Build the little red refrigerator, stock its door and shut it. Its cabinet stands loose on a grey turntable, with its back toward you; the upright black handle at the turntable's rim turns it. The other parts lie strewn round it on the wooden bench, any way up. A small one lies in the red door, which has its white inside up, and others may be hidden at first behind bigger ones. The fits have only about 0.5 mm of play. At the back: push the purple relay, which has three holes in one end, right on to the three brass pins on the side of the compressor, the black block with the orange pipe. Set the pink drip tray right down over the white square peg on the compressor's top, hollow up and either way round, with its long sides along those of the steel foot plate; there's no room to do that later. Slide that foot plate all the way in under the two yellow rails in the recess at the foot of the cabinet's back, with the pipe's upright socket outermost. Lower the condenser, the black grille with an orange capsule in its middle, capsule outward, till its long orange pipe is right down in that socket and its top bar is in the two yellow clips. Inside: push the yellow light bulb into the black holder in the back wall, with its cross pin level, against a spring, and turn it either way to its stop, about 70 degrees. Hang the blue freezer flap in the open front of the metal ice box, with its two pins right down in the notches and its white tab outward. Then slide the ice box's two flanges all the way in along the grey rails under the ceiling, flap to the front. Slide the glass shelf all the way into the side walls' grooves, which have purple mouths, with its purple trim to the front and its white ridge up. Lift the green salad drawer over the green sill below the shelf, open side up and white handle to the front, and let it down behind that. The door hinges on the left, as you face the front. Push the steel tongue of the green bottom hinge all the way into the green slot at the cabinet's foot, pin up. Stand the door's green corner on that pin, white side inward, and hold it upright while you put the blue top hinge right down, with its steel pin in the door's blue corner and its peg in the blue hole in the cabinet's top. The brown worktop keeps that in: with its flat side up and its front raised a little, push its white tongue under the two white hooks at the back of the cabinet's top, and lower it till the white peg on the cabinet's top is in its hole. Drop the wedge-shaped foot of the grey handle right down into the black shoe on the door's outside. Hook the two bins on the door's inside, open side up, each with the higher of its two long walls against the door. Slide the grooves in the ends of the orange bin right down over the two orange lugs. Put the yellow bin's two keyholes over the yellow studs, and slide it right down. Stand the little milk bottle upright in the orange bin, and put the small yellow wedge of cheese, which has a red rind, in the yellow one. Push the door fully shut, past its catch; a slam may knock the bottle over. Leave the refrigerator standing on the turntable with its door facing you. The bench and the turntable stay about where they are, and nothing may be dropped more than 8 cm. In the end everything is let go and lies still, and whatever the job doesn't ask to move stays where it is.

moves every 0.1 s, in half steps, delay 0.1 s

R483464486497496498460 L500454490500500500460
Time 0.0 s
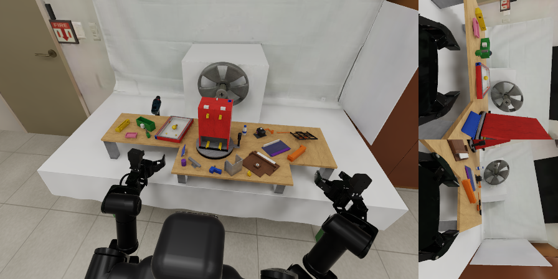C540 R624668406497503600599510503102e586718315 L434682443518507598598502482102e419729331

R465428470494494498460 L497408480500500500460
R444428482493490493464 L497386476502504501465
R432462503490486490482 L498404479500506503484
R423480511487484491495 L500416480498508503495
R455486505491492496500 L489448487e394434535
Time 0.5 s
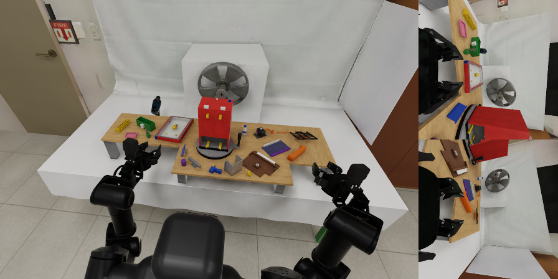C540 R612657405488510599599506511061e595709316 L436663438523508597597503477061e414719344

R448486500488488496500e568446453 L488460482488510503500e381420528
R432484503485484494500e563436467 L490456476485516504500e380406527
R421482507484482491500e554430482 L491452471484522506500e385396526
R447490506489488495500 L488462479487516505500e409418511
R454494509491490496500 L489470487487514505500e431428507
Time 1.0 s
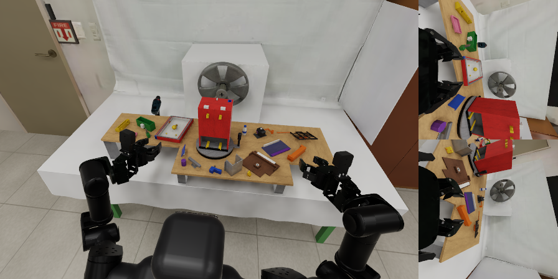C540 R598654406479521596598503521061e607697311 L437656434534518592594504465060e395704349

R440492511489486495500e520452510 L503484490487518505500
R426488514487482491500e522440511 L505484489488518506500
R457494509492490494500 L503488492492512504500e454452489
R454494509491490496500 L505488493491512506500e447444484
R440492511489486495500e515444506 L505492489487516508500
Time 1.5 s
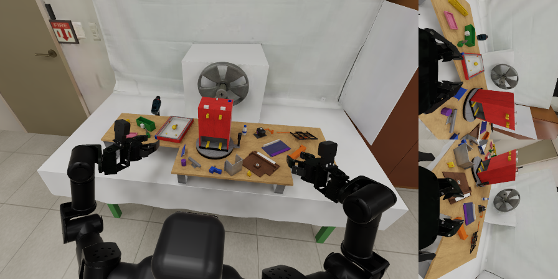C540 R584652408470530591595501531061e611686313 L439653431546529584587503451060e383689349

R432490513489482495500e519434501 L509486487488518506500
R460498508491490496500 L503486492492512504500e471452492
R464498509493492495500 L503490492493510503500e467454484
R463496508493492495500e505460503 L499494494492510504500
R464496506492490497500e510460497 L503494495493510503500
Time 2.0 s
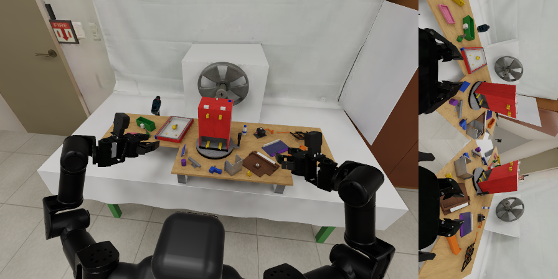C540 R571649411461537585591500542061e612675316 L441650428556537574580501440060e376678348

R477500505494494498500 L502492497496508502500e481468489
R479500505497496498500 L503494495496506502500e475466480
R480500503497496498500e505476496 L496500499497502505500
R482498502497494498500e508472489 L501500498
R488500503 L501498498499504502500e483476486
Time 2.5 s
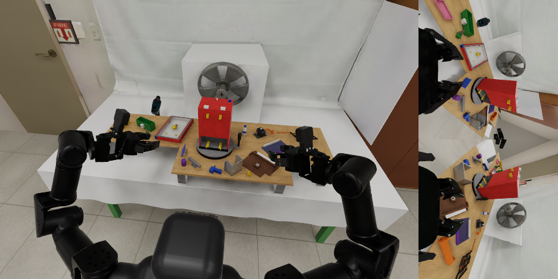C540 R566648411458541581589500546061e613669316 L441649427559540570577500436060e373672346

R487500505497498500500 L502496497497506500500e480470480
R485500504497496500500 L496498499498502503500
R489500502e508476486
R494500501e510478480
R504504498 Le491488489
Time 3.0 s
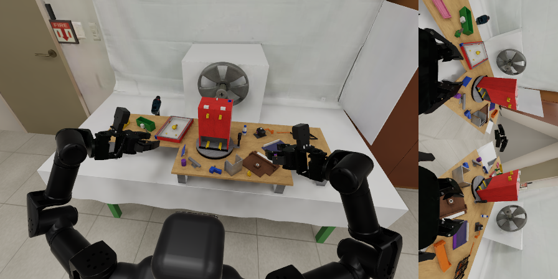C540 R564648412457541580588500547061e614665316 L442648426560542568575500434060e371668344

R498504499 Le491488489
hold
hold
hold
hold
hold
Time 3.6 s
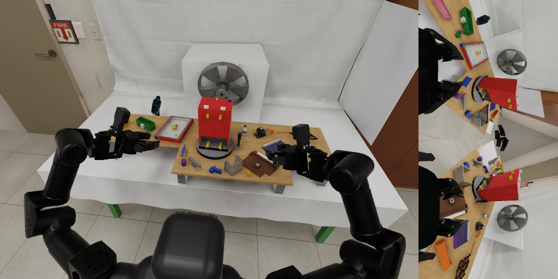C540 R564648412457542580588500547061e614664315 L442648426560542568575500434060e370667343

hold
hold
hold
R492500514 L520514490492512511500
R485498528504500501500 L540528479486522522500
R482498536506500502500 L552528478487526525478
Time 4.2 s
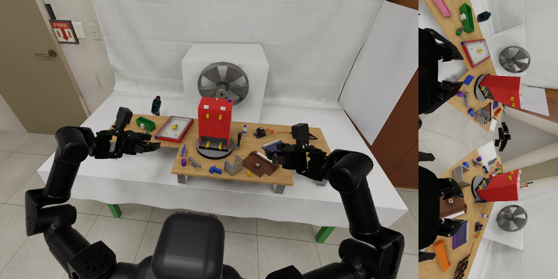C540 R562647415457541581588500548061e613664316 L445652424562550561569502428060e372664346

R483500534e493496513 L552526478488526523478e526454526
R482500536503500502500e493494513 L552528478486528522484e518448516
R484498536505502503500 L547532479486528522495
R483500534 L547532479488528521500
R485500531503500502500 L544530480489526519500
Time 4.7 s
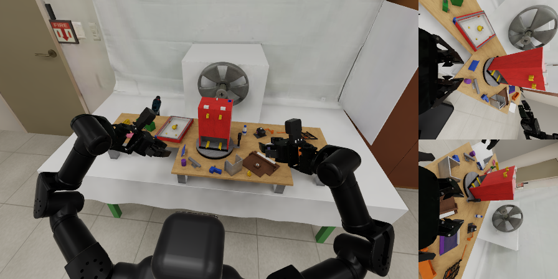C540 R557647423456536582588500547061e611664320 L458659418564568537548503412039e379654352

R491500523 L534524487492518514500e510460503
R497502510 L526520494496512509500e505466496
R499504504 L516518499495508507500
L513518499497508505500
L516514499498506503500
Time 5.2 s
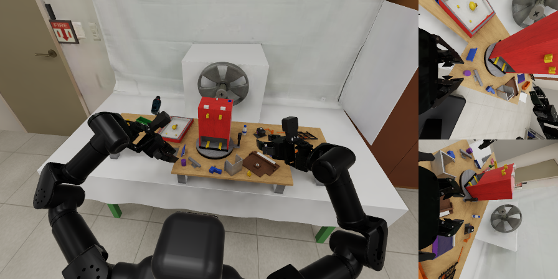C540 R556646426455535582588500548061e610665323 L465664416562574525536502407039e381648353

L513512499498506503500e502480497
L513510499498506503500e502476494
L506510499497504505500
Re505492493 L507510500
Re506492492 L509508501499502502500
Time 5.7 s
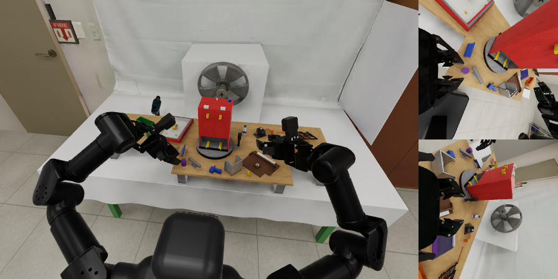C540 R556647427456535582588500547061e610665323 L468666415561576521532500405039e382645353

L504504501
Le498490496
Le498490496
L498500503
L498500503
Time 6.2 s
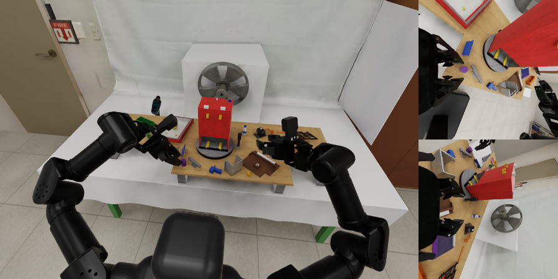C540 R556647426456535582588500547061e610664322 L468667415561577520531500405039e383644353

hold
hold
hold
hold
hold
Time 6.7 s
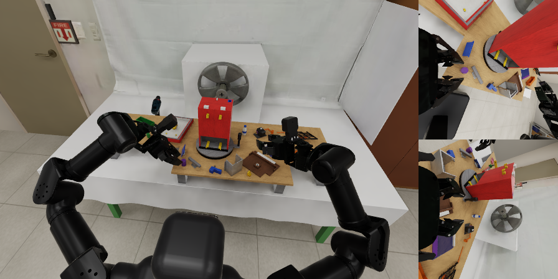C540 R556647426456535582588500547061e610664322 L468667415561577520531500405039e383644353

L507508505
L513518509503502500500
L517524507
L515524503
L513518502
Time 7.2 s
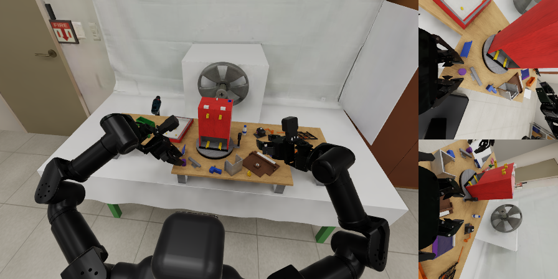C540 R556647426456535582588500547061e610664322 L470670417561576521531502405039e383645354

L510510500e501490498
L510510500e500488497
L505510503
L506512502
L510512503
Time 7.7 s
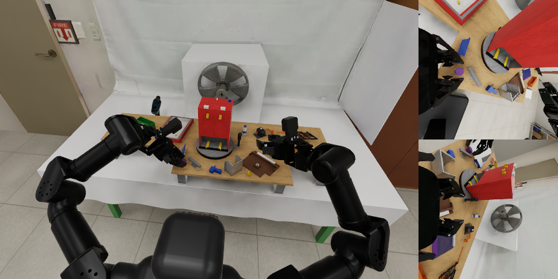C540 R556647426456535582588500547061e610664322 L472673417561576521531502405039e384644354

L509510501
L504506498498500499460
L501502498498500499461
L501502498500500500472
L500500500500500500480
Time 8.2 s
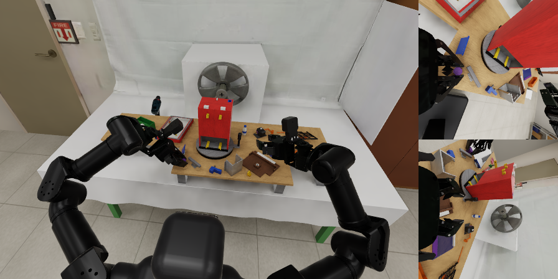C540 R556647426456535582588500547061e610664322 L473674417561576521531501405021e384645355

L500500500500502500480
L501500498500502500480
hold
hold
hold
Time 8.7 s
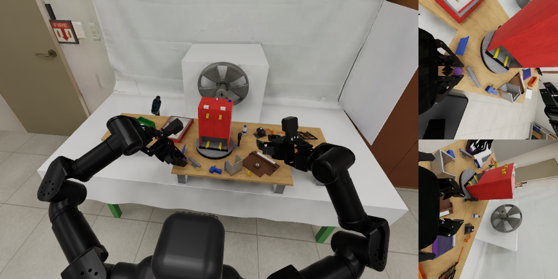C540 R556647426456535582588500547061e611664322 L474674417562576520530501405021e384645355

hold
R506506492497494498500 L516476494505500493490
R510512485494488498500 L533450489511502488490
R518514486494490498500 L535442488512504487490
R518516486492488497500 L545452485516506484490
R519518484492486494500 L557458482520506480490
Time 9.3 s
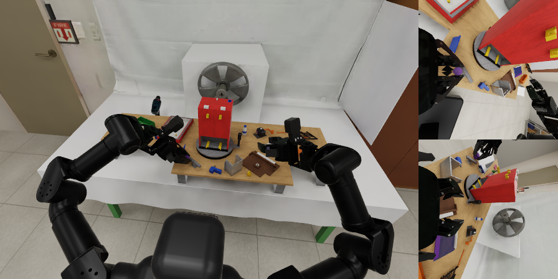C540 R558649423448539576583501556061e612663320 L481665415569568525529507404021e384645354

R519514487493490495500 L551468480516506482490
R518516486492490497500 L549470483516508482490
R517518483492488497500 L557466482518508478490
R518516488494490498500 L548472481514508480490
R517514487494490498500 L548474481514508480490
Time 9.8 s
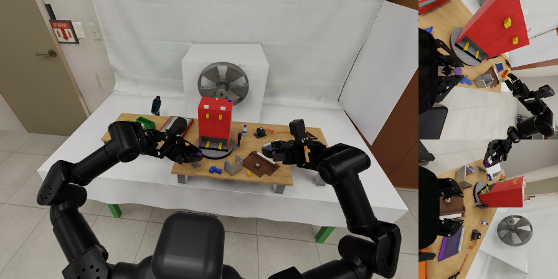C540 R561653418441545567576503565061e613661317 L494656411581551529525516404021e383650355

R517516483492486497500 L556468481518508478490
R517514487495488497500 L551474480516508482490
R518514488495490497500 L551474480513510482490e512532514
R517518483492488497500 L557468479515512479490e517536517
R517514487494490498500 L551472480514512480490
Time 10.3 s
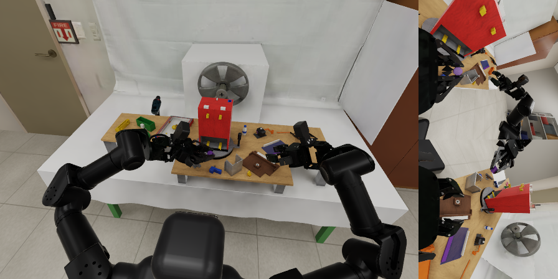C540 R564656414434550556567505574061e614660314 L508648406591531529521525406021e384656357

R515514489494488498500 L551474480514512480490
R516516484494486498500 L560468479515512479490
R517516487494490498500 L552476478513510482490
R517516487494490498500 L551474480513512482490
R516516484494486498500 L557468479515514479490
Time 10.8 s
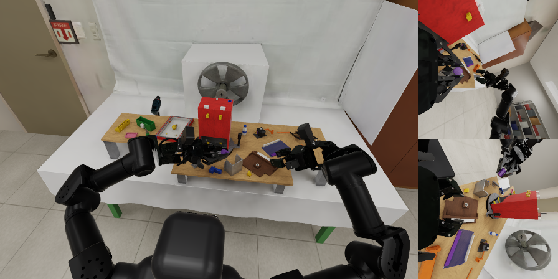C540 R567660410428554545557508582061e615660313 L520641402597511523517534408021e390662361

R517514487494488498500 L551476480510514483490
R517516487494488498500 L550480482510514483490
R517516483494486498500 L556472484514514480490e553538523
R517516487494490498500 L552480483512514484490e549534521
R517514487496490499500 L549474483510514483490
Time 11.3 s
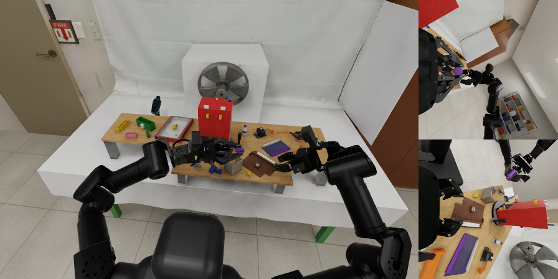C540 R571664405424557532547512588061e615659312 L534634396599493510512543410021e400669366

R515514486496488499500 L549470486511514481490
R517516487494488498500 L550478482510514485490
R509510494496494499500 L529492494506508492490
R507506497497496500500 L523490495505506493490
R506506495497494500500 L523488495505508493490
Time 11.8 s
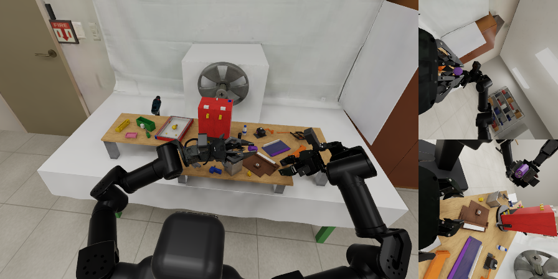C540 R573666402422558524539515591061e615660312 L543628394598481500509549413021e410673369

R506508495497494500500 L527488490505508493490
R505506496 L521492495505506493490
R504506498498496499500 L516494494503506495490e525514503
R505508496 L514496498502504497490
R504506498498498499500 L513490499502502494490
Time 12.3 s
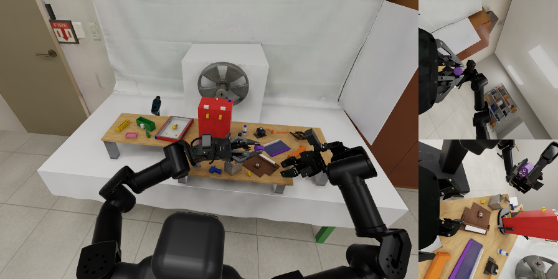C540 R574667401421558519535517592061e615660312 L548626392597477493506552415021e416675370

R504504498497496500500 L512490497503504495490
R504506498 L513492495503504495490
R503504500 L508494499
L503498500
hold
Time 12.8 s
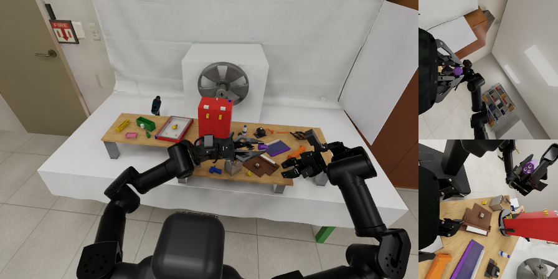C540 R575668400421558517533518593061e615660313 L550625391596474491506553415021e420676371

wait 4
R498500530504510498500
R495498563505522496500
R493496569505524496500
R493492569507524497483
R493492571508526499483
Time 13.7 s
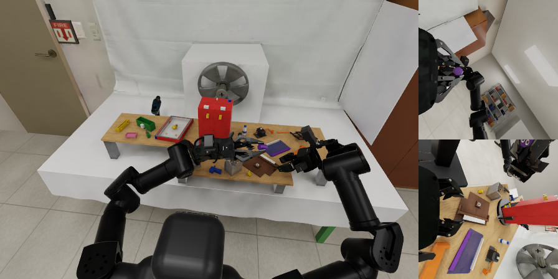C540 R575669413427560532549513586056e612660318 L550625391596474491506553416021e420676371

R492492566508524499488
R492492566507524500500
R492494570506524499500
R489494566506522499500
R491494567507524500500e471512543
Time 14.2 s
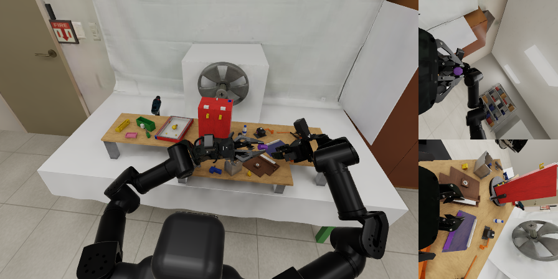C540 R573668431437558552567507574045e607660327 L550625391596474491506553416021e420676371

R492492570509526501500e467516546
R489496566507524500500
R489494566507522500500
R492494570507524500500
R491498565506522502500
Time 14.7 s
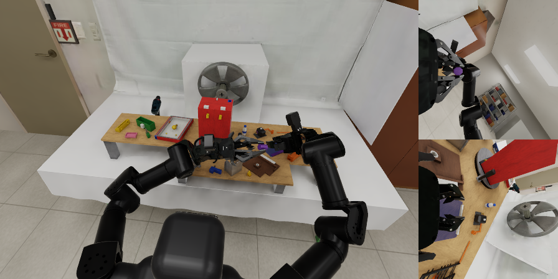C540 R572667449452555569583502556045e600662337 L550625391596474491506553416021e420676371

R492498539503512502500
R495502531502510501500
R497500535503512500500
R490500532504508501500
R494500525504506501500
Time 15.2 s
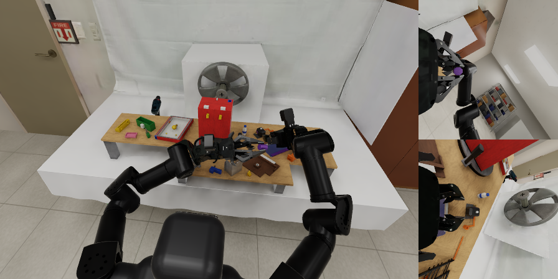C540 R571667459459552575588500548045e593663343 L550625391596474491506553416021e420676371

R498502520502506501500
R497502518502506501500
R496498517
R497498515502504501500
R497498515
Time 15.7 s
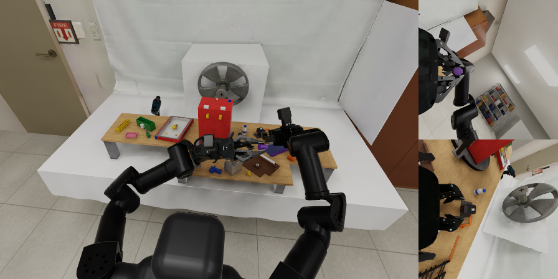C540 R570668463462551577590500544045e590663345 L550625391596474491506553416021e420676371

R497498515500504500500
R499498509
R498498503
hold
hold
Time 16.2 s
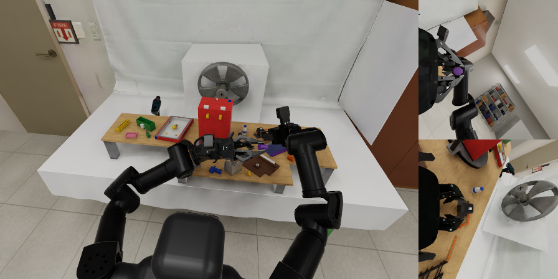C540 R570668465464551578591500542045e588662347 L550625391596474491506553416021e420676371

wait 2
R496506509
R492514519501502498500
R491510513
R492510511
R494510515
R491510516
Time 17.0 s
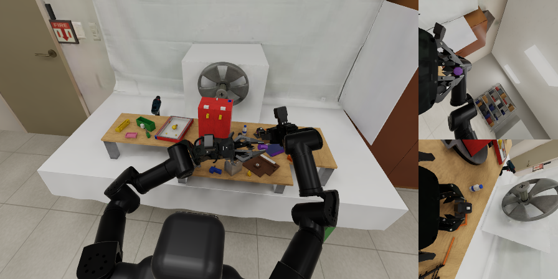C540 R568670469465551579591499541045e586663348 L550625391596474491506553416021e420676371

R494504508
R495504507
R496504509
R492506511
R493506513
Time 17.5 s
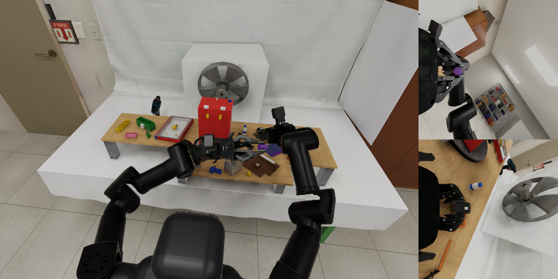C540 R567672471465551579591499541045e584662350 L550625391596474491506553416021e420676371

R494504508
R498502503500500500460
R500498500500500500460
R498500499500500500465
R498500499500500500465
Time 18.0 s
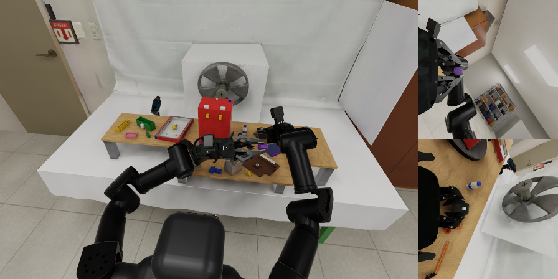C540 R567672472465551579591499541036e582661350 L550625391596474491506553416021e420676371

R500500500500500500465
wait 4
R497476490499492502490
R493454483499482502490
R493454475501474498490
R494474471501470498490
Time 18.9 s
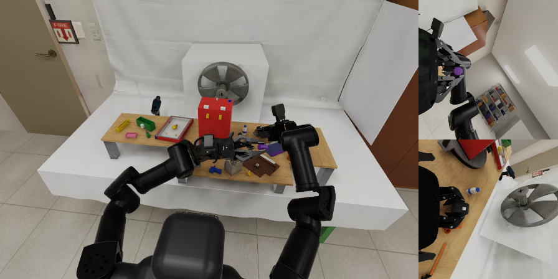C540 R564666469455550574585500552036e583658350 L550625391596474491506553416021e420676371

R496494468501470498490
R493492468501470498490
R492492467501468498490
R490496469501468498490
R498500482500482500490
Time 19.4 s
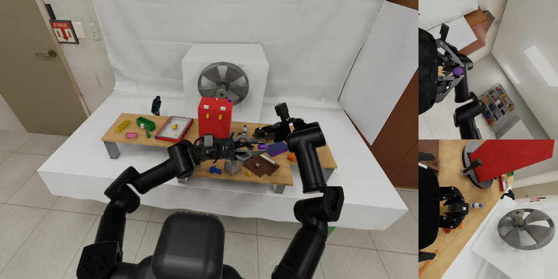C540 R561665460435551557566500575036e586657348 L550625391596474491506553416021e420676371

R500510493500492500490
R498514496
R499520494500496500490
R499516494502494501490
R496510495
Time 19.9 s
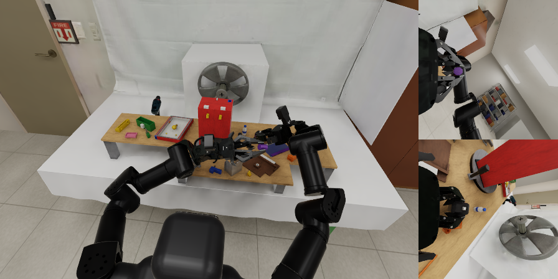C540 R561669459432550554562500578036e587658347 L550625391596474491506553416021e420676371

R496512495500496500490
R498510496500496500490
R500508497
R501506498
hold
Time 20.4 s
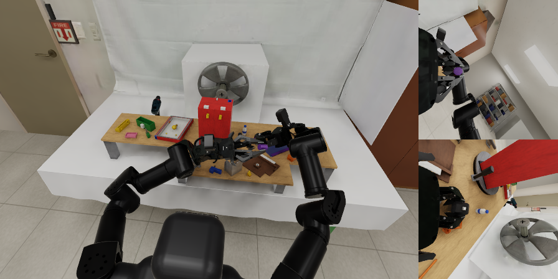C540 R561672458431551552561501580036e588660347 L550625391596474491506553416021e420676371

R497498500
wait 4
R498502499502498501490
R498504499
R500508500
R500506500
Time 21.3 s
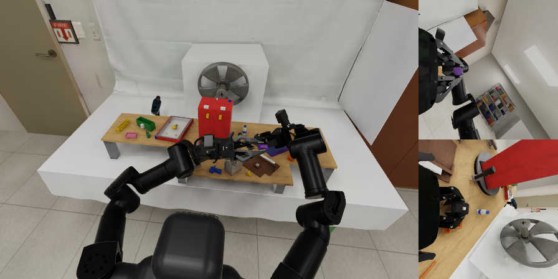C540 R561672458431550552560500580036e589661346 L550625391596474491506553416021e420676371

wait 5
R500500500
hold
hold
hold
R500500500500500500514
R500500500500500500506
hold
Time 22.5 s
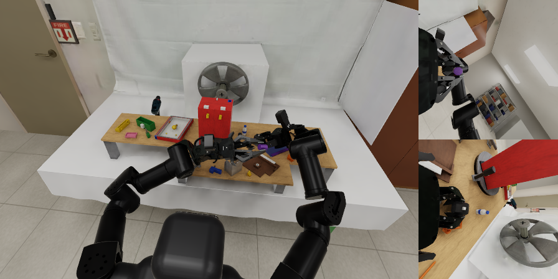C540 R561672458430550552560500580042e589661346 L550625391596474491506553416021e419676370

hold
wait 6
R520484485498504499500 L476506513
R542470469498508499500 L451510524
R543466471500508500500 L450508528
R520478485496516499500 L450508526
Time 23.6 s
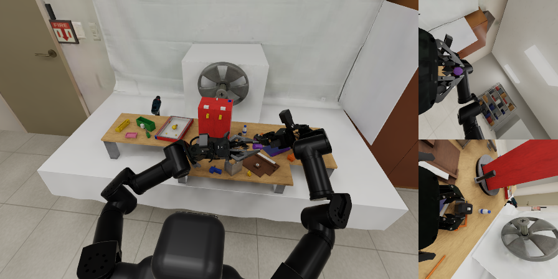C540 R567669453433551554563501578042e592660344 L543626395596474491506553416021e415677369

R501488496490526497500 L443510525
R494486498494520498500 L451508527
R494486498495520497500 L453508525
R494492501492528497500 L444510526
R490488500496518499500 L451508527
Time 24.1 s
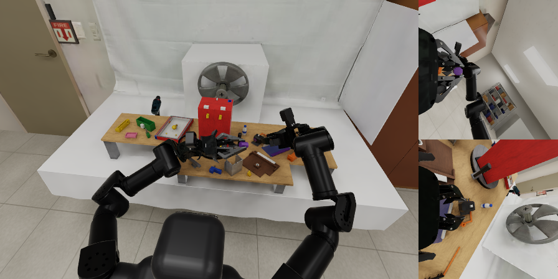C540 R567668453446557562578504563042e594659342 L533629399596474490505554416021e408679367

R488488499494518501500 L450508528e479518488
R494494501491530499500 L441510527e478520486
R487488501496520499500 L452506529
R487490501494518501524 L453506528
R494496501491528499524 L443510525
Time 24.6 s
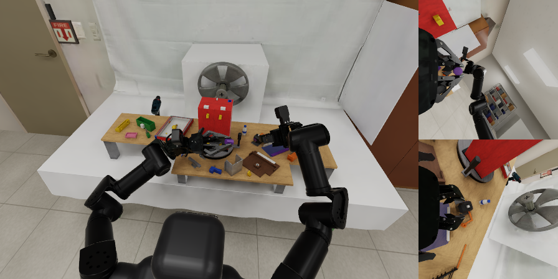C540 R567667453463562569590506543047e589657346 L520631405596474489505554416021e401682364

R486492502494520501518 L450508528
R486492502496520502506 L450508528
R494498501493528500500 L443510528
R488494499494518501500 L452508529
R493492500494522501500 L451508527
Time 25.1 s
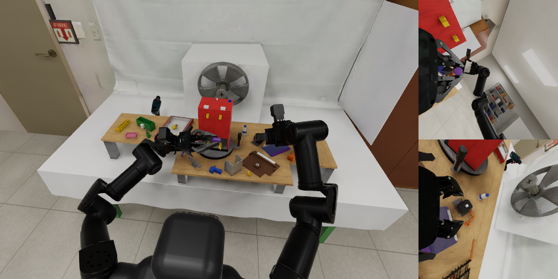C540 R564665454478566572597508523065e582655350 L507634412596474491506553416021e396683361

R494498501491530499500 L441508527
R491494499493520503500 L449508530
R488494499495520504500 L451508527e493512493
R496494499493530500500 L444510526e496514492
R484500501495520504500 L453506528
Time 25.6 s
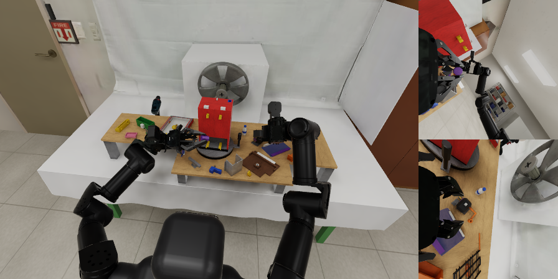C540 R564665453498571570600506497065e577653353 L494637418596474490505553416021e393684359

R484498501496520502500e489500505 L451506527
R494496501496530499500e489500505 L441508527
R497502500495522497500 L450508528
R492504501494520498500 L451508527
R494500501494528498500 L441510527
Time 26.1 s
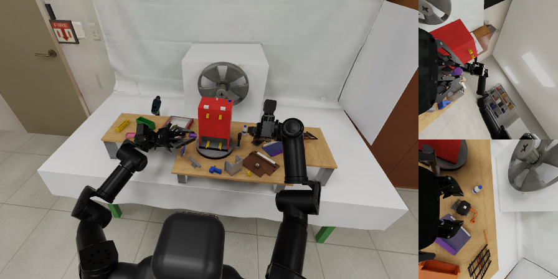C540 R563664454512573567597505477065e572653355 L483639423596474490505554416021e392685358

R490500500496520499500 L451506527
R492500501497522500500e505486496 L451506527
R494498501496530499500e518464488 L443508528
R506500499496524492500 L451504527
R508502499496522492500 L457502523
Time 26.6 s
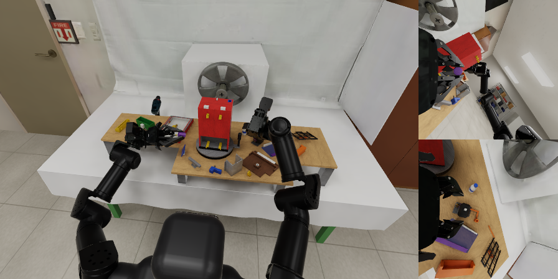C540 R560663454526575560590504456065e570650355 L470642430596474491506553415021e392685358

R503502500495524497500 L454504519
R503496500496524495500 L453502525
R503502500496514495500 L472498515
R504504501498510496500 L479496512
R505506503500510497500 L477500511
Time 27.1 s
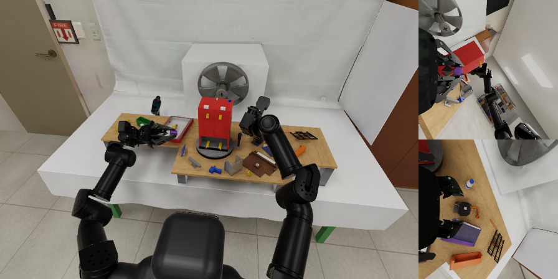C540 R560664454536577553582501442065e568644354 L462644434596475490506553415021e393684359

R505504503500510497500 L475498511
R503504502498510499500e488482499 L479498509
R503502502498508499500e488480499 L483496507e511502505
R506500502500506497500 L485496507
R503504502498506499500 L485496507
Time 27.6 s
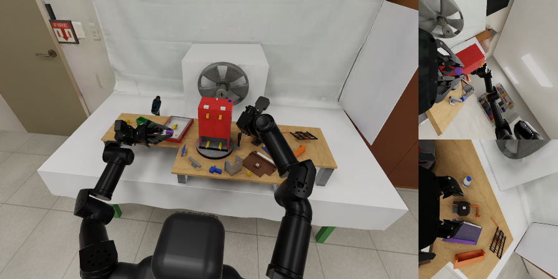C540 R561665455541576550577500437065e565641355 L457644436596474490506553416021e395683360

R500504503498506499500 L484502508
R500502503498506499500 L488500506
Re498488496 L493496503
Re506488495 L497494500
R506496499 L498494499
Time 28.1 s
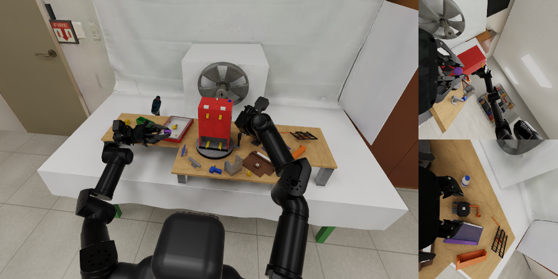C540 R561665456543577548575499434065e562640355 L455645437596474491506553415021e396683361

L498494499
L498496499
hold
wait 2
R505510503
R511520508502502501500
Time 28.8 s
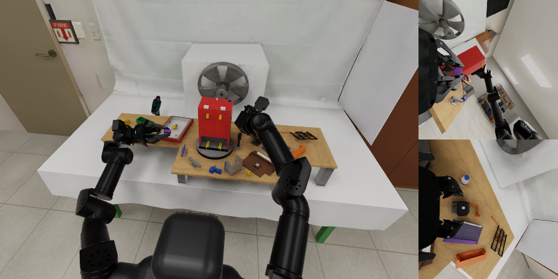C540 R561666456543577548575499434065e562640355 L455644437596474491506553415021e396683361

R510516507
R510516507
R509514509
R509516509
R504510505e493490500
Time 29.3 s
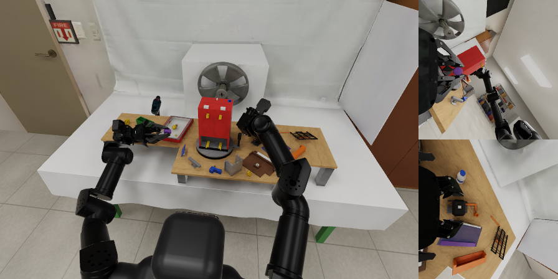C540 R563670458543577548574500433065e562641355 L455644437596474491506553415021e396683361

R502508504e494488498
R508506506
R507512507
R505514506
R504510505
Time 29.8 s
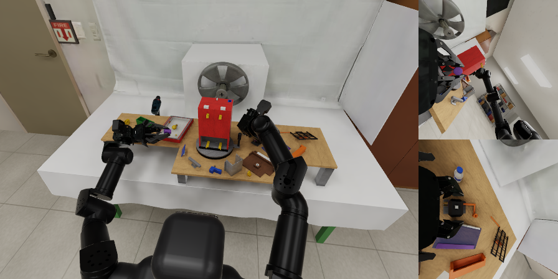C540 R565672459543577548574500433065e561640355 L455644437596474491506553415021e396683361

R502504501498500499460
R500502500500500500460
R500502500500500500460
R500502500500498500460
R500502500500500500460
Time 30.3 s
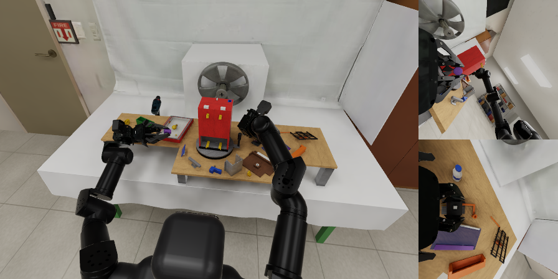C540 R565672460543577548574500433047e560641356 L455644437596474491506553415021e396683361

R498502499500500500460
R498502499
hold
hold
hold
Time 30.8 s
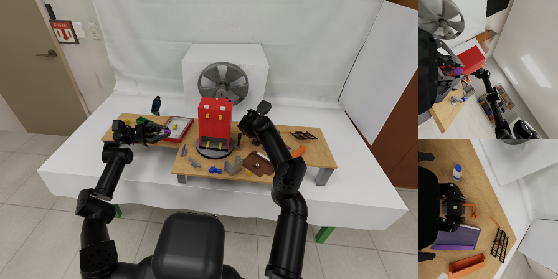C540 R565672459543577548574500433047e563640355 L455644437596474491506553415021e393684359

R490474493503498502490 L511492481501492498490
R482446484508496506490 L524486460501482496490
R480428480511494508490 L529494449501482498490
R476430475515492510490 L533500447500482500490
R469438471516492512490 L533496447500482497490
R467438467518492513490 L530496445501482498490
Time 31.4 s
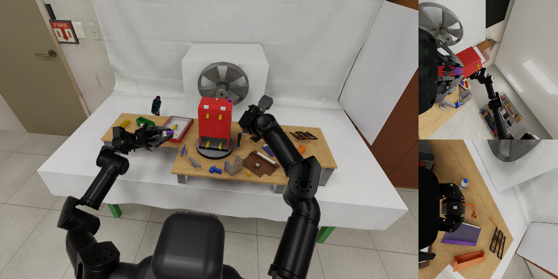C540 R559660454535575557577511438047e572636350 L461639427595469508524553419021e380687348

R464436464517490514490e551472463 L532496449501482498490
R465436463517490514490e545470461 L532494449501482498490
R470438463516492512490 L532494449501482498490
R468444465515490513490 L531494451501480498490
R464438464516490516490 L531494453501480498490e472492460
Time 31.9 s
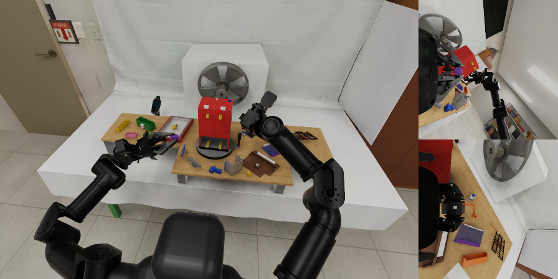C540 R550646446521570569580528447047e584632342 L468636416590466526541553426021e369685336

R464434464516490516490 L533496454501482498490e477492466
R462438463516488516490 L530496458502480497490
R462440460516488516490 L532496459501480498490
R462440460513490517490 L532496459501482498490
R457444460511488515490 L532496462502482497490
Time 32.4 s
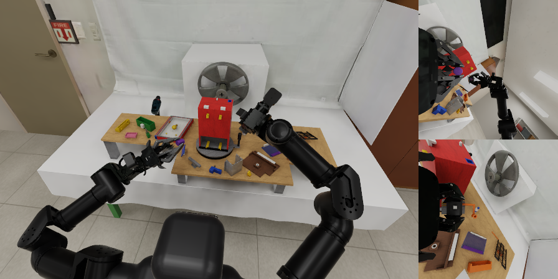C540 R541632437505563577579545458047e590630336 L475633406583462542556553436021e364682330

R456446459511486515490 L533498464501480498490
R457448457508486516490 L533498464501480498490
R453456456505486513490 L534496466504482498490
R447466454503486512490 L535496468502482497490
R445472453502484511490 L535496468502482497490
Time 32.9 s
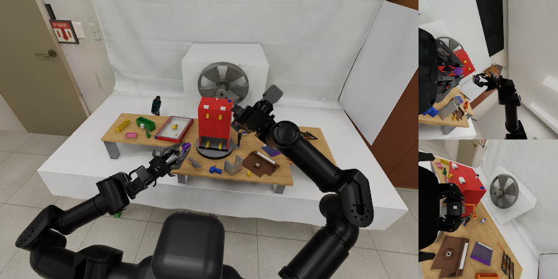C540 R529623426488559580577556470047e592630334 L482632400572460557569552449021e366682332

R444488455497484508490 L537496470502482497490
R441504458493486503490e491512516 L537498472502480497490
R442514461492486501490e486516522 L538496471502482497490
R442528464488486499490 L538496471502482497490
R450536467488488496490 L537496472502482497490
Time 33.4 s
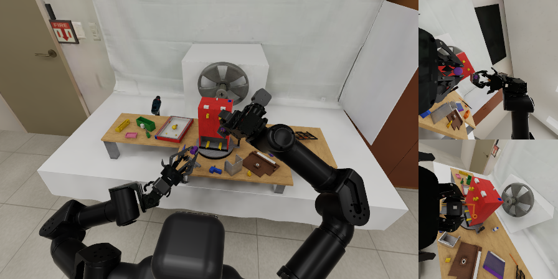C540 R515625417476564573579556476047e590631336 L489632394558457569579550465021e377687344

R452538471487488493490 L536496474501486498490
R471524482492492497490 L527496483503492500490
R476520485495494497490e488512516 L521496495503494500490
R476522485494494498490e487514518 L517502504500492500490
R472518485494492498490 L515502506498494499490
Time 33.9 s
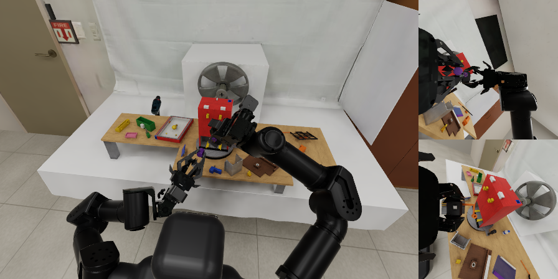C540 R507634412474571565583551478047e587633340 L495631392550455574583549474021e390689355

R479510488494496498490 L514502505501494498490
R485508490497496498490 L511504505
R489508492 L510504503500496500490
R490510493498498499490 L507502505
R489508492496498499490 L509502504500498500490e512488511
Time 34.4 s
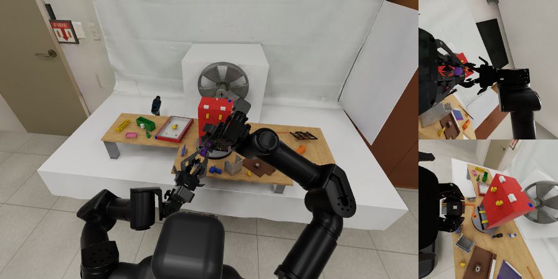C540 R503636410473573562584549479047e586634342 L497631392547454576584549477021e396690359

R489508492496496499490 L508504506500496500490e509486511
R490506493 L508504503
R495500497 L506502502
R498498496
hold
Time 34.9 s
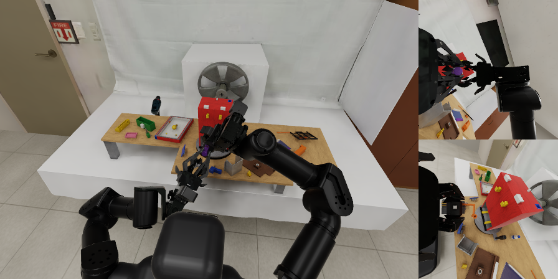C540 R501638409472575560585548479047e585634342 L498631393545454576585548479021e397688360

R500496497
R500496500
R500496500
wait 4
L498506499
L497510500502498501490
L498508506
L500506510
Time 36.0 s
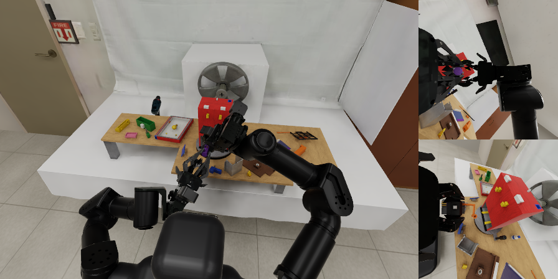C540 R501638409472575560585549479047e585634342 L498632393545454576585549480021e397688360

L500504510
L500504510
L501502513
L501504516
L501504516
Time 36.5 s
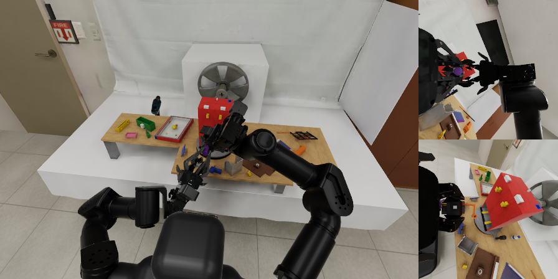C540 R501638409472575560585549479047e585634342 L498633396545453576585549480021e396688359

L500504510
L502504511
L501504516
L502504511e493490500
L499504504
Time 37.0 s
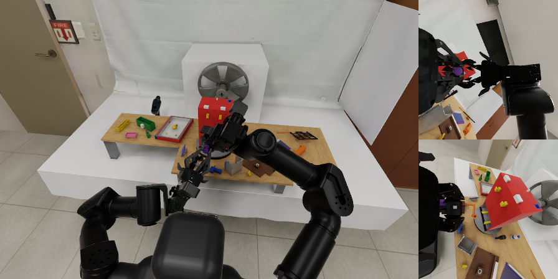C540 R501638409472575561585549479047e585634342 L499633398545453576585549480021e395688359

L499504504
L499504504
L499504504
L499504504
L499504504
L499504504
L500500500
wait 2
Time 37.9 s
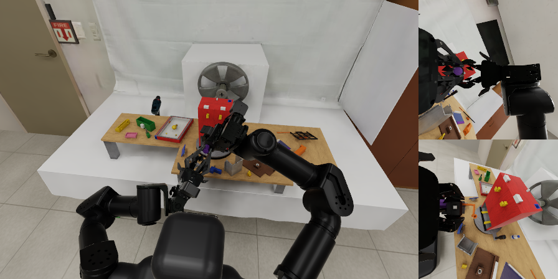C540 R501638409472575561585549479047e585634342 L499633398545453576585549480021e395687359

hold
hold
L500500500500500500514
L500500500500500500514
L500500500500500500512
L501500498501502498505
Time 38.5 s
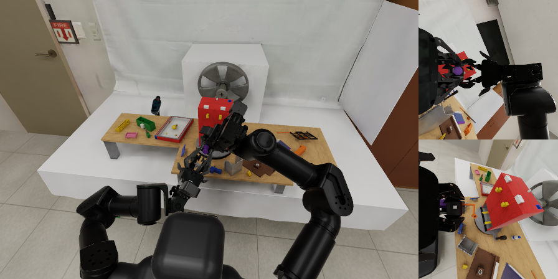C540 R501638408472575560585549480047e585634342 L499633399545454577585549480032e395687359

hold
hold
hold
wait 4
R529496511500506493490 L484516488497500500500
R556492521500512486490 L469532475
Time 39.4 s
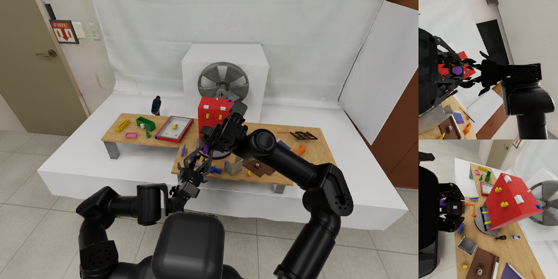C540 R502638409473575560585548479047e585634342 L498634398545454576585549480033e394687358

R569490524502516484490 L463534469496502499500
R567492526500514483490 L464524496487504501500
R568494529498514482490 L462512522480506500500
R566496528499514484490 L458500534481504499500
R564506531498514486490 L458500539480504498500
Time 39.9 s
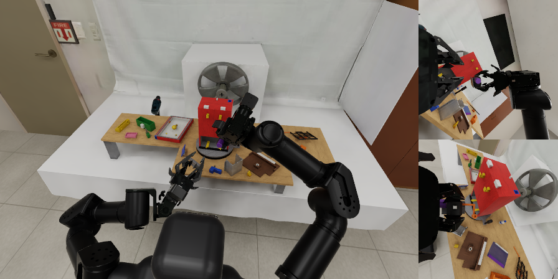C540 R520635416492577564588535468047e586629339 L489641398549464579583546469033e382687350

R565514537496514485490 L459500540478506499500
R560516536496514485490 L459498540481504499500
R555520540498512486490 L459498540481502499500
R552526544498510486490 L461500541478504499500
R550528543497510488490 L462496539480504498500
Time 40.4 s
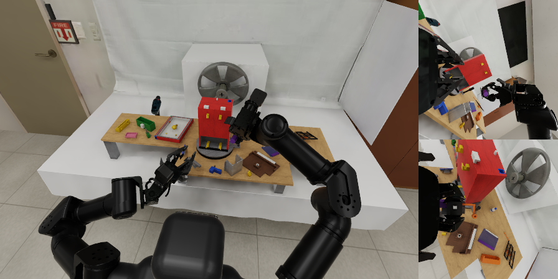C540 R535638426508578562588524458047e584626338 L481643407554481582581539455033e373682343

R545532544495510489490 L461496541480502498500
R545534547495510489490 L463498542478504499500
R542536545495508489490 L461496541480502500500
R542538545497508490490 L461494541480502500500
R541540546497508490490 L464496540478504499500
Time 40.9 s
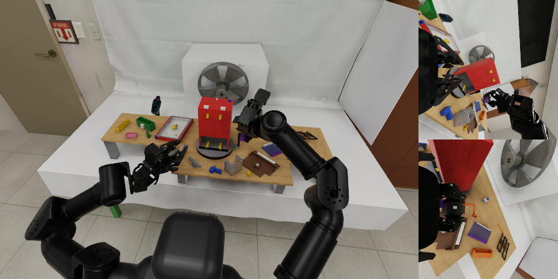C540 R546646437520578559586515451047e580628342 L473644417558498581578528445033e369677339

R539540545496508492490e473502517 L462494539481502499500
R536540546496508492490e468504521 L462494539481502499500
R541538546495508489490 L464496540478502499500
R537540544496506492490 L464494540478502499500
R537542544496508492490 L468496538478502499500
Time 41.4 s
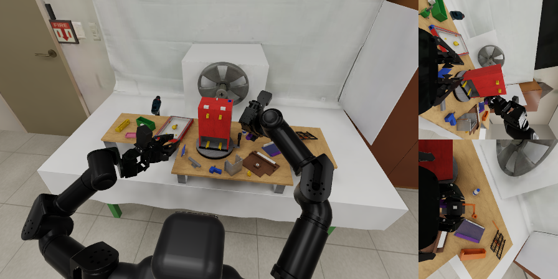C540 R556655449529578555584507446047e572630347 L464645427560514579577517438033e368672340

R537540544496508492490 L469498537478502499500
R531538539496506492490 L474496533481502499500
R523526526497506493490 L481494523488502499500
R514526515498504496490 L486496520490502500500
R509528511 L487498518490502500500
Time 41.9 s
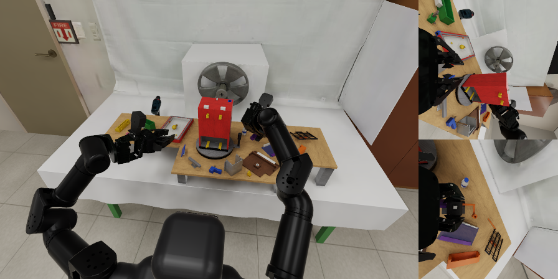C540 R562662457535578552581502442047e562634353 L458646434562526574575507435033e371669344

R509530509497502498490 L487496518490500500500
R507524507 L488498513493500500500
R504520505e501512506 L493498510493502500500
R505518503e508512503 L494498508493502500500
R502516504500502500490 L494496508
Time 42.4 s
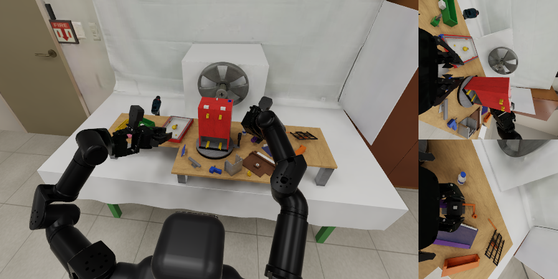C540 R564668459537578551581500441047e559637355 L455646437562532572575502434033e373666347

R502514504 L494496508496500499500
R504514505 L494500508
R503512502500500497490 L498498506497500500500
R502506501
R500504500 L503496500
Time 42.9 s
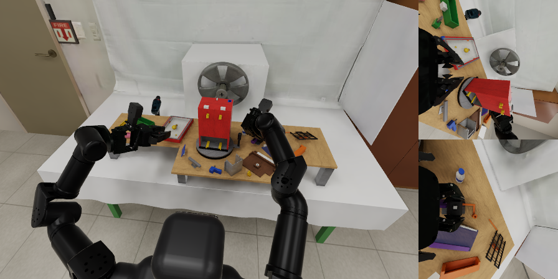C540 R565671460538577551580500440047e560638355 L453646439562534571575500434033e374665348

L503498500
L503498500
hold
R500504500
R500506500
R500508500
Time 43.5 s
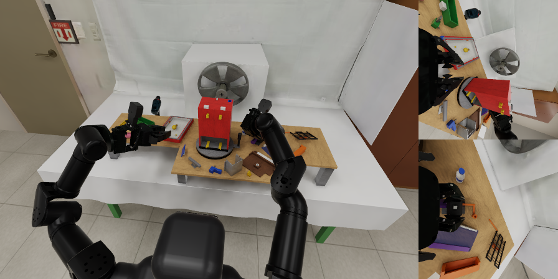C540 R564671460538577551580500441047e560639355 L454646439562534571575501434033e374665348

R503508500
R503508500
R502508501
R500504500
hold
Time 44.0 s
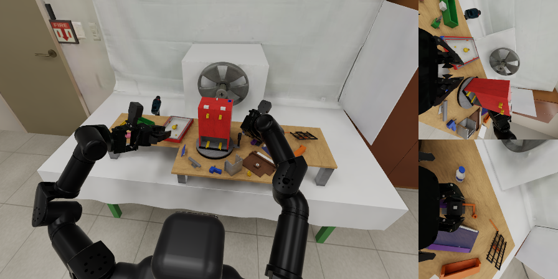C540 R565672460538577551580500440047e561639355 L454646439562534571575501434033e374665348

hold
R500500500
hold
hold
hold
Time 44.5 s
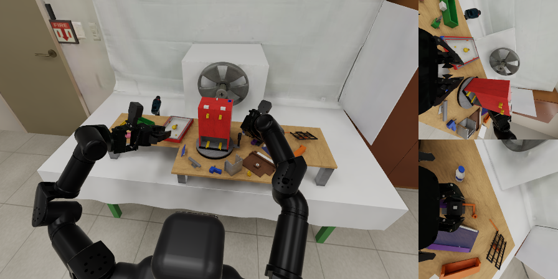C540 R565672460538577551580500440047e561639355 L454646439562534571575501434033e374665348

hold
R500500500500500500514
R500500500500500500514
R500500500500500500512
R500500500500500500505
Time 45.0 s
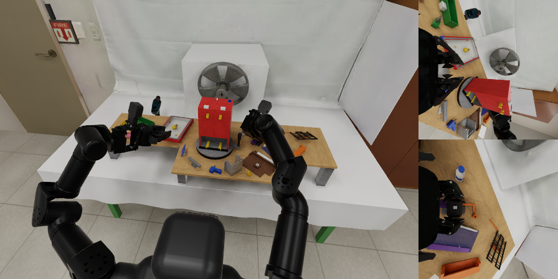C540 R565672460538577551580500440058e561639355 L454646439562534571575501434033e374665348

hold
hold
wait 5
R487478483502498501500 L482506504497494500540
R477454466503494500500 L466514510496488502540
R476446465504492501500 L462514512497486500529
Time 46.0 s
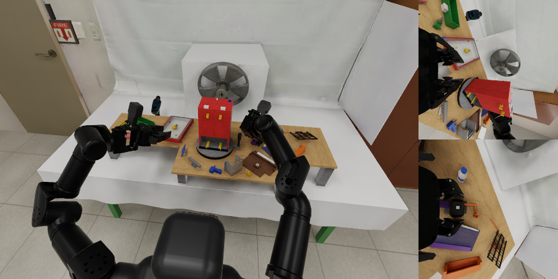C540 R563669457538577552581499441059e567638353 L451647440559535573578500437062e374665347

R483458468509482501500 L456518513494484501511
R490472469513472502500 L448522514494482501500
R499472467515468503500 L441522517494480501500
R497472466516466502500 L441524517494478501500
R496474468517466500500 L442522515496478502500
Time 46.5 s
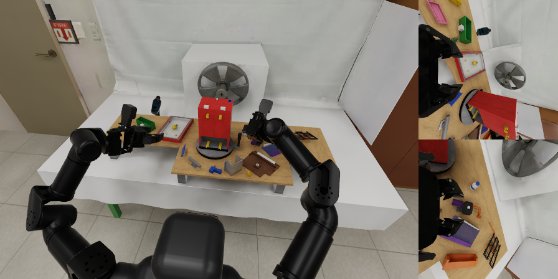C540 R560661449523571567593506463059e584635343 L438652444546539580587499451072e371666344

R496476468516466499500 L442522515496480502500
R496476468514468500500 L444522516494480501500
R499474467517468500500 L443522518494478501500
R500476468517468500500 L443524518494478501500
R499476467517468500500 L441526517494480501500
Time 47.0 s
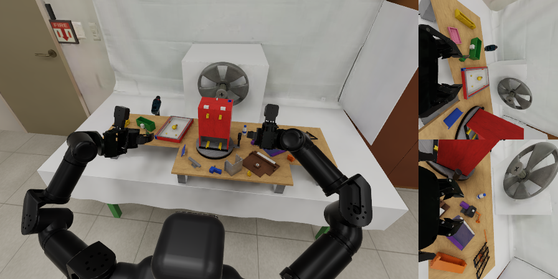C540 R558657441500561579599508493059e599637331 L424657448529543585595499468072e369666342

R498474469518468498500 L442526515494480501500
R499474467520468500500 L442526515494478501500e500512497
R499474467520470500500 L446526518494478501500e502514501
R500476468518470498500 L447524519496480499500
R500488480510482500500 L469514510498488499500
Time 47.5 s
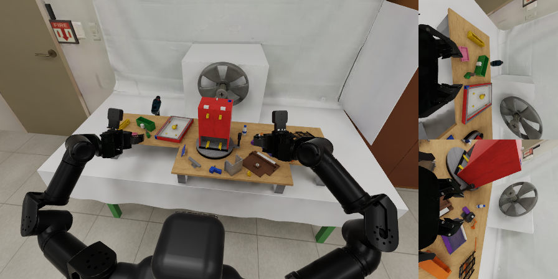C540 R557651434476547585597506524059e608642320 L410664453512547587599499486072e368668341

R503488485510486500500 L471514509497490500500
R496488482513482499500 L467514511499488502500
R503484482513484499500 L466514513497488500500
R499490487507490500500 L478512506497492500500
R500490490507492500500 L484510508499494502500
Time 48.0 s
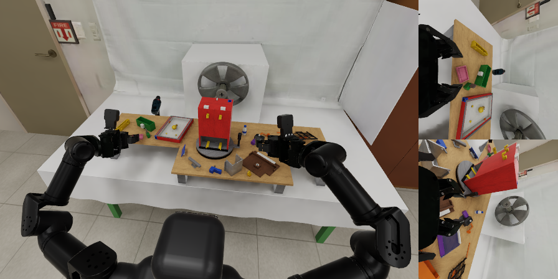C540 R557649430465541584593503537059e612645314 L402667455504549587600500496072e368669341

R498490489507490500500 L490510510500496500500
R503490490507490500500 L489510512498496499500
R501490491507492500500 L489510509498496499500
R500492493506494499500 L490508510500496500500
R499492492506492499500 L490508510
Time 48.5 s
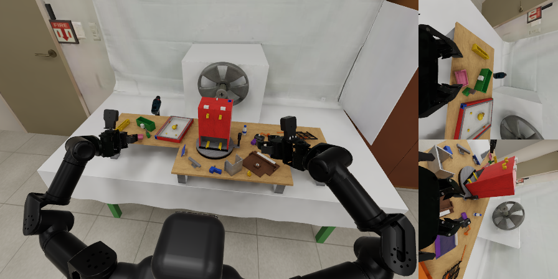C540 R557648427458537583590501544059e614647311 L400668457501549587600500499072e369669342

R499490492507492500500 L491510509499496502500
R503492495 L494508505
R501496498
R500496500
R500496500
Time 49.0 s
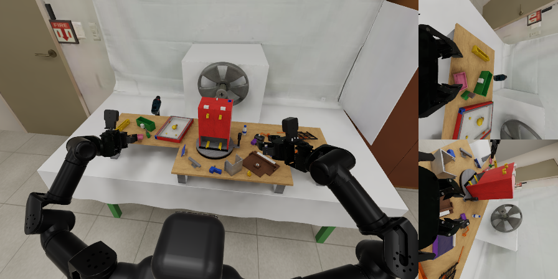C540 R557647427455534583588500547059e615647309 L399670458499550587600500501072e369670342

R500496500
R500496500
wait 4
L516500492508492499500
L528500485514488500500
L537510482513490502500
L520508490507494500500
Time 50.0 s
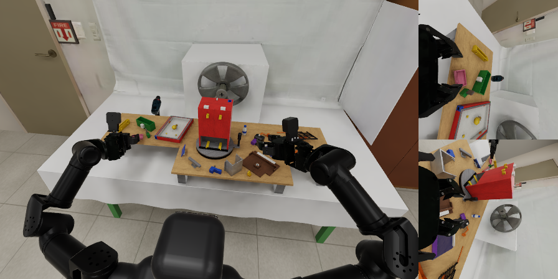C540 R557647427455534583588500547059e615647309 L402669457492542590600500509072e368672340

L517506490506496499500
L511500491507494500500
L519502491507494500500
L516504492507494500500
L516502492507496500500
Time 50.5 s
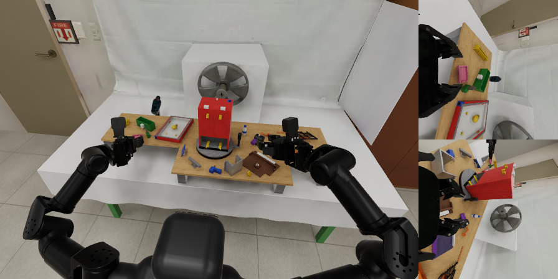C540 R557647427455534583588500547059e615647309 L406670455488537592599499514072e368675339

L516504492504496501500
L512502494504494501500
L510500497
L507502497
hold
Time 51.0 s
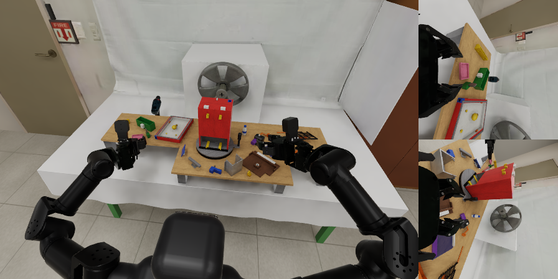C540 R557647427455534583588500547059e615647309 L408670454484534593599499517072e369678339

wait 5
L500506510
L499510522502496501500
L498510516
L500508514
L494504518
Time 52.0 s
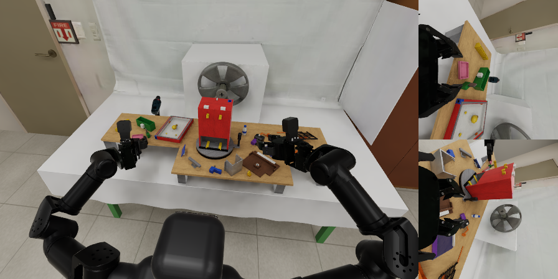C540 R557647427455534583588500547059e615647309 L408672457483533593598499518072e370679340

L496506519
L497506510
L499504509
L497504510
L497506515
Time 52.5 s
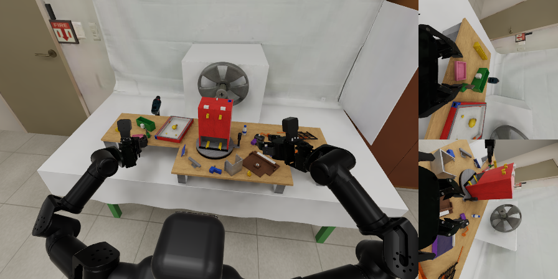C540 R557647427455534583588500547059e615647309 L408673460483533593598499519072e371679342

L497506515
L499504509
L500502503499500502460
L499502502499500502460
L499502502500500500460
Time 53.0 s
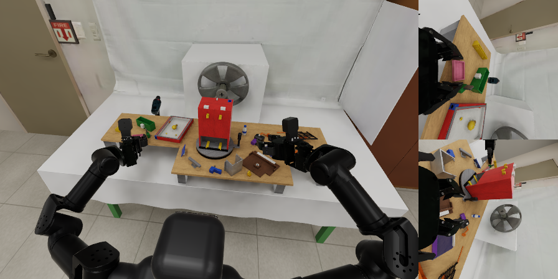C540 R557647427455534583588500547059e615647309 L407674462483533593598499519055e372679343

L497500500500500500460
L498500499500500500460
L498500499500500500460
L497500500
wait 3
R487496493499488494515 L508472496499504502490
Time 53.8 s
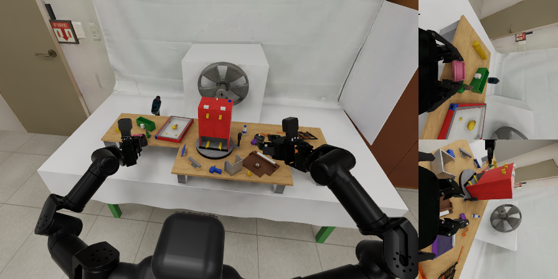C540 R557647427455534583588500547059e614647310 L407673462483533593598499519055e372678343

R474492489500476490515 L517444490499506502490
R474486489501478491511 L517430490502506501490
R475488490501478491500 L534446480500514503490
R474490489501476491500 L551462470498520506490
R474490489501476491500 L561466463499524509490
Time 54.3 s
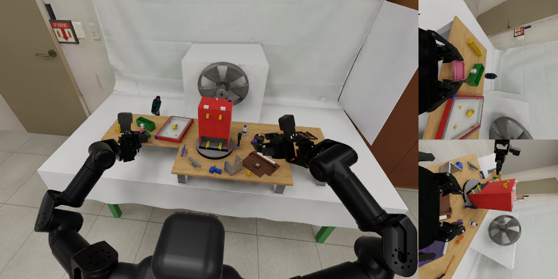C540 R550645423442538572576493565074e613645311 L414664458491535593600503508055e373674345

R474490489503476492500 L561466463501524508490
R473490490503476492500 L561470463501524508490
R473494490503476492500 L560472461500524507490
R473492490503476492500 L560472461500524507490
R474492489505476493500 L562472461501524508490e513492517
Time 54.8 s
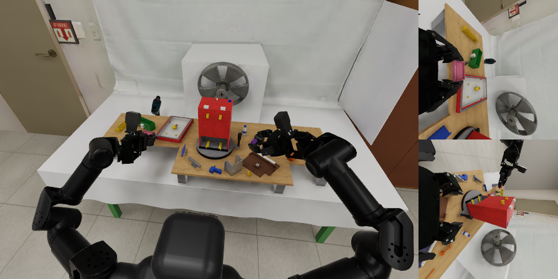C540 R543642420429540558558486580074e612643314 L429658448508536593599510487055e373671346

R473490490505476493500 L564472462501524508490e516494519
R474494489505476493500 L565472461501524508490
R473494490505476493500e491504523 L562470461503524507490
R474494491503476495500e491506523 L564472462503526507490
R471490489504474498500 L564476462501526508490
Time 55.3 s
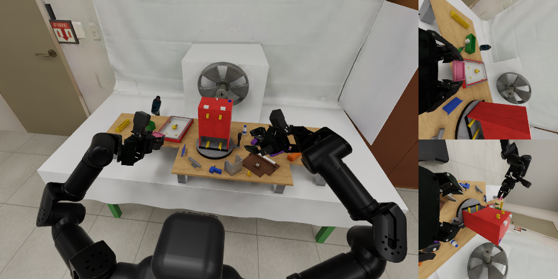C540 R536640417420542543538480590074e609643318 L445652438525537589593518467055e376668350

R472488487507474497500 L564476459501524508490
R473492490505476496500 L564476459503524507490
R473492490505476496500 L565476461504524508490
R473492490507476497500 L565476461504526508490
R474494491506476499500 L564476459504526508490e510472510
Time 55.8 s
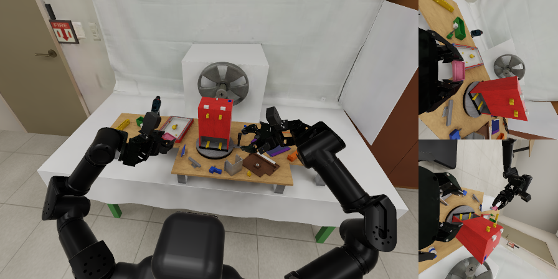C540 R529637413414542527517474595074e607642323 L459648430540538583583524450055e380664354

R473494490506476499500 L560476461505524506490e508468506
R473494490506476499500 L560476461505524506490
R474492489506474499500 L561478463505524506490
R473492490506474502500 L564476459505524506490
R471490489506476502500 L562476458505524506490e514468508
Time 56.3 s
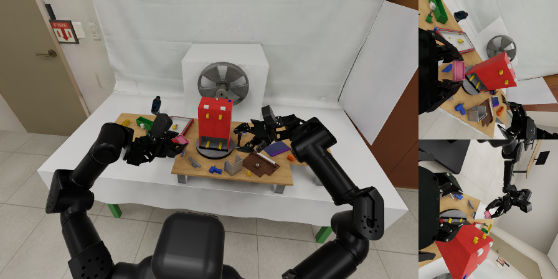C540 R522635410409542507493468595074e602643330 L476643419556539573567530432055e384658357

R471492489506476502500 L561474460507524505490e510464503
R471490489508474503500e473512535 L558476463508522506490
R470494491506474502500e472516536 L562478461508524506490
R470492491505478503500 L561480460505524506490
R480492493505486503500 L536484474505514503490e504472498
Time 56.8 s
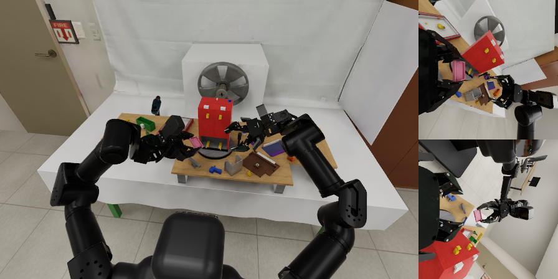C540 R514634407409540489473463589074e596644337 L491638409569539561549537421055e389652359

R482498494503490502500 L528484481504512501490e494472491
R477500494502492501500 L524490483505510503490
R474502491502492501500 L528492481503510502490
R479502492502492501500 L526492481503510502490
R482502494500494503500 L519492487503508502490
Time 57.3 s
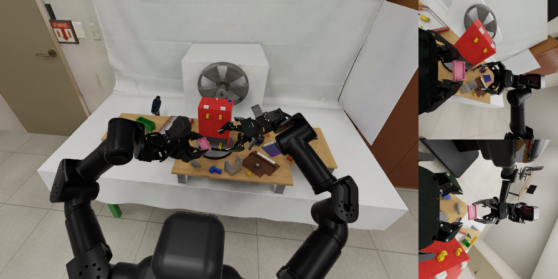C540 R510634405410539484467460586074e593645340 L497635405574538556542539418055e390648360

R486500495 L518492488502506501490e497482493
R490500497500496500500 L515494489502506501490e494482491
R488500496 L510496493
R488500496502496501500 L512496494503504500490
R490500497 L514496490503506500490
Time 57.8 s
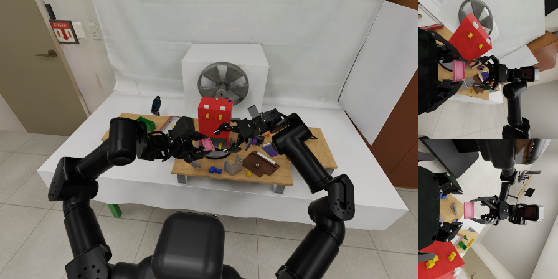C540 R507634404410539481465460584074e592645342 L500634403576538553538541417055e391645359

R491500499 L510498493
R496500499 L505498496
L502498497
L502498497
L502498497
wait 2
R488506499500498500500
R480510498
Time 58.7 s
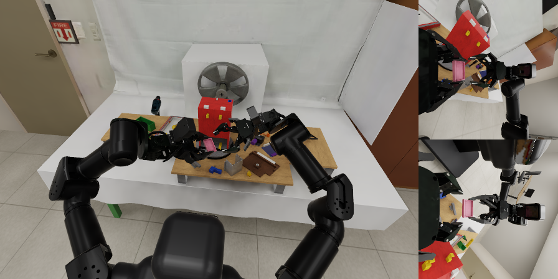C540 R505634404410538480464459584074e591646342 L501634402577538552536541417055e391645360

R484510498
R485508497
R484510498
R483512496
R491510499
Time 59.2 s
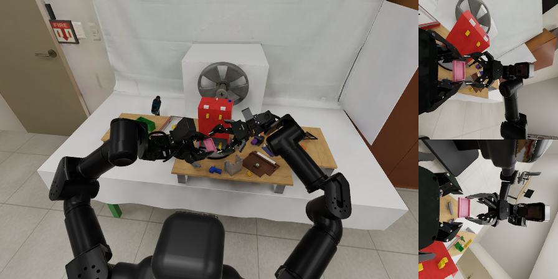C540 R501636403410538480464458583074e590646343 L502634402577538552536541416055e391645360

R491508499
R490508500
R487510498
R487510498
R491508499
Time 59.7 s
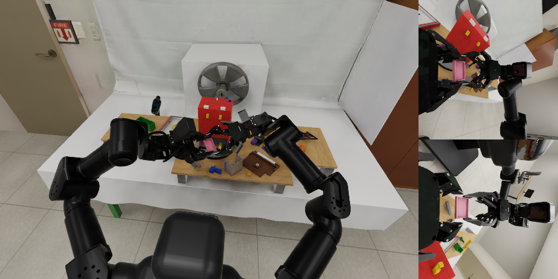C540 R498637403410538480464458583074e590647343 L502634402577538552536541416055e391645360

R498506499498498499460
R500506500498498499460
R497506498498498499460 L499498504
R498506496498498499460
R498506496498498499460
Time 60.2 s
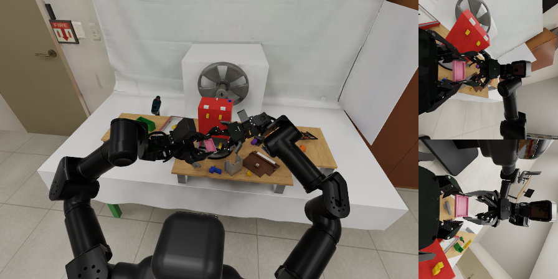C540 R498637403410538480464458584068e590647344 L502634401577538552536541416055e391645360

R498506496
R498506496
R498506496
R498504496
R498504496
R498506496
R498506496
R498504496
R498504496498498499514
R498506496498498499508
R498504496498498499506
hold
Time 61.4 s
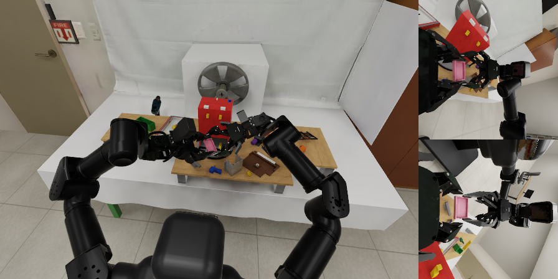C540 R498638403410538479463459583076e590647344 L502634402577538552536541416055e391646360

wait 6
R512496504
R523490506
R526486509
R517488504
R514490505
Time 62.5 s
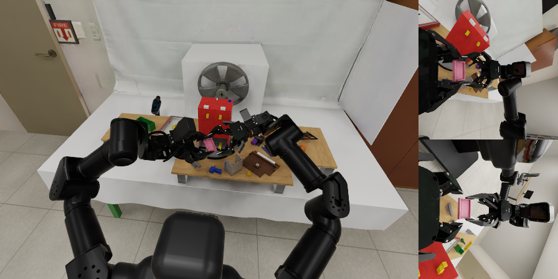C540 R501637403410539478462460584075e590646344 L502633402577538552536541416055e391646360

R515490503
R517488504
R517486504
R515486506
R514486505
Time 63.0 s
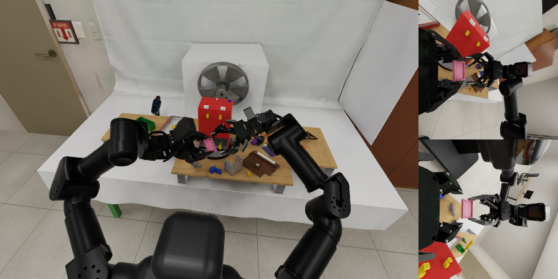C540 R505636404411539478462461584075e590646343 L502633402577538552536541416055e391646360

R509490501
R504492501
R502494501
R502494501
R502494501
R503494500
R502496501
hold
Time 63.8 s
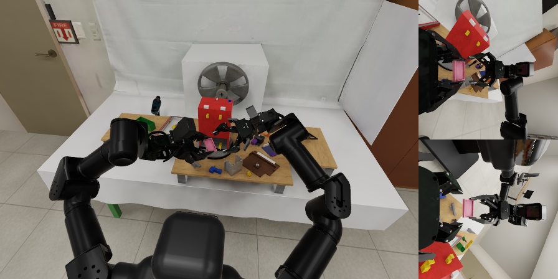C540 R506635404410539479463460584075e590646343 L502634402577538552536541416055e391645360

hold
hold
hold
R500498497503502500500 L498498499
R500496497 L498496499
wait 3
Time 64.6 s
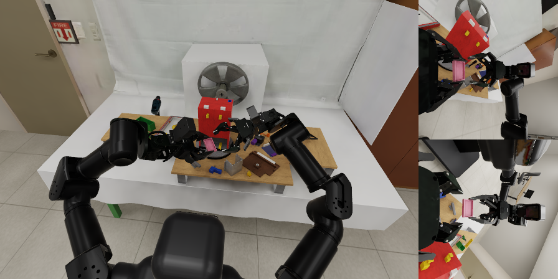C540 R506634404410539480463459583075e591646343 L502633402577538552536541417055e391645360

hold
R490506497
R479510495
R485508497
R487510498
R484512498
R483514496
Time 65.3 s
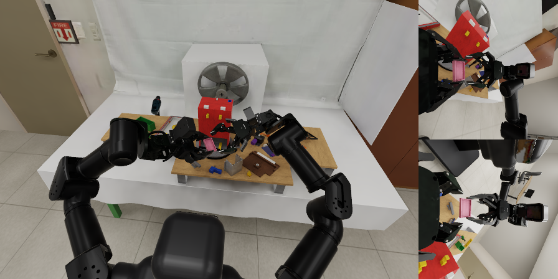C540 R502635403410538480464458583075e591646343 L502633402577538552536541417055e391645360

R490510497
R491510499
R488510499
R485512497
R485512497
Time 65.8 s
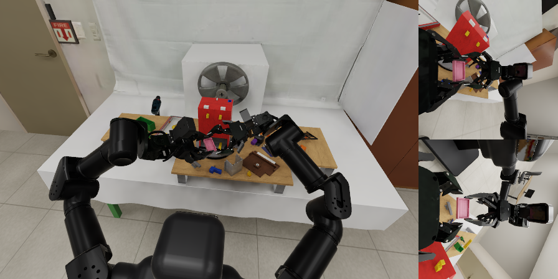C540 R499636403410538480464458583075e590646343 L502633402577538552536541417055e391645360

R491510499498502499460
R496506499498502499460
R495506497498498499460
R495504497500496500460 L504500498
R495504497500498500460 L502500497
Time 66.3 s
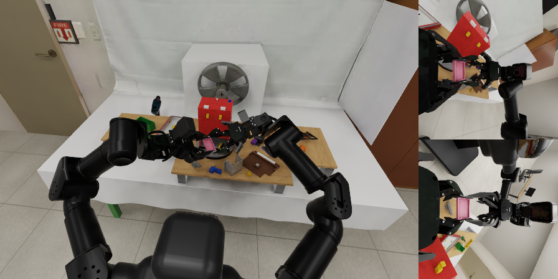C540 R499637403410539482465458584055e591646343 L501633402576538552537541417055e391645359

R495504494500498500460 L502500497
R496502495 L504500498
R495502497 L504500498
R495502497 L504500498
R495502497 L504498498
R495502497
R495502497
R495502497
R495502497
R495504497 L501500498
R495504497
R495502497 L501498498500500500514
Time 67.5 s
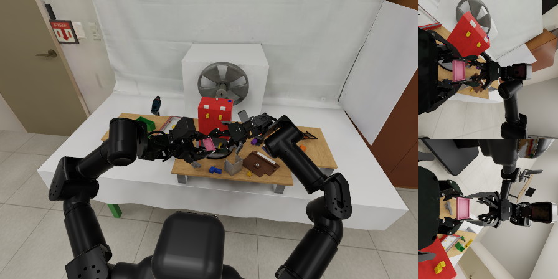C540 R499637403409538482465458584055e591646343 L501633402576538552537542417055e391645359

R495502497 L501498498500500500514
R495502497 L503500500500500500512
hold
hold
hold
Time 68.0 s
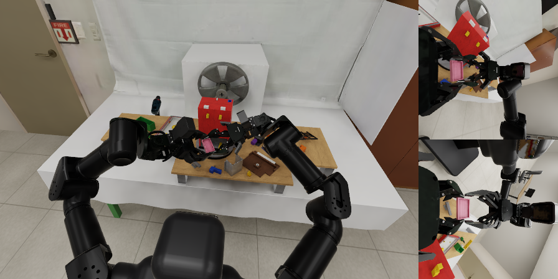C540 R498637402410539481464458584055e591646342 L501633402577538552536542417067e391645359

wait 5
R526506516495512497490 L476490485
R552512530490524493490 L455480470
R549508528492522494490 L460474476
R546510528492522494490 L507494500497496493500
R554514534489528495490 L544516517490494490500
R546510528492524497490 L540522516489496495500e520500514
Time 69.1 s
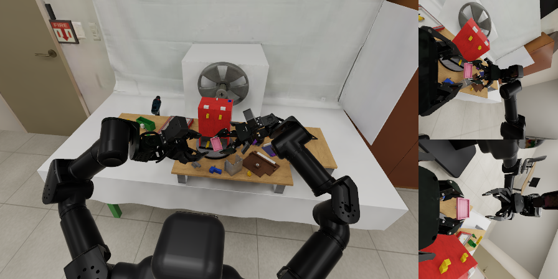C540 R510640409409542495480468593055e595645338 L500631400576536553540538417067e389644358

R546510528492522497490 L539522518491496496500e522502514
R554514534489526495490 L544520524493494493500
R549510531491524496490 L540520516492496494500
R546510533492522497490 L537524517492496494500
R551516542491526496490e508510496 L544518524493494493500
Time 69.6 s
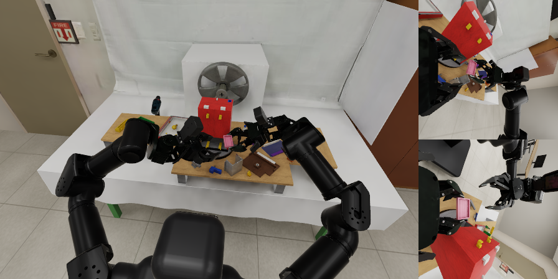C540 R520643416411545508497476597055e599645334 L509636405576536554546530416067e397646363

R553516540492524497490e507512497 L540524519492496494500
R548512539493522500490 L539522518492496494500
R553516546493526500490 L541520522493496493500
R553518546493526500490 L542522520492496494500
R552520547491524499490 L539522521492496494500
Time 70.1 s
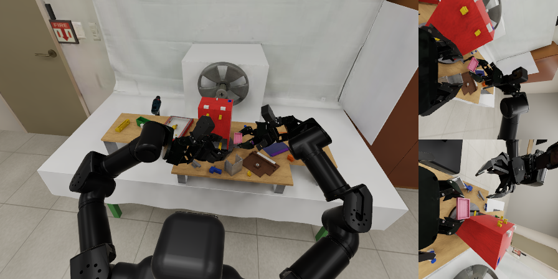C540 R533648426415547523517484597055e599646334 L520641410575535555551522417067e405650367

R552522552491524499490 L542520520491496491500
R550522553493524500490 L541522522493494493500
R550522553492524501490 L541522522492494494500
R552526554492524501490 L544520521492496494500
R549528552493522500490 L541520522493496493500
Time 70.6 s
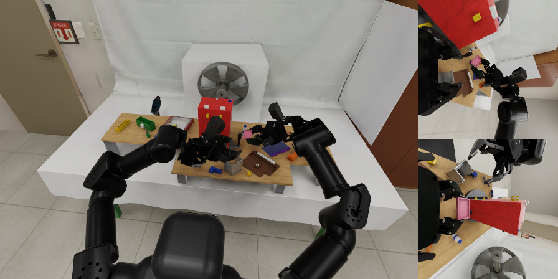C540 R545653439420548536536491593055e597646337 L531646415575535556555513418067e413653370

R549528552492524501490 L540522524493496493500e539526511
R549528552492524501490 L541522522492496494500e540524509
R545526547493520500490e475512524 L538516520490496493500
R531518532496514499490e482512519 L524508515495496494500
R520512524498510503490 L518510513496496495500
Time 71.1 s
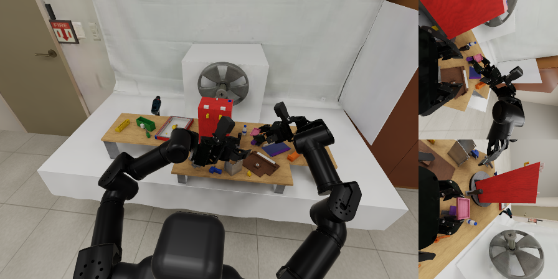C540 R555660450427551545551497586055e592647342 L540651420575534557558505419067e422657372

R521512522498510503490 L519510511
R523518524497510500490 L520510510497498498500
R519514518498508499490 L516508509
R514512515500506500490 L513504507497498498500
R513512512499506502490 L510504507
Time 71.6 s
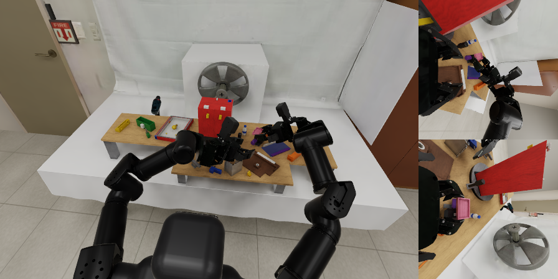C540 R559662455429550549556498583055e590649344 L544653422575534557560502420067e425659372

R513512512497506500490 L508504506498498496500e498490499
R513508512498506499490 L508504506e496488499
R512510511 L505504506
R511508508500504500490 L507500505
R508508503 L503498502
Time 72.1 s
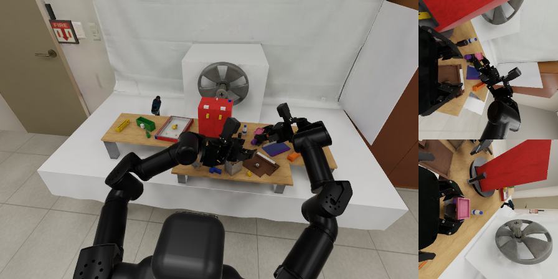C540 R561664457430550551559499581055e588649345 L546654423575533557561500421067e426658372

R506504502
R504500501 L499496502
R504500501 L499496502
R504500501 L499496502
R504500501
R504500501
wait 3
R504498501500502500490
R508496499500504500490
R506502499
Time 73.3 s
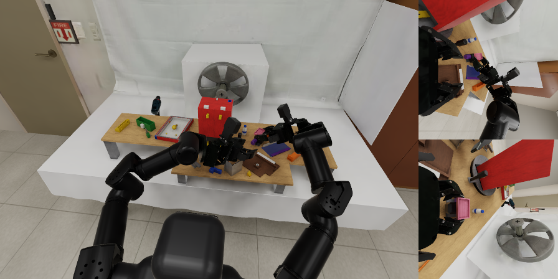C540 R562665458432551553561500579055e589650345 L547654423575533557561500421067e426658372

R501504498
R498510499
R497512500
R497510500
R498514499
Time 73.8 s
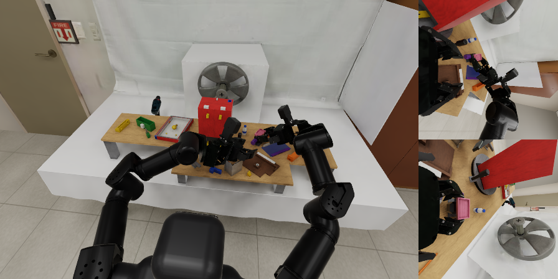C540 R562667457432550553561500579055e590650344 L546654423575533557561500421067e426658372

R500508500
hold
hold
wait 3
R498502499500500500514
R498502499500500500514
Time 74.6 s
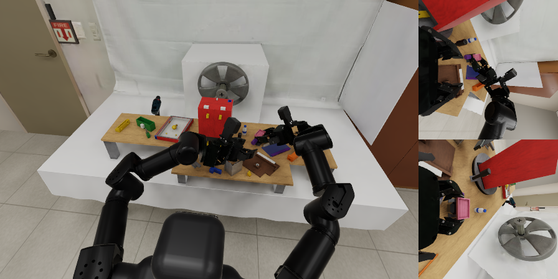C540 R562667457432550553561499579056e590651344 L546654423575533557561500421067e426658372

R500502500500500500512
R502498501500502500505
hold
hold
hold
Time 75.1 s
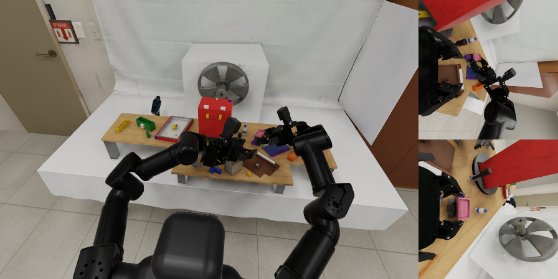C540 R562668457432550553561500579068e591651344 L546654423575533557561500421067e425658372

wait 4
R507494493 L470494498498498499500
R514490488 L441488497
R517488487 L430486499500496500500
R515488486 L432490496500496500500
R515486486 L433490491499496502500
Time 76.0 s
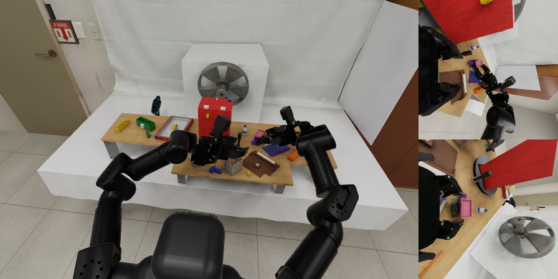C540 R565666455432550553562499579068e593651342 L534651423574533559563500422067e416658371

R517488487 L432488496
R517496487499498502475 L433486494500496500500
R517502487499498502475 L429488496e450512487
R517502487500500500481 L432490498500496500500e454514485
R510514490500498500495 L433492501
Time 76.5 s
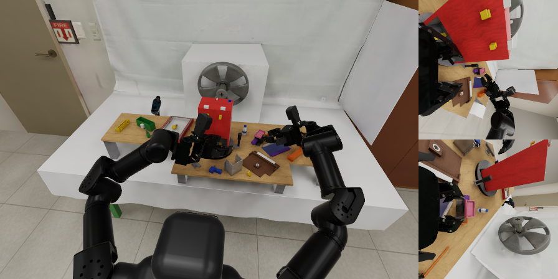C540 R569664452431550553561500579045e595650340 L516648423571533562566500425067e403659367

R503524495 L431492500500496500500
R502530497 L429492503
R500516497 L432494506500496500500
R500506500 L429494510
L433498508499496502500
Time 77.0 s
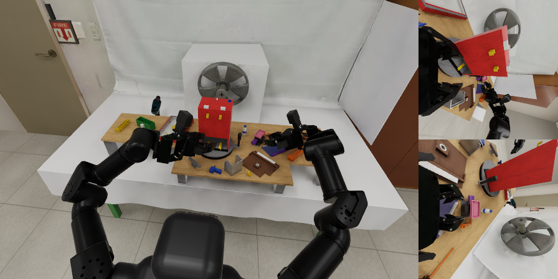C540 R570668451431550552561500580044e597652338 L499646424569533564568500426067e391660362

L431498514
L432498516500496500500e466512478
L430498519500494500500e469514478
L434500519
L431502524498494499500
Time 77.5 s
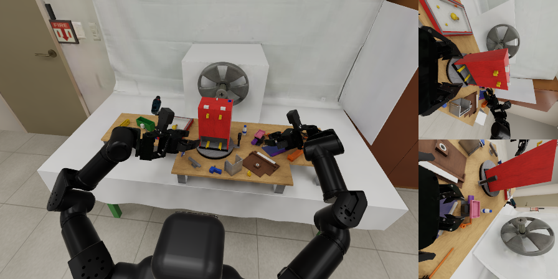C540 R570668451431550552561500580044e597652338 L484645427567534566570500428067e383661356

L433504526498494499500
L434504524500496500500
L431504527499494502500
L435504525
L461504516
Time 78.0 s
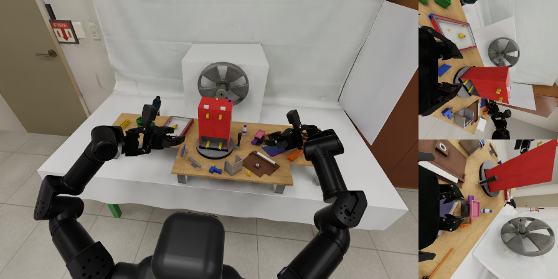C540 R570668451431550552560500580044e597652338 L466645434565534568573500431067e376661350

L469504512
L470504511500498500500
L466504513
L474504509
L480502508
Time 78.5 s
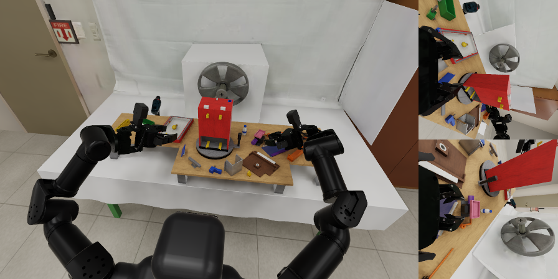C540 R570668451431550552560500580044e597652338 L458646437564534569574500432067e373661347

L483502507498498499500
L485502507
L485502507
L485504507
L487504505500498500500
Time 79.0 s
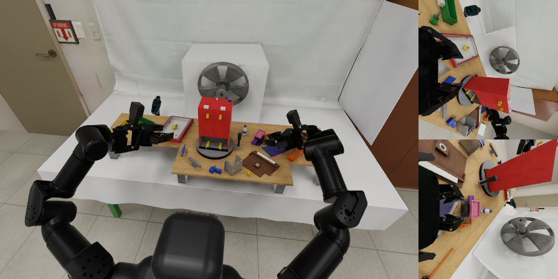C540 R570668451431550552560500580044e597652338 L455645438563533570574500433067e372661346

L493502503
Le504508505
hold
hold
L500504500
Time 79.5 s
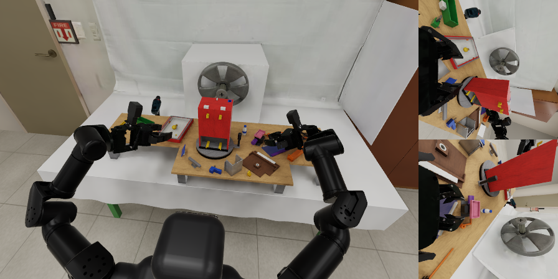C540 R570668451431550552560500580044e597652338 L453645439563533570575500433067e372662346

L500504500
hold
hold
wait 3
R493506507
R487512515
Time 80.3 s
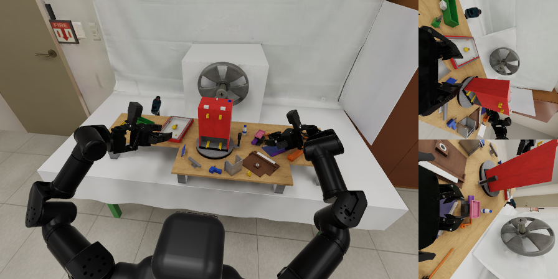C540 R569668451431550552560500580044e597653339 L453646439563533570575499433067e372662346

R483514517
R485512514
R487510511
R494506505
R494504505
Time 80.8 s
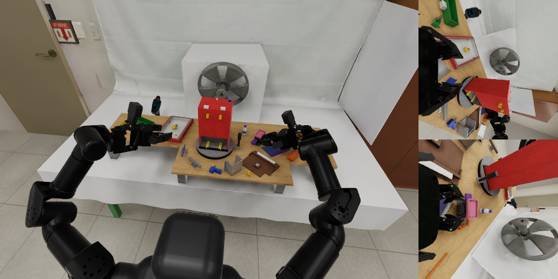C540 R566671454431550552560500580044e594653341 L453646439563533570575499433067e372662346

R493506507
R489508509
R491508509
R494504505
R499500502500502500460
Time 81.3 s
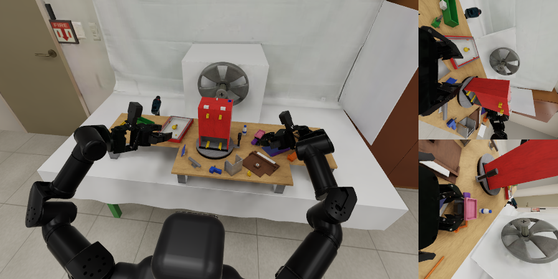C540 R564673456431550552560500580044e593654343 L453646439563533570575499433067e372662346

R500498500500500500460
R500498500500500500467
R502498501500500500468
R500498500501500498468
hold
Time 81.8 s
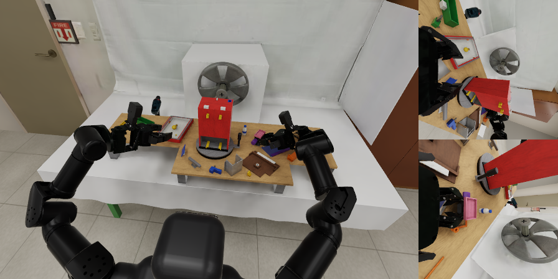C540 R564673456431550552560500580034e593654342 L453646439563533570575499433067e372662346

hold
hold
hold
R491476489500506500490 L503508500499502504500
R480450476498510499490 L506516502497506508500
R474438471500506500490 L507514500497506508500
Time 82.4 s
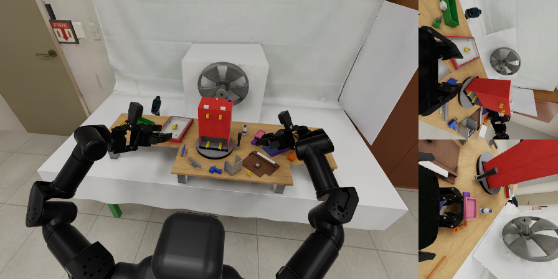C540 R563669454434551555564500577034e595653340 L454647439563536569573501432067e373662346

R467446464502508501490 L506514502497506508500
R464460454500514500490 L506514502499506509500
R459458451500514500490 L506516502497506508500
R457456450501512498490 L507516500497506508500
R456458449500514500490 L506516502497506508500
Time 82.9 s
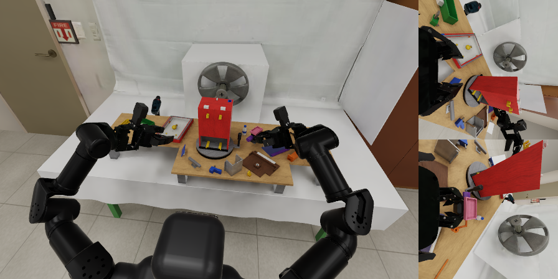C540 R555659444442552562573500568034e601649334 L455651439564542565570505428067e375661349

R457458450500514500490e507504493 L506516502497508508500
R457458450502512501490e503506500 L504516501497508508500
R454460450502514501490 L504516501497506508500
R454464450500514500490 L506516502498506506500
R451466452500514500490 L506516502498508506500
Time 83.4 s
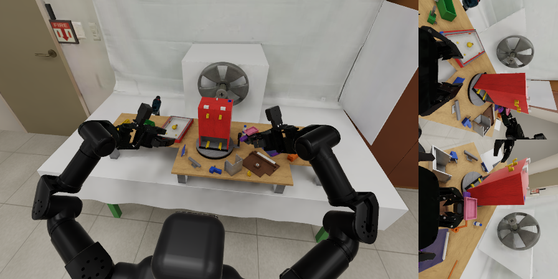C540 R545649432453553571583500556034e602649332 L457655439565547560565507424067e376659350

R448470453500518500490 L506516502497508508500
R448474453500518500490 L506514502497506508500
R443480456500520500490 L507516500499508509500
R437492460500524500490e494480501 L507520500499508509500
R444502468498518499490 L506516502498506506500
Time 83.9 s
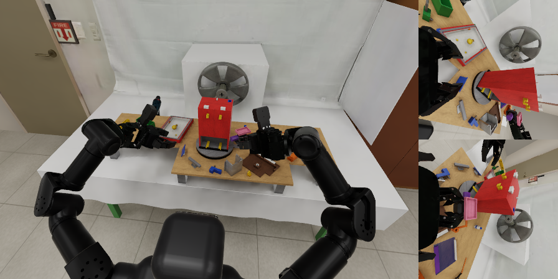C540 R532643421468552579593500537034e600647334 L458660440565553554559510420067e378658352

R446514476498522499490 L507516500498508506500
R438522483500530500490 L506518502497510508500
R446524483500516497490 L506514502498508506500
R454534496500514497490 L506514502498506506500
R454540509500526500490 L504516501498508506500
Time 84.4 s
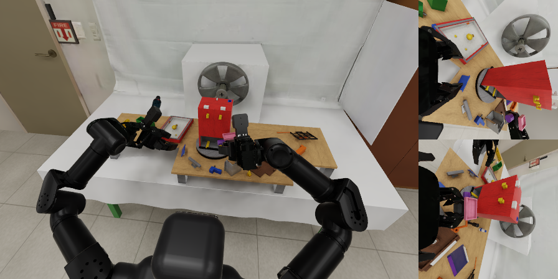C540 R521646418486551585599500516034e595645339 L459663440566557549553512416067e379657353

R448548504498520499490e466488527 L506516502498508506500
R451548509498518499490e464482523 L502508501
R460542515501522498490
R455550512500518497490
R468534507501510498490
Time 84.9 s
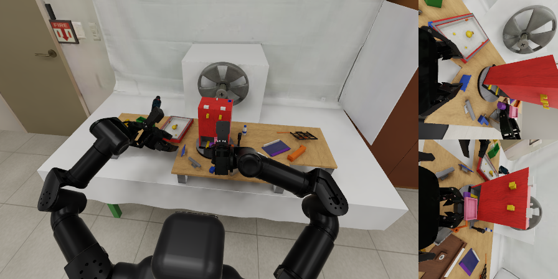C540 R510657421503552586600500496034e586643345 L460665440566560546549513414067e380656353

R477526511500508500490e475474507
R482522514500510500490e476464503
R483520513501508498490
R486520512501506498490
R487514511501506498490e479476502
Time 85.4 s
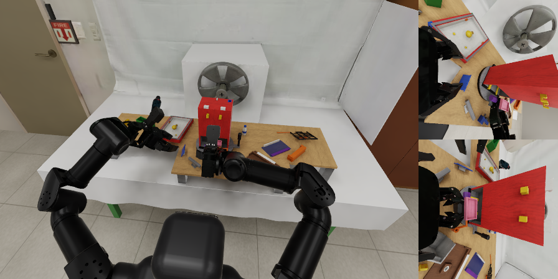C540 R506662424510551586599500489034e579640348 L460665440566560546549513414067e380656353

R490514507500506500490e480466498
R491508506
R493512507498504499490
R490512507500504500490
R492510504e482468494
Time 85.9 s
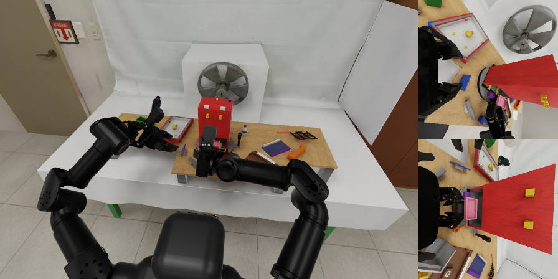C540 R503664426513550585599500484034e575636349 L460665440566560546549513414067e380656353

R496508502e490466490
hold
R498504499
R496502499
R496502499
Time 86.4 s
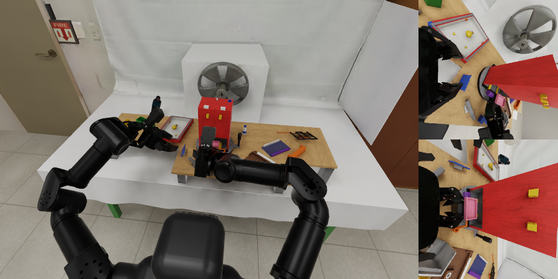C540 R503665427514550585599500484034e574633348 L460665440566560546549513414067e380656353

hold
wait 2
R500502497
R497504493
R499504502e490472490
R503504510e488464486
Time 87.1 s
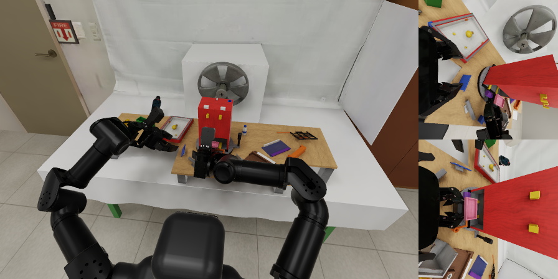C540 R502666426513551585599501485034e573632348 L460665440566560546549513414067e380656353

R507498515
R506500512
R503500512
R504498515e487474491
R505498513e485470490
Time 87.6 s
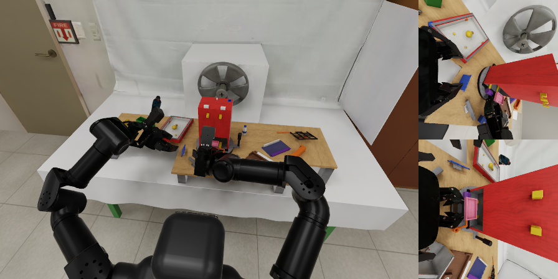C540 R502667429513551585599501485034e572628346 L460665440566560546549513414067e380656353

R507496507
R507496505
R505496503
R505498503
R505498503
R505496503
R503496502
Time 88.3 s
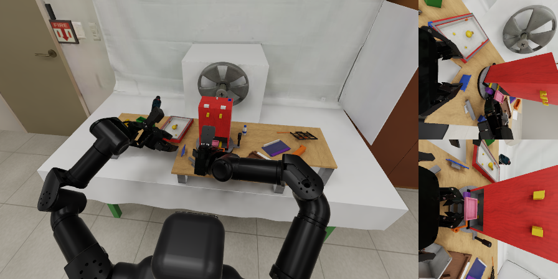C540 R503667430513551585599500485034e571625345 L460665440566560546549513414067e380656353

hold
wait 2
R501496496
R501496488501500498490
R499496487
R494502491e494484491
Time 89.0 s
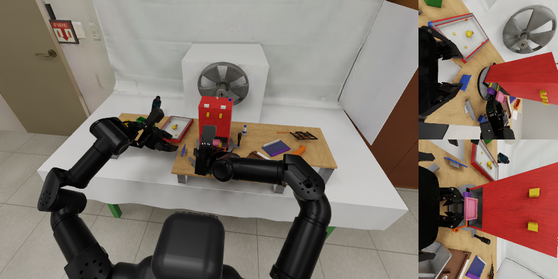C540 R504665429514550586599499484034e571624344 L460665440566560546549513414067e380656353

R496502495e493484493
R496504495
R495508497
R493506495
R495504497
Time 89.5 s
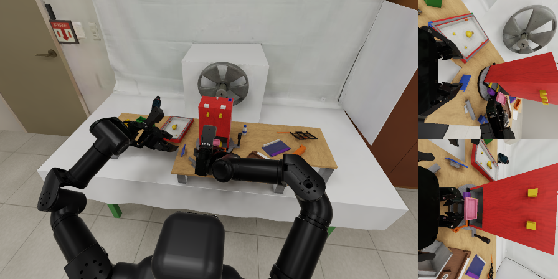C540 R504665429515550586599499484034e570622343 L460665440566560546549513414067e380656353

R497502498
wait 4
R498502499
R496502499
R498502506
R502502511e491488496
R504504515e490486493
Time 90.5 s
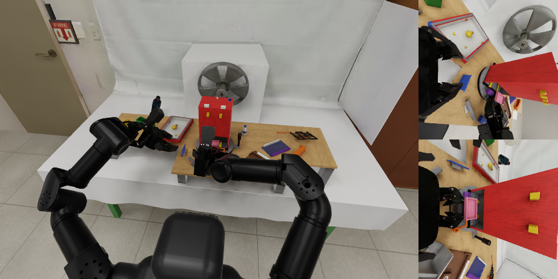C540 R503666429513550585599500485034e570622344 L460665440566560546549513414067e380656353

R506500512
R505500513
R506502516
R505502511
R504504505
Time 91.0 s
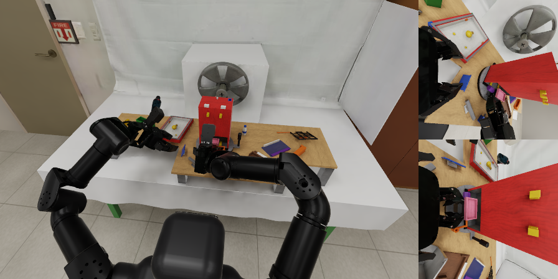C540 R503666432514550585599500484034e568620343 L460665440566560546549513414067e380656353

R503502502
R503502502
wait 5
R503502507
R503502512
R504502515
R502502514
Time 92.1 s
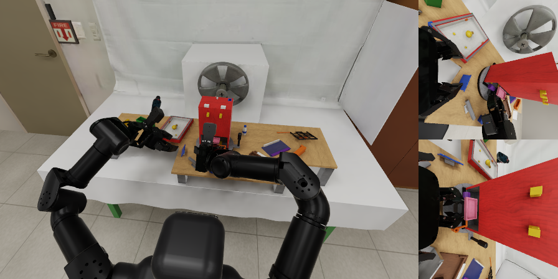C540 R504666434514550586599500484034e568621344 L460665440566560546549513414067e380656353

R503502512501498498490
R503502512
R503502507
R502502504
hold
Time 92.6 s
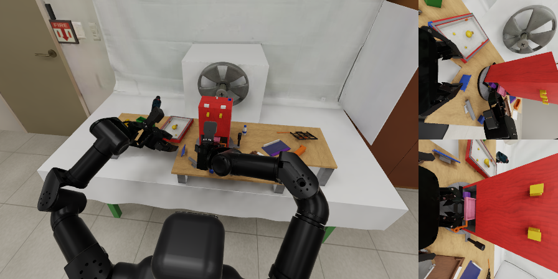C540 R505666437513549586599499485034e567621344 L460665440566560546549513414067e380656353

hold
R503500507
R503500512
R502500511
R502500511
R503500512
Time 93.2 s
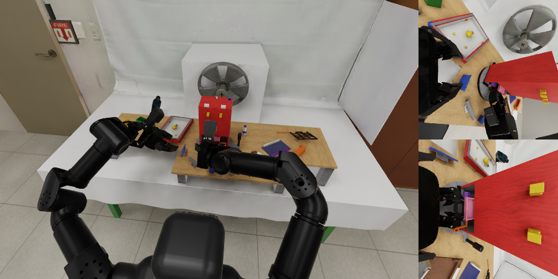C540 R505666439513549586599499485034e567621344 L460665440566560546549513414067e380656353

R503500512
R503500507
hold
hold
hold
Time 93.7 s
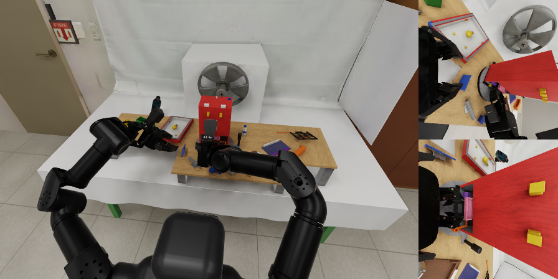C540 R505666440513549586599499485034e566622345 L460665440566560546549513414067e380656353

R501500506
R502498511
R502498514
R502498514
R502498511
R502498511e501514508
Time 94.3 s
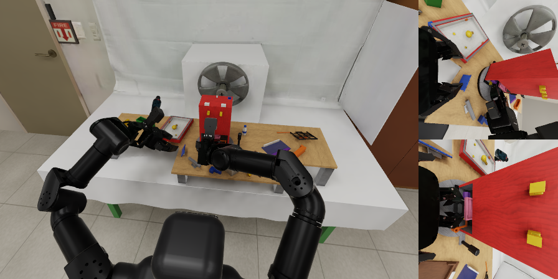C540 R505666443513550586599499485034e565622346 L460665440566560546549513414067e380656353

R501498508e503514507
R499498504
R500500500
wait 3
R500498497
R497496493
R500498500
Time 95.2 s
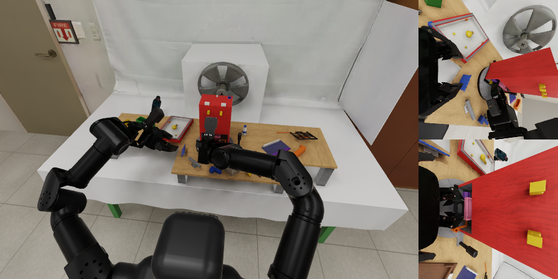C540 R505666443513549586599499485034e565624347 L460665440566560546549513414067e380656353

R500500500
hold
hold
hold
R499500502
R500500503
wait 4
R498498499
R498498496
R499498502
R500498507
R500498510
R501498513
R501498513e500516510
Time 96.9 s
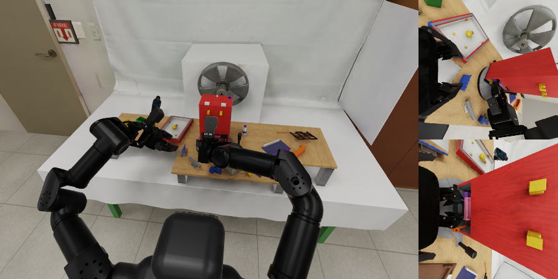C540 R506666445514550586599499485034e565624347 L460665440566560546549513414067e380656353

R502498511e503516510
R501500506
hold
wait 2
R500498500500500500514
R500500500500500500510
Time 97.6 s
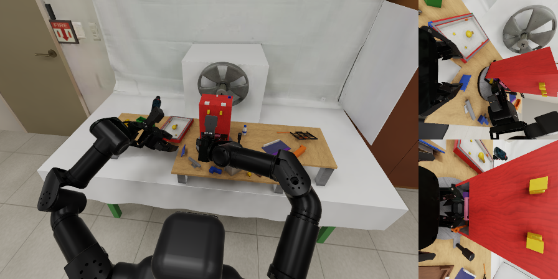C540 R506666447514549586599499485034e565626348 L460665440566560546549513414067e380656353

R500500500500500500508
hold
hold
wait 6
R494484474 L496480499501490491500
R490470449 L490462497504480483500
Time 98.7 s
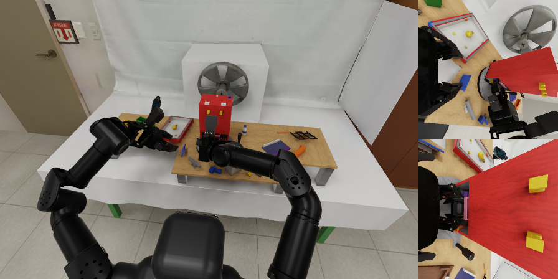C540 R506666445514550586599498485042e566625347 L460664440566558548552512415067e379657353

R492472463 L490470497505486489500
R519474477500498503477 L489472495504488488500
R545472478499500502477 L488464496504482483500
R554466487499500502483 L482456497506482482500
R546476494499498502495 L488464496506488485500
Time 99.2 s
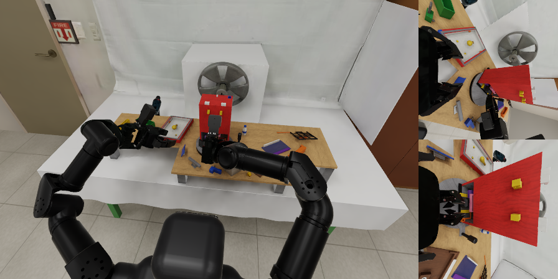C540 R511658437513550586599499486021e573622343 L457655440564547561566507425067e376659350

R540484499 L492474497505490486500
R528490498 L495484497501492491500
R521496505 L494486498503494492500
R517502510 L494484498503494492500
R518502513 L494488498502494494500
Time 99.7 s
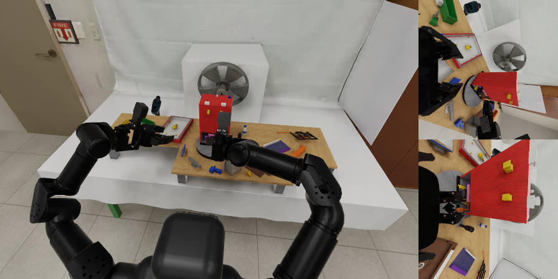C540 R518656438512550586599500487020e578622339 L455649439563539567572503430067e374661348

R516504512 L498488499502496494500
R515504513 L497488498502496494500
R516506512 L496488499502496494500
R516504512499500502500 L496488499502496494500
R511504508 L498494499
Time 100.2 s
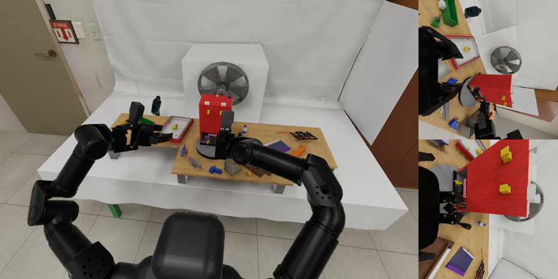C540 R521656440511551586599500487020e579623339 L454646439563535570574500433067e373662347

R507502505
R503504502
R503504502
hold
hold
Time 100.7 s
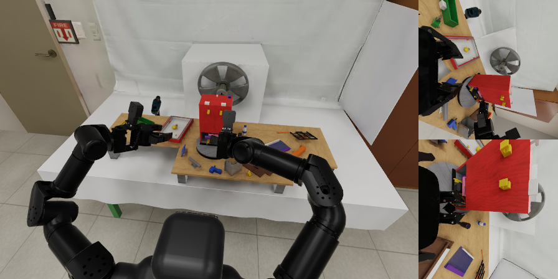C540 R522657441511551585599500487020e579623339 L454646439563534570575500433067e373662347

hold
R501506508
R503510517
R502514518
R501512516
R501510513
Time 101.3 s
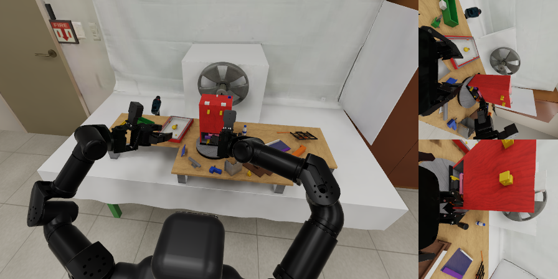C540 R522659444511551585599501487020e579624340 L454646439563534570575500433067e373662347

R501508513
R499508512500500497500
R499508512
R499506509
R499504504500498500480
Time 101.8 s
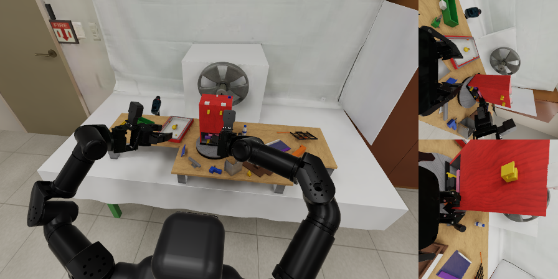C540 R523660447512551585599499486020e577625342 L454646439563534570575500433067e373662347

R499502502500498500480
R500500500500500500489
R500500500500500500494
R500500500500500500494
R500500500500500500494
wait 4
R499500492
R499500484
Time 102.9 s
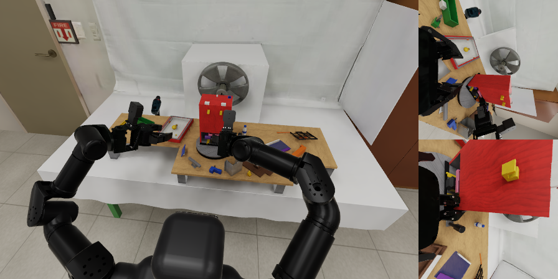C540 R523661447511551586599500487007e578625342 L454646439563534570575500433067e373662347

R498500486
R497500483
R495500479
R495500477
R493500475
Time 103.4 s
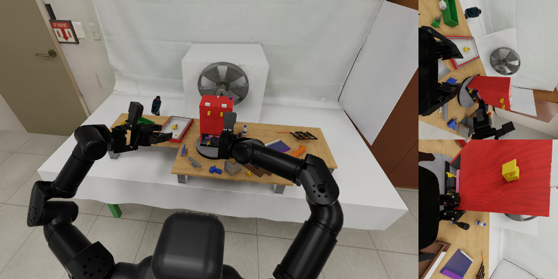C540 R523660444512550586599500487007e580625340 L454646439563534570575500433067e373662347

R495500477
R492500480
R493500483
R493500483
R494500481
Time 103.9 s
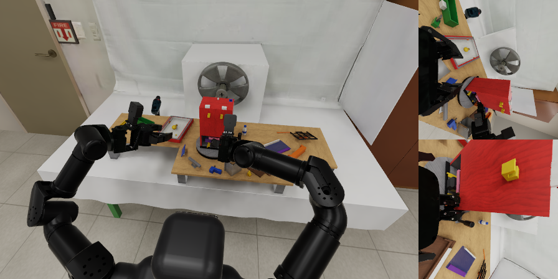C540 R523660440512550586599500486007e581624339 L454646439563534570575500433067e373662347

R493500483
R492500487
R493500493
R493500495
R493500495
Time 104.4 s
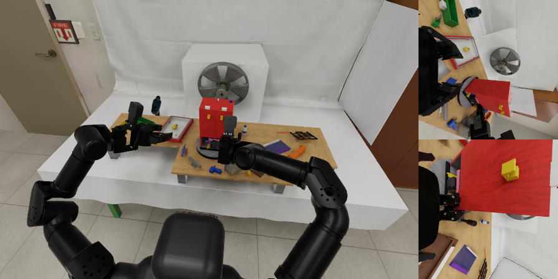C540 R523660438512550585599500486007e582624338 L454646439563534570575500433067e373662347

R493500495
R493500495
R493500495
R493500495
R495500497
R498500499
R497500498500500500514
R497500498500500500510
R497498498500500500508
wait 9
R502480470498498496500
R505460437499498492500
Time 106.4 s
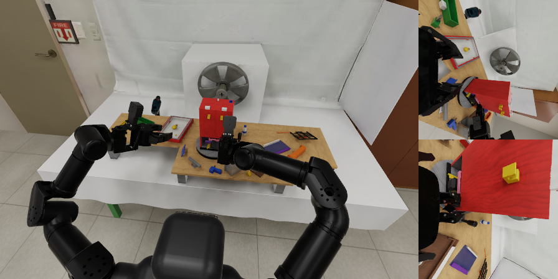C540 R523660435513552585599498487016e583623337 L454646439563534570575500433067e373662347

R525462451494492481500
R548484478488488469500
R564494497484490467500
R563496498484490467500
R562496500484490467500
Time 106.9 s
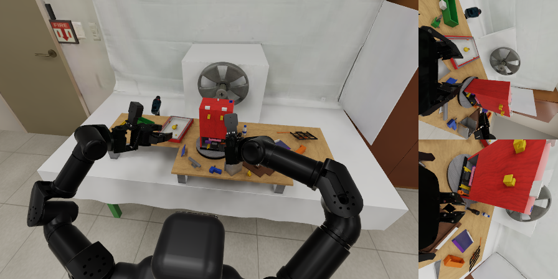C540 R534654428518556581596473497016e584617331 L454646439563534570575500433067e373662347

R560496501483488468500
R562494503483488468500e492494501
R565494502483488468500e490496503
R558498502481486472500
R559496503482486470500
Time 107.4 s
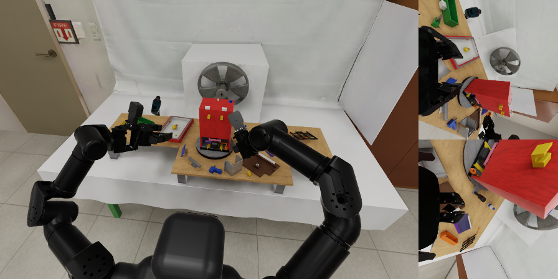C540 R549653428525562574584448516016e582615330 L454646439563534570575500433067e373662347

R561498507482486470500
R559498507481486472500
R557500509478486472500
R558502512478484472500
R557504514480484473500e490484490
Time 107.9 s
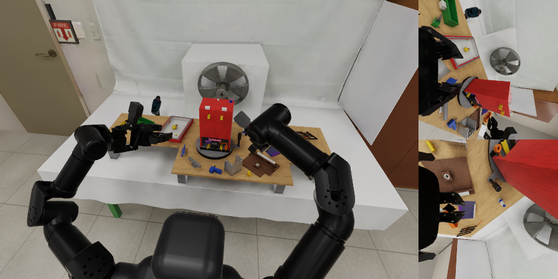C540 R564653430532568566565433537016e578613331 L454646439563534570575500433067e373662347

R560506513478484472500e485468477
R571506514478484469500
R573512515475484470500
R573512518475484473500
R572510520475484473500
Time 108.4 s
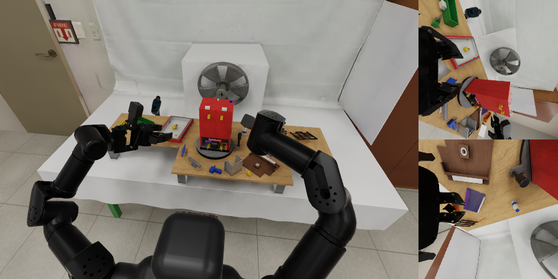C540 R578654435537572558540431560016e575609329 L454646439563534570575500433067e373662347

R574512521474484474500
R573512522474484474500
R575512522475484477500
R573514522474484479500
R571514521475484480500
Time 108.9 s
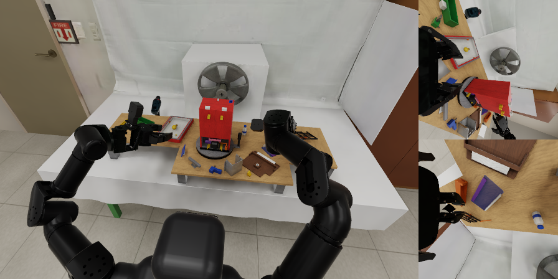C540 R594656442543576548514441580016e574610331 L454646439563534570575500433067e373662347

R562512520477486484500e513530524
R550510513482490487500e514528522
R538514512489494492500
R528514513492494494500
R526514509491496496500
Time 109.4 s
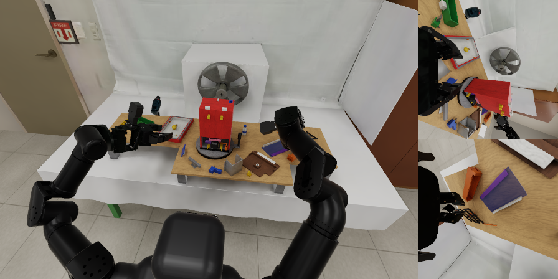C540 R605658446547578543499452588016e575615335 L454646439563534570575500433067e373662347

R524512505492498497500
R519510504495498497500
R518510503495498497500
R518510503495498497500
R519510504495498497500
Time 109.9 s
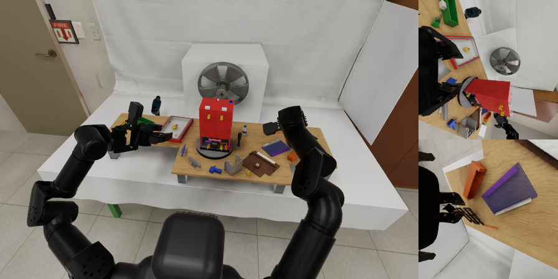C540 R608660448547578541496456590016e576618338 L454646439563534570575500433067e373662347

R515510503495500497500
R510506500
R504504498
R504504498
R504504498
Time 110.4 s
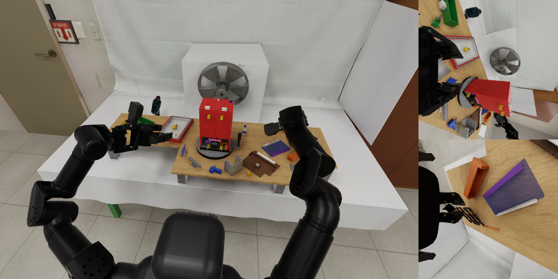C540 R610661449548578540495458590016e575620339 L454646439563534570575500433067e373662347

R505504496
R504502498
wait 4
R507510505
R513520509
R515524510
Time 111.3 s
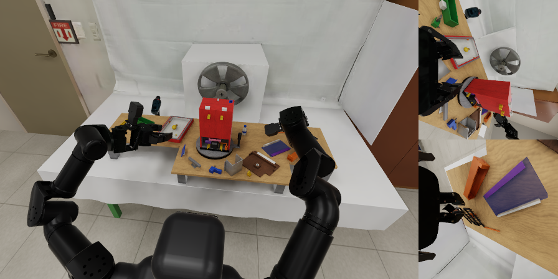C540 R611663449548578539495458591016e575621340 L454646439563534570575500433067e373662347

R513518509
R511512508
R508506506
R505506506
R505508506
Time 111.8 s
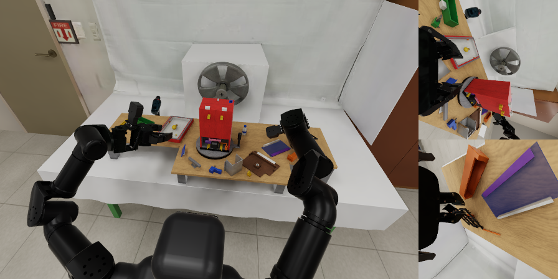C540 R614666451549578539495458591016e576624342 L454646439563534570575500433067e373662347

R505512506
R507510507
R505506506
R502502504500500500484
R498500503500500500484
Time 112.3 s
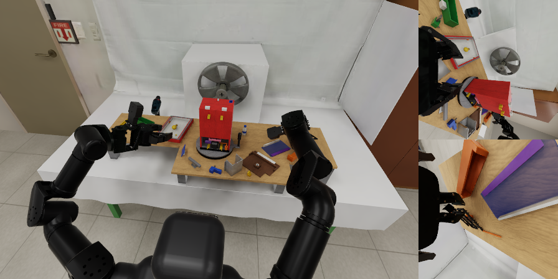C540 R615669452549578538495458591010e576626344 L454646439563534570575500433067e373662347

R496498502500498500491
R497498500500498500494
R497498500502500501494
R497500500502500501494
hold
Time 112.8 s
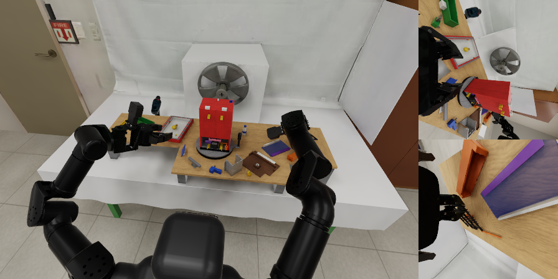C540 R615669452549578539495458591007e576625343 L454646439563534570575500433067e373663346

hold
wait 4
R489474492509498504494 L517496490509506501500
R477450481519494508494 L537492480518512503500
R467450471528490513494 L547494472521514505464
R458472465531488515494 L547494472521514505464
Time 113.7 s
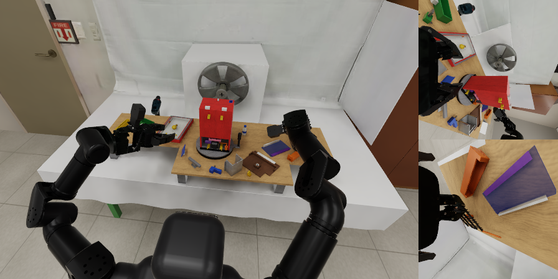C540 R611661449543575551494446584007e582620334 L460644436567528569570508429059e372664346

R455490460529488518494 L546494474521514505473
R455488460529488518494 L543494474521514505491
R456488461529486518494 L544496473523514506500
R455488463528484520494e570526430 L546496474523512506500
R455488463526484521494e569540434 L549498473521512505500
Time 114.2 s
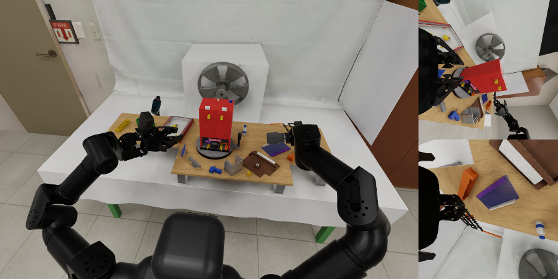C540 R600657440524563574495425566007e596617314 L471642430573517566561526425033e372667345

R455486463525484523494 L550498472521514505500
R455484463525484523494 L550498472521514505500
R455486463525484523494 L549498473521512505500e512522511
R455488463524482525494 L550498472521512505500e513522512
R458488463521482525494e550588454 L549496469522514504500
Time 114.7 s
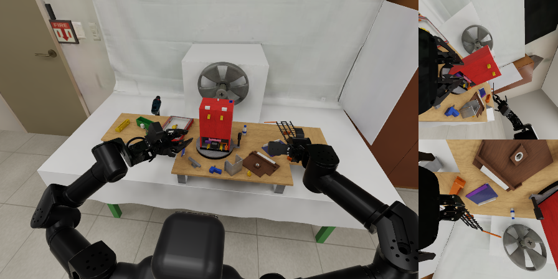C540 R588653431500547588504412547007e611630300 L483640423579508560551544426033e373670347

R459488461521482525494e545598461 L547494472523512502500
R456486461520480527494 L549500473520512502500
R455484463519478526494 L550500472522512504500
R457482464519478526494 L550498472522510504500
R458484463517476524494 L550498472522510504500
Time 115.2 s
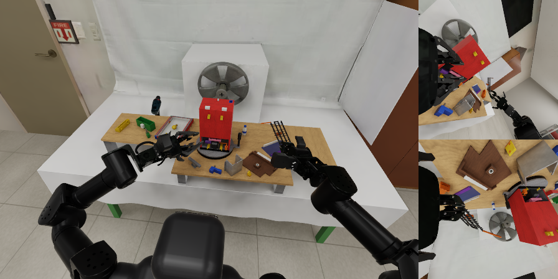C540 R576650421474528592518407533007e619651290 L494637417585498553544560433033e377673349

R460484464517476524494 L550496472522512504500
R460484464514476525494 L549496473522510504500
R458486463514474525494 L550496472523510502500
R461486462511474525494 L551494470523510502500e526518519
R462492463510474524494e499524484 L550496472523510502500
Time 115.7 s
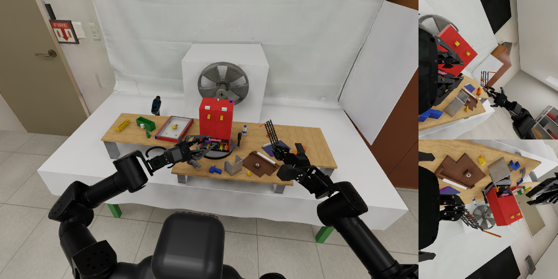C540 R565645411449507586531409526007e620667285 L506635410589489545537574445033e382676354

R461492465508472523494e499510487 L550496472523510502500
R461488465506472522494 L549500473523508502500
R463486466506472522494 L549496476524508500500
R463492466505470521494 L552494476524510500500
R464496467503470517494 L550496479522508501500
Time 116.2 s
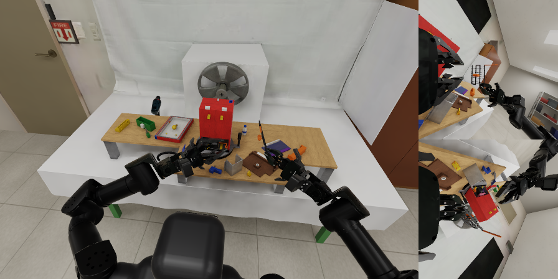C540 R554641401428488569542414529007e620669284 L518633403592480534533585460033e388678358

R468498472502474514494 L544496480519506501500
R478502482500482510494 L533496484514504500500
R484504488498486506494 L529496494508502499500e525508513
R485502490498488506494 L526496499506502499500e526508511
R487502491499490504494 L522498501
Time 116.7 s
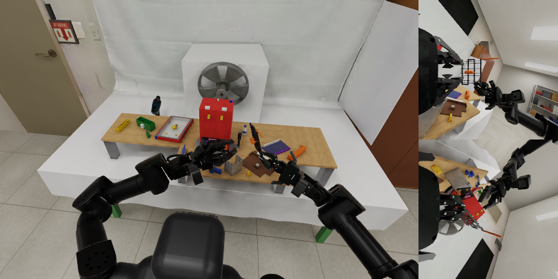C540 R548639395419480555544418536007e620664287 L526632400593476528532589469033e395679362

R490504493499492504494 L518496503503500500500
R492502494499492504494 L517498500
R492504494499492502494 L516498502504500501500
R492504494499492502494 L516498502
R493504495500494503494 L514498500
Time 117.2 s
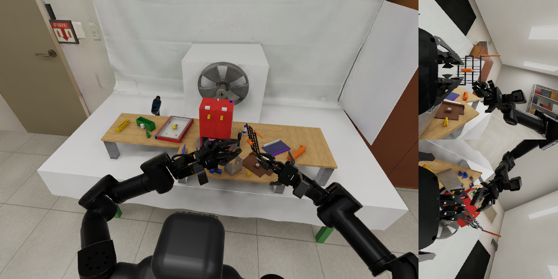C540 R545638393416477548544419538007e620661289 L530631400593476527532590471033e399679364

R497506500 L510498500
R499506502
R499506502
R499506502
R499506502
R500506500
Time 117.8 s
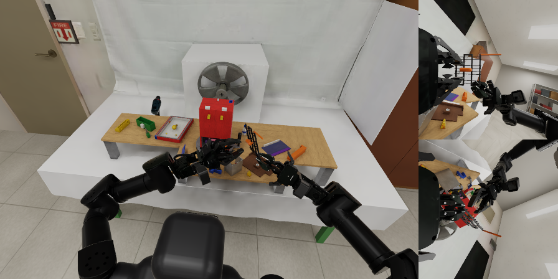C540 R545638393415476547545419539007e620660290 L531631400593476527532590471033e400679365

hold
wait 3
L508494499502502504500
L520486497505502506500
L524484500
L523492502
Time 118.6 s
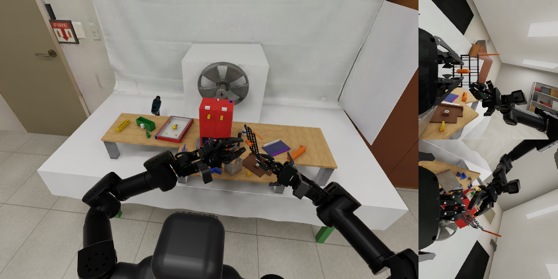C540 R545639393415476547544419539007e620660290 L534629400594477526530592473033e402677366

L518498506
L510498503
L508498503
L510498503
L515498503
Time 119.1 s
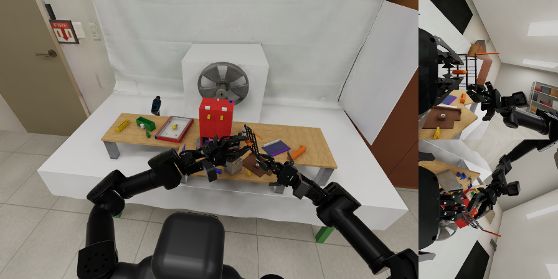C540 R545639393415476547544419539007e620660290 L538628401594477526530592473033e406676367

L515498503
L510500503
L504500501499500502467
L500500500500500500467
L498500499500500500478
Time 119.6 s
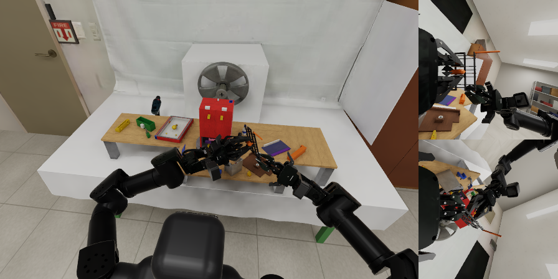C540 R545639393415476548545419539007e620660290 L540628401594478526529592473014e408675368

L498498499500500500487
L498498499500500500487
L498498499500500500487
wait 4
R500500500500500500514
R500500500500500500514
R500500500500500500512
hold
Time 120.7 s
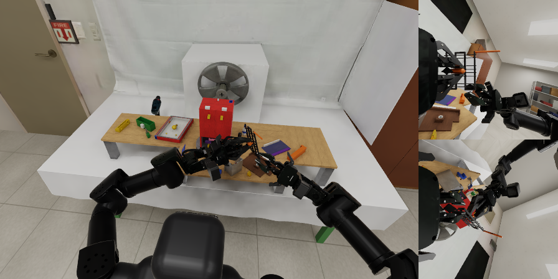C540 R545639393415476547544419539019e620661289 L540628401594478526529592473014e407675368

hold
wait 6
R520504490 L493502507512490504490
R541510477 L485502514521478508490
R545492485 L482502512526474511490
R537474497503504500500 L483502507528476513490
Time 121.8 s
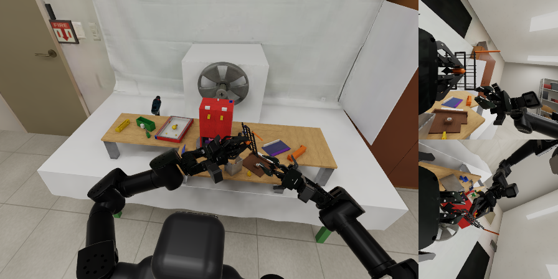C540 R550641390415477547544420540020e620664287 L537628404591479535527596488014e406672368

R518456513503504495500 L483502507527478514490
R505446523502504497500 L483504510526476516490
R493446530503504495500 L483502510524476517490
R491450533503504495500 L483504507524478517490
R490458542503504492500 L481502509524476517490
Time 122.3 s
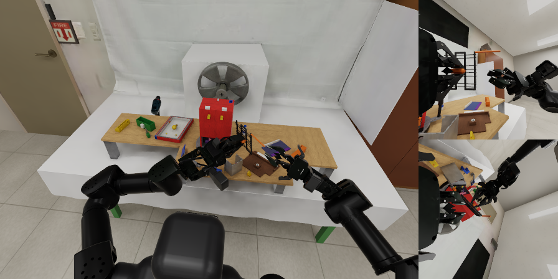C540 R552630396416479550543418537020e620658290 L532628407584480550514598515014e403664367

R487462545504506491500 L482504512523476519490
R486474551504506491500 L484504508522478521490
R486478554504506491500 L482504512522476521490
R486484557503506490500e483466547 L482502512523476524490
R486484554504506491500e482476546 L485504511521478525490
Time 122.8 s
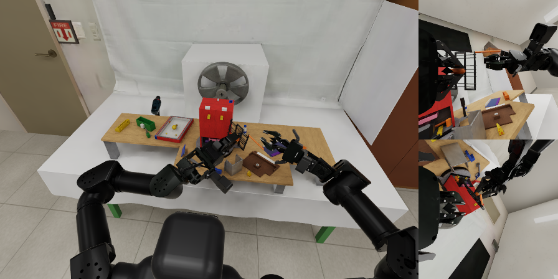C540 R549623409418484554538413532020e616643300 L526629411575484565490593535014e402653366

R485488556504506491500 L486502510520478524490
R485490556504504491500 L483502510520478524490
R485492556504504491500 L484502508520480527490
R485494558504506491500 L482502512520478527490
R484494557504506491500 L483500513517478527490e514452488
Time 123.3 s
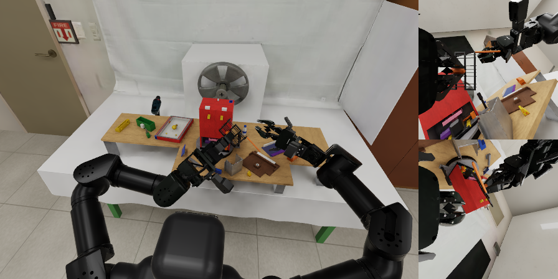C540 R546621424419489558532410528020e610637312 L521630414564487576463581545014e404640364

R482498556503504490500 L483502513517478527490e514454488
R485500556503504490500e472498549 L482500514516478529490
R485500556504504491500e472502549 L482502514515478530490
R485500556504504491500 L481496513516480529490
R482502556504504488500 L481498513513480529490
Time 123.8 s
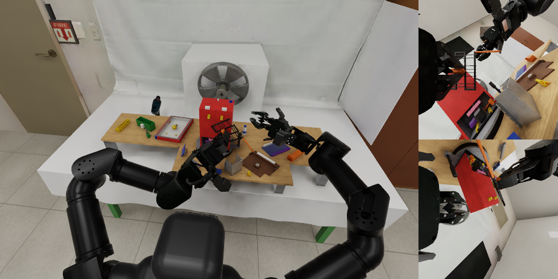C540 R543622439421495562525406524020e603634324 L517630418551491586435562545014e408627360

R482506556504504488500 L481500513512478531490
R483512554503504490500 L482498512512480531490
R484518553503504490500 L483498513511480533490
R486520551504502491500e465524549 L480496515511480533490
R486528547503502492500e467530546 L481496513510480531490
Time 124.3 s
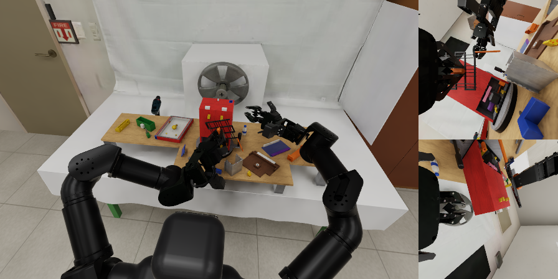C540 R539626452423501564517404521020e593635336 L511631421536495593414537535014e411616354

R489534543502502494500 L480498515508480533490
R488534533502502494500 L483496513507482532490
R491536526 L485494511504486525490
R493530517501500496500 L489496509503488520490
R496518509 L494498505502492511490
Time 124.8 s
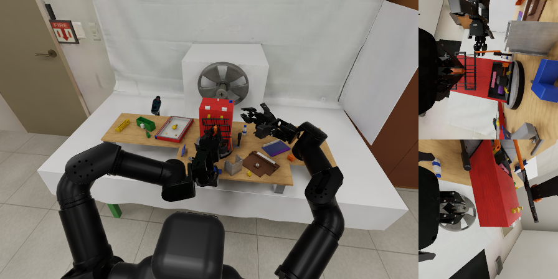C540 R537635461425504566513403520020e587641344 L507631425523498597403513523014e415609348

R497510508 L497498508503496510490
R499512509 L496500512502496511490e503502502
R496516509501500498500 L495500514500494510490
R495510507 L497498510501494506490
R495510507 L499498509501496506490
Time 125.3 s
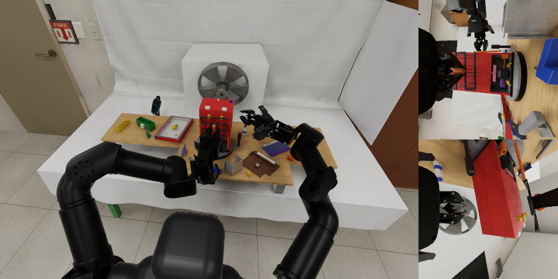C540 R537638463425505566511403520020e585643346 L506631427518499598402505518014e416608347

R495512507501500498500 L500500507501496508490
R495510507 L497498510501496508490
R498504503 L500500507501498506490
L499498504
L500500500
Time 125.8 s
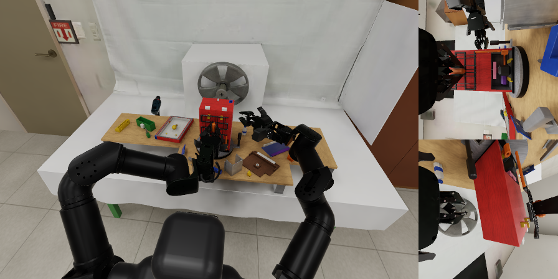C540 R537641464425505566510402519020e583645348 L505631429516499599401500516014e418607347

R497498498
R498498499
hold
hold
hold
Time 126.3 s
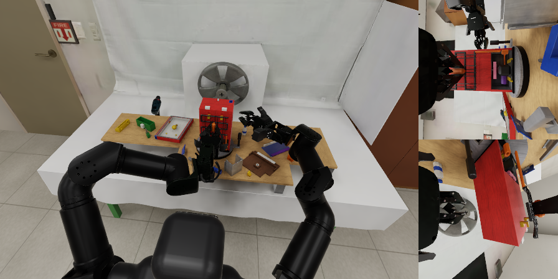C540 R536641464425505566511402519020e583645348 L505631429516499599401500516014e418607347

hold
L503500500
hold
L504498505
L503498512
L503500512
L502504514
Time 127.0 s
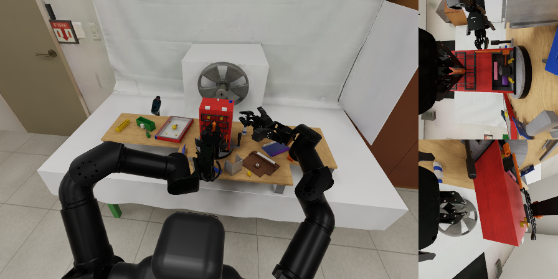C540 R536641464425505566511402519020e583645348 L506630430516499599401500516014e418607347

L501502516
L501502513e497514515
L500506507e497516515
L500506503
L502508501
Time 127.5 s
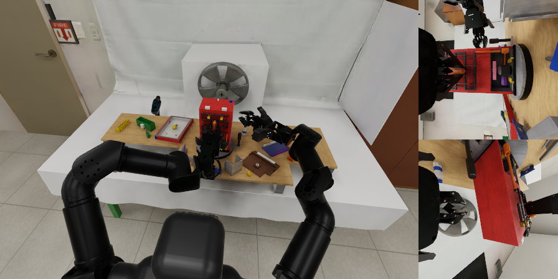C540 R536641464425505566511402519020e583645348 L506632432516500599401499516014e419609349

L501512498
L500512500
L502516501
L502516501
L501516498e497516515
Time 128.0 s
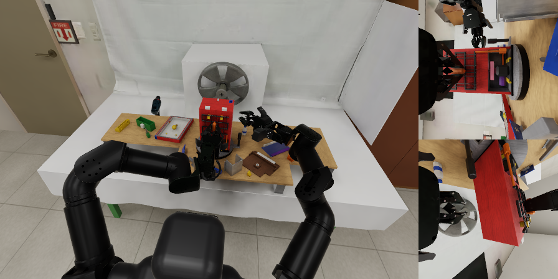C540 R536641464425505566511402519020e583645348 L506633432516499599401500516014e419610350

L500512500e496514512
L500508500
hold
hold
L500502500498498499514
L500502500498498499514
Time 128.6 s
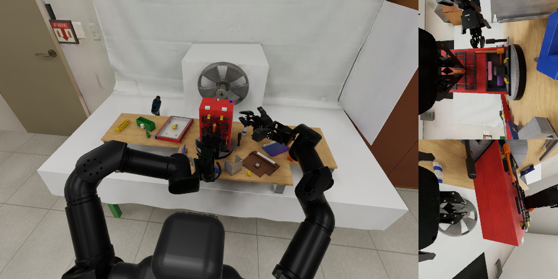C540 R536641464425505566511402519020e583645348 L506635432516499599401500516014e418612352

L501502498500500500511
hold
hold
hold
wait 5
R501500496493502503516 L494500471498500496500
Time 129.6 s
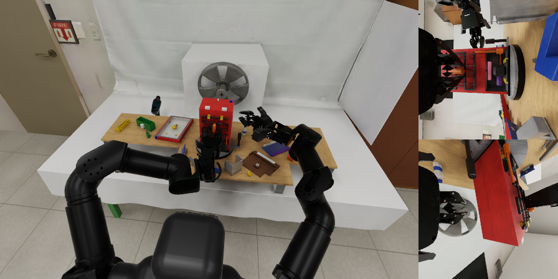C540 R536641464425505566511402519020e584644347 L506635432516499599401500516025e417612351

R501498491489504505516 L486500443497502493500
R503496492491502506512 L487498442497504493500
R504502491488502506500 L483496468494504481500
R505504489485504507500 L477496488490506469500
R507496487484504508500 L470500498490506463500
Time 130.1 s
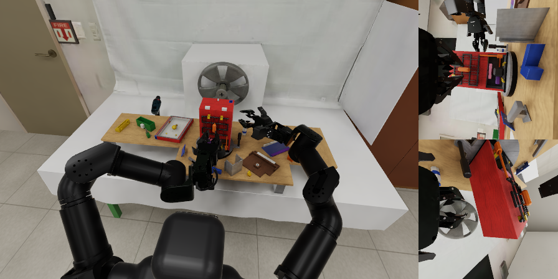C540 R536640461426508567516406529036e588641343 L502635423518501598403515518025e411613351

R507498487484504508500 L470502501487506463500
R507502487484504508500 L472502502486506465500
R505500486484504508500 L472500502487506463500
R507500487484504508500 L472502502487504463500
R505500486484504508500 L472504505484504464500
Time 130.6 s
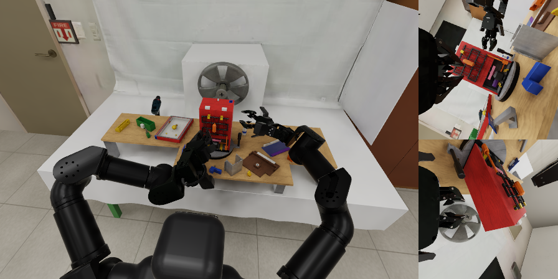C540 R537638458427511568524412541036e593637338 L495634423524505597414547519025e400622353

R507502487484506508500 L472502505484504464500e459550510
R505500486484506508500 L470500503484504464500
R507500487484504508500 L472502505484504464500
R507502487484504508500e517502483 L473500503484504464500
R507504487483506510500e517502483 L472500502484504464500
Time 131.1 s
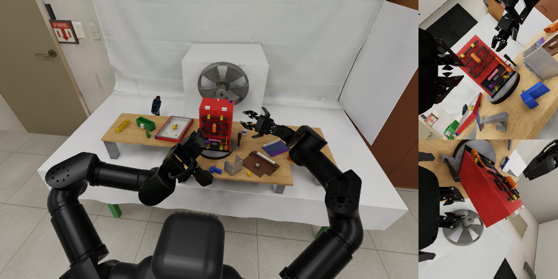C540 R538639455429516569533421552036e596635333 L488635424530510595434574513025e391633355

R503498485485504511500 L470498503484502464500
R503498485486504510500 L470498503484502464500
R505500486486506510500 L472498502483502466500
R505502486484506508500 L470498503483502466500
R505504486484506508500 L470496503483502466500
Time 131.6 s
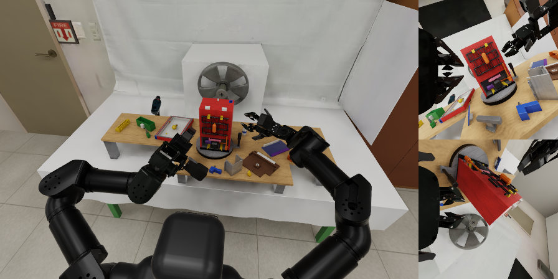C540 R539639451431519570542432560036e599634329 L481635425536514592460592502025e384643354

R504504488486506510500 L470498503481500464500
R504506488486504510500 L470496503481500464500
R505504486484506508500 L472496502483500466500
R505504486484506508500 L469496502483500466500
R503504485486506510500 L470496503480500466500
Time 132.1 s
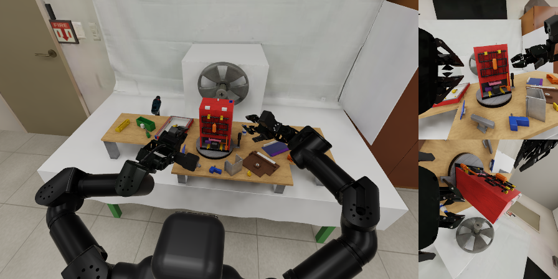C540 R539639448432523570550444566036e601632325 L474635426541518589489598486025e380653353

R505508486486506510500 L469496505480500466500
R504508488486506510500 L468492507480498466500
R505508489486506510500 L467496506479498468500
R507508487486506510500e510508493 L468494504480498466500
R507508487486508510500e511510491 L469494505480498466500
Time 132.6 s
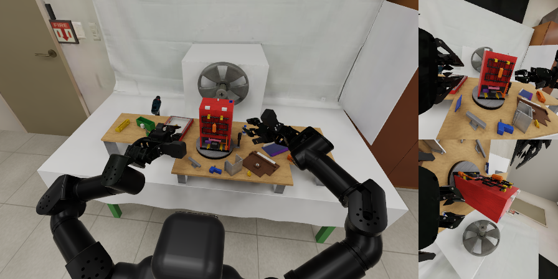C540 R540642444434527570557458570036e603632322 L467635427546522586517593467025e379662352

R504510488486508510500 L468494507479498468500
R502512487486506510500 L468496507477498466500
R505512486486506510500 L469496505476496468500
R505512486486508510500 L469496505476496468500
R504512488486508510500 L470494503478496469500
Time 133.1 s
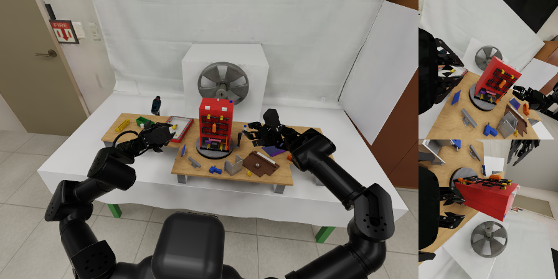C540 R541645441436531570565472571036e605633320 L460634427551526582542576450025e381670354

R504512488487506508500 L469496505476496468500
R505512489487508508500 L472496505476496468500
R504512488486508510500 L469494505476496468500
R502512487486508510500 L469496505475496470500
R505514489486508510500 L469496505475496470500
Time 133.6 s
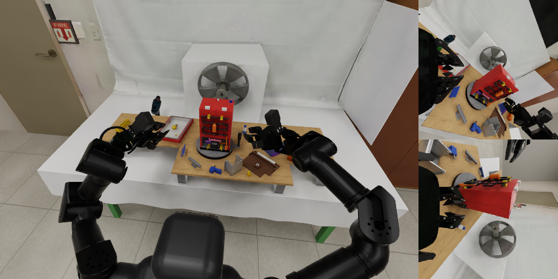C540 R542648438437534570571487569036e605632318 L454635428556530577560549437025e385674357

R503514490486508510500 L464488506477494471500
R501516491484508508500 L458486507475492470500
R494516501488506506500 L463488508477492474500
R490514510495504504500 L471492506481494479500
R489514512496502502500 L478494504484496484500
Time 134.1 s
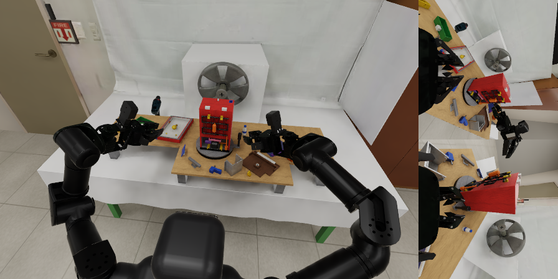C540 R541651437439537570575498566036e605632318 L448634429560532573571520433025e381669355

R494512508 L482494504488498489500e484486488
R499506504e500508507 L482496504490496490500
R500504503 L482498504487496488500
R503502502 L484498501486498485500e488488489
R503502502 L482496504488496486500e478486482
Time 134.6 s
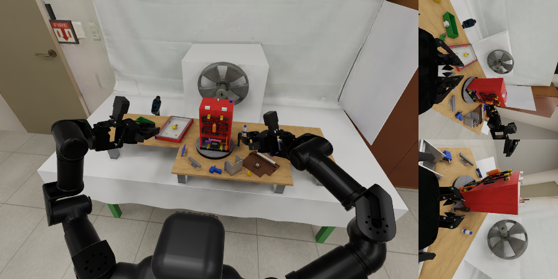C540 R539652437438537569575499567036e605633320 L444633429563533570573505432025e380666353

R503504502 L484500506493496493500
R504504501 L493500503
R504504501
hold
hold
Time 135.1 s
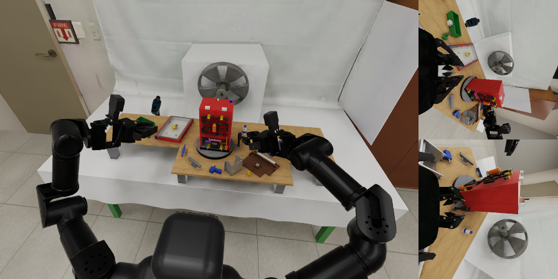C540 R540653438439538570575499566036e604633321 L443633430563534570575500433025e378665351

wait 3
R491506513499504502500
R482512522499508502500
R476512520
R484504508500502500500
R490502510
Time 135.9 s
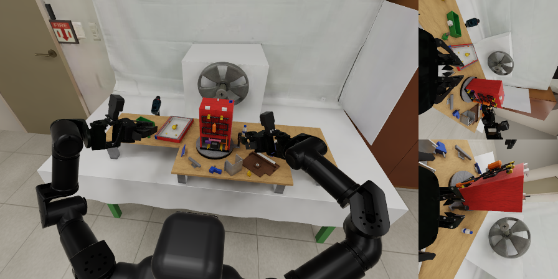C540 R538655441442538572578500563036e603633323 L442633430563533570575500434025e377665351

R487502511500502500500
R485504511
R486502510500502500500
R487502511
R487502511500504500500
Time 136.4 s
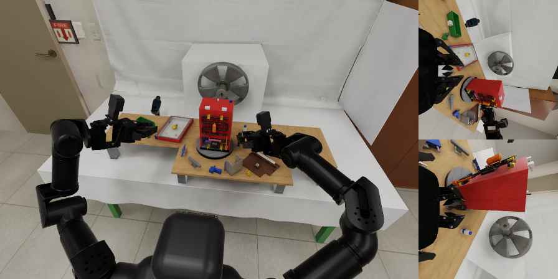C540 R535656444444539573579500561036e601632326 L442633430563533570575500434025e377665351

R493502507
R492498501502500501465
R494498501502498501465
R496498499500498500475
R498500499500500500485
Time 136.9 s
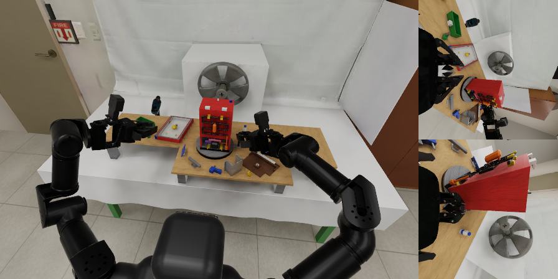C540 R534657445444538574580500560016e600632327 L442633430563533570575500434025e377665351

R500498500500500500485
R498498499500500500485
hold
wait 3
R496500485
R492500470
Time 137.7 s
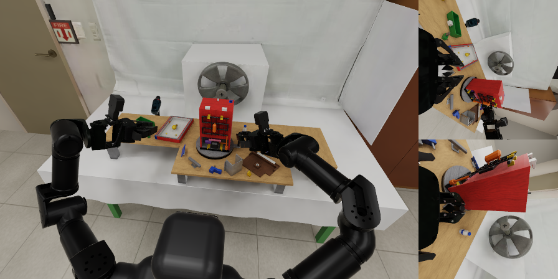C540 R534657444445538574580500560016e601632325 L442633430563533570575500434025e377665351

R480500449500506500490
R471500437500512500490
R475500455
R471498462499514502490
R464498457499530502490
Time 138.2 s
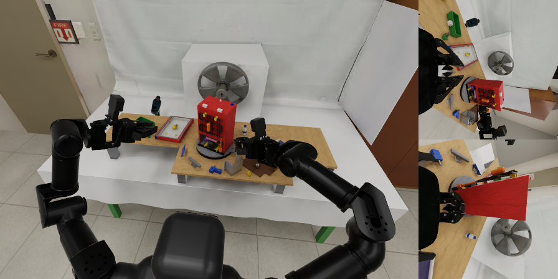C540 R530657434454538580587500550016e604632321 L442633430563533570575500434025e377665351

R445498446500530500490e496502509
R436500449500526500490e485498521
R433498459502528501490
R431498466500532500490
R427498475500532500490
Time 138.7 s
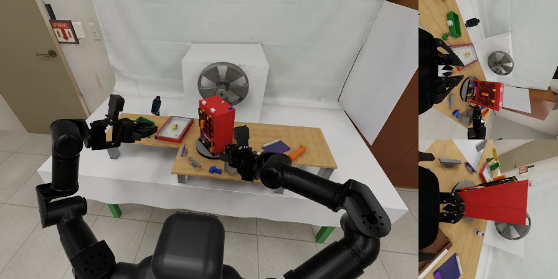C540 R519657423483539591598500519016e598630326 L442633430563533570575500434025e377665351

R424498482502532501490
R421498493502522501490
R417498502502510501490
R451498507e452496532
R455498515
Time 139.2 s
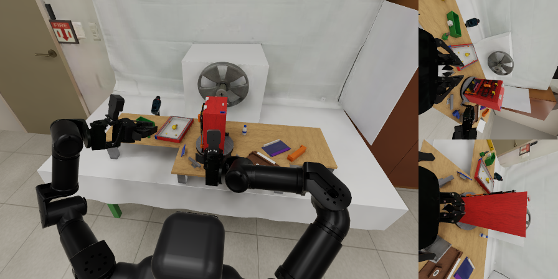C540 R502657421498538592600499502016e581624339 L442633430563533570575500434025e377665351

R443498521
R457498519
R461498526500506500490
R449498537500508500490
R463498530502506501490
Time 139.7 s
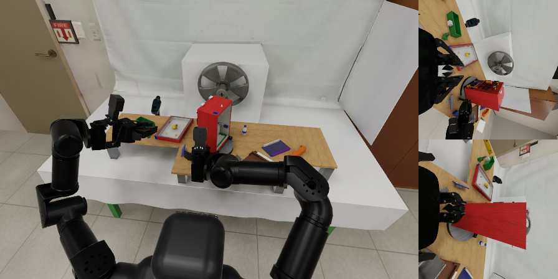C540 R489657426500539592600499500016e569623345 L442633430563533570575500434025e377665351

R470498535
R461498548
R472498539
R482496539500512500490
R483498544500518500490
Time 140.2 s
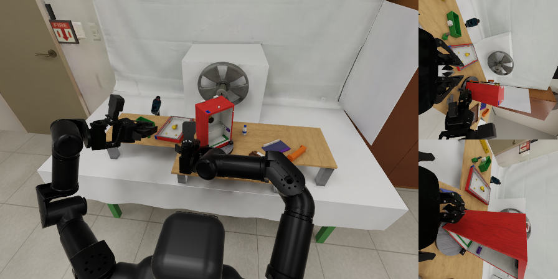C540 R482657434502539592600499498016e558624349 L442633430563533570575500434025e377665351

R485498546502518501490
R493496527502510501490
R495496524
R497498528
R497498528
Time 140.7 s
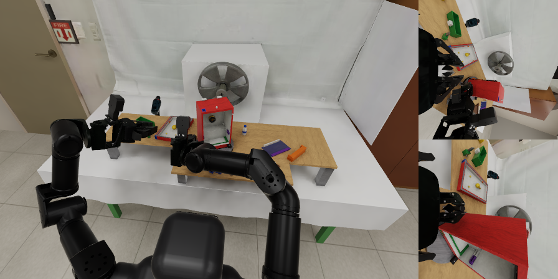C540 R478657443510539592599499489016e547626351 L442633430563533570575500434025e377665351

R499498522
R500498520
R502498518
R502498518
R499498519
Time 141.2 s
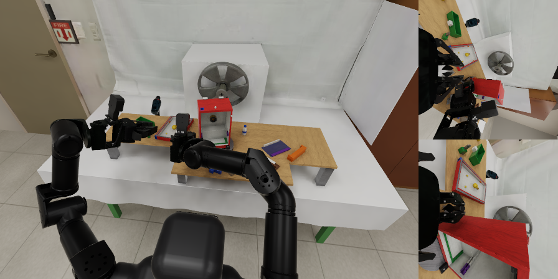C540 R478657447510539592599500489016e544627352 L442633430563533570575500434025e377665351

R500498514e494518508
R501496508e499516509
R502496504
hold
hold
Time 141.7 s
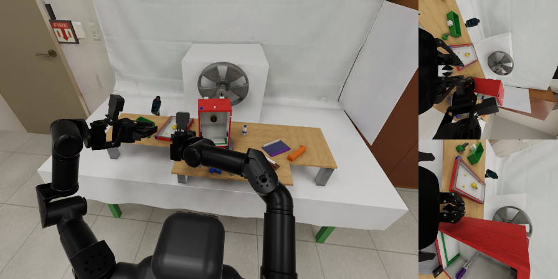C540 R478657448511539592599499489016e544629353 L442633430563533570575500434025e377665351

hold
R502498501502502501514
R502498501500502500514
R502498501500502500512
R497504498
R497504498
R498504499
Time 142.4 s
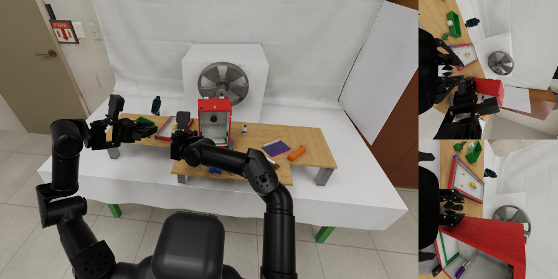C540 R478656449511538592599500488028e544629353 L442633430563533570575500434025e378665351

hold
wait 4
R498490472 L502510514499496502515
R498478444 L505522528497492500515
R493466434 L510528531498492499510
R514466439 L510530531498492499500e485500487
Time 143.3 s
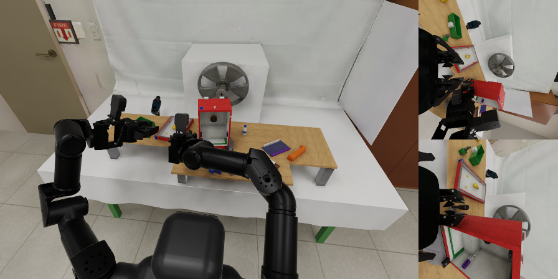C540 R478653440512538592599499487028e548626351 L443636434559534573578500437038e378666352

R532470444502496501500 L508530533497492500500e481492482
R543470450502494501500 L502534531496490502500
R552476461502490501500 L507530532497490500500
R563482471502486501500 L508528530498492499500
R570484478500484500500e591486459 L510530531497492500500e502502501
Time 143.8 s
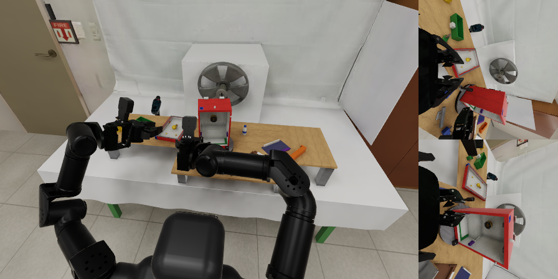C540 R489648429505538592600500494028e564623345 L444642442553534577583499444038e377667351

R568484480502484501500e590490454 L507530532497492500500e500500500
R573486484503484500500 L505530531497492500500
R575494485501484498500 L505528531498490499500
R577492486502484501500 L510530531498492499500
R575492488502482501500 L510530531497492500500
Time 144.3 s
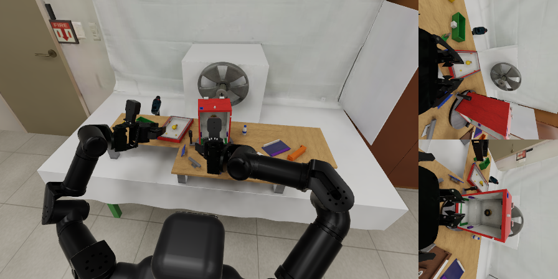C540 R506645424490537592599500511028e586624334 L445649450547535581587497451038e379669352

R575492488502482501500 L508530533497492500500
R574492489502484501500e570540450 L510528531498492499500
R576494490503484500500e565544451 L508530533498490499500
R573492491502482501500 L510530531497492500500
R575490492502484501500 L510530531497492500500
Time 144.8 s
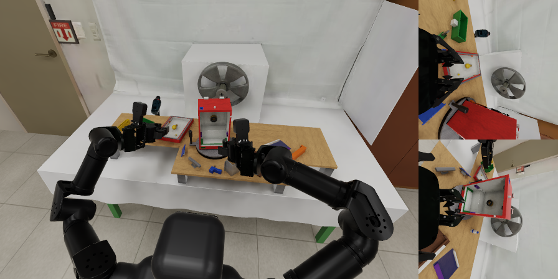C540 R523645421474537589596500528028e603632321 L447656458541536584591497458038e383672355

R578488494503484502500 L507528532498490499500
R578490494503484502500 L510528531498492499500
R578492497503486502500 L510530531498492499500
R576494500504486501500 L510528531498492499500
R572496502503488500500 L509528529497494500500
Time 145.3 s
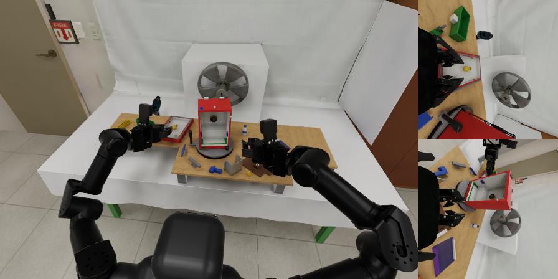C540 R542644420460535585590500543028e612640310 L448662466534536587594495465038e387674358

R550496502502494501500 L506520519
R535500510e507518497 L506514516500496500500
R528506515e504516505 L506508516
R529508518500498500500 L508512516
R524502515 L505510513
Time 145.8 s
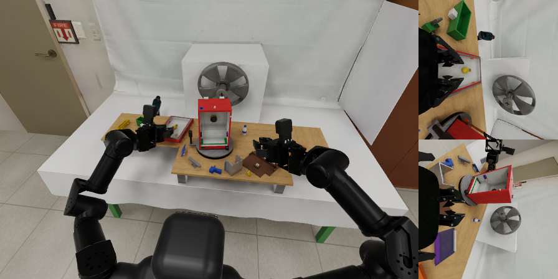C540 R551645422457534583589500546028e614644307 L449665470531537588595495468038e390675360

R521504512 L505508511500498500500
R516506509 L506504509
R516508509 L507504507
R516506509 L504506508
R516506509 L504504508498498499500
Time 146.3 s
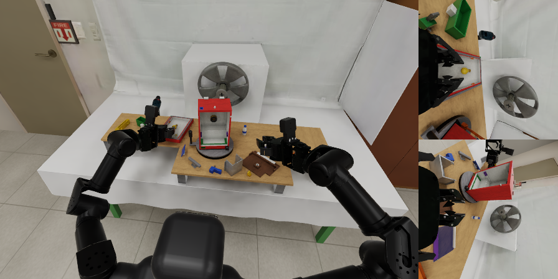C540 R555646425457534583589500546028e615644308 L450667473530537588595495469038e391676361

R514504508 L503502507
R509504504 L505500503
R504502501
L504498501
hold
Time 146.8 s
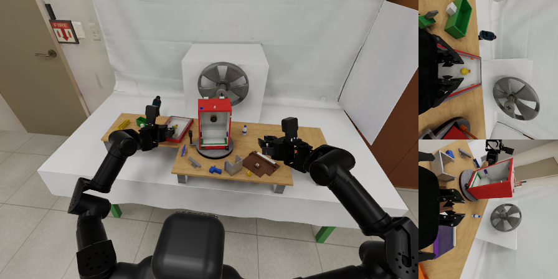C540 R556646426457534583589500546028e615645308 L450667474529537588595495470038e392676361

hold
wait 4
L505506511502500501491
L508510520502500501491
L511512523500500500493
L508508520
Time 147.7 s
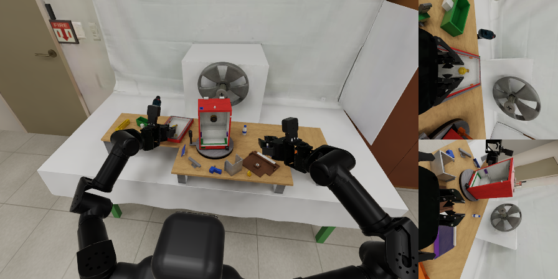C540 R556646426457534583589500546028e615645307 L451669477530536588595495470031e394676362

L506506516
L503504510
L503504510
L503504512
L503506512
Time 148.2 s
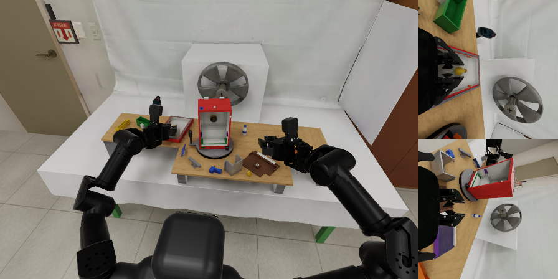C540 R556647426457534583589500546028e615645307 L453670480530536588595495470030e396675363

L503504512
L503502507
L502500504500500500469
L500500500500500500469
L500500500500500500477
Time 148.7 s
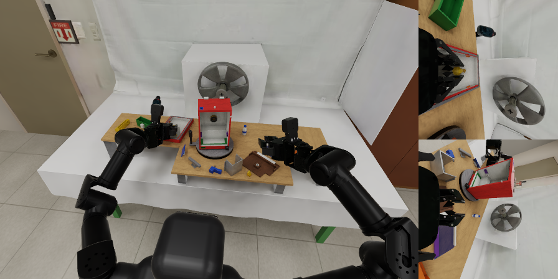C540 R556647426457534583589500546028e615645308 L453671482530537588595495470023e397675364

L500500500500500500477
L500500500500500500477
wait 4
R484494491498496503500 L507474487506498499490
R468488482495496507500 L514448473511498498490
R465484480497496505500 L518438471512500497490
R466480478497496505500 L520446465515498496490
R466480478495498507500 L524452456520496497490
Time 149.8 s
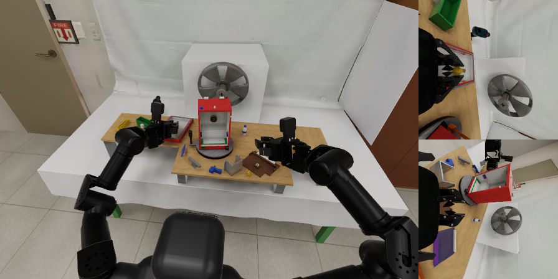C540 R551645422453535581587506548028e614644308 L456660476528528592596497472023e396676363

R464480479497498505500 L529456449520498497490
R464482479497496505500 L529458449520498497490
R465482477495496504500 L530456448521496495490
R466482478495496504500 L530458448521496495490e505534493
R465480477495496507500 L532460449521498495490
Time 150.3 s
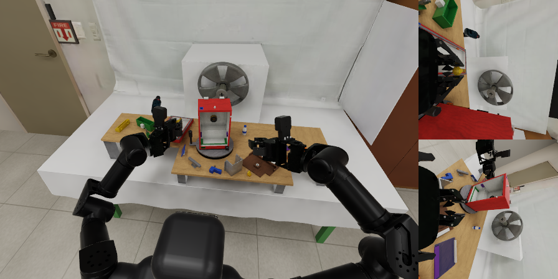C540 R542641417449537578586512550028e613641309 L464649464525510596597499475023e395682361

R465482477495498507500 L533460447521498495490
R465480477497498505500 L531462446520498497490
R464480479497496505500 L535464444522498496490
R464480479497496505500 L536466442523496495490
R464480479497498505500 L539474442522498496490
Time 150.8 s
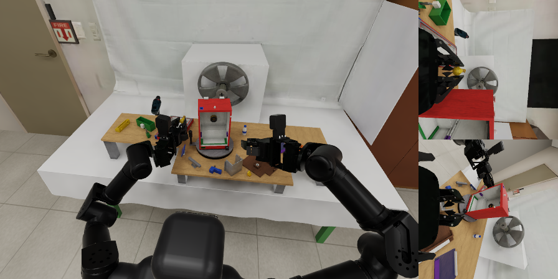C540 R534638412446538575584519551028e612639310 L471638450521490597598499479023e397689360

R463480476495498507500e492496514 L540478440522498496490
R463480476494496505500e492498514 L537482438522496496490
R464484479495496504500 L541486439521498498490
R465482480497496505500 L541492439522498496490e526536494
R462482478494496505500 L541494436525498496490e529540491
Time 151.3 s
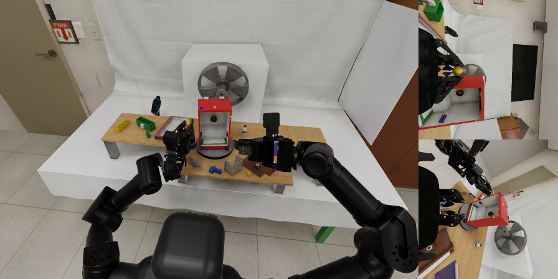C540 R525635406442539572582526552028e610637313 L479632436516469594599500483023e401695359

R464482479494498505500 L540502440521498495490
R464480479497498505500 L539506442521498495490
R464482479497496505500 L543510437522498496490
R464482479495496504500 L542514441521498498490
R464484479494498505500 L542516441521498498490
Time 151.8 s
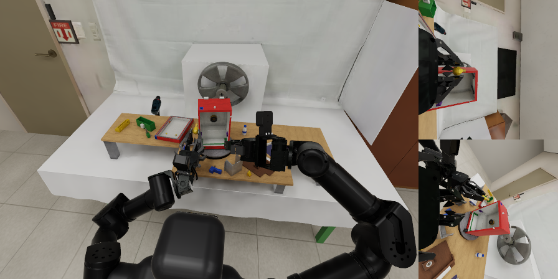C540 R516631401439540568579533552028e608635315 L488632420511449585599500487023e407702357

R462482480495498507500 L540516440521498498490
R464486482495496504500 L540518445520498497490
R477490488 L524512466511500498490e521522491
R484494498 L520512475507500500490e520522490
R485498504 L514508473511498498490
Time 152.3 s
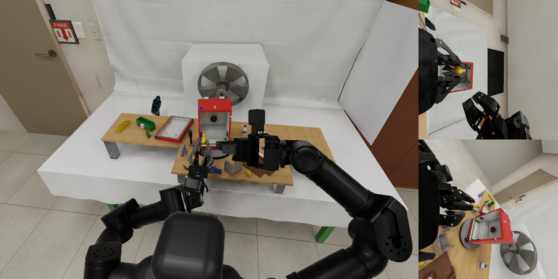C540 R509629398436541565577537552028e606633317 L495634409508436576599499489023e411706356

R483500503 L519508474510498497490
R486502502499500502500e494506515 L517510480507498500490
R488502503e495506514 L513506482506500499490
R489500502 L509504487506500499490e513514492
R492496501 L508502489506498499490e514516490
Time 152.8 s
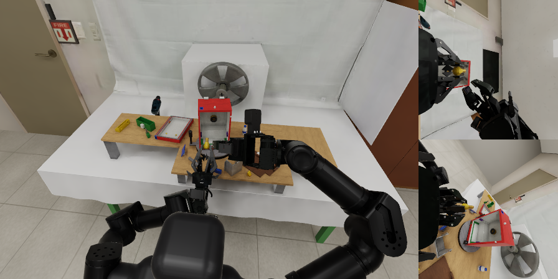C540 R506630399436541565577538552028e605633319 L499635403507430571599499490023e414709355

R492498501 L507506490
R492500501 L507504490503498500490
R493500503 L507504490504500501490
R497500500 L503504495
hold
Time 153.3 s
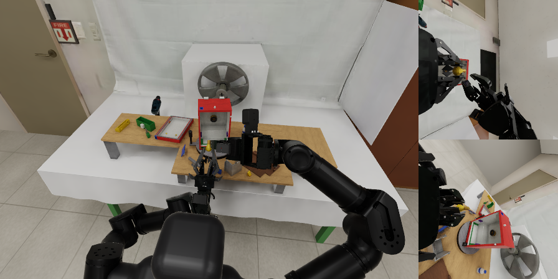C540 R505630400436540565576538552028e604632321 L500635401506428569600499490023e416710354

hold
hold
R491502509
R484506518499500502500
R482510519
R486512517
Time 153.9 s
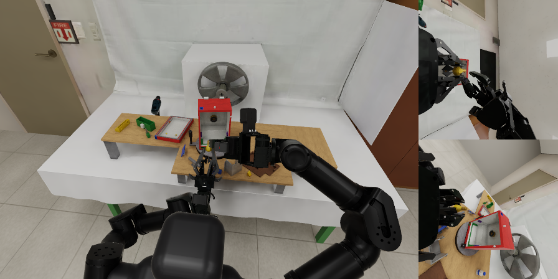C540 R502631402436540565576539552028e603632322 L500635401506428569600499490023e416710354

R487508511
R493504507
R493504507
R491506509
R489508509
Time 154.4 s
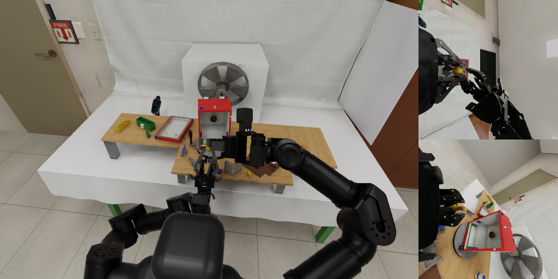C540 R500632404436540565576539552028e601632324 L500635401506428569600499490023e416710354

R489506509
R494504505
R498502503500500500472
R499500502500500500472
R499500502500500500482
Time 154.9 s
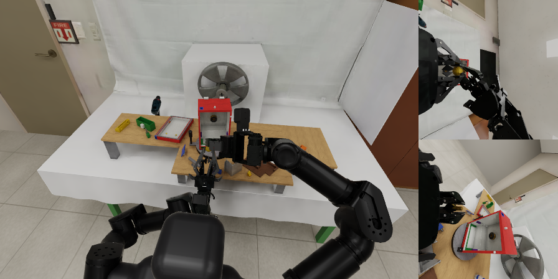C540 R499633406436540565576539552013e601632326 L500635401506428569600499491023e416710354

R500500500500500500489
R500500500500500500489
R500500500500500500489
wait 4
L501500498500500500514
L500500500500500500514
L500500500500500500512
hold
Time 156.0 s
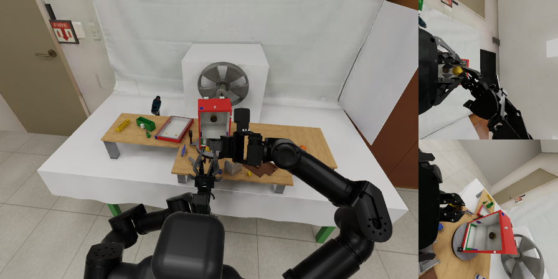C540 R499633406436540565577539551013e601632326 L500636401506428569600499491035e416711353

hold
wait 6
R498500499497498508490 L498520479498502499500
R498500499496496517490 L496538460497504498500
R503502500494496518490 L499546457496506499500
R503502500496498509490 L499528477e495528472
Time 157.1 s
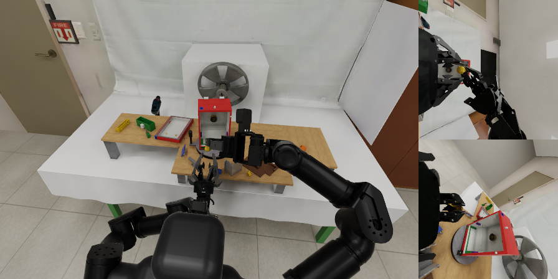C540 R499633406431536563572546552013e602634325 L499641395506429570599498489035e414713351

R501500498495496511490 L495514487491514499500e489526470
R500500497493492520490 L489508487482524494500
R503502502490492525490 L483502486481528492500
R503502500488490523490 L484498488481528492500
R503500500488490523490 L484498491479528492500
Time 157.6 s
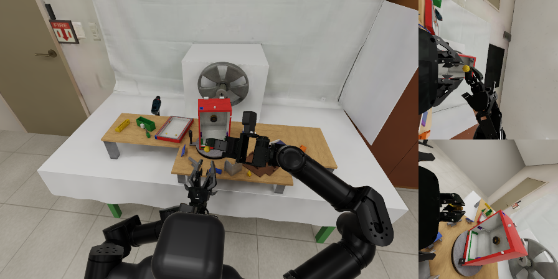C540 R498633405421528555559560553013e604639325 L498643392519438576595491470035e409717345

R504502501489490522490 L484494491479526492500
R503502502491492516490 L489488502485518494500
R503502502493494510490 L493486510493508495500
R501500498495496507490 L498488513497504498500
R501500498495496507490 L502490511496506499500
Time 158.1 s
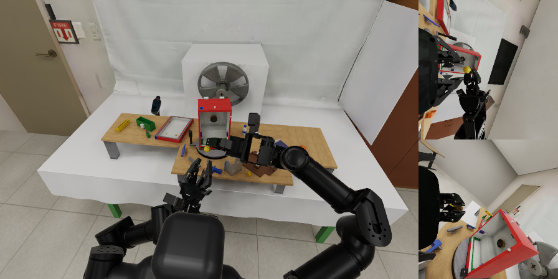C540 R498633405415521548547571552013e605643325 L497642392528447580589483457035e406717343

R501500498495496507490e500516507 L501488513496506499500
R502500501495496507490e500518507 L501486513497504498500
R502500501497498505490 L500488507
L500494503
hold
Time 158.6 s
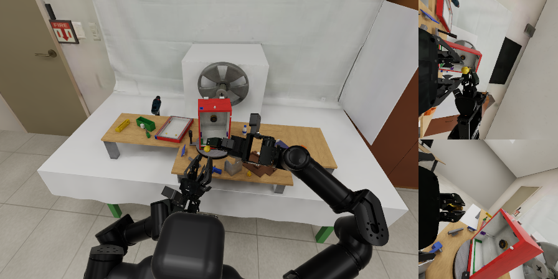C540 R499633405413519545543574552013e606645326 L497640394530449580587481455035e406717344

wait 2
L501494513
L504488522500502500500
L506484526
L507482525
L509482526
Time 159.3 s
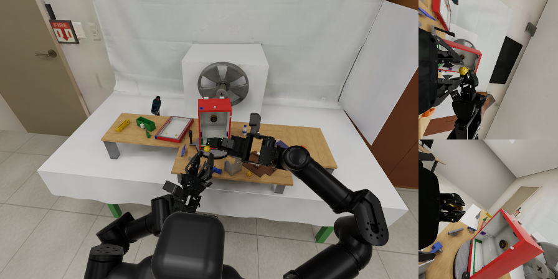C540 R499633405413519545543574551013e606645326 L499638399531449580587481454035e408715346

L509482526
L504488515500500500464
L502494504500500500464
L500498500500500500475
L500500500500500500477
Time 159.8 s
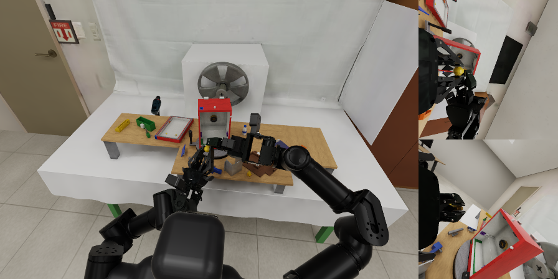C540 R499633405413519545543574551013e606645326 L500635402531449580587481454024e410714348

L500500500500500500477
L500500500500500500477
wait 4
R500502500500500500514
R500500500500500500514
R500500500500500500512
hold
hold
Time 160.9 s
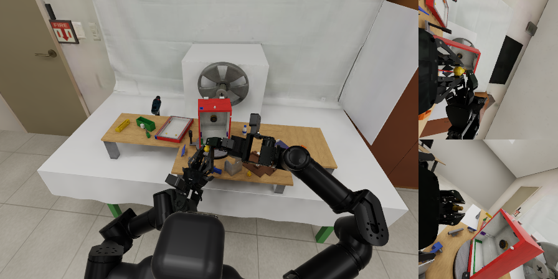C540 R499633405413519545543574551025e606645325 L500635402531449580587481454024e410714348

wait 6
R527496490502500497500
R556492481506500495500
R559486483508502496500
R541494507517504487500
R530502527526504477500
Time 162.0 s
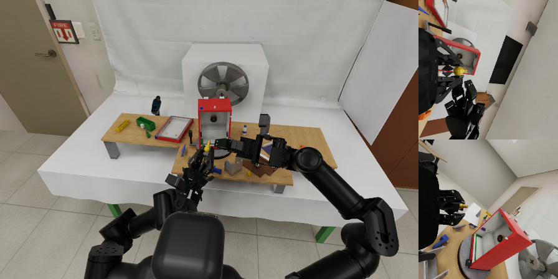C540 R508632403415521548548568556025e609645321 L500635402531449580587481454024e410714348

R527502534529504474500
R524502535529502474500
R520504537527502473500
R520506537527502470500
R520504537527500470500e487494518
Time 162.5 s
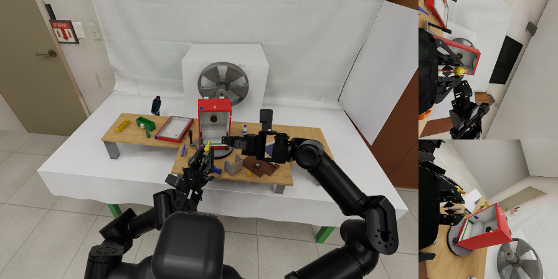C540 R515634413422529556563538568025e607642323 L500635402531449580587481454024e410714348

R520504537525498471500e487496518
R519506538524498470500
R520508537523498467500
R520506537523498467500
R521510540522498469500
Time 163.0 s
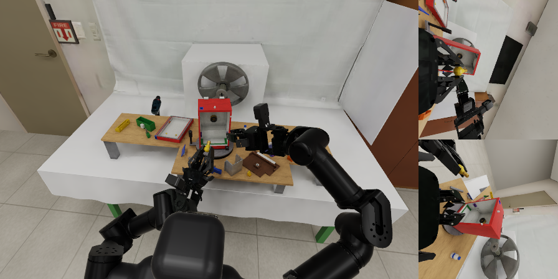C540 R521636423431536562568503574025e604639326 L500635402531449580587481454024e410714348

R519510538520496468500
R520510537519496467500
R520510537519496467500
R521510540517494466500
R521512540517494466500
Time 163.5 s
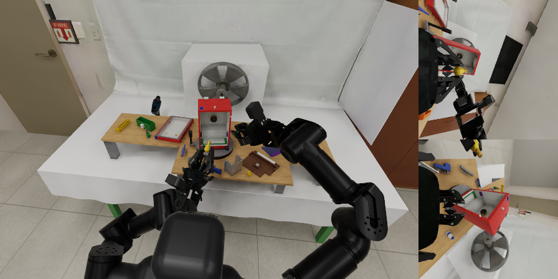C540 R526638432439543566562473574025e601637328 L500635402531449580587481454024e410714348

R521510540517494466500e486498517
R522512538516492464500e486498517
R519510538516490464500
R521510540514490463500
R524512539511492464500
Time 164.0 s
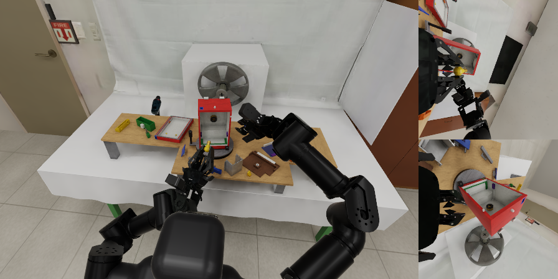C540 R533640443450552570540443571025e597634332 L500635402531449580587481454024e410714348

R524512539511490464500
R522512538511488464500
R520512537509490467500
R518510530505492472500
R514508525505494476500
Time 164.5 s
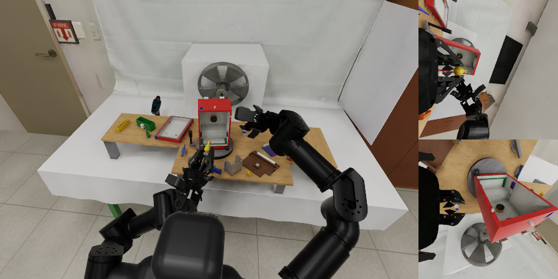C540 R538643452460559570514428568025e593632335 L500635402531449580587481454024e410714348

R510504514504496488500
R506504512501496491500e493508510
R508504513501496488500
R505504513502494487500
R503502512504494488500
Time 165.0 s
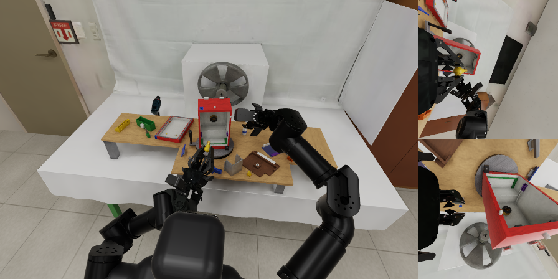C540 R540643455464562570503426567025e590632338 L500635402531449580587481454024e410714348

R508504513501496488500
R508504513501496488500
R504504508500498493500
R503504502
hold
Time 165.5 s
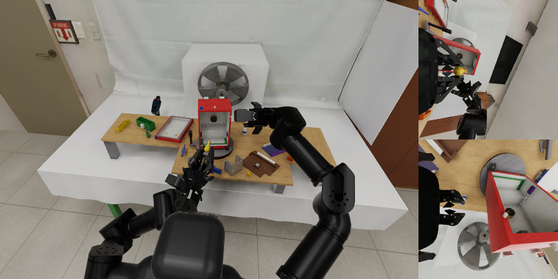C540 R542644457467563570496425566025e588632339 L500635402531449580587481454024e409713349

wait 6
L473496507490502510490
L444492516480504518490
L433474511488500513490
L433474511488500513490
L432482516482504519490
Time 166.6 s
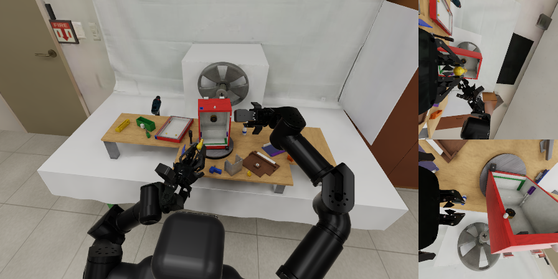C540 R542644457467564570496425566025e588632339 L491636405540466585587485453024e399707349

L433474514488500513490
L432472516490500515490e450454498
L433484518482506519490e440444491
L432474520488502513490
L433474518488502513490
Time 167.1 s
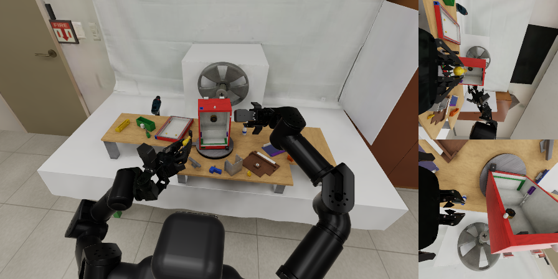C540 R542644457467564570496425566025e588632339 L475632409548486587587491451024e385694349

L434484517482508519490
L434478519487504515490
L432478520488504513490
L433486518484510518490
L434480519487504515490
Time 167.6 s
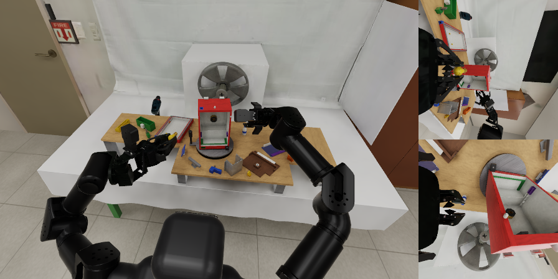C540 R542644457467564570496425566025e588632339 L461631412557508582582497443024e374679344

L437480519487506515490
L436488518482512519490
L437484519485506514490
L441480517485508514490
L438486515480514520490
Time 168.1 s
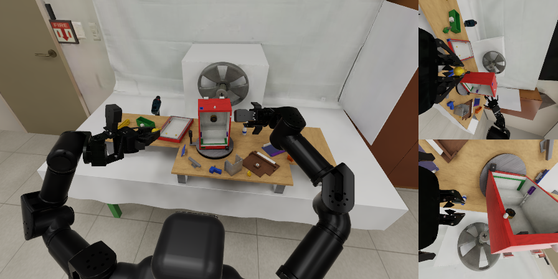C540 R542644457467564570496425566025e588632339 L447628415561528574577500436024e370663343

L455480515486506512490
L501480496486496512490e505422493
L530494482480492525490e513396489
L530494482478488531490
L532490483478490531490
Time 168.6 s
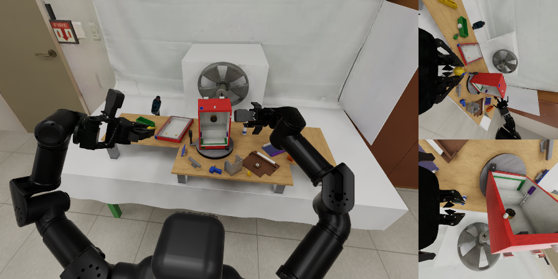C540 R542644457467564570496425566025e588632339 L446625414553550568578503438024e375643344

L536492484476488530490
L540494485479482529490
L544502487487474525490
L545508488494468523490e537414458
L544516490502464518490e527430453
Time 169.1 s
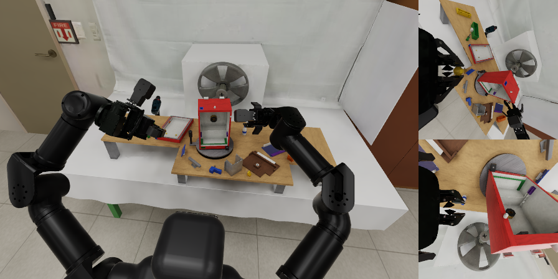C540 R542644457467564570496425566025e588632339 L457625410529570566587511451024e386620341

L539516491510462514490
L535520493515466510490
L536522494517468507490
L536520494519468504490e527460470
L536522494519470504490e536454467
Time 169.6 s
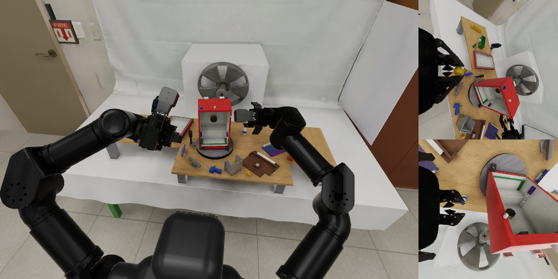C540 R542644457467564570496425566025e588632339 L467628409501562579597519483024e392609335

L530518497521468505490
L528520498522468504490
L536522498522470504490
L537524500522472504490e581458487
L543526509524474500490e597460488
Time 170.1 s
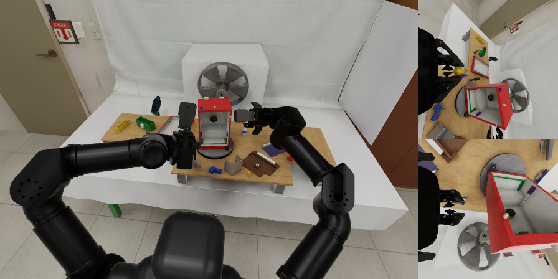C540 R542644457467564570496425566025e588632339 L476632409477545586597520515024e406601333

L543522516527472500490
L548524532524482500490
L553526543521492498490
L543522546518494496490
L542520552513502495490
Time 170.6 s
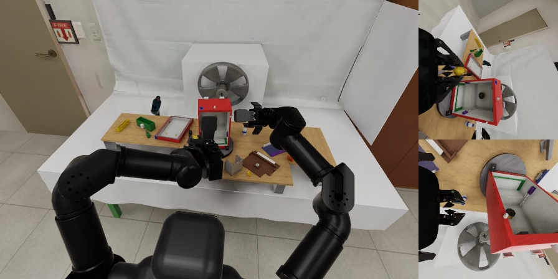C540 R542644457467564570496425566025e588632339 L488636416465527590594512533024e427598335

L540518561511510495490e533516526
L536516563509514494490
L520512537504508498490
L518512540502510497490
L531510557505518496490
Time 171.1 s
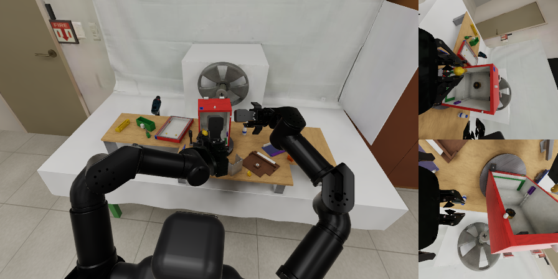C540 R542644457467564570496425566025e588632339 L497638428476521595597505523024e433602341

L529514563505518496490
L517512542502510497490
L513510534501508498490e492524529
L513506534502508497490e491526530
L511510533501508496490
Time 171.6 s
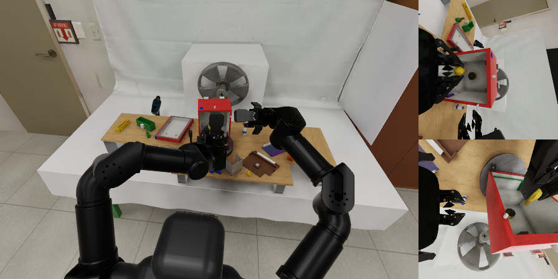C540 R542644457467564570496425566025e588632339 L502640439487518597599503513024e433606346

L511506525501506498490
L506504522500504500490
L506504519500504500490e490520520
L506506516e488522523
L504508515500504497490
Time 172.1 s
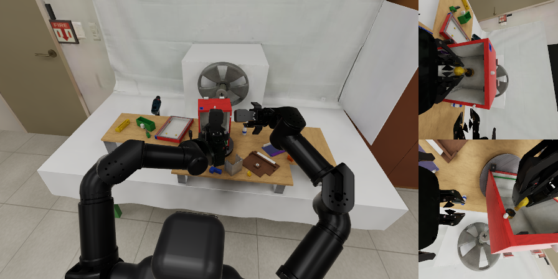C540 R542644457467564570496425566025e588632339 L504640445492518598600501508024e432610351

L507504515
L505502513501504498490
L504502508
L500504503e494510508
L499502502e494510508
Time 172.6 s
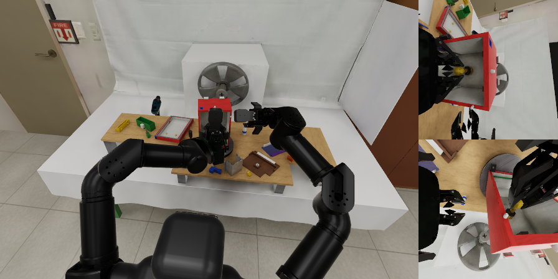C540 R542644457467564570496425566025e588632339 L505641447495517598600500505024e431612353

hold
hold
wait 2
L500502500497500500490
L501502498494500498490
L502500504
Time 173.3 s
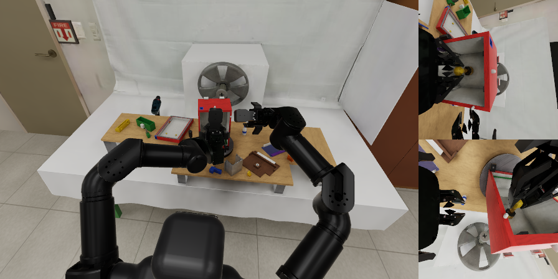C540 R542644457467564570496425566025e588632339 L505641447495519598600500505024e431613354

L502500511
L499504512e495516514
L500504510e495518514
L500504514
L499502512
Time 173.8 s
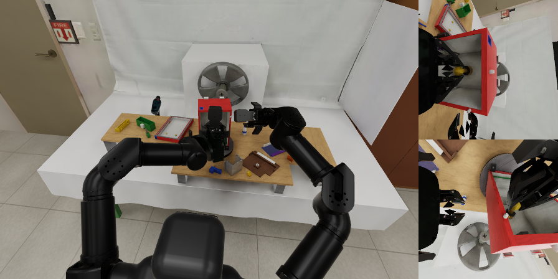C540 R542644457467564570496425566025e588632339 L505641450496519598600499505024e430615356

L499502512
L500502514
L498502513
L498502506e496512509
Le496512509
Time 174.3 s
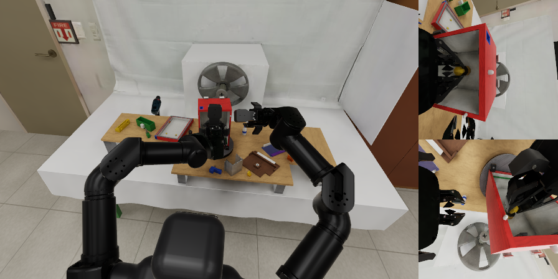C540 R542644457467564570496425566025e588632339 L505641452495519598600500505024e431616357

hold
hold
hold
L500500503500500486490
L500500503502500467490
L500502500502500460490
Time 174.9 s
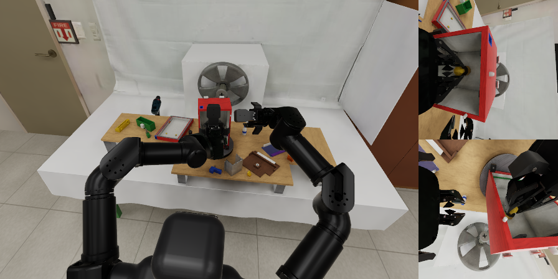C540 R542644457467564570496425566025e588632339 L506641453497519598599488505024e429620359

L501504498501500461490
L501502498501500461490
L501502498502500460490e481548526
L501502498502500460490e486552527
L503502500500500458490
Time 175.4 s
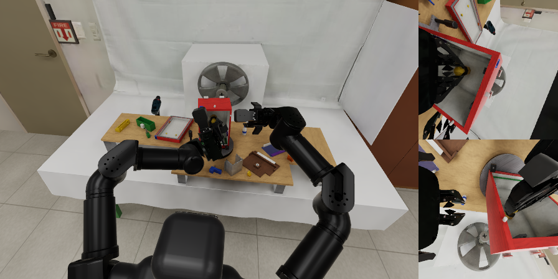C540 R542644457467564570496425566025e588632339 L506641452504517599589454504024e425628364

L502502501500500458490
L500502500499500460490
L501502498501500461490
L501502498502500460490
L501502498500500458490
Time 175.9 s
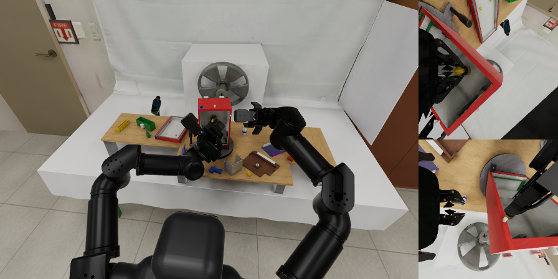C540 R542644457467564570496425566025e588632339 L506640453509513599567426503024e424639368

L503502500500500458490
L503502500500500463490e510554514
L501502498499500467490e509552511
L500502500499500470490
L502500501500500473490
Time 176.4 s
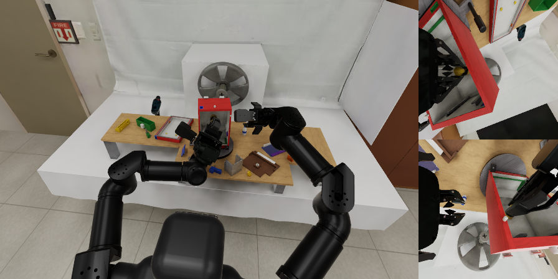C540 R542644457467564570496425566025e588632339 L506640452512508599541409503024e426649371

L502502501501500478490
L500500500501500481490
L498500499498500489490
hold
Le503510502
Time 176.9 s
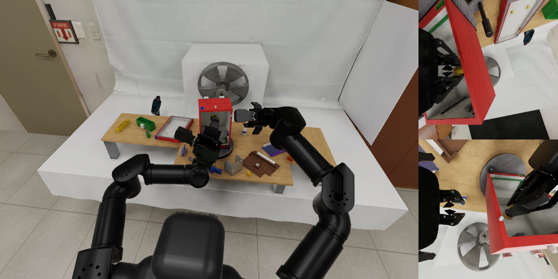C540 R542644457467564570496425566025e588632339 L506640452513506599530404502024e428654372

Le503510502
L500500500500498497514
L500500500501498498514
L500500500500500500512
hold
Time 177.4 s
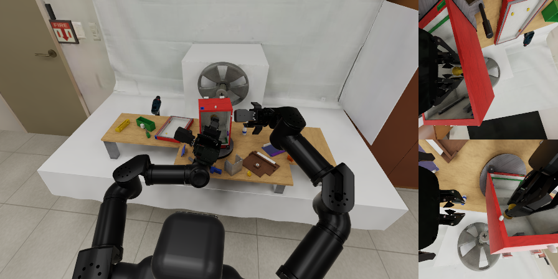C540 R542644457467564570496425566025e588632339 L506640453513507599529404503035e428655372

hold
hold
hold
hold
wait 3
R495502489495504504540 L494498471
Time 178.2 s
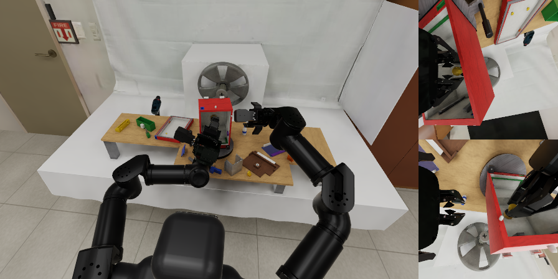C540 R542644457467564570496425566025e588632339 L506640453513507599529404503036e427654372

R494504478490510507540 L489498440500502503500
R491502471489510509540 L488494427501502506500
R494498481494506505524 L491496457e487492498
R494500481492506504512 L486496458503504510500e468498497
R493502475490510507500 L468506448500506514500
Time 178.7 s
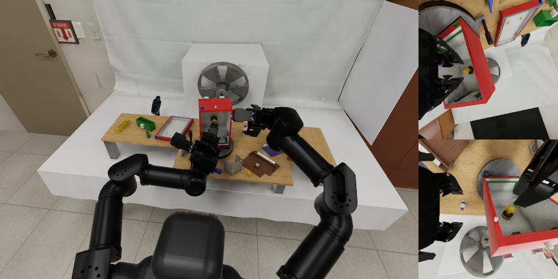C540 R541646453469568566505431573077e588630338 L504640439514507599532405502036e422650371

R490500473489512509500 L465504436499510519500
R493498483494506505500 L480498459499506512500
R492498477491508506500 L471500465500510517500
R488504465484514508500 L458504455502514528500
R489498475490510507500 L462500468500510520500
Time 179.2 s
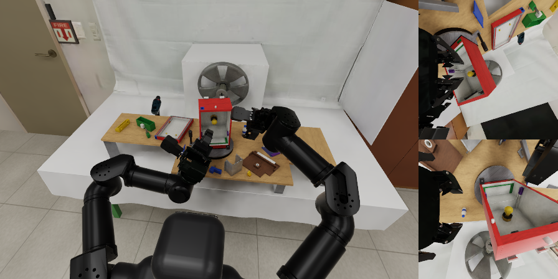C540 R539648446471573562518441578077e588628337 L495641427521511597549413500036e408647367

R487500473490510507500 L466498476500512520500
R490506463483518510500 L456504479502516528500
R481502457483518510500 L444498482504518532500e395488440
R481500457483518510500e488494506 L447500484504518532500e403490433
R485504460483520510500e487496508 L447496489505518531500
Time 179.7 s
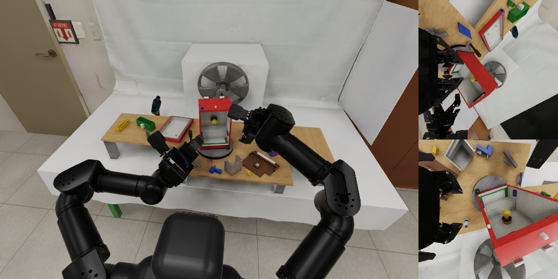C540 R537649437474579555534454582077e586625336 L486643422532517593569428489036e386646355

R482506460483518510500 L446498493505520531500
R483506458481518509500 L444496496507520532500
R486502458484520508500 L444496499508518530500
R485502460484522508500 L444496502509518529500
R485502460484520508500 L446496503507520527500
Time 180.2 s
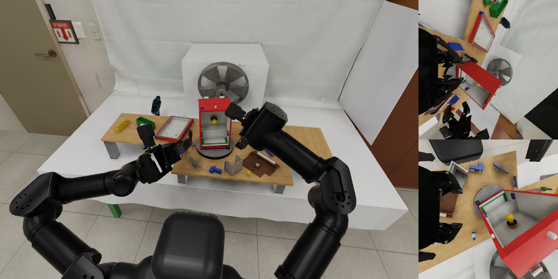C540 R534652426477586546553471580077e581623338 L474645420544523586583452471036e369646339

R485504460483520507500 L445496508507520527500
R485506460481522509500 L443494511510520527500
R485508460483522507500e468454482 L444496516512520528500
R489504460484522506500 L448496522513520527500
R495506462484524506500 L450496536511522525500
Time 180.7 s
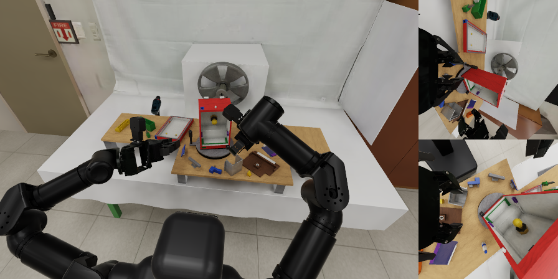C540 R529654416479591536568487572077e574617337 L463646422555530578583478449036e363647330

R494510464482524504500 L452498547511520525500
R501504478489516502500 L467496536508510513500
R503506490496510499500 L483496530504506508500
R500512493497508500500e490482486 L490500532504508508500
R497510490494506501500e486478482 L487500535503506507500e512502521
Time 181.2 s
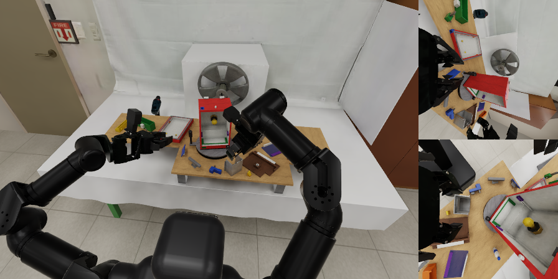C540 R528656410480593531577495564077e569610334 L456645430560532573579493439036e364646331

R503506495497506498500 L489504529501504506500e509504519
R501508496 L494500523502504504500
R500504497499502502500 L494500518503504502500
R498504496497502500500e486480482 L496500517502504501500
R501504496497504500500e481474479 L496502517500504503500
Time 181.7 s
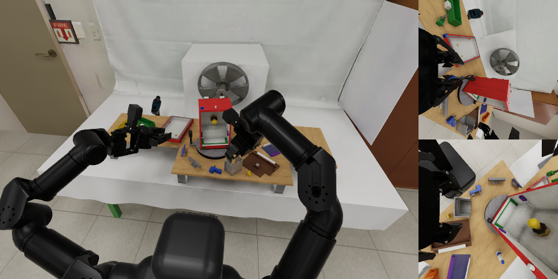C540 R527658409480594528579499561077e567607331 L454646436562533571576498435036e366646334

R503504495 L494502515
R503506495498504499500 L494504515500502503500
L496502509
Re493492493 L498504503
Re493492493
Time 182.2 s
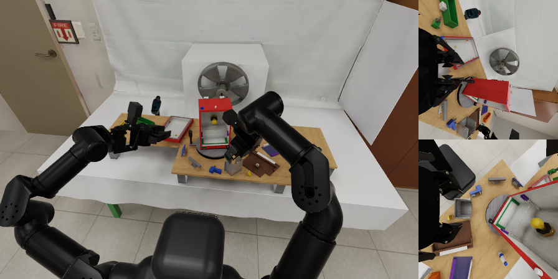C540 R527659408481594528580498560077e565604329 L453645439562533571575500434036e367645336

hold
hold
hold
hold
hold
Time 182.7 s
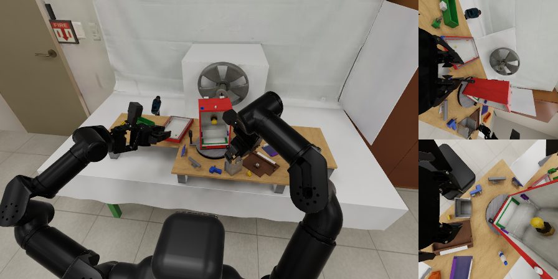C540 R527659408482594528580498559077e564604329 L453646439562534570575500434036e367645336

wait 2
R498510503499498502500
R495522507497496500500
R497528508
R495524507
R497518505e492494494
R500512503e489490492
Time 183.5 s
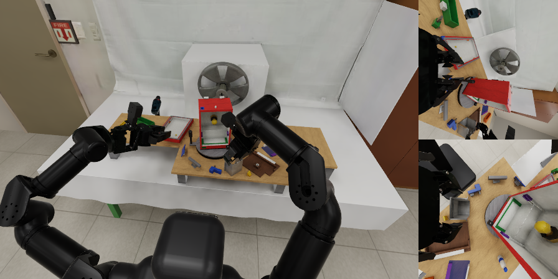C540 R526664410480594527579499561077e564605330 L453646439562534570575500434036e367645336

R503510502
R500512503
R498516503
R498516503
R500510503500500500460
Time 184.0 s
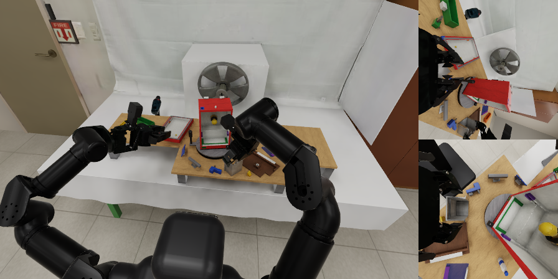C540 R525666410481594527579499561077e563604329 L453646439562534570575500434036e367645336

R500504503500500500460
R502502501500500500460
R502502501500500500460
R502502501500500500460
R502502501500500500460
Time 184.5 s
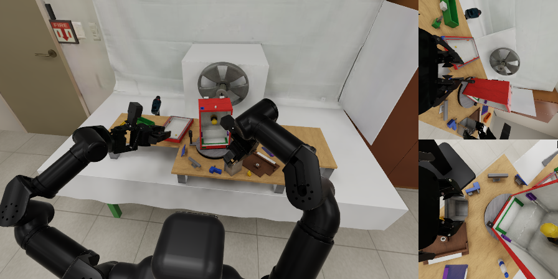C540 R525667410480594527579499561060e563604328 L453646439562534570575500434036e368645336

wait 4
R498474503509506501490 L510480503
R493446507518510503490 L519460504500502500500
R489438509527512504490 L529446504500504500483
R487452511534514504490 L527442504500504500483
R491466506533516506490 L531446505502504501487
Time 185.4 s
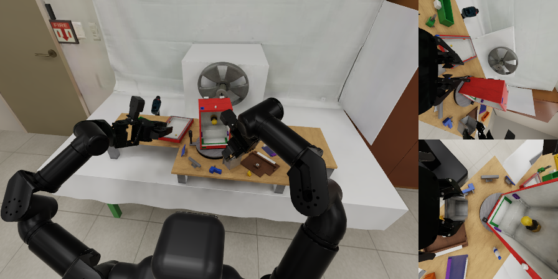C540 R523657413482587545584490553060e566601322 L457639440563535569574500433024e371641339

R489468505531516508490 L534448504
R489468505533514506490 L538452505500504500500
R488470503533514506490e545504468 L539454508500506500500
R487470505533512509490e551512477 L540454506
R480470503532510510490 L540456506500504500500
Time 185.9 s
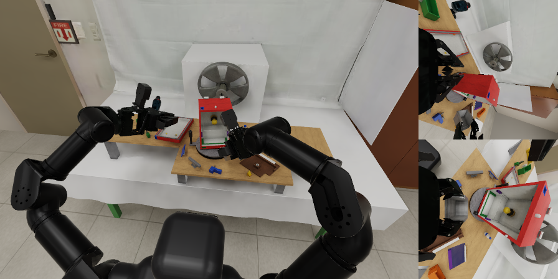C540 R521650416485569571591482537060e575599313 L465628442565535567572500430020e379633345

R482468502532510510490 L543456506500506500500
R480466503533510512490 L543458506e543480526
R485468504533508512490e540524502 L541458507502504501500e544482524
R485468504535508510490e537528510 L544460507500506500500
R482470504533506512490 L546462508
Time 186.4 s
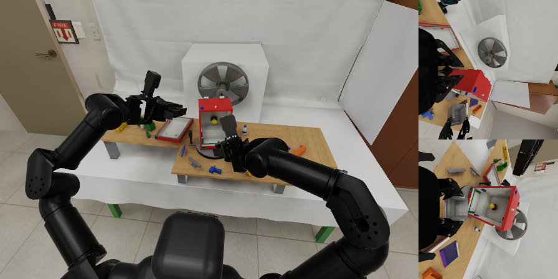C540 R517642418488542590596482522060e583603311 L475619444568536564569500427020e390627350

R479470502533506512490 L543460509500504500500
R484470506533506512490 L544462507500506500500
R482472504533504512490 L543464509500504500500
R487472505532504513490 L545468510500504500500
R487474505532504513490e504526540 L546468508499506502500
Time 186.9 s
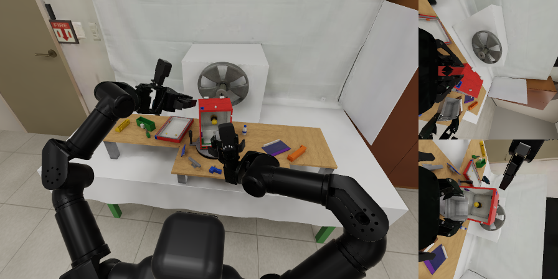C540 R513634419489511599599488512060e586607316 L486610446571536561566500425020e402621353

R485474507533502512490e497528545 L547478509
R483474507533500512490 L551482512502504501500
R489484505520502507490 L531492508
R491490506515502506490 L521510505
R493476507521500508490 L517522504500502500500
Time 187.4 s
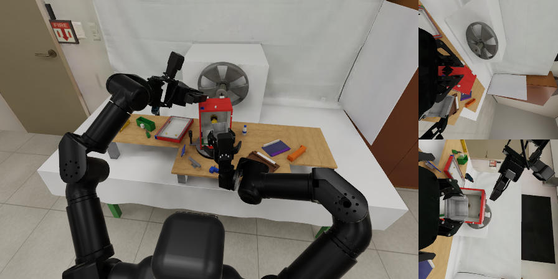C540 R510628421491486599600495508060e584612325 L495607449572536560564501423020e412617355

R493484507520500507490 L522530501
R495486511515500506490 L514524500
R493488513514500505490 L506520499
R499488512510502503490 L504516498
R497492510509500501490 L504516498
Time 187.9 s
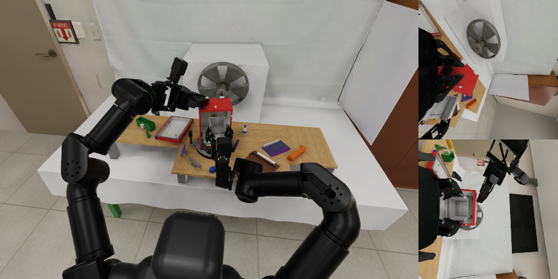C540 R508625423492473596600498508060e581615331 L497613449572537558563501422020e411620356

R497488510509500504490e496512517 L505514496
R497492510509500504490 L505518496
R495488507508500503490 L505522496e495518511
R498490503 L505522496e500516510
R499492502 L505520496
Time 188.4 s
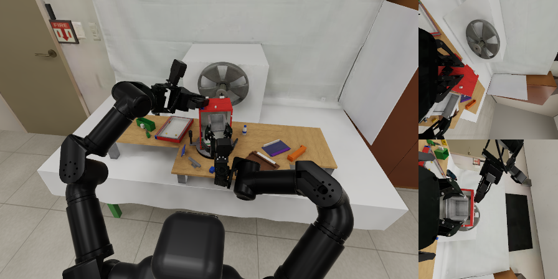C540 R508624425492467594600500508060e580617334 L497613449573534559563501422020e409622357

R498492499 L505520496
R498492499 L505520496
R498494499 L505520496
R498494499 L505520496
R500494500 L505520496
R500496500 L505520496
L504520498
L504520498
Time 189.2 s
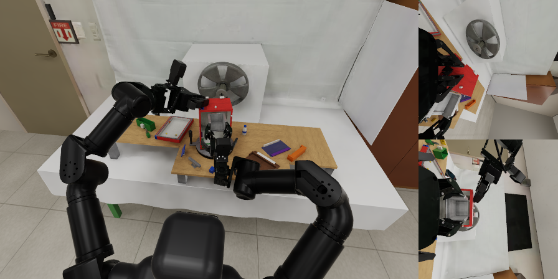C540 R508624425492467594600500508060e580617334 L497613449573534559563501422020e409623358

L505520496
R500496500 L505520496
R498496499 L504520498
R497498505 L504520498
R496500512 L505520496
R498502513 L505520496
R500502514 L504520498
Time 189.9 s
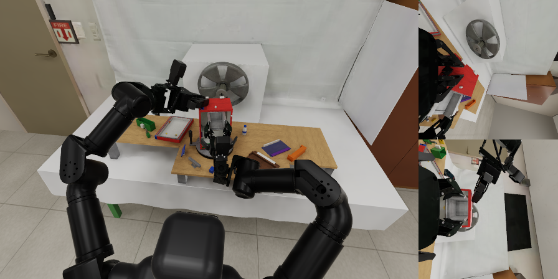C540 R507622426493466594600500508060e579617334 L497613449573534559563501422020e409623358

R498500516 L504520498
R500500500 L505522496495502504500
R500500500 L506522495495502504500
L505522496495502504500
L507522497
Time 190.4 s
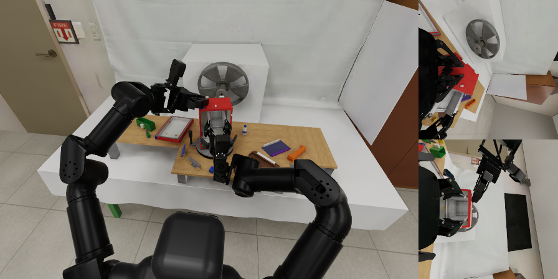C540 R507622427492466594600500508060e579617334 L497612449573534559563500422020e409623358

L505522496
L505522496
R501504498 L505522496
R502508494497500500490 L505522496
R503510492 L505522496
R502508497 L506522499
R503506500 L504520501
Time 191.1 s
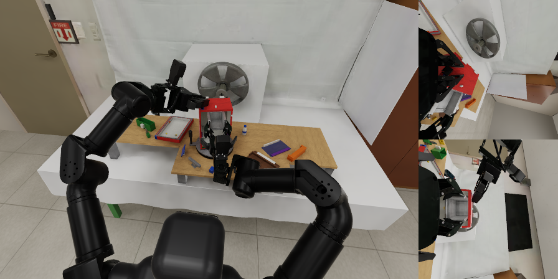C540 R507622426492467594600501508060e579617334 L497613449574535558562500422020e409623358

R503504502 L503520500
R503504502 L503520500
R502504501 L503520500
R502504501 L503520500
R502504501 L503520500
R502504501 L503520500
L503520500
L503520500
L503520500
L503520500
R501504496 L503520500
R500506490 L503520500
R501502498 L503520500
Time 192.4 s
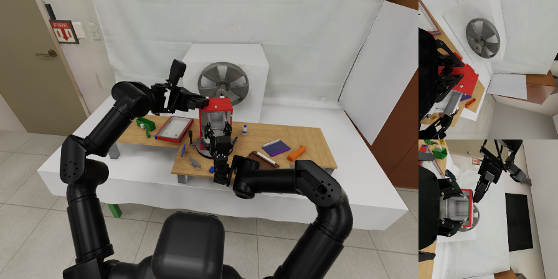C540 R507624426492468594600500508060e580617334 L497613449574535558562500422020e409623358

R499498509 L503520500
R499496512 L503520500
R498496513 L503520500
R498494513 L503520500
R497494510 L503520500
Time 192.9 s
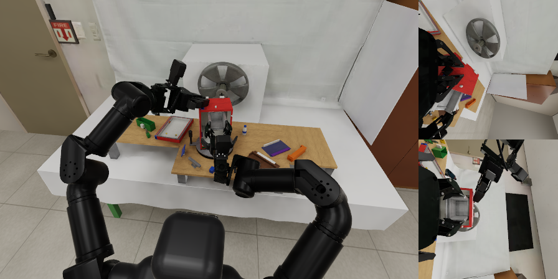C540 R508623428493468594600500508060e579617335 L497613449574535558562500422020e409623358

R497494505 L503520500
R497496500 L503520500
R496496499 L503520500
R496496499 L503520500
R496496499 L503520500
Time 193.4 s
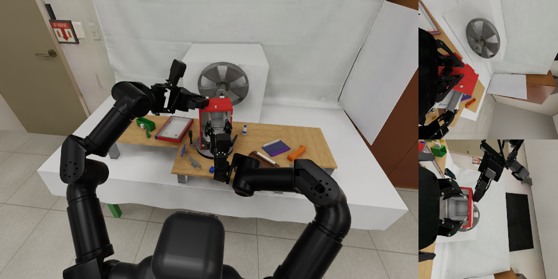C540 R508623429493468594600500508060e579617335 L497613449574535558562500422020e409623358

L503520500
L503520500
L503520500
R499500502503500500490 L503520500
R499498504 L503520500
R501500506 L503520500
R500500507 L503520500
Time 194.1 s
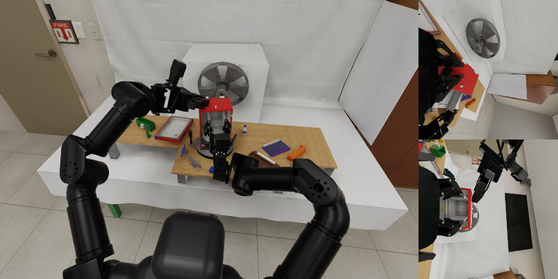C540 R507622429492467594600500508060e578617336 L497613449574535558562500422020e409623358

R499500512 L503520500
R500500514 L503520500
R499500512 L503520500
R499500512 L503520500
R500500514 L503520500
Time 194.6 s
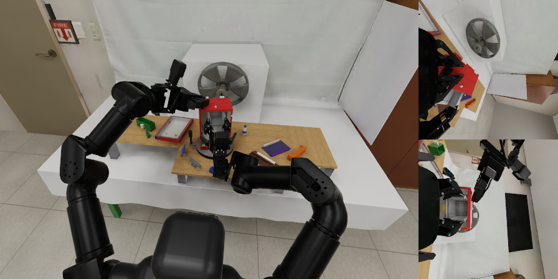C540 R507623432493466594600500508060e577618337 L497613449574535558562500422020e409623358

R499500512 L503520500
R499500512 L503520500
R498500513 L503520500
R499500512 L503520500
R499500512 L503520500
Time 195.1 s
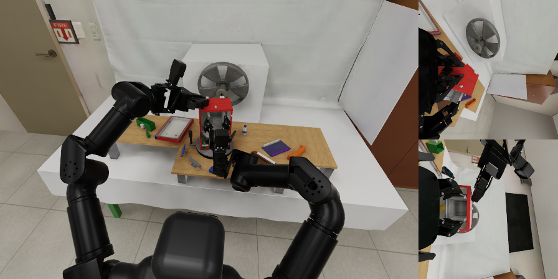C540 R507623435493466594600500508060e576619338 L497613449574535558562500422020e409623358

R498500513 L503520500
R499500512 L503520500
R498500506 L503520500
L503520500
L503520500
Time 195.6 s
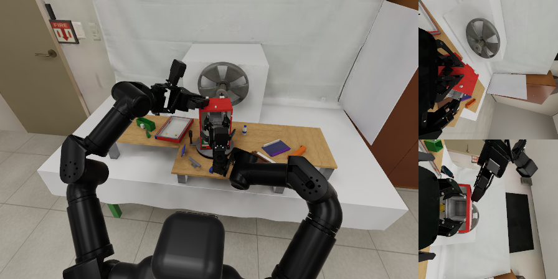C540 R506622437493466594600500508060e575619339 L497613449574535558562500422020e409623358

L503520500
L503520500
L503520500
L503520500
L503520500
R500500500501498498514 L503520500
R500500500501498498514 L503520500
R500500500500500500512 L503520500
L503520500
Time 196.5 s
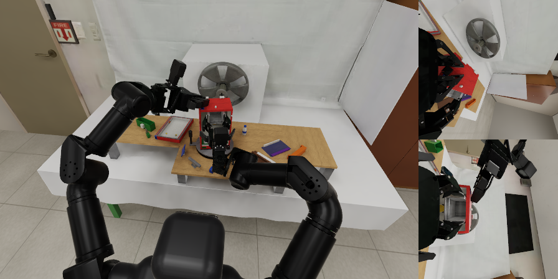C540 R506622437492466594600500509072e576619339 L497613449574535558562500422020e410622357

L503520500
L503520500
L503520500
L503520500
L503520500
L503520500
L503520500
L503520500
L503520500
L503520500
L503520500
R504508478 L498490499498502503500
R506516457 L495462497498504503500
R505518452 L492440497499504502500
R527524465491494496500 L469450488503516500500
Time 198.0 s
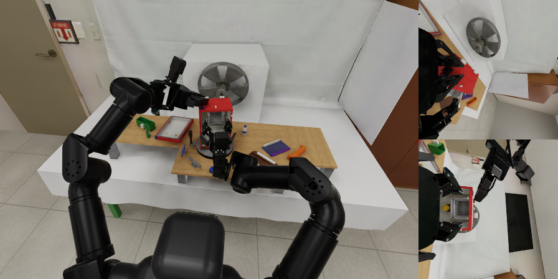C540 R507625431492466594600500508072e580619336 L496607448575537555560499420020e411620356

R551528477480490493500 L446478479503528500500
R563524488479492495500e581518445 L436520486501524498500
R552518493482492494500e568522453 L449548488501520498500
R542514496485492497500 L463562486500522497500
R542510496487492498500 L465566487498520499540
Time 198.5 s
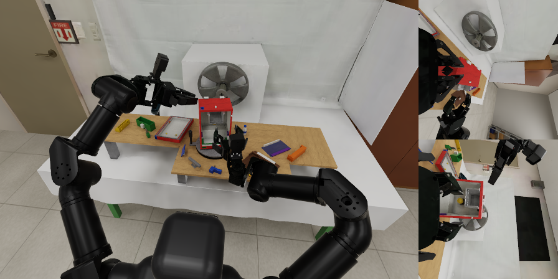C540 R518631428482482597598497517072e594621325 L484611444586534538540500408020e403623355

R544516497483492496500 L465568487500518500540
R546516498483494496500 L468566487501518498535e454554506
R544512497485494497500 L469568488500518497517e458556507
R546516498485492497500 L472564485500518497507
R544514500485492497500e534526463 L472562487500516497500
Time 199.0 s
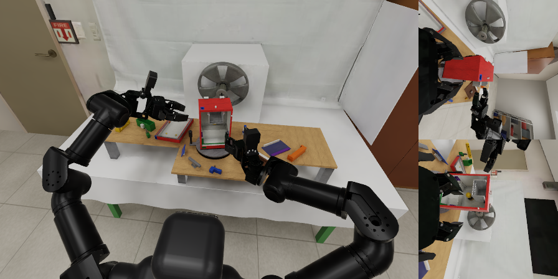C540 R528635427474497597597496526072e603624314 L475627440591533524525500403064e391634355

R546514501485494497500e530526468 L472564487500516497500
R543510499485492497500 L471572489500516500500
R543508499486492495500 L473570490500514500500
R547510499486492495500 L477570491498512499500
R547514499485492497500 L480574490498512499500
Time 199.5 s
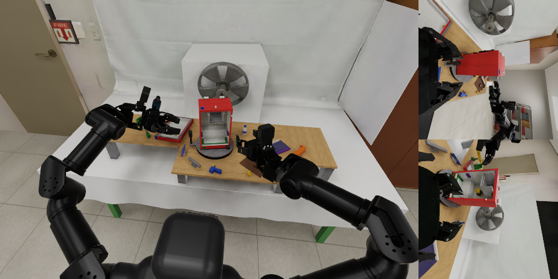C540 R539640427467512593594495534072e609628306 L468642438594531512512501401064e384644354

R546514501487492498500 L481574492498512499500e484548501
R544514500485492497500 L483574493498510499500e487548501
R544514500486492495500 L487566493500508497500
R540508502490494497500e509514494 L489560495501506498500
R529508501491496499500e508514499 L495542497
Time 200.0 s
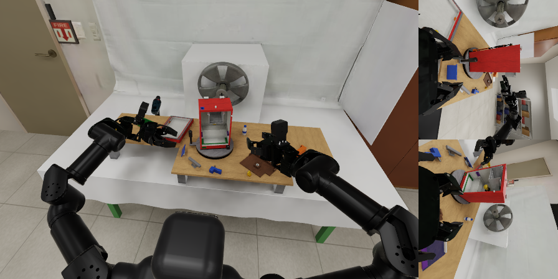C540 R549644427460525588591497542072e611630302 L464659436595530504504501400064e381653354

R522506501494496498500 L502538497498504499500
R520504500494494498500 L508534496
R522506501494496498500 L507534497
R519504501496498499500 L507526497500504500500
R514504500496498499500 L504520498
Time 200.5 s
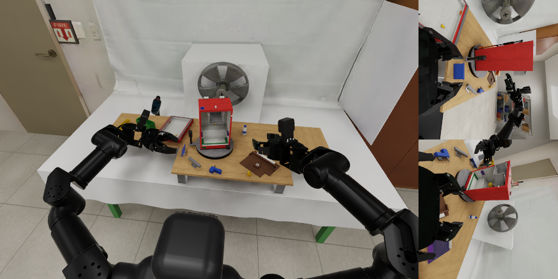C540 R553645426457531585589499545072e612631302 L464667435595530502502501400064e380657354

R514504500497498498500 L506518499
R514504500497498498500 L507516497
R513506499497498498500 L507516497
R512504501497498498500 L507516497
R507502500 L504512498
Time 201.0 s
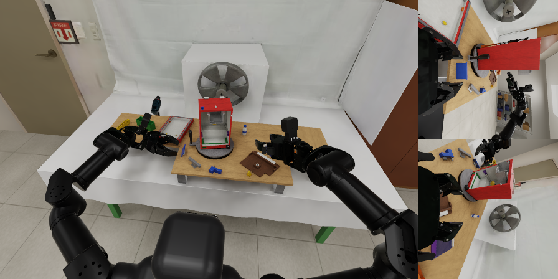C540 R556646426456534583588499547072e611631302 L465670435595530501501501400064e380658354

L501506498
hold
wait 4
L513504499500502500500
L524508500
L520506500
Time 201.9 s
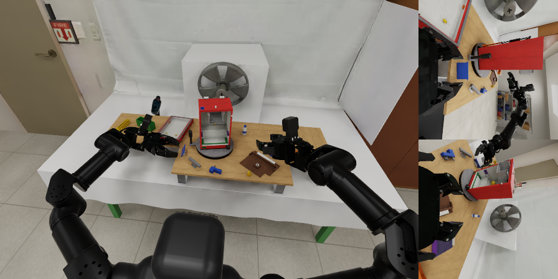C540 R557646426456534583588499547072e611631302 L467672435595530501501501400064e381659354

L518506498
L520504500
L521506498
L514504498
L511502498
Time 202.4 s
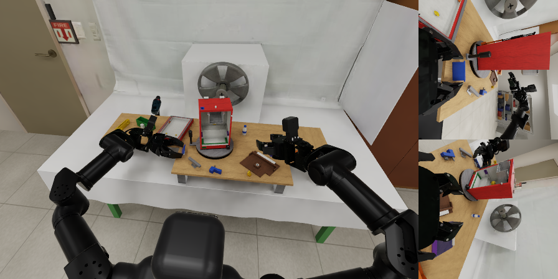C540 R557646426456534583588499547072e611631302 L471673435595530501501501400064e382660356

L516502499
L518504498
L520504497
L512502497
L507500497498502499460
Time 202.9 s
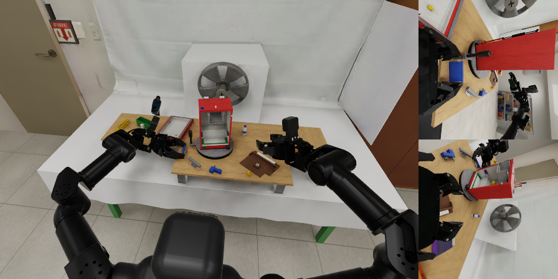C540 R557646426456534583588499547072e611631302 L474674435595530501500501400064e383660356

L503500500498502499460
L503500500500500500460
L503500500500500500460
L501500498500500500460
L500500500500500500460
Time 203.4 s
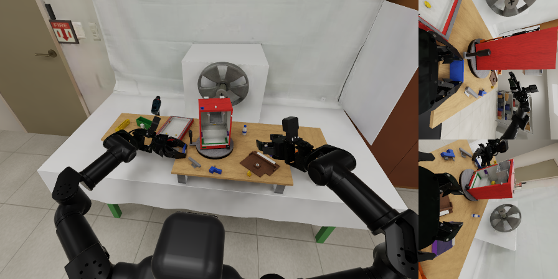C540 R557646426456534583588499547072e612631301 L474674435595530500500501400051e384660357

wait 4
R482498487510492493500 L503476495500502497490
R464494474519484484500 L507452493498504496490
R454492467523480482460 L518442481494506491490
R456490469526480481460 L527444473492510487490
R454492467527480483460 L529456467492512487490
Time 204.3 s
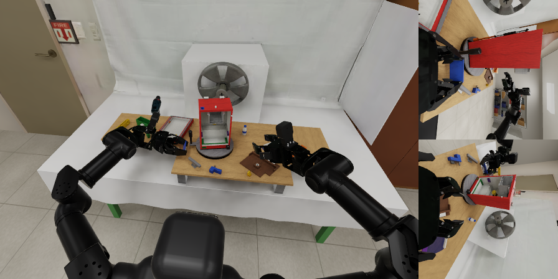C540 R549645421450527582580479556044e614635299 L477665432597524495496496400051e385658357

R454492467527482483479 L532458466492514487490
R454494467526482481491 L530458465491514489490
R454492467527482483500 L530460465489514487490
R456492469527484483500e511530495 L529460467491514489490
R457494467527484483500 L530462465490516490490
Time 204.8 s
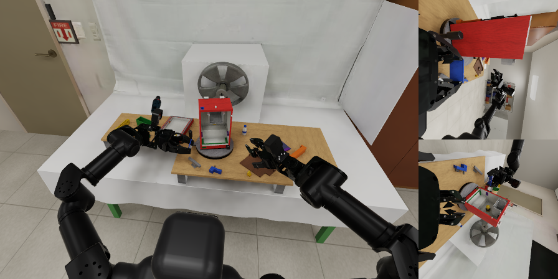C540 R538643414441517579565452559024e616640296 L484656423597513482483488402051e387657359

R456490466529484484500 L529464467490516490490
R454490467529484484500 L528462468491516491490e522504514
R456494469528486485500 L528462468491516491490
R456496469528486485500 L529462467491516491490
R456496469529486484500 L528466468490518493490
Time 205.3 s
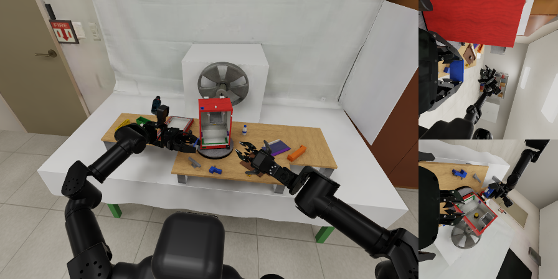C540 R528640406433507574550430552024e617644296 L490648415595504468469482407051e392657362

R456494469530486485500 L527464470490518493490
R456494469530488485500 L527462470492518494490
R453496469530488485500 L527462470491518496490
R453496469529488487500 L527464470492516497490
R459498475525490489500e497502515 L524468473494516498490
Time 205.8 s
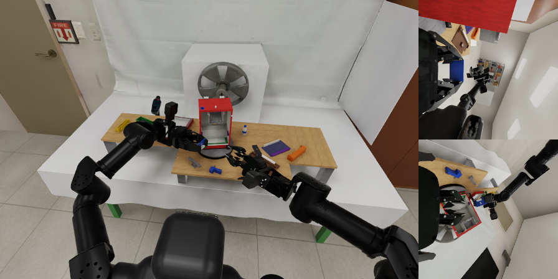C540 R516638398425497566532411531024e617644298 L498639406588496452453475416051e399655366

R468498482519494491500 L517474480497512498490
R473494490513496495500 L512480487497508498490
R474494499510496497500 L508484489497506498490
R477498501507496497500 L509486491498506499490
R482496502 L507488490
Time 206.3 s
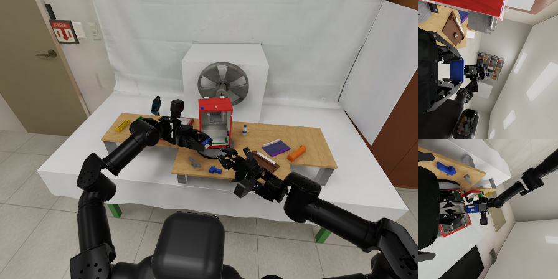C540 R509638396423493563526406522024e615642301 L501635403583493445446473421051e404653367

R483496500504498498500 L506490492498504499490
R483494500506498499500 L506490492
R484496501506498499500 L507490493498504499490
R484498501504498498500 L505488493498506499490
R491496499 L503492495
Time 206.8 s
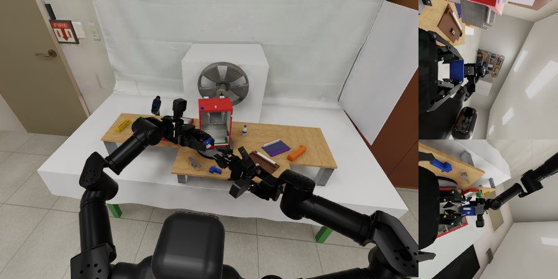C540 R506637397422493562524405519024e614639304 L502633401581491442443472423051e406652368

R497496498 L501496498
hold
hold
R493492507501500498500
R486488517502502494500
R480490518
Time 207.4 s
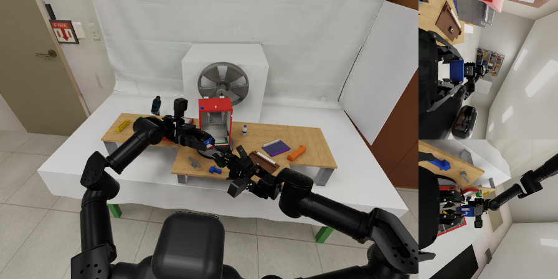C540 R504636398422494562522404518024e612636306 L502633401581491442442472424051e407652368

R481494513
R485498511
R491500509
R491500506
R490498507
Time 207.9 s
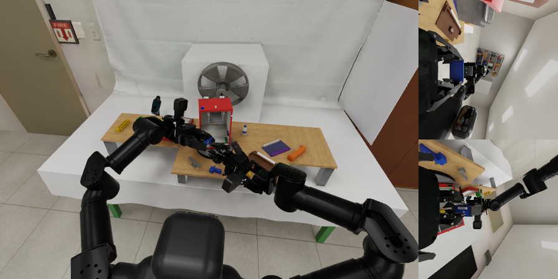C540 R501635401422494562521404518024e609632310 L502633401581491442442472424051e407652368

R489500509
R487498511
R493500507
R496500502500500500476
R500500500499500502476
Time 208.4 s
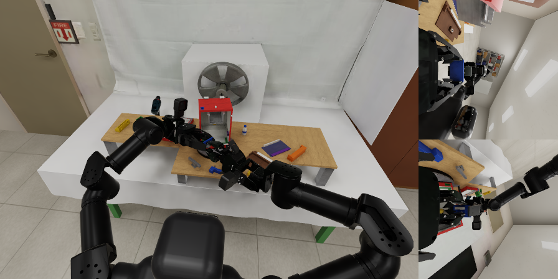C540 R498635402422494562521404518015e608631312 L502633401581491442442472424051e407652368

R500500500499500502486
R500500500500500500495
R500500500500500500495
R500500500500500500495
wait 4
L500500500500500500514
L500500500500500500514
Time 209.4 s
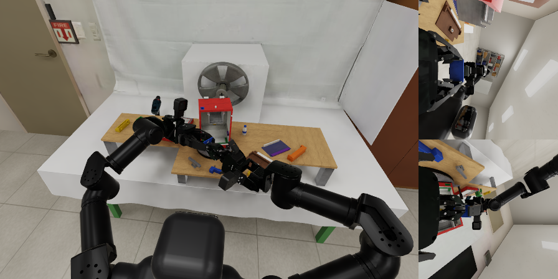C540 R498635402422494562521404518007e608631312 L502633401581491442442472424052e407652368

L500500500500500500512
hold
hold
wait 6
R503492512497510493495 L477504518500496503500
R510486524495522489495 L453510535499494504500
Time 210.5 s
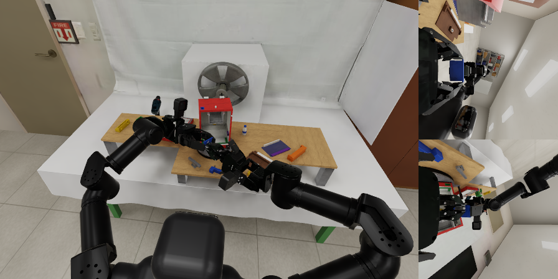C540 R499636404423497564520404519007e607629312 L501633401581492442442472423064e405652367

R508482520498520489495 L449510537498492503500
R515484528498524486495 L471520523493482507500
R512480528496528482495 L493530510491472513500
R507472527495530479495 L496534499488470516500
R508474530494530478495 L496532495488470516500
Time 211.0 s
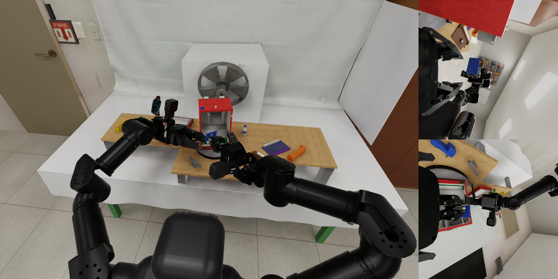C540 R503631411442509581511403519007e599618311 L495638407591497459461463416064e397653364

R508474530491528479495e447448509 L500532493491472516500
R510474531491528479495e443452511 L501532491491472516500
R508474530491526479495 L501532491488472516500
R507476527491524481495 L500530493490476515500e468518480
R505480521495516487495 L500522493493484510500e479516488
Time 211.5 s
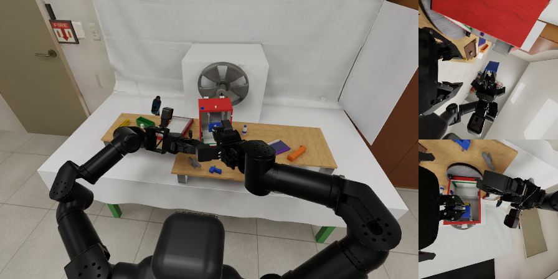C540 R506626420467526591499404527007e586606313 L496646407599508485491452413064e385655357

R502488518497510490495 L500512493494490505500
R504492518496508492495 L500512497495490507500
R504494518495508494495 L500512497495490507500
R506492516496508495495 L500510497497492505500
R504494515498506496495 L500510497497494505500
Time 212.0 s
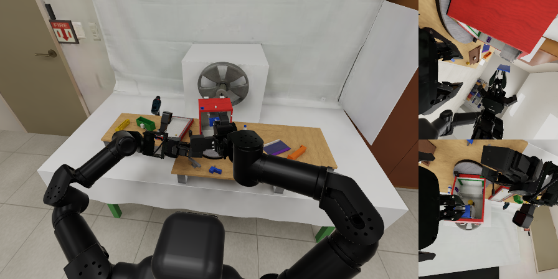C540 R506624424476532592495405531007e578601314 L496648407599512494501448415064e382656355

R505494513499506494495 L501510498497494505500
R505496513497506493495 L501510498497492505500
R503496510498504496495 L500506497498496503500
R504496505 L500504497
hold
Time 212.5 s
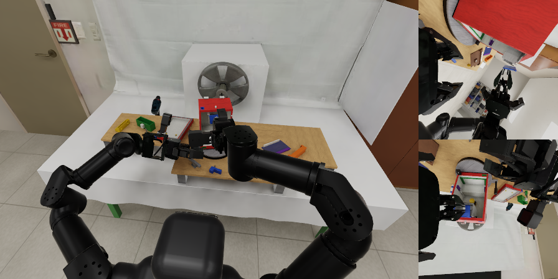C540 R507623426480534592493406533007e574599315 L496649406599515497506446416064e381656354

L500504500
L499504502
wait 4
R500502500501502498495
R498502499501506498495
R497502498501506498495
R494498498501504498495
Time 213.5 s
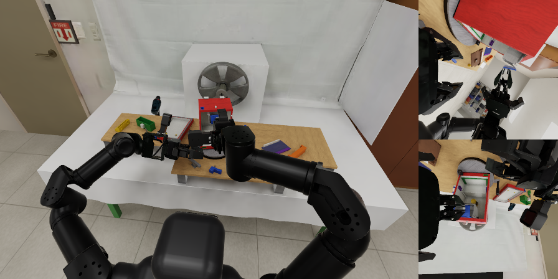C540 R508624426484534593493406533007e572599315 L496650406599515497506446416064e381656354

R496498499501506498495
R496498499502506497495
R494498501
R497498505
R497498508
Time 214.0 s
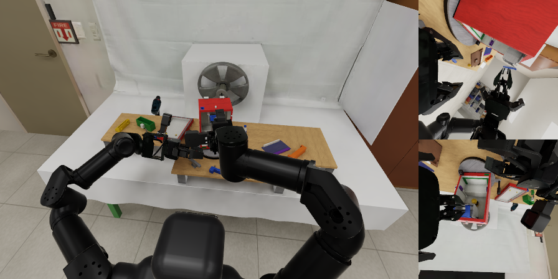C540 R507623427487533593492406532007e569598315 L496650406599515497506446416064e381656354

R496502509
R500504507
R505504506
R502502504499502502495
R500502503499506502495
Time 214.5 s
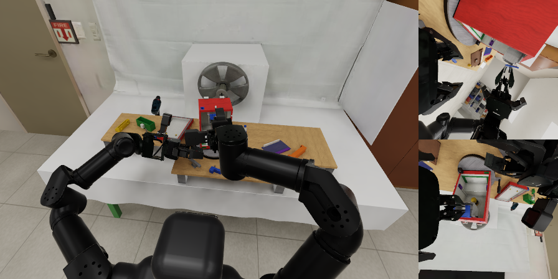C540 R508623428488533594493406532007e568598317 L496650406599515497506446416064e381656354

R499502502500508500495
R499502502500506500495
R497502500500506500495e492504514
R497500500502506501495e491506516
R497502500502506501495
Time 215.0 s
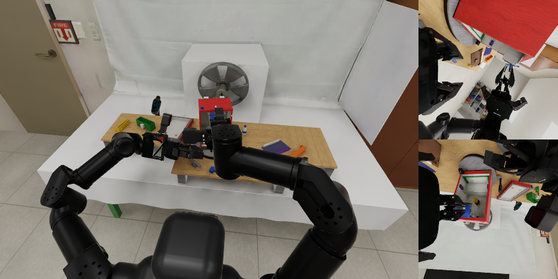C540 R507623429493533594495406532007e565598318 L496650406599515497506446416064e381656354

R497500500500508500495
R497500500500508500495
R496500502500506500495
R496502502
R496502502e502508514
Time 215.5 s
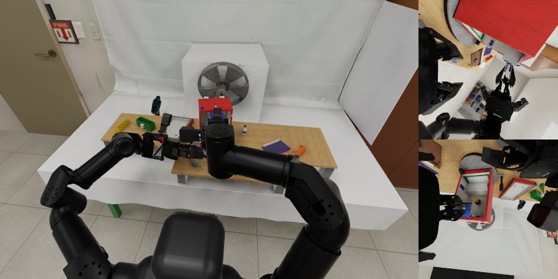C540 R507623429498532595496405532007e562598320 L496650406599515497506446416064e381656354

R497506500e507510515
R497510500
R498510499
R498510499
R498514499
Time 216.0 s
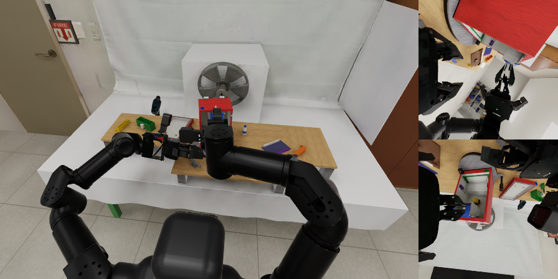C540 R507624429499532595496405532007e563599322 L496650406599515497506446416064e381656354

R498516499
R498516499
R500500500500500500495
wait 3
R500508500
R498512499499498502495
R500516497499496502495
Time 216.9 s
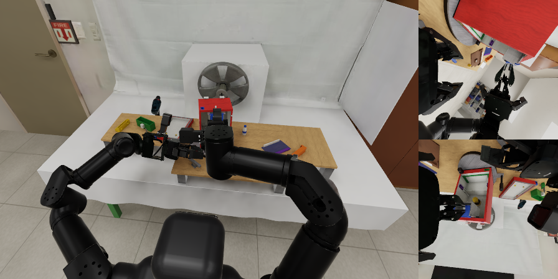C540 R507624430498530595497405530007e563599322 L496650406599515497506446416064e381656354

R500518497498494503495
R498516499
R498514499
R498504499
R498504499
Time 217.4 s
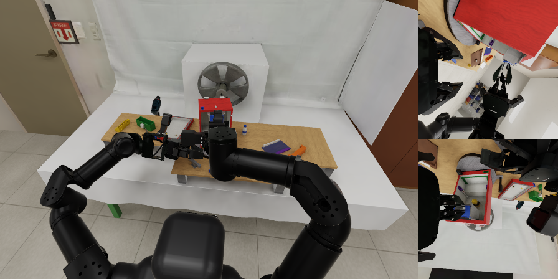C540 R507626429495531595497405531007e565600322 L496650406599515497506446416064e381656354

R498504499
R498504499
R498504499
R500504500
R500504500
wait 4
R500502500500500500514
R500502500500500500514
R500502500500500500511
R500494500
R500492500
R502494501
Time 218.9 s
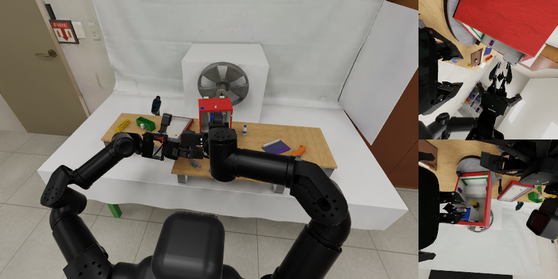C540 R507627429495532595497405532019e566600323 L496650406599515497506446416064e381656354

R500494500
R500494500
R500496500
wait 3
R501488471500502503500 L490498507504494501500
R504478444501504508500 L478498516508488503500
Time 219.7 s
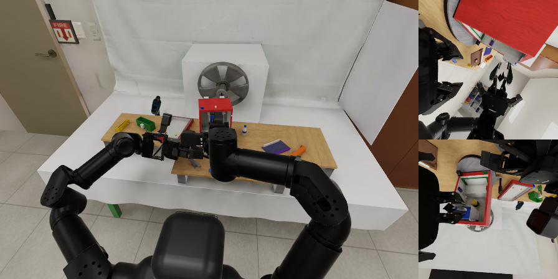C540 R508627427496532595498405531019e566600322 L496650407599515499507447416064e380656353

R498476444501502508500 L476496517508488503500
R498490472502504518500 L473494517510486503500
R500500490502508531500 L469492522512484504500
R501506498499510539500 L463492525512482504500
R499504502501510540500 L465492524511482505500
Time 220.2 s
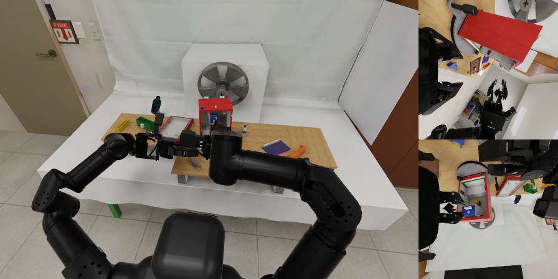C540 R507623420496528596519406528019e570602322 L488650413597519513521455413064e375656349

R500502503501510540500 L465492524513482507500
R499506504499508539500 L465492524513484507500
R499504504502508538525 L464492523513484507500
R501506506502508538525 L463492525513482507500
R502506504499508539518 L465490524513482507500
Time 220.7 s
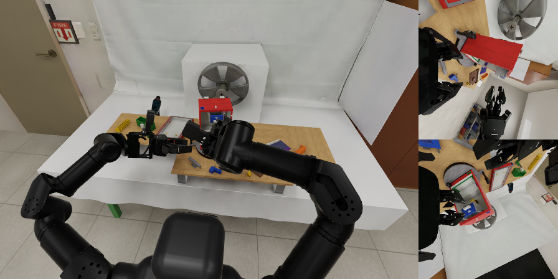C540 R507623421495523597552418523039e574607327 L479649419592523530537465414064e371655344

R502504504501508540506e528534523 L465490524511482508500
R501504506501508540500e529538525 L465490524511484508500
R499508504499506539500 L464492523510484510500
R499506502501506540500 L463494525510484510500
R500506503501506540500 L464492523510484510500
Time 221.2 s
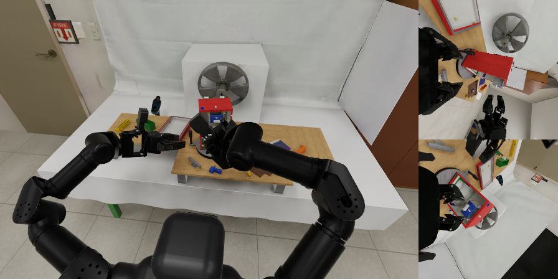C540 R508623422494519598579441517044e581615332 L471648426585527546552477418064e369654341

R502508504499506539500 L463492525510484510500
R500506503500506537500 L464490523509484511500e498504496
R499506504502504538500 L464492523509484511500e498504499
R499508504501504540500e520546520 L467490526509484509500
R501508506500504537500 L468496524507484510500
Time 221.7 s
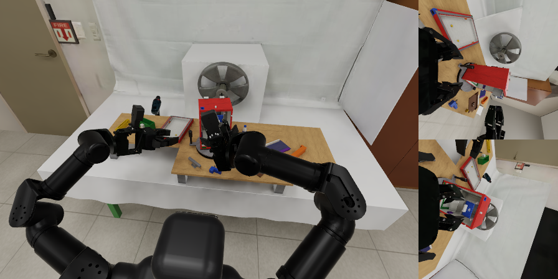C540 R508624423493515599595473511044e586623335 L462647433574530560565489425064e368654340

R498506506500502532500 L469494520507486510500
R499502504500502524500 L475494514504490508500
R500502510500502517500 L482496512504494505500
R498502516499502512500 L485496511504494505500
R500504517500500510500 L489498509502494504500
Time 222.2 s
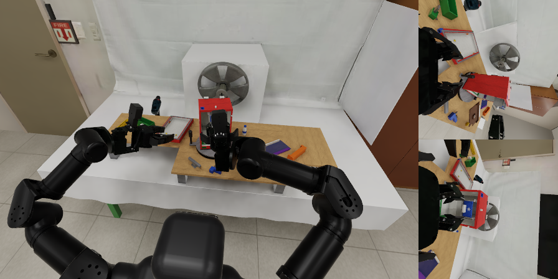C540 R508625426492514599599492509044e588630338 L456646437566533567572497431064e368653339

R497502515500500510500 L490496507502494504500
R498504516499500509500 L490498507502496504500
R498502516500500507500 L490498507502496504500
R498502513500500507500 L491500506
R498502506 L496500502
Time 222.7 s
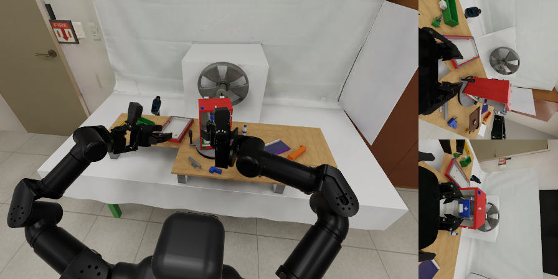C540 R507625429492513599600499509044e587632339 L453646438563534570575500433064e368652339

hold
hold
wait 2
R498502506
R499502512
R498502513
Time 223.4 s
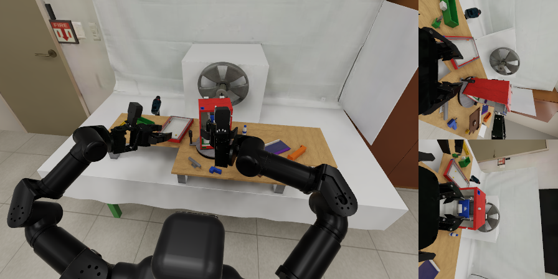C540 R507625431491513599600500509044e587632340 L453646438563534570575500433064e368652339

R498502513
R498504516
R500506514
R500508514
R500508517
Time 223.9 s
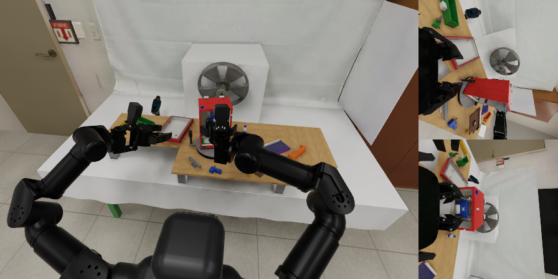C540 R506624433491512599600500509044e585632341 L453646438563534570575500433064e368652339

R501510516
R501510516
R500510517
R500510514
R500500500500500500500
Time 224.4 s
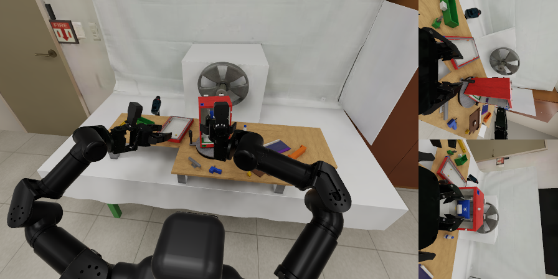C540 R506624437491512599600500509044e584632342 L453646438563534570575500433064e368652339

R500500500
hold
hold
hold
R500504510
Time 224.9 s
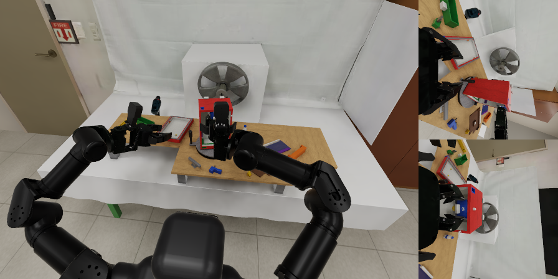C540 R506624437491512599600501509044e584632342 L453646438563534570575500433064e368652339

R499506519
R501508516
R501508513
R500506514
R501506516498502499500
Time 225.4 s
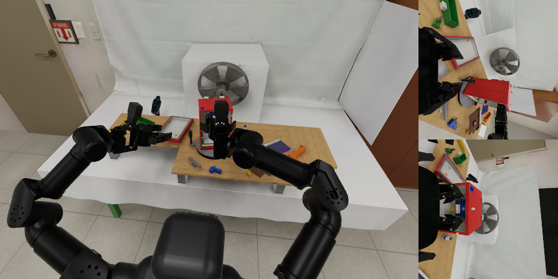C540 R506624440491512599600501509044e583632343 L453646438563534570575500433064e368652339

R501506513
R499504512
R500504507
R500506503
R502506501
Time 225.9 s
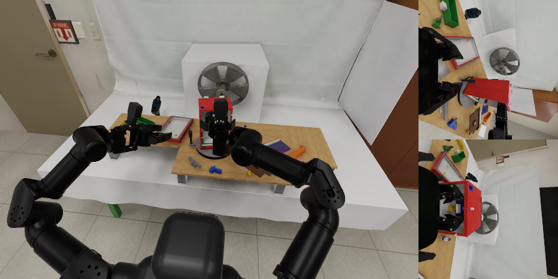C540 R506624442491512599600501509044e581632344 L453646438563534570575500433064e368652339

R501506498
R501506498
R502506497
R502504497
R503504495
R502504497
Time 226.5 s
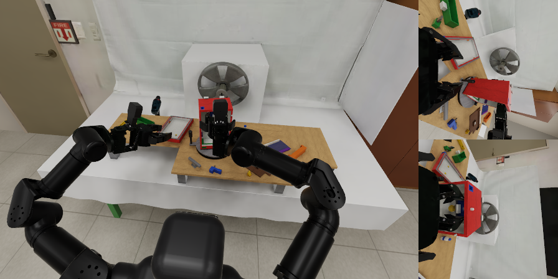C540 R506625441491512599600500509044e582632343 L453646438563534570575500433064e368652339

hold
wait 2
R507502470
R510500441498502499500
R508494427
R503490451
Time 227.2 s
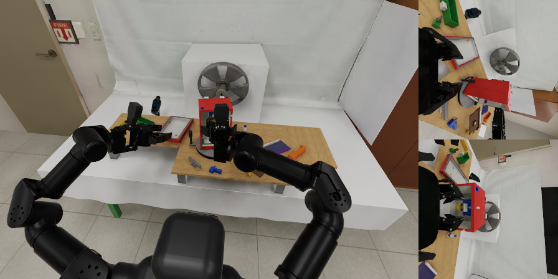C540 R508626432493514599600500507044e585632341 L453646438563534570575500433064e368652339

R508492451500506500500
R514490439499510502500
R511484427499508502500
R508488454500506500500
R516494457499512502500
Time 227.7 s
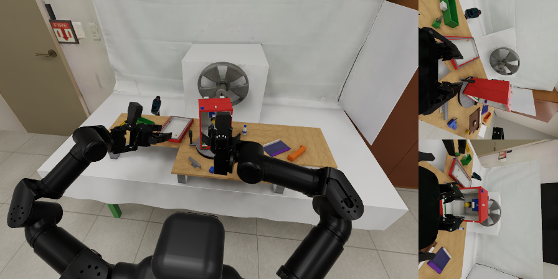C540 R510624419499515599600500501044e589629336 L453646438563534570575500433064e368652339

R532502444496520502500
R531500439496518502500e510468468
R544510460496522502500e507432441
R562526478494532501500
R553528491494526498500
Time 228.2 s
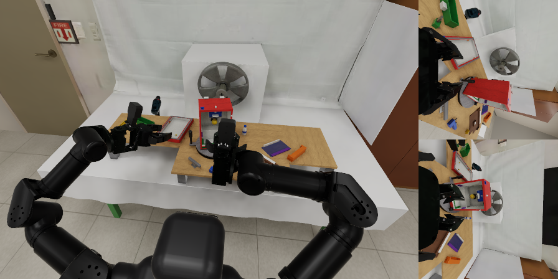C540 R521626408519519596598503480044e590621329 L453646438563534570575500433064e368652339

R549530501494524498478
R558534505494528501478
R553530506494526501484
R552532510494524501495e473462476
R558536515494528501500
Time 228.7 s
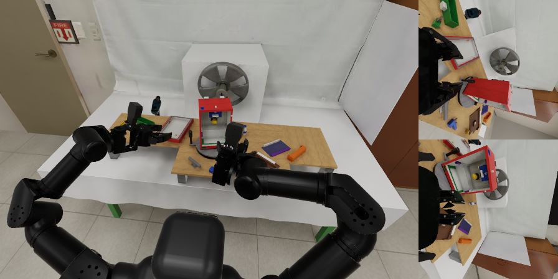C540 R533634409539525589591503459023e586610321 L453646438563534570575500433064e368652339

R556534515494526498500
R553534518496526499500e468478500
R556532521497528500500e463476500
R556534521496526499500
R555534527494524501500
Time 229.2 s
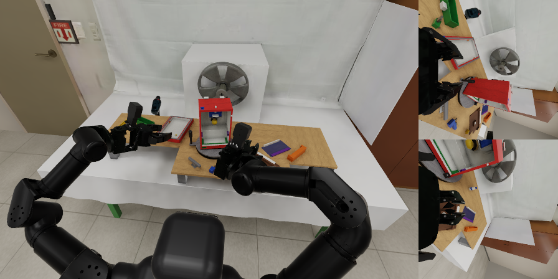C540 R548643413558528576579501439023e578605321 L453646438563534570575500433064e368652339

R554538531494526501500
R556540532494526501500e460496525
R535524520498516499500e463488510
R533522526498514499500
R538526537498518499500
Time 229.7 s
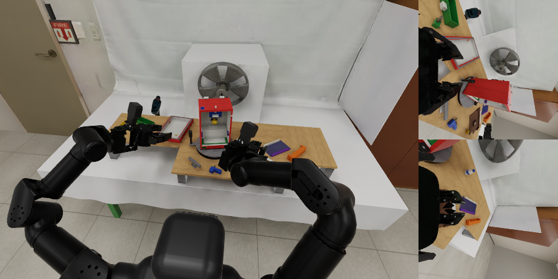C540 R558650420571531564567499426023e571605326 L453646438563534570575500433064e368652339

R547540544497520500500
R531526529497514500500e471506523
R527522534497512500500e473510525
R527520549500512500500
R535534557498512499500
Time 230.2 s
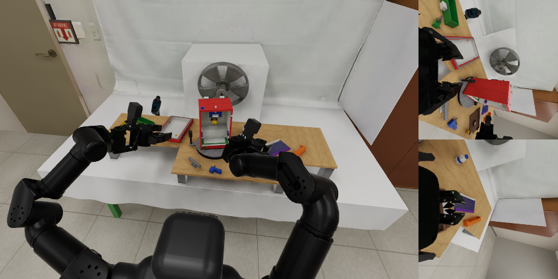C540 R567658430578533553556498417023e565609334 L453646438563534570575500433064e368652339

R520522537498508499500
R518520540500506500500
R520522554500508500500
R525530557497508500500
R516520539e500544532
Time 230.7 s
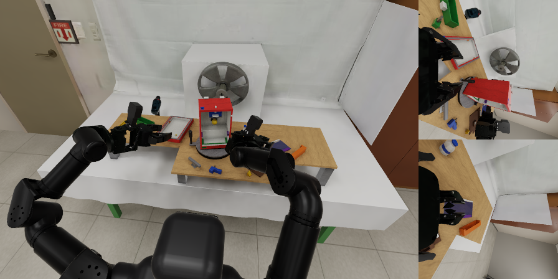C540 R573664443582534547550497414023e562618344 L453646438563534570575500433064e368652339

R518514530500504500500e507540525
R516516529500504500500
R516512526500504500500
R510510524
R510508520500502500500
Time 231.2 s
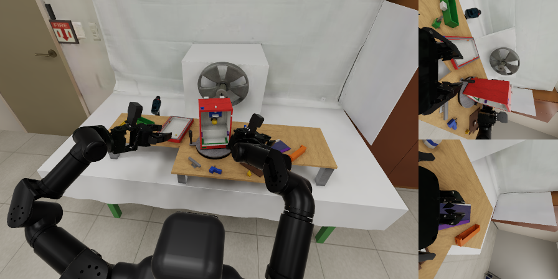C540 R577667450583534544548497412023e561626349 L453646438563534570575500433064e368652339

R510508514
R508506513e505522511
R508506513500502500500e506522509
R507508510
R506504512
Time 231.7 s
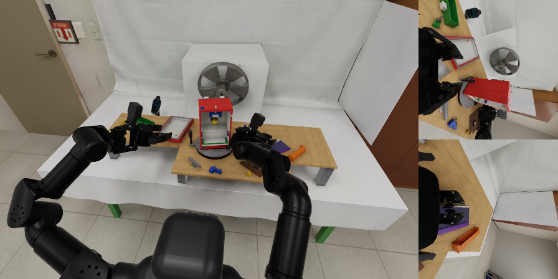C540 R580670453584534542546496411023e561630352 L453646438563534570575500433064e368652339

R501502508
hold
hold
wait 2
R504504508
R512508514502498501500
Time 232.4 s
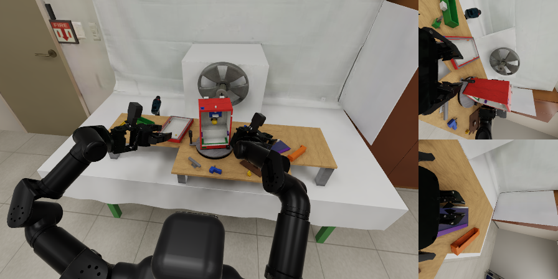C540 R580670454584534543546497411023e560632352 L453646438563534570575500433064e368652339

R511508508
R515506506
R517504507
R518506506
R512504504
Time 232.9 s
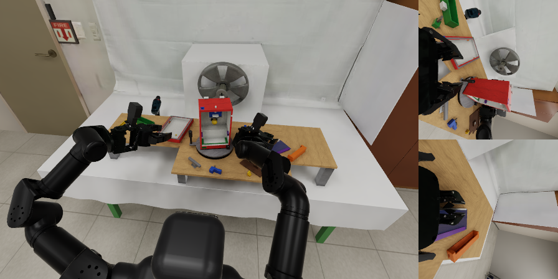C540 R583672456583534544547498412023e561634353 L453646438563534570575500433064e368652339

R512504504
R514504505
R517506504
R515506503
R510504503498500499478
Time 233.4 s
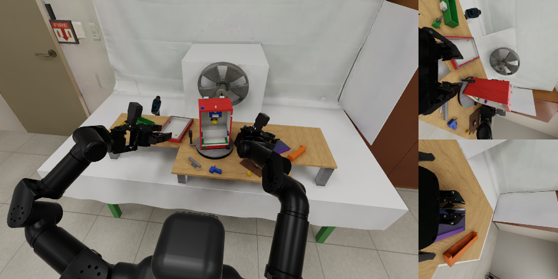C540 R585673458583534544547498412023e561635354 L453646438563534570575500433064e368652339

R506500502498500499478e509508501
R504500501500500500487e509508501
R502502497
hold
hold
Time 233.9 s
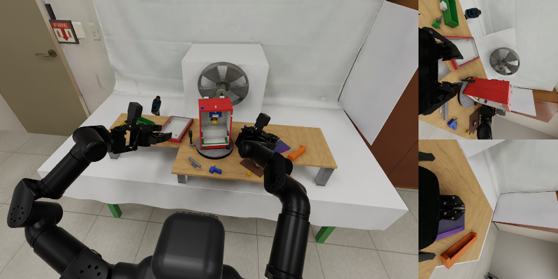C540 R586673458583534544548497412005e563635353 L453646438563534570575500433064e368653339

hold
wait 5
R487472493508496503496 L509500491508496499500
R477446488515492506496 L518502481518492498500
R480446490517492504496 L521508478513496499500
R470458483521488508496 L524510477514496500460
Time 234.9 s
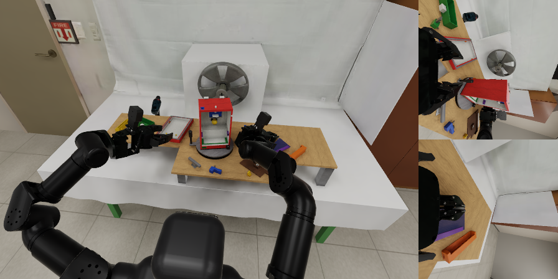C540 R583665456581533549550505414005e567631350 L456646436560527575577505436064e366655336

R456466476526482511496 L524504477521492498460
R447458474531480515496 L532512469524492497468
R448460473530480517496 L532514469521492498487
R448464473529478518496 L533518467521492498500
R448462473529478518496e528474468 L530514468523492499500
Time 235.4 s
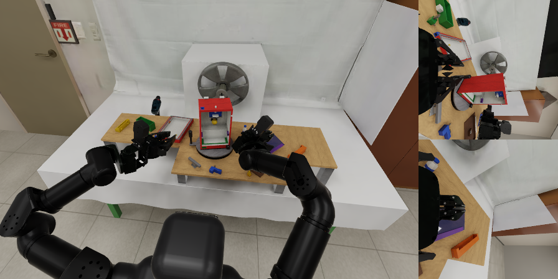C540 R572657449567527569560533428005e576625342 L461645430553508585583516447024e363658333

R448462473528478520496e524478470 L530516468520492500500
R449462471526478519496 L532514469521492498500
R452466471525478520496 L535514468521492498500
R448462470525478523496 L536518467520492497500
R448462470524476525496 L535514468521492498500
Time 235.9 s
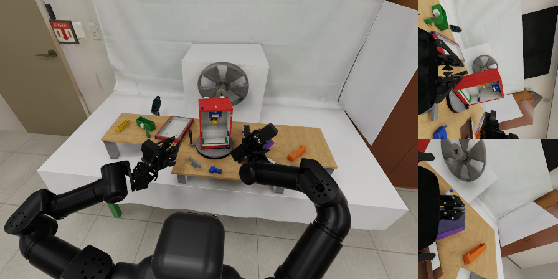C540 R559649442548520585563559450005e584623336 L467647423544488589588524460024e364663335

R447464472523476524496 L535514468520492500500
R449468471521476525496 L535514468520492500500
R448470473521476525496 L535512468521492498500
R449470471519476526496 L534516470520492497500
R448472470517474524496 L534516470520492497500e535542537
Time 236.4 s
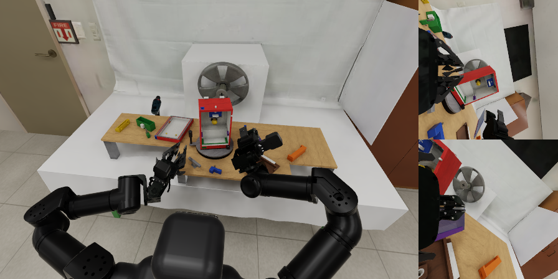C540 R546641434525512596556580476005e592629333 L474648416534469589592530475024e370669343

R449472468517474527496 L534514470520490497500e539544538
R451476469515474528496 L534512470520490497500
R449478468512474528496e528558503 L534510470520490500500
R451476469512474528496e525562503 L533514472520490500500
R448478470512472528496 L531512473521490498500
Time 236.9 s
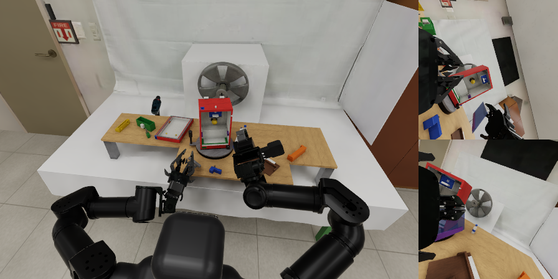C540 R533636427500503600537593497005e599640333 L481649409524450583595531492024e381678352

R449478468510472527496 L531514473518490498500e551558522
R450480467507472527496 L531514473518488498500e554568517
R452480468507472527496 L527512473518488496500
R452480468507470527496 L527510475520488497500
R452480468505470528496 L530512475521488498500e554554507
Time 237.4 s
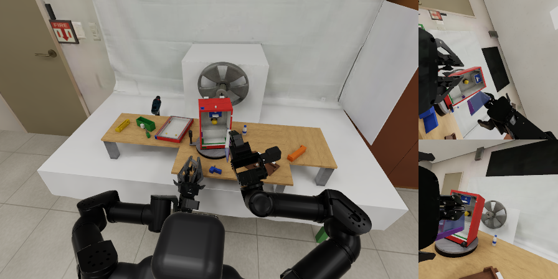C540 R520632419475494597513599510005e602655333 L487650402513434574595529509024e393689357

R454478467503470527496 L531512473520488497500e556562501
R453476466503470527496e497574505 L527514475518486496500
R459480471501474523496e490578510 L525506479518488496500
R464482474500476520496 L524506483516490499500e542542493
R471482479500480517496 L520504485513492499500e535546486
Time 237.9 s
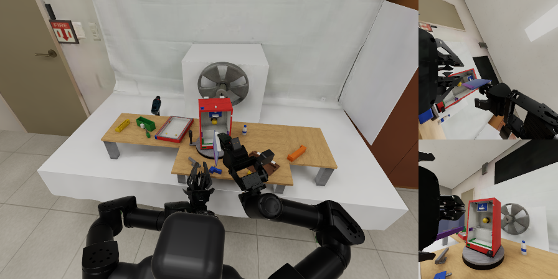C540 R508629411454486588490599510005e602670333 L494650395504421561594524524024e405699358

R485488490500490510496 L509508494
R487490491501492508496e482546512 L506498502501498498500
R485490490501490508496e476556513 L505488503504496498500e515526486
R486492492499490509496 L505486503e517534483
R490488493500492507496 L501494506501498498500
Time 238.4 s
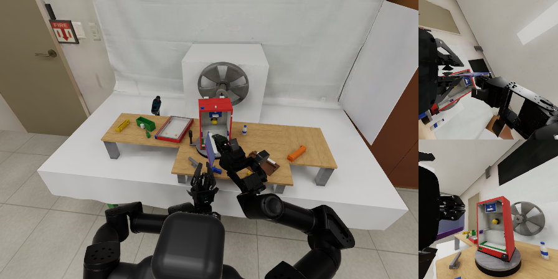C540 R504628408447483583482598508005e599679335 L496649395502419558593522528024e410705356

R489492492500492507496 L501492506503498500500
R489492495500492507496e476542510 L505490503503498500500e516526484
R487492493500492507496e470550511 L506488502504498498500e520534480
R495492497501496506496 L499500504
R501492498 L498500503
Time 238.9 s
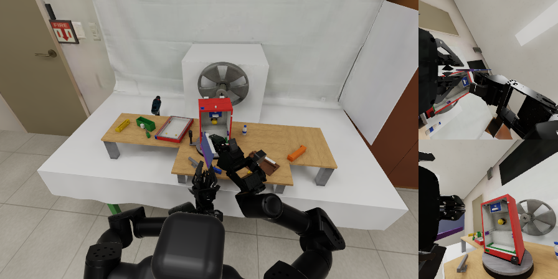C540 R501627407442482579477597505005e596686336 L497648395500417556593521530024e413710353

R502494501
Le505508493
Le505508493
hold
hold
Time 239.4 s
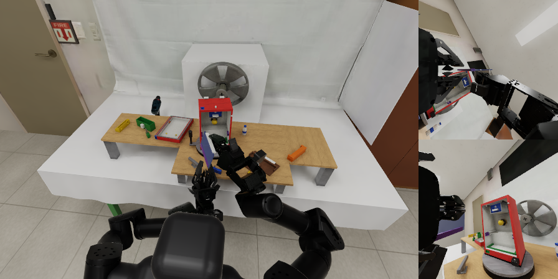C540 R501626407442481579477597506005e595686336 L497648395500417556593521530023e413711352

hold
L497490508
L494482515
L493476520
L496474519e508508496
L498474520e512512494
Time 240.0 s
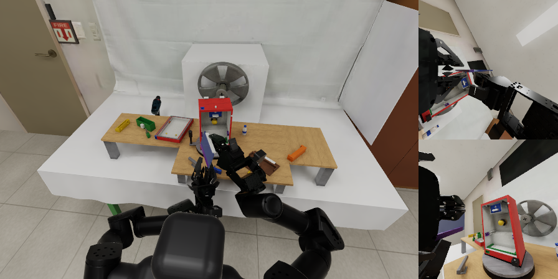C540 R501626407442481579476597506005e595686336 L496643399501417556593521530023e413711353

L496476519
L498486513500498500476
L499494504500498500476
L500500503500500500485
L500500500500500500494
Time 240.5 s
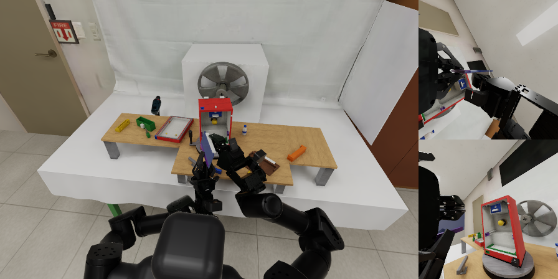C540 R501626407442481579476597506005e595686336 L496640401500417556593520530006e415711353

L500500500500500500494
L500500500500500500494
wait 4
R500500500500500500514
R500500500500500500514
R500502500500500500512
hold
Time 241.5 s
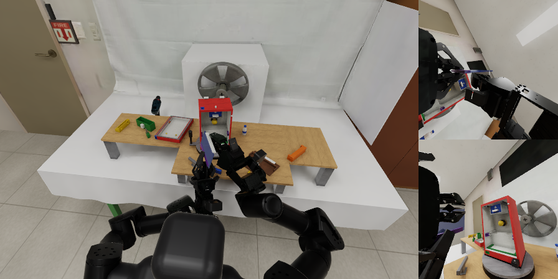C540 R501626407442481579476597506017e596686335 L496640401500417556593520530006e415711353

hold
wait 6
R517504476 L504502505495512497494
R537510452500500497500 L507504507489524492494
R535506461 L501502506490518493494
R521492495505504486500e504510491 L501502506490520490494
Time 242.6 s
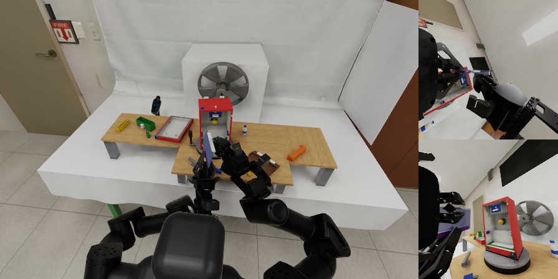C540 R506627400442481579477597507018e599686332 L497641402503420560597518519006e414712351

R511484515507504476500e497492508 L504504508487528488494
R512476528509506474500 L503506510486530485494
R511474530510506473500 L503506510484530484494
R507478532508506471500 L505506511482528484494
R508480533508506471500 L505506511482528484494
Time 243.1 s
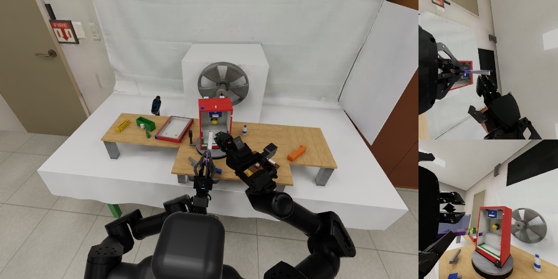C540 R508623406441489580502599514018e601681332 L499642404511429569599506490006e413715349

R508478533509504470500 L506504509483528483494
R509478536508502471500 L504504508483528483494e508520481
R509476536508502471500e494468515 L504504508481528482494e510522480
R507478535508504471500e490468517 L503504510480526480494
R506476533510502473500 L506504509480524480494
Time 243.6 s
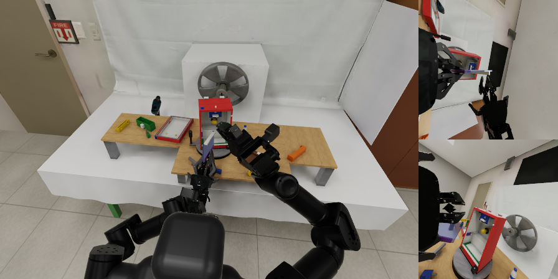C540 R509617414441498581528593522018e601670335 L501644407520439577593487465006e414719345

R506478533510500473500 L504502508480524480494
R507482535508500471500 L505504506480524480494
R506482533508500471500 L504502508481524479494
R506482533508500471500 L507504507478524479494
R506484533508500471500 L506504509478522479494
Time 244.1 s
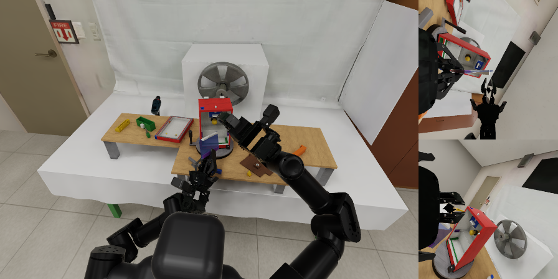C540 R510613421441507581551580530018e598660338 L504646409528451582579463451006e416722342

R506486533508498471500 L505502506478522479494
R506486533507496473500 L504504508476522478494e504498505
R506488533509496474500 L504502508476520478494e501494508
R506488533510496473500 L507500507478518479494
R504492535508496471500 L507500507476518478494
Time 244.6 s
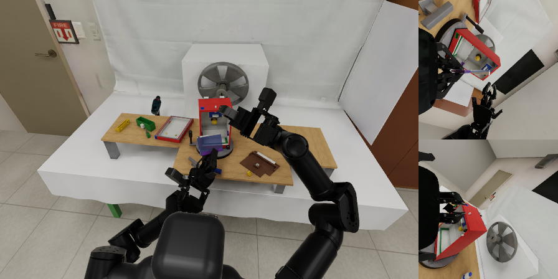C540 R511610429441516579568562539018e593649341 L506647411536463585560439448006e419722342

R506490533508496471500 L506502509476518478494
R504494532510494473500 L504502508474518479494e506494509
R504494532509494474500e463460513 L504502508474516479494e502490514
R506496533507494473500 L507498507476516478494
R502492531509492474500 L510502507474516479494
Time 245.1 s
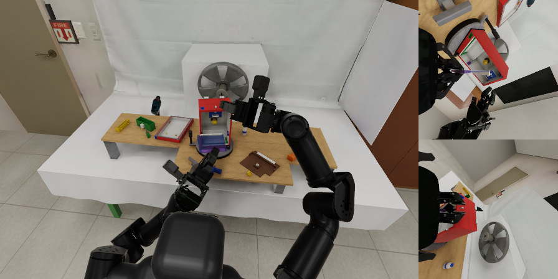C540 R512610438441525577579539547018e586638343 L508649414545476586538418457006e422722343

R505492531510492473500 L506504509474514479494
R504498532508492471500 L506504509474512479494e503488517
R504498532509492474500 L506504509471512479494e499482522
R504498532509492474500 L510502507472514480494
R507504532508492471500 L510502507472512480494
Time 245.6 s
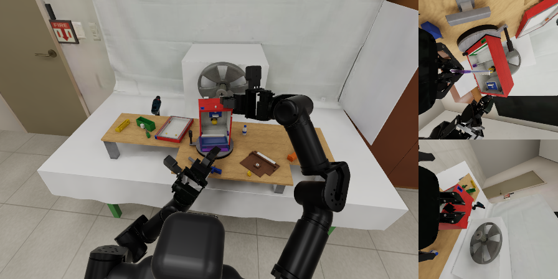C540 R514609446441532574581516557018e576627344 L510651416552489585516404478006e425720345

R505504531508490471500 L506502512471510479494e512486518
R504514522506494482500 L505502513479506485494e494478525
R503520512503500492500 L503498512490504493494
R502522504 L504500508493504495494
R502518504501500498500 L501500508493502495494e484480518
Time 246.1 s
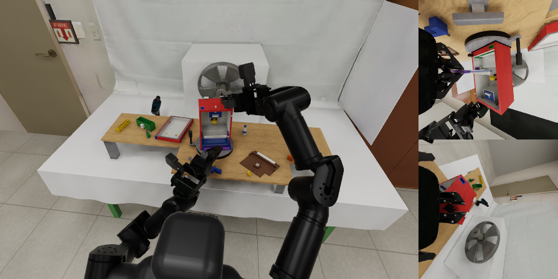C540 R514613450443537573579502561018e571623344 L511652419556497583504400494006e427718348

R500514503 L500498507493500495494e480474525
R500514503501498498500 L503498507496502499494
R500518503 L504500505496502499494
R499522504500498497500 L500500507495502497494
R502520504 L499498504e489486512
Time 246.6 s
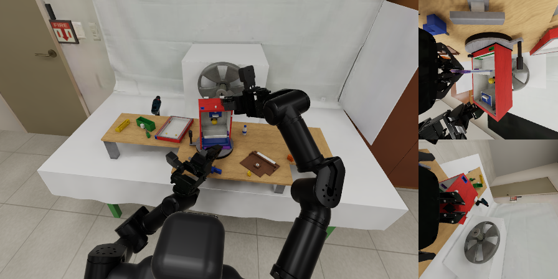C540 R514613450442536573578500562018e574625344 L512652420558500582500400500006e425715351

R502520504 Le487486511
R502520504
R500520503 L502498497
R500520503
R502520504
R502520504
R502520504
R502520504 Le482480514
R502520504 Le463460528
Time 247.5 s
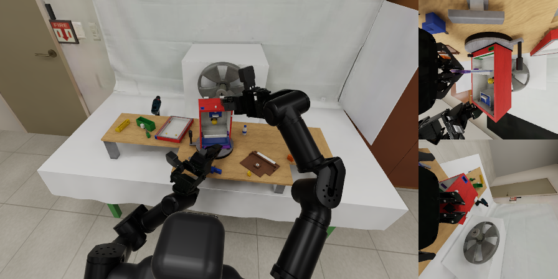C540 R514613450442535573578500563018e574625344 L511652421558500582499400500006e422712354

R502520504 Le457448533
R502520504 Le460442533
R502520504 Le457436533
R502520504 L497504505e456426535
R502520504 L494504505e454420533
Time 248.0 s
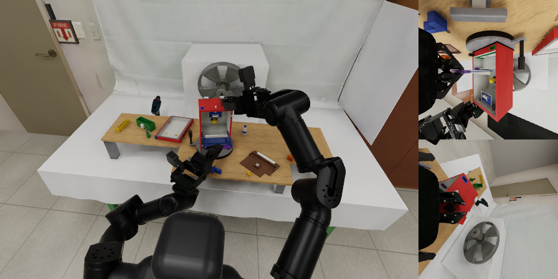C540 R514613450442535573578500563018e574625344 L513651420559499581499400499006e414701360

R502520504 L491506506e456414530
R502520504 L490506507e460410528
R502520504 L490506507e463408525
R502520504 L489506509e468404521
R502520504 L486506510500494503494e470402518
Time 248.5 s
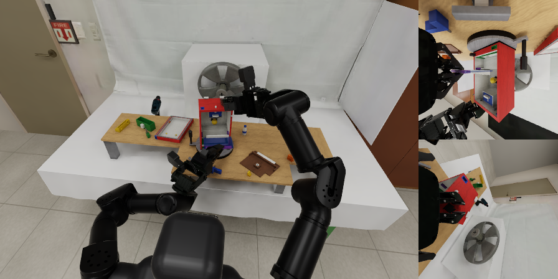C540 R514613450442535573578500563018e574625344 L513651419560499580498400500006e407685365

R502520504 L485506511500494503494e473402513
R502520504 L486506510e476400510
R502520504 L484504508499494502494e479398505
R502520504 L484506508500494503494e483402503
R502520504 L487506508
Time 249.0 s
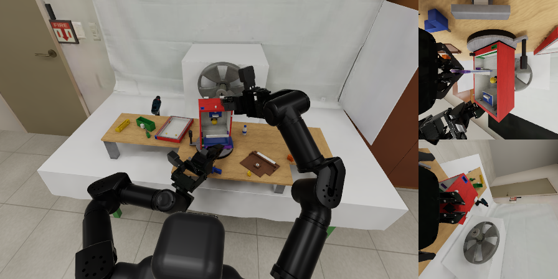C540 R514613450442535573578500563018e574625344 L513651420559499581499400499006e403670367

R502520504 L488508506
R502520504 L492506504e493450500
R502520504 L496506502e494456498
R502520504 L494500501
R502520504 L496506502
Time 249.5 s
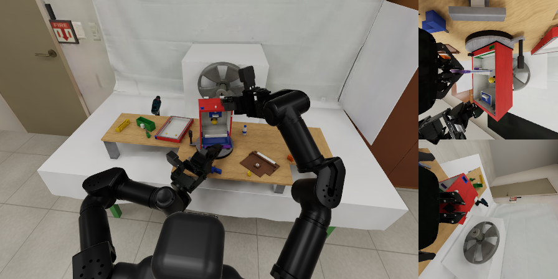C540 R514613450442535573578500563018e574625344 L512651420558499582500400499006e402663367

R502520504 L498506503
R502520504 L500502500
R502520504
R502520504
R502520504
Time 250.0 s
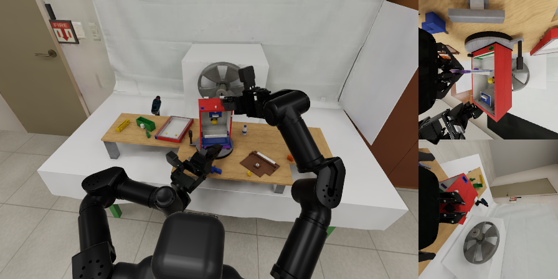C540 R514613450442535573578500563018e574625344 L512651420558499582500400499006e402662367

R502520504
R502520504
R502520504 L501502498498498499494
R502520504 L501504496
R502520504 L504504501
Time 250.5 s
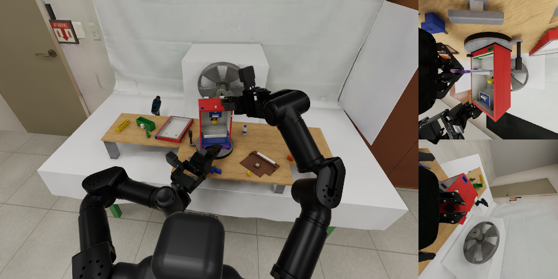C540 R514613450442535573578500563018e574625344 L512651420557500582500400500006e403663367

R502520504 L499502512e506528502
R502520504 L497502518e504536501
R502520504 L497506515
R502520504 L497504508
R502520504 L498498503
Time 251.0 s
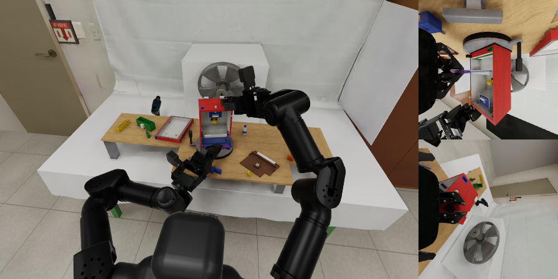C540 R514613450442535573578500563018e574625344 L512652422557500582500400500006e403667367

R502520504 L499496502
R502520504
R502520504
R502520504
R502520504
R502520504
R502520504
R502520504
R502520504 L499500504498498499494
R502520504 L497498510
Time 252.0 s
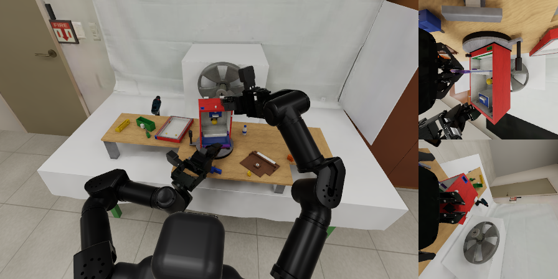C540 R514613450442535573578500563018e574625344 L511652423556500583499400500006e403667367

R502520504 L499498512
R502520504 L497500510e500520497
R502520504 L499502509e500522497
R502520504 L497504510
R502520504 L497502510
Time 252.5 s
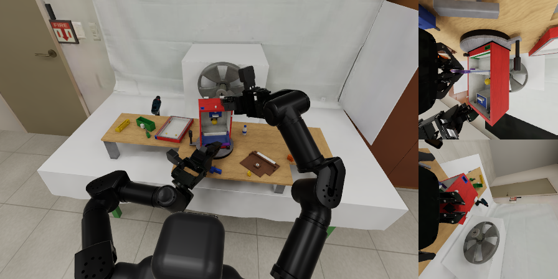C540 R514613450442535573578500563018e574625344 L511651425556500583499400501006e403670367

R502520504 L497502510
R502520504 L497502510
R502520504 L497502510
R502520504 L499500509
R502520504 L498500506
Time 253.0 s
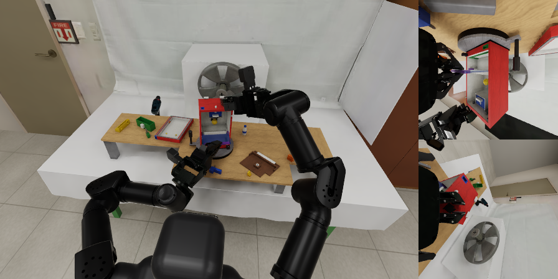C540 R514613450442535573578500563018e574625344 L511651427556500583499400501007e403670367

R500520503
R500520503
R502520504
R502520504
R502520504
R500520503
R500520503 L500502497
R502520504 L502502494
R502520504 L502502494
R502520504 L501502496
R500520503 L501502496
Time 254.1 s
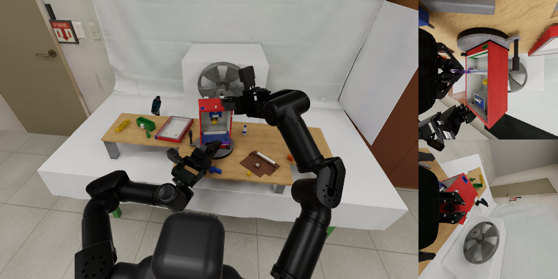C540 R514613450442535573578500563018e574625344 L511651427556500583499400501006e403670367

R500520503 L501502496
R502520504 L502502497
R502520504
R502520504
R500520503
R500520503 L501502506
R502520504 L499502512
R502520504 L498500516
R502520504 L500500500
R500520503 L500500500
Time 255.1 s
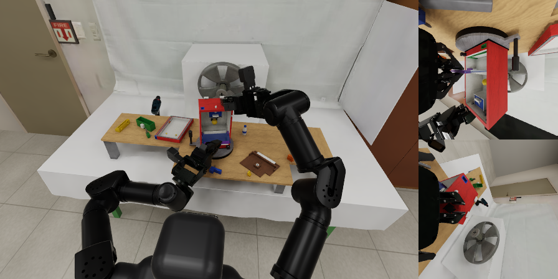C540 R514613450442535573578500563018e574625344 L511651428556500583499400500007e403670367

R500520503
R502520504
R502520504
R502520504
R500520503 L500500507
R500520503 L499498512
R502520504 L498500516
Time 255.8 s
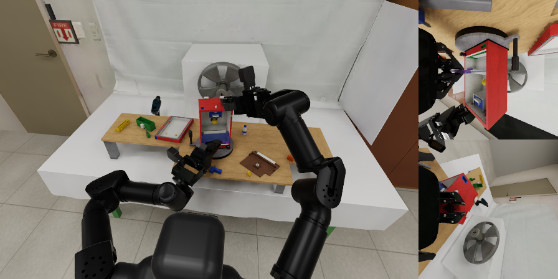C540 R514613450442535573578500563018e574625344 L511651429556500583499400501006e403670367

R502520504 L498500516
R500520503 L498500513
R500520503 L498500513
R500520503 L497498515
R500520503 L498498516
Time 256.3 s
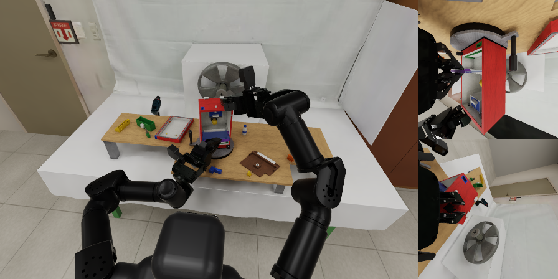C540 R514613450442535573578499563018e574625344 L511651432556500583499400501006e403671367

R502520501 L498498516e501514498
R500520503 L497498515e501516498
R500520503 L499500509
R500520503 L499500504
R500520503
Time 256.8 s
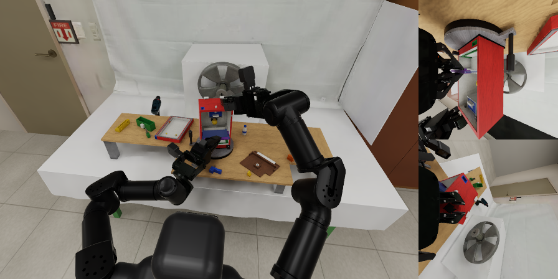C540 R514613450442535573578499562018e574625344 L511651435556500583499400501006e403673367

R500520503
R500520503
R500520503
R502520501
R502520501
R500520503 L497498498500500503494
R500520503 L497498493
R500518503 L497500500
R500520503 L497500508
R502520501 L497500510
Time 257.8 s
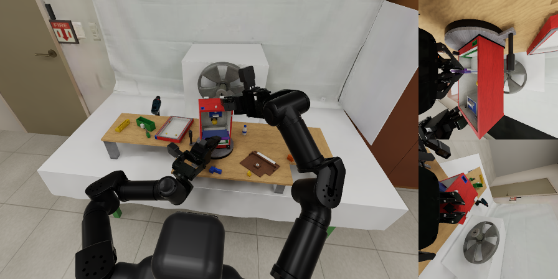C540 R514613450442535573578499563018e574625344 L510651435556501583500400501006e403672367

R502520501 L496498512
R500520503 L495498514
R500520503 L496498509
R502518501 L496498512
R502520501 L497498515
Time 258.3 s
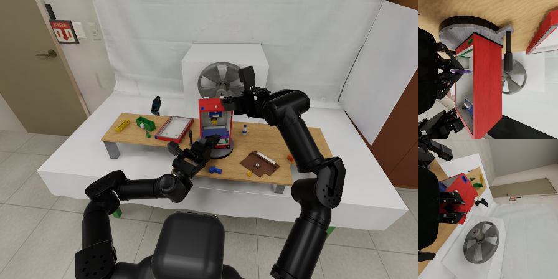C540 R514613450442535573578499562018e574625344 L510651438556501583500400501006e402672367

R500520503 L496498512
R500520503 L497498510
R502520501 L495498514
R500520503 L496498512
R500520503 L496498512
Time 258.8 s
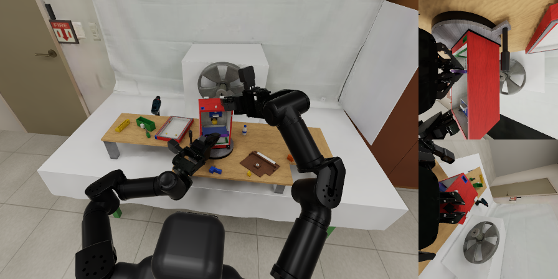C540 R514613450442535573578499562018e574625344 L510651441556501583501400501006e403673367

R502520501 L495498514
R500520503 L497498510e501512498
R500520503 L497498510e503512500
R502520501 L495498514
R500520503 L496498512
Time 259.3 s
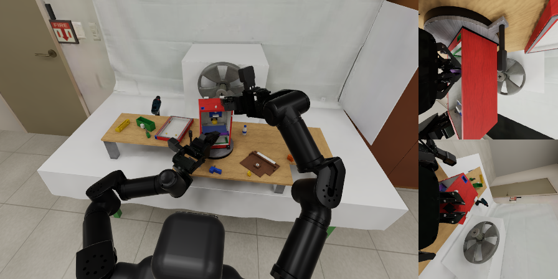C540 R514613450442535573578499562018e574625344 L510651443556501583501400501006e403674367

R500520503 L497498505
R500520503 L497498505
R500520503 L498498503
R502520501 L496498502
R502520501 L496498502
R500520503 L496498502
R500520503 L496498502
R502520501 L496498502
R500520503 L499498502
R500520503
R502520501 L497498500500500500514
R502520501 L497498500502500501514
R500520503 L497498500502500501511
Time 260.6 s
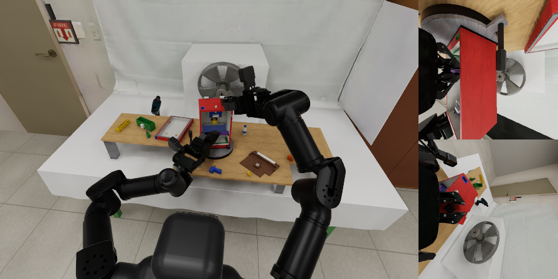C540 R514613450442535573578499562018e574625344 L509651444556501583500400501015e403674366

R500520503
R500520503
R500520503
R502520501
R502520501
R500520503
R500520503
R500520503
R500520503
R500520503
R500520503
R502520501
R502504501 L482498477
R503490502 L465494453500500503500
R504480501 L458494445
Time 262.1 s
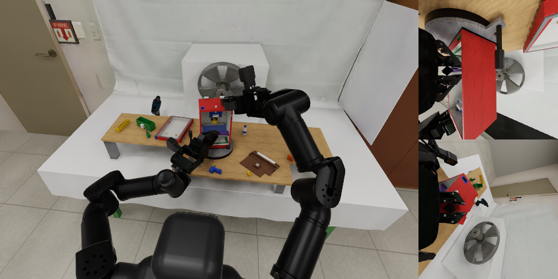C540 R514613450442537572578500563018e573624344 L506651440556501583502400500018e399673365

R513476495500504497500 L457478454504500508500
R521480488 L452464463507500515500
R525484486502504501500 L449454468508500516500
R532488483 L444460475509500519500
R531490480502504501500 L437464485510500524500
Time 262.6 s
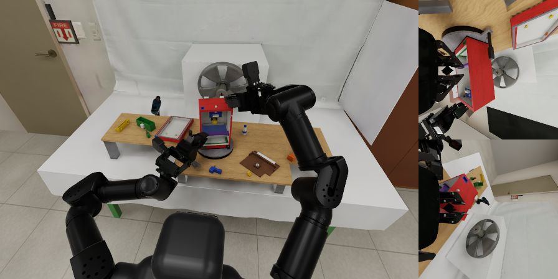C540 R519609448444538574580500561018e574622341 L494644430557504582514401495018e386667358

R529492484 L440466491509498521500
R528494481502502501500 L438474500511498523500
R534496477502504501500 L435486505513500527500
R527496483 L439490513508498520500
R526504484499502502500 L438498517508498520517
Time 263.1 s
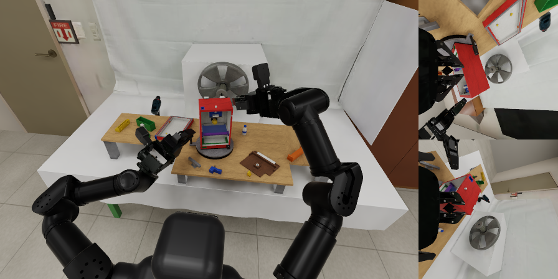C540 R527609443447537576582499558018e582624338 L479639430555509583535407487018e373660347

R530510482500504500500 L436500518510502527517
R529506484 L439500520508498520512
R524510483502502501500e528526495 L440500521508498520500
R524516483e532530493 L438508522509502526500
R524516487500502503500 L438504525508500520500
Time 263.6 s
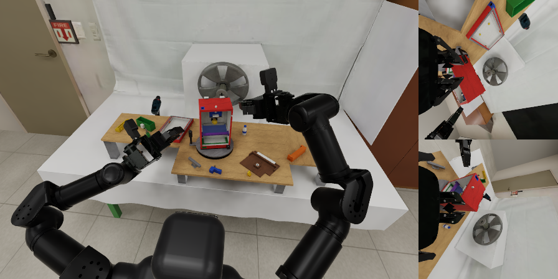C540 R534613439448537577583499556018e588628336 L465641433555514582554419478034e366658338

R522514486502504501500 L440504526509500519500
R522520484 L438508525510502524500
R519518487 L438506525508500520500
R520520490500502503500 L441504524508500520500
R519524487 L435508525509502526500
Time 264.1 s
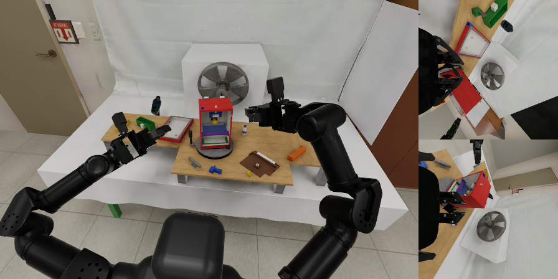C540 R539618436450536579584500554018e596634333 L452643438554518582568433471034e363657331

R520522490502504501500 L441506524508502520500
R517520490 L440504526506502519500
R517526487 L437510526507504525500
R517524490 L441506527508502520500
R517524490502502501500 L443508525509502519500
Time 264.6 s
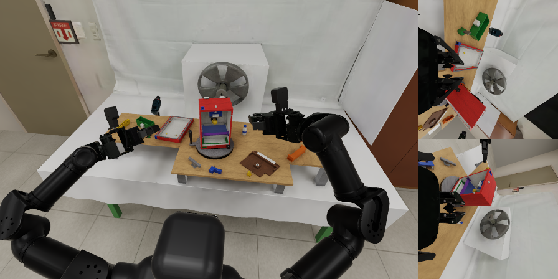C540 R544625433451536580585500552018e602640329 L437645444552523582579450464034e362656330

R515524489502504501500 L439514527508504523500
R517526490 L441512527506502519500
R514522490 L446512530506502519500
R516524492 L447520533508506523500
R514526490502502501500 L447520533508504520500
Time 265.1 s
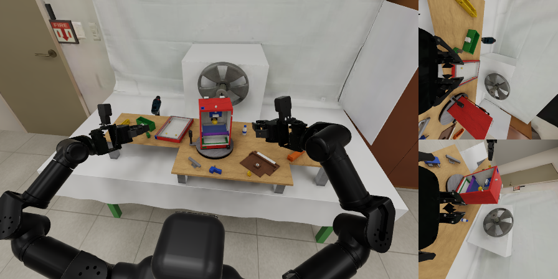C540 R548632431453536580586500551018e606645325 L423649451551528581585471457034e363655331

R514524490 L452524537506504519500
R515526489 L456530540505506521500
R516524492499502502500 L453534542506504519500
R516526492e512524487 L459538544506504516500
R514524490502502501500e513526485 L466544547502504514500
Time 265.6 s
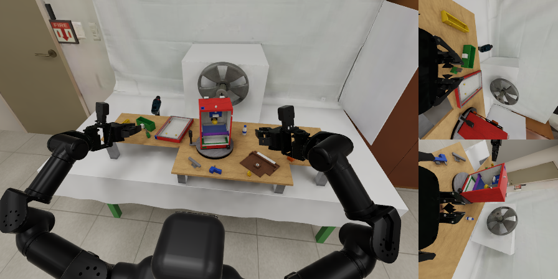C540 R552639429454536581587500550018e610650320 L411656461549531581587489451034e365654335

R516524492 L476546544502504511500
R511512495 L483530530503502507500
R508510496 L489526526501500506500
R506508495502502501500 L495522528501502506500
R508510496 L499524526
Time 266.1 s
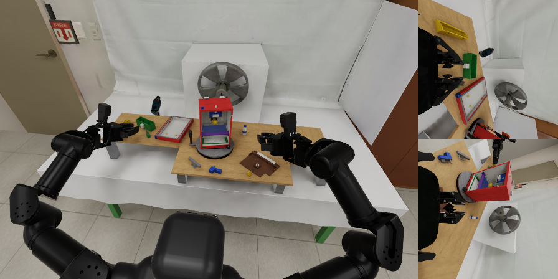C540 R555644427455535582588500548018e612653317 L407664469549534580586497449034e368655340

R505508496 L496520522500500503500
R505506496 L496516517
R504504498 L500512514500500503500
R504502498 L498512513
R504502498 L501512513500502503500
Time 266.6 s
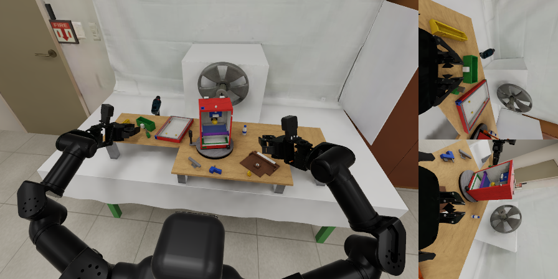C540 R556646426455535582588500548018e613655315 L406667473548534580586499449034e370656343

R504504498 L498512513
L499510512
L500506507
L500504503
hold
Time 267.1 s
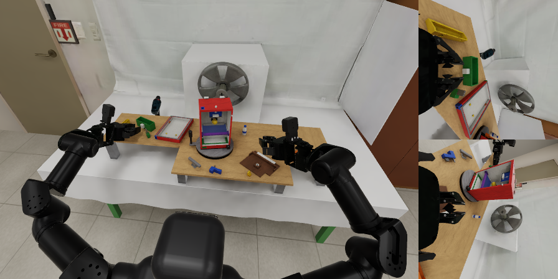C540 R556647426455535582588500548018e614655314 L405669475549535580586500448034e372656345

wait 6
L509504509502500501500
L516508516
L513508512
L508508513
L504506515
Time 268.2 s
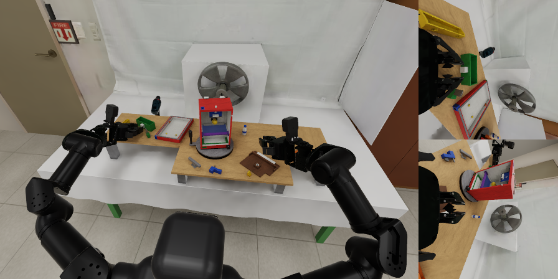C540 R556647426455535582588500548018e614655314 L408670478549534580586500448034e373656347

L510508514
L504504508
L504504508
L505506511
L509506511
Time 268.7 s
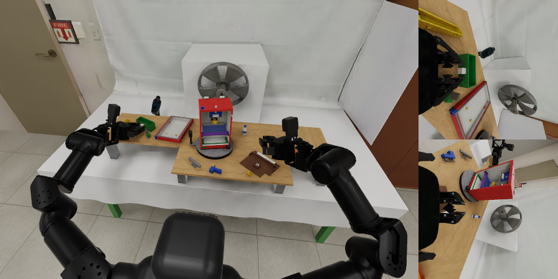C540 R556647426455535582588500548018e614655314 L409671480549534580586500448034e376656349

L506506512
L503504507500502500465
L500502503500500500465
L497500500500500500476
L500500500500500500483
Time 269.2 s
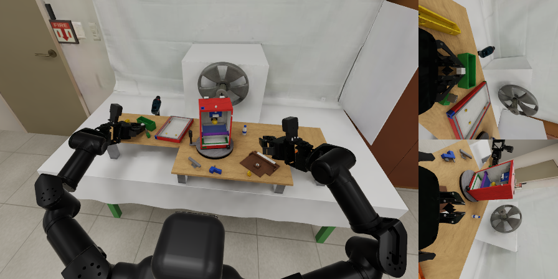C540 R556647426455535582588500548018e614655314 L410672482549534580585500448018e377656351

L500500500500500500483
L500500500499500502483
hold
hold
hold
hold
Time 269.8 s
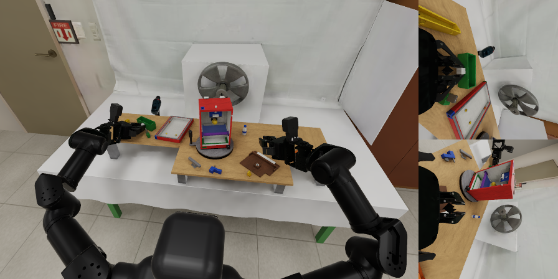C540 R556647426455535582588500548018e614655315 L410672482549535580585501448018e377656350

R495504507503496495500 L505476486
R490506515505492489500 L508448471500498500490
R484510518505490486500 L512428467
R484510518505490486500 L515426459504496498490
R487508518505490489500 L518434451
R487508518505490489500 L520438445503498500490
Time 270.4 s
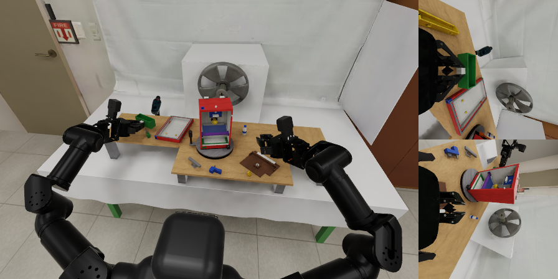C540 R553647430451535580583488555018e612655317 L413661473546536581587500450018e373652345

R492508511503494492500 L512454467
R491508513503492492500 L514454463503498500490
R488506516505490489500 L517452453
R487510518507490487500 L521438444504498498490
R490506510503494492500 L514454463
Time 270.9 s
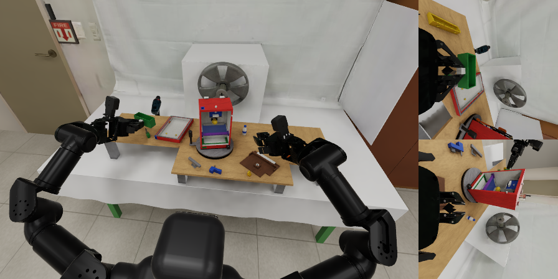C540 R551649434448535578576478561018e611655320 L417650462544536582588500453018e368650339

R492508511503494492500 L518462464503496500490
R488508516507490490500 L527462455500492500490
R486510520505490489500 L540448445503496500490
R492512511502494494500 L524462463
R491508513505492493500 L527470465503496500490
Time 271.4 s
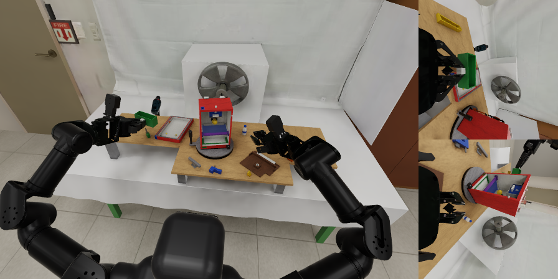C540 R548650437445536576570470565018e610655323 L423643452541536584590501456018e366648336

R490508515507490490500 L536470457501490498490
R487514518505490489500 L553462447503494500490
R491510513503494492500 L532472466
R492510514503494492500 L535476468503494500490
R488510516507490490500 L545478461503490500490
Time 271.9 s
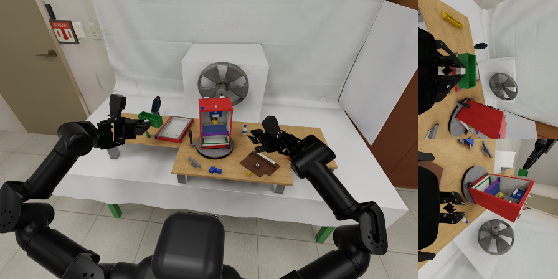C540 R546651440442536573562461568018e608655325 L431639443534536587593500464018e366647335

R487510518507490490500 L565472451503494500490
R492510511503494492500 L541480470
R492510511503494492500 L543482471503496500490
R488510516507490490500 L549484466501490498490
R487510518507490490500 L571484455503492500490
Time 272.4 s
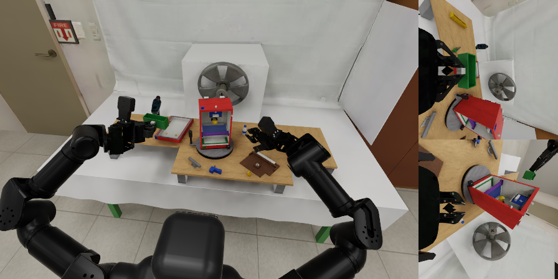C540 R543652444439536571553452570018e607656328 L443635434527536589596500471018e368645337

R493512513502494494500 L545488471
R491510513505494493500 L544492473500496500490
R488510516507490490500 L549490469501490498490
R487514518507488490500 L574490459502492501490
R492510514505494493500 L547494472
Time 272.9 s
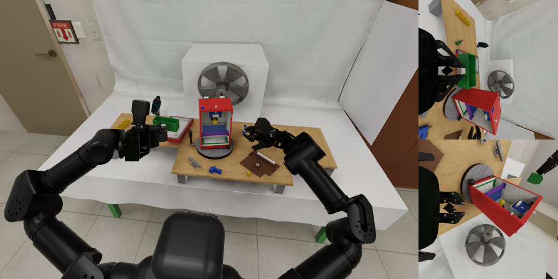C540 R540653447436536568543444571018e604656331 L456633426520535592598501479018e373641342

R492512514505494493500 L547494475501494498490
R488510516506490492500 L551492473501488498490
R489514519507490490500 L575498460500492500490e544458524
R493510513505494493500 L547496475e525462506
R492510511505494493500 L542498479502494501490
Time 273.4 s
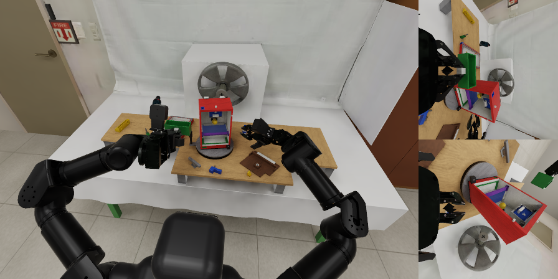C540 R538655450434537565534437570018e602657334 L469633420514535593599500485018e382635348

R488510516506492492500 L552500476502490501490
R486514520507490490500e481514523 L576506466502492501490
R492510514505494493500e487514515 L548502478e539452501
R491506513505494496500 L548508485500494500490e541446495
R490502515509490494500 L550510489502486501490
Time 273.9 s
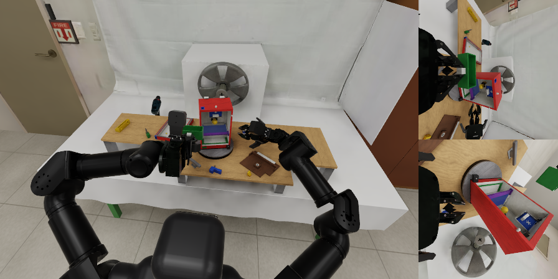C540 R536656454432537563525431568018e598659338 L481633415506534594600499494018e393626352

R487510518509488491500 L573520484502488501490
R493510513505494493500 L541512490502492501490
R491510513505494493500 L534518504502494501490
R488508516509490491500 L541532515501492498490e560468499
R486512520509490491500 L556546515502492501490e580466501
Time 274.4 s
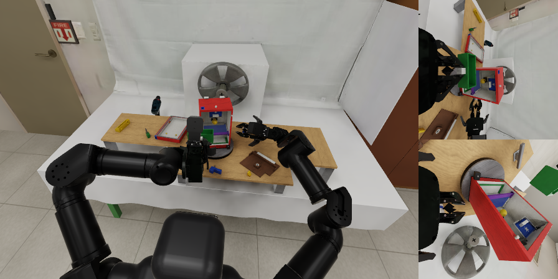C540 R533657457428537559514424564018e594659342 L495640414500535594600499501018e407616352

R492512514505494496500 L532526510500494503490
R492510514506494495500 L523530519499494502490
R491510516509492491500 L527538531501494498490e550488502
R487510518507490493500 L533552533500494500490e562486500
R492508514503494495500 L517532524
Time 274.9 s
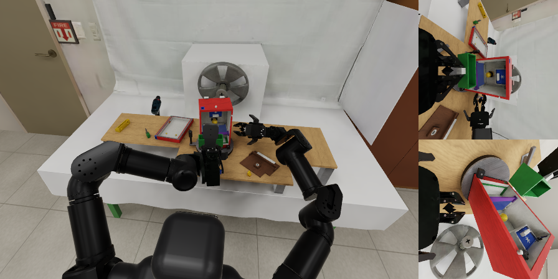C540 R530658460426537556504419559018e588660347 L503651419495534594600500506018e421613353

R493508513503496495500 L513522524
R493506510506494495500 L513522524e532490493
R493506510505494496500 L513524524500496500490e537486490
R496504509502496497500 L506512519
R495504507502498497500 L506508516
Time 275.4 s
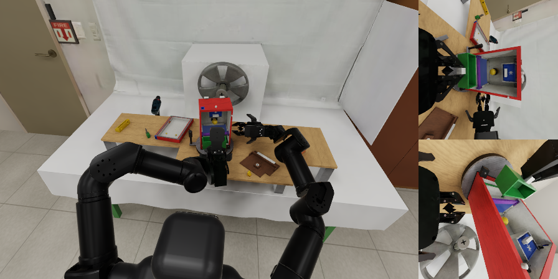C540 R529660463425537554499417556018e582659351 L507656425492534594600501508018e429611352

R497502505 L505510513
R497502505503498500500 L507510510e517494493
R497502505504498498500 L506508509e519492491
R497502505 L503504510
R497502505501498498500 L505504511
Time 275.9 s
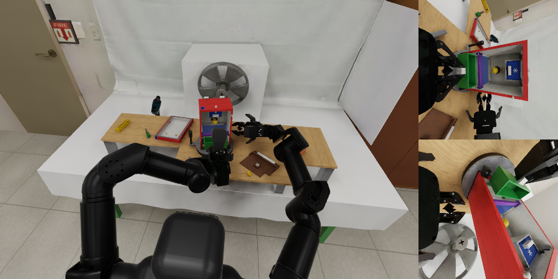C540 R528660463424537554497416554018e579659352 L508659428492534594600501508018e433611352

R497500505e481498509 L504504505
hold
hold
hold
hold
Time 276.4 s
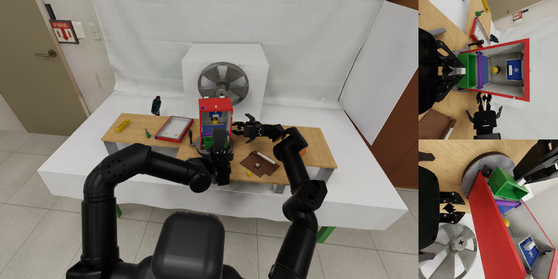C540 R528660464424537553496416553018e577659353 L508659428492534594600500508018e434611352

L501496498498498499490
L502496494498496499490
L502498497
L502500504
L500500507
L498502506
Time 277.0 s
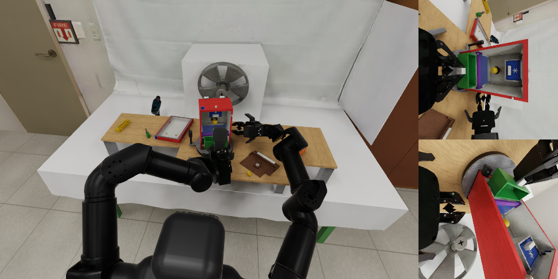C540 R528660464424537553496416553018e577659353 L508659429491534594600500510018e434611352

L498502506
L498502506
L497500508
L499502509
L498500506
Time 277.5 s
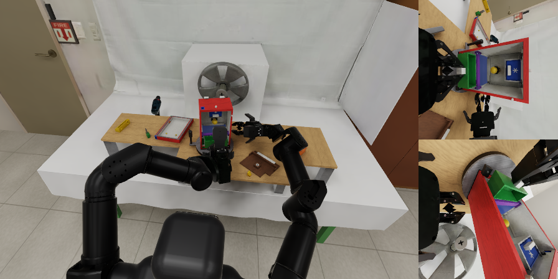C540 R528660464424537553496416553018e577659353 L508659430491534593600500510018e434612353

hold
hold
hold
L498502506
L498500513
L497502515
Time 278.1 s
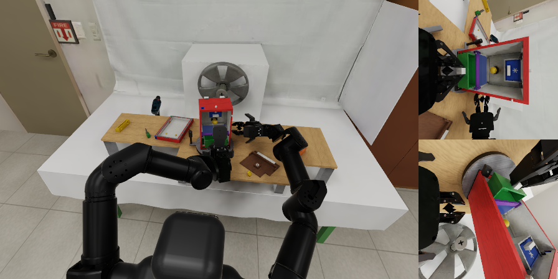C540 R528660464424537553496416553018e577659353 L508659432491534593600500510018e434612353

L497502510
L497502510
L498500513
L497500515
L499502509
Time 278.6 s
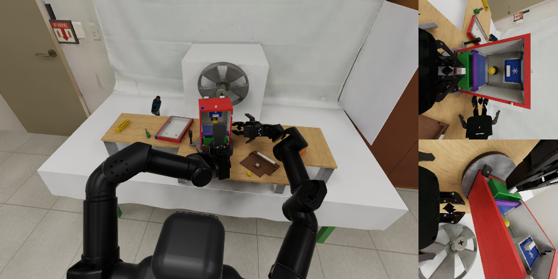C540 R528660464424537553496416553018e577659353 L508659435491535593600500510018e434613354

L499502509
L499500512
L498500516
L499500509
L499502509
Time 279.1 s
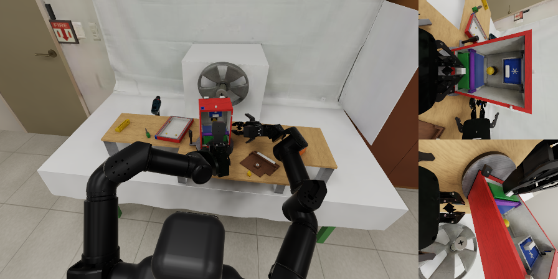C540 R528660464424537553496416553018e577659353 L507659437491535593599500510018e434614354

L499502512
L498502516e493514513
L497500510e492512511
L499506502
L500500500
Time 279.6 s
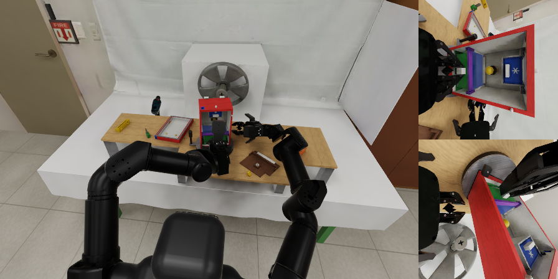C540 R528660464424537553496416553018e577659353 L507659439491534593600500510018e434615356

hold
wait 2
L500500500500500500514
L500500500500500500514
L500500500500500500512
hold
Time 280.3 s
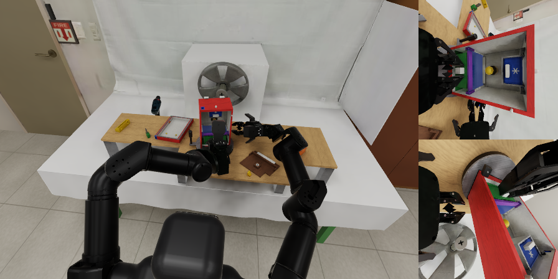C540 R528660464424537553496416553018e578659353 L507659440491534593600500510029e434615355

hold
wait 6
R508496489494508505500 L498490472
R516492477486514510500 L496478443
R521492471485514511500 L499470436
R517494473486514512500 L473474456498496499500
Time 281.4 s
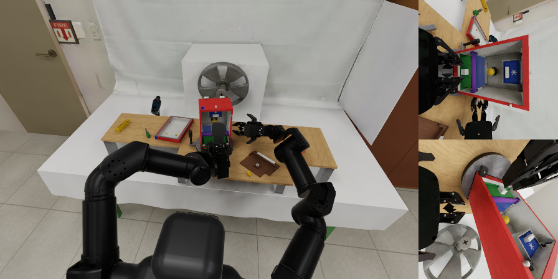C540 R530659461427538557505420560018e586660348 L507657431490535593600501510030e431612353

R517494473486516512500 L445480470497492498500
R519494474486516512500 L434482479497490498500e459470468
R517490473486516512500 L434490492498492499500e463472469
R518490471485516514500 L428494508500490500500
R517488473486514512500 L423500514496488499500
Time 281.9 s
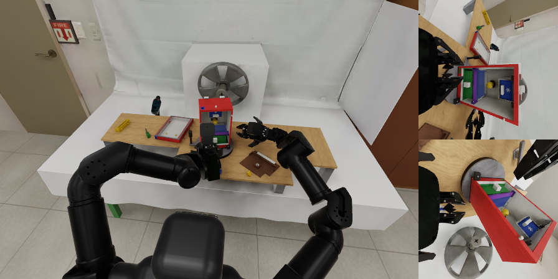C540 R535657455431538562521429567018e596660340 L494654427485537592599500516030e423607348

R519490474488516513500 L427502516496488499500
R519488474487516515500 L427502519497490498500e465490480
R520490472488516513500 L427506519496490499500e469490478
R519488474488516513500 L426504521497488500500
R519488474487516515500 L427506524497488500500
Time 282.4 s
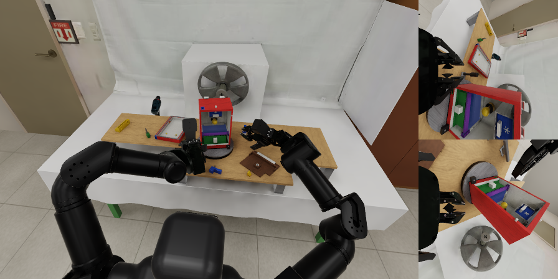C540 R540655448436537567541443571018e603659333 L474655431476541588596499526030e413607345

R519488474488516513500 L429508523496490499500
R519488474490516515500 L428506525497490498500
R519488474488516516500e513508482 L427506526497488498500
R519490474488516516500 L430506526498488499500e477500488
R519490474488516516500 L430506529498490499500e481500489
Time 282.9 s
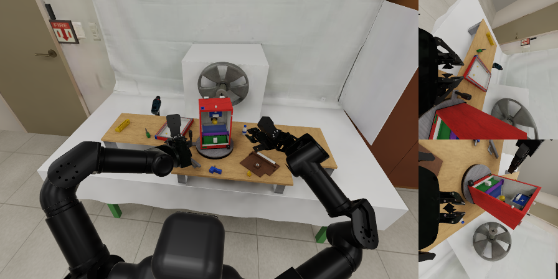C540 R544652442441536572559458569018e607658328 L457657437469544584594500535030e405608343

R520490472490516515500 L427508529497490500500
R520492475490516515500 L427508529496488499500
R519492474488514516500 L431508532497488498500
R519494474488516516500 L431510534497488498500
R520492475490516515500 L432514533497490500500
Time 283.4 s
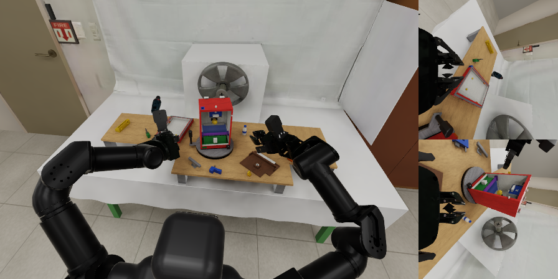C540 R549650436446536576572472564018e609658324 L442659444463547580591500542030e400610342

R519492474490514517500 L438518539497490500500
R521492474490516517500 L441520544498490499500
R520496475490516515500 L447520543498492499500
R510496485494508508500 L465514529497494500500
R508498489497506508500 L473512525
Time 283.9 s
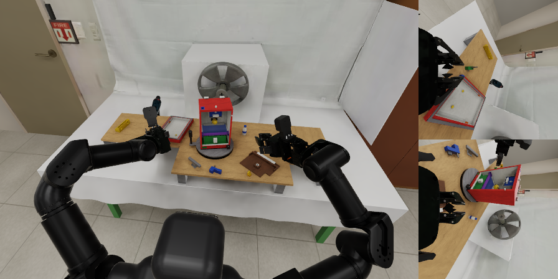C540 R553647430452535580583488555018e611658320 L428663454457548576587501549030e398613345

R511502488496508509500 L480512525498498499500
R512500487494508508500 L478514524
R508500489495506507500 L482512522500496500500e497518515
R506500492497504505500 L486510517e497518515
R507500493498504503500 L490510515
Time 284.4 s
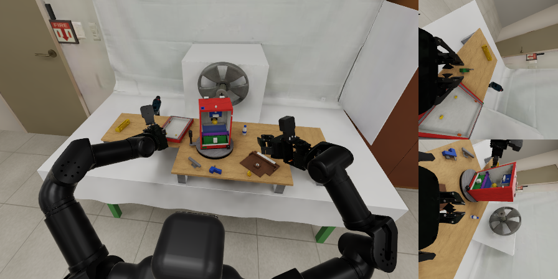C540 R555646428454534582586496551018e612659318 L424666459456549575586501551030e398616348

R506502495498504503500 L491504513
R506502495497504505500 L491504513
R505502493497504505500 L491506513
R506502495 L490506510499498502500
R505504496 L494504505
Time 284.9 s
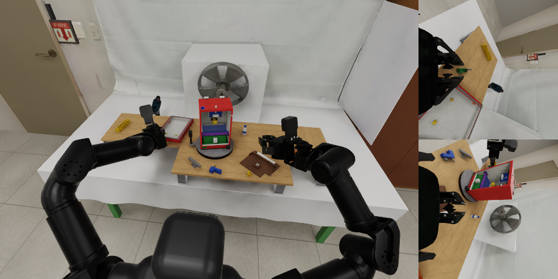C540 R556646426455534583588499548018e613659318 L422668462455549575586501551030e398618349

R501504498 L498500503
hold
hold
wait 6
L494508508
L488514516498496499500
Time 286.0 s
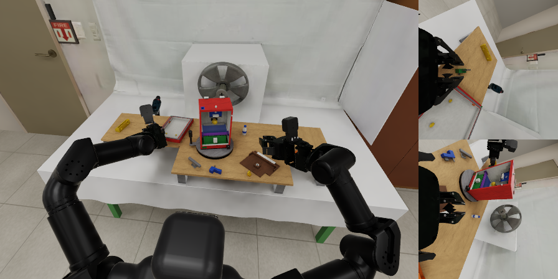C540 R556646426455534583588500548018e613659317 L422668463455549575586501551030e399618350

L491512513
L493508513
L493508513
L491508513
L494506508
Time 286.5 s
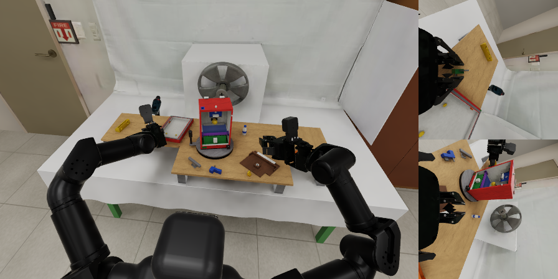C540 R556646426455534583588500548018e613659317 L419671466454550573585501553030e400620352

L496504509
L496504509
L492506511e494514505
L492506511e493514507
L497506508
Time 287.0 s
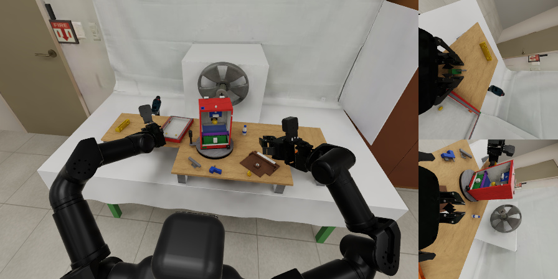C540 R556646426455534583588500548018e613659317 L418672468454550573585502553030e400622353

L500500503501502498469
L502496501503502500469
L500496500501500498479
L503498500500500500487
L502496501500500500487
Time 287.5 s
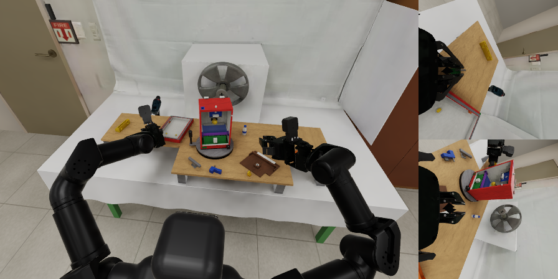C540 R556646426455534583588500548018e613659317 L418673469454550573585501552014e400623354

L502496501500500500487
hold
hold
hold
hold
R500486490502498501526 L520480490505504496490
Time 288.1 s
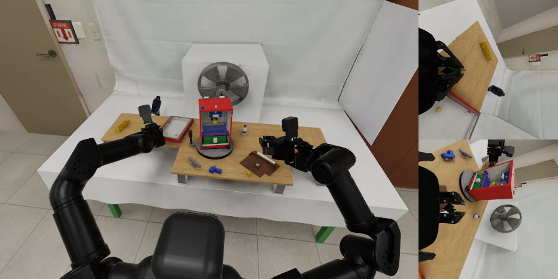C540 R556646426455534583588500548018e613659317 L418672469454550573585501552014e399622353

R500472480504494501526 L538458478509510491490
R500468480504494501518 L541452477510512490490
R501470481504494501505 L546462477509512487490
R498470479504492501500 L558476470510514485490
R501466478506494502500 L567480464512518484490
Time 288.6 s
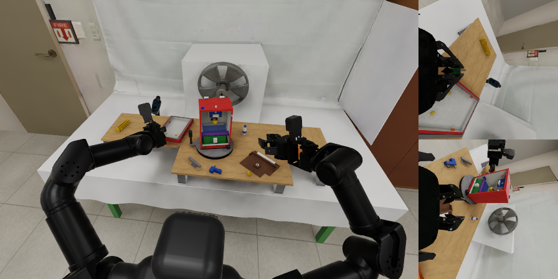C540 R556640421450532581585499553043e614657315 L429664463466548581589489544014e395620349

R499478487 L541488477507512490490
R499480487503496500500 L538488478505510489490
R496472482504494501500 L551484473508514486490
R498464479506494502500 L566480463509518484490
R499478487 L541486477507512490490
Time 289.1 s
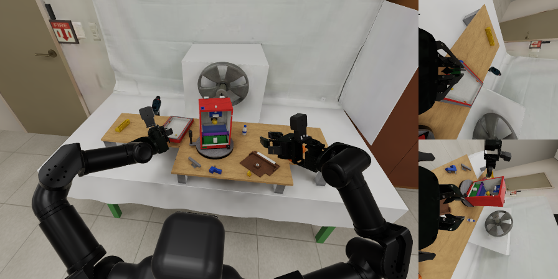C540 R556634417447529580583498556043e615656313 L442661456482545587592476532014e391620346

R499480484504494501500 L541488477505512489490
R498478479504492501500 L553486471506514485490
R502468477506494502500 L566482463507518483490
R500478486 L541488477505510489490
R499482484504496501500 L538490478504510488490
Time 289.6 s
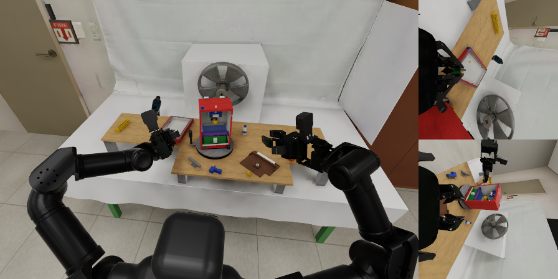C540 R556629413443526578580497560043e616656310 L454657450496542591591465520014e388621344

R496482475504492501500 L553488471506516485490
R498476469507490500500 L566486463506518482490
R500482483504494501500 L539492476503510490490
R500490483504494501500 L541492477503512490490
R497492473506492502500 L553488471503516485490
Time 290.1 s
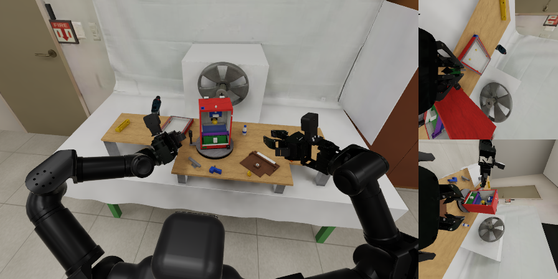C540 R554626407437523574576496565043e617656306 L466654443511537592588454508014e387622344

R500492468509492501500 L564486462503518482490
R500496480504494501500 L539492476501512488490
R500504480504494501500 L538492478500512490490
R498508472506490502500 L550488472500514486490
R500512468506490502500 L566484463503518482490
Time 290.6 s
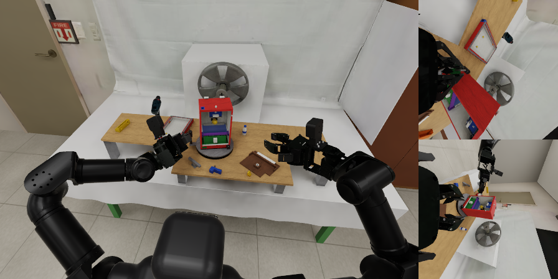C540 R554626400431518571571493570043e619657298 L479650436528533590582443496014e386624345

R501508481 L542492476503512490490
R500512483503496500500 L542494476500512490490
R497516476504492501500 L553488471499516487490
R500524473506492502500 L566484463500520483490e503524520
R500518486 L539490476500512490490e498524516
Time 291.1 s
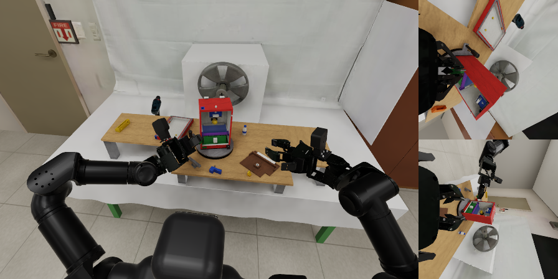C540 R554628394427513567566490574043e620657288 L492647429544528585573434485014e387626347

R498520486501496498500 L539492476498512489490
R494520478504492501500 L553486471498518486490
R496528475504490501500 L566486463499520484490
R498522486 L539492476500512490490
R489514502 L540492475499512492490e506524519
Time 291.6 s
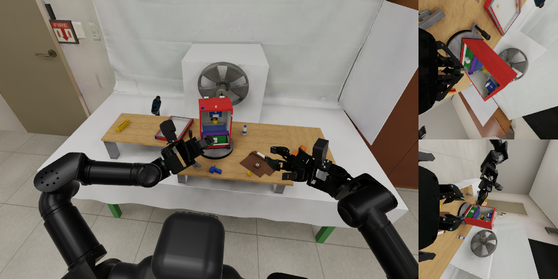C540 R553633389423511563562488577043e620657280 L503644423556524579564427477014e389629351

R479510509502498501500 L553488471497518488490e510530524
R471512509503496502500 L564484465496522485490
R484510506 L540492479497512490490
R493506503 L538490478497512490490
L553486471497516488490e519530526
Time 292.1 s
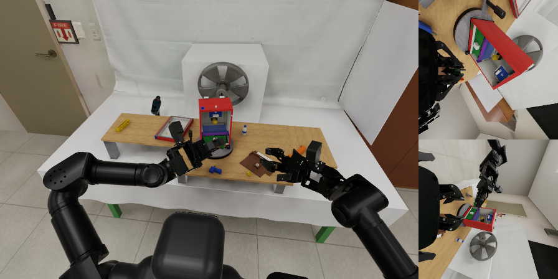C540 R549635391422510562561488578043e620657281 L515641416569520570553420471014e392634356

L566484463495520487490e524538532
L541492477495514489490
L537490480497514490490
L551486473495518489490
L559486466494520488490e532532528
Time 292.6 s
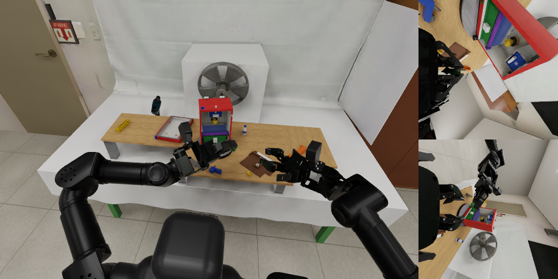C540 R549635391422510562561488578043e620657281 L529638408580515558540415466014e397639361

L538490478496512492490e523538524
L529494487495510494490
L530490485496510495490
L529490484496510495490
L525492486496508495490e518532516
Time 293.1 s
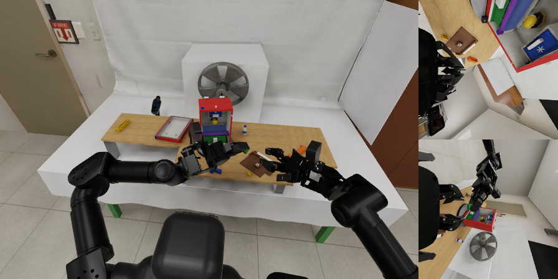C540 R549635391422510562561488578043e620658281 L538635403587512548531412465014e402644365

L519496491498506496490e517538514
L516498492498506496490
L512496494498504496490
L512496494498504496490
L515498493498504496490e513522509
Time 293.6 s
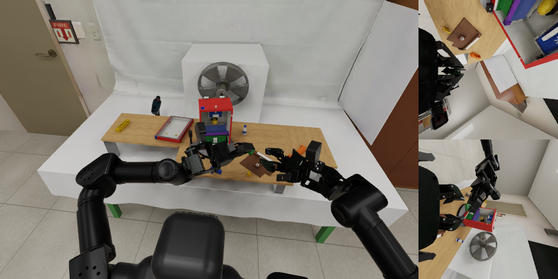C540 R549635391422510562561488578043e620658281 L542634400589510544527410466014e406649367

L513498495500504497490e513526509
L508498496
hold
hold
hold
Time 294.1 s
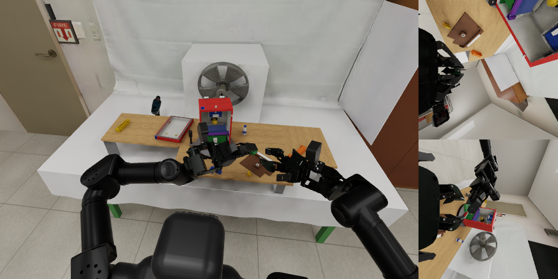C540 R549635391422510562561488578043e620658282 L543634400590509542525410465014e407651368

hold
R490500507
R480500515500498497500
R484500508
R487494508
R487496511
R484498508
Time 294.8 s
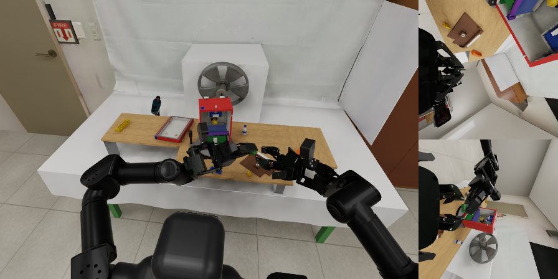C540 R545636394422511561560488579043e620659286 L543634400590509542525410465014e407651368

R492496504
R494496505
R493496507
R488498506
R488498506
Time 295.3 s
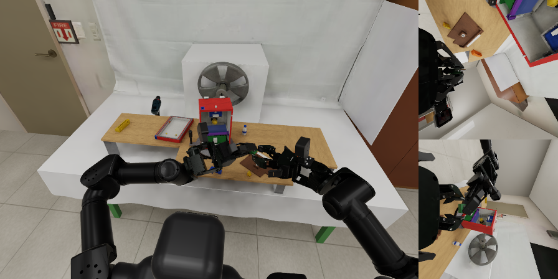C540 R542636396422511561560488579043e620659290 L543634400590509542525410465014e407651368

R492498504
R496498502502500501460
R502496501502500501460
R501500498500500500468
R498500496498498499473
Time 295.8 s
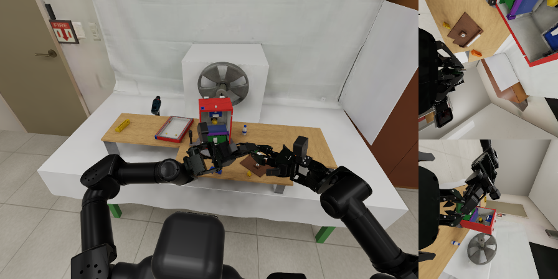C540 R542635397422510562561487578028e620660291 L543634400590509542525410465014e407651368

R497500498498498499473
R497500498500498500473
hold
hold
hold
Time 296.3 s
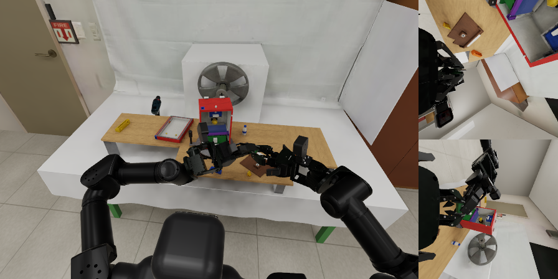C540 R542636397422510562560487579028e620660291 L543634400590509542526410465014e407652368

hold
L500500500500500500514
L500500500500500500514
L500500500500500500512
L501500498500502500505
R498504499
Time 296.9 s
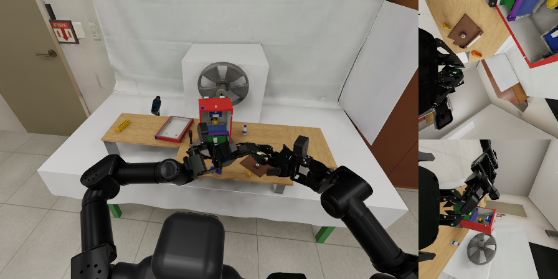C540 R542635397422510562561487578027e620660291 L543634400590510542526410466025e407652368

R498504499
R498504499
R498504499
R498504499
R498504499
R496504499
R496504499
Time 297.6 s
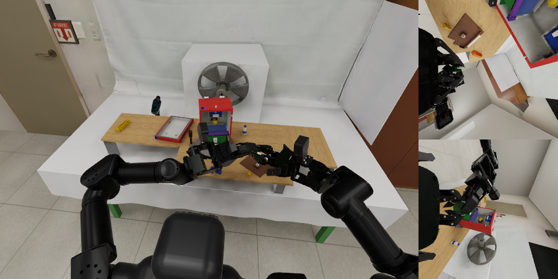C540 R542635397422510562560487579026e620659291 L543634400590510542526410466026e405652367

R496504499
R496504499
R496504499
R496504499 L473498486
R496504499 L445496473
R503502502 L433496467500502500500
R507502505 L436506466500508500500
R505500503 L437520465499512502500e433540469
L435528471496512502500e436544466
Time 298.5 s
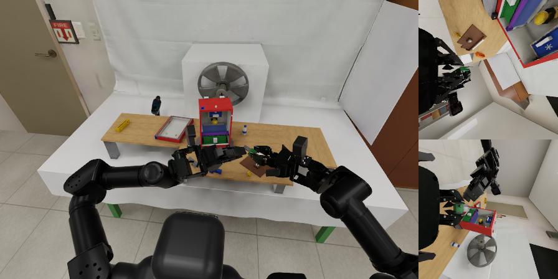C540 R541636396421510561560487579026e620660292 L529635392592510537524410464026e393654362

L461518482497508500500
R483512510496510499490 L460516484499508502500
R463524520490520497490 L449524471499512502500
R444528516488518496490 L435528473499510502500e439528451
R464512506494508498490 L463520483499506502500e468524472
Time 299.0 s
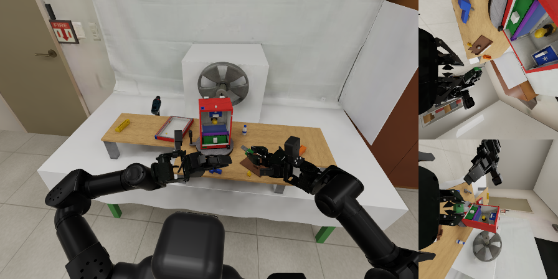C540 R536640401430516570569491572026e619660297 L516641385595512528522410463026e380660354

R465512507494508498490 L462520485497508500500
R462522519491518499490 L447526477496512502500
R446530518490518497490 L434532479495512504500
R464518509494508498490 L461520489498506503500
R464516509494508498490 L460524498495504504500
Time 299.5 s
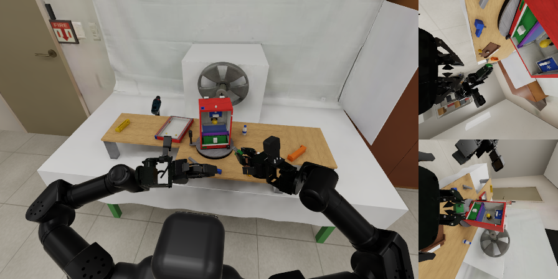C540 R527646404439522576577494563026e616661310 L505646380597513519520409463026e370663343

R460522518490518497490 L449532493492510504500
R444532516487518498490 L432538498489510505500
R447530519487518498490 L435540508487508505500
R448530522487520498490e453508579 L437544516483506507500
R446528520488520499490e449508579 L439546520481506509500
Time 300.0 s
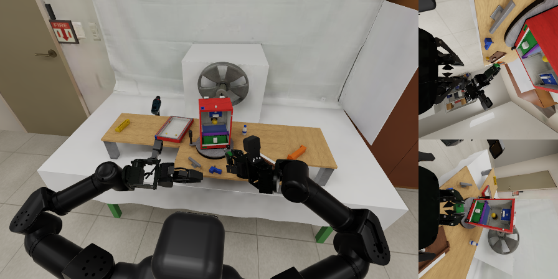C540 R518652410457531585589497546026e608661325 L491654379598519507520407470026e365664336

R444530519488518499490 L441548527480504510500
R448530522487518498490 L446548535477502511500
R446530520487518498490 L446548538477502511500
R465518512494510498490 L467530526488502506500
R465518512494510498490 L470530525487502508500
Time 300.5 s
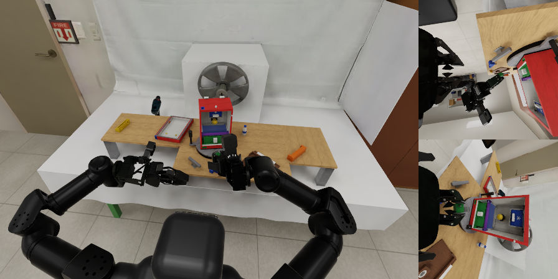C540 R507660415471540587595500532026e595661341 L478665386596527500527405484026e364662335

R465520522491518499490 L463534525481504509500
R453528518488516499490 L454542533478500514500e518374506
R466520513491512499490 L459532527482500514500e527370507
R472514515494510498490e470474518 L461526524488498513500e522396501
R476512517496510499490e475466514 L460518525492494511500e515426493
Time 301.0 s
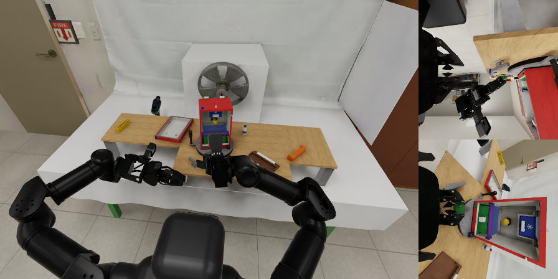C540 R499665420484547587598500518026e584660349 L474670388595530492529405493026e367650337

R480512515496508499490 L473510517497494508500
R483512513496506499490 L491506506
R485506511497506500490
R487504508498504499490e488468503
R487506508498504499490e490460500 Le506484499
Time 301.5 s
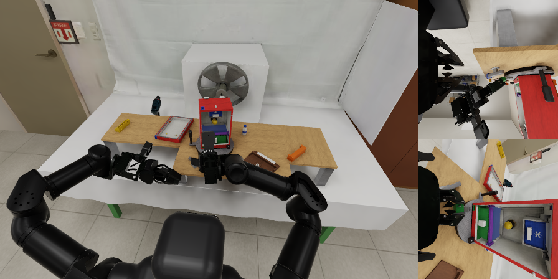C540 R495667423489550586599500513026e579656352 L471671391594533494532406495026e368642336

R491504509498504499490 Le506480499
R489510509496504499490
R491504506
R494502501e497478498
Re503478495
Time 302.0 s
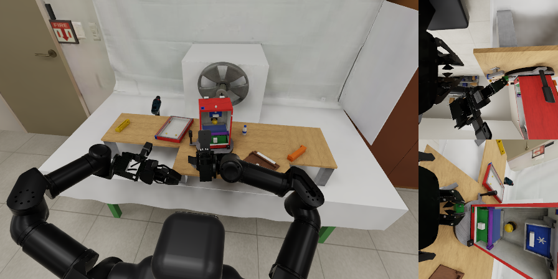C540 R494668425492551586600500509026e577651353 L471672390594533494533406495026e369640336

hold
hold
hold
hold
hold
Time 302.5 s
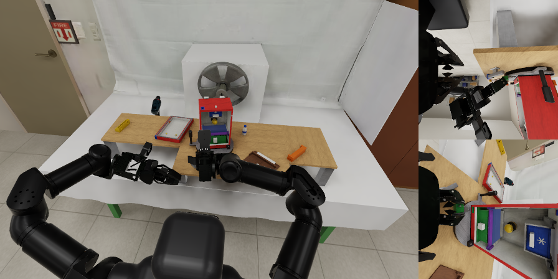C540 R494668425492551586600500509026e577649352 L471672390594533494533406495026e369640336

R499500502503500500490
R499498504504500501490
R499498509
R500498514e499476494
R501498513e499470494
R503498512
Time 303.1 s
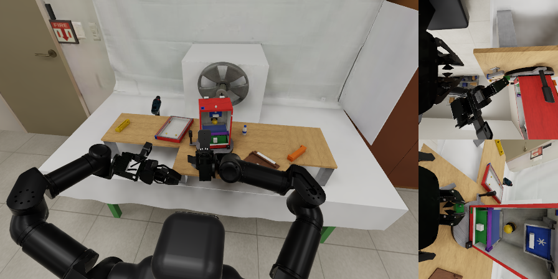C540 R493668426491550586599500510026e577647352 L471672390594533494533406495026e369640336

R500500500
R500500500500500500490
hold
hold
hold
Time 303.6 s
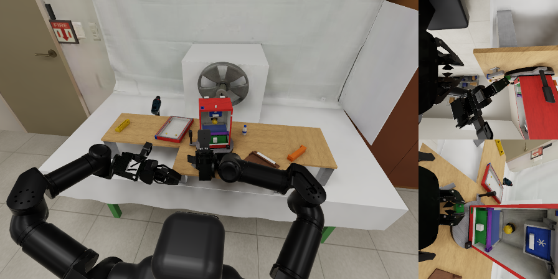C540 R493668427491550586599500510026e577646351 L471672390594533494533406495026e369640336

hold
R502498501503502500490
R503496500506504499490
R501494498507504500490
R500494497507504500490e501482496
R500496500e501482496
R500496500
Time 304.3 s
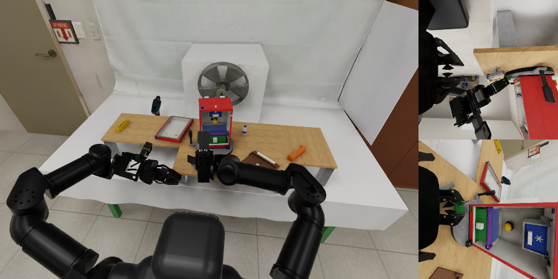C540 R494667427494546589600500507026e577645351 L471672390594533494533406495026e369640336

hold
R498496499
R498496499
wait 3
R500496500504500501490
R500494500507500500490
R501498506
R501502513
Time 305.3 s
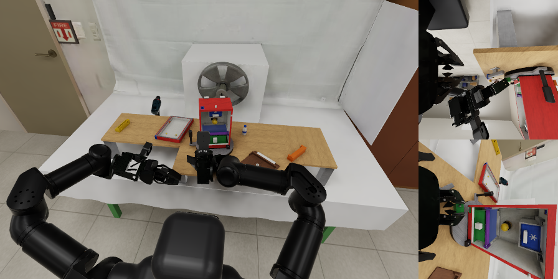C540 R493666427494543590600499507026e577644351 L471672390594533494533406495026e369640336

R501502513e498480496
R500500500
R500500500
hold
hold
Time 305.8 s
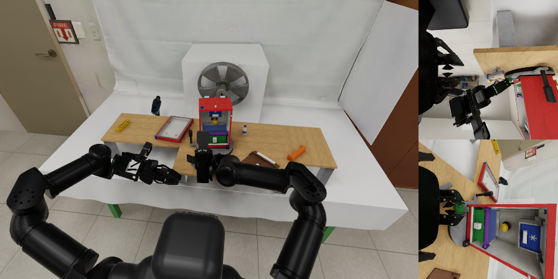C540 R493666428494543590600499507026e576642350 L471672390594533494533406495026e369640336

hold
Re502510501
R498500506502502501490
R499502512
R498502513503504502490e490486500
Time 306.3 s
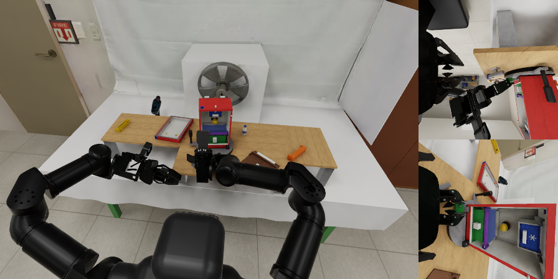C540 R493666429495542590600500506026e575642351 L471672390594533494533406495026e369640336

R498504513503506502490e488482499
R498504506
hold
hold
hold
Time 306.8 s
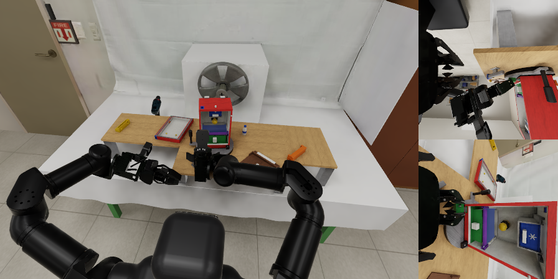C540 R493666431497541591600501503026e574640351 L471672390594533494533406495026e369640336

R501502506
R502502511
R500502510
R500500500
R500500500
hold
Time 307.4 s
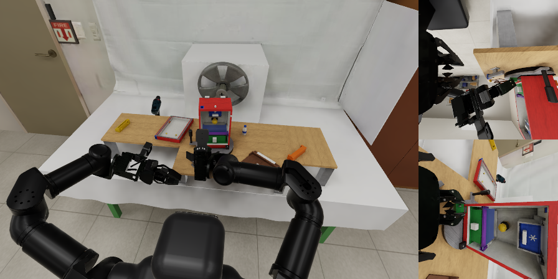C540 R492666432496541591600501504026e573640351 L471672390594533494533406495026e369640336

hold
R500500497500504500490
R499500494500506500490
R500500500500500500490
R500500500500500500490
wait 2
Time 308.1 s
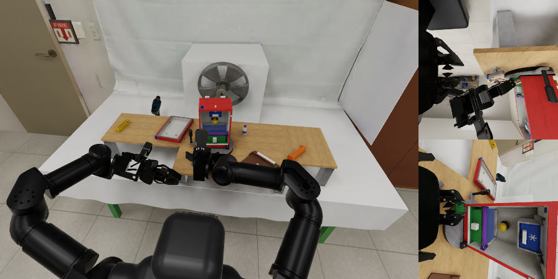C540 R492666431498541591600501501026e573640351 L471672390594533494533406495026e369640336

hold
hold
R501500496
R500502490
R501502491
hold
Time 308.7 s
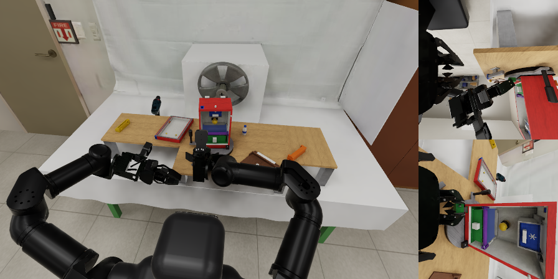C540 R492666430499541591600501501026e573640352 L471672390594533494533406495026e369640336

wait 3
R499500504
R499500512
R500500514
R500500514
R500500500
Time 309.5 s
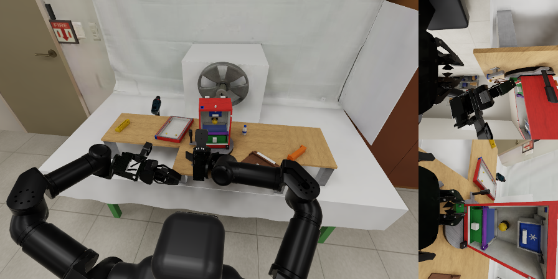C540 R492666432498541591600501501026e572640352 L471672390594533494533406495026e369640336

R500500500
hold
hold
hold
R500500507
R502502511
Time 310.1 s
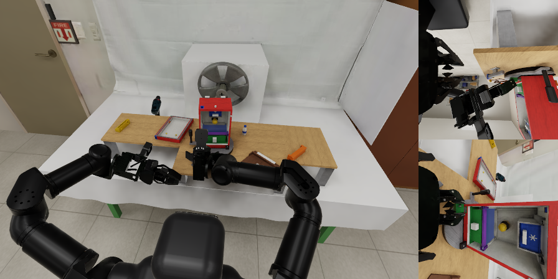C540 R492666432498541591600501501026e572640352 L471672390594533494533406495026e369640336

R500500500
R500500500
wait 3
R500500497500504500490
R499500494500510500490
R501500496500508500490
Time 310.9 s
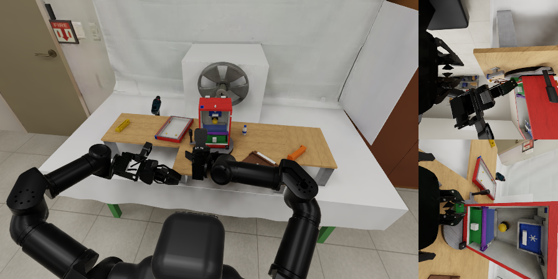C540 R492666432501541591600501498025e571640352 L471672390594533494533406495026e369640336

Re497490498
R499500504e498484496
R499500512
R500500510
R500500500
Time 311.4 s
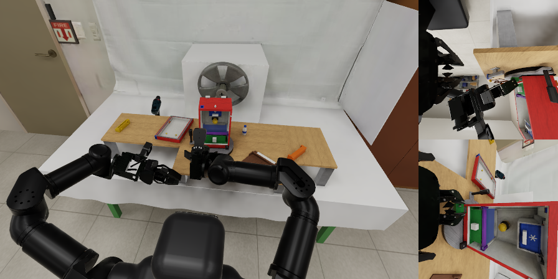C540 R491666433502541591600501497025e569638352 L471672390594533494533406495026e369640336

R500500500
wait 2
R500498497497502500490
R499498494493502500490
R500498493490502500490
R501498491490504500490e491472491
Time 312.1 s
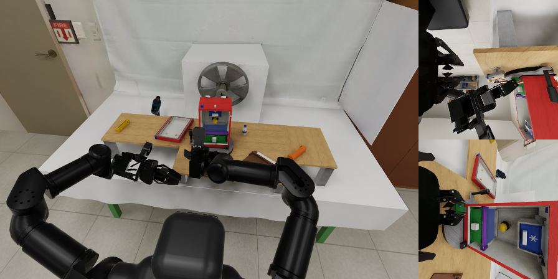C540 R491666432503544590600501496025e568637352 L471672390594533494533406495026e369640336

R499498487e495470489
R500500486
R500500490
R501500488
R500498486e501476488
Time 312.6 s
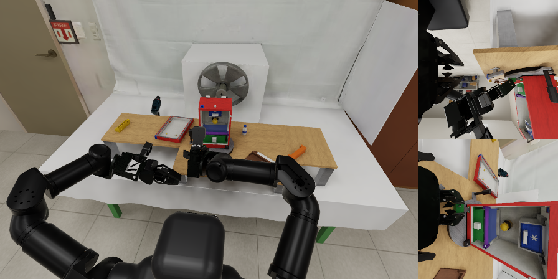C540 R491666430505547588600501494025e568633351 L471672390594533494533406495026e369640336

R499498487e500470486
R499494494
hold
hold
hold
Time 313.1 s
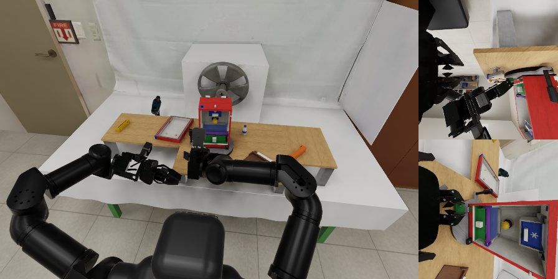C540 R492666428505547588600501494025e568630349 L471672390594533494533406495026e369640336

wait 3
R498500499502498501490
R498498499
R501500506
R502500514e495484494
R501500513e493480493
R502498511
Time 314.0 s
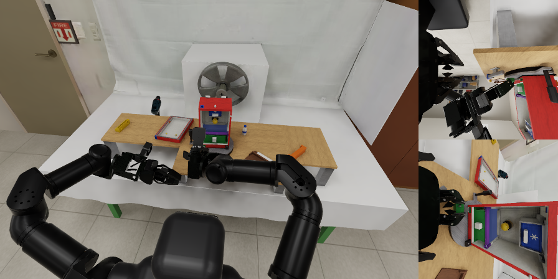C540 R491665430504546589600501495025e567629349 L471672390594533494533406495026e369640336

R501502513
R502502511
R501500506
hold
hold
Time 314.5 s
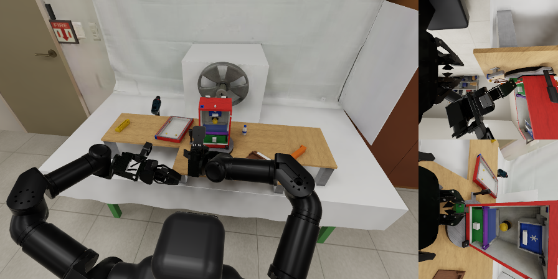C540 R491665431504547588600501495025e566628349 L471672390594533494533406495026e369640336

hold
R501500508
R501500513
R501500513
R501500513
R502502514
R502502511
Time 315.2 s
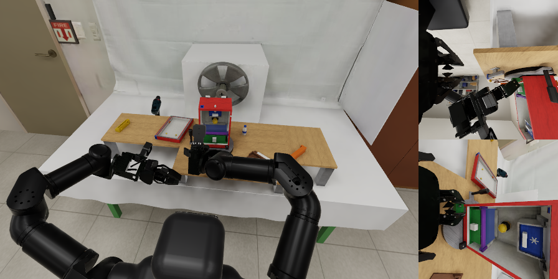C540 R491665434504546589600501495025e565628349 L471672390594533494533406495026e369640336

R501502513
R501502516499500502490
R503502512
R501502506
R500500500
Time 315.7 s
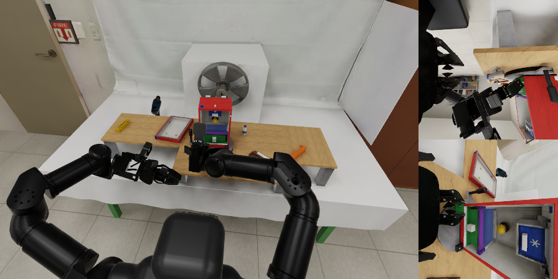C540 R491665437503547588600502496025e565628349 L471672390594533494533406495026e369640336

hold
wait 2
R500500500500500500514
R500500500500500500514
R500500500500500500512
hold
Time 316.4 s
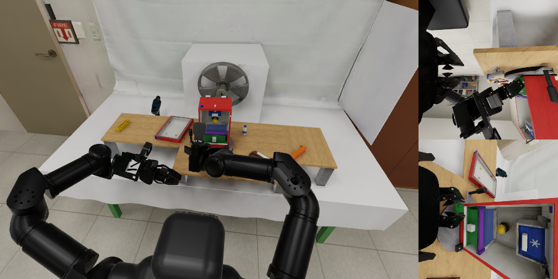C540 R491665437503547588600502496037e565628349 L471672390594533494533406495026e369640336

hold
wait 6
R500492483 L491482523510494503500
R500482463 L483466547519488504500
R496476460 L480458552523486502500
R514476470502494501500 L476466557524486505500
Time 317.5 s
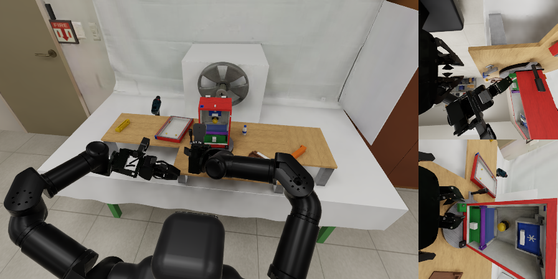C540 R491663432503547588600502495037e568627347 L468667397594535503535407487026e369639335

R534478477503490500500 L473472565527484507500
R535482486503492500500 L480476552521488505500
R537484490502492501500 L481480548520488507500
R547486492502488501500 L476486561525486510500
R542486496504492501500 L482486549520488507500
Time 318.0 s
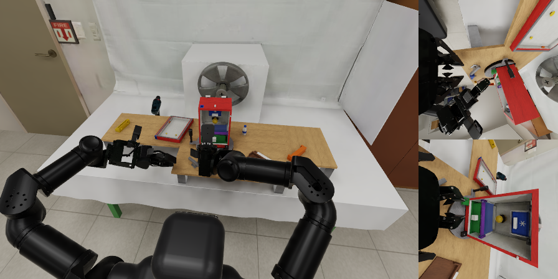C540 R501659428496546589600502504037e578626342 L462663412589540522545415474026e368638334

R544488497503490500500 L481486550520488507500
R548490495503486500500 L477490560523486512500
R546488501503494500500 L481490548517490510500
R543492499503492500500 L482490546519490511500
R550490496503486500500 L476492561524486515500
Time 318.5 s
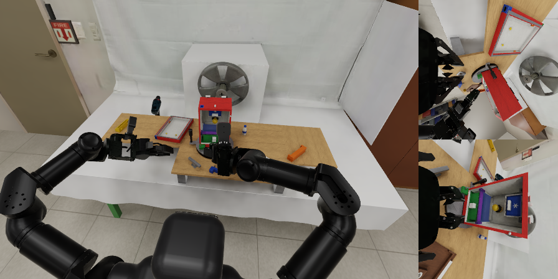C540 R510656427487543589599502513037e590628334 L457662425582542538555424465026e369636334

R547490499502492501500 L483492547517490510500
R544492500503492500500 L483492547515490513500
R550492499503488500500 L476494561519486518500
R547492499503494500500e535524476 L481494548515490513500
R544490500503492500500e532526476 L481494548515490513500
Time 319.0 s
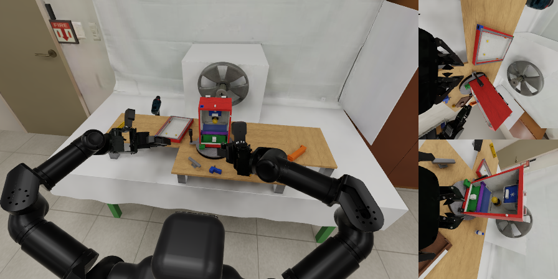C540 R523654427480541589598501521037e600631326 L452660438572545553568438460026e372633336

R548488498502488501500 L475496563519488518500
R546486501503494502500 L482498549514490515500
R544486500504492501500 L481500548513490517500
R548488498503486500500 L474502560515486523500
R546486501503492500500 L479502549512490518500
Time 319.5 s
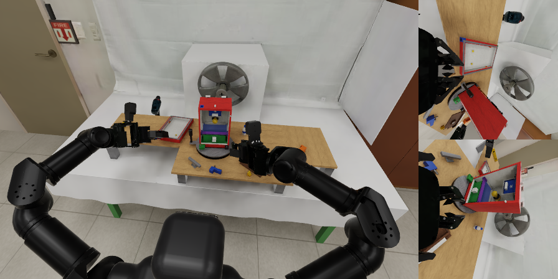C540 R534652427470540587595501532037e607636319 L446659452558547567581457460026e376631339

R546488501504494501500 L479506549510490517500
R550488499504488501500 L470510562514486522500
R547488499503492500500 L481508548509490519500
R544488500503494500500 L481516548506492519500
R543490499503490500500 L475520556509490521500
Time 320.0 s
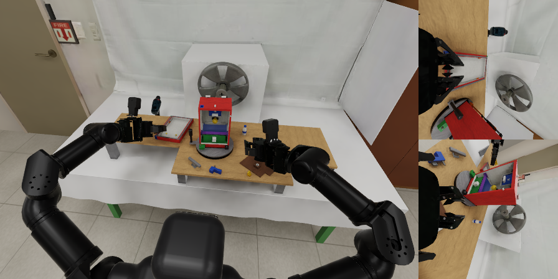C540 R544650426463537585592500540037e611640312 L442660465544548575590475463026e382628344

R548488502503492502500e514522483 L477522550508490520500
R537490500502494501500e510520490 L484524540504492515500
R527494500502496501500 L490522535503494510500
R520492500503496500500 L493522527501496508500
R517498500 L492520521503496507500
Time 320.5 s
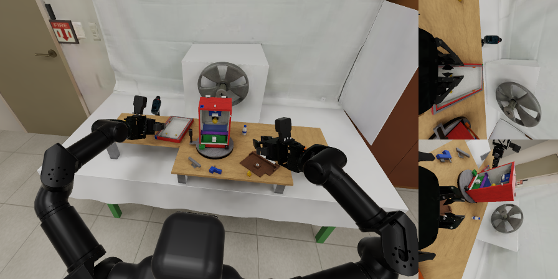C540 R552647426458535584589500545037e614643309 L438664475534550580594488468026e389627350

R516498499500498500500 L493514520501496506500
R513496499 L494514515
R511494498502498501500 L495512514500498503500
R510496500 L495514514502498504500
R510496500501498498500 L495514514501498506500
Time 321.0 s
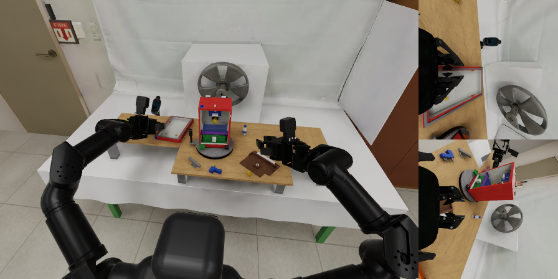C540 R555647426456535583589500546037e614644308 L438667479530549582595492470026e392628352

R508496499 L496510512
R506498499 L495506507
L496506502
L497504500
L497504500
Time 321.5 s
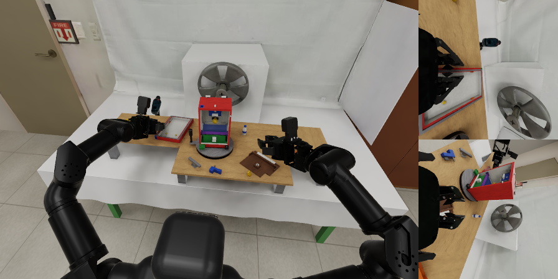C540 R556647426456535583588500547037e614644308 L437668480529550582595493470026e393628353

L497504500
L498504499
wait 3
L501508508500498500500
L504516518
L507512515
L508508513
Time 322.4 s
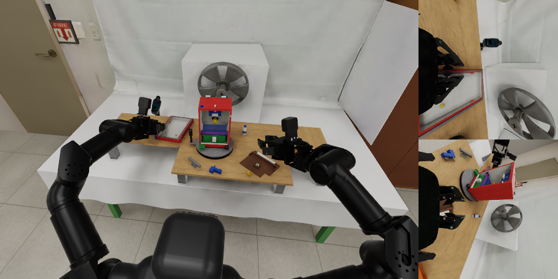C540 R556647426456535583588499547037e614644308 L438670482528550582596494471026e395629355

L506504516
L508506516
L505504511
L506502509
L506502512
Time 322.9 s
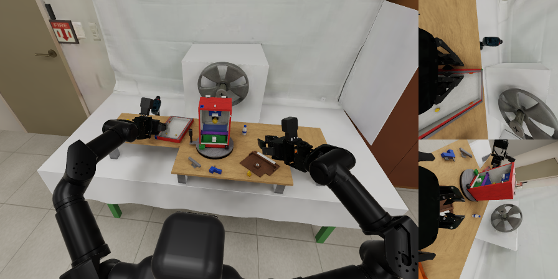C540 R556647426456535583588499547037e614644308 L438672485528550582596494471026e398631357

L508504513
L508506513
L504502508
L505500503500498500473
L503498502500498500473
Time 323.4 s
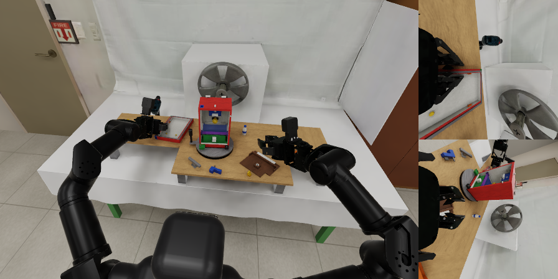C540 R556647426456535583588499547037e614644308 L439673487528550582596494472017e400632359

L503498500500500500482
L503500500500500500486
L503500500500500500486
L503500500500500500486
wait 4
R479498492502494497500 L504470491501504506490
R458496483506490492500 L506442482502506511490
R448496480507488490500 L508424481503508512490
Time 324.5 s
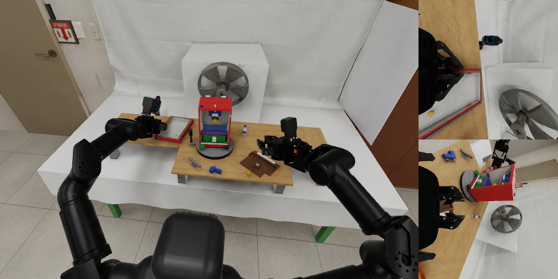C540 R553647425454535582587497550037e614643308 L440670485527552581595498470014e401629358

R446496479507490490493 L509420477507510515490
R446498479507490490493 L508424471506510519490
R446496479507488490495 L510426468505510521490
R448496480507488490500 L512424467505512521490
R445496480507490490500 L512424467505512521490
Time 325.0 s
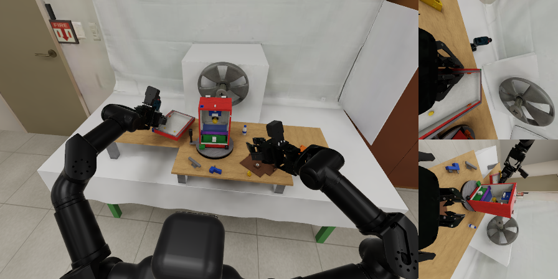C540 R541646420450534579581486557032e613642309 L443654477526554580591514461014e403619352

R446498479506490492500 L509426467505512521490
R445496478507488490500 L512426467506512522490
R445496478509488491500e493500517 L511428464506512522490
R446496479509490491500e493502520 L512432467506512519490
R446500479507490490500 L511434464505514521490
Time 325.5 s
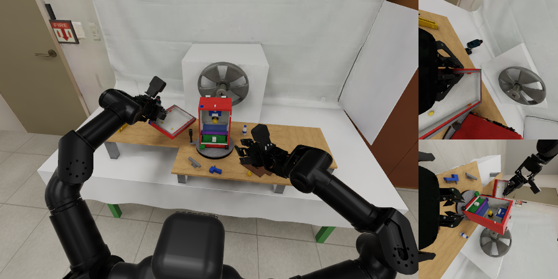C540 R528645414446533577574476563032e612640312 L446638468525557578581532451014e407609345

R440498477508488489500 L511434461505514523490
R448500480506490492500 L510442468505512521490
R445498478509488491500 L511444464505514521490
R435496473510486490500 L511446457504516525490
R451498479506490492500 L509456467504512518490
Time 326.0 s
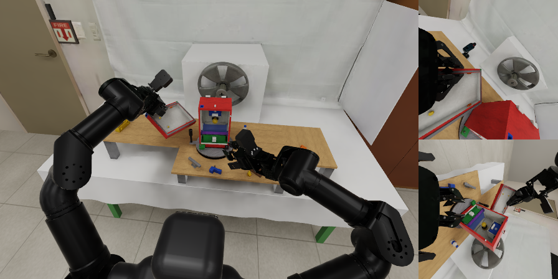C540 R514645409441533573565466568032e609638316 L449626459523560576566548442014e411602338

R451496479509490491500 L512462467504512518490
R440496477510488490500 L509466460504516525490
R449498478507490493500 L512468469504512518490
R451498479507490493500e484496526 L512472467504512518490
R439498476510488490500e477494533 L510478458503518524490
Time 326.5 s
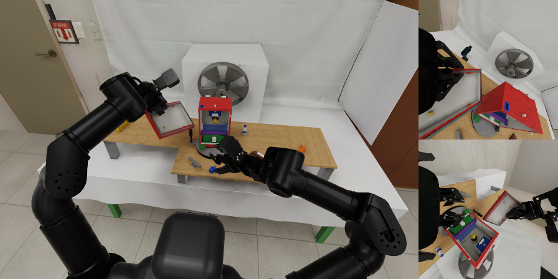C540 R502643404437532571557457570032e605634320 L452620450521563575549559436014e412597331

R449500478507490493500 L512478467503514517490
R451500479507490493500 L510484468504512518490
R440500477510488490500 L512492459503518524490
R449500478507490493500 L513492465503514517490e482498484
R451496479509490494500 L509496467504514518490e476500485
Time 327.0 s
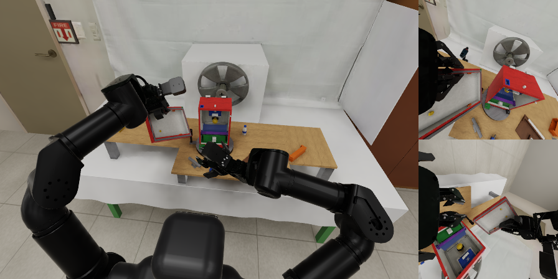C540 R489643399433532567546447571032e599631326 L456618441519566573528568432014e411595324

R439498476511488491500 L515504459502520521490
R449498478507490493500 L517502466501516516490
R451498479507490493500 L513502465503514517490
R440498477511488491500e464492533 L513510458504518522490
R451498479509490494500e470496528 L512508467503514517490e473506493
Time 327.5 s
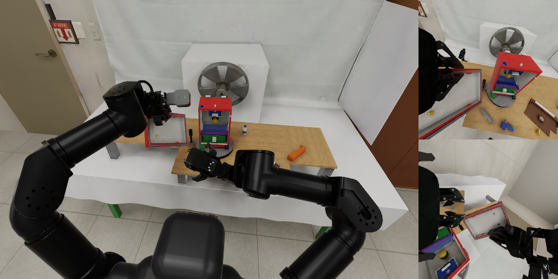C540 R476642394430531564536438570032e593627331 L460621432518568571505571430014e407594320

R454500482506492495500 L507506470502512514490e468512500
R452500485507492493500 L513508468500516514490
R451500482507490493500 L517510466501516516490
R471500492505494496500 L508498481503510510490
R477504498 L504498483503508507490e478512506
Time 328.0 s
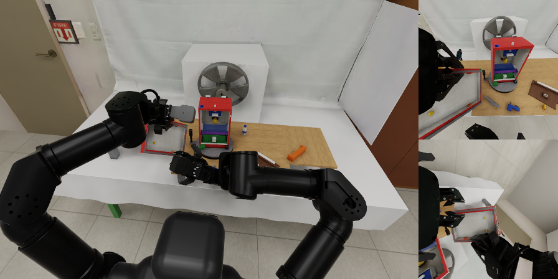C540 R466642390427531561528433568032e585625336 L462624425517570569488571431014e403595318

R476506503503498500500 L504500483501508508490e473516513
R475508504e482508519 L510502483500510507490
R480508503501498498500 L509502487501508506490
R482506502 L504498488502506504490
R484504501 L504496488502504504490e482512512
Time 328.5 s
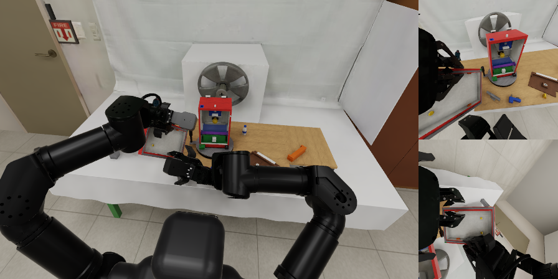C540 R461643391426531560527431567032e581625339 L463626421517571568479570432014e399597319

R483506503500498500500 L503496490502504504490e480516518
R485506504501498498500 L507500490500506503490
R489506502 L505500493
R496506499 L501496498
R500504500 L500494500e493506507
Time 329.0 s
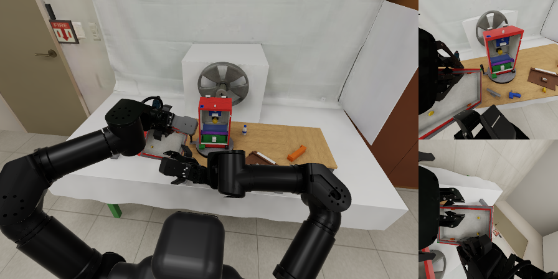C540 R458643391426530560526430567032e579624340 L464627419516572568475569432014e397599321

R500504500 L500492500e493506507
R500504500 L502494501
R500504500 L500496500
hold
hold
hold
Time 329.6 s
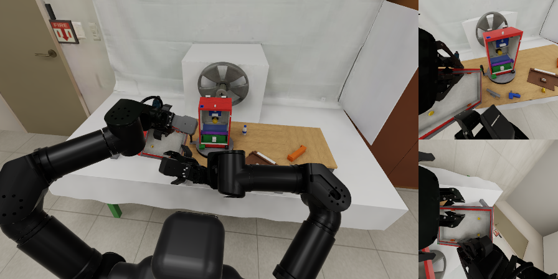C540 R458643392426531560526430567032e579625341 L464626419517571568475570433014e396599321

hold
hold
R493508507
R485516514499498502500
R481518516
R484514516
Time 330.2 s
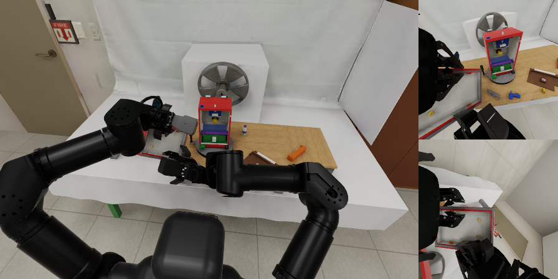C540 R456645394425531559525431568032e577625342 L464626419517571568475570433014e396599321

R485506511
R493504507
R493504507
R489504509
R487506508
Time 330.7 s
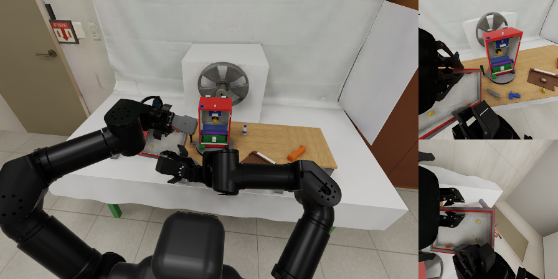C540 R453647396425531559525431568032e575626344 L464626419517571568475570433014e396599321

R489506509
R493504507
R497502505500500500469
R499500502500500500469
R499500502500500500479
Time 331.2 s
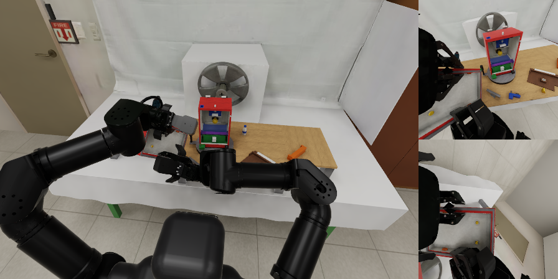C540 R452647397426530559525431567014e573626345 L464626419517572568475570433014e396599321

R497502498498500499487
R497502498498500499487
R500500497500498500487
R500500497
hold
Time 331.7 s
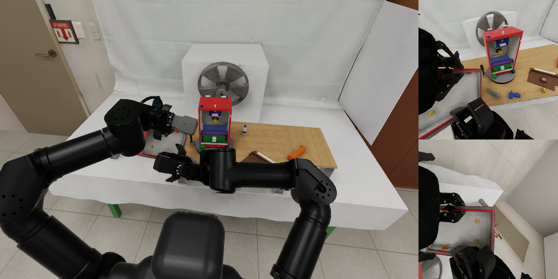C540 R452647397425531559525431568014e573626345 L464626419517572568475570433014e396599322

hold
hold
L499498502500500500514
L499498502500500500514
L500500500500500500512
hold
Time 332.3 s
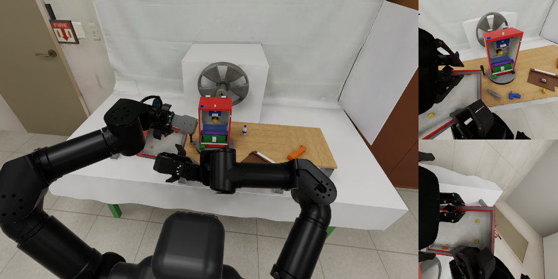C540 R451647397425531559524431568014e573626345 L463625419517571568476570433026e396599321

hold
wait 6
L494478481
L488456462
L488450462
L477446474e476512495
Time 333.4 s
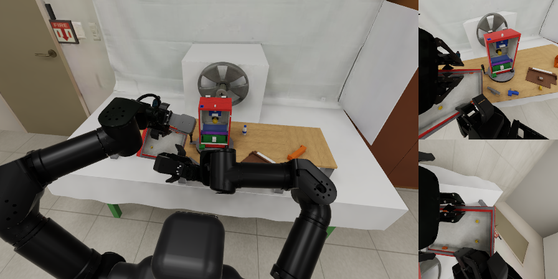C540 R451647397425531558525431568014e573627345 L462620413516572568475569432026e394599318

L465440480e470518503
L469448488
L468448490
L460444486
L460446491e481516509
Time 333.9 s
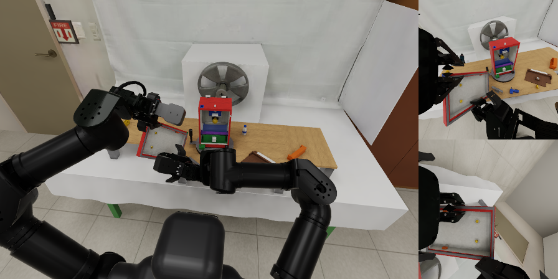C540 R451647397425531559525431568014e575627344 L454607409517572568474569433026e390601317

R529498504495506504490 L490486497500508507500e486518527
R560494506489512509490 L522522501495518514500
R571490507487514511490 L531536498494520518500
R570488506489512509490 L528534498496518517540
R571488504489512509490 L528534498494518518540e502512531
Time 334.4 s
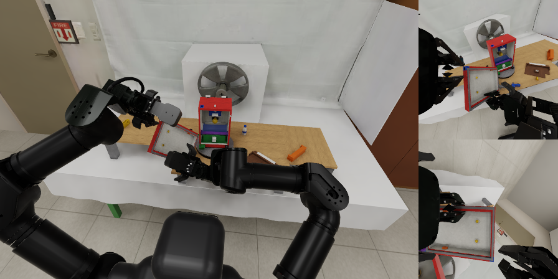C540 R464647398429532563535438571014e583629341 L456608408517575564459564435037e389604321

R571488504489512509490e550528479 L528534498494518518530e504512535
R570490506489512512490e547532479 L533536499494522515512
R570488506489512512490 L530534499494522515500
R570488506490514510490 L529534501496520517500
R569488507490514510490 L529532501497520515500
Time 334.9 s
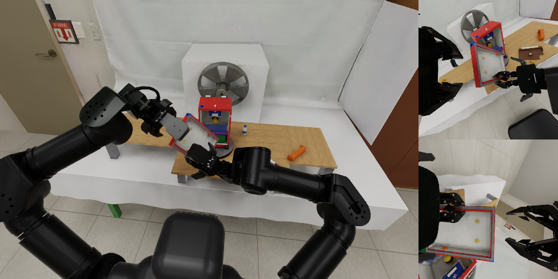C540 R483645400434533567548450572014e595635334 L463617407515580558438554442066e391605327

R570490508489512512490 L528534498494520515500
R571490511490512510490e537530472 L527532500494520515500
R570494513490512510490e533532474 L529532501495520514500
R567494516491512513490 L527534500495522514500
R570494518491512513490 L528534498495522514500
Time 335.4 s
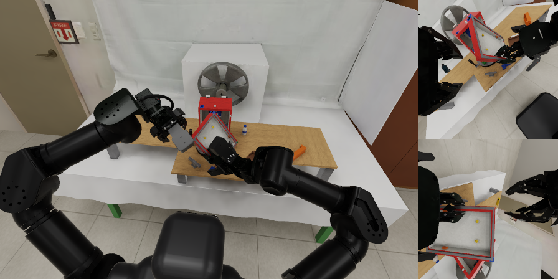C540 R501644404439533572560461570014e603640327 L470625406515584552422542454066e394605332

R568498519489512512490 L528532498495520514500
R569496520492512511490 L530532499495522514500
R568498522492512511490 L529532501495522514500
R569498524492512511490 L528534503493522513500
R566500525492512511490 L529534501493522513500
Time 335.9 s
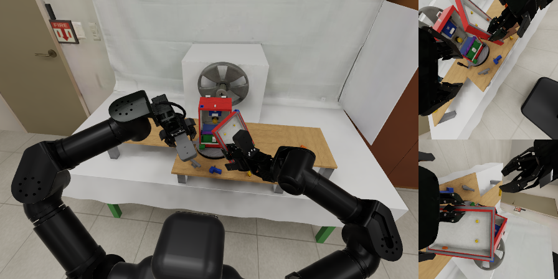C540 R518644409443534575571473565014e610645319 L478633405514588545410530469066e399606337

R566502525492512511490 L527532500495520511500
R565504527490512510490 L528532498495522511500
R565506529490512510490e510522490 L530532499495524511500
R563506528492512511490e509524491 L529534501495522511500
R565502529493512513490 L527534500495522511500
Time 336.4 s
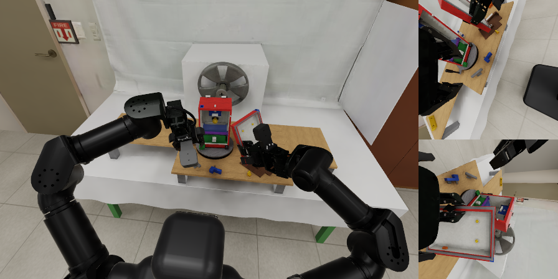C540 R535646417449535579580485558014e613649315 L485641405513591538403519487066e405608343

R565498529493512513490 L528534498493522510500
R565502529493510513490 L530532499493522510500
R565504529493510513490 L529532501493524510500
R567506531492512511490 L529534501494524508500
R565504529493512510490 L529534501494522508500
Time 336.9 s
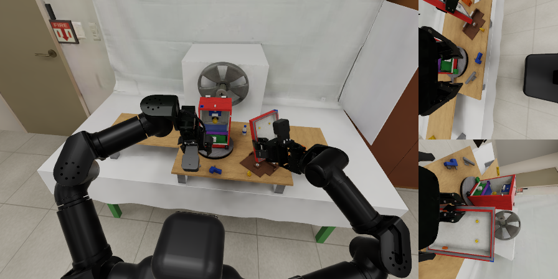C540 R552647424454535581586497550014e614651313 L491649404512594531401510508066e414611350

R537502517497506508490 L536540498493528510500
R511502505 L541546497492534511500
R497500498 L543550499490534510500
R497498498 L537544500491530509500
R497498498 L528534503494522505500
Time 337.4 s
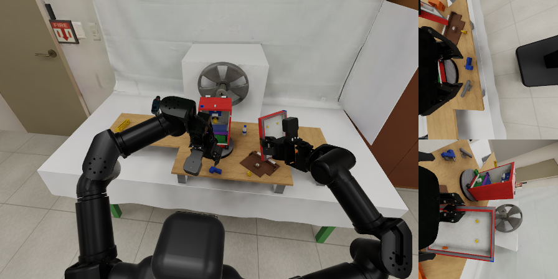C540 R557647427455535582588500548014e614652312 L500658403510597523405502532066e424616356

R496498499 L520528502495514504500
L516524502496510502500
L513522502497510500500
L510520503497508500500
L509516501497506500500
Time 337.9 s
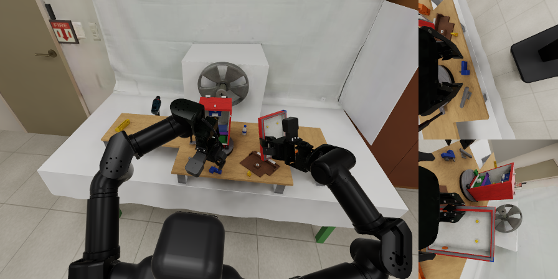C540 R556647426455535582588500548014e614652312 L504665403510598518410501544066e432622360

L510516500499506502500
L509514501499506502500
L510514500497506500500
L507512500
L503508500
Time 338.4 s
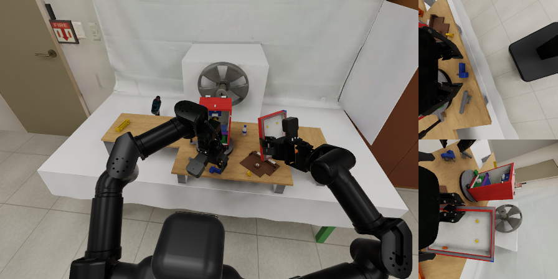C540 R556647426455535582588500548014e614652312 L506668403510598516413501549066e435624362

hold
hold
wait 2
L504512505
L504522508502500501500
L504516505
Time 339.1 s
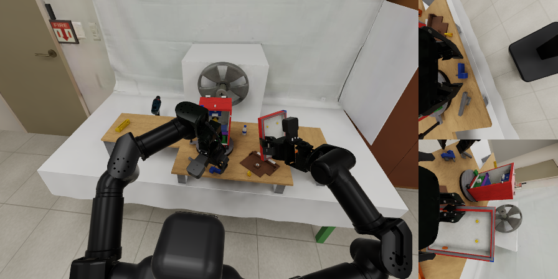C540 R556647426455535582588500548014e614652312 L507670404510598517412500548066e435625362

L504516501
L503518502
L502520501
L502510501
L502508501
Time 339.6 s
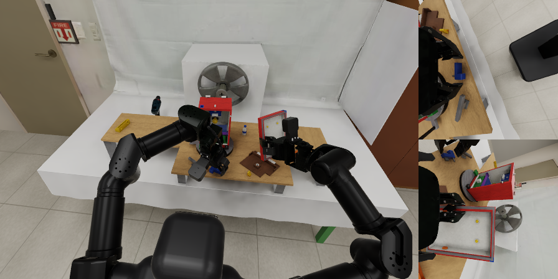C540 R556647426455535582588500548014e614652312 L507674405509598517413500549066e435627363

L500512503
L500516503e497520510
L502516501e497520510
L504510498498500499460
L501502498498500499460
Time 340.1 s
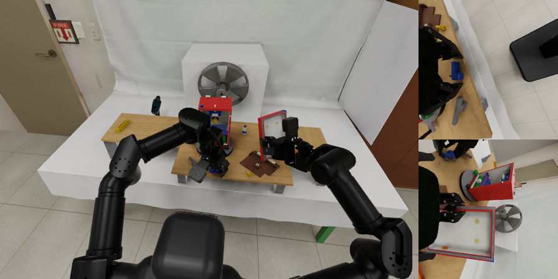C540 R556647426455535582588500548014e614652312 L508677405509598517413500549057e435629364

L500500500500500500460
L499500502500500500460
L500500500500500500460
L500500500500500500460
hold
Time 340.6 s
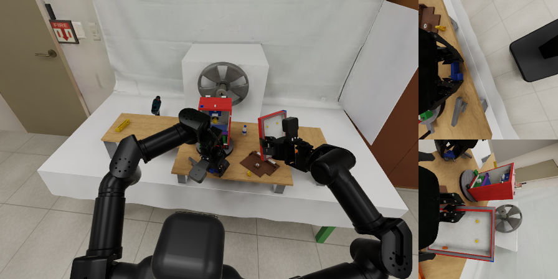C540 R556647426455535582588500548014e614652312 L508677405509598517413500549049e434628364

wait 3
R485496494 L495470497502496497490
R469492488502498501490 L487442493505492493490
R462488485504496501490 L485422494509488491490
R480490490 L491450496506494495490
R475492490503498502490 L487454491509490491490
R466490486505496503490 L477446488512480487490
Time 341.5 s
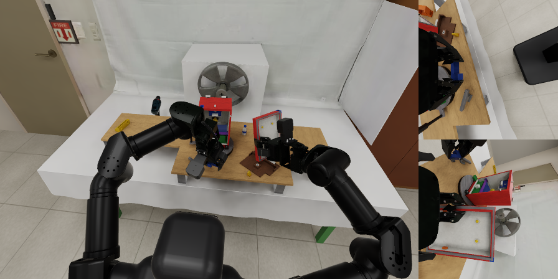C540 R549645424453532582587501550014e614652313 L505665404514597522409504541049e427622360

R466490486503496502490 L474442491514482488490
R464490484503498502490 L476450500513482485490
R452486481505496503490 L473456510514476480490
R443486476506492502490 L466458520515474476490
R446486479506494502490 L468466524514476473490
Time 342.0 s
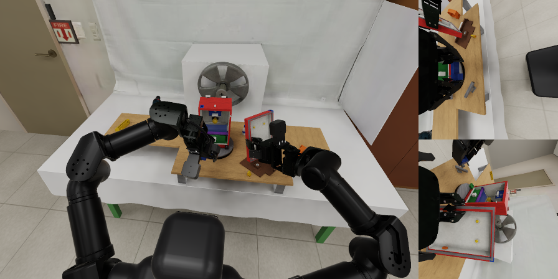C540 R538643419448528581584501554014e614652314 L498652405523590537404516522049e411618354

R445484480507494505490 L470476532513476472490
R444486479507494505490 L470480535511476471490
R444488479505494503490 L470486538509478470490
R442488481505494503490e489510526 L471488541509480470490
R443488484505494503490e486512530 L470492542508480469490
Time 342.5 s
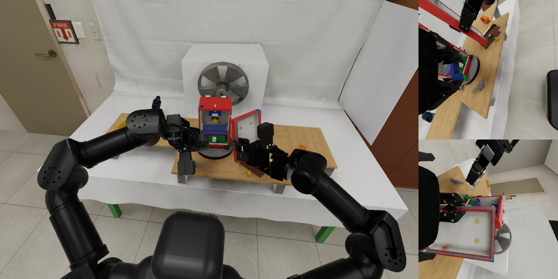C540 R525640415444522579582502558014e612652316 L492647414536578551408538506049e397621350

R440488484505492503490 L470496542505480469490
R442486485507494505490 L469496544504482466490
R440490487507494505490 L469494544503484465490
R439494489505492503490 L469494544501486464490
R440494491506492502490 L471492543501486464490
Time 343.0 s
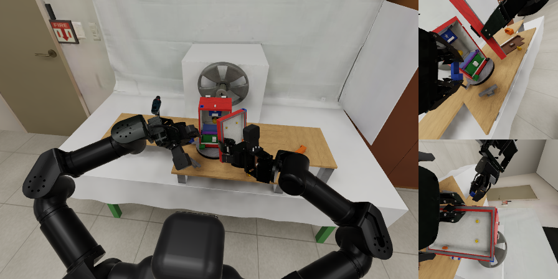C540 R508637410437516576577502563014e608653325 L484643427550560562426567494049e384629347

R442496495506494502490 L470492542500488463490
R441498497505494503490 L470492542500490463490
R440500499505494503490 L469494547497490463490
R440500499505494503490e468518541 L472496546495492462490
R438502500505492503490e465522542 L470500552495494462490
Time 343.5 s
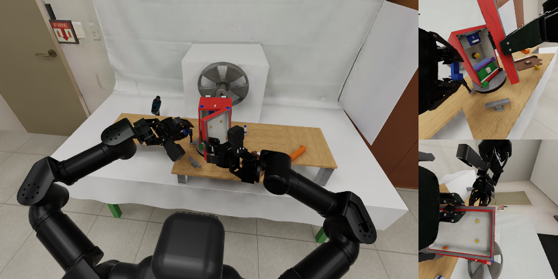C540 R492636409432510573574501568014e602654333 L477640438563541566454588489049e378638346

R439498503507492505490 L466504557495496462490
R442496505507494505490 L469512564492498463490
R442502505505494503490 L468518568492498463490
R465504504 L480516545495498477490
R472504505502496501490 L487526542494500484490
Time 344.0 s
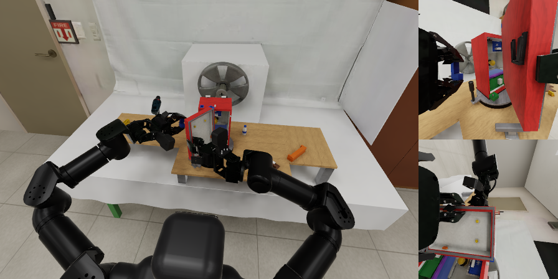C540 R478636409428505569569501573014e594657342 L470643452571524566483597483049e377646348

R468500507503496502490 L493526551495504479490
R462504505503496502490 L485536563492502477490
R476504503 L488526541495500487490
R487506505 L492520531497500490490
R489506509502500501490 L496516529498502489490
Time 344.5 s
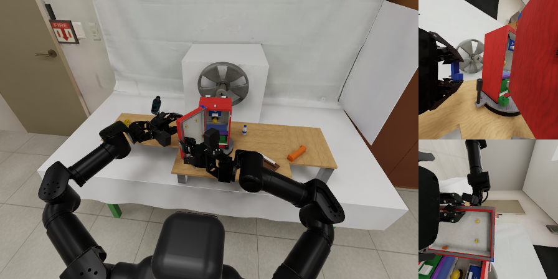C540 R472635410426502567567500574014e589659346 L468647462576515564497598481049e381650353

R487508508e487516511 L495522531497502490490
R490510507 L496518527497502493490e518502516
R494504505500498500490 L496510522497500493490
R497500505 L497512518498500496490
R497500505 L498510513499500494490
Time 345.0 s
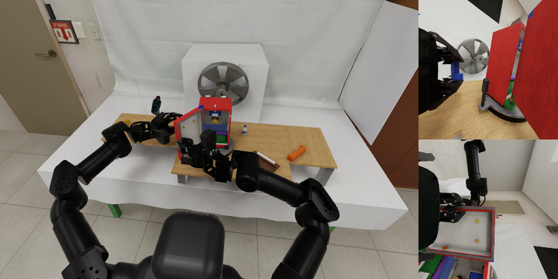C540 R469637411425501566566500575014e587661347 L467651468577511562503598479049e385652357

R495502504 L498512513
R495504507502500501490 L498510513498502496490
R495504507 L501506513
R498506503 L500506510
hold
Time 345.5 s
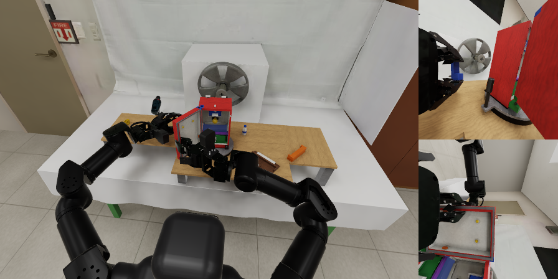C540 R468638412424500565565501576014e586661348 L467653471578510562506597478049e387653359

hold
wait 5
R502500501502500501490
R504500501
R504506505
R503510507
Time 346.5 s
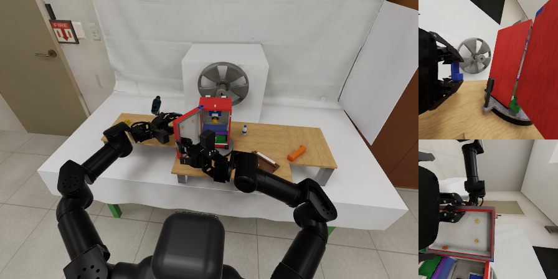C540 R468638412424500566566500576014e587662348 L467653471578510562506597478049e388653359

R501514506
R500514503
R500514500
R500514500
R502510501
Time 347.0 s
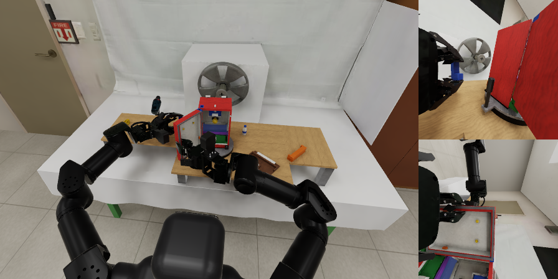C540 R468641413425499566566500575014e587664348 L467653471578510562506597478049e388653359

R500504500
R500504500
R500504500
R500504500
R502504501
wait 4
L509460487487506491490
L519422477476512483490
L524404473477514481490
L524418473474514484490
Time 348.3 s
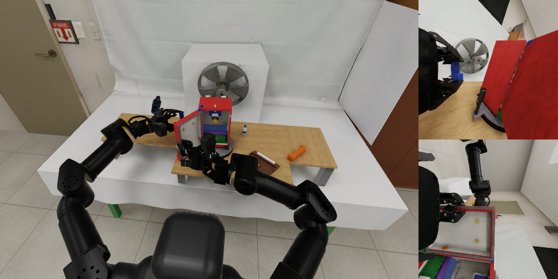C540 R468641413424499565565500576014e587664347 L470642467583510554512592463049e390651360

L523434475472514485490
L523436475473514486490
L523444475472512487490
L523444475470512486490
L524446473469514488490
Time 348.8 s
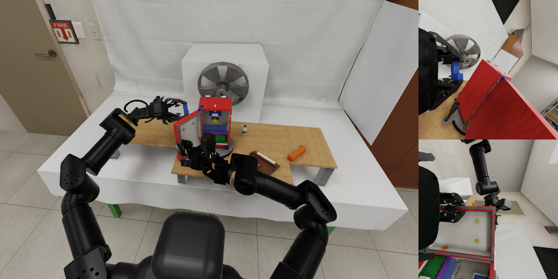C540 R468641413424499565565500576014e587664347 L476628460591513540517576437049e395646362

L524448473471514489490
L524448473470512491490
L523448472470512491490
L523448472470512491490
L524450473469512492490
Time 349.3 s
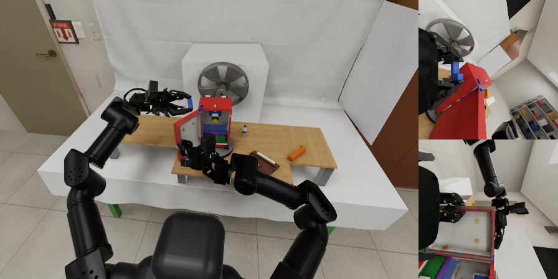C540 R468641413424499565565500576014e587664347 L483617453596514524514553416049e402640363

L524452473469514495490
L524452473469514495490
L523454475468512497490
L521456474468510497490
L520464475470510498490
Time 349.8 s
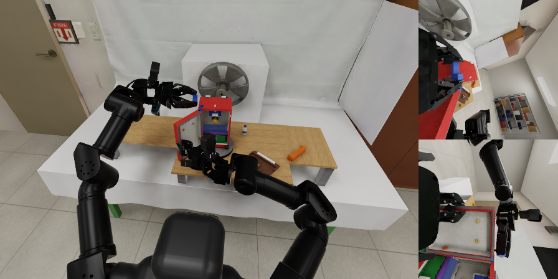C540 R468641413424499565565500576014e587664347 L488608447598515509504528404049e414633364

L517474480474510499490
L514482488480506500490
L509498494484502501490e552490496
L502506497489502502490
L503512495490502500490
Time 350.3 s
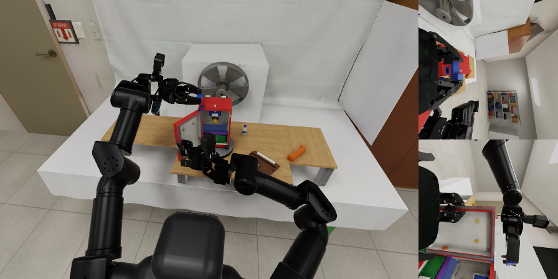C540 R468641413424499565565500576014e587664347 L492604442599515499498508400049e433627364

L507512493492504501490
L506514495492504501490
L505512493489504502490
L503508495492502501490
hold
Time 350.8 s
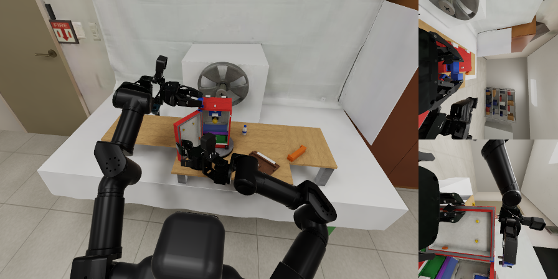C540 R468641413424499565565500576014e587664347 L494607440599516495495501400049e433628364

hold
hold
hold
hold
R500500503
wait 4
L500500497500500503490
L501502496503500507490
L501502496
L502504497
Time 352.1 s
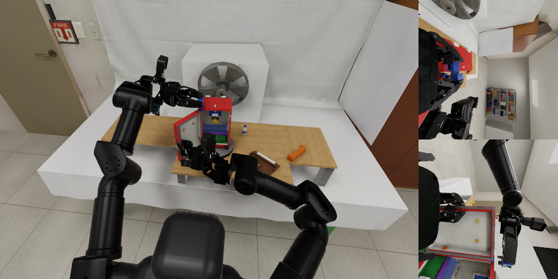C540 R468641413424499565565500576014e587664347 L494607439598518495495501400049e432628364

L500506500
L497506500
L497508500e468506504
L498506496e486506502
L501506498
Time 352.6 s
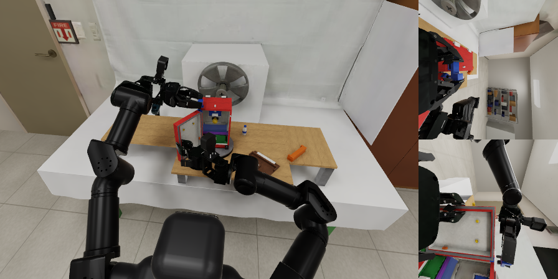C540 R468641413424499565565500576014e587664347 L494608439598519495495501400049e427628364

L500506500e493506503
L499508502
L498508499
L498510499
L498512499
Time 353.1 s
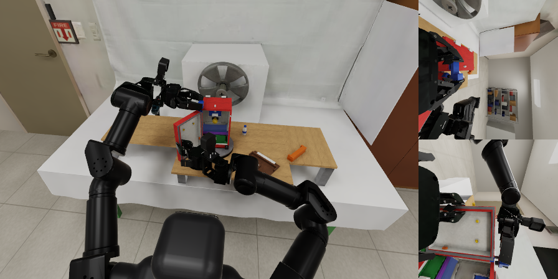C540 R468641413424499565565500576014e587664347 L494610439598519496495501400049e423630364

L500512500
L500512500
L500512500
L501514498
L501508498
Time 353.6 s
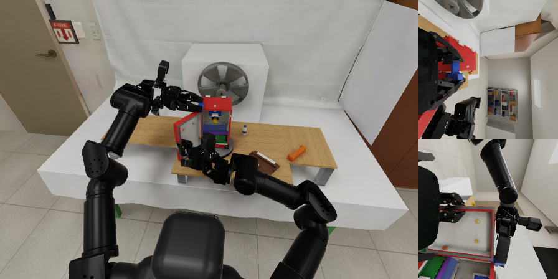C540 R468641413424499565565500576014e587664347 L494613439598519496495501400049e420631365

L501504498
hold
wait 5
L500500500
L500500500500500500514
L500500500500500500514
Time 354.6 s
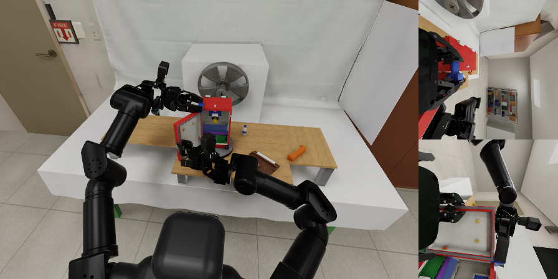C540 R468641413424499565565500576014e587664347 L494613439598518496495501400049e419632365

L500500500500500500512
L499498502500500500505
hold
hold
hold
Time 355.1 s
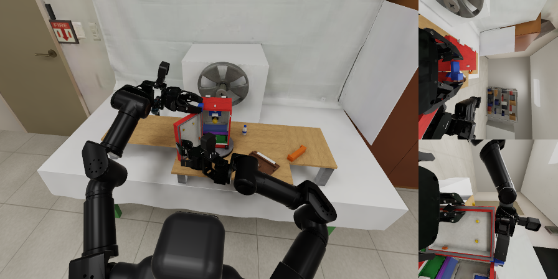C540 R468641413424499565565500576014e587664347 L494613439598518495495501400061e420632365

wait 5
R500500500500500500514
R500500500500500500514
R502500501500500500512
R498490499
R498490499
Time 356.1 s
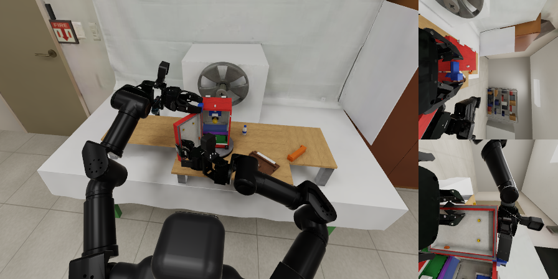C540 R469643413425500566566500575026e587664347 L494613439598518495495501400061e420632365

R498492496
R498494496
R500496497
hold
hold
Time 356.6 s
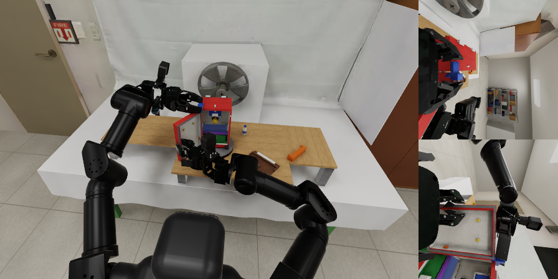C540 R469642413424500565565500576026e589664346 L494613439598518495495501400061e419632365

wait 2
R525500486498502499500 L480498500
R551502470496504495500 L459494503
R566502466497506493500 L447490506
R569508486492510487500 L451496507500490500500
R573516505487514481500 L456502503499484502500
R563508511488514482500 L462504495499488502500
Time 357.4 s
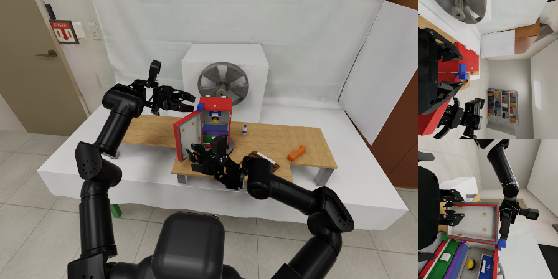C540 R483644408429511569570499572026e597660339 L483612441598519501501501400061e412632363

R564510514487512481500e513478485 L473506493499486502500
R569516517484512478500e509476487 L477510494498482503500
R560506516487512483500 L479508492499486502500
R560508516486510482515 L481508492499488502500
R567516516482510477515 L479512495498484503500
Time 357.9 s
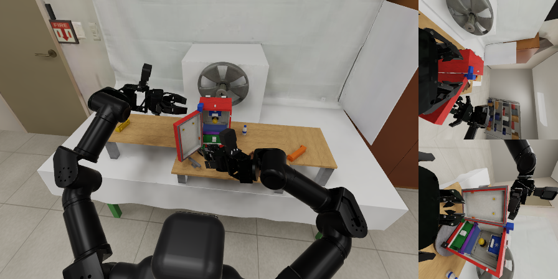C540 R498647410439532572575495566030e600653336 L478615440597522514515500401061e397634359

R559512517486510482511 L479512495499486502500
R557514516486508482500 L480512493499486502500
R569522517479508478500 L479516495498482503500
R556512515483506483500 L480514493498486503500
R554512514483504483500 L480516493499486502500
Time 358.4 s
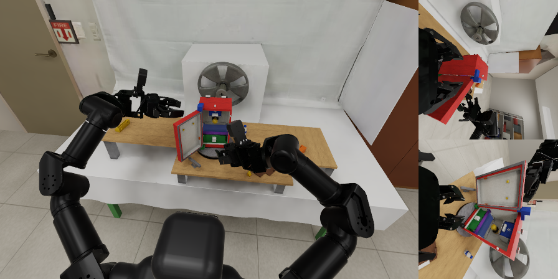C540 R514650414451552570578491562041e599644334 L472618440593525528529499404061e388636354

R563522515478504479500 L479522495499482502500
R556514515483504483500 L479522495498486503500
R556514515480504483500 L480524493498486503500
R566518515477502481500 L479526495498482503500
R557512516482504484500 L480524493499486502500
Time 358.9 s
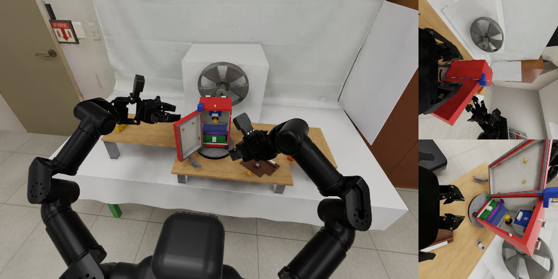C540 R527654416461570560577489562041e595637336 L467623440587527541543499410061e382639350

R556514515482502484500e474462501 L482528494499486502500
R564516514477500481500e471438489 L478536496498482503500
R561514514481502482500 L481530496498486503500
R561516514478502482500 L482532494498486503500
R568522514474500481500 L479538495498482503500
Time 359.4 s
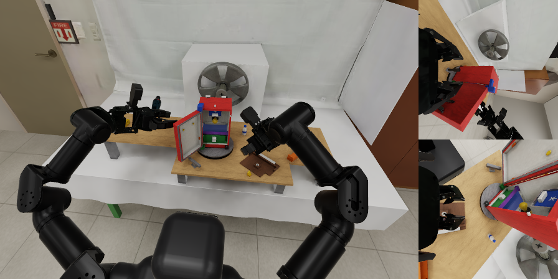C540 R542658420472585544575491565041e587626335 L462631440579530554557499418061e375643345

R564516514480500483500e467450488 L480536493499486502500
R567520513478500482500e463452490 L482534494499486502500
R572520512476500483500 L481534496498484503500
R565522512479500485500 L482532494498486503500
R543514509488502489500 L491522496499492502500
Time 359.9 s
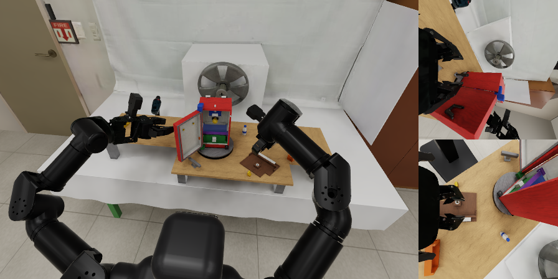C540 R556661422482595525572496569041e579617335 L457639439569532564568500427061e371646341

R531514508490502493500 L492520497497494500500
R524514507492500494500 L491520496497492500500
R529516508492500494500 L490520497499492502500
R521516505491500496500 L492518497
R519514504493500495500 L494516498500496500500
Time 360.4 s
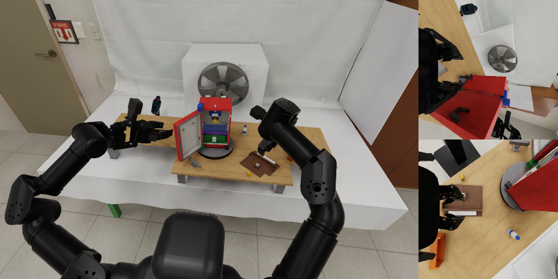C540 R562664424485597518572498570041e575617338 L455643439566533568572500430061e369648339

R517514504493500495500 L493514500497494500500
R518512503495500497500 L494514498
R518512506495500497500 L494512498499496502500
R515510503494500498500 L494512498
R510508503 L497508498
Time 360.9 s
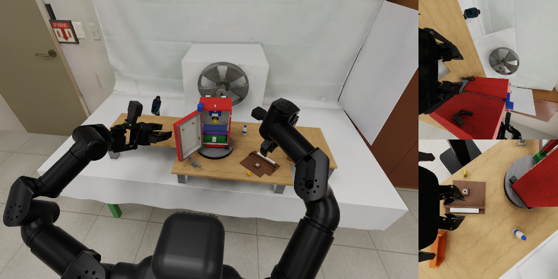C540 R565666425487598513571500570041e573618340 L453645439563534570575501433061e368649338

R506506502 L498506499
R504504501 L498504499
R504504501
R504502501
R504502501
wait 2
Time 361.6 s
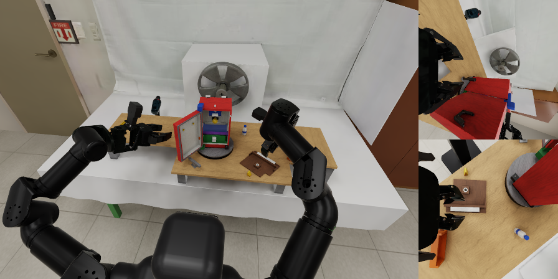C540 R565667425488598513571500570041e572619340 L453646439562534570575500434061e367649338

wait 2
R497512500
R495524504500500497500
R493530503
R493524503
R494518501
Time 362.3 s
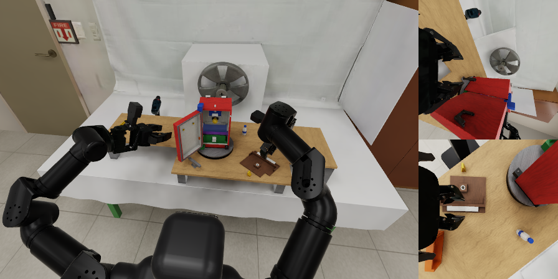C540 R565672426490599512571499570041e573620341 L453646439562534570575500434061e367649338

R497508500
R497508500
R497510500
R497516500
R497514500
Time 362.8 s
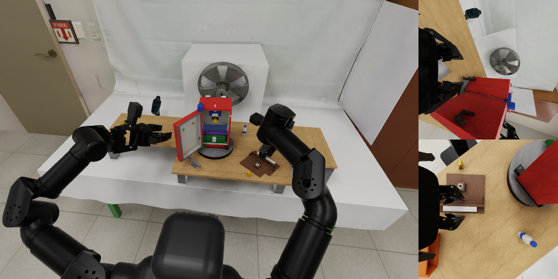C540 R565675426490599512571499570041e573622342 L453646438562534570575500434061e367649338

R497508500
R497502500502500501460
R497500500502500501460
R498500499500500500471
R498502499500500500479
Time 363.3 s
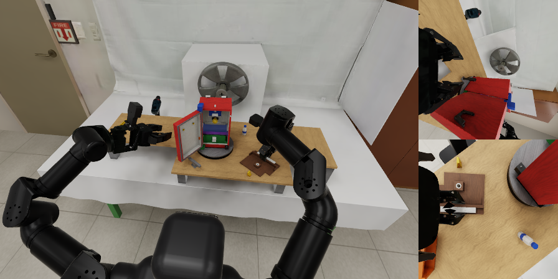C540 R564676426489599513571498570023e574622342 L453646438562534570575500434061e367649338

R498502499500500500479
R498502499500500500479
hold
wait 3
R486474495507504505490 L506492475500500497500
R473448490516510509490 L510484448499500494500
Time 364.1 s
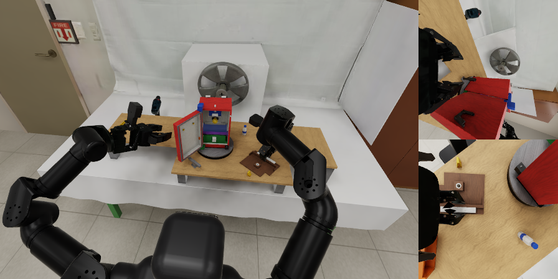C540 R564675426489598514572498569023e575622341 L453646437563534570575499434061e367649336

R475446494515508506490 L508482454
R464456492520508510490 L508476451502500497460
R452466488527512514490 L511476439502500494460
R461470489520506514490 L509478457502502497470
R459472488518506516490 L507480456502502497489
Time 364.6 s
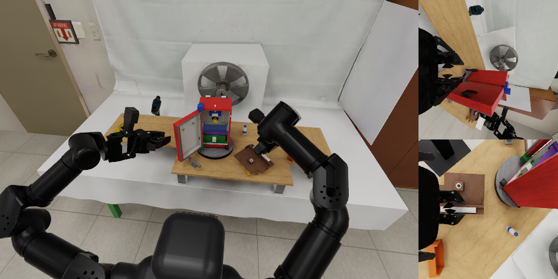C540 R555665423483593533579493562023e582621336 L456642424564532570574496433025e363650331

R453472486524512517490e538514481 L510476441499500494500
R459470488518506516490e527498475 L507480456
R461466489522508518490 L509478457502502497500
R453468486526512521490 L510478441502502494500
R467476488517508517490 L508478454
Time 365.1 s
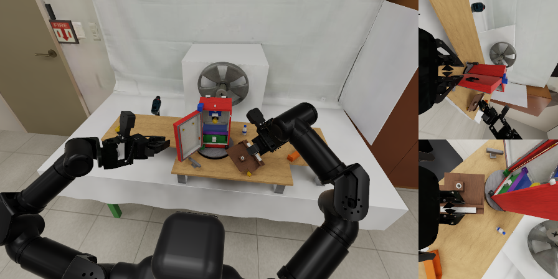C540 R545660421475582552585493552023e590624332 L458638411566530569574491433023e361651326

R465474487516506519490e534500463 L507480456502500497500
R455468487524508522490e544506455 L512478442501500496500
R475480487515506513490 L510480455
R470484486513504517490 L511480457502502494500
R455472487521506525490 L515478444500502493500
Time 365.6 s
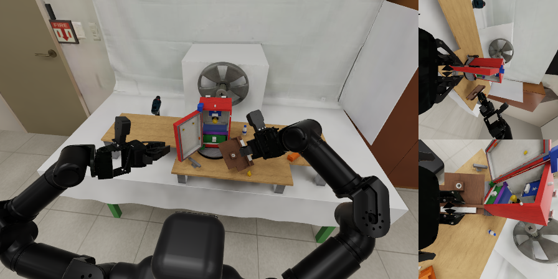C540 R536654418466569564588499547023e599628324 L461635400568528568573488432023e359651320

R468480487514502518490 L511482457
R469480485514500518490 L517480458502502494500
R455468487520502527490 L526478447498502489500
R468478487513502519490 L520484458500502493500
R466478486513500519490 L533488474500502490500
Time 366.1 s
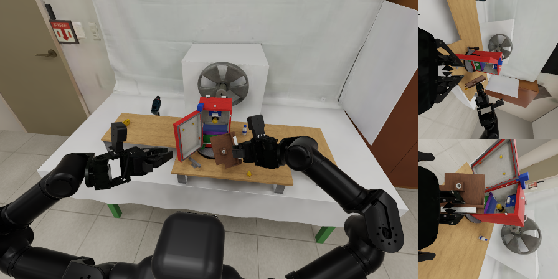C540 R526649415456552573588510546023e606635319 L466631388571524566570483431023e358652318

R452466485521500530490 L552488476498504482500
R450470481521496530490 L564502489497508483500
R458476483515496523490 L556512511495506489500
R468476487512496521490 L546512518496504492500
R481484492508498513490 L527508510498504496500
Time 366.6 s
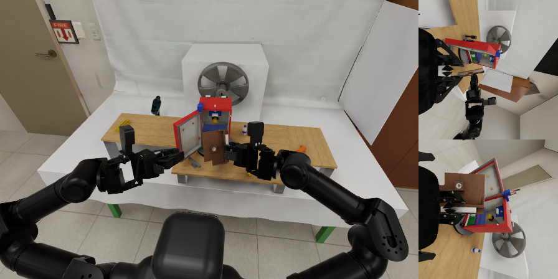C540 R515642411445529578583523550023e610641317 L478630388575515564565472429023e359651322

R486486495506498509490 L520508510500502497500
R482484494507498510490 L520504514
R483484493507498510490e503518507 L521506512498502499500
R486488495506498509490e501516506 L517504510
R490486497504498508490 L513500512
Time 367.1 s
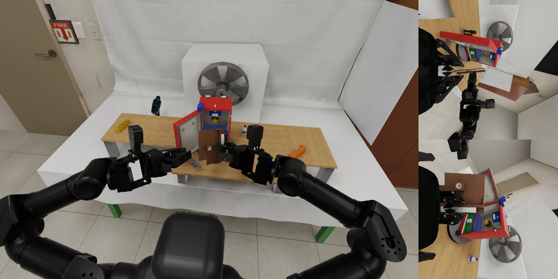C540 R511640410442521578581528552023e610644317 L482631390577515563564471429023e361650327

R491488496505498506490 L515502510500500497500
R491488496505498506490 L513502509
R488488496505498506490 L513504509
R492488497504498505490 L511502505
R497494498 L505500503
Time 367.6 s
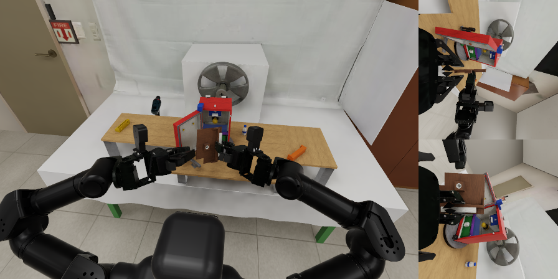C540 R508638409439516578578530555023e611645318 L485631392577514562563470429023e363650330

R500494500
R502494501
R502492501
R502494501
R502494501
R500496500
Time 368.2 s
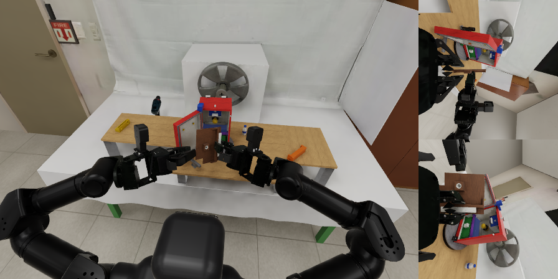C540 R508638409439515578578530555023e611646318 L486631392577514562563470429023e363649331

hold
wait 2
L509506509
L516510516
L520512517
L517508514
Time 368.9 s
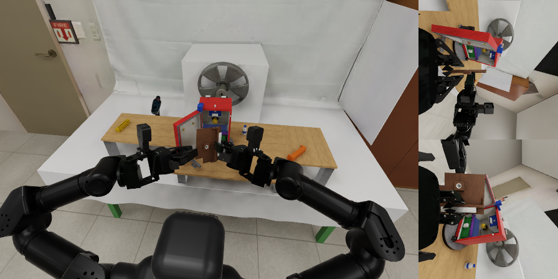C540 R508638409439515578578530555023e611646318 L488632394577514563563470429023e365649333

L515504510
L508502506
L508502506
L509502509
L512504511
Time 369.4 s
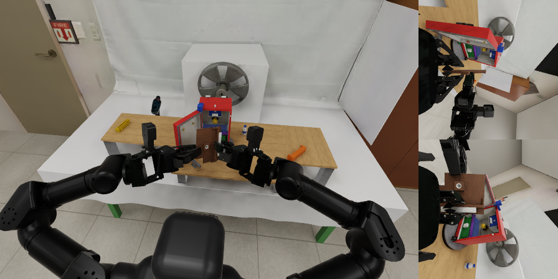C540 R508638409439515578578530555023e611646318 L491633397577514562563470429023e367649336

L512504511
L507502505
L502502501498500499477
L500500500498500499477
L500500500500500500486
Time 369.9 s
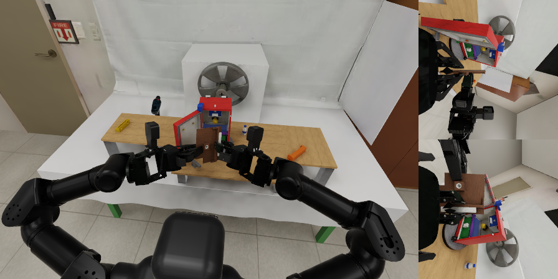C540 R508638409439515578578530555023e611646318 L492633398577514562563470429004e368648338

hold
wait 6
R500500500500500500514
R500500500500500500514
R500500500500500500512
hold
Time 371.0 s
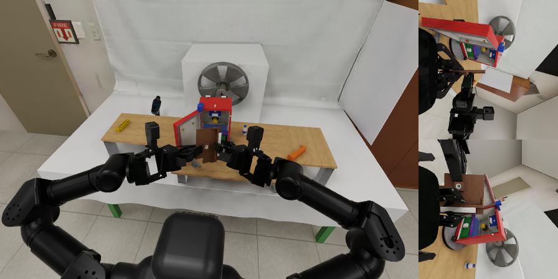C540 R508637409439515578578530555034e611646317 L492634398577514563564470429004e368648339

hold
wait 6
R510498490 L502470504503498502496
R517496480 L503442507507498507497
R521494474 L504420508513498509497
R512496484 L501444506509498504496
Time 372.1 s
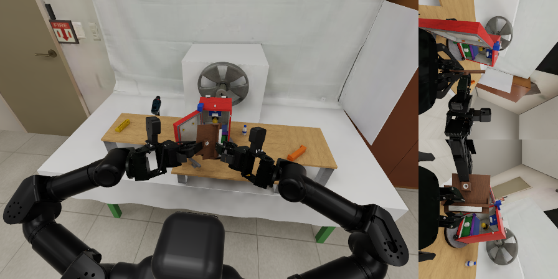C540 R511637406439515578578530555035e612646315 L493625399575515564566475429004e371644340

R514496488 L502446504509498504496
R516496484500498497500 L503440507510498510496
R522492484499498494500 L504418508513496509496
R513492492 L501444506508498503496
R511494505500498497500 L503448507510498507496
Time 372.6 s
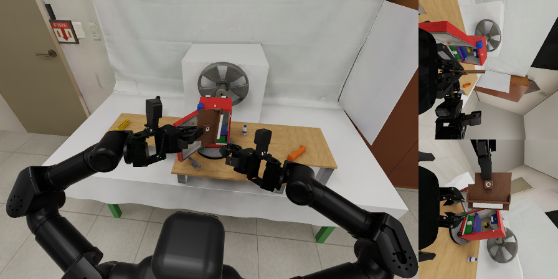C540 R515636403439517577578528556035e614646311 L493611401573514567568484428004e376635343

R512498511497496493500 L505442513514496515496
R514496515497496490500 L508426513518494516496
R515494520497494488500 L506430519520492520496
R516496526498494486500 L508432523524492525496
R517494532498494486500 L510440524525492527496
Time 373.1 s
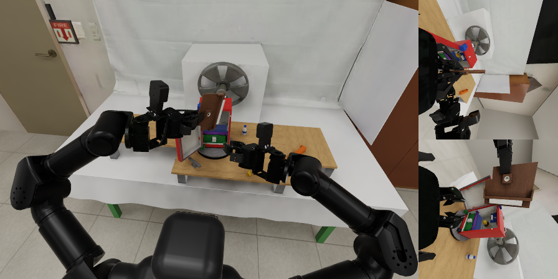C540 R518635407437525574578522559035e612643313 L495597406567515572572507431004e385624344

R517498532496492485500 L510450524525492527496
R517498534496492485500 L509462526523492529497
R518500537498492486500 L510468524522492531497
R517504542497492488500 L510472524522492531496
R519506543495492487500 L510474524522492531496
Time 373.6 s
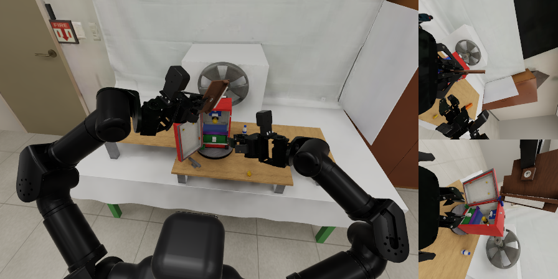C540 R522635415435535568575514565035e607638319 L497588412558516580570540441004e397612343

R517506544495490487500e472488539 L510476524520492531496
R518506547497490488500e471490541 L510476524520492531496
R514506549498490489500 L510476524520492531497
R515506548498492489500 L507480525518492533496
R515512548497492490500 L508480523517490534496
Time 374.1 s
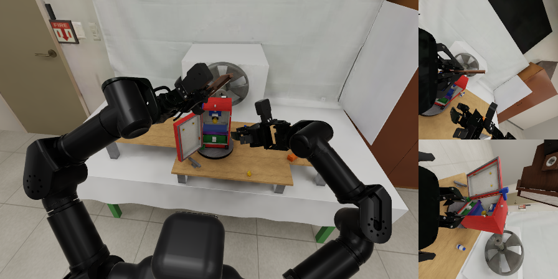C540 R526637427434544560570507571035e600634327 L500582419549517586557568454004e408604339

R517512549497492490500 L507480525517490534497
R517514549497492490500 L510486524517492534497
R515514548497492490500 L507492527517492534496
R515514548497492490500 L507502527514492535497
R514512549497492490500 L506510526513492537497
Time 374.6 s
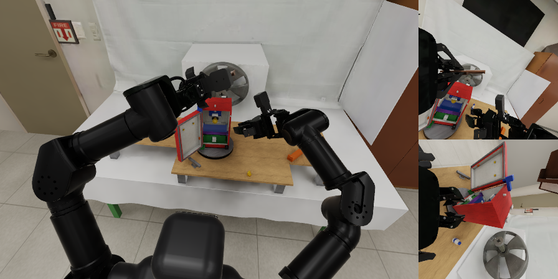C540 R530640437432550554564504577035e592631334 L502579425539517591538587467004e417599335

R514512549499492492500 L506528526513492537497
R517514549499492492500e453502538 L507546527513492537497
R516514543499494492500 L509566521508494530497
R509512536499494494500 L506572516505494523497
R506508529499494494500 L502568514506496519497
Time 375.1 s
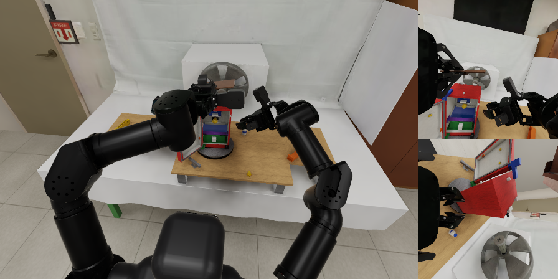C540 R533642449432556548557500582035e581630343 L504591431527518594512597478004e423597334

R508510520 L503548510503498512497
R505506511 L503538510501498508497
R502504504 L501532513503498507497
R502504501 L502538511501498508496
R500504500 L500530510500498507497
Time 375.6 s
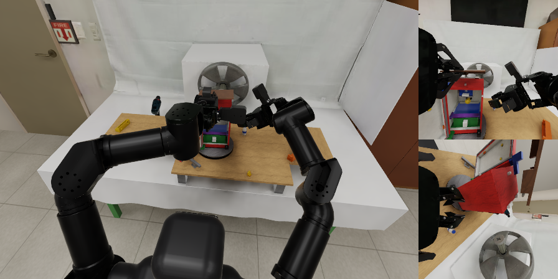C540 R534643452433557547557500582035e576629345 L505601433525518595504598480004e424599337

L503522507
L500518507502500504497
L501518506
L498518506500498503497
L498516506500498503497
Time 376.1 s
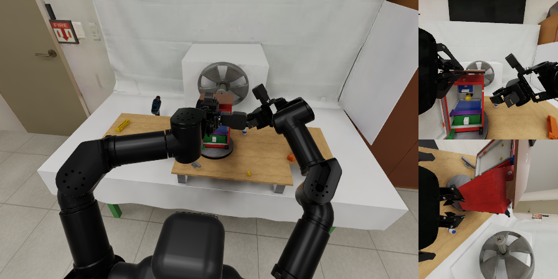C540 R534643452433557547557500582035e576630345 L505605435524518595501598481004e425599338

L499516504
L500510503
L499504502
hold
hold
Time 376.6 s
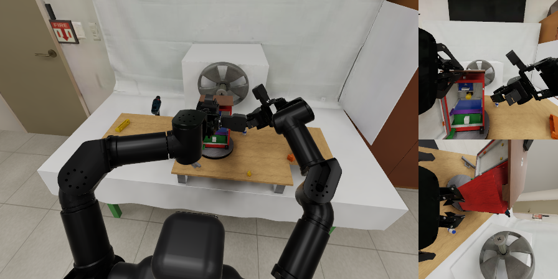C540 R534643452433557547557500582035e576630345 L505607435523518595500598481004e425600339

L496502502500498503496
L494502501
L497502500
L499500502
L499502504
L498504506
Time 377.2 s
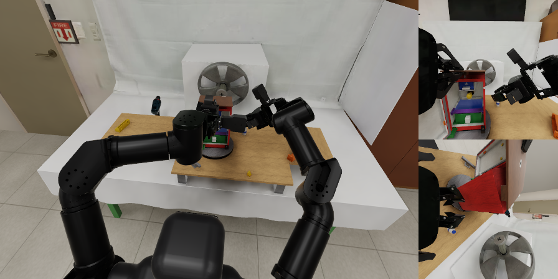C540 R534643452433557547557500582035e576630345 L505608436522519596499598481004e425600339

L500504507
L500502510
L499502512
L500500510e500510514
L501500508e500510514
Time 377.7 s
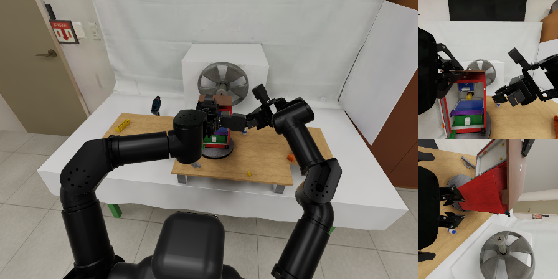C540 R534643452433557547557500582035e576630345 L504608438522518596499598482004e425601340

L501502508
L499502504503500500496
L499502502
L500504500503500500496
L500504500504500501496
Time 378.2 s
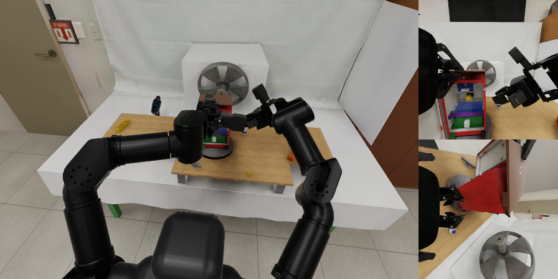C540 R534643452433557547557500582035e576630345 L505608439522516596499599483004e425602342

L500504500506500499496
hold
hold
hold
hold
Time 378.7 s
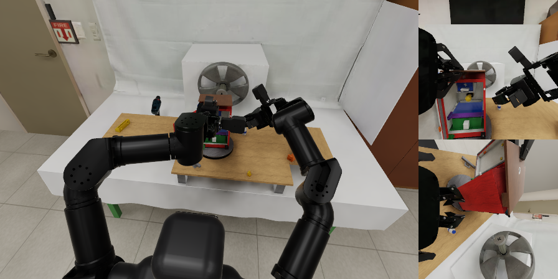C540 R534643452433557547557500582035e576630345 L505609439522514596499599486004e425603343

hold
L500502500503500500497
L498504499506500499497
L500504497507500500497
L500504497
L498504499504500501497
L498504499506500499497
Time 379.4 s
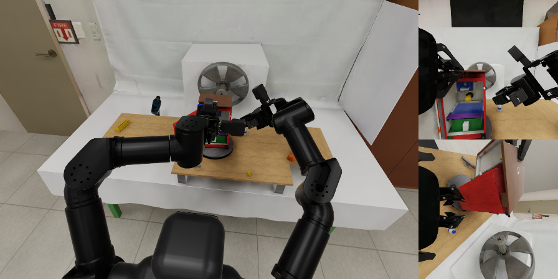C540 R534643452433557547557500582035e576630345 L505610438522510597499600490004e424604344

L500504497506500499497
L500504497506500499497
L500504497506500499497
L500506497506500499497
L500506497504500501497
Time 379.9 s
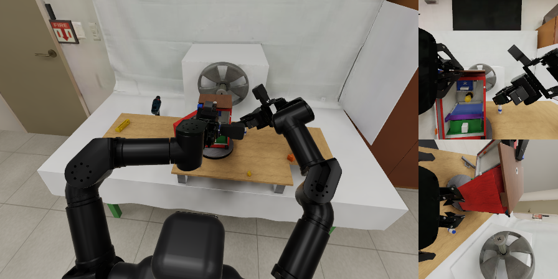C540 R534643452433557547557500582035e576630345 L505611438523504597500600495004e424605346

L498506499504500501497
L498506499504500501497
L498508499506500499497
L498508499
L500508497504500501497e501498498
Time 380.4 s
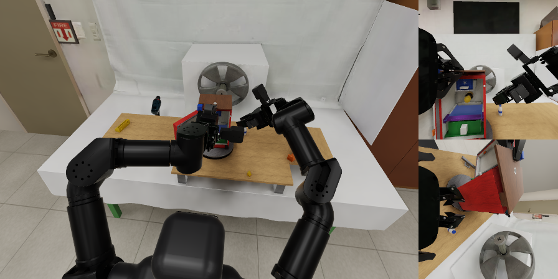C540 R534643452433557547557500582035e576630345 L505612438523500597500600500004e423607347

L500504497e501496496
L498504499
L500504500
L500504500
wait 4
L500502500500500500514
L500502500500500500514
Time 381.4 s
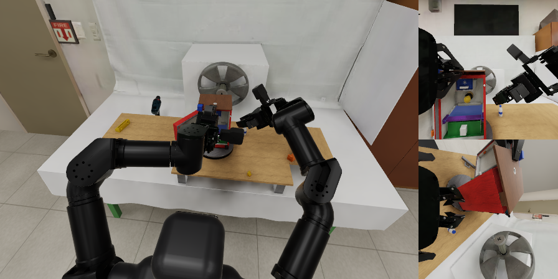C540 R534643452433557547557500582035e576630345 L505612438523498597500600502005e423607347

L500502500498500499511
hold
hold
L501496498
hold
hold
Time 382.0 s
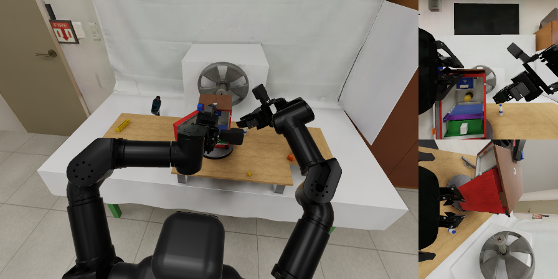C540 R534643452433557547557500582035e578630345 L505613438523499597500600501015e422606347

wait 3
R509502491502506501500 L489492475
R517502480503512502500 L477484447500500497500
R519498477504510505500 L479476440
R515494476504508505500 L475460470497502493500e469474461
R515498476505510503500 L465446497494502488500e465472456
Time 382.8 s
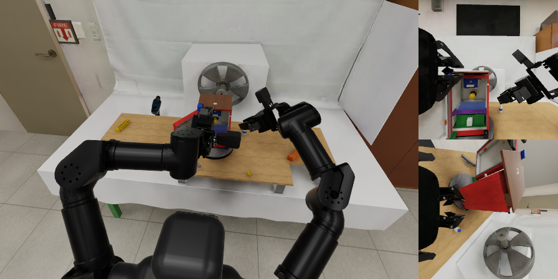C540 R538644448436555553563499577035e585631340 L501610429524501597503600498015e418605344

R516500477505510503500 L449428510495498487500
R509500484 L465454507499498492500
R509500484500504503500 L467462508497498490500
R514500480502508504500 L460462515491500489500
R519500477504512505500 L443444521492498484500
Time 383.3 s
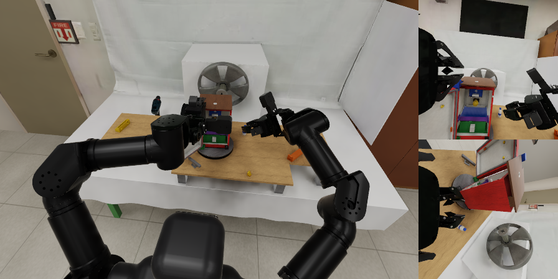C540 R541644444439552560569498572035e594634335 L491599432524505597513599491015e410602338

R517500476505510503500 L435460522490498480500
R515500476505510503500 L431478524488498479500
R518500478504510505500 L427486526488498479500
R517502476504510505500 L430498526486498478500
R519500477505510503500 L427508526486498478500
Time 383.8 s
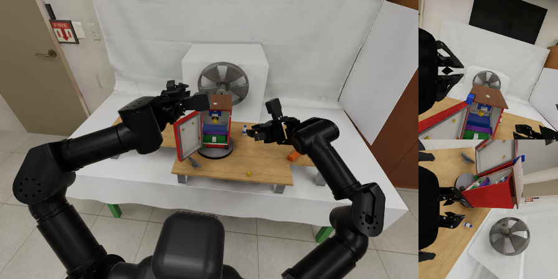C540 R546645439444547568576498565035e602638328 L475592437524511596531593482015e400605335

R517500476505510503500 L427512526486498478500
R516500477505510506500 L431516524485498480494
R516500477505508506500 L434520524485496480494e466520493
R519500477505508503500 L434520524486496478495
R510498485503506502500 L456512517494498488500
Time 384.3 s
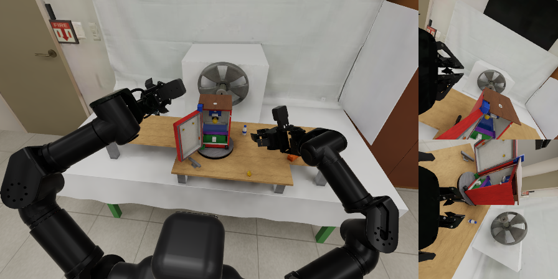C540 R551646433449543575582498557035e608643321 L458597443525519595548583471011e390611335

R508498486504506505500e512520487 L456514517493498490500
R513500482504508505500e517524480 L449526520489498485500
R519498477507510505500 L427528526485494480500
R510496485505506503500 L456520517489496487500
R510500485502504504500 L460518515491496489500
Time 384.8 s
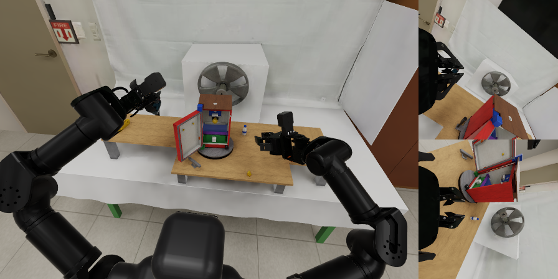C540 R554646430453538579586499552035e612647315 L445601448525523594559573466010e384616335

R513500482505508503500 L450524518489496485500
R518498478507510505500 L430528526487494481500
R510500485503504502500 L457520516491496489500
R505498493 L458520517491496489500
L450524518489496485500
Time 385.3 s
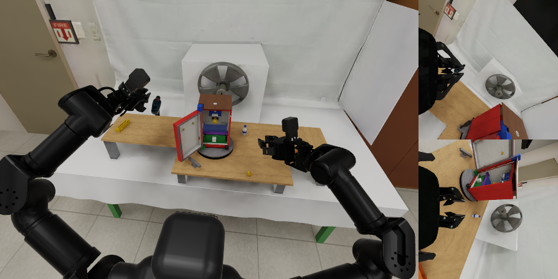C540 R557647426456535583588500547035e614650311 L435606452526529592568563461010e380620335

L430530526487494481500
L456520517491496489500
L458522517491496489500
L450528518489496485500
L433534526486492482500
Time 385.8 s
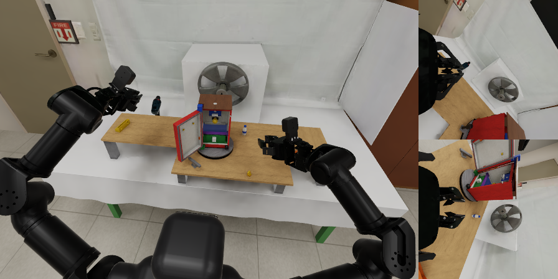C540 R556647426456535583588499548035e615650311 L422611456527534590577549459010e378623336

L457524516491494489500
L462526515493494490500
L453534518489494487500
L435542522486492482500
L458526514491496489500
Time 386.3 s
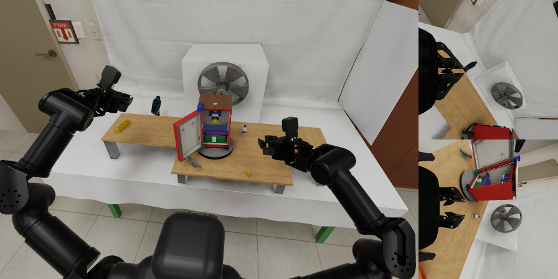C540 R556647426456535583588499548035e615650311 L409619461527539588584535459010e377626337

L461530514493496490500
L456538517491494489500
L440552521488492486500
L463534513491494491500
L467536511493494493500
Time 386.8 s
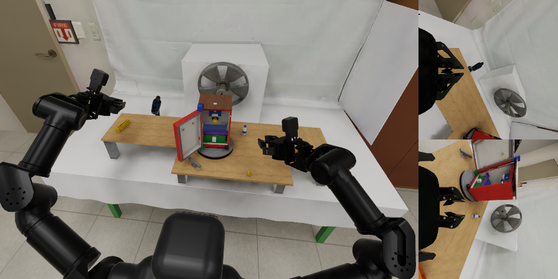C540 R556647426456535583588499548035e615650311 L398627464527543586589523461010e377629339

L465546514493496490500
L451562517489494487500
L465542512492494494500
L474542509493496495500
L476552510493496493500
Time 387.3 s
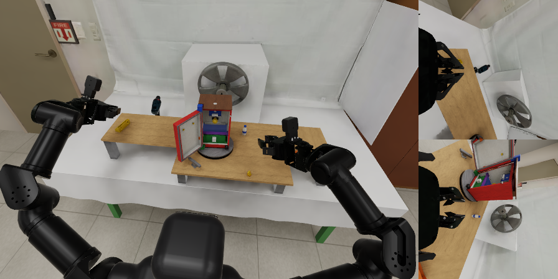C540 R556647426456535583588499548035e615650311 L391637467527546585592514463010e376632340

L466572513491494491500
L474548509495496494500
L478546506495498497500
L477554511495498494500
L473568510493496493500
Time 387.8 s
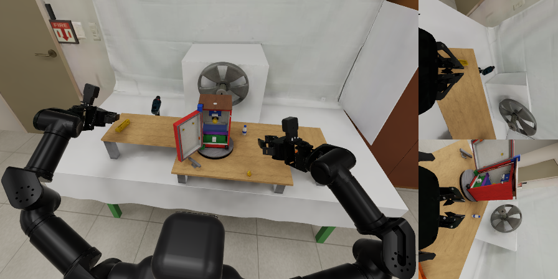C540 R556647426456535583588499548035e615650311 L385650470528548583593507465010e375636342

L478550506495496497500
L486538510497496498500
L491532513497498498500
L492534511
L495528511497500498500
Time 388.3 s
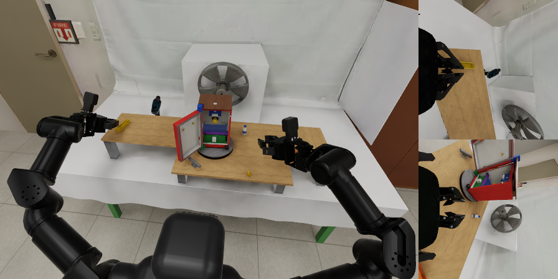C540 R556647426456535583588499548035e615650311 L381659472528550582594503467010e375640343

L494524508
L495518507
L498516506498498499500
L498516506
L498516506
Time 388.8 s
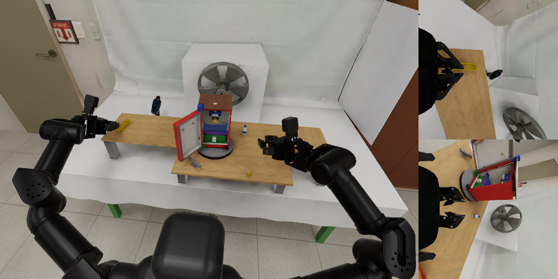C540 R556647426456535583588499548035e615650311 L380664474528550582595500468010e375641345

L498514506
L500508503
L502504501
hold
hold
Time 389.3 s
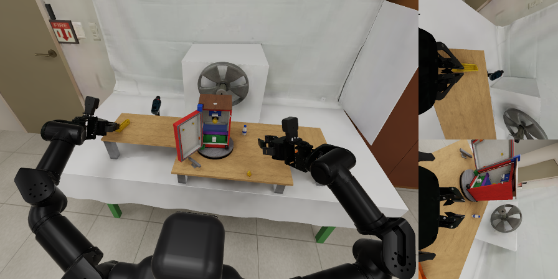C540 R556647426456535583588499548035e615650311 L380666475528550582595500468010e376642346

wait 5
L506508509
L509514519497502500500
L508512513
L502510514
L500510514
L506512516
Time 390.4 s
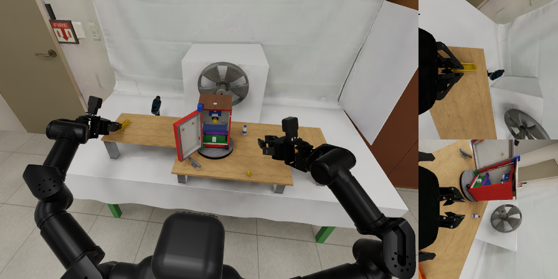C540 R556647426456535583588499548035e615650311 L381668478528551581594500467010e380642350

L503508510
L503506507
L501506508
L506508512
L505510513
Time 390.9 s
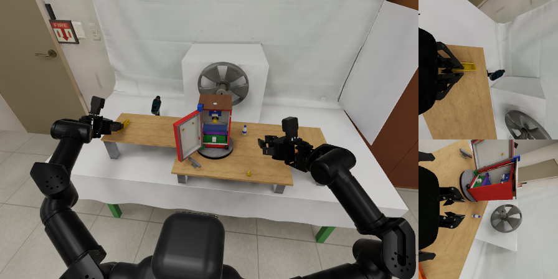C540 R556647426456535583588499548035e615650311 L382670481528551581594500467010e382643352

L501506508
L500502503500498500489
L497500500501498498489
L501500498501500498495
hold
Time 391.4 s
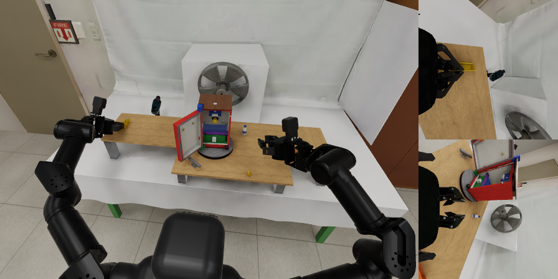C540 R556647426456535583588499548035e615650311 L383671482528551581595500467002e384643354

hold
hold
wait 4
R494496491496496502500 L510478483499506504498
R489490485493492503500 L522456466500512507498
R489486485493492503500 L523446465503512507498
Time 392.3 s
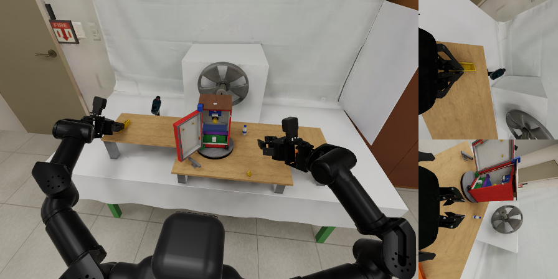C540 R556646424453537580587501550035e614649311 L385667479530552580593502464002e381642351

R487486483493492500500 L529458457503514510498
R487488483492492501500 L534470446502516511498
R487486483493490503500 L537472441502518511498
R493492490496494502500 L524480466503512507498
R494492491496496499500 L526480464503512507498
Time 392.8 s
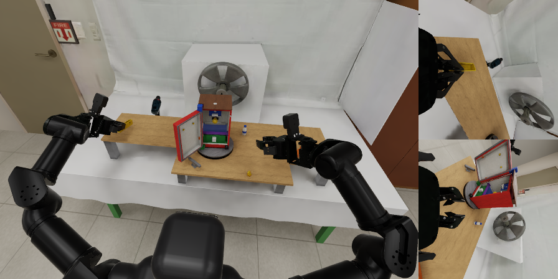C540 R553644420447541574583506556035e613646312 L392660467536554577588509453002e373639341

R488490486493492500500 L531482451503516510498
R484486484493490503500 L537472441505520511498
R491490491496496502500 L523482465503512507498
R493492490496496499500 L526482464504512508498
R489490485493492500500 L531482451505516511498
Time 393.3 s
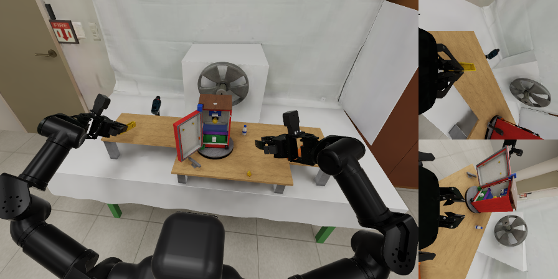C540 R551642417443545569579509560035e612644314 L399656456540555573580517443002e368639334

R487486483492490501500 L540474440505520511498
R493492493496494502500 L524482466503512507498
R491492491497494500500 L523484465503510507498
R490492486494492501500 L528482451503514510498
R488486482492492501500 L540474440506520509498
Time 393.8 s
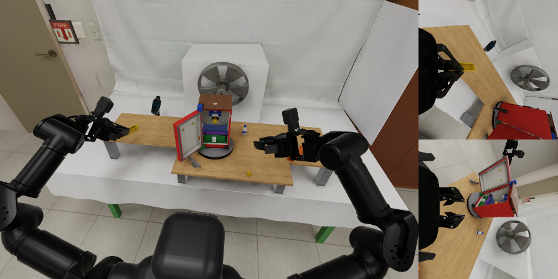C540 R548640413437548562574513565035e611641315 L406652444546557568570524433002e365640328

R494490491 L526480464505512506498
R490490490497494500500 L524482463505512506498
R489492485494492501500 L531480451504516508498
R487488483493492500500 L539472439506520509498
R493492493494496501500 L524478466505512506498
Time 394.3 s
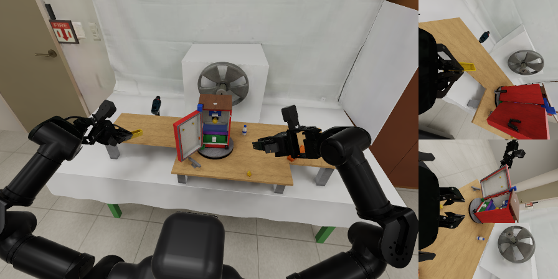C540 R545637409434551555570518569035e609638317 L414648432551559563558530425002e362642323

R491492491494494501500 L523480465505512506498
R490492486493492500500 L529480452504516508498
R487488483493492500500 L540474440507520507498
R491492491497496500500 L523480465507512505498
R493494493496494502500 L523482465505512506498
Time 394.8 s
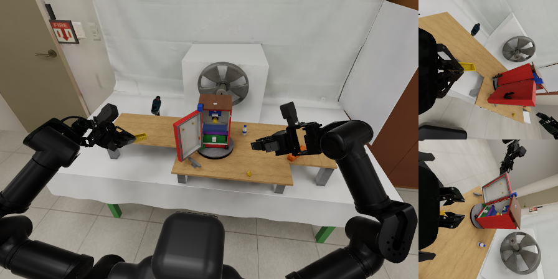C540 R543635406430553548566521572035e607635318 L421644421556559558547536419002e360643320

R490492486492492501500e491476496 L532480452507516507498
R487488483493492500500e488470496 L542474441509520509498
R493494493 L523482465507512505498
R495500494494496498500 L526484467507514505498
R492496487490492500500 L537482455507520507498
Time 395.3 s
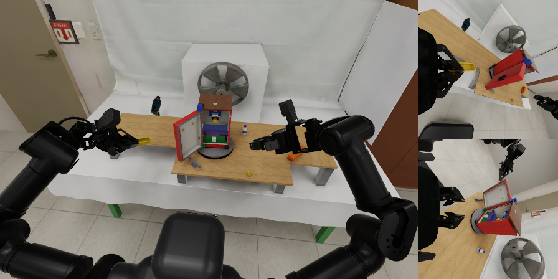C540 R541633402427555541561526574035e605631318 L428640410560560553534541416002e359643318

R487490483492490501500 L548476446510524510498
R487492483493492500500e487474493 L550476450510524510498
R486490482491492499500e486468492 L552478451510526510498
R489492485493492500500 L546482459510522507498
R490496486490492500500 L551484463510524507498
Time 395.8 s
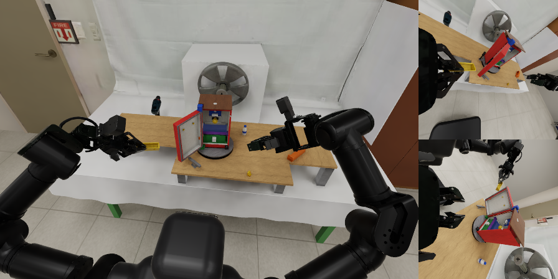C540 R537630397423557530554532578035e602625318 L441636398565561545513549414002e360642317

R488492482490490500500 L558486463511528508498
R488492486493492500500 L548488471510522507498
R486492485493492500500e484472491 L550492474510524507498
R484492481488490499500e480466490 L561492473511530508498
R489494487491494499500 L547496482508522506498
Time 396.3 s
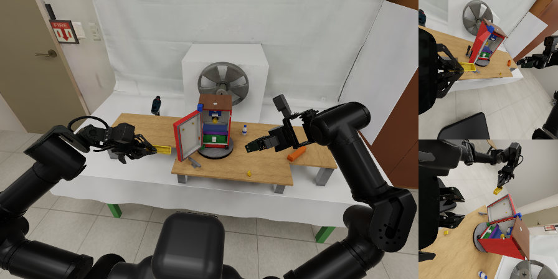C540 R533627391420558518546539580035e598621319 L454633390571561535490558419002e361639319

R489498487491494499500 L548498488509522504498
R484494478490490500500 L562496485511528505498
R485496487493492500500 L547498489507520505498
R481508496e489482492 L547498497509520504498
R470518498496498499500e489482492 L562498500513528502498
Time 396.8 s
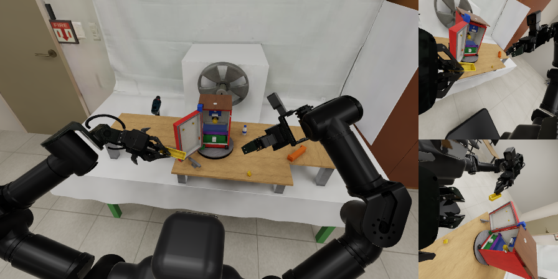C540 R529626388419558510541544580035e595617319 L467632387575562525473563427002e365633324

R477516498 L550502499509522504498
R493510503 L546504504508520503498
L560500501513528502498
L548504502509522501498
Re495486487 L548502502509520501498
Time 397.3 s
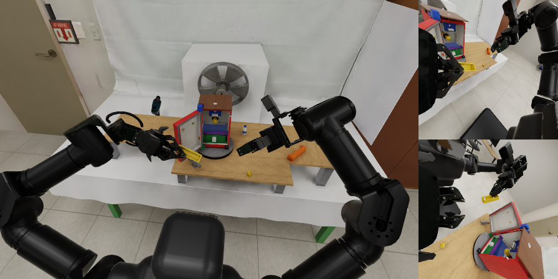C540 R526628387420559508541545579035e593615318 L481633386577562514456568442002e371629331

Re493484485 L562500503513528499498
R500504500 L552504500509522501498
L548504505509520501498
L562498503514528498498
L549502501508522499498
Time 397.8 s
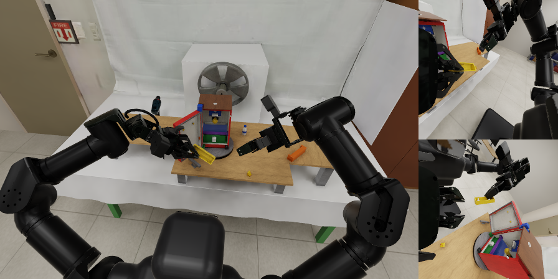C540 R526628387420559508541545579035e593613316 L495632386580560503445574461002e380625339

Re495486487 L544504504507518500498
Re493484485 L548500502511520498498
L552504500511522498498
L528502503506512499498
L523500502504510498498
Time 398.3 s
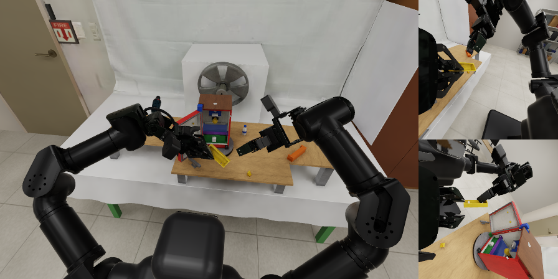C540 R526628387420559508541545579035e592612315 L505633386580560495441576474002e389624347

L524498500506510499498
L526500501506510499498
L522500501504510498498
Re494490491 L519500501504508498498
Re494488488 L516500502503506500498
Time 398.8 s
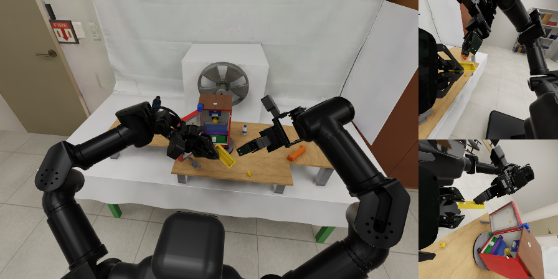C540 R526628387420559508541545579035e592611314 L510633386580559491440578482002e394624351

L516498499503506500498
L517500500503508500498
L513502499503506500498
L506502502
hold
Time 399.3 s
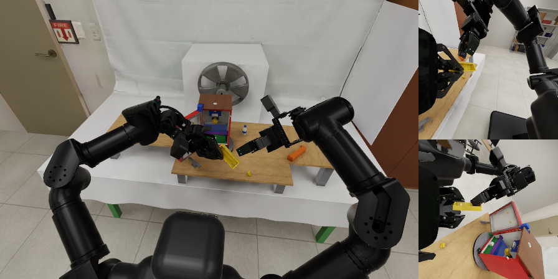C540 R527628387420559508541545579035e591610314 L513633386580559489440579486002e397624353

hold
hold
hold
R490506500
R482514502497500500500
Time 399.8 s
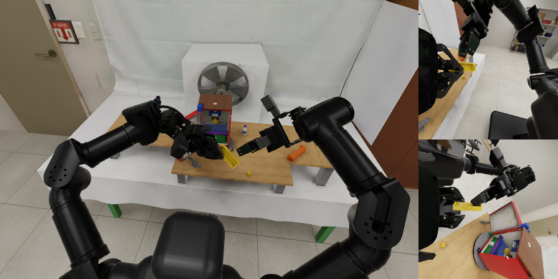C540 R526629387420559508541545579035e591610314 L513633386580559489440579486002e397624353

R486512502
R488512503
R486512502
R486514502
R492508501
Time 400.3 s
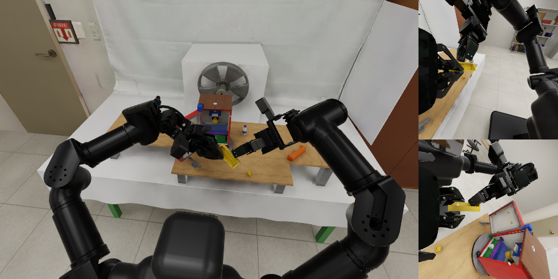C540 R522631388420559507541546579035e591610315 L513633386580559489440579486002e397624353

R492506501
R489508502
R489510502
R489510502
R493506503
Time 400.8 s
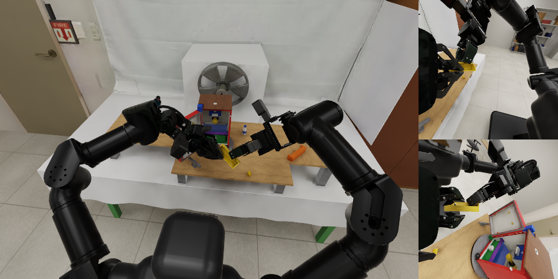C540 R520633388420559507541546579035e591610315 L513633386580559489440579486002e397624353

R497504500498500499465
R500502500500500500465
R500500500500500500476
R500500500500500500486
R500500500500500500486
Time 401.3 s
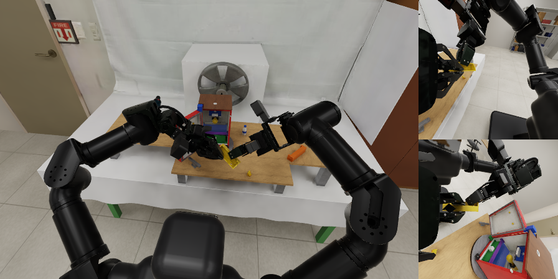C540 R519634388420559507541546579016e590610315 L513633386580559488440579486002e398624353

R500500500500500500486
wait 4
L500500500500500500514
L500500500500500500514
L500500500500500500511
hold
hold
hold
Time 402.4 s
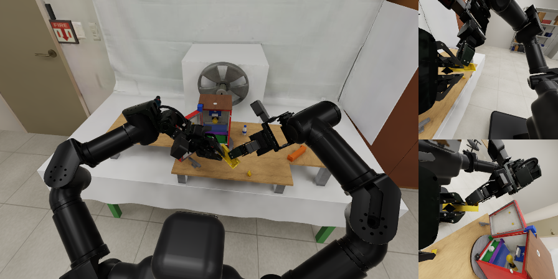C540 R519634388420559507541546579016e590610315 L513633386580559489440579486014e396624353

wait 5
R494500505496510502490 L475482504500496500500
R487500511495518504490 L453464508497494500500
R489498512495518504490 L446456510496492499500
R487498515495522504490 L457466511490482500500
R483498517494526505490 L463472513484470501500
R483498517493528510490 L467478508483468503500
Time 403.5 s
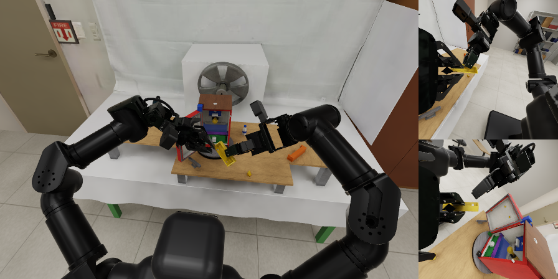C540 R515633391420557519553552567016e590609313 L502625390581559495443577472014e391623348

R483500517491528509490 L468480507483468503500
R483502517491528509490 L470482508482466502500
R482500519493528510490 L471482509480466500500
R483502517492526511490 L471482509481466499500
R483502517493526513490 L471482509482466497500
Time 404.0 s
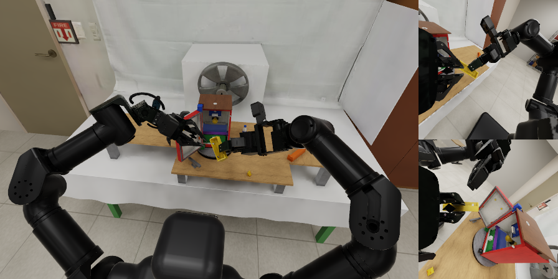C540 R510632396421551536562561549016e591609311 L495620393580559509456569442014e385619340

R483504517493526513490e517510487 L471482509482468497540
R481502516492526514490e578596539 L471484509482468497540
R478498514493524517490 L471486509482466494533
R479486512493526524490e581706607 L471488509483466493514
R488472513495534528490e552664572 L471490509483466493505
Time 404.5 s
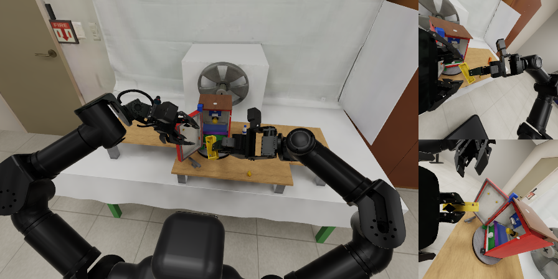C540 R502636400425547546564568535016e600623317 L488617396578558523480558421055e382616333

R499470519493538530490e534618539 L471492509483466493500
R492478514495532528490e517568517 L473492510483468493500
R477488508496522522490 L473494510483468490500
R476498510496520519490 L472496512484466488500
R476500513496520522490 L471498509484468488500
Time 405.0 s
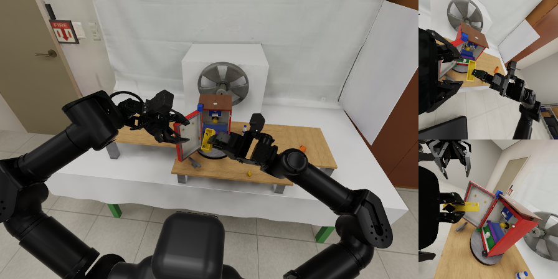C540 R500632406432534565554583514016e605643326 L481616399573557537511545411056e381614329

R475500511496518522490e489536529 L471496509484468488500
R476502513498518520490e485542538 L470496511485468487500
R475498511498516523490 L473498510486468485500
R475496511498516523490 L473502510484468484500
R475498514498516523490e469538544 L470502511484468484500
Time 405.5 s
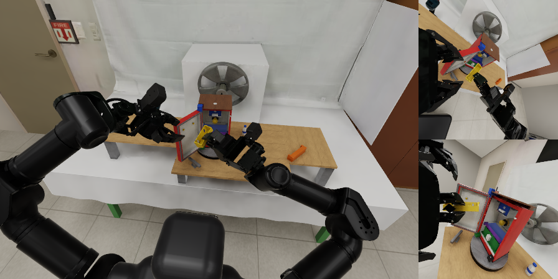C540 R495631410438522576537593504016e601649333 L474616401568554550541528413056e380613326

R473500513498516523490e463548552 L469504512486468482500
R472500512499514526490 L470506515486470482500
R473496510501514526490 L470508515486470482500
R473500513501512526490e451542544 L473508517487468481500
R472504515499512526490e445548546 L474508519486468478500
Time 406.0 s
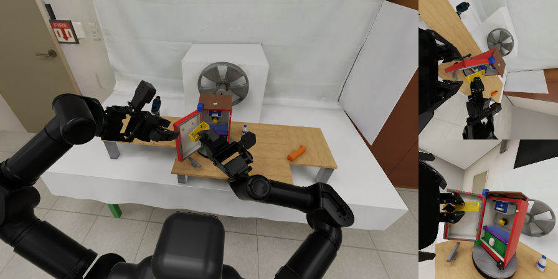C540 R489630414447508584516599501016e592656343 L467617405560550562568509427056e378615325

R475504514498508520490 L492516521492482487500
R480498508502504511490 L507520525496494495500
R487500511501504508490 L515522520
R489504509 L513520517
R493502507499502504490 L511516513499498502500
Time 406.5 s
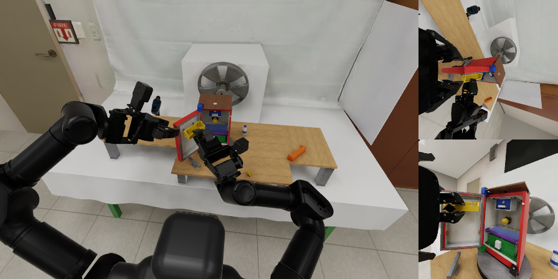C540 R485630417450502586504600500016e584662350 L468620410558549565574501433056e377616325

R495500507 L509512511
R494502505500502503490 L509512511498498499500
R494502505 L509512511
R493502507499502504490 L507514510
R495502507 L507510507
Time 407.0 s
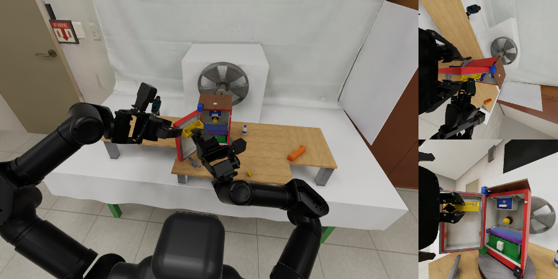C540 R484630418451501587501600500016e582662351 L470622413558549566575500434056e378616327

L502506504
L502504501
hold
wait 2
L500502500500500500460
L500502500500500500460
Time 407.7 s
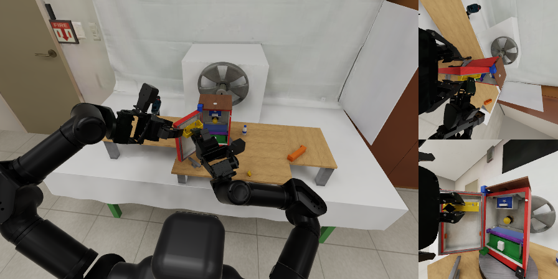C540 R483630419452501587500600500016e581663351 L470623413558549566575500434047e378616327

L500502500500500500460
L499500502500498500471
L500500500500500500477
L500500500500500500477
L499500502500500500477
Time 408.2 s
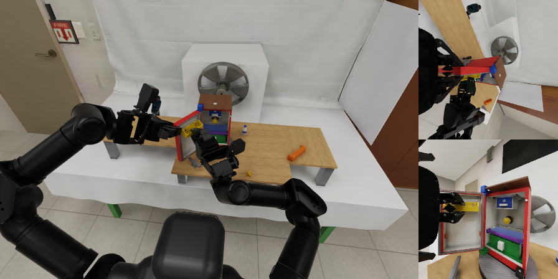C540 R483630419452501587500600500016e581663351 L470623413558549566575500434023e378616327

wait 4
R502500497
R503500495503498500490
R500500500
R498500503
R495498504
R493498503
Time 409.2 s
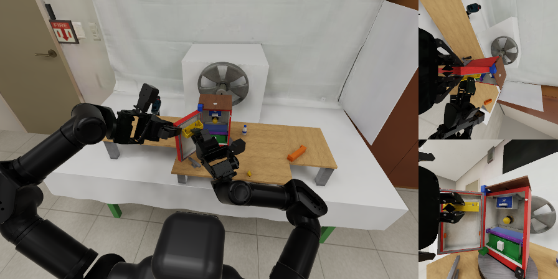C540 R483631419451500587500600501016e581663351 L470623413558549565575500434023e378616327

R496498502
hold
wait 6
R497498500
R493496503498498499490
R493498503
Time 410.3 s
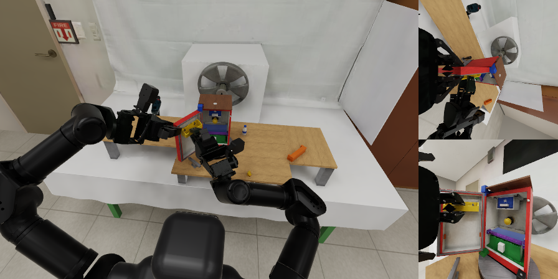C540 R482630419450500587501600501016e580663352 L470623413558549565575500434023e378616327

R497498505
R497498505
R494500505
R494500505
R490498503
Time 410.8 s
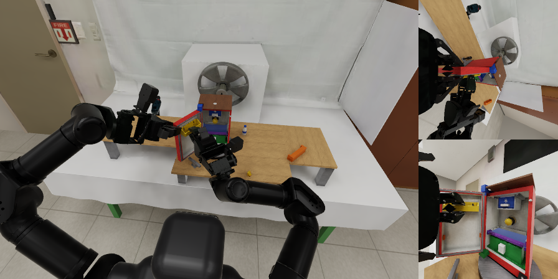C540 R481630421450501587501600500016e579663352 L470623413558549566575500434023e378616327

R494502501
R498506499
R501510498
R501514498
R501516498
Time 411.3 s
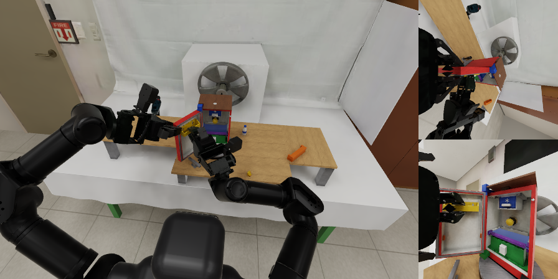C540 R480630421450499587501600501016e579663352 L470623413558549566575500434023e378616327

R500500500
R500500500500500500490
hold
hold
hold
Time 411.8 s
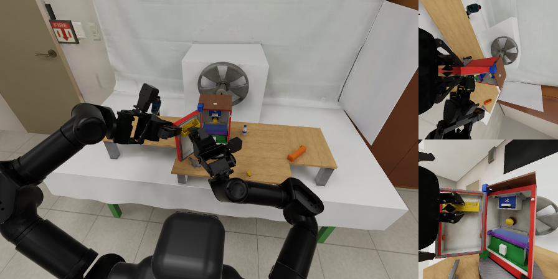C540 R481631421450499587500600501016e579664352 L470623413558549566575500434023e378616327

hold
R499500502
R498500503497498500490
R499502502
R502506501
R502512501
R502514501
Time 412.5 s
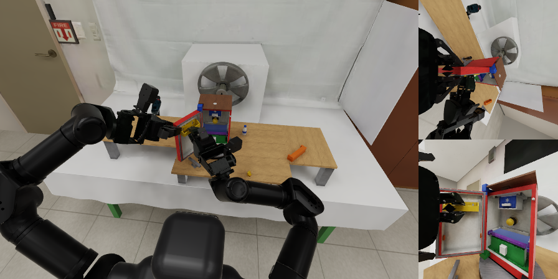C540 R480630421449499586500600501016e579664352 L470623413558549566575500434023e378616327

R503518500
R500500500500500500490
R500500500
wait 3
R499498502
R499496504496500499490
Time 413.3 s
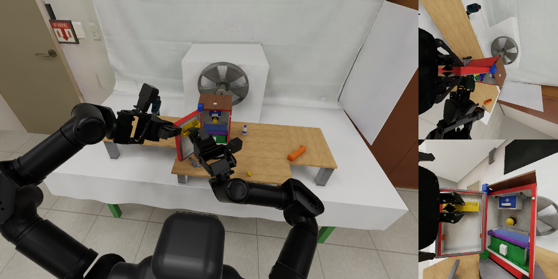C540 R481631421449499586500600502016e579664352 L470623413558549565575500434023e378616327

R498496503
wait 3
R500502503
R500504503
R502508501
R502512501
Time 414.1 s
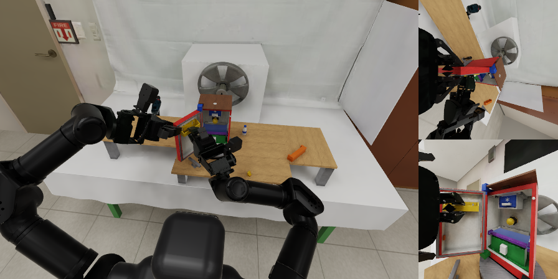C540 R480631421449500586500600500016e579664352 L470623413557549566575500434023e378616327

R502514501
R501514498
R501510498
R498504499
R500500500
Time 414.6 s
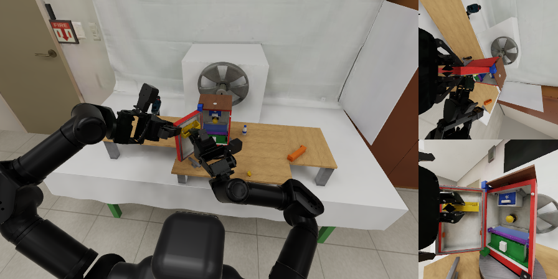C540 R481633421449500586500600500016e579665352 L470623413558549566575500434023e378616327

hold
hold
hold
R500500500500500500514
R500500500500500500514
R500500500500500500512
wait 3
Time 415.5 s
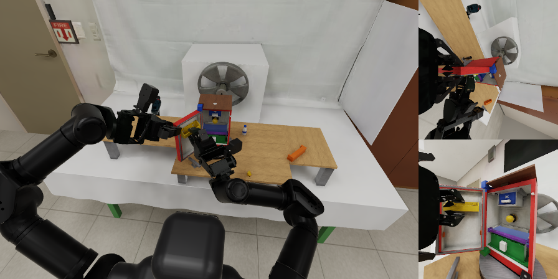C540 R481633421449500586500600500028e581665351 L470623413558549566575500434023e378616327

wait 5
R521502478500502497500
R543504457499504494500
R548502451501506496500
R555510475498512489500
R565518495494516481500
R563512505494516481500
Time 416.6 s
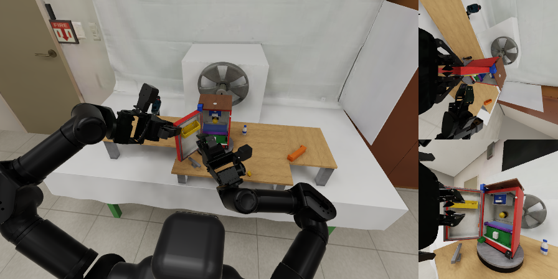C540 R494635414457507590509600496028e588661347 L470623413558549566575500434023e378616327

R561512507494516481500
R567518509494518478500e530482475
R560516509494514481500e526488477
R559516510492514480500
R569516510489516477500
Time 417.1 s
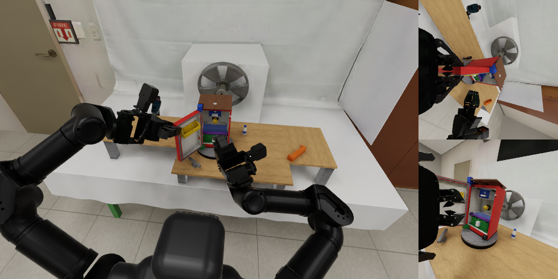C540 R509640416471520594525596488028e596655340 L470623413557549566575500434023e378616327

R560514509491514481500
R561514511491514481510
R568518512489514477510
R562512510491512481507e519496477
R562514510488512482500e517498480
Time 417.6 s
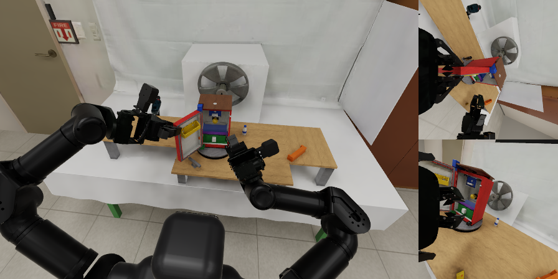C540 R525644418488532594540588475037e601650333 L470623413557549566575500434023e378616327

R566518511486512478500
R561510511488512482500
R561516511486510482500
R566518511484510478500
R563514508487510483500
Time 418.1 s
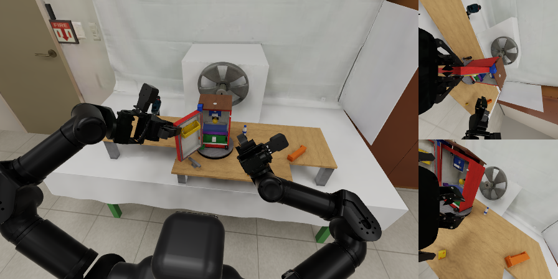C540 R541648420503545589553575460037e605648328 L470623413557549566575500434023e378616327

R560514509486510482500
R569520510481510479500
R561514511484508484500e506478482
R562514510484508484500e506476482
R567516509480508480500
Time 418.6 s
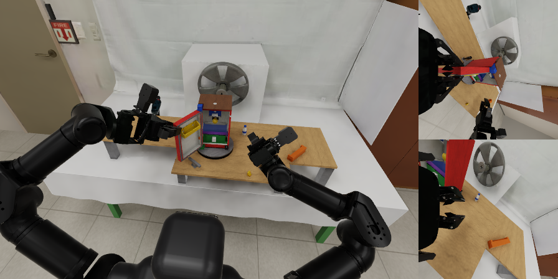C540 R555652422517555582561559447037e607645324 L470623413557549566575500434023e378616327

R563516508482508484500
R562514510483508486500
R567518509478508482500
R560516509480506486500e495476494
R557516509480504486500e492472497
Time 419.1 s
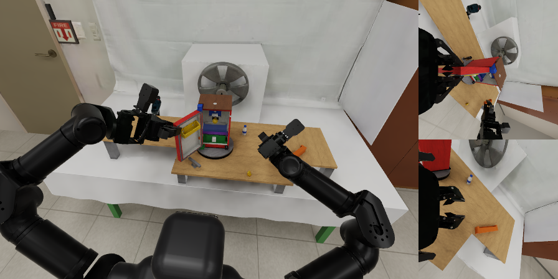C540 R572656424530565569565539435037e607642323 L470623413557549566575500434023e378616327

R565516509477506484500
R560516509479506488500
R557516509479504488500
R562518510478504486500
R557516509479504488500e480472510
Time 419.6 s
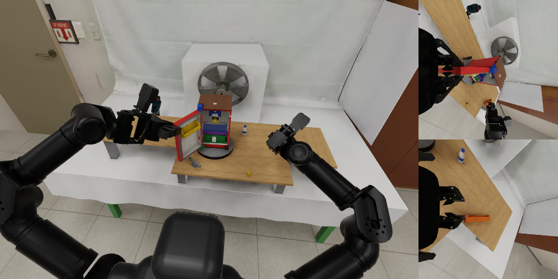C540 R587660426541573555566517427037e604637324 L470623413557549566575500434023e378616327

R533508506489504495500e486472502
R525506506491502496500
R527514507491502496500
R529514508491502496500
R523514506492500497500
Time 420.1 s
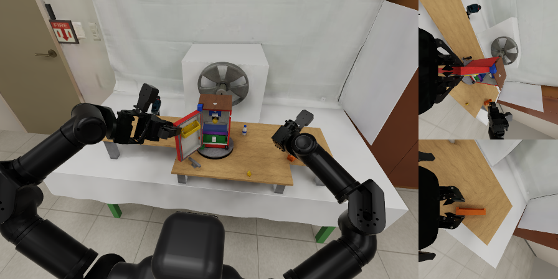C540 R595663428546576547565507425037e601633326 L470623413557549566575500434023e378616327

R517512504494502498500e489482502
R514510505495502497500e487480501
R515504503495500497500
R515506503497500498500
R514506505497502498500
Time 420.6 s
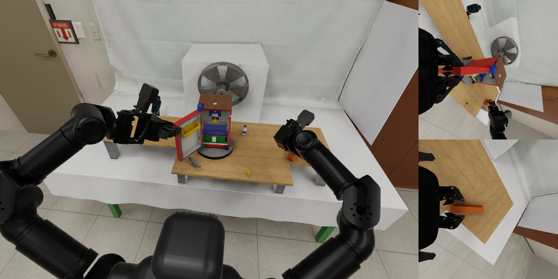C540 R599665429548577543565502424037e599631327 L470623413557549566575500434023e378616327

R509508504
R504506501
Re496490499
Re493490500
hold
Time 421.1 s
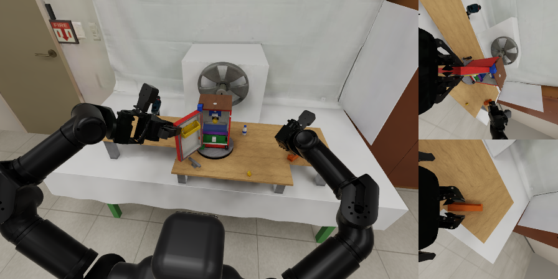C540 R600666429549577542564501424037e598631328 L470623413557549566575500434023e378616327

hold
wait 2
R503508507497500500500
R508518513
R509516509
R511516505
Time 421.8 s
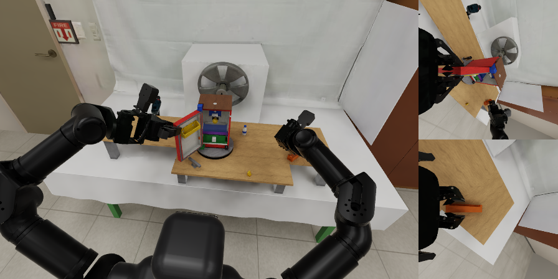C540 R601668431548578541564500424037e597630329 L470623413557549566575500434023e378616327

R510514507
R511516505
R508510503
R508508503
R508510506
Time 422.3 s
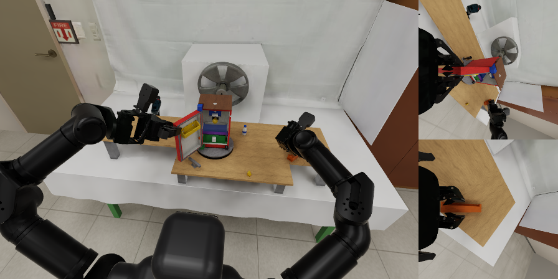C540 R602670432548577541565500424037e597632330 L470623413557549566575500434023e378616327

R508514506
R509514504
R508508503500502500463
R504502501500502500463
R503500500500500500474
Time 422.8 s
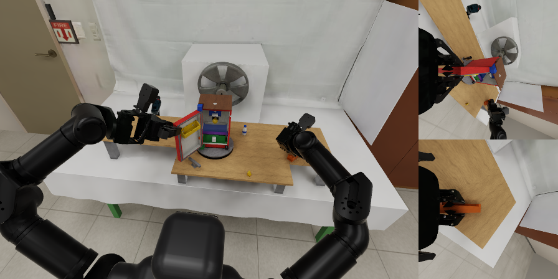C540 R604672433548577541564500423020e597632330 L470623413557549566575500434023e378616327

R503502500500500500482
R503502500500500500482
R503500500500500500481
R501500498
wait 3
R484462498
R466422496
R444418496508500503490
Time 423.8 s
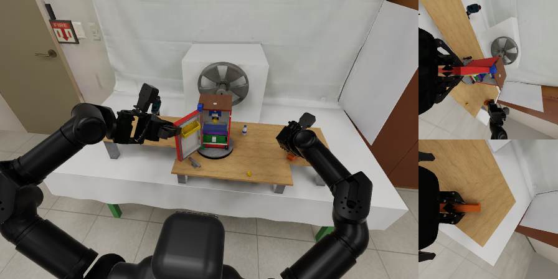C540 R601666432549578540564499423020e596631330 L470623413557549566575500434023e378616327

R435442495514500505490
R433462491514500505490
R459474493508500503490
R453478493515500506490
R440480491525502510490
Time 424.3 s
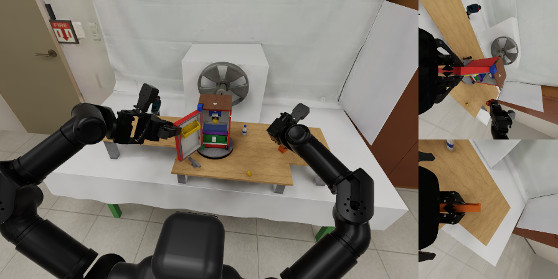C540 R589657431546575547562511422020e596627328 L470623413557549566575500434023e378616327

R435478491523498509490
R435480491525498510490
R430480492530500514490
R444484492522498511490
R445486490522498511490
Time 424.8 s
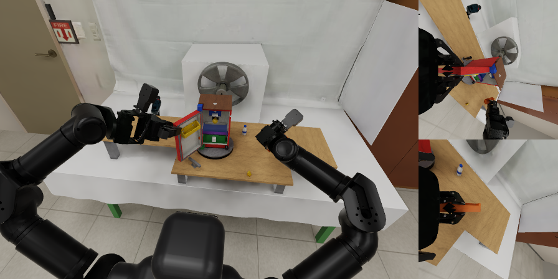C540 R573653428539567563560533427020e599628325 L470623413557549566575500434023e378616327

R435486491528500515490
R447492492519496511490
R447490492520496514490
R437484492528498520490
R445490490519496511490
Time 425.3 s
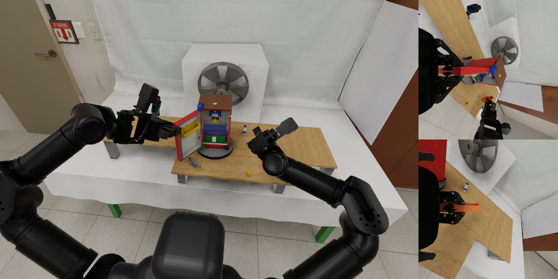C540 R559650427531556577554556437020e600629325 L470623413557549566575500434023e378616327

R447492492518496513490
R435484491526496519490
R445492490518496513490
R444490492517494514490
R434484492525494520490
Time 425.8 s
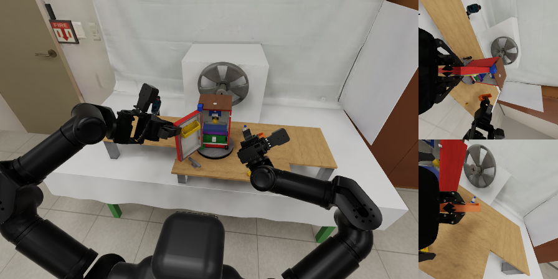C540 R547648425523546586546572449020e598631329 L470623413557549566575500434023e378616327

R445490490517494514490
R444492489516494516490
R434484489524492522490
R444494489515492513490
R447492492514492515490
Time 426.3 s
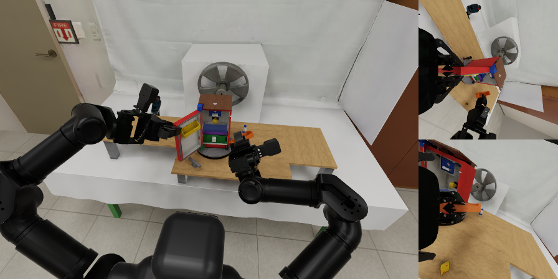C540 R533646423512534593537586464020e593633335 L470623413557549566575500434023e378616327

R435482491521490522490
R444492489514492518490
R447492489514492518490
R434486489520488524490
R444494489513490517490e473536535
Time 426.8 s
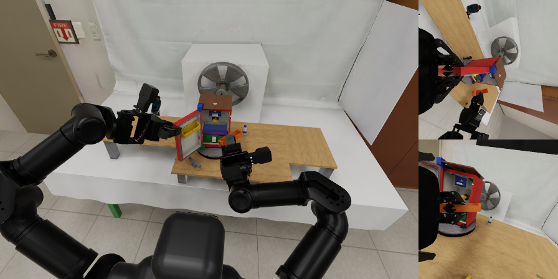C540 R519643421500519598522596482020e587639343 L470623413557549566575500434023e378616327

R444494489511490515490
R435490491515488523490
R441494490513488519490
R444502492510490517490
R437498489512490518490
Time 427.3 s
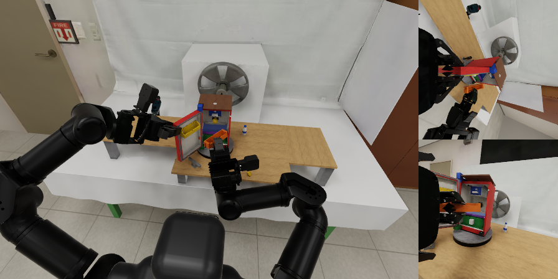C540 R505641418489506599509599495020e578652352 L470623413557549566575500434023e378616327

R434506489509490519490
R460502494505494513490
R468506500501498506490
R469508502e467536511
R467512501e466544510
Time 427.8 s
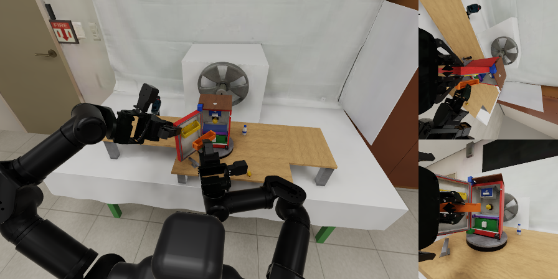C540 R493643417484501599502600499020e569663357 L470623413557549566575500434023e378616327

R476510503
R482502502
R484502501500498503490e483538500
R484506501e483550500
R487508501
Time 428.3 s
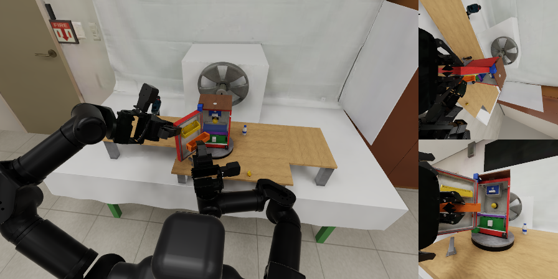C540 R488646417484501599501600499020e563671358 L470623413557549566575500434023e378616327

R487502501
R487502501e482538497
R493502500e486538495
hold
R502494501
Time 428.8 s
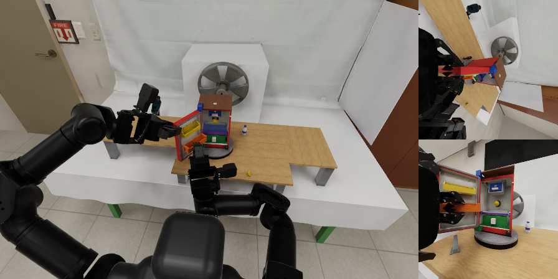C540 R486647417484501599500600499020e560678357 L470623413557549566575500434023e378616327

R502496501
hold
hold
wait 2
R498500499502498501490
hold
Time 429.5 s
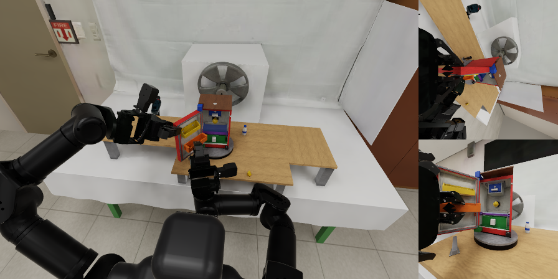C540 R486646417483500599500600500020e559679357 L470623413557549566575500434023e378616327

R496500502
R493500507e489530495
R490500507e486534495
R491502509
R491496509
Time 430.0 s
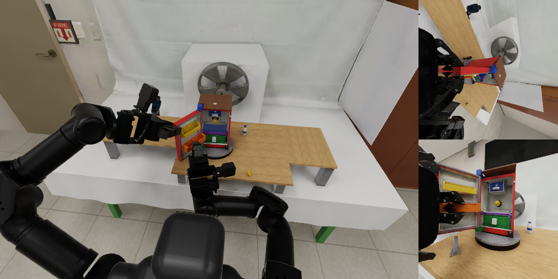C540 R484647419483500599500600500020e558682357 L470623413557549566575500434023e378616327

R490498507
R490500507
R489500509
R493500507e492512497
R493500507e492512497
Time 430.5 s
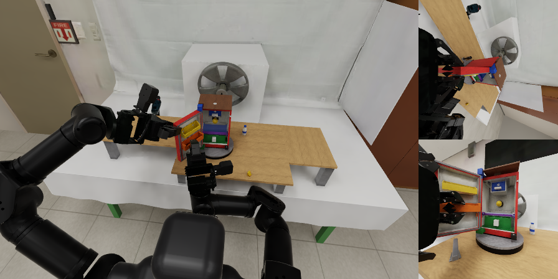C540 R482647421483501599500600499020e555683357 L470623413557549566575500434023e378616327

R490498507
R492498504
R496504502
R499508502
R500514500
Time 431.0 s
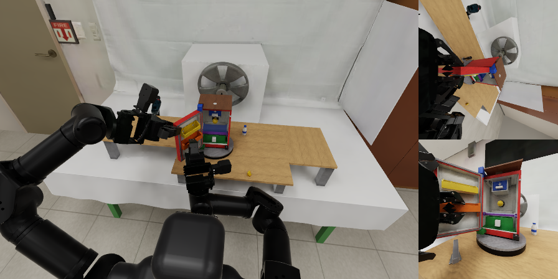C540 R481647422483500599499600500020e554684357 L470623413557549566575500434023e378616327

R500500500
R500500500
hold
hold
hold
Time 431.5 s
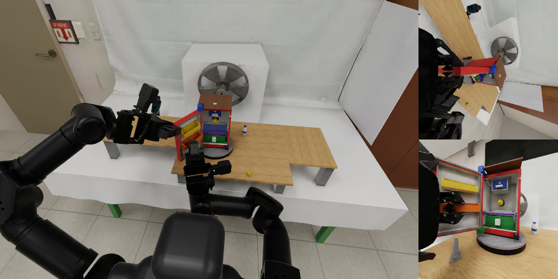C540 R481648422483501599500600499020e554685357 L470623413557549566575500434023e378616327

hold
R497502500
R498508499
R500512500
R500516500
R500518500
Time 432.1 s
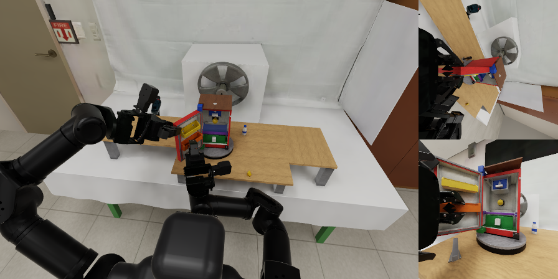C540 R481649422483500599499600500020e554686356 L470623413557549566575500434023e378616327

R500518500
R500518500
R500518500
R500520500
R500518500e499522492
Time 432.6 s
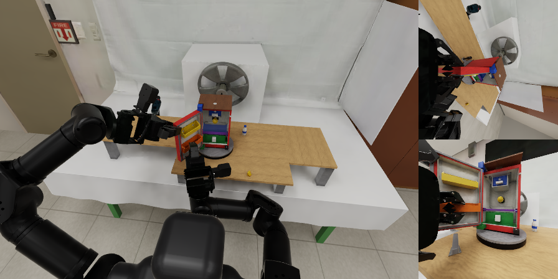C540 R481652422483500599499600500020e555688356 L470623413557549566575500434023e378616327

R500512500e497518493
hold
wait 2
R500504500
R498506499
R498506499
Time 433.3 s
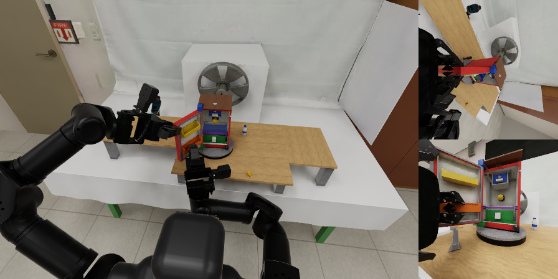C540 R481654422483500599500600500020e554690355 L470623413557549566575500434023e378616327

R500504500
R500504500
R500504500
R498504499
hold
hold
R500500500
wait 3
R500500500500500500514
R500500500500500500514
R500500500500500500512
hold
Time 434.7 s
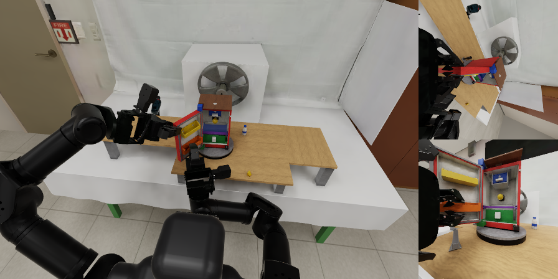C540 R481654422483500599499600500030e554690355 L470623413557549566575500434023e378616327

hold
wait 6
R507500470
R510500441
R511500429
R506500457e494540484
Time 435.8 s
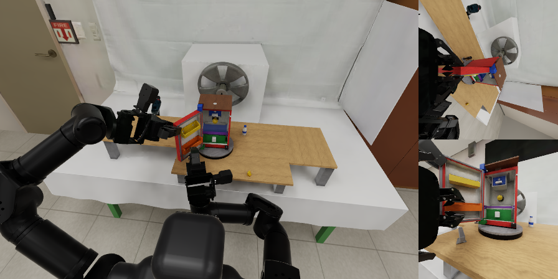C540 R483654412483500599499600500032e555693353 L470623413557549566575500434023e378616327

R515502459500500497500e502552477
R528506447496500495500
R530498445499500494500
R540508475494500484500
R549506501491500471500
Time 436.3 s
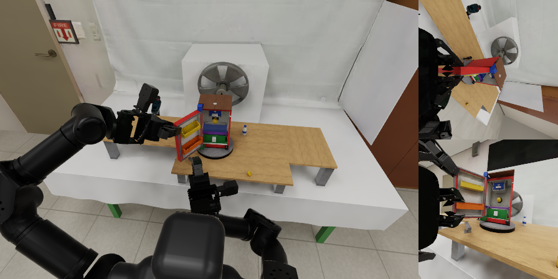C540 R487656401482503598509600499032e555708345 L470623413557549566575500434023e378616327

R556504518490500466500e527530470
R553506526489498467500
R554502531492498467500e519512484
R553504533492498467500
R552504534491496464506
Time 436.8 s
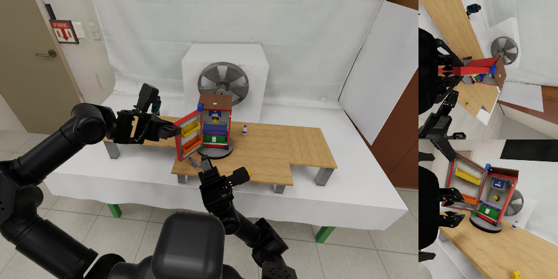C540 R499657407481516597541591493032e562711339 L470623413557549566575500434023e378616327

R550504536490496463506
R552500537491496461505e628384528
R550504536492494460500
R546508535491492464500
R550500536493492465500
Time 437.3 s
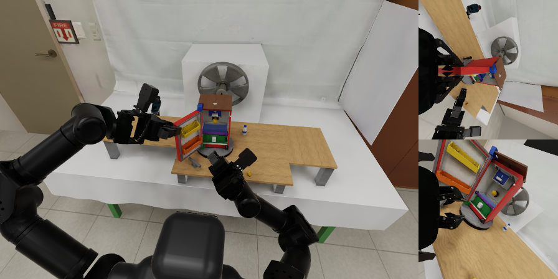C540 R509659416482531593569571489038e583693342 L470623413557549566575500434023e378616327

R548500537493490465500e561424490
R549500538493488465500e557420489
R550504536491488464500
R548506537490488466500
R546504535492486467500
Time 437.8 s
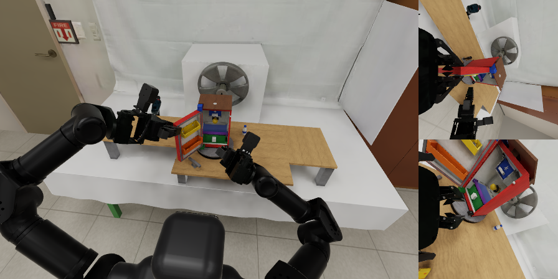C540 R520660424482544588589546495038e594676340 L470623413557549566575500434023e378616327

R546504535492484467500e520434492
R548504537490484469500e513434495
R551504539490484469500
R549508545490482469500
R550504550492480470500
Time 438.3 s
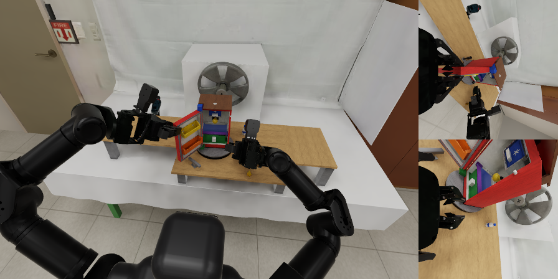C540 R531662434482556581598518509038e595662341 L470623413557549566575500434023e378616327

R548504557493484475500
R546504560494488478500
R538504554494488481500
R532500558495494489500
R529500565498498496500
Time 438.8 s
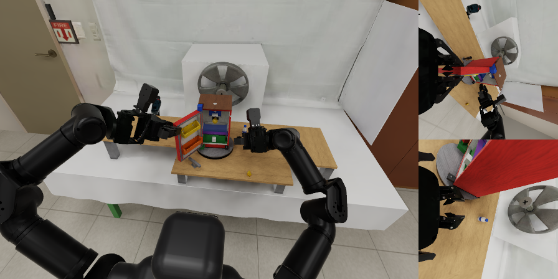C540 R541663448482563576598501521038e588651346 L470623413557549566575500434023e378616327

R525504562500498497500
R518502540
R512504531
R508508533
R507508532
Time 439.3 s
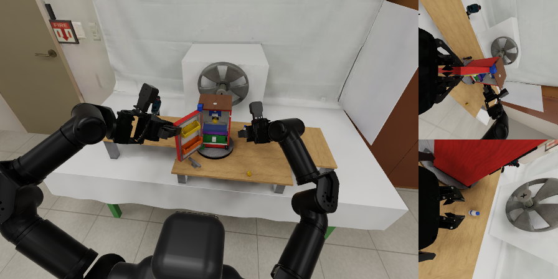C540 R545664460482563575597501523038e580646349 L470623413557549566575500434023e378616327

R506504526
R505502521
R506502516
R504504515
R504502515
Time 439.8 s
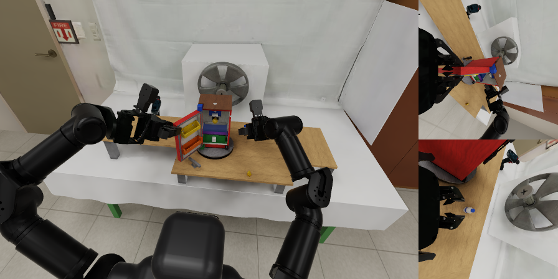C540 R547666465482563575597500522038e576644351 L470623413557549566575500434023e378616327

R502502514
R503502512
R503500507
hold
hold
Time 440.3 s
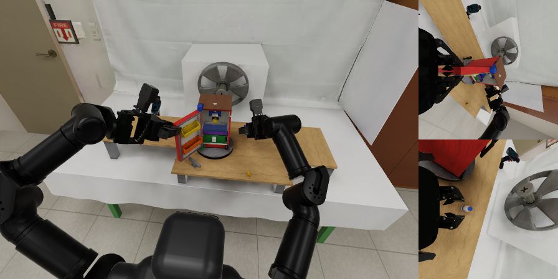C540 R547666467482563575597500522038e573643352 L470623413557549566575500434023e378616327

hold
hold
R499506512
R498514520500500497500
R496520519
R496516517
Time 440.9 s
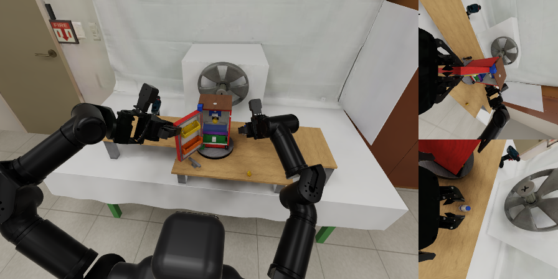C540 R546668470483563575597499523038e570643353 L470623413557549566575500434023e378616327

R498512513
R500508507
R500508507
R499510509
R497512510
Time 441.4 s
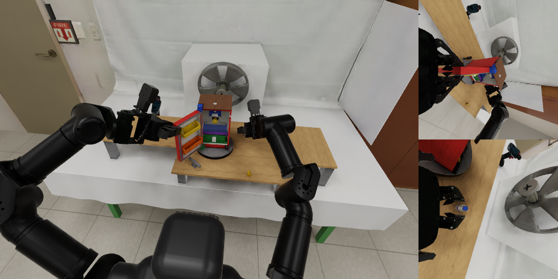C540 R546670473483563576597499522038e567643355 L470623413557549566575500434023e378616327

R496512512
R500510507
R500504503500500500462
R500502500500500500462
R503502500500500500473
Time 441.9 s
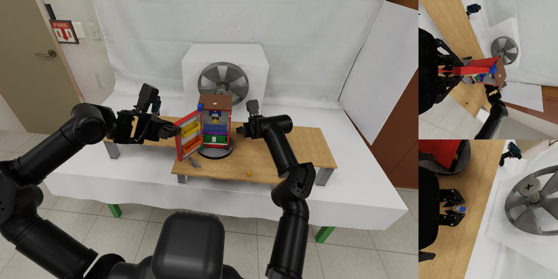C540 R545671474483563576597499523020e564643355 L470623413557549566575500434023e378616327

R503502500500500500482
R503504500499500502482
R500502500500500500482
hold
hold
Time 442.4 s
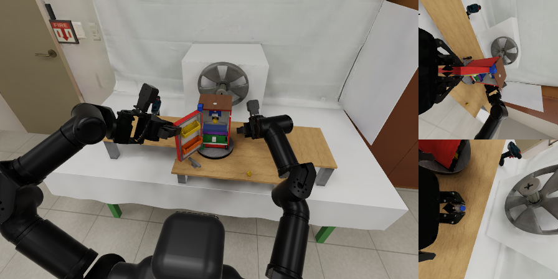C540 R546671474483563576597499523020e565643355 L470623413557549566575500434023e378616327

hold
hold
R491472474499498502490
R484442450
R480436439502494501490
R475450435503492500490
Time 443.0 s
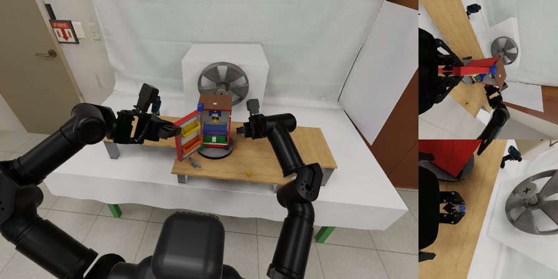C540 R543664466482564575597499524020e571642353 L470623413557549566575500434023e378616327

R478468435
R484480461
R484480461502494501490
R482480446
R476470434502494501490
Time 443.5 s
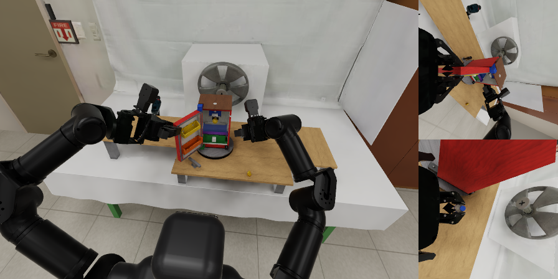C540 R539660452480564574596499527020e580644349 L470623413557549566575500434023e378616327

R485480460
R484482461500494500490
R476480448500494500490
R467472437500490500490
R481482464
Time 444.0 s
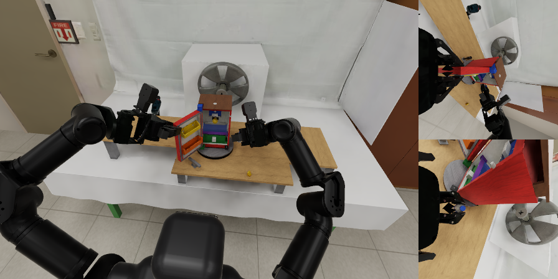C540 R533655439475565572595500533020e586645346 L470623413557549566575500434023e378616327

R478482465503494500490e516484484
R469478451503492500490e520482480
R463474439501490498490
R478484465498494499490
R474484467501492498490
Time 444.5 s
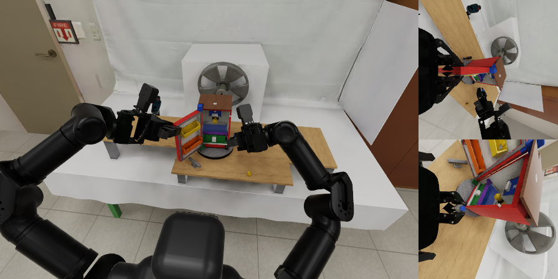C540 R526651428470565570592500539020e589643343 L470623413557549566575500434023e378616327

R465482456501490498490
R455476443500486500490
R476484468500492500490
R473486469501492498490
R461482458501490498490
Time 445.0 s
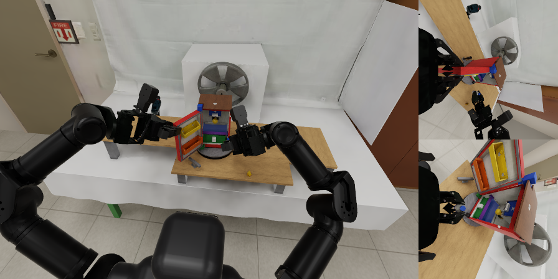C540 R518648419465565567589500546020e589640342 L470623413557549566575500434023e378616327

R450474447503486500490
R469484468503492500490
R468486470501490498490
R455482460500486500490
R444478450501482498490
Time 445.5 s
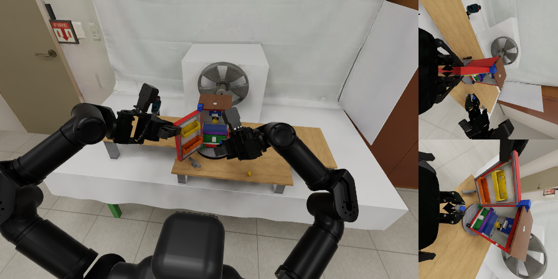C540 R508644408458565563583500556020e588638341 L470623413557549566575500434023e378616327

R467486471501490498490
R461486475502488501490
R448486470502484501490
R434482462503480500490e473476507
R442492498503480500490e462486519
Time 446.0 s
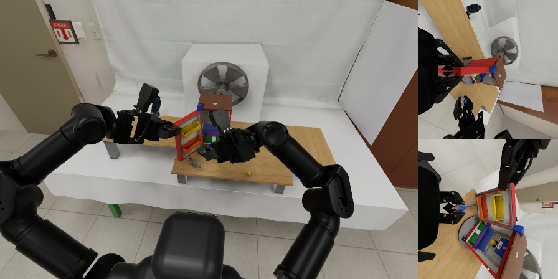C540 R495641400449565557575500566020e583635344 L470623413557549566575500434023e378616327

R454504536503482500490
R462512549499486502490
R469506539499490502490
R478502534e474492509
R485500528e486486500
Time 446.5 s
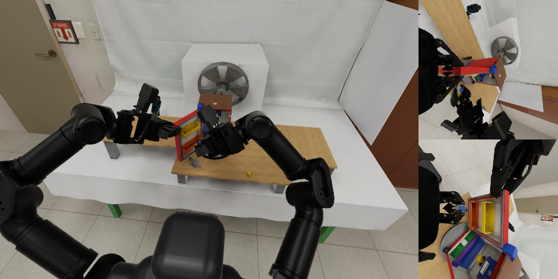C540 R487643409443565551567500575020e574636349 L470623413557549566575500434023e378616327

R493500524503498500490
R492502519
R492502514
R492498511e499480492
R493500513e501476488
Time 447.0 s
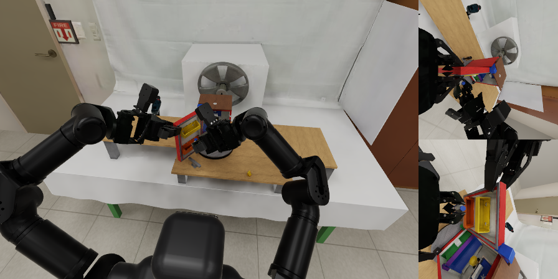C540 R484644414442564550565501576020e571635350 L470623413557549566575500434023e378616327

R498500516
R497504515501498498490
R495498507
Re501490496
R498496499e502490494
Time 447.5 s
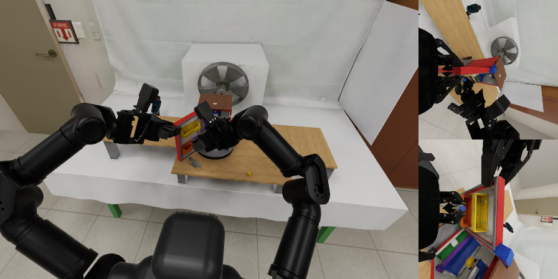C540 R484645417442564550565500576020e571632349 L470623413557549566575500434023e378616327

hold
hold
R498496499
hold
hold
hold
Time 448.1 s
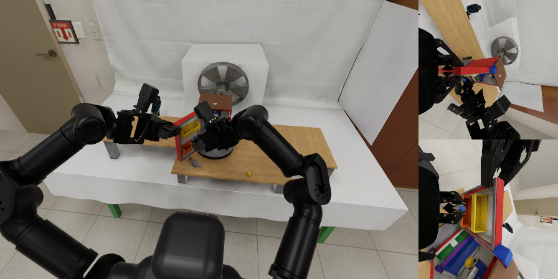C540 R484644417442564550565499576020e571631349 L470623413557549566575500434023e378616327

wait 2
R500500500500502500490
R502498501500504500490
R497500505
R491500509
R489500509e492482494
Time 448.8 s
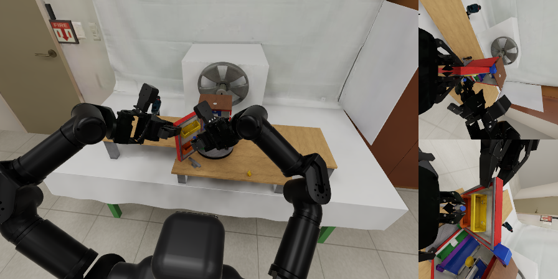C540 R483644417443564551566499575020e570630348 L470623413557549566575500434023e378616327

R490500507e494480491
R493500510
R492504511
R490500510
R491500509
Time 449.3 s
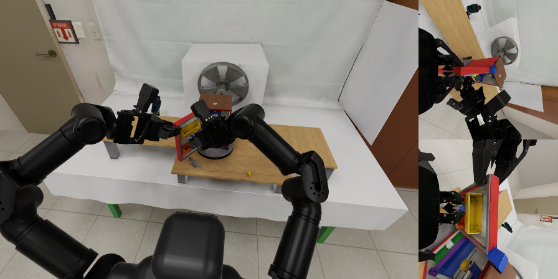C540 R481644419443564551566499575020e568628348 L470623413557549566575500434023e378616327

R491500509
R490500510e489486495
R489500512e489484495
R493500510
R495506507
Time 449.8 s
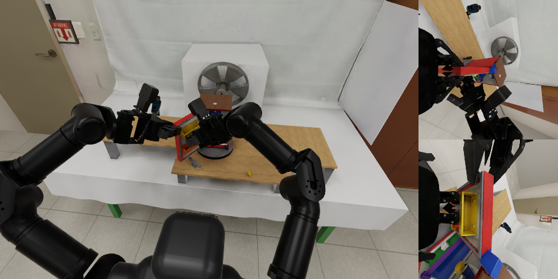C540 R478644422443564551566499575020e566626348 L470623413557549566575500434023e378616327

R498508503
R499514502
R500518503
R503518502
R502512501
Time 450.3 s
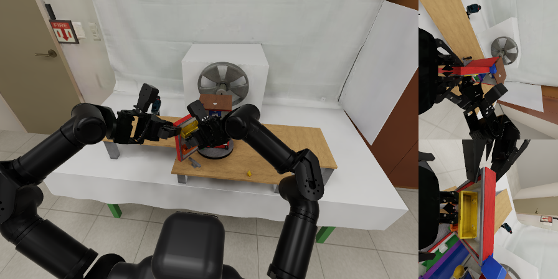C540 R478647422443564551566499575020e566627348 L470623413557549566575500434023e378616327

R502512501
R502514501
R502518501
R502512501
R502504501
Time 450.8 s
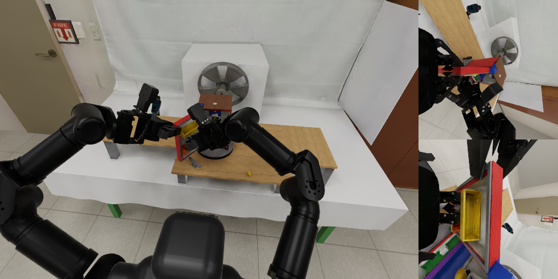C540 R478649422443564551566499575020e567629349 L470623413557549566575500434023e378616327

hold
hold
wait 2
R502502501500502500514
R502502501500502500514
R500502500500500500512
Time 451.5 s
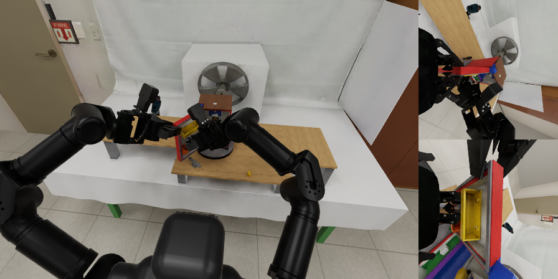C540 R478650422443564552567499575028e567629349 L470623413557549566575500434023e378616327

hold
hold
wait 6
R520484485
R542470469
R548462468
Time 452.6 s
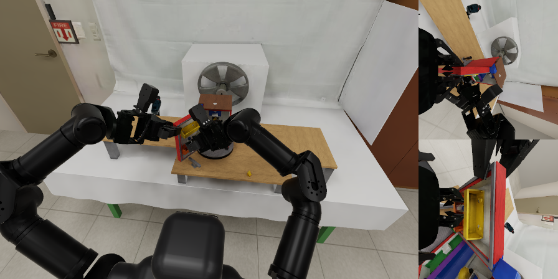C540 R482647419443564551567499575032e571630347 L470623413558549566575500434023e378616327

R551488473505500503500
R560510474507500507500
R565520478504500508500
R562520478505498506500
R562518478507498507500
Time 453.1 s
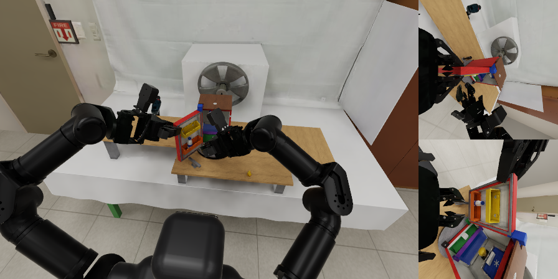C540 R496649413440559554566499575032e588636340 L470623413558549566575500434023e378616327

R564520479505498506500
R562522478505498506500
R562522478507500507500e557554458
R563522481507500507500e554554455
R561522480507498507500
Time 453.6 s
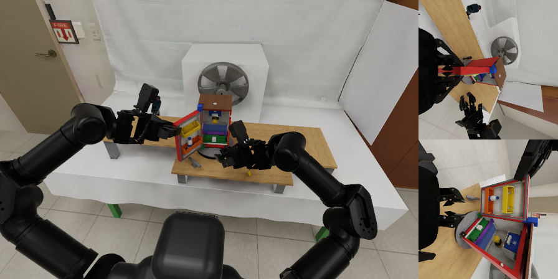C540 R512655408436552556565499576032e603647329 L470623413558549566575500434023e378616327

R564522479507498507500
R564524479505500506500
R563522481505500506500
R564524479505498506500
R563524481505498506500
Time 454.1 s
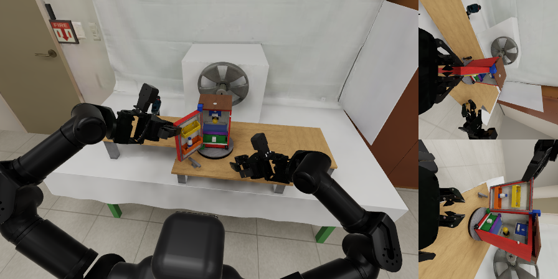C540 R528661403432545557564499577032e614656313 L470623413558549566575500434023e378616327

R564526482505500506500
R560524481504500508500
R553522484504500505500
R540520489502500504500
R530520492500498503500
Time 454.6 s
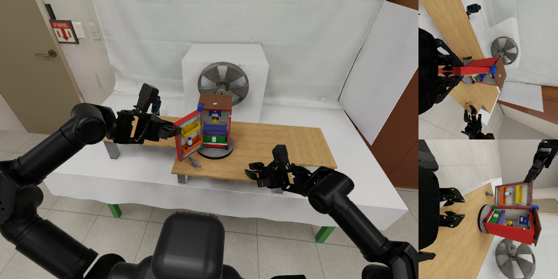C540 R541665399429538559563499577032e619660296 L470623413558549566575500434023e378616327

R525520496500498503500
R521518498
R517516497500500503500
R512512497
R512512497500500503500
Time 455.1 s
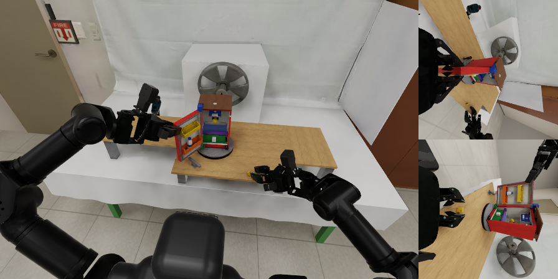C540 R546668399427536559563500578032e620661290 L470623413558549566575500434023e378616327

R511510498
R514512498502498501500
R510508497
R506506499
hold
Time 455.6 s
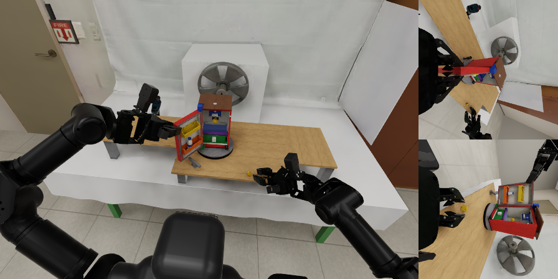C540 R549670398426534558562499578032e620661288 L470623413557549566575500434023e378616327

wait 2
R493508507499498502500
R484512516499494502500
R487510511
R489506509
R487506511
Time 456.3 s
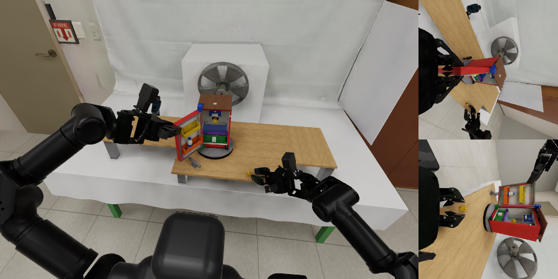C540 R547672400425534556560500580032e620662291 L470623413557549566575500434023e378616327

R485508511
R493504507
R493504507
R491504509
R487506508
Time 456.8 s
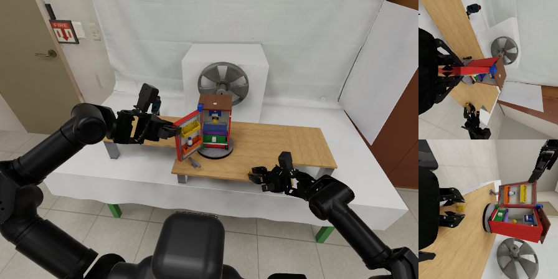C540 R544673402425534556560500580032e620662293 L470623413557549566575500434023e378616327

R489506509
R494504505
R498502503500502500468
R500500503500502500468
R498500499500500500479
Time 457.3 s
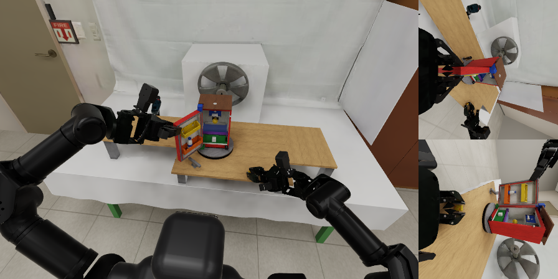C540 R543674403425534557561500580015e619662296 L470623413557549566575500434023e378616327

R498500499500500500486
R498500499500500500486
R498500499500500500486
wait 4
R481464506
R462428512
R437408519502500501490
R425416522502502501490
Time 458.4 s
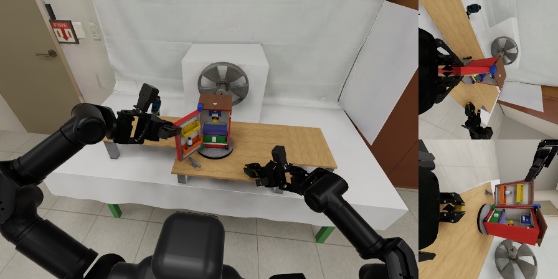C540 R536664405426535557562501579015e617660304 L470623413557549566575500434023e378616327

R415424523503502500490
R415424523
R413426522502502501490
R415428523e445474591
R413428522e437472588
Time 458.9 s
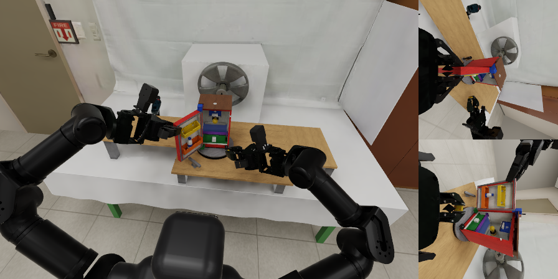C540 R515647411428535560564500577015e607653325 L470623413557549566575500434023e378616327

R412426523502502501490
R415426523
R413432522
R436454521500502500490
R457474516
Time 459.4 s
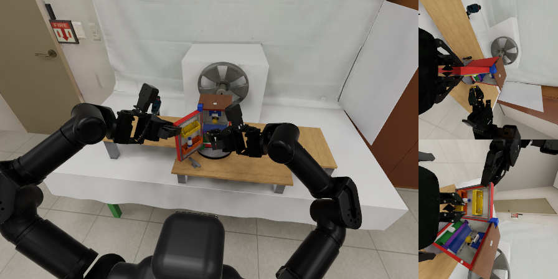C540 R494630417429534561565500576015e592644341 L470623413557549566575500434023e378616327

R473486513
R479486509
R484488508
R487490508
R488494506
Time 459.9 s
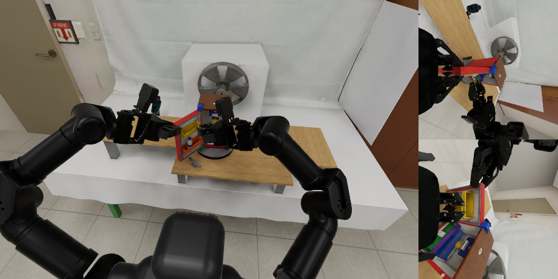C540 R489627419429534561565501576015e586640344 L470623413557549566575500434023e378616327

R488492506
R488492506
R490492507
R497496505
hold
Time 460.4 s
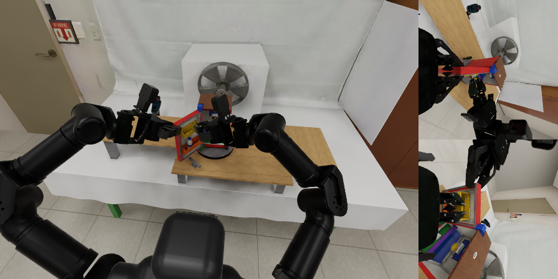C540 R486626420429534561565500576015e583639345 L470623413557549566575500434023e378616327

Re494504505
Re494504505
hold
hold
hold
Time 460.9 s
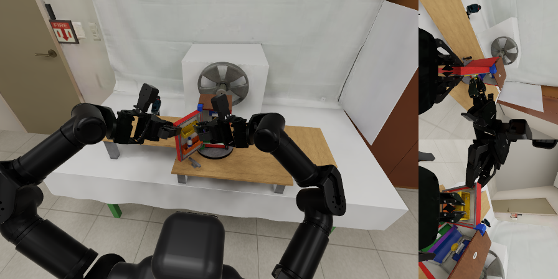C540 R487626420429534561565500576015e583639346 L470623413557549566575500434023e378616327

R500498500500502497490
hold
R492498501
R490502507
R489502509
R493502507
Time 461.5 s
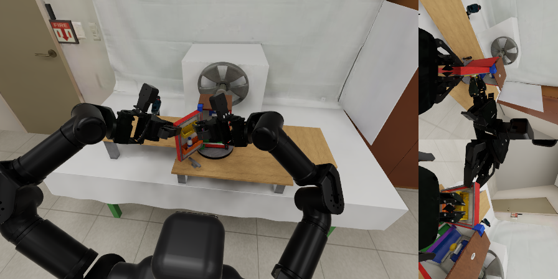C540 R485626421430535562566500575015e581639347 L470623413557549566575500434023e378616327

R493502507
R489502509
R487502511
R493502507
R493502507
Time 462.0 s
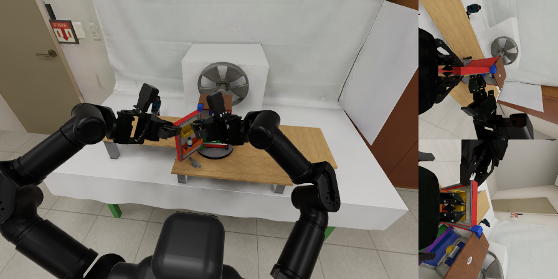C540 R483626423430535562566500575015e579638348 L470623413557549566575500434023e378616327

R489502509
R487504511
R493502507
R497504505
R496504502
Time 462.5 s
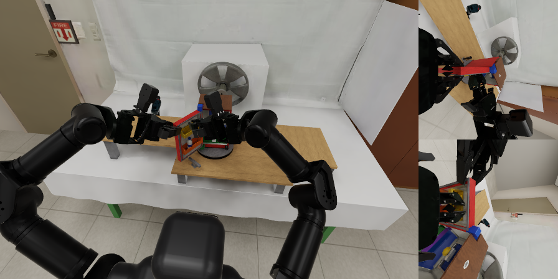C540 R481626425430535562566500575015e577638349 L470623413557549566575500434023e378616327

R497510500
R499516502
R500514503
R503508502
hold
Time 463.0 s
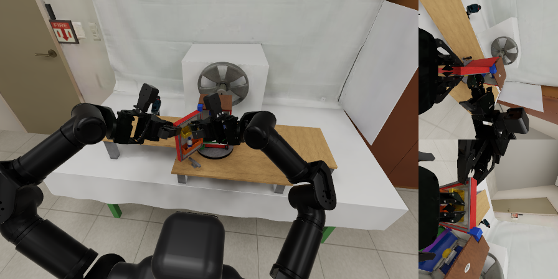C540 R481628425429535562566500575015e577639349 L470623413557549566575500434023e378616327

hold
hold
hold
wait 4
R498500499500502500514
R498500499500502500514
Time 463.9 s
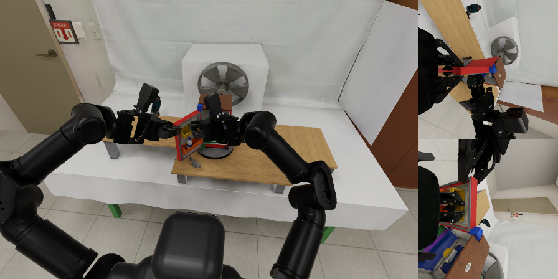C540 R481628425430535563567500574016e577639349 L470623413557549566575500434023e378616327

R498500499500500500512
hold
hold
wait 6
L500500500500500500527
L500500500500500500527
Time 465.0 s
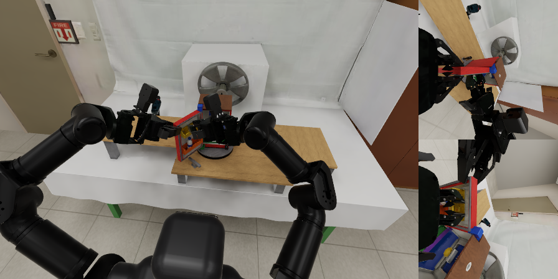C540 R481628425430535563567499574027e577639349 L470623413557549566575500434025e378616327

L500500500500500500523
L500500500500500500508
hold
hold
hold
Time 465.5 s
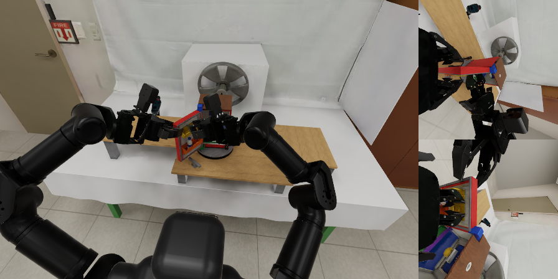C540 R481628425430535563567500574027e578639348 L470623413557549566575500434048e378616327

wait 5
R520488482 L484486484
R540476462 L472474467
R548468461 L467464467
R547448469500504500500 L480450490505510493500
R546430477500508500500 L488436513507522490500
R548426505502508501493 L491442526507522487460
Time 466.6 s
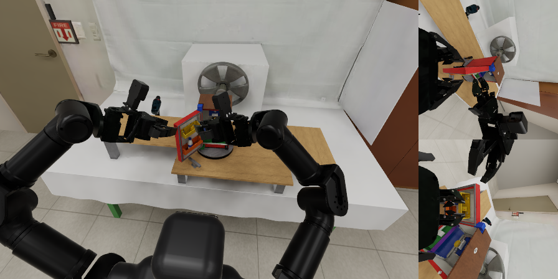C540 R491619417432536564569500573027e582635344 L465614409564546561569500428048e377617325

R548446532500508500493 L497458525505518489460
R543464540498510499494 L499470522505514493461
R539468542500508497500 L501480523505516493480
R541470549500508497500 L501488523506518492494
R541472546500508500500 L498496523503516492500
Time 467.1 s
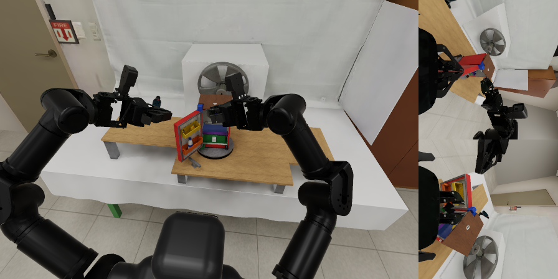C540 R502608427437537568573500568021e579626342 L465607414577539551556499417000e378618329

R537478548500508500500 L498510523503516492500
R539480555498508499500 L499522526504518491500
R536482553498508499500 L498532523503516492500
R534492556498506499500 L498544523503516492500
R529502560498504499500 L500550520502516494500
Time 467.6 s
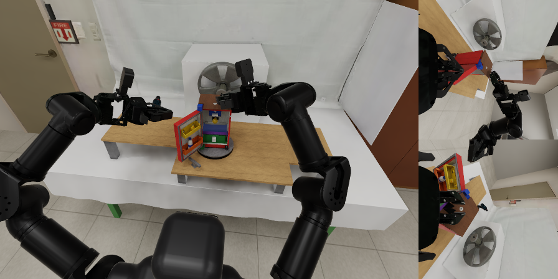C540 R510603440440537571577500564021e572620341 L465611419586531540542500409000e376624333

R525506555500506497500 L498552520501514496500
R517502534 L500534514502510497500
R509514519 L501526508502506497500
R508524513 L506522502500506497500
R507528510 L507522500500506497500
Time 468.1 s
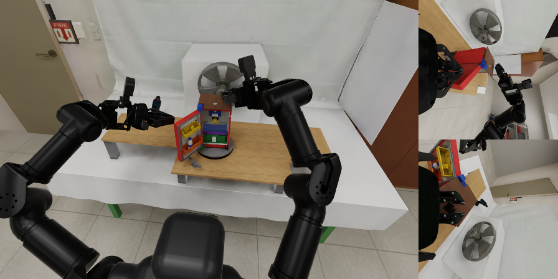C540 R514607449443538572578499562021e567619343 L466619422590528532534500406000e374629335

R505518506 L506520502501504498500
R502512504 L503518502501504498500
R502512504 L503514502
R504512505 L503512502500504500500
R504518505 L502512501
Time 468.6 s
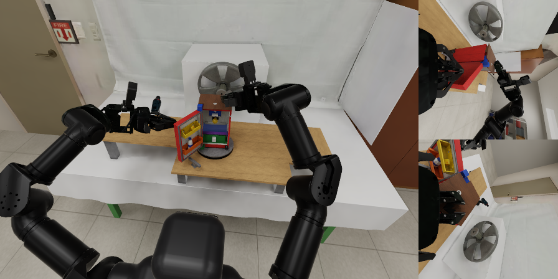C540 R514610450442537573578499563021e570622344 L467623422592526529530500405000e373631336

R505522506 L503512502500502497500
R504520505 L502508501
R504520505 L499506502
R505520503
R505520503
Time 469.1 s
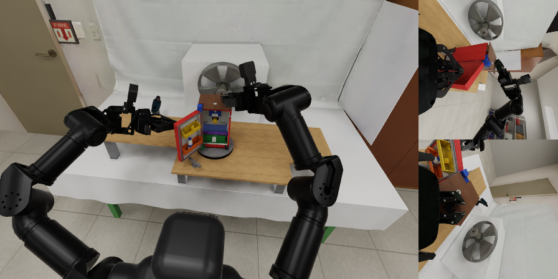C540 R514610450442536573578499563021e571623344 L468624422593525528529500404000e373632336

R505520503
R505520503
R505520503
R505520503
R505520503 L505500496
R505520503 L511500491
R505520503 L515498486502494501500
R505520503 L513498485502490501500
R505520503 L527494470502482501500
R505520503 L538496461500474500500
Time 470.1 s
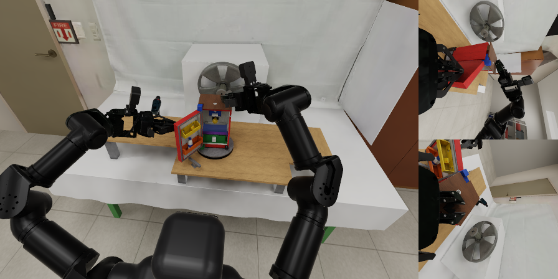C540 R514610450442536573578499563021e571623344 L471625420589526538539500408000e372632335

R505520503 L553494457502478501500
R505520503 L556496466502482501500
R505520503 L559496476502482501500
R505520503 L560496481502482501500
R505520503 L561496490502482501500
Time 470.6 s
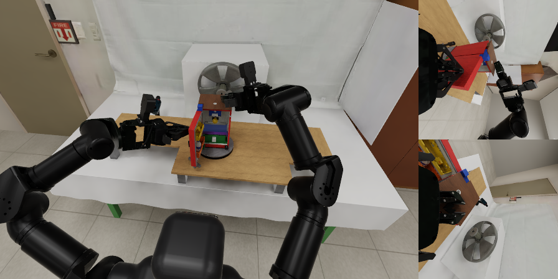C540 R514610450442536573578499563021e571623344 L484625414579526555557499418000e373629334

R505520503 L560498496502482501500
R505520503 L559498500502482501500
R505520503 L558498505502480501500
R505520503 L555498512502480501500
R505520503 L553500516502482501500
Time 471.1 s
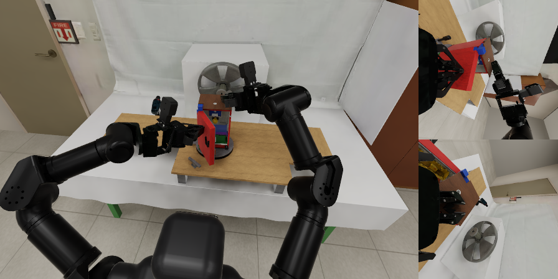C540 R514610450442536573578499563021e571623344 L497624416567525570572500431000e383622339

R505520503 L548500522500482500500
R505520503 L546500528500480500500
R505520503 L542500530500480500500
R505520503 L539502531499480502500
R505520503 L529502525499484502500
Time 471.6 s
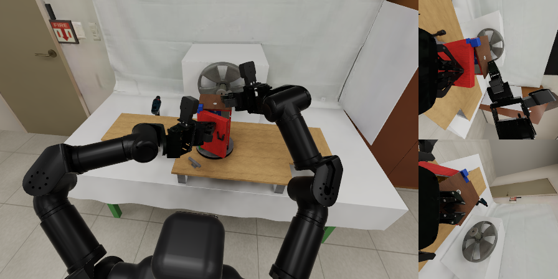C540 R514610450442536573578499563021e571623344 L507624424553525581584500446000e395616345

R505520503 L523500519500488500500
R505520503 L515498520500488500500
R505520503 L515500520500490500500
R505520503 L511500515502494501500
R505520503 L507500510500496500500
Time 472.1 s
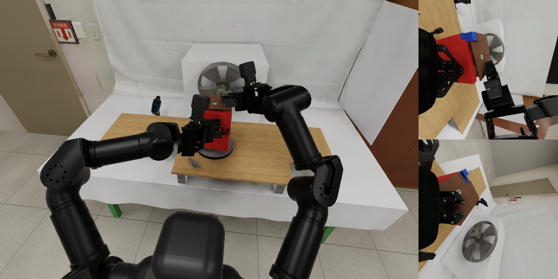C540 R514610450442536573578499563021e571623344 L511624428545526586589500454000e404613348

R505520503 L506498509500496500500
R505520503 L506498509
R505520503 L506500509500496500500
R505520503 L503500510
R505520503 L504500508500496500500
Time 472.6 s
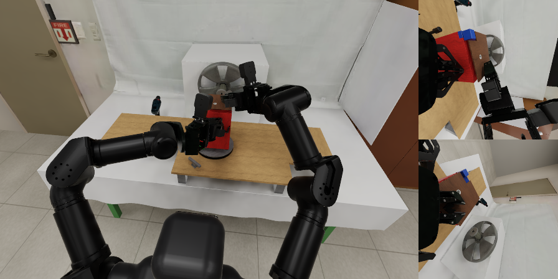C540 R514610450442536573578499563021e571623344 L512624430542526587590500456000e407613349

R505520503 L503500510
R505520503 L504500505500498500500
R505520503 L501500506
R503520502 L499500502
R503520502 L498500499
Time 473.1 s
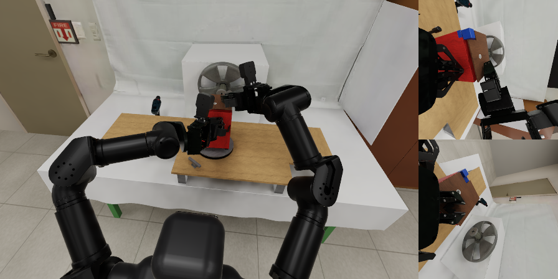C540 R514610451442536573578499563021e571623344 L513624431541526588591500458000e408613349

R505520503 L499500492
R505520503 L498500489
R505520503 L500498486
R505520503 L501494491
R503520502 L502492494
R503520502 L501494498
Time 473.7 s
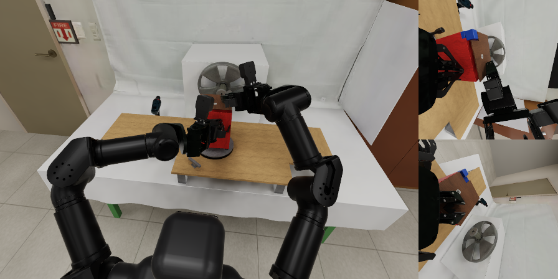C540 R514610451442536573578499563021e571623344 L512625429540526588591500458000e407613349

R505520503 L501494498
R505520503 L502494497
R503520502 L502494497
R505520503 L501496498
R505520503
R503520502
R503520502
R501492491494502498500 L487502488502504501500
R500464480492502497500 L474504474500506500500
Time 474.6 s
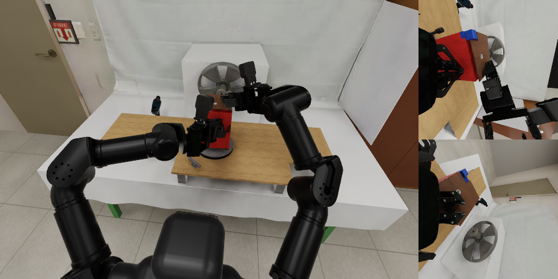C540 R515610450442537573578500562021e570622343 L511625428541526587590500457000e405613348

R496452475 L471504475
R492456460500502497500 L467506481499506502500
R488474445496500495500 L459510488498508503500
R482472436496498495500 L452508495
R481486434495498494500 L454510496499504502500
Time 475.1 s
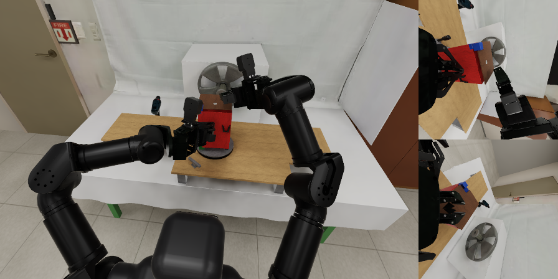C540 R512601439444542571579499562021e566615340 L502626424545527585588500453000e395616345

R479508433493498493500 L454514496499506502500
R478516438493496493500 L454512499499506502500
R476526444490494493508 L456514500499506502500
R477540447491496491508 L454514502499506502500
R476542451491496491506 L453516503
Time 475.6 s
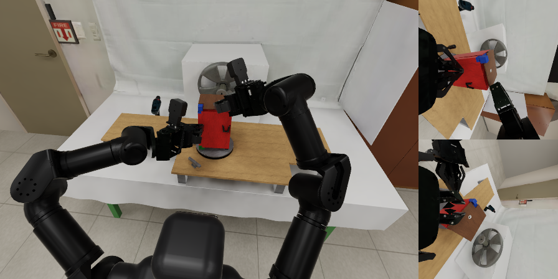C540 R506607424447552567577498563026e569615338 L491628423550528582585501447000e385621341

R478546452490496493500e524500487 L454516506497504500500
R478550455490496493500e527494483 L455518507496506502500
R488556462491498489500 L453518511498504503500
R486558465490498490500 L455518515499504502500
R481558464490496490500 L457520516497504500500
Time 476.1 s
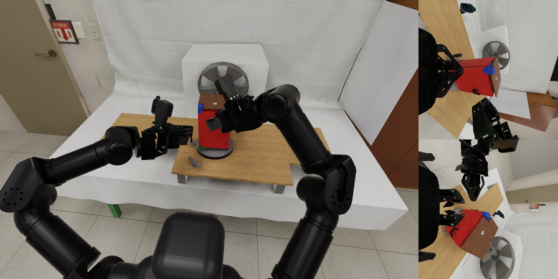C540 R500619413448561560575498566028e574616337 L481632424554530579582501443000e377626337

R483560468490496490500 L456520517497504500500
R482562470491496491500e517500490 L456522520497504500500
R484564471490496493500e517500490 L457524523497504500500
R487564473491496491500 L459526523
R487566483491498491500 L459526523497504500500
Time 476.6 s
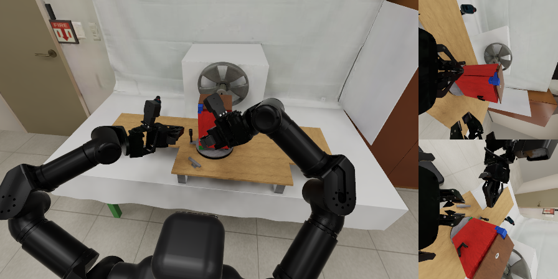C540 R495635405450569553572498569028e577618337 L470635429557530576580501440000e372631334

R487572488492496494500 L461528524496506502500
R489572492492496494500 L460526525
R495570504493498495500 L463526525497502500500
R495568514495498497500 L463526525497504500500
R496564517495498497500 L463526525497504500500
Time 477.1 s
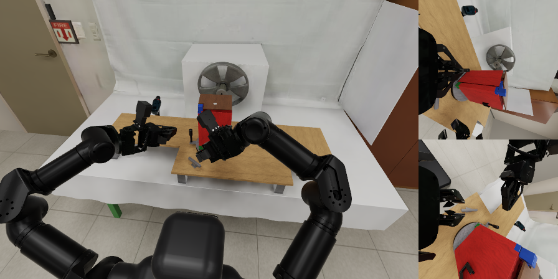C540 R492652405452574548570500571028e578623340 L462640434561532573577501436000e369635333

R499540509 L474520516
R494530508 L479518512
R495530511498498499500 L482516512499502502500
R495532511 L481516513
R494524508 L483514510
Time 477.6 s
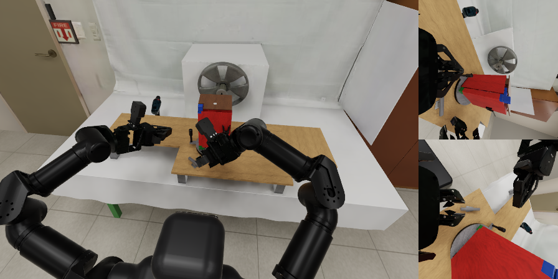C540 R491661408453576546570500572028e578628343 L457643437562532571575501434000e368637332

R495518507 L487514508
R497516505 L490512507497502500500
R497516505498500499500 L490512507
R497516505 L489510509
R497514505 L491512506
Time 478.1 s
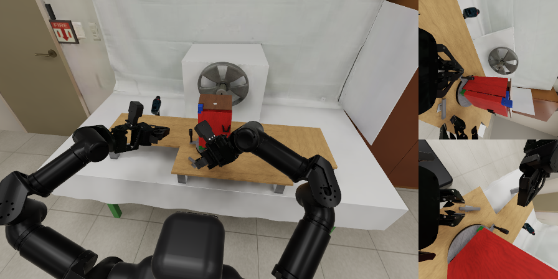C540 R489665409453576545569500572028e578630345 L454644438563533571574501433000e367638332

R499512504 L491510506
R499508502 L495510504
L496508502
L497506500
L499506502
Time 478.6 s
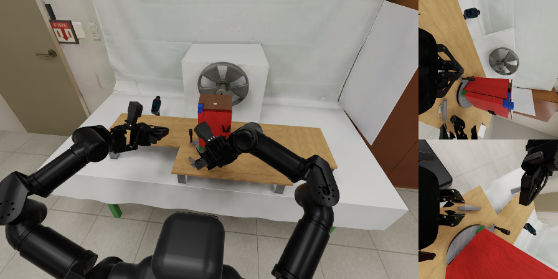C540 R489666410453576545570500572028e577631345 L453645439563533571575500434000e367638332

L499506502
L499506502
hold
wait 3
R495508504
R489518509500498500500
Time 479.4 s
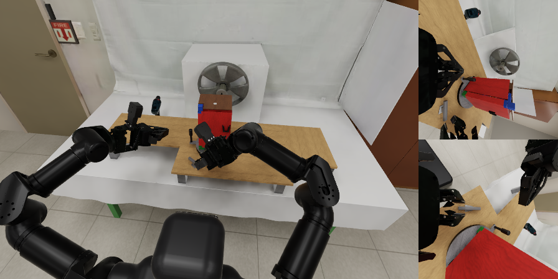C540 R489667410453576545570500572028e577631346 L453646439563533570575500434000e367638332

R491516506
R493512507
R493510510
R491514509
R497508505
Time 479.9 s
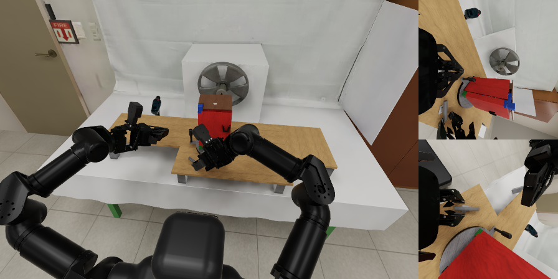C540 R487671412453576545569500573028e576633347 L453646439563533571575500434000e367638332

R497506505
R495506507
R493510507
R493512507
R497506505500500500473
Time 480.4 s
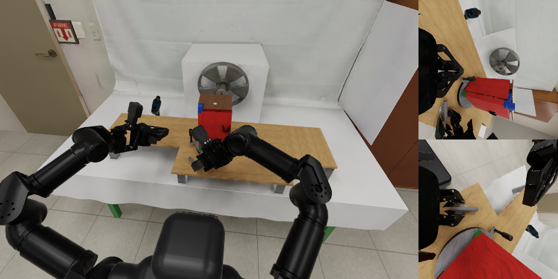C540 R485673413453576545569500573028e575634348 L453646439563533571575500434000e367638332

R499502502500500500473
R502498501500500500482
R500498500500500500489
R500498500500500500489
R500498500500500500489
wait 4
R506472502506494495490
R509444504514488488490
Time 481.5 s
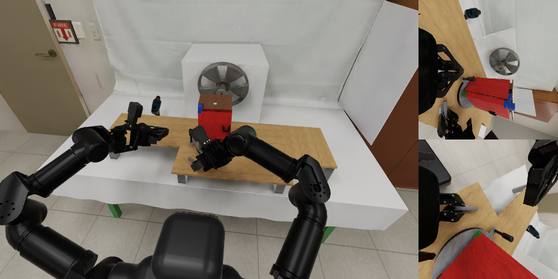C540 R486673413454577544567498574012e574633348 L453646439563533571575500434000e367638332

R510440507520482482490
R512458504522480479490
R515472503522478479490
R513472502522478479490
R515474503522478476490
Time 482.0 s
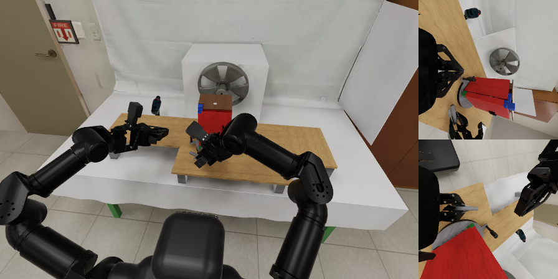C540 R489662415459576551551473582012e572626345 L453646439563533571575500434000e367638332

R515474503522478476490e507464473
R517474504522478476490e510460468 L520506490497508500500
R523478506521480474490 L541514480496516499500
R521482505520480472490 L552518476494518498500
R518480503519478474490 L550520474494518498500
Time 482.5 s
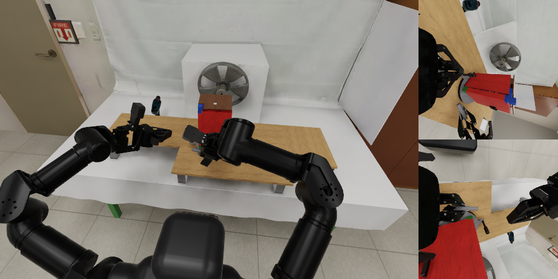C540 R493656416465574557525449582012e574619339 L459648436568534564569498428000e369638334

R519480504519480474490 L551520473494518498500
R521480505517480473490 L552520476494518498500
R521480505517480470490 L553518474494518498500
R523480506518480471490 L553518474494518498500
R521480505515480472490 L551516473495518497500
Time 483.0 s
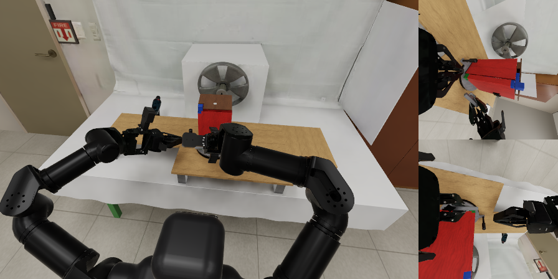C540 R497650417471572563495433574012e576613332 L472653430578536551557493418000e371637338

R521482505514480470490 L551518473495518497500
R520480507514480470490 L551518473494518498500
R521482505514480470490 L553518474494518498500
R521480505514482470490 L552516476494518498500
R521480505514482470490 L552516476494518498500
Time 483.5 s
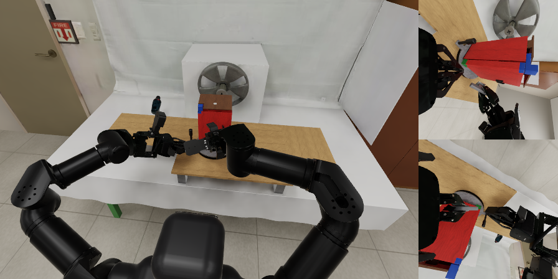C540 R502644418478571567464430562012e578609326 L484658424586537535542487410000e376636343

R521480505512480469490e511498488 L552516476494518498500
R522480504510482468490e511500491 L550516474494518498500
R521478505510482468490 L549516476494518498500
R520478507510482468490 L550516474494518498500
R521476508509482470490 L552516476494518498500
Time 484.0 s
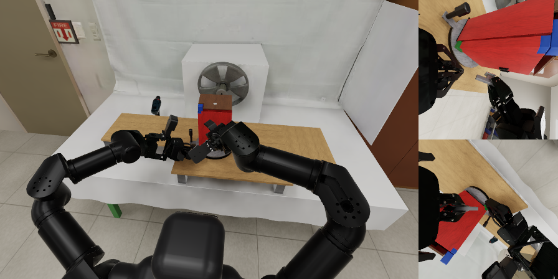C540 R506638419486568572435439545012e579607323 L497662417591537519527482406000e382636349

R523478506509482470490 L552516476494518498500
R523476506510484468490 L549516476494518498500
R523478506509484467490 L549516476494518498500
R520476507506482467490 L551516477494516498500
R520478507505484469490 L548516478496516499500
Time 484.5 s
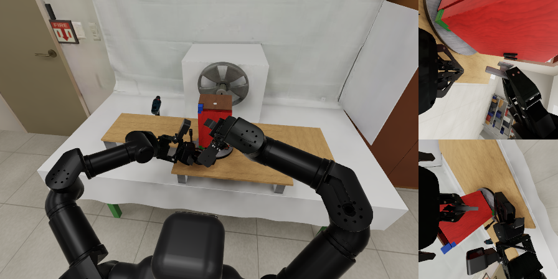C540 R510633420493566575413459528012e579605320 L509667411593536502512476404000e390636355

R514486505504492481490e499502504 L530510485497510500500
R512486504505490479490e498502506 L513502495
R512482504505484472490 L503496500
R518474506505484469490 L501496498
R515478506504486471490 L501496498
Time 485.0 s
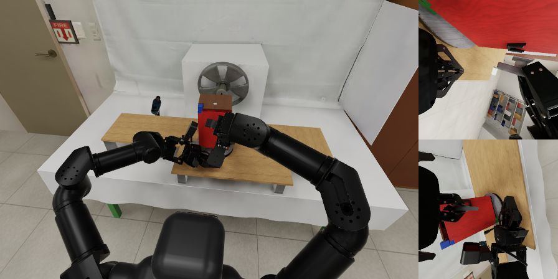C540 R514628421499563577403480515012e577604321 L513668409593536498508475404000e393636358

R513486507502492480490 L501496498
R509492509500494486490
R509494511502494487490
R508494513502494487490
R506496512501494488490
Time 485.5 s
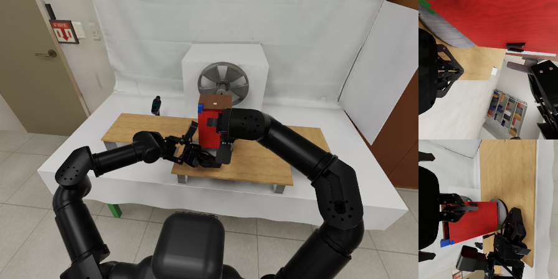C540 R516625423503562579400495508012e574603321 L513668409593536498507475404000e393636358

R508496513501496488490
R506500509500498493490
R502502504
R502504501
hold
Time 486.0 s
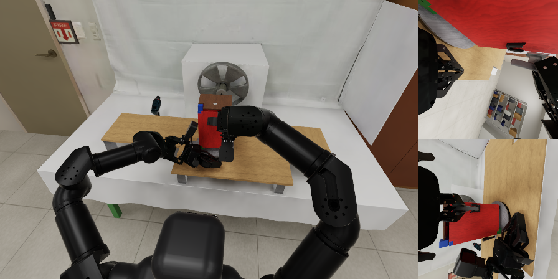C540 R517624425505561579400500506012e572602322 L513668409593536498507475404000e393636358

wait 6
R502502501
R503504502498498499490
R503504507
R502500514
R500500510
R500500510
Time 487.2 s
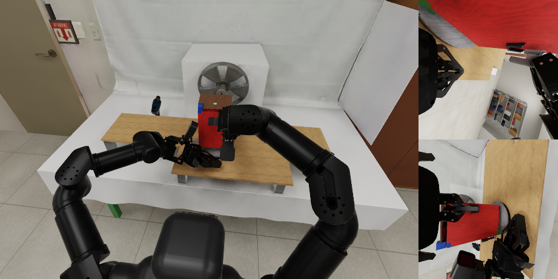C540 R517625427504562579400500505012e571603323 L513668409593536498507475404000e393636358

R501500513
R500500510
R501506506
R499508502
R499512502
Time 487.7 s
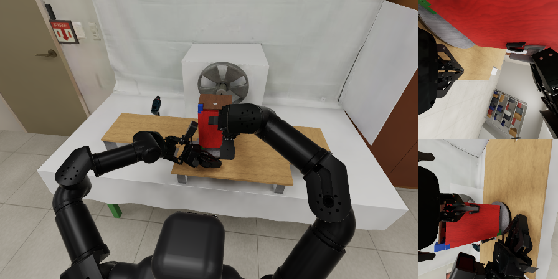C540 R517626428504562579400501505012e571603324 L513668409593536498507475404000e393636358

R502514501
R502514501494500501490
R502514501492500501490
R502512501
R500512500
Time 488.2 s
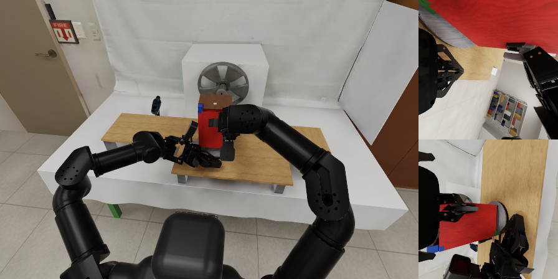C540 R517630428504564576400500505012e571604325 L513668409593536498507475404000e393636358

R500510500
R502510501
R502512501
R500512500
R500512500
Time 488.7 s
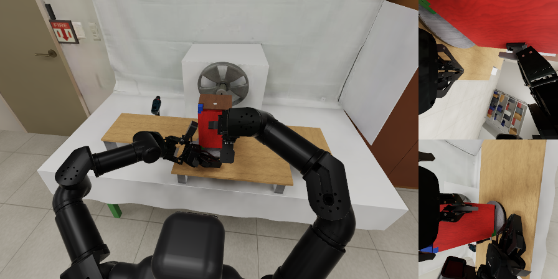C540 R517633428504565576400500505012e572605325 L513668409593536498507475404000e393636358

R502512501
R502512501
R501510498
R500500500
R500500500500500500490
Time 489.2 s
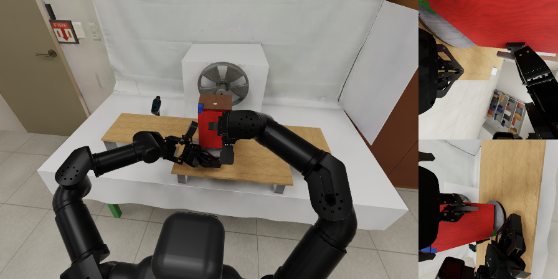C540 R517633428504564577400500505012e573605325 L513668409593536498507475404000e393636358

hold
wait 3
R500498500
R500496497
R500502497
R500508500
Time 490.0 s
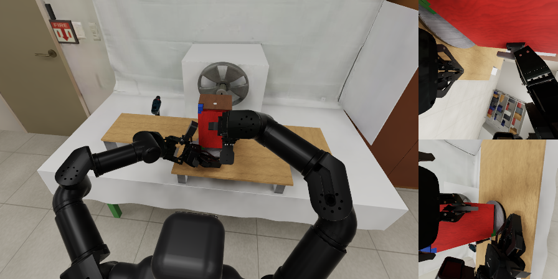C540 R517633428504564577400500505012e573605325 L513668409593536498507475404000e393636358

R500508500
R501508498
R500506497
R498506499
R500506500
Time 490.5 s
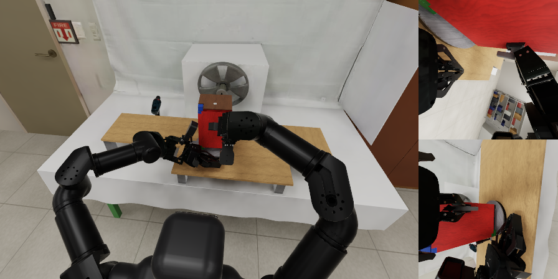C540 R517633428504563577400499505012e573605325 L513668409593536498507475404000e393636358

R501506498
R501506498
R500506500
R498506499
R498504499
R498500499
R498504499
R500510500
R500508500
R498508499
R498508499
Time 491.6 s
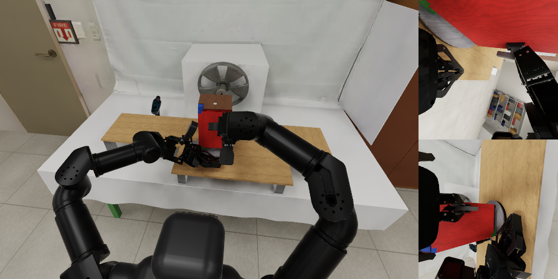C540 R517633428504563577400499505012e573605325 L513668409593536498507475404000e393636358

R498508499
R500508500
R500508500
R498508499
R498508499
R500504497496500499490
R500502497
R501496498
R501492498
R501492498
R501494498
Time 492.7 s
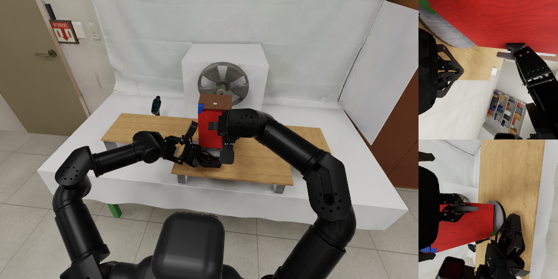C540 R517633428504565576400500505012e572605325 L513668409593536498507475404000e393636358

R498494499
R498496499
R501496498
R501494498
R500496500
R500496500
R499496502
R498496503
R498504503
R498512503
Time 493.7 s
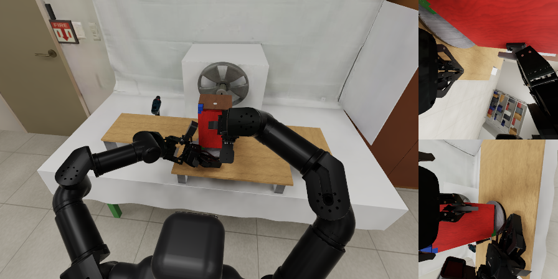C540 R517632428504565576400500505012e572605325 L513668409593536498507475404000e393636358

R499514502
R499510502
R497506500
R497506500
R499506502
R499506502
R499506502
R499506502
R499506502
R498502499
R500500497
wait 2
R500504497
R500510497
R498508499
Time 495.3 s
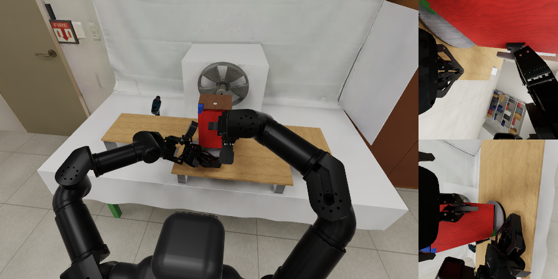C540 R517633428504564577400499506012e572605325 L513668409593536498507475404000e393636358

R498508499
R500508500
R500508500
R498508499
R498508499
R500508500
R500508500
R500508500
R500508500
R500508500
R500508500
R500508500
R500508500
R500508500
R500508500
R500508500
R500508500
R501504498
R501500498
R501496498
R500490500
R500492500
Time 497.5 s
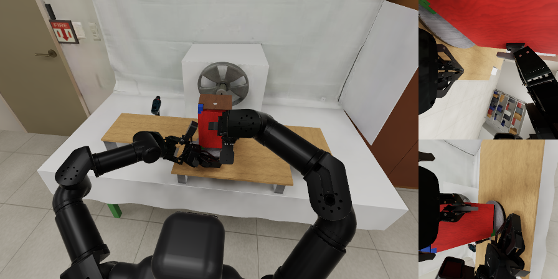C540 R517633428504565576400500505012e572605325 L513668409593536498507475404000e393636358

R500494500
R500494500
R500494500
R500494500
R500494500
R500496500
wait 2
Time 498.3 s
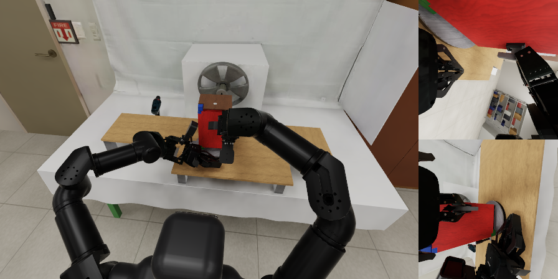C540 R517633428504565576400500505012e572605325 L513668409593536498507475404000e393636358

hold
R500504500
R500510500
R500512500
R500508500
R499506502
R499506502
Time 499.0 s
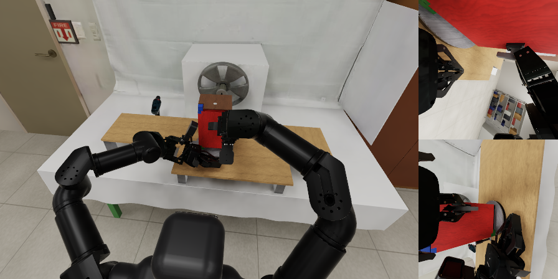C540 R517633428504564576400500505012e572605325 L513668409593536498507475404000e393636358

R502506501
R500506500
R500506500
R500504500
R500504500
R500504500
hold
R500500500
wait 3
R500504500
R498508499
R498508499
R500506497
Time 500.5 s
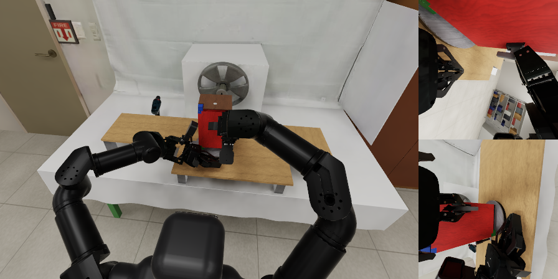C540 R517633428504564577400499506012e572605325 L513668409593536498507475404000e393636358

R500506497
R500506497
R500506497
R500506497
R500506497
R500506497
R500508497
R500508497
R500508497
R500508497
R500508497
R500508497
R500506497
R500506497
R500508497
R498508499
R500502500
R501496498
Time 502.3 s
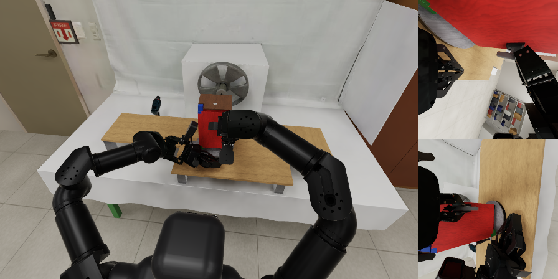C540 R517633428504564577400499505012e572605325 L513668409593536498507475404000e393636358

R501494498
R500488500
R500484500
R500484500499500502490
R500480500
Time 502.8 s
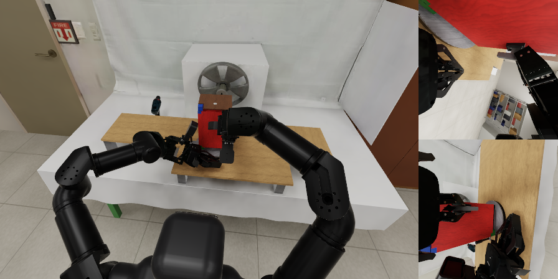C540 R517632428504566575400500505012e571604326 L513668409593536498507475404000e393636358

R502476501
R502476501
R502474501507500500490
R500500500500500500490
R500500500
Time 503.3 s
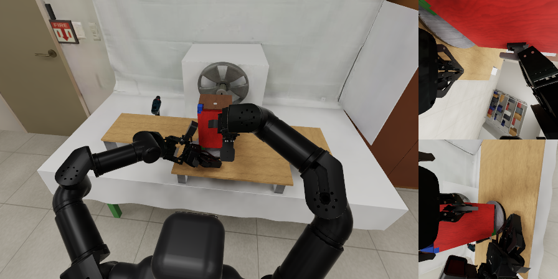C540 R517631428503566575400500504012e570604326 L513668409593536498507475404000e393636358

hold
R500496500
R500496500
R500496500
R500500500503500500490
R500504500
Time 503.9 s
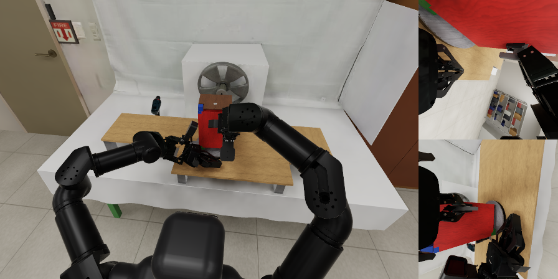C540 R517632428503567574400500504012e570604326 L513668409593536498507475404000e393636358

R501508498
R503508500
R502506501
hold
hold
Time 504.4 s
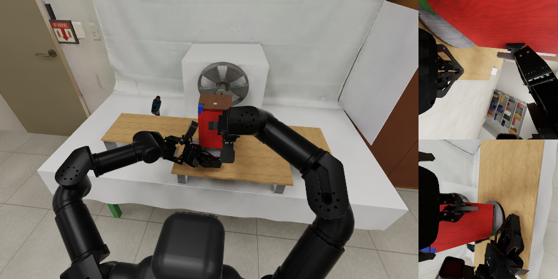C540 R517633428503566575400500504012e571605326 L513668409593536498507475404000e393636358

hold
hold
R500500500
R500498500
R500498500503500500514
R500498500503500500514
R501498498500500500512
R503496500
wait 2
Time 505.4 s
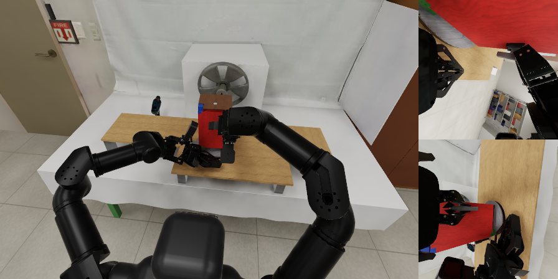C540 R517633428503566575400500504024e572604325 L513668409593536498507475404000e392636357

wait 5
R498482482 L473490500500500500540
R498464462 L444480502500500500540
R496468465 L451480507501500498540
R494470467502498501540 L455482505500500500540
R496472465500498500540 L452484502499500502531
R494468467500498500535 L448480507500498500519
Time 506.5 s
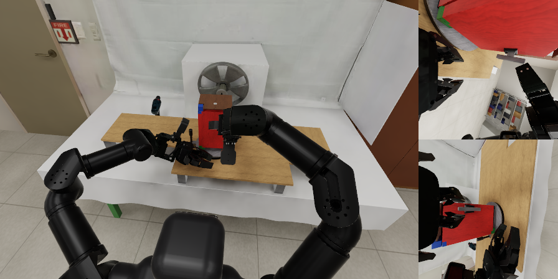C540 R518625420504566575400500505053e573602321 L501663409593536497506474404062e387636353

R496482482500498500517 L470490503500498500507
R496486485500500500507 L476494503
R498484482 L476494500
R497482480e508502496 L473492503
R496488485e507504500 L479494502
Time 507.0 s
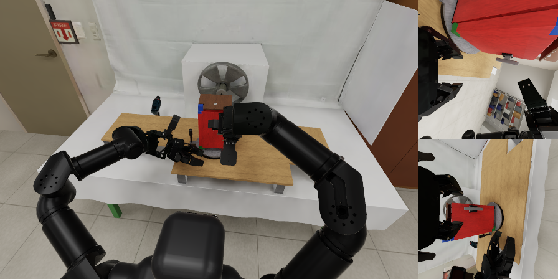C540 R518621415504565576400501505070e573601318 L495660409593536497507474404068e383636350

R494492488 L483496503
R495494489 L483496503
R497490488 L483496503
R497490488 L483496503
R497492490 L485498504
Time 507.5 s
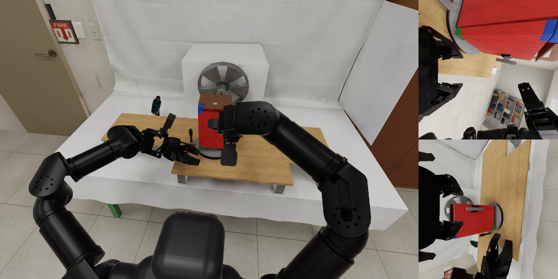C540 R517619413504566575400500505070e574601317 L491659409593536497507474404068e381636348

R497496493 L492500504
R498498496 L496500502
hold
hold
hold
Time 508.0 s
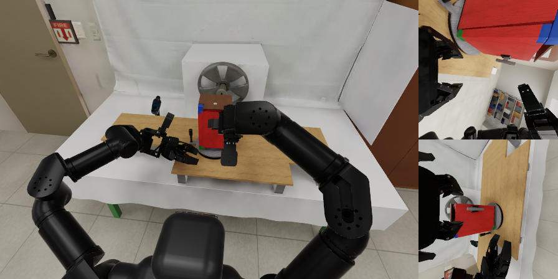C540 R517619412504566575400500505070e574601317 L490659410593536497507474404068e381636348

hold
hold
hold
hold
hold
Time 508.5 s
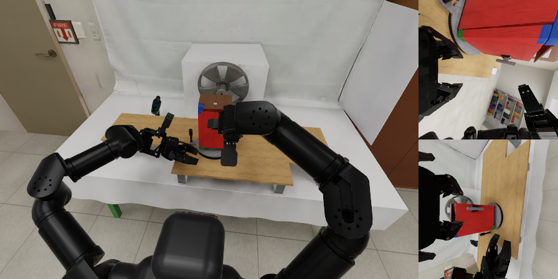C540 R517619412503566575400500504070e574601317 L490659410593536497507474404068e381636348

hold
hold
hold
hold
hold
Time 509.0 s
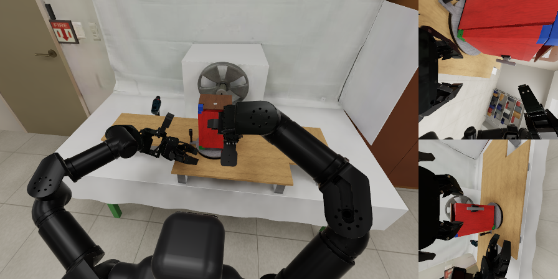C540 R517619412503566575400500504070e574601317 L490659410593536497507474404068e381636348

done
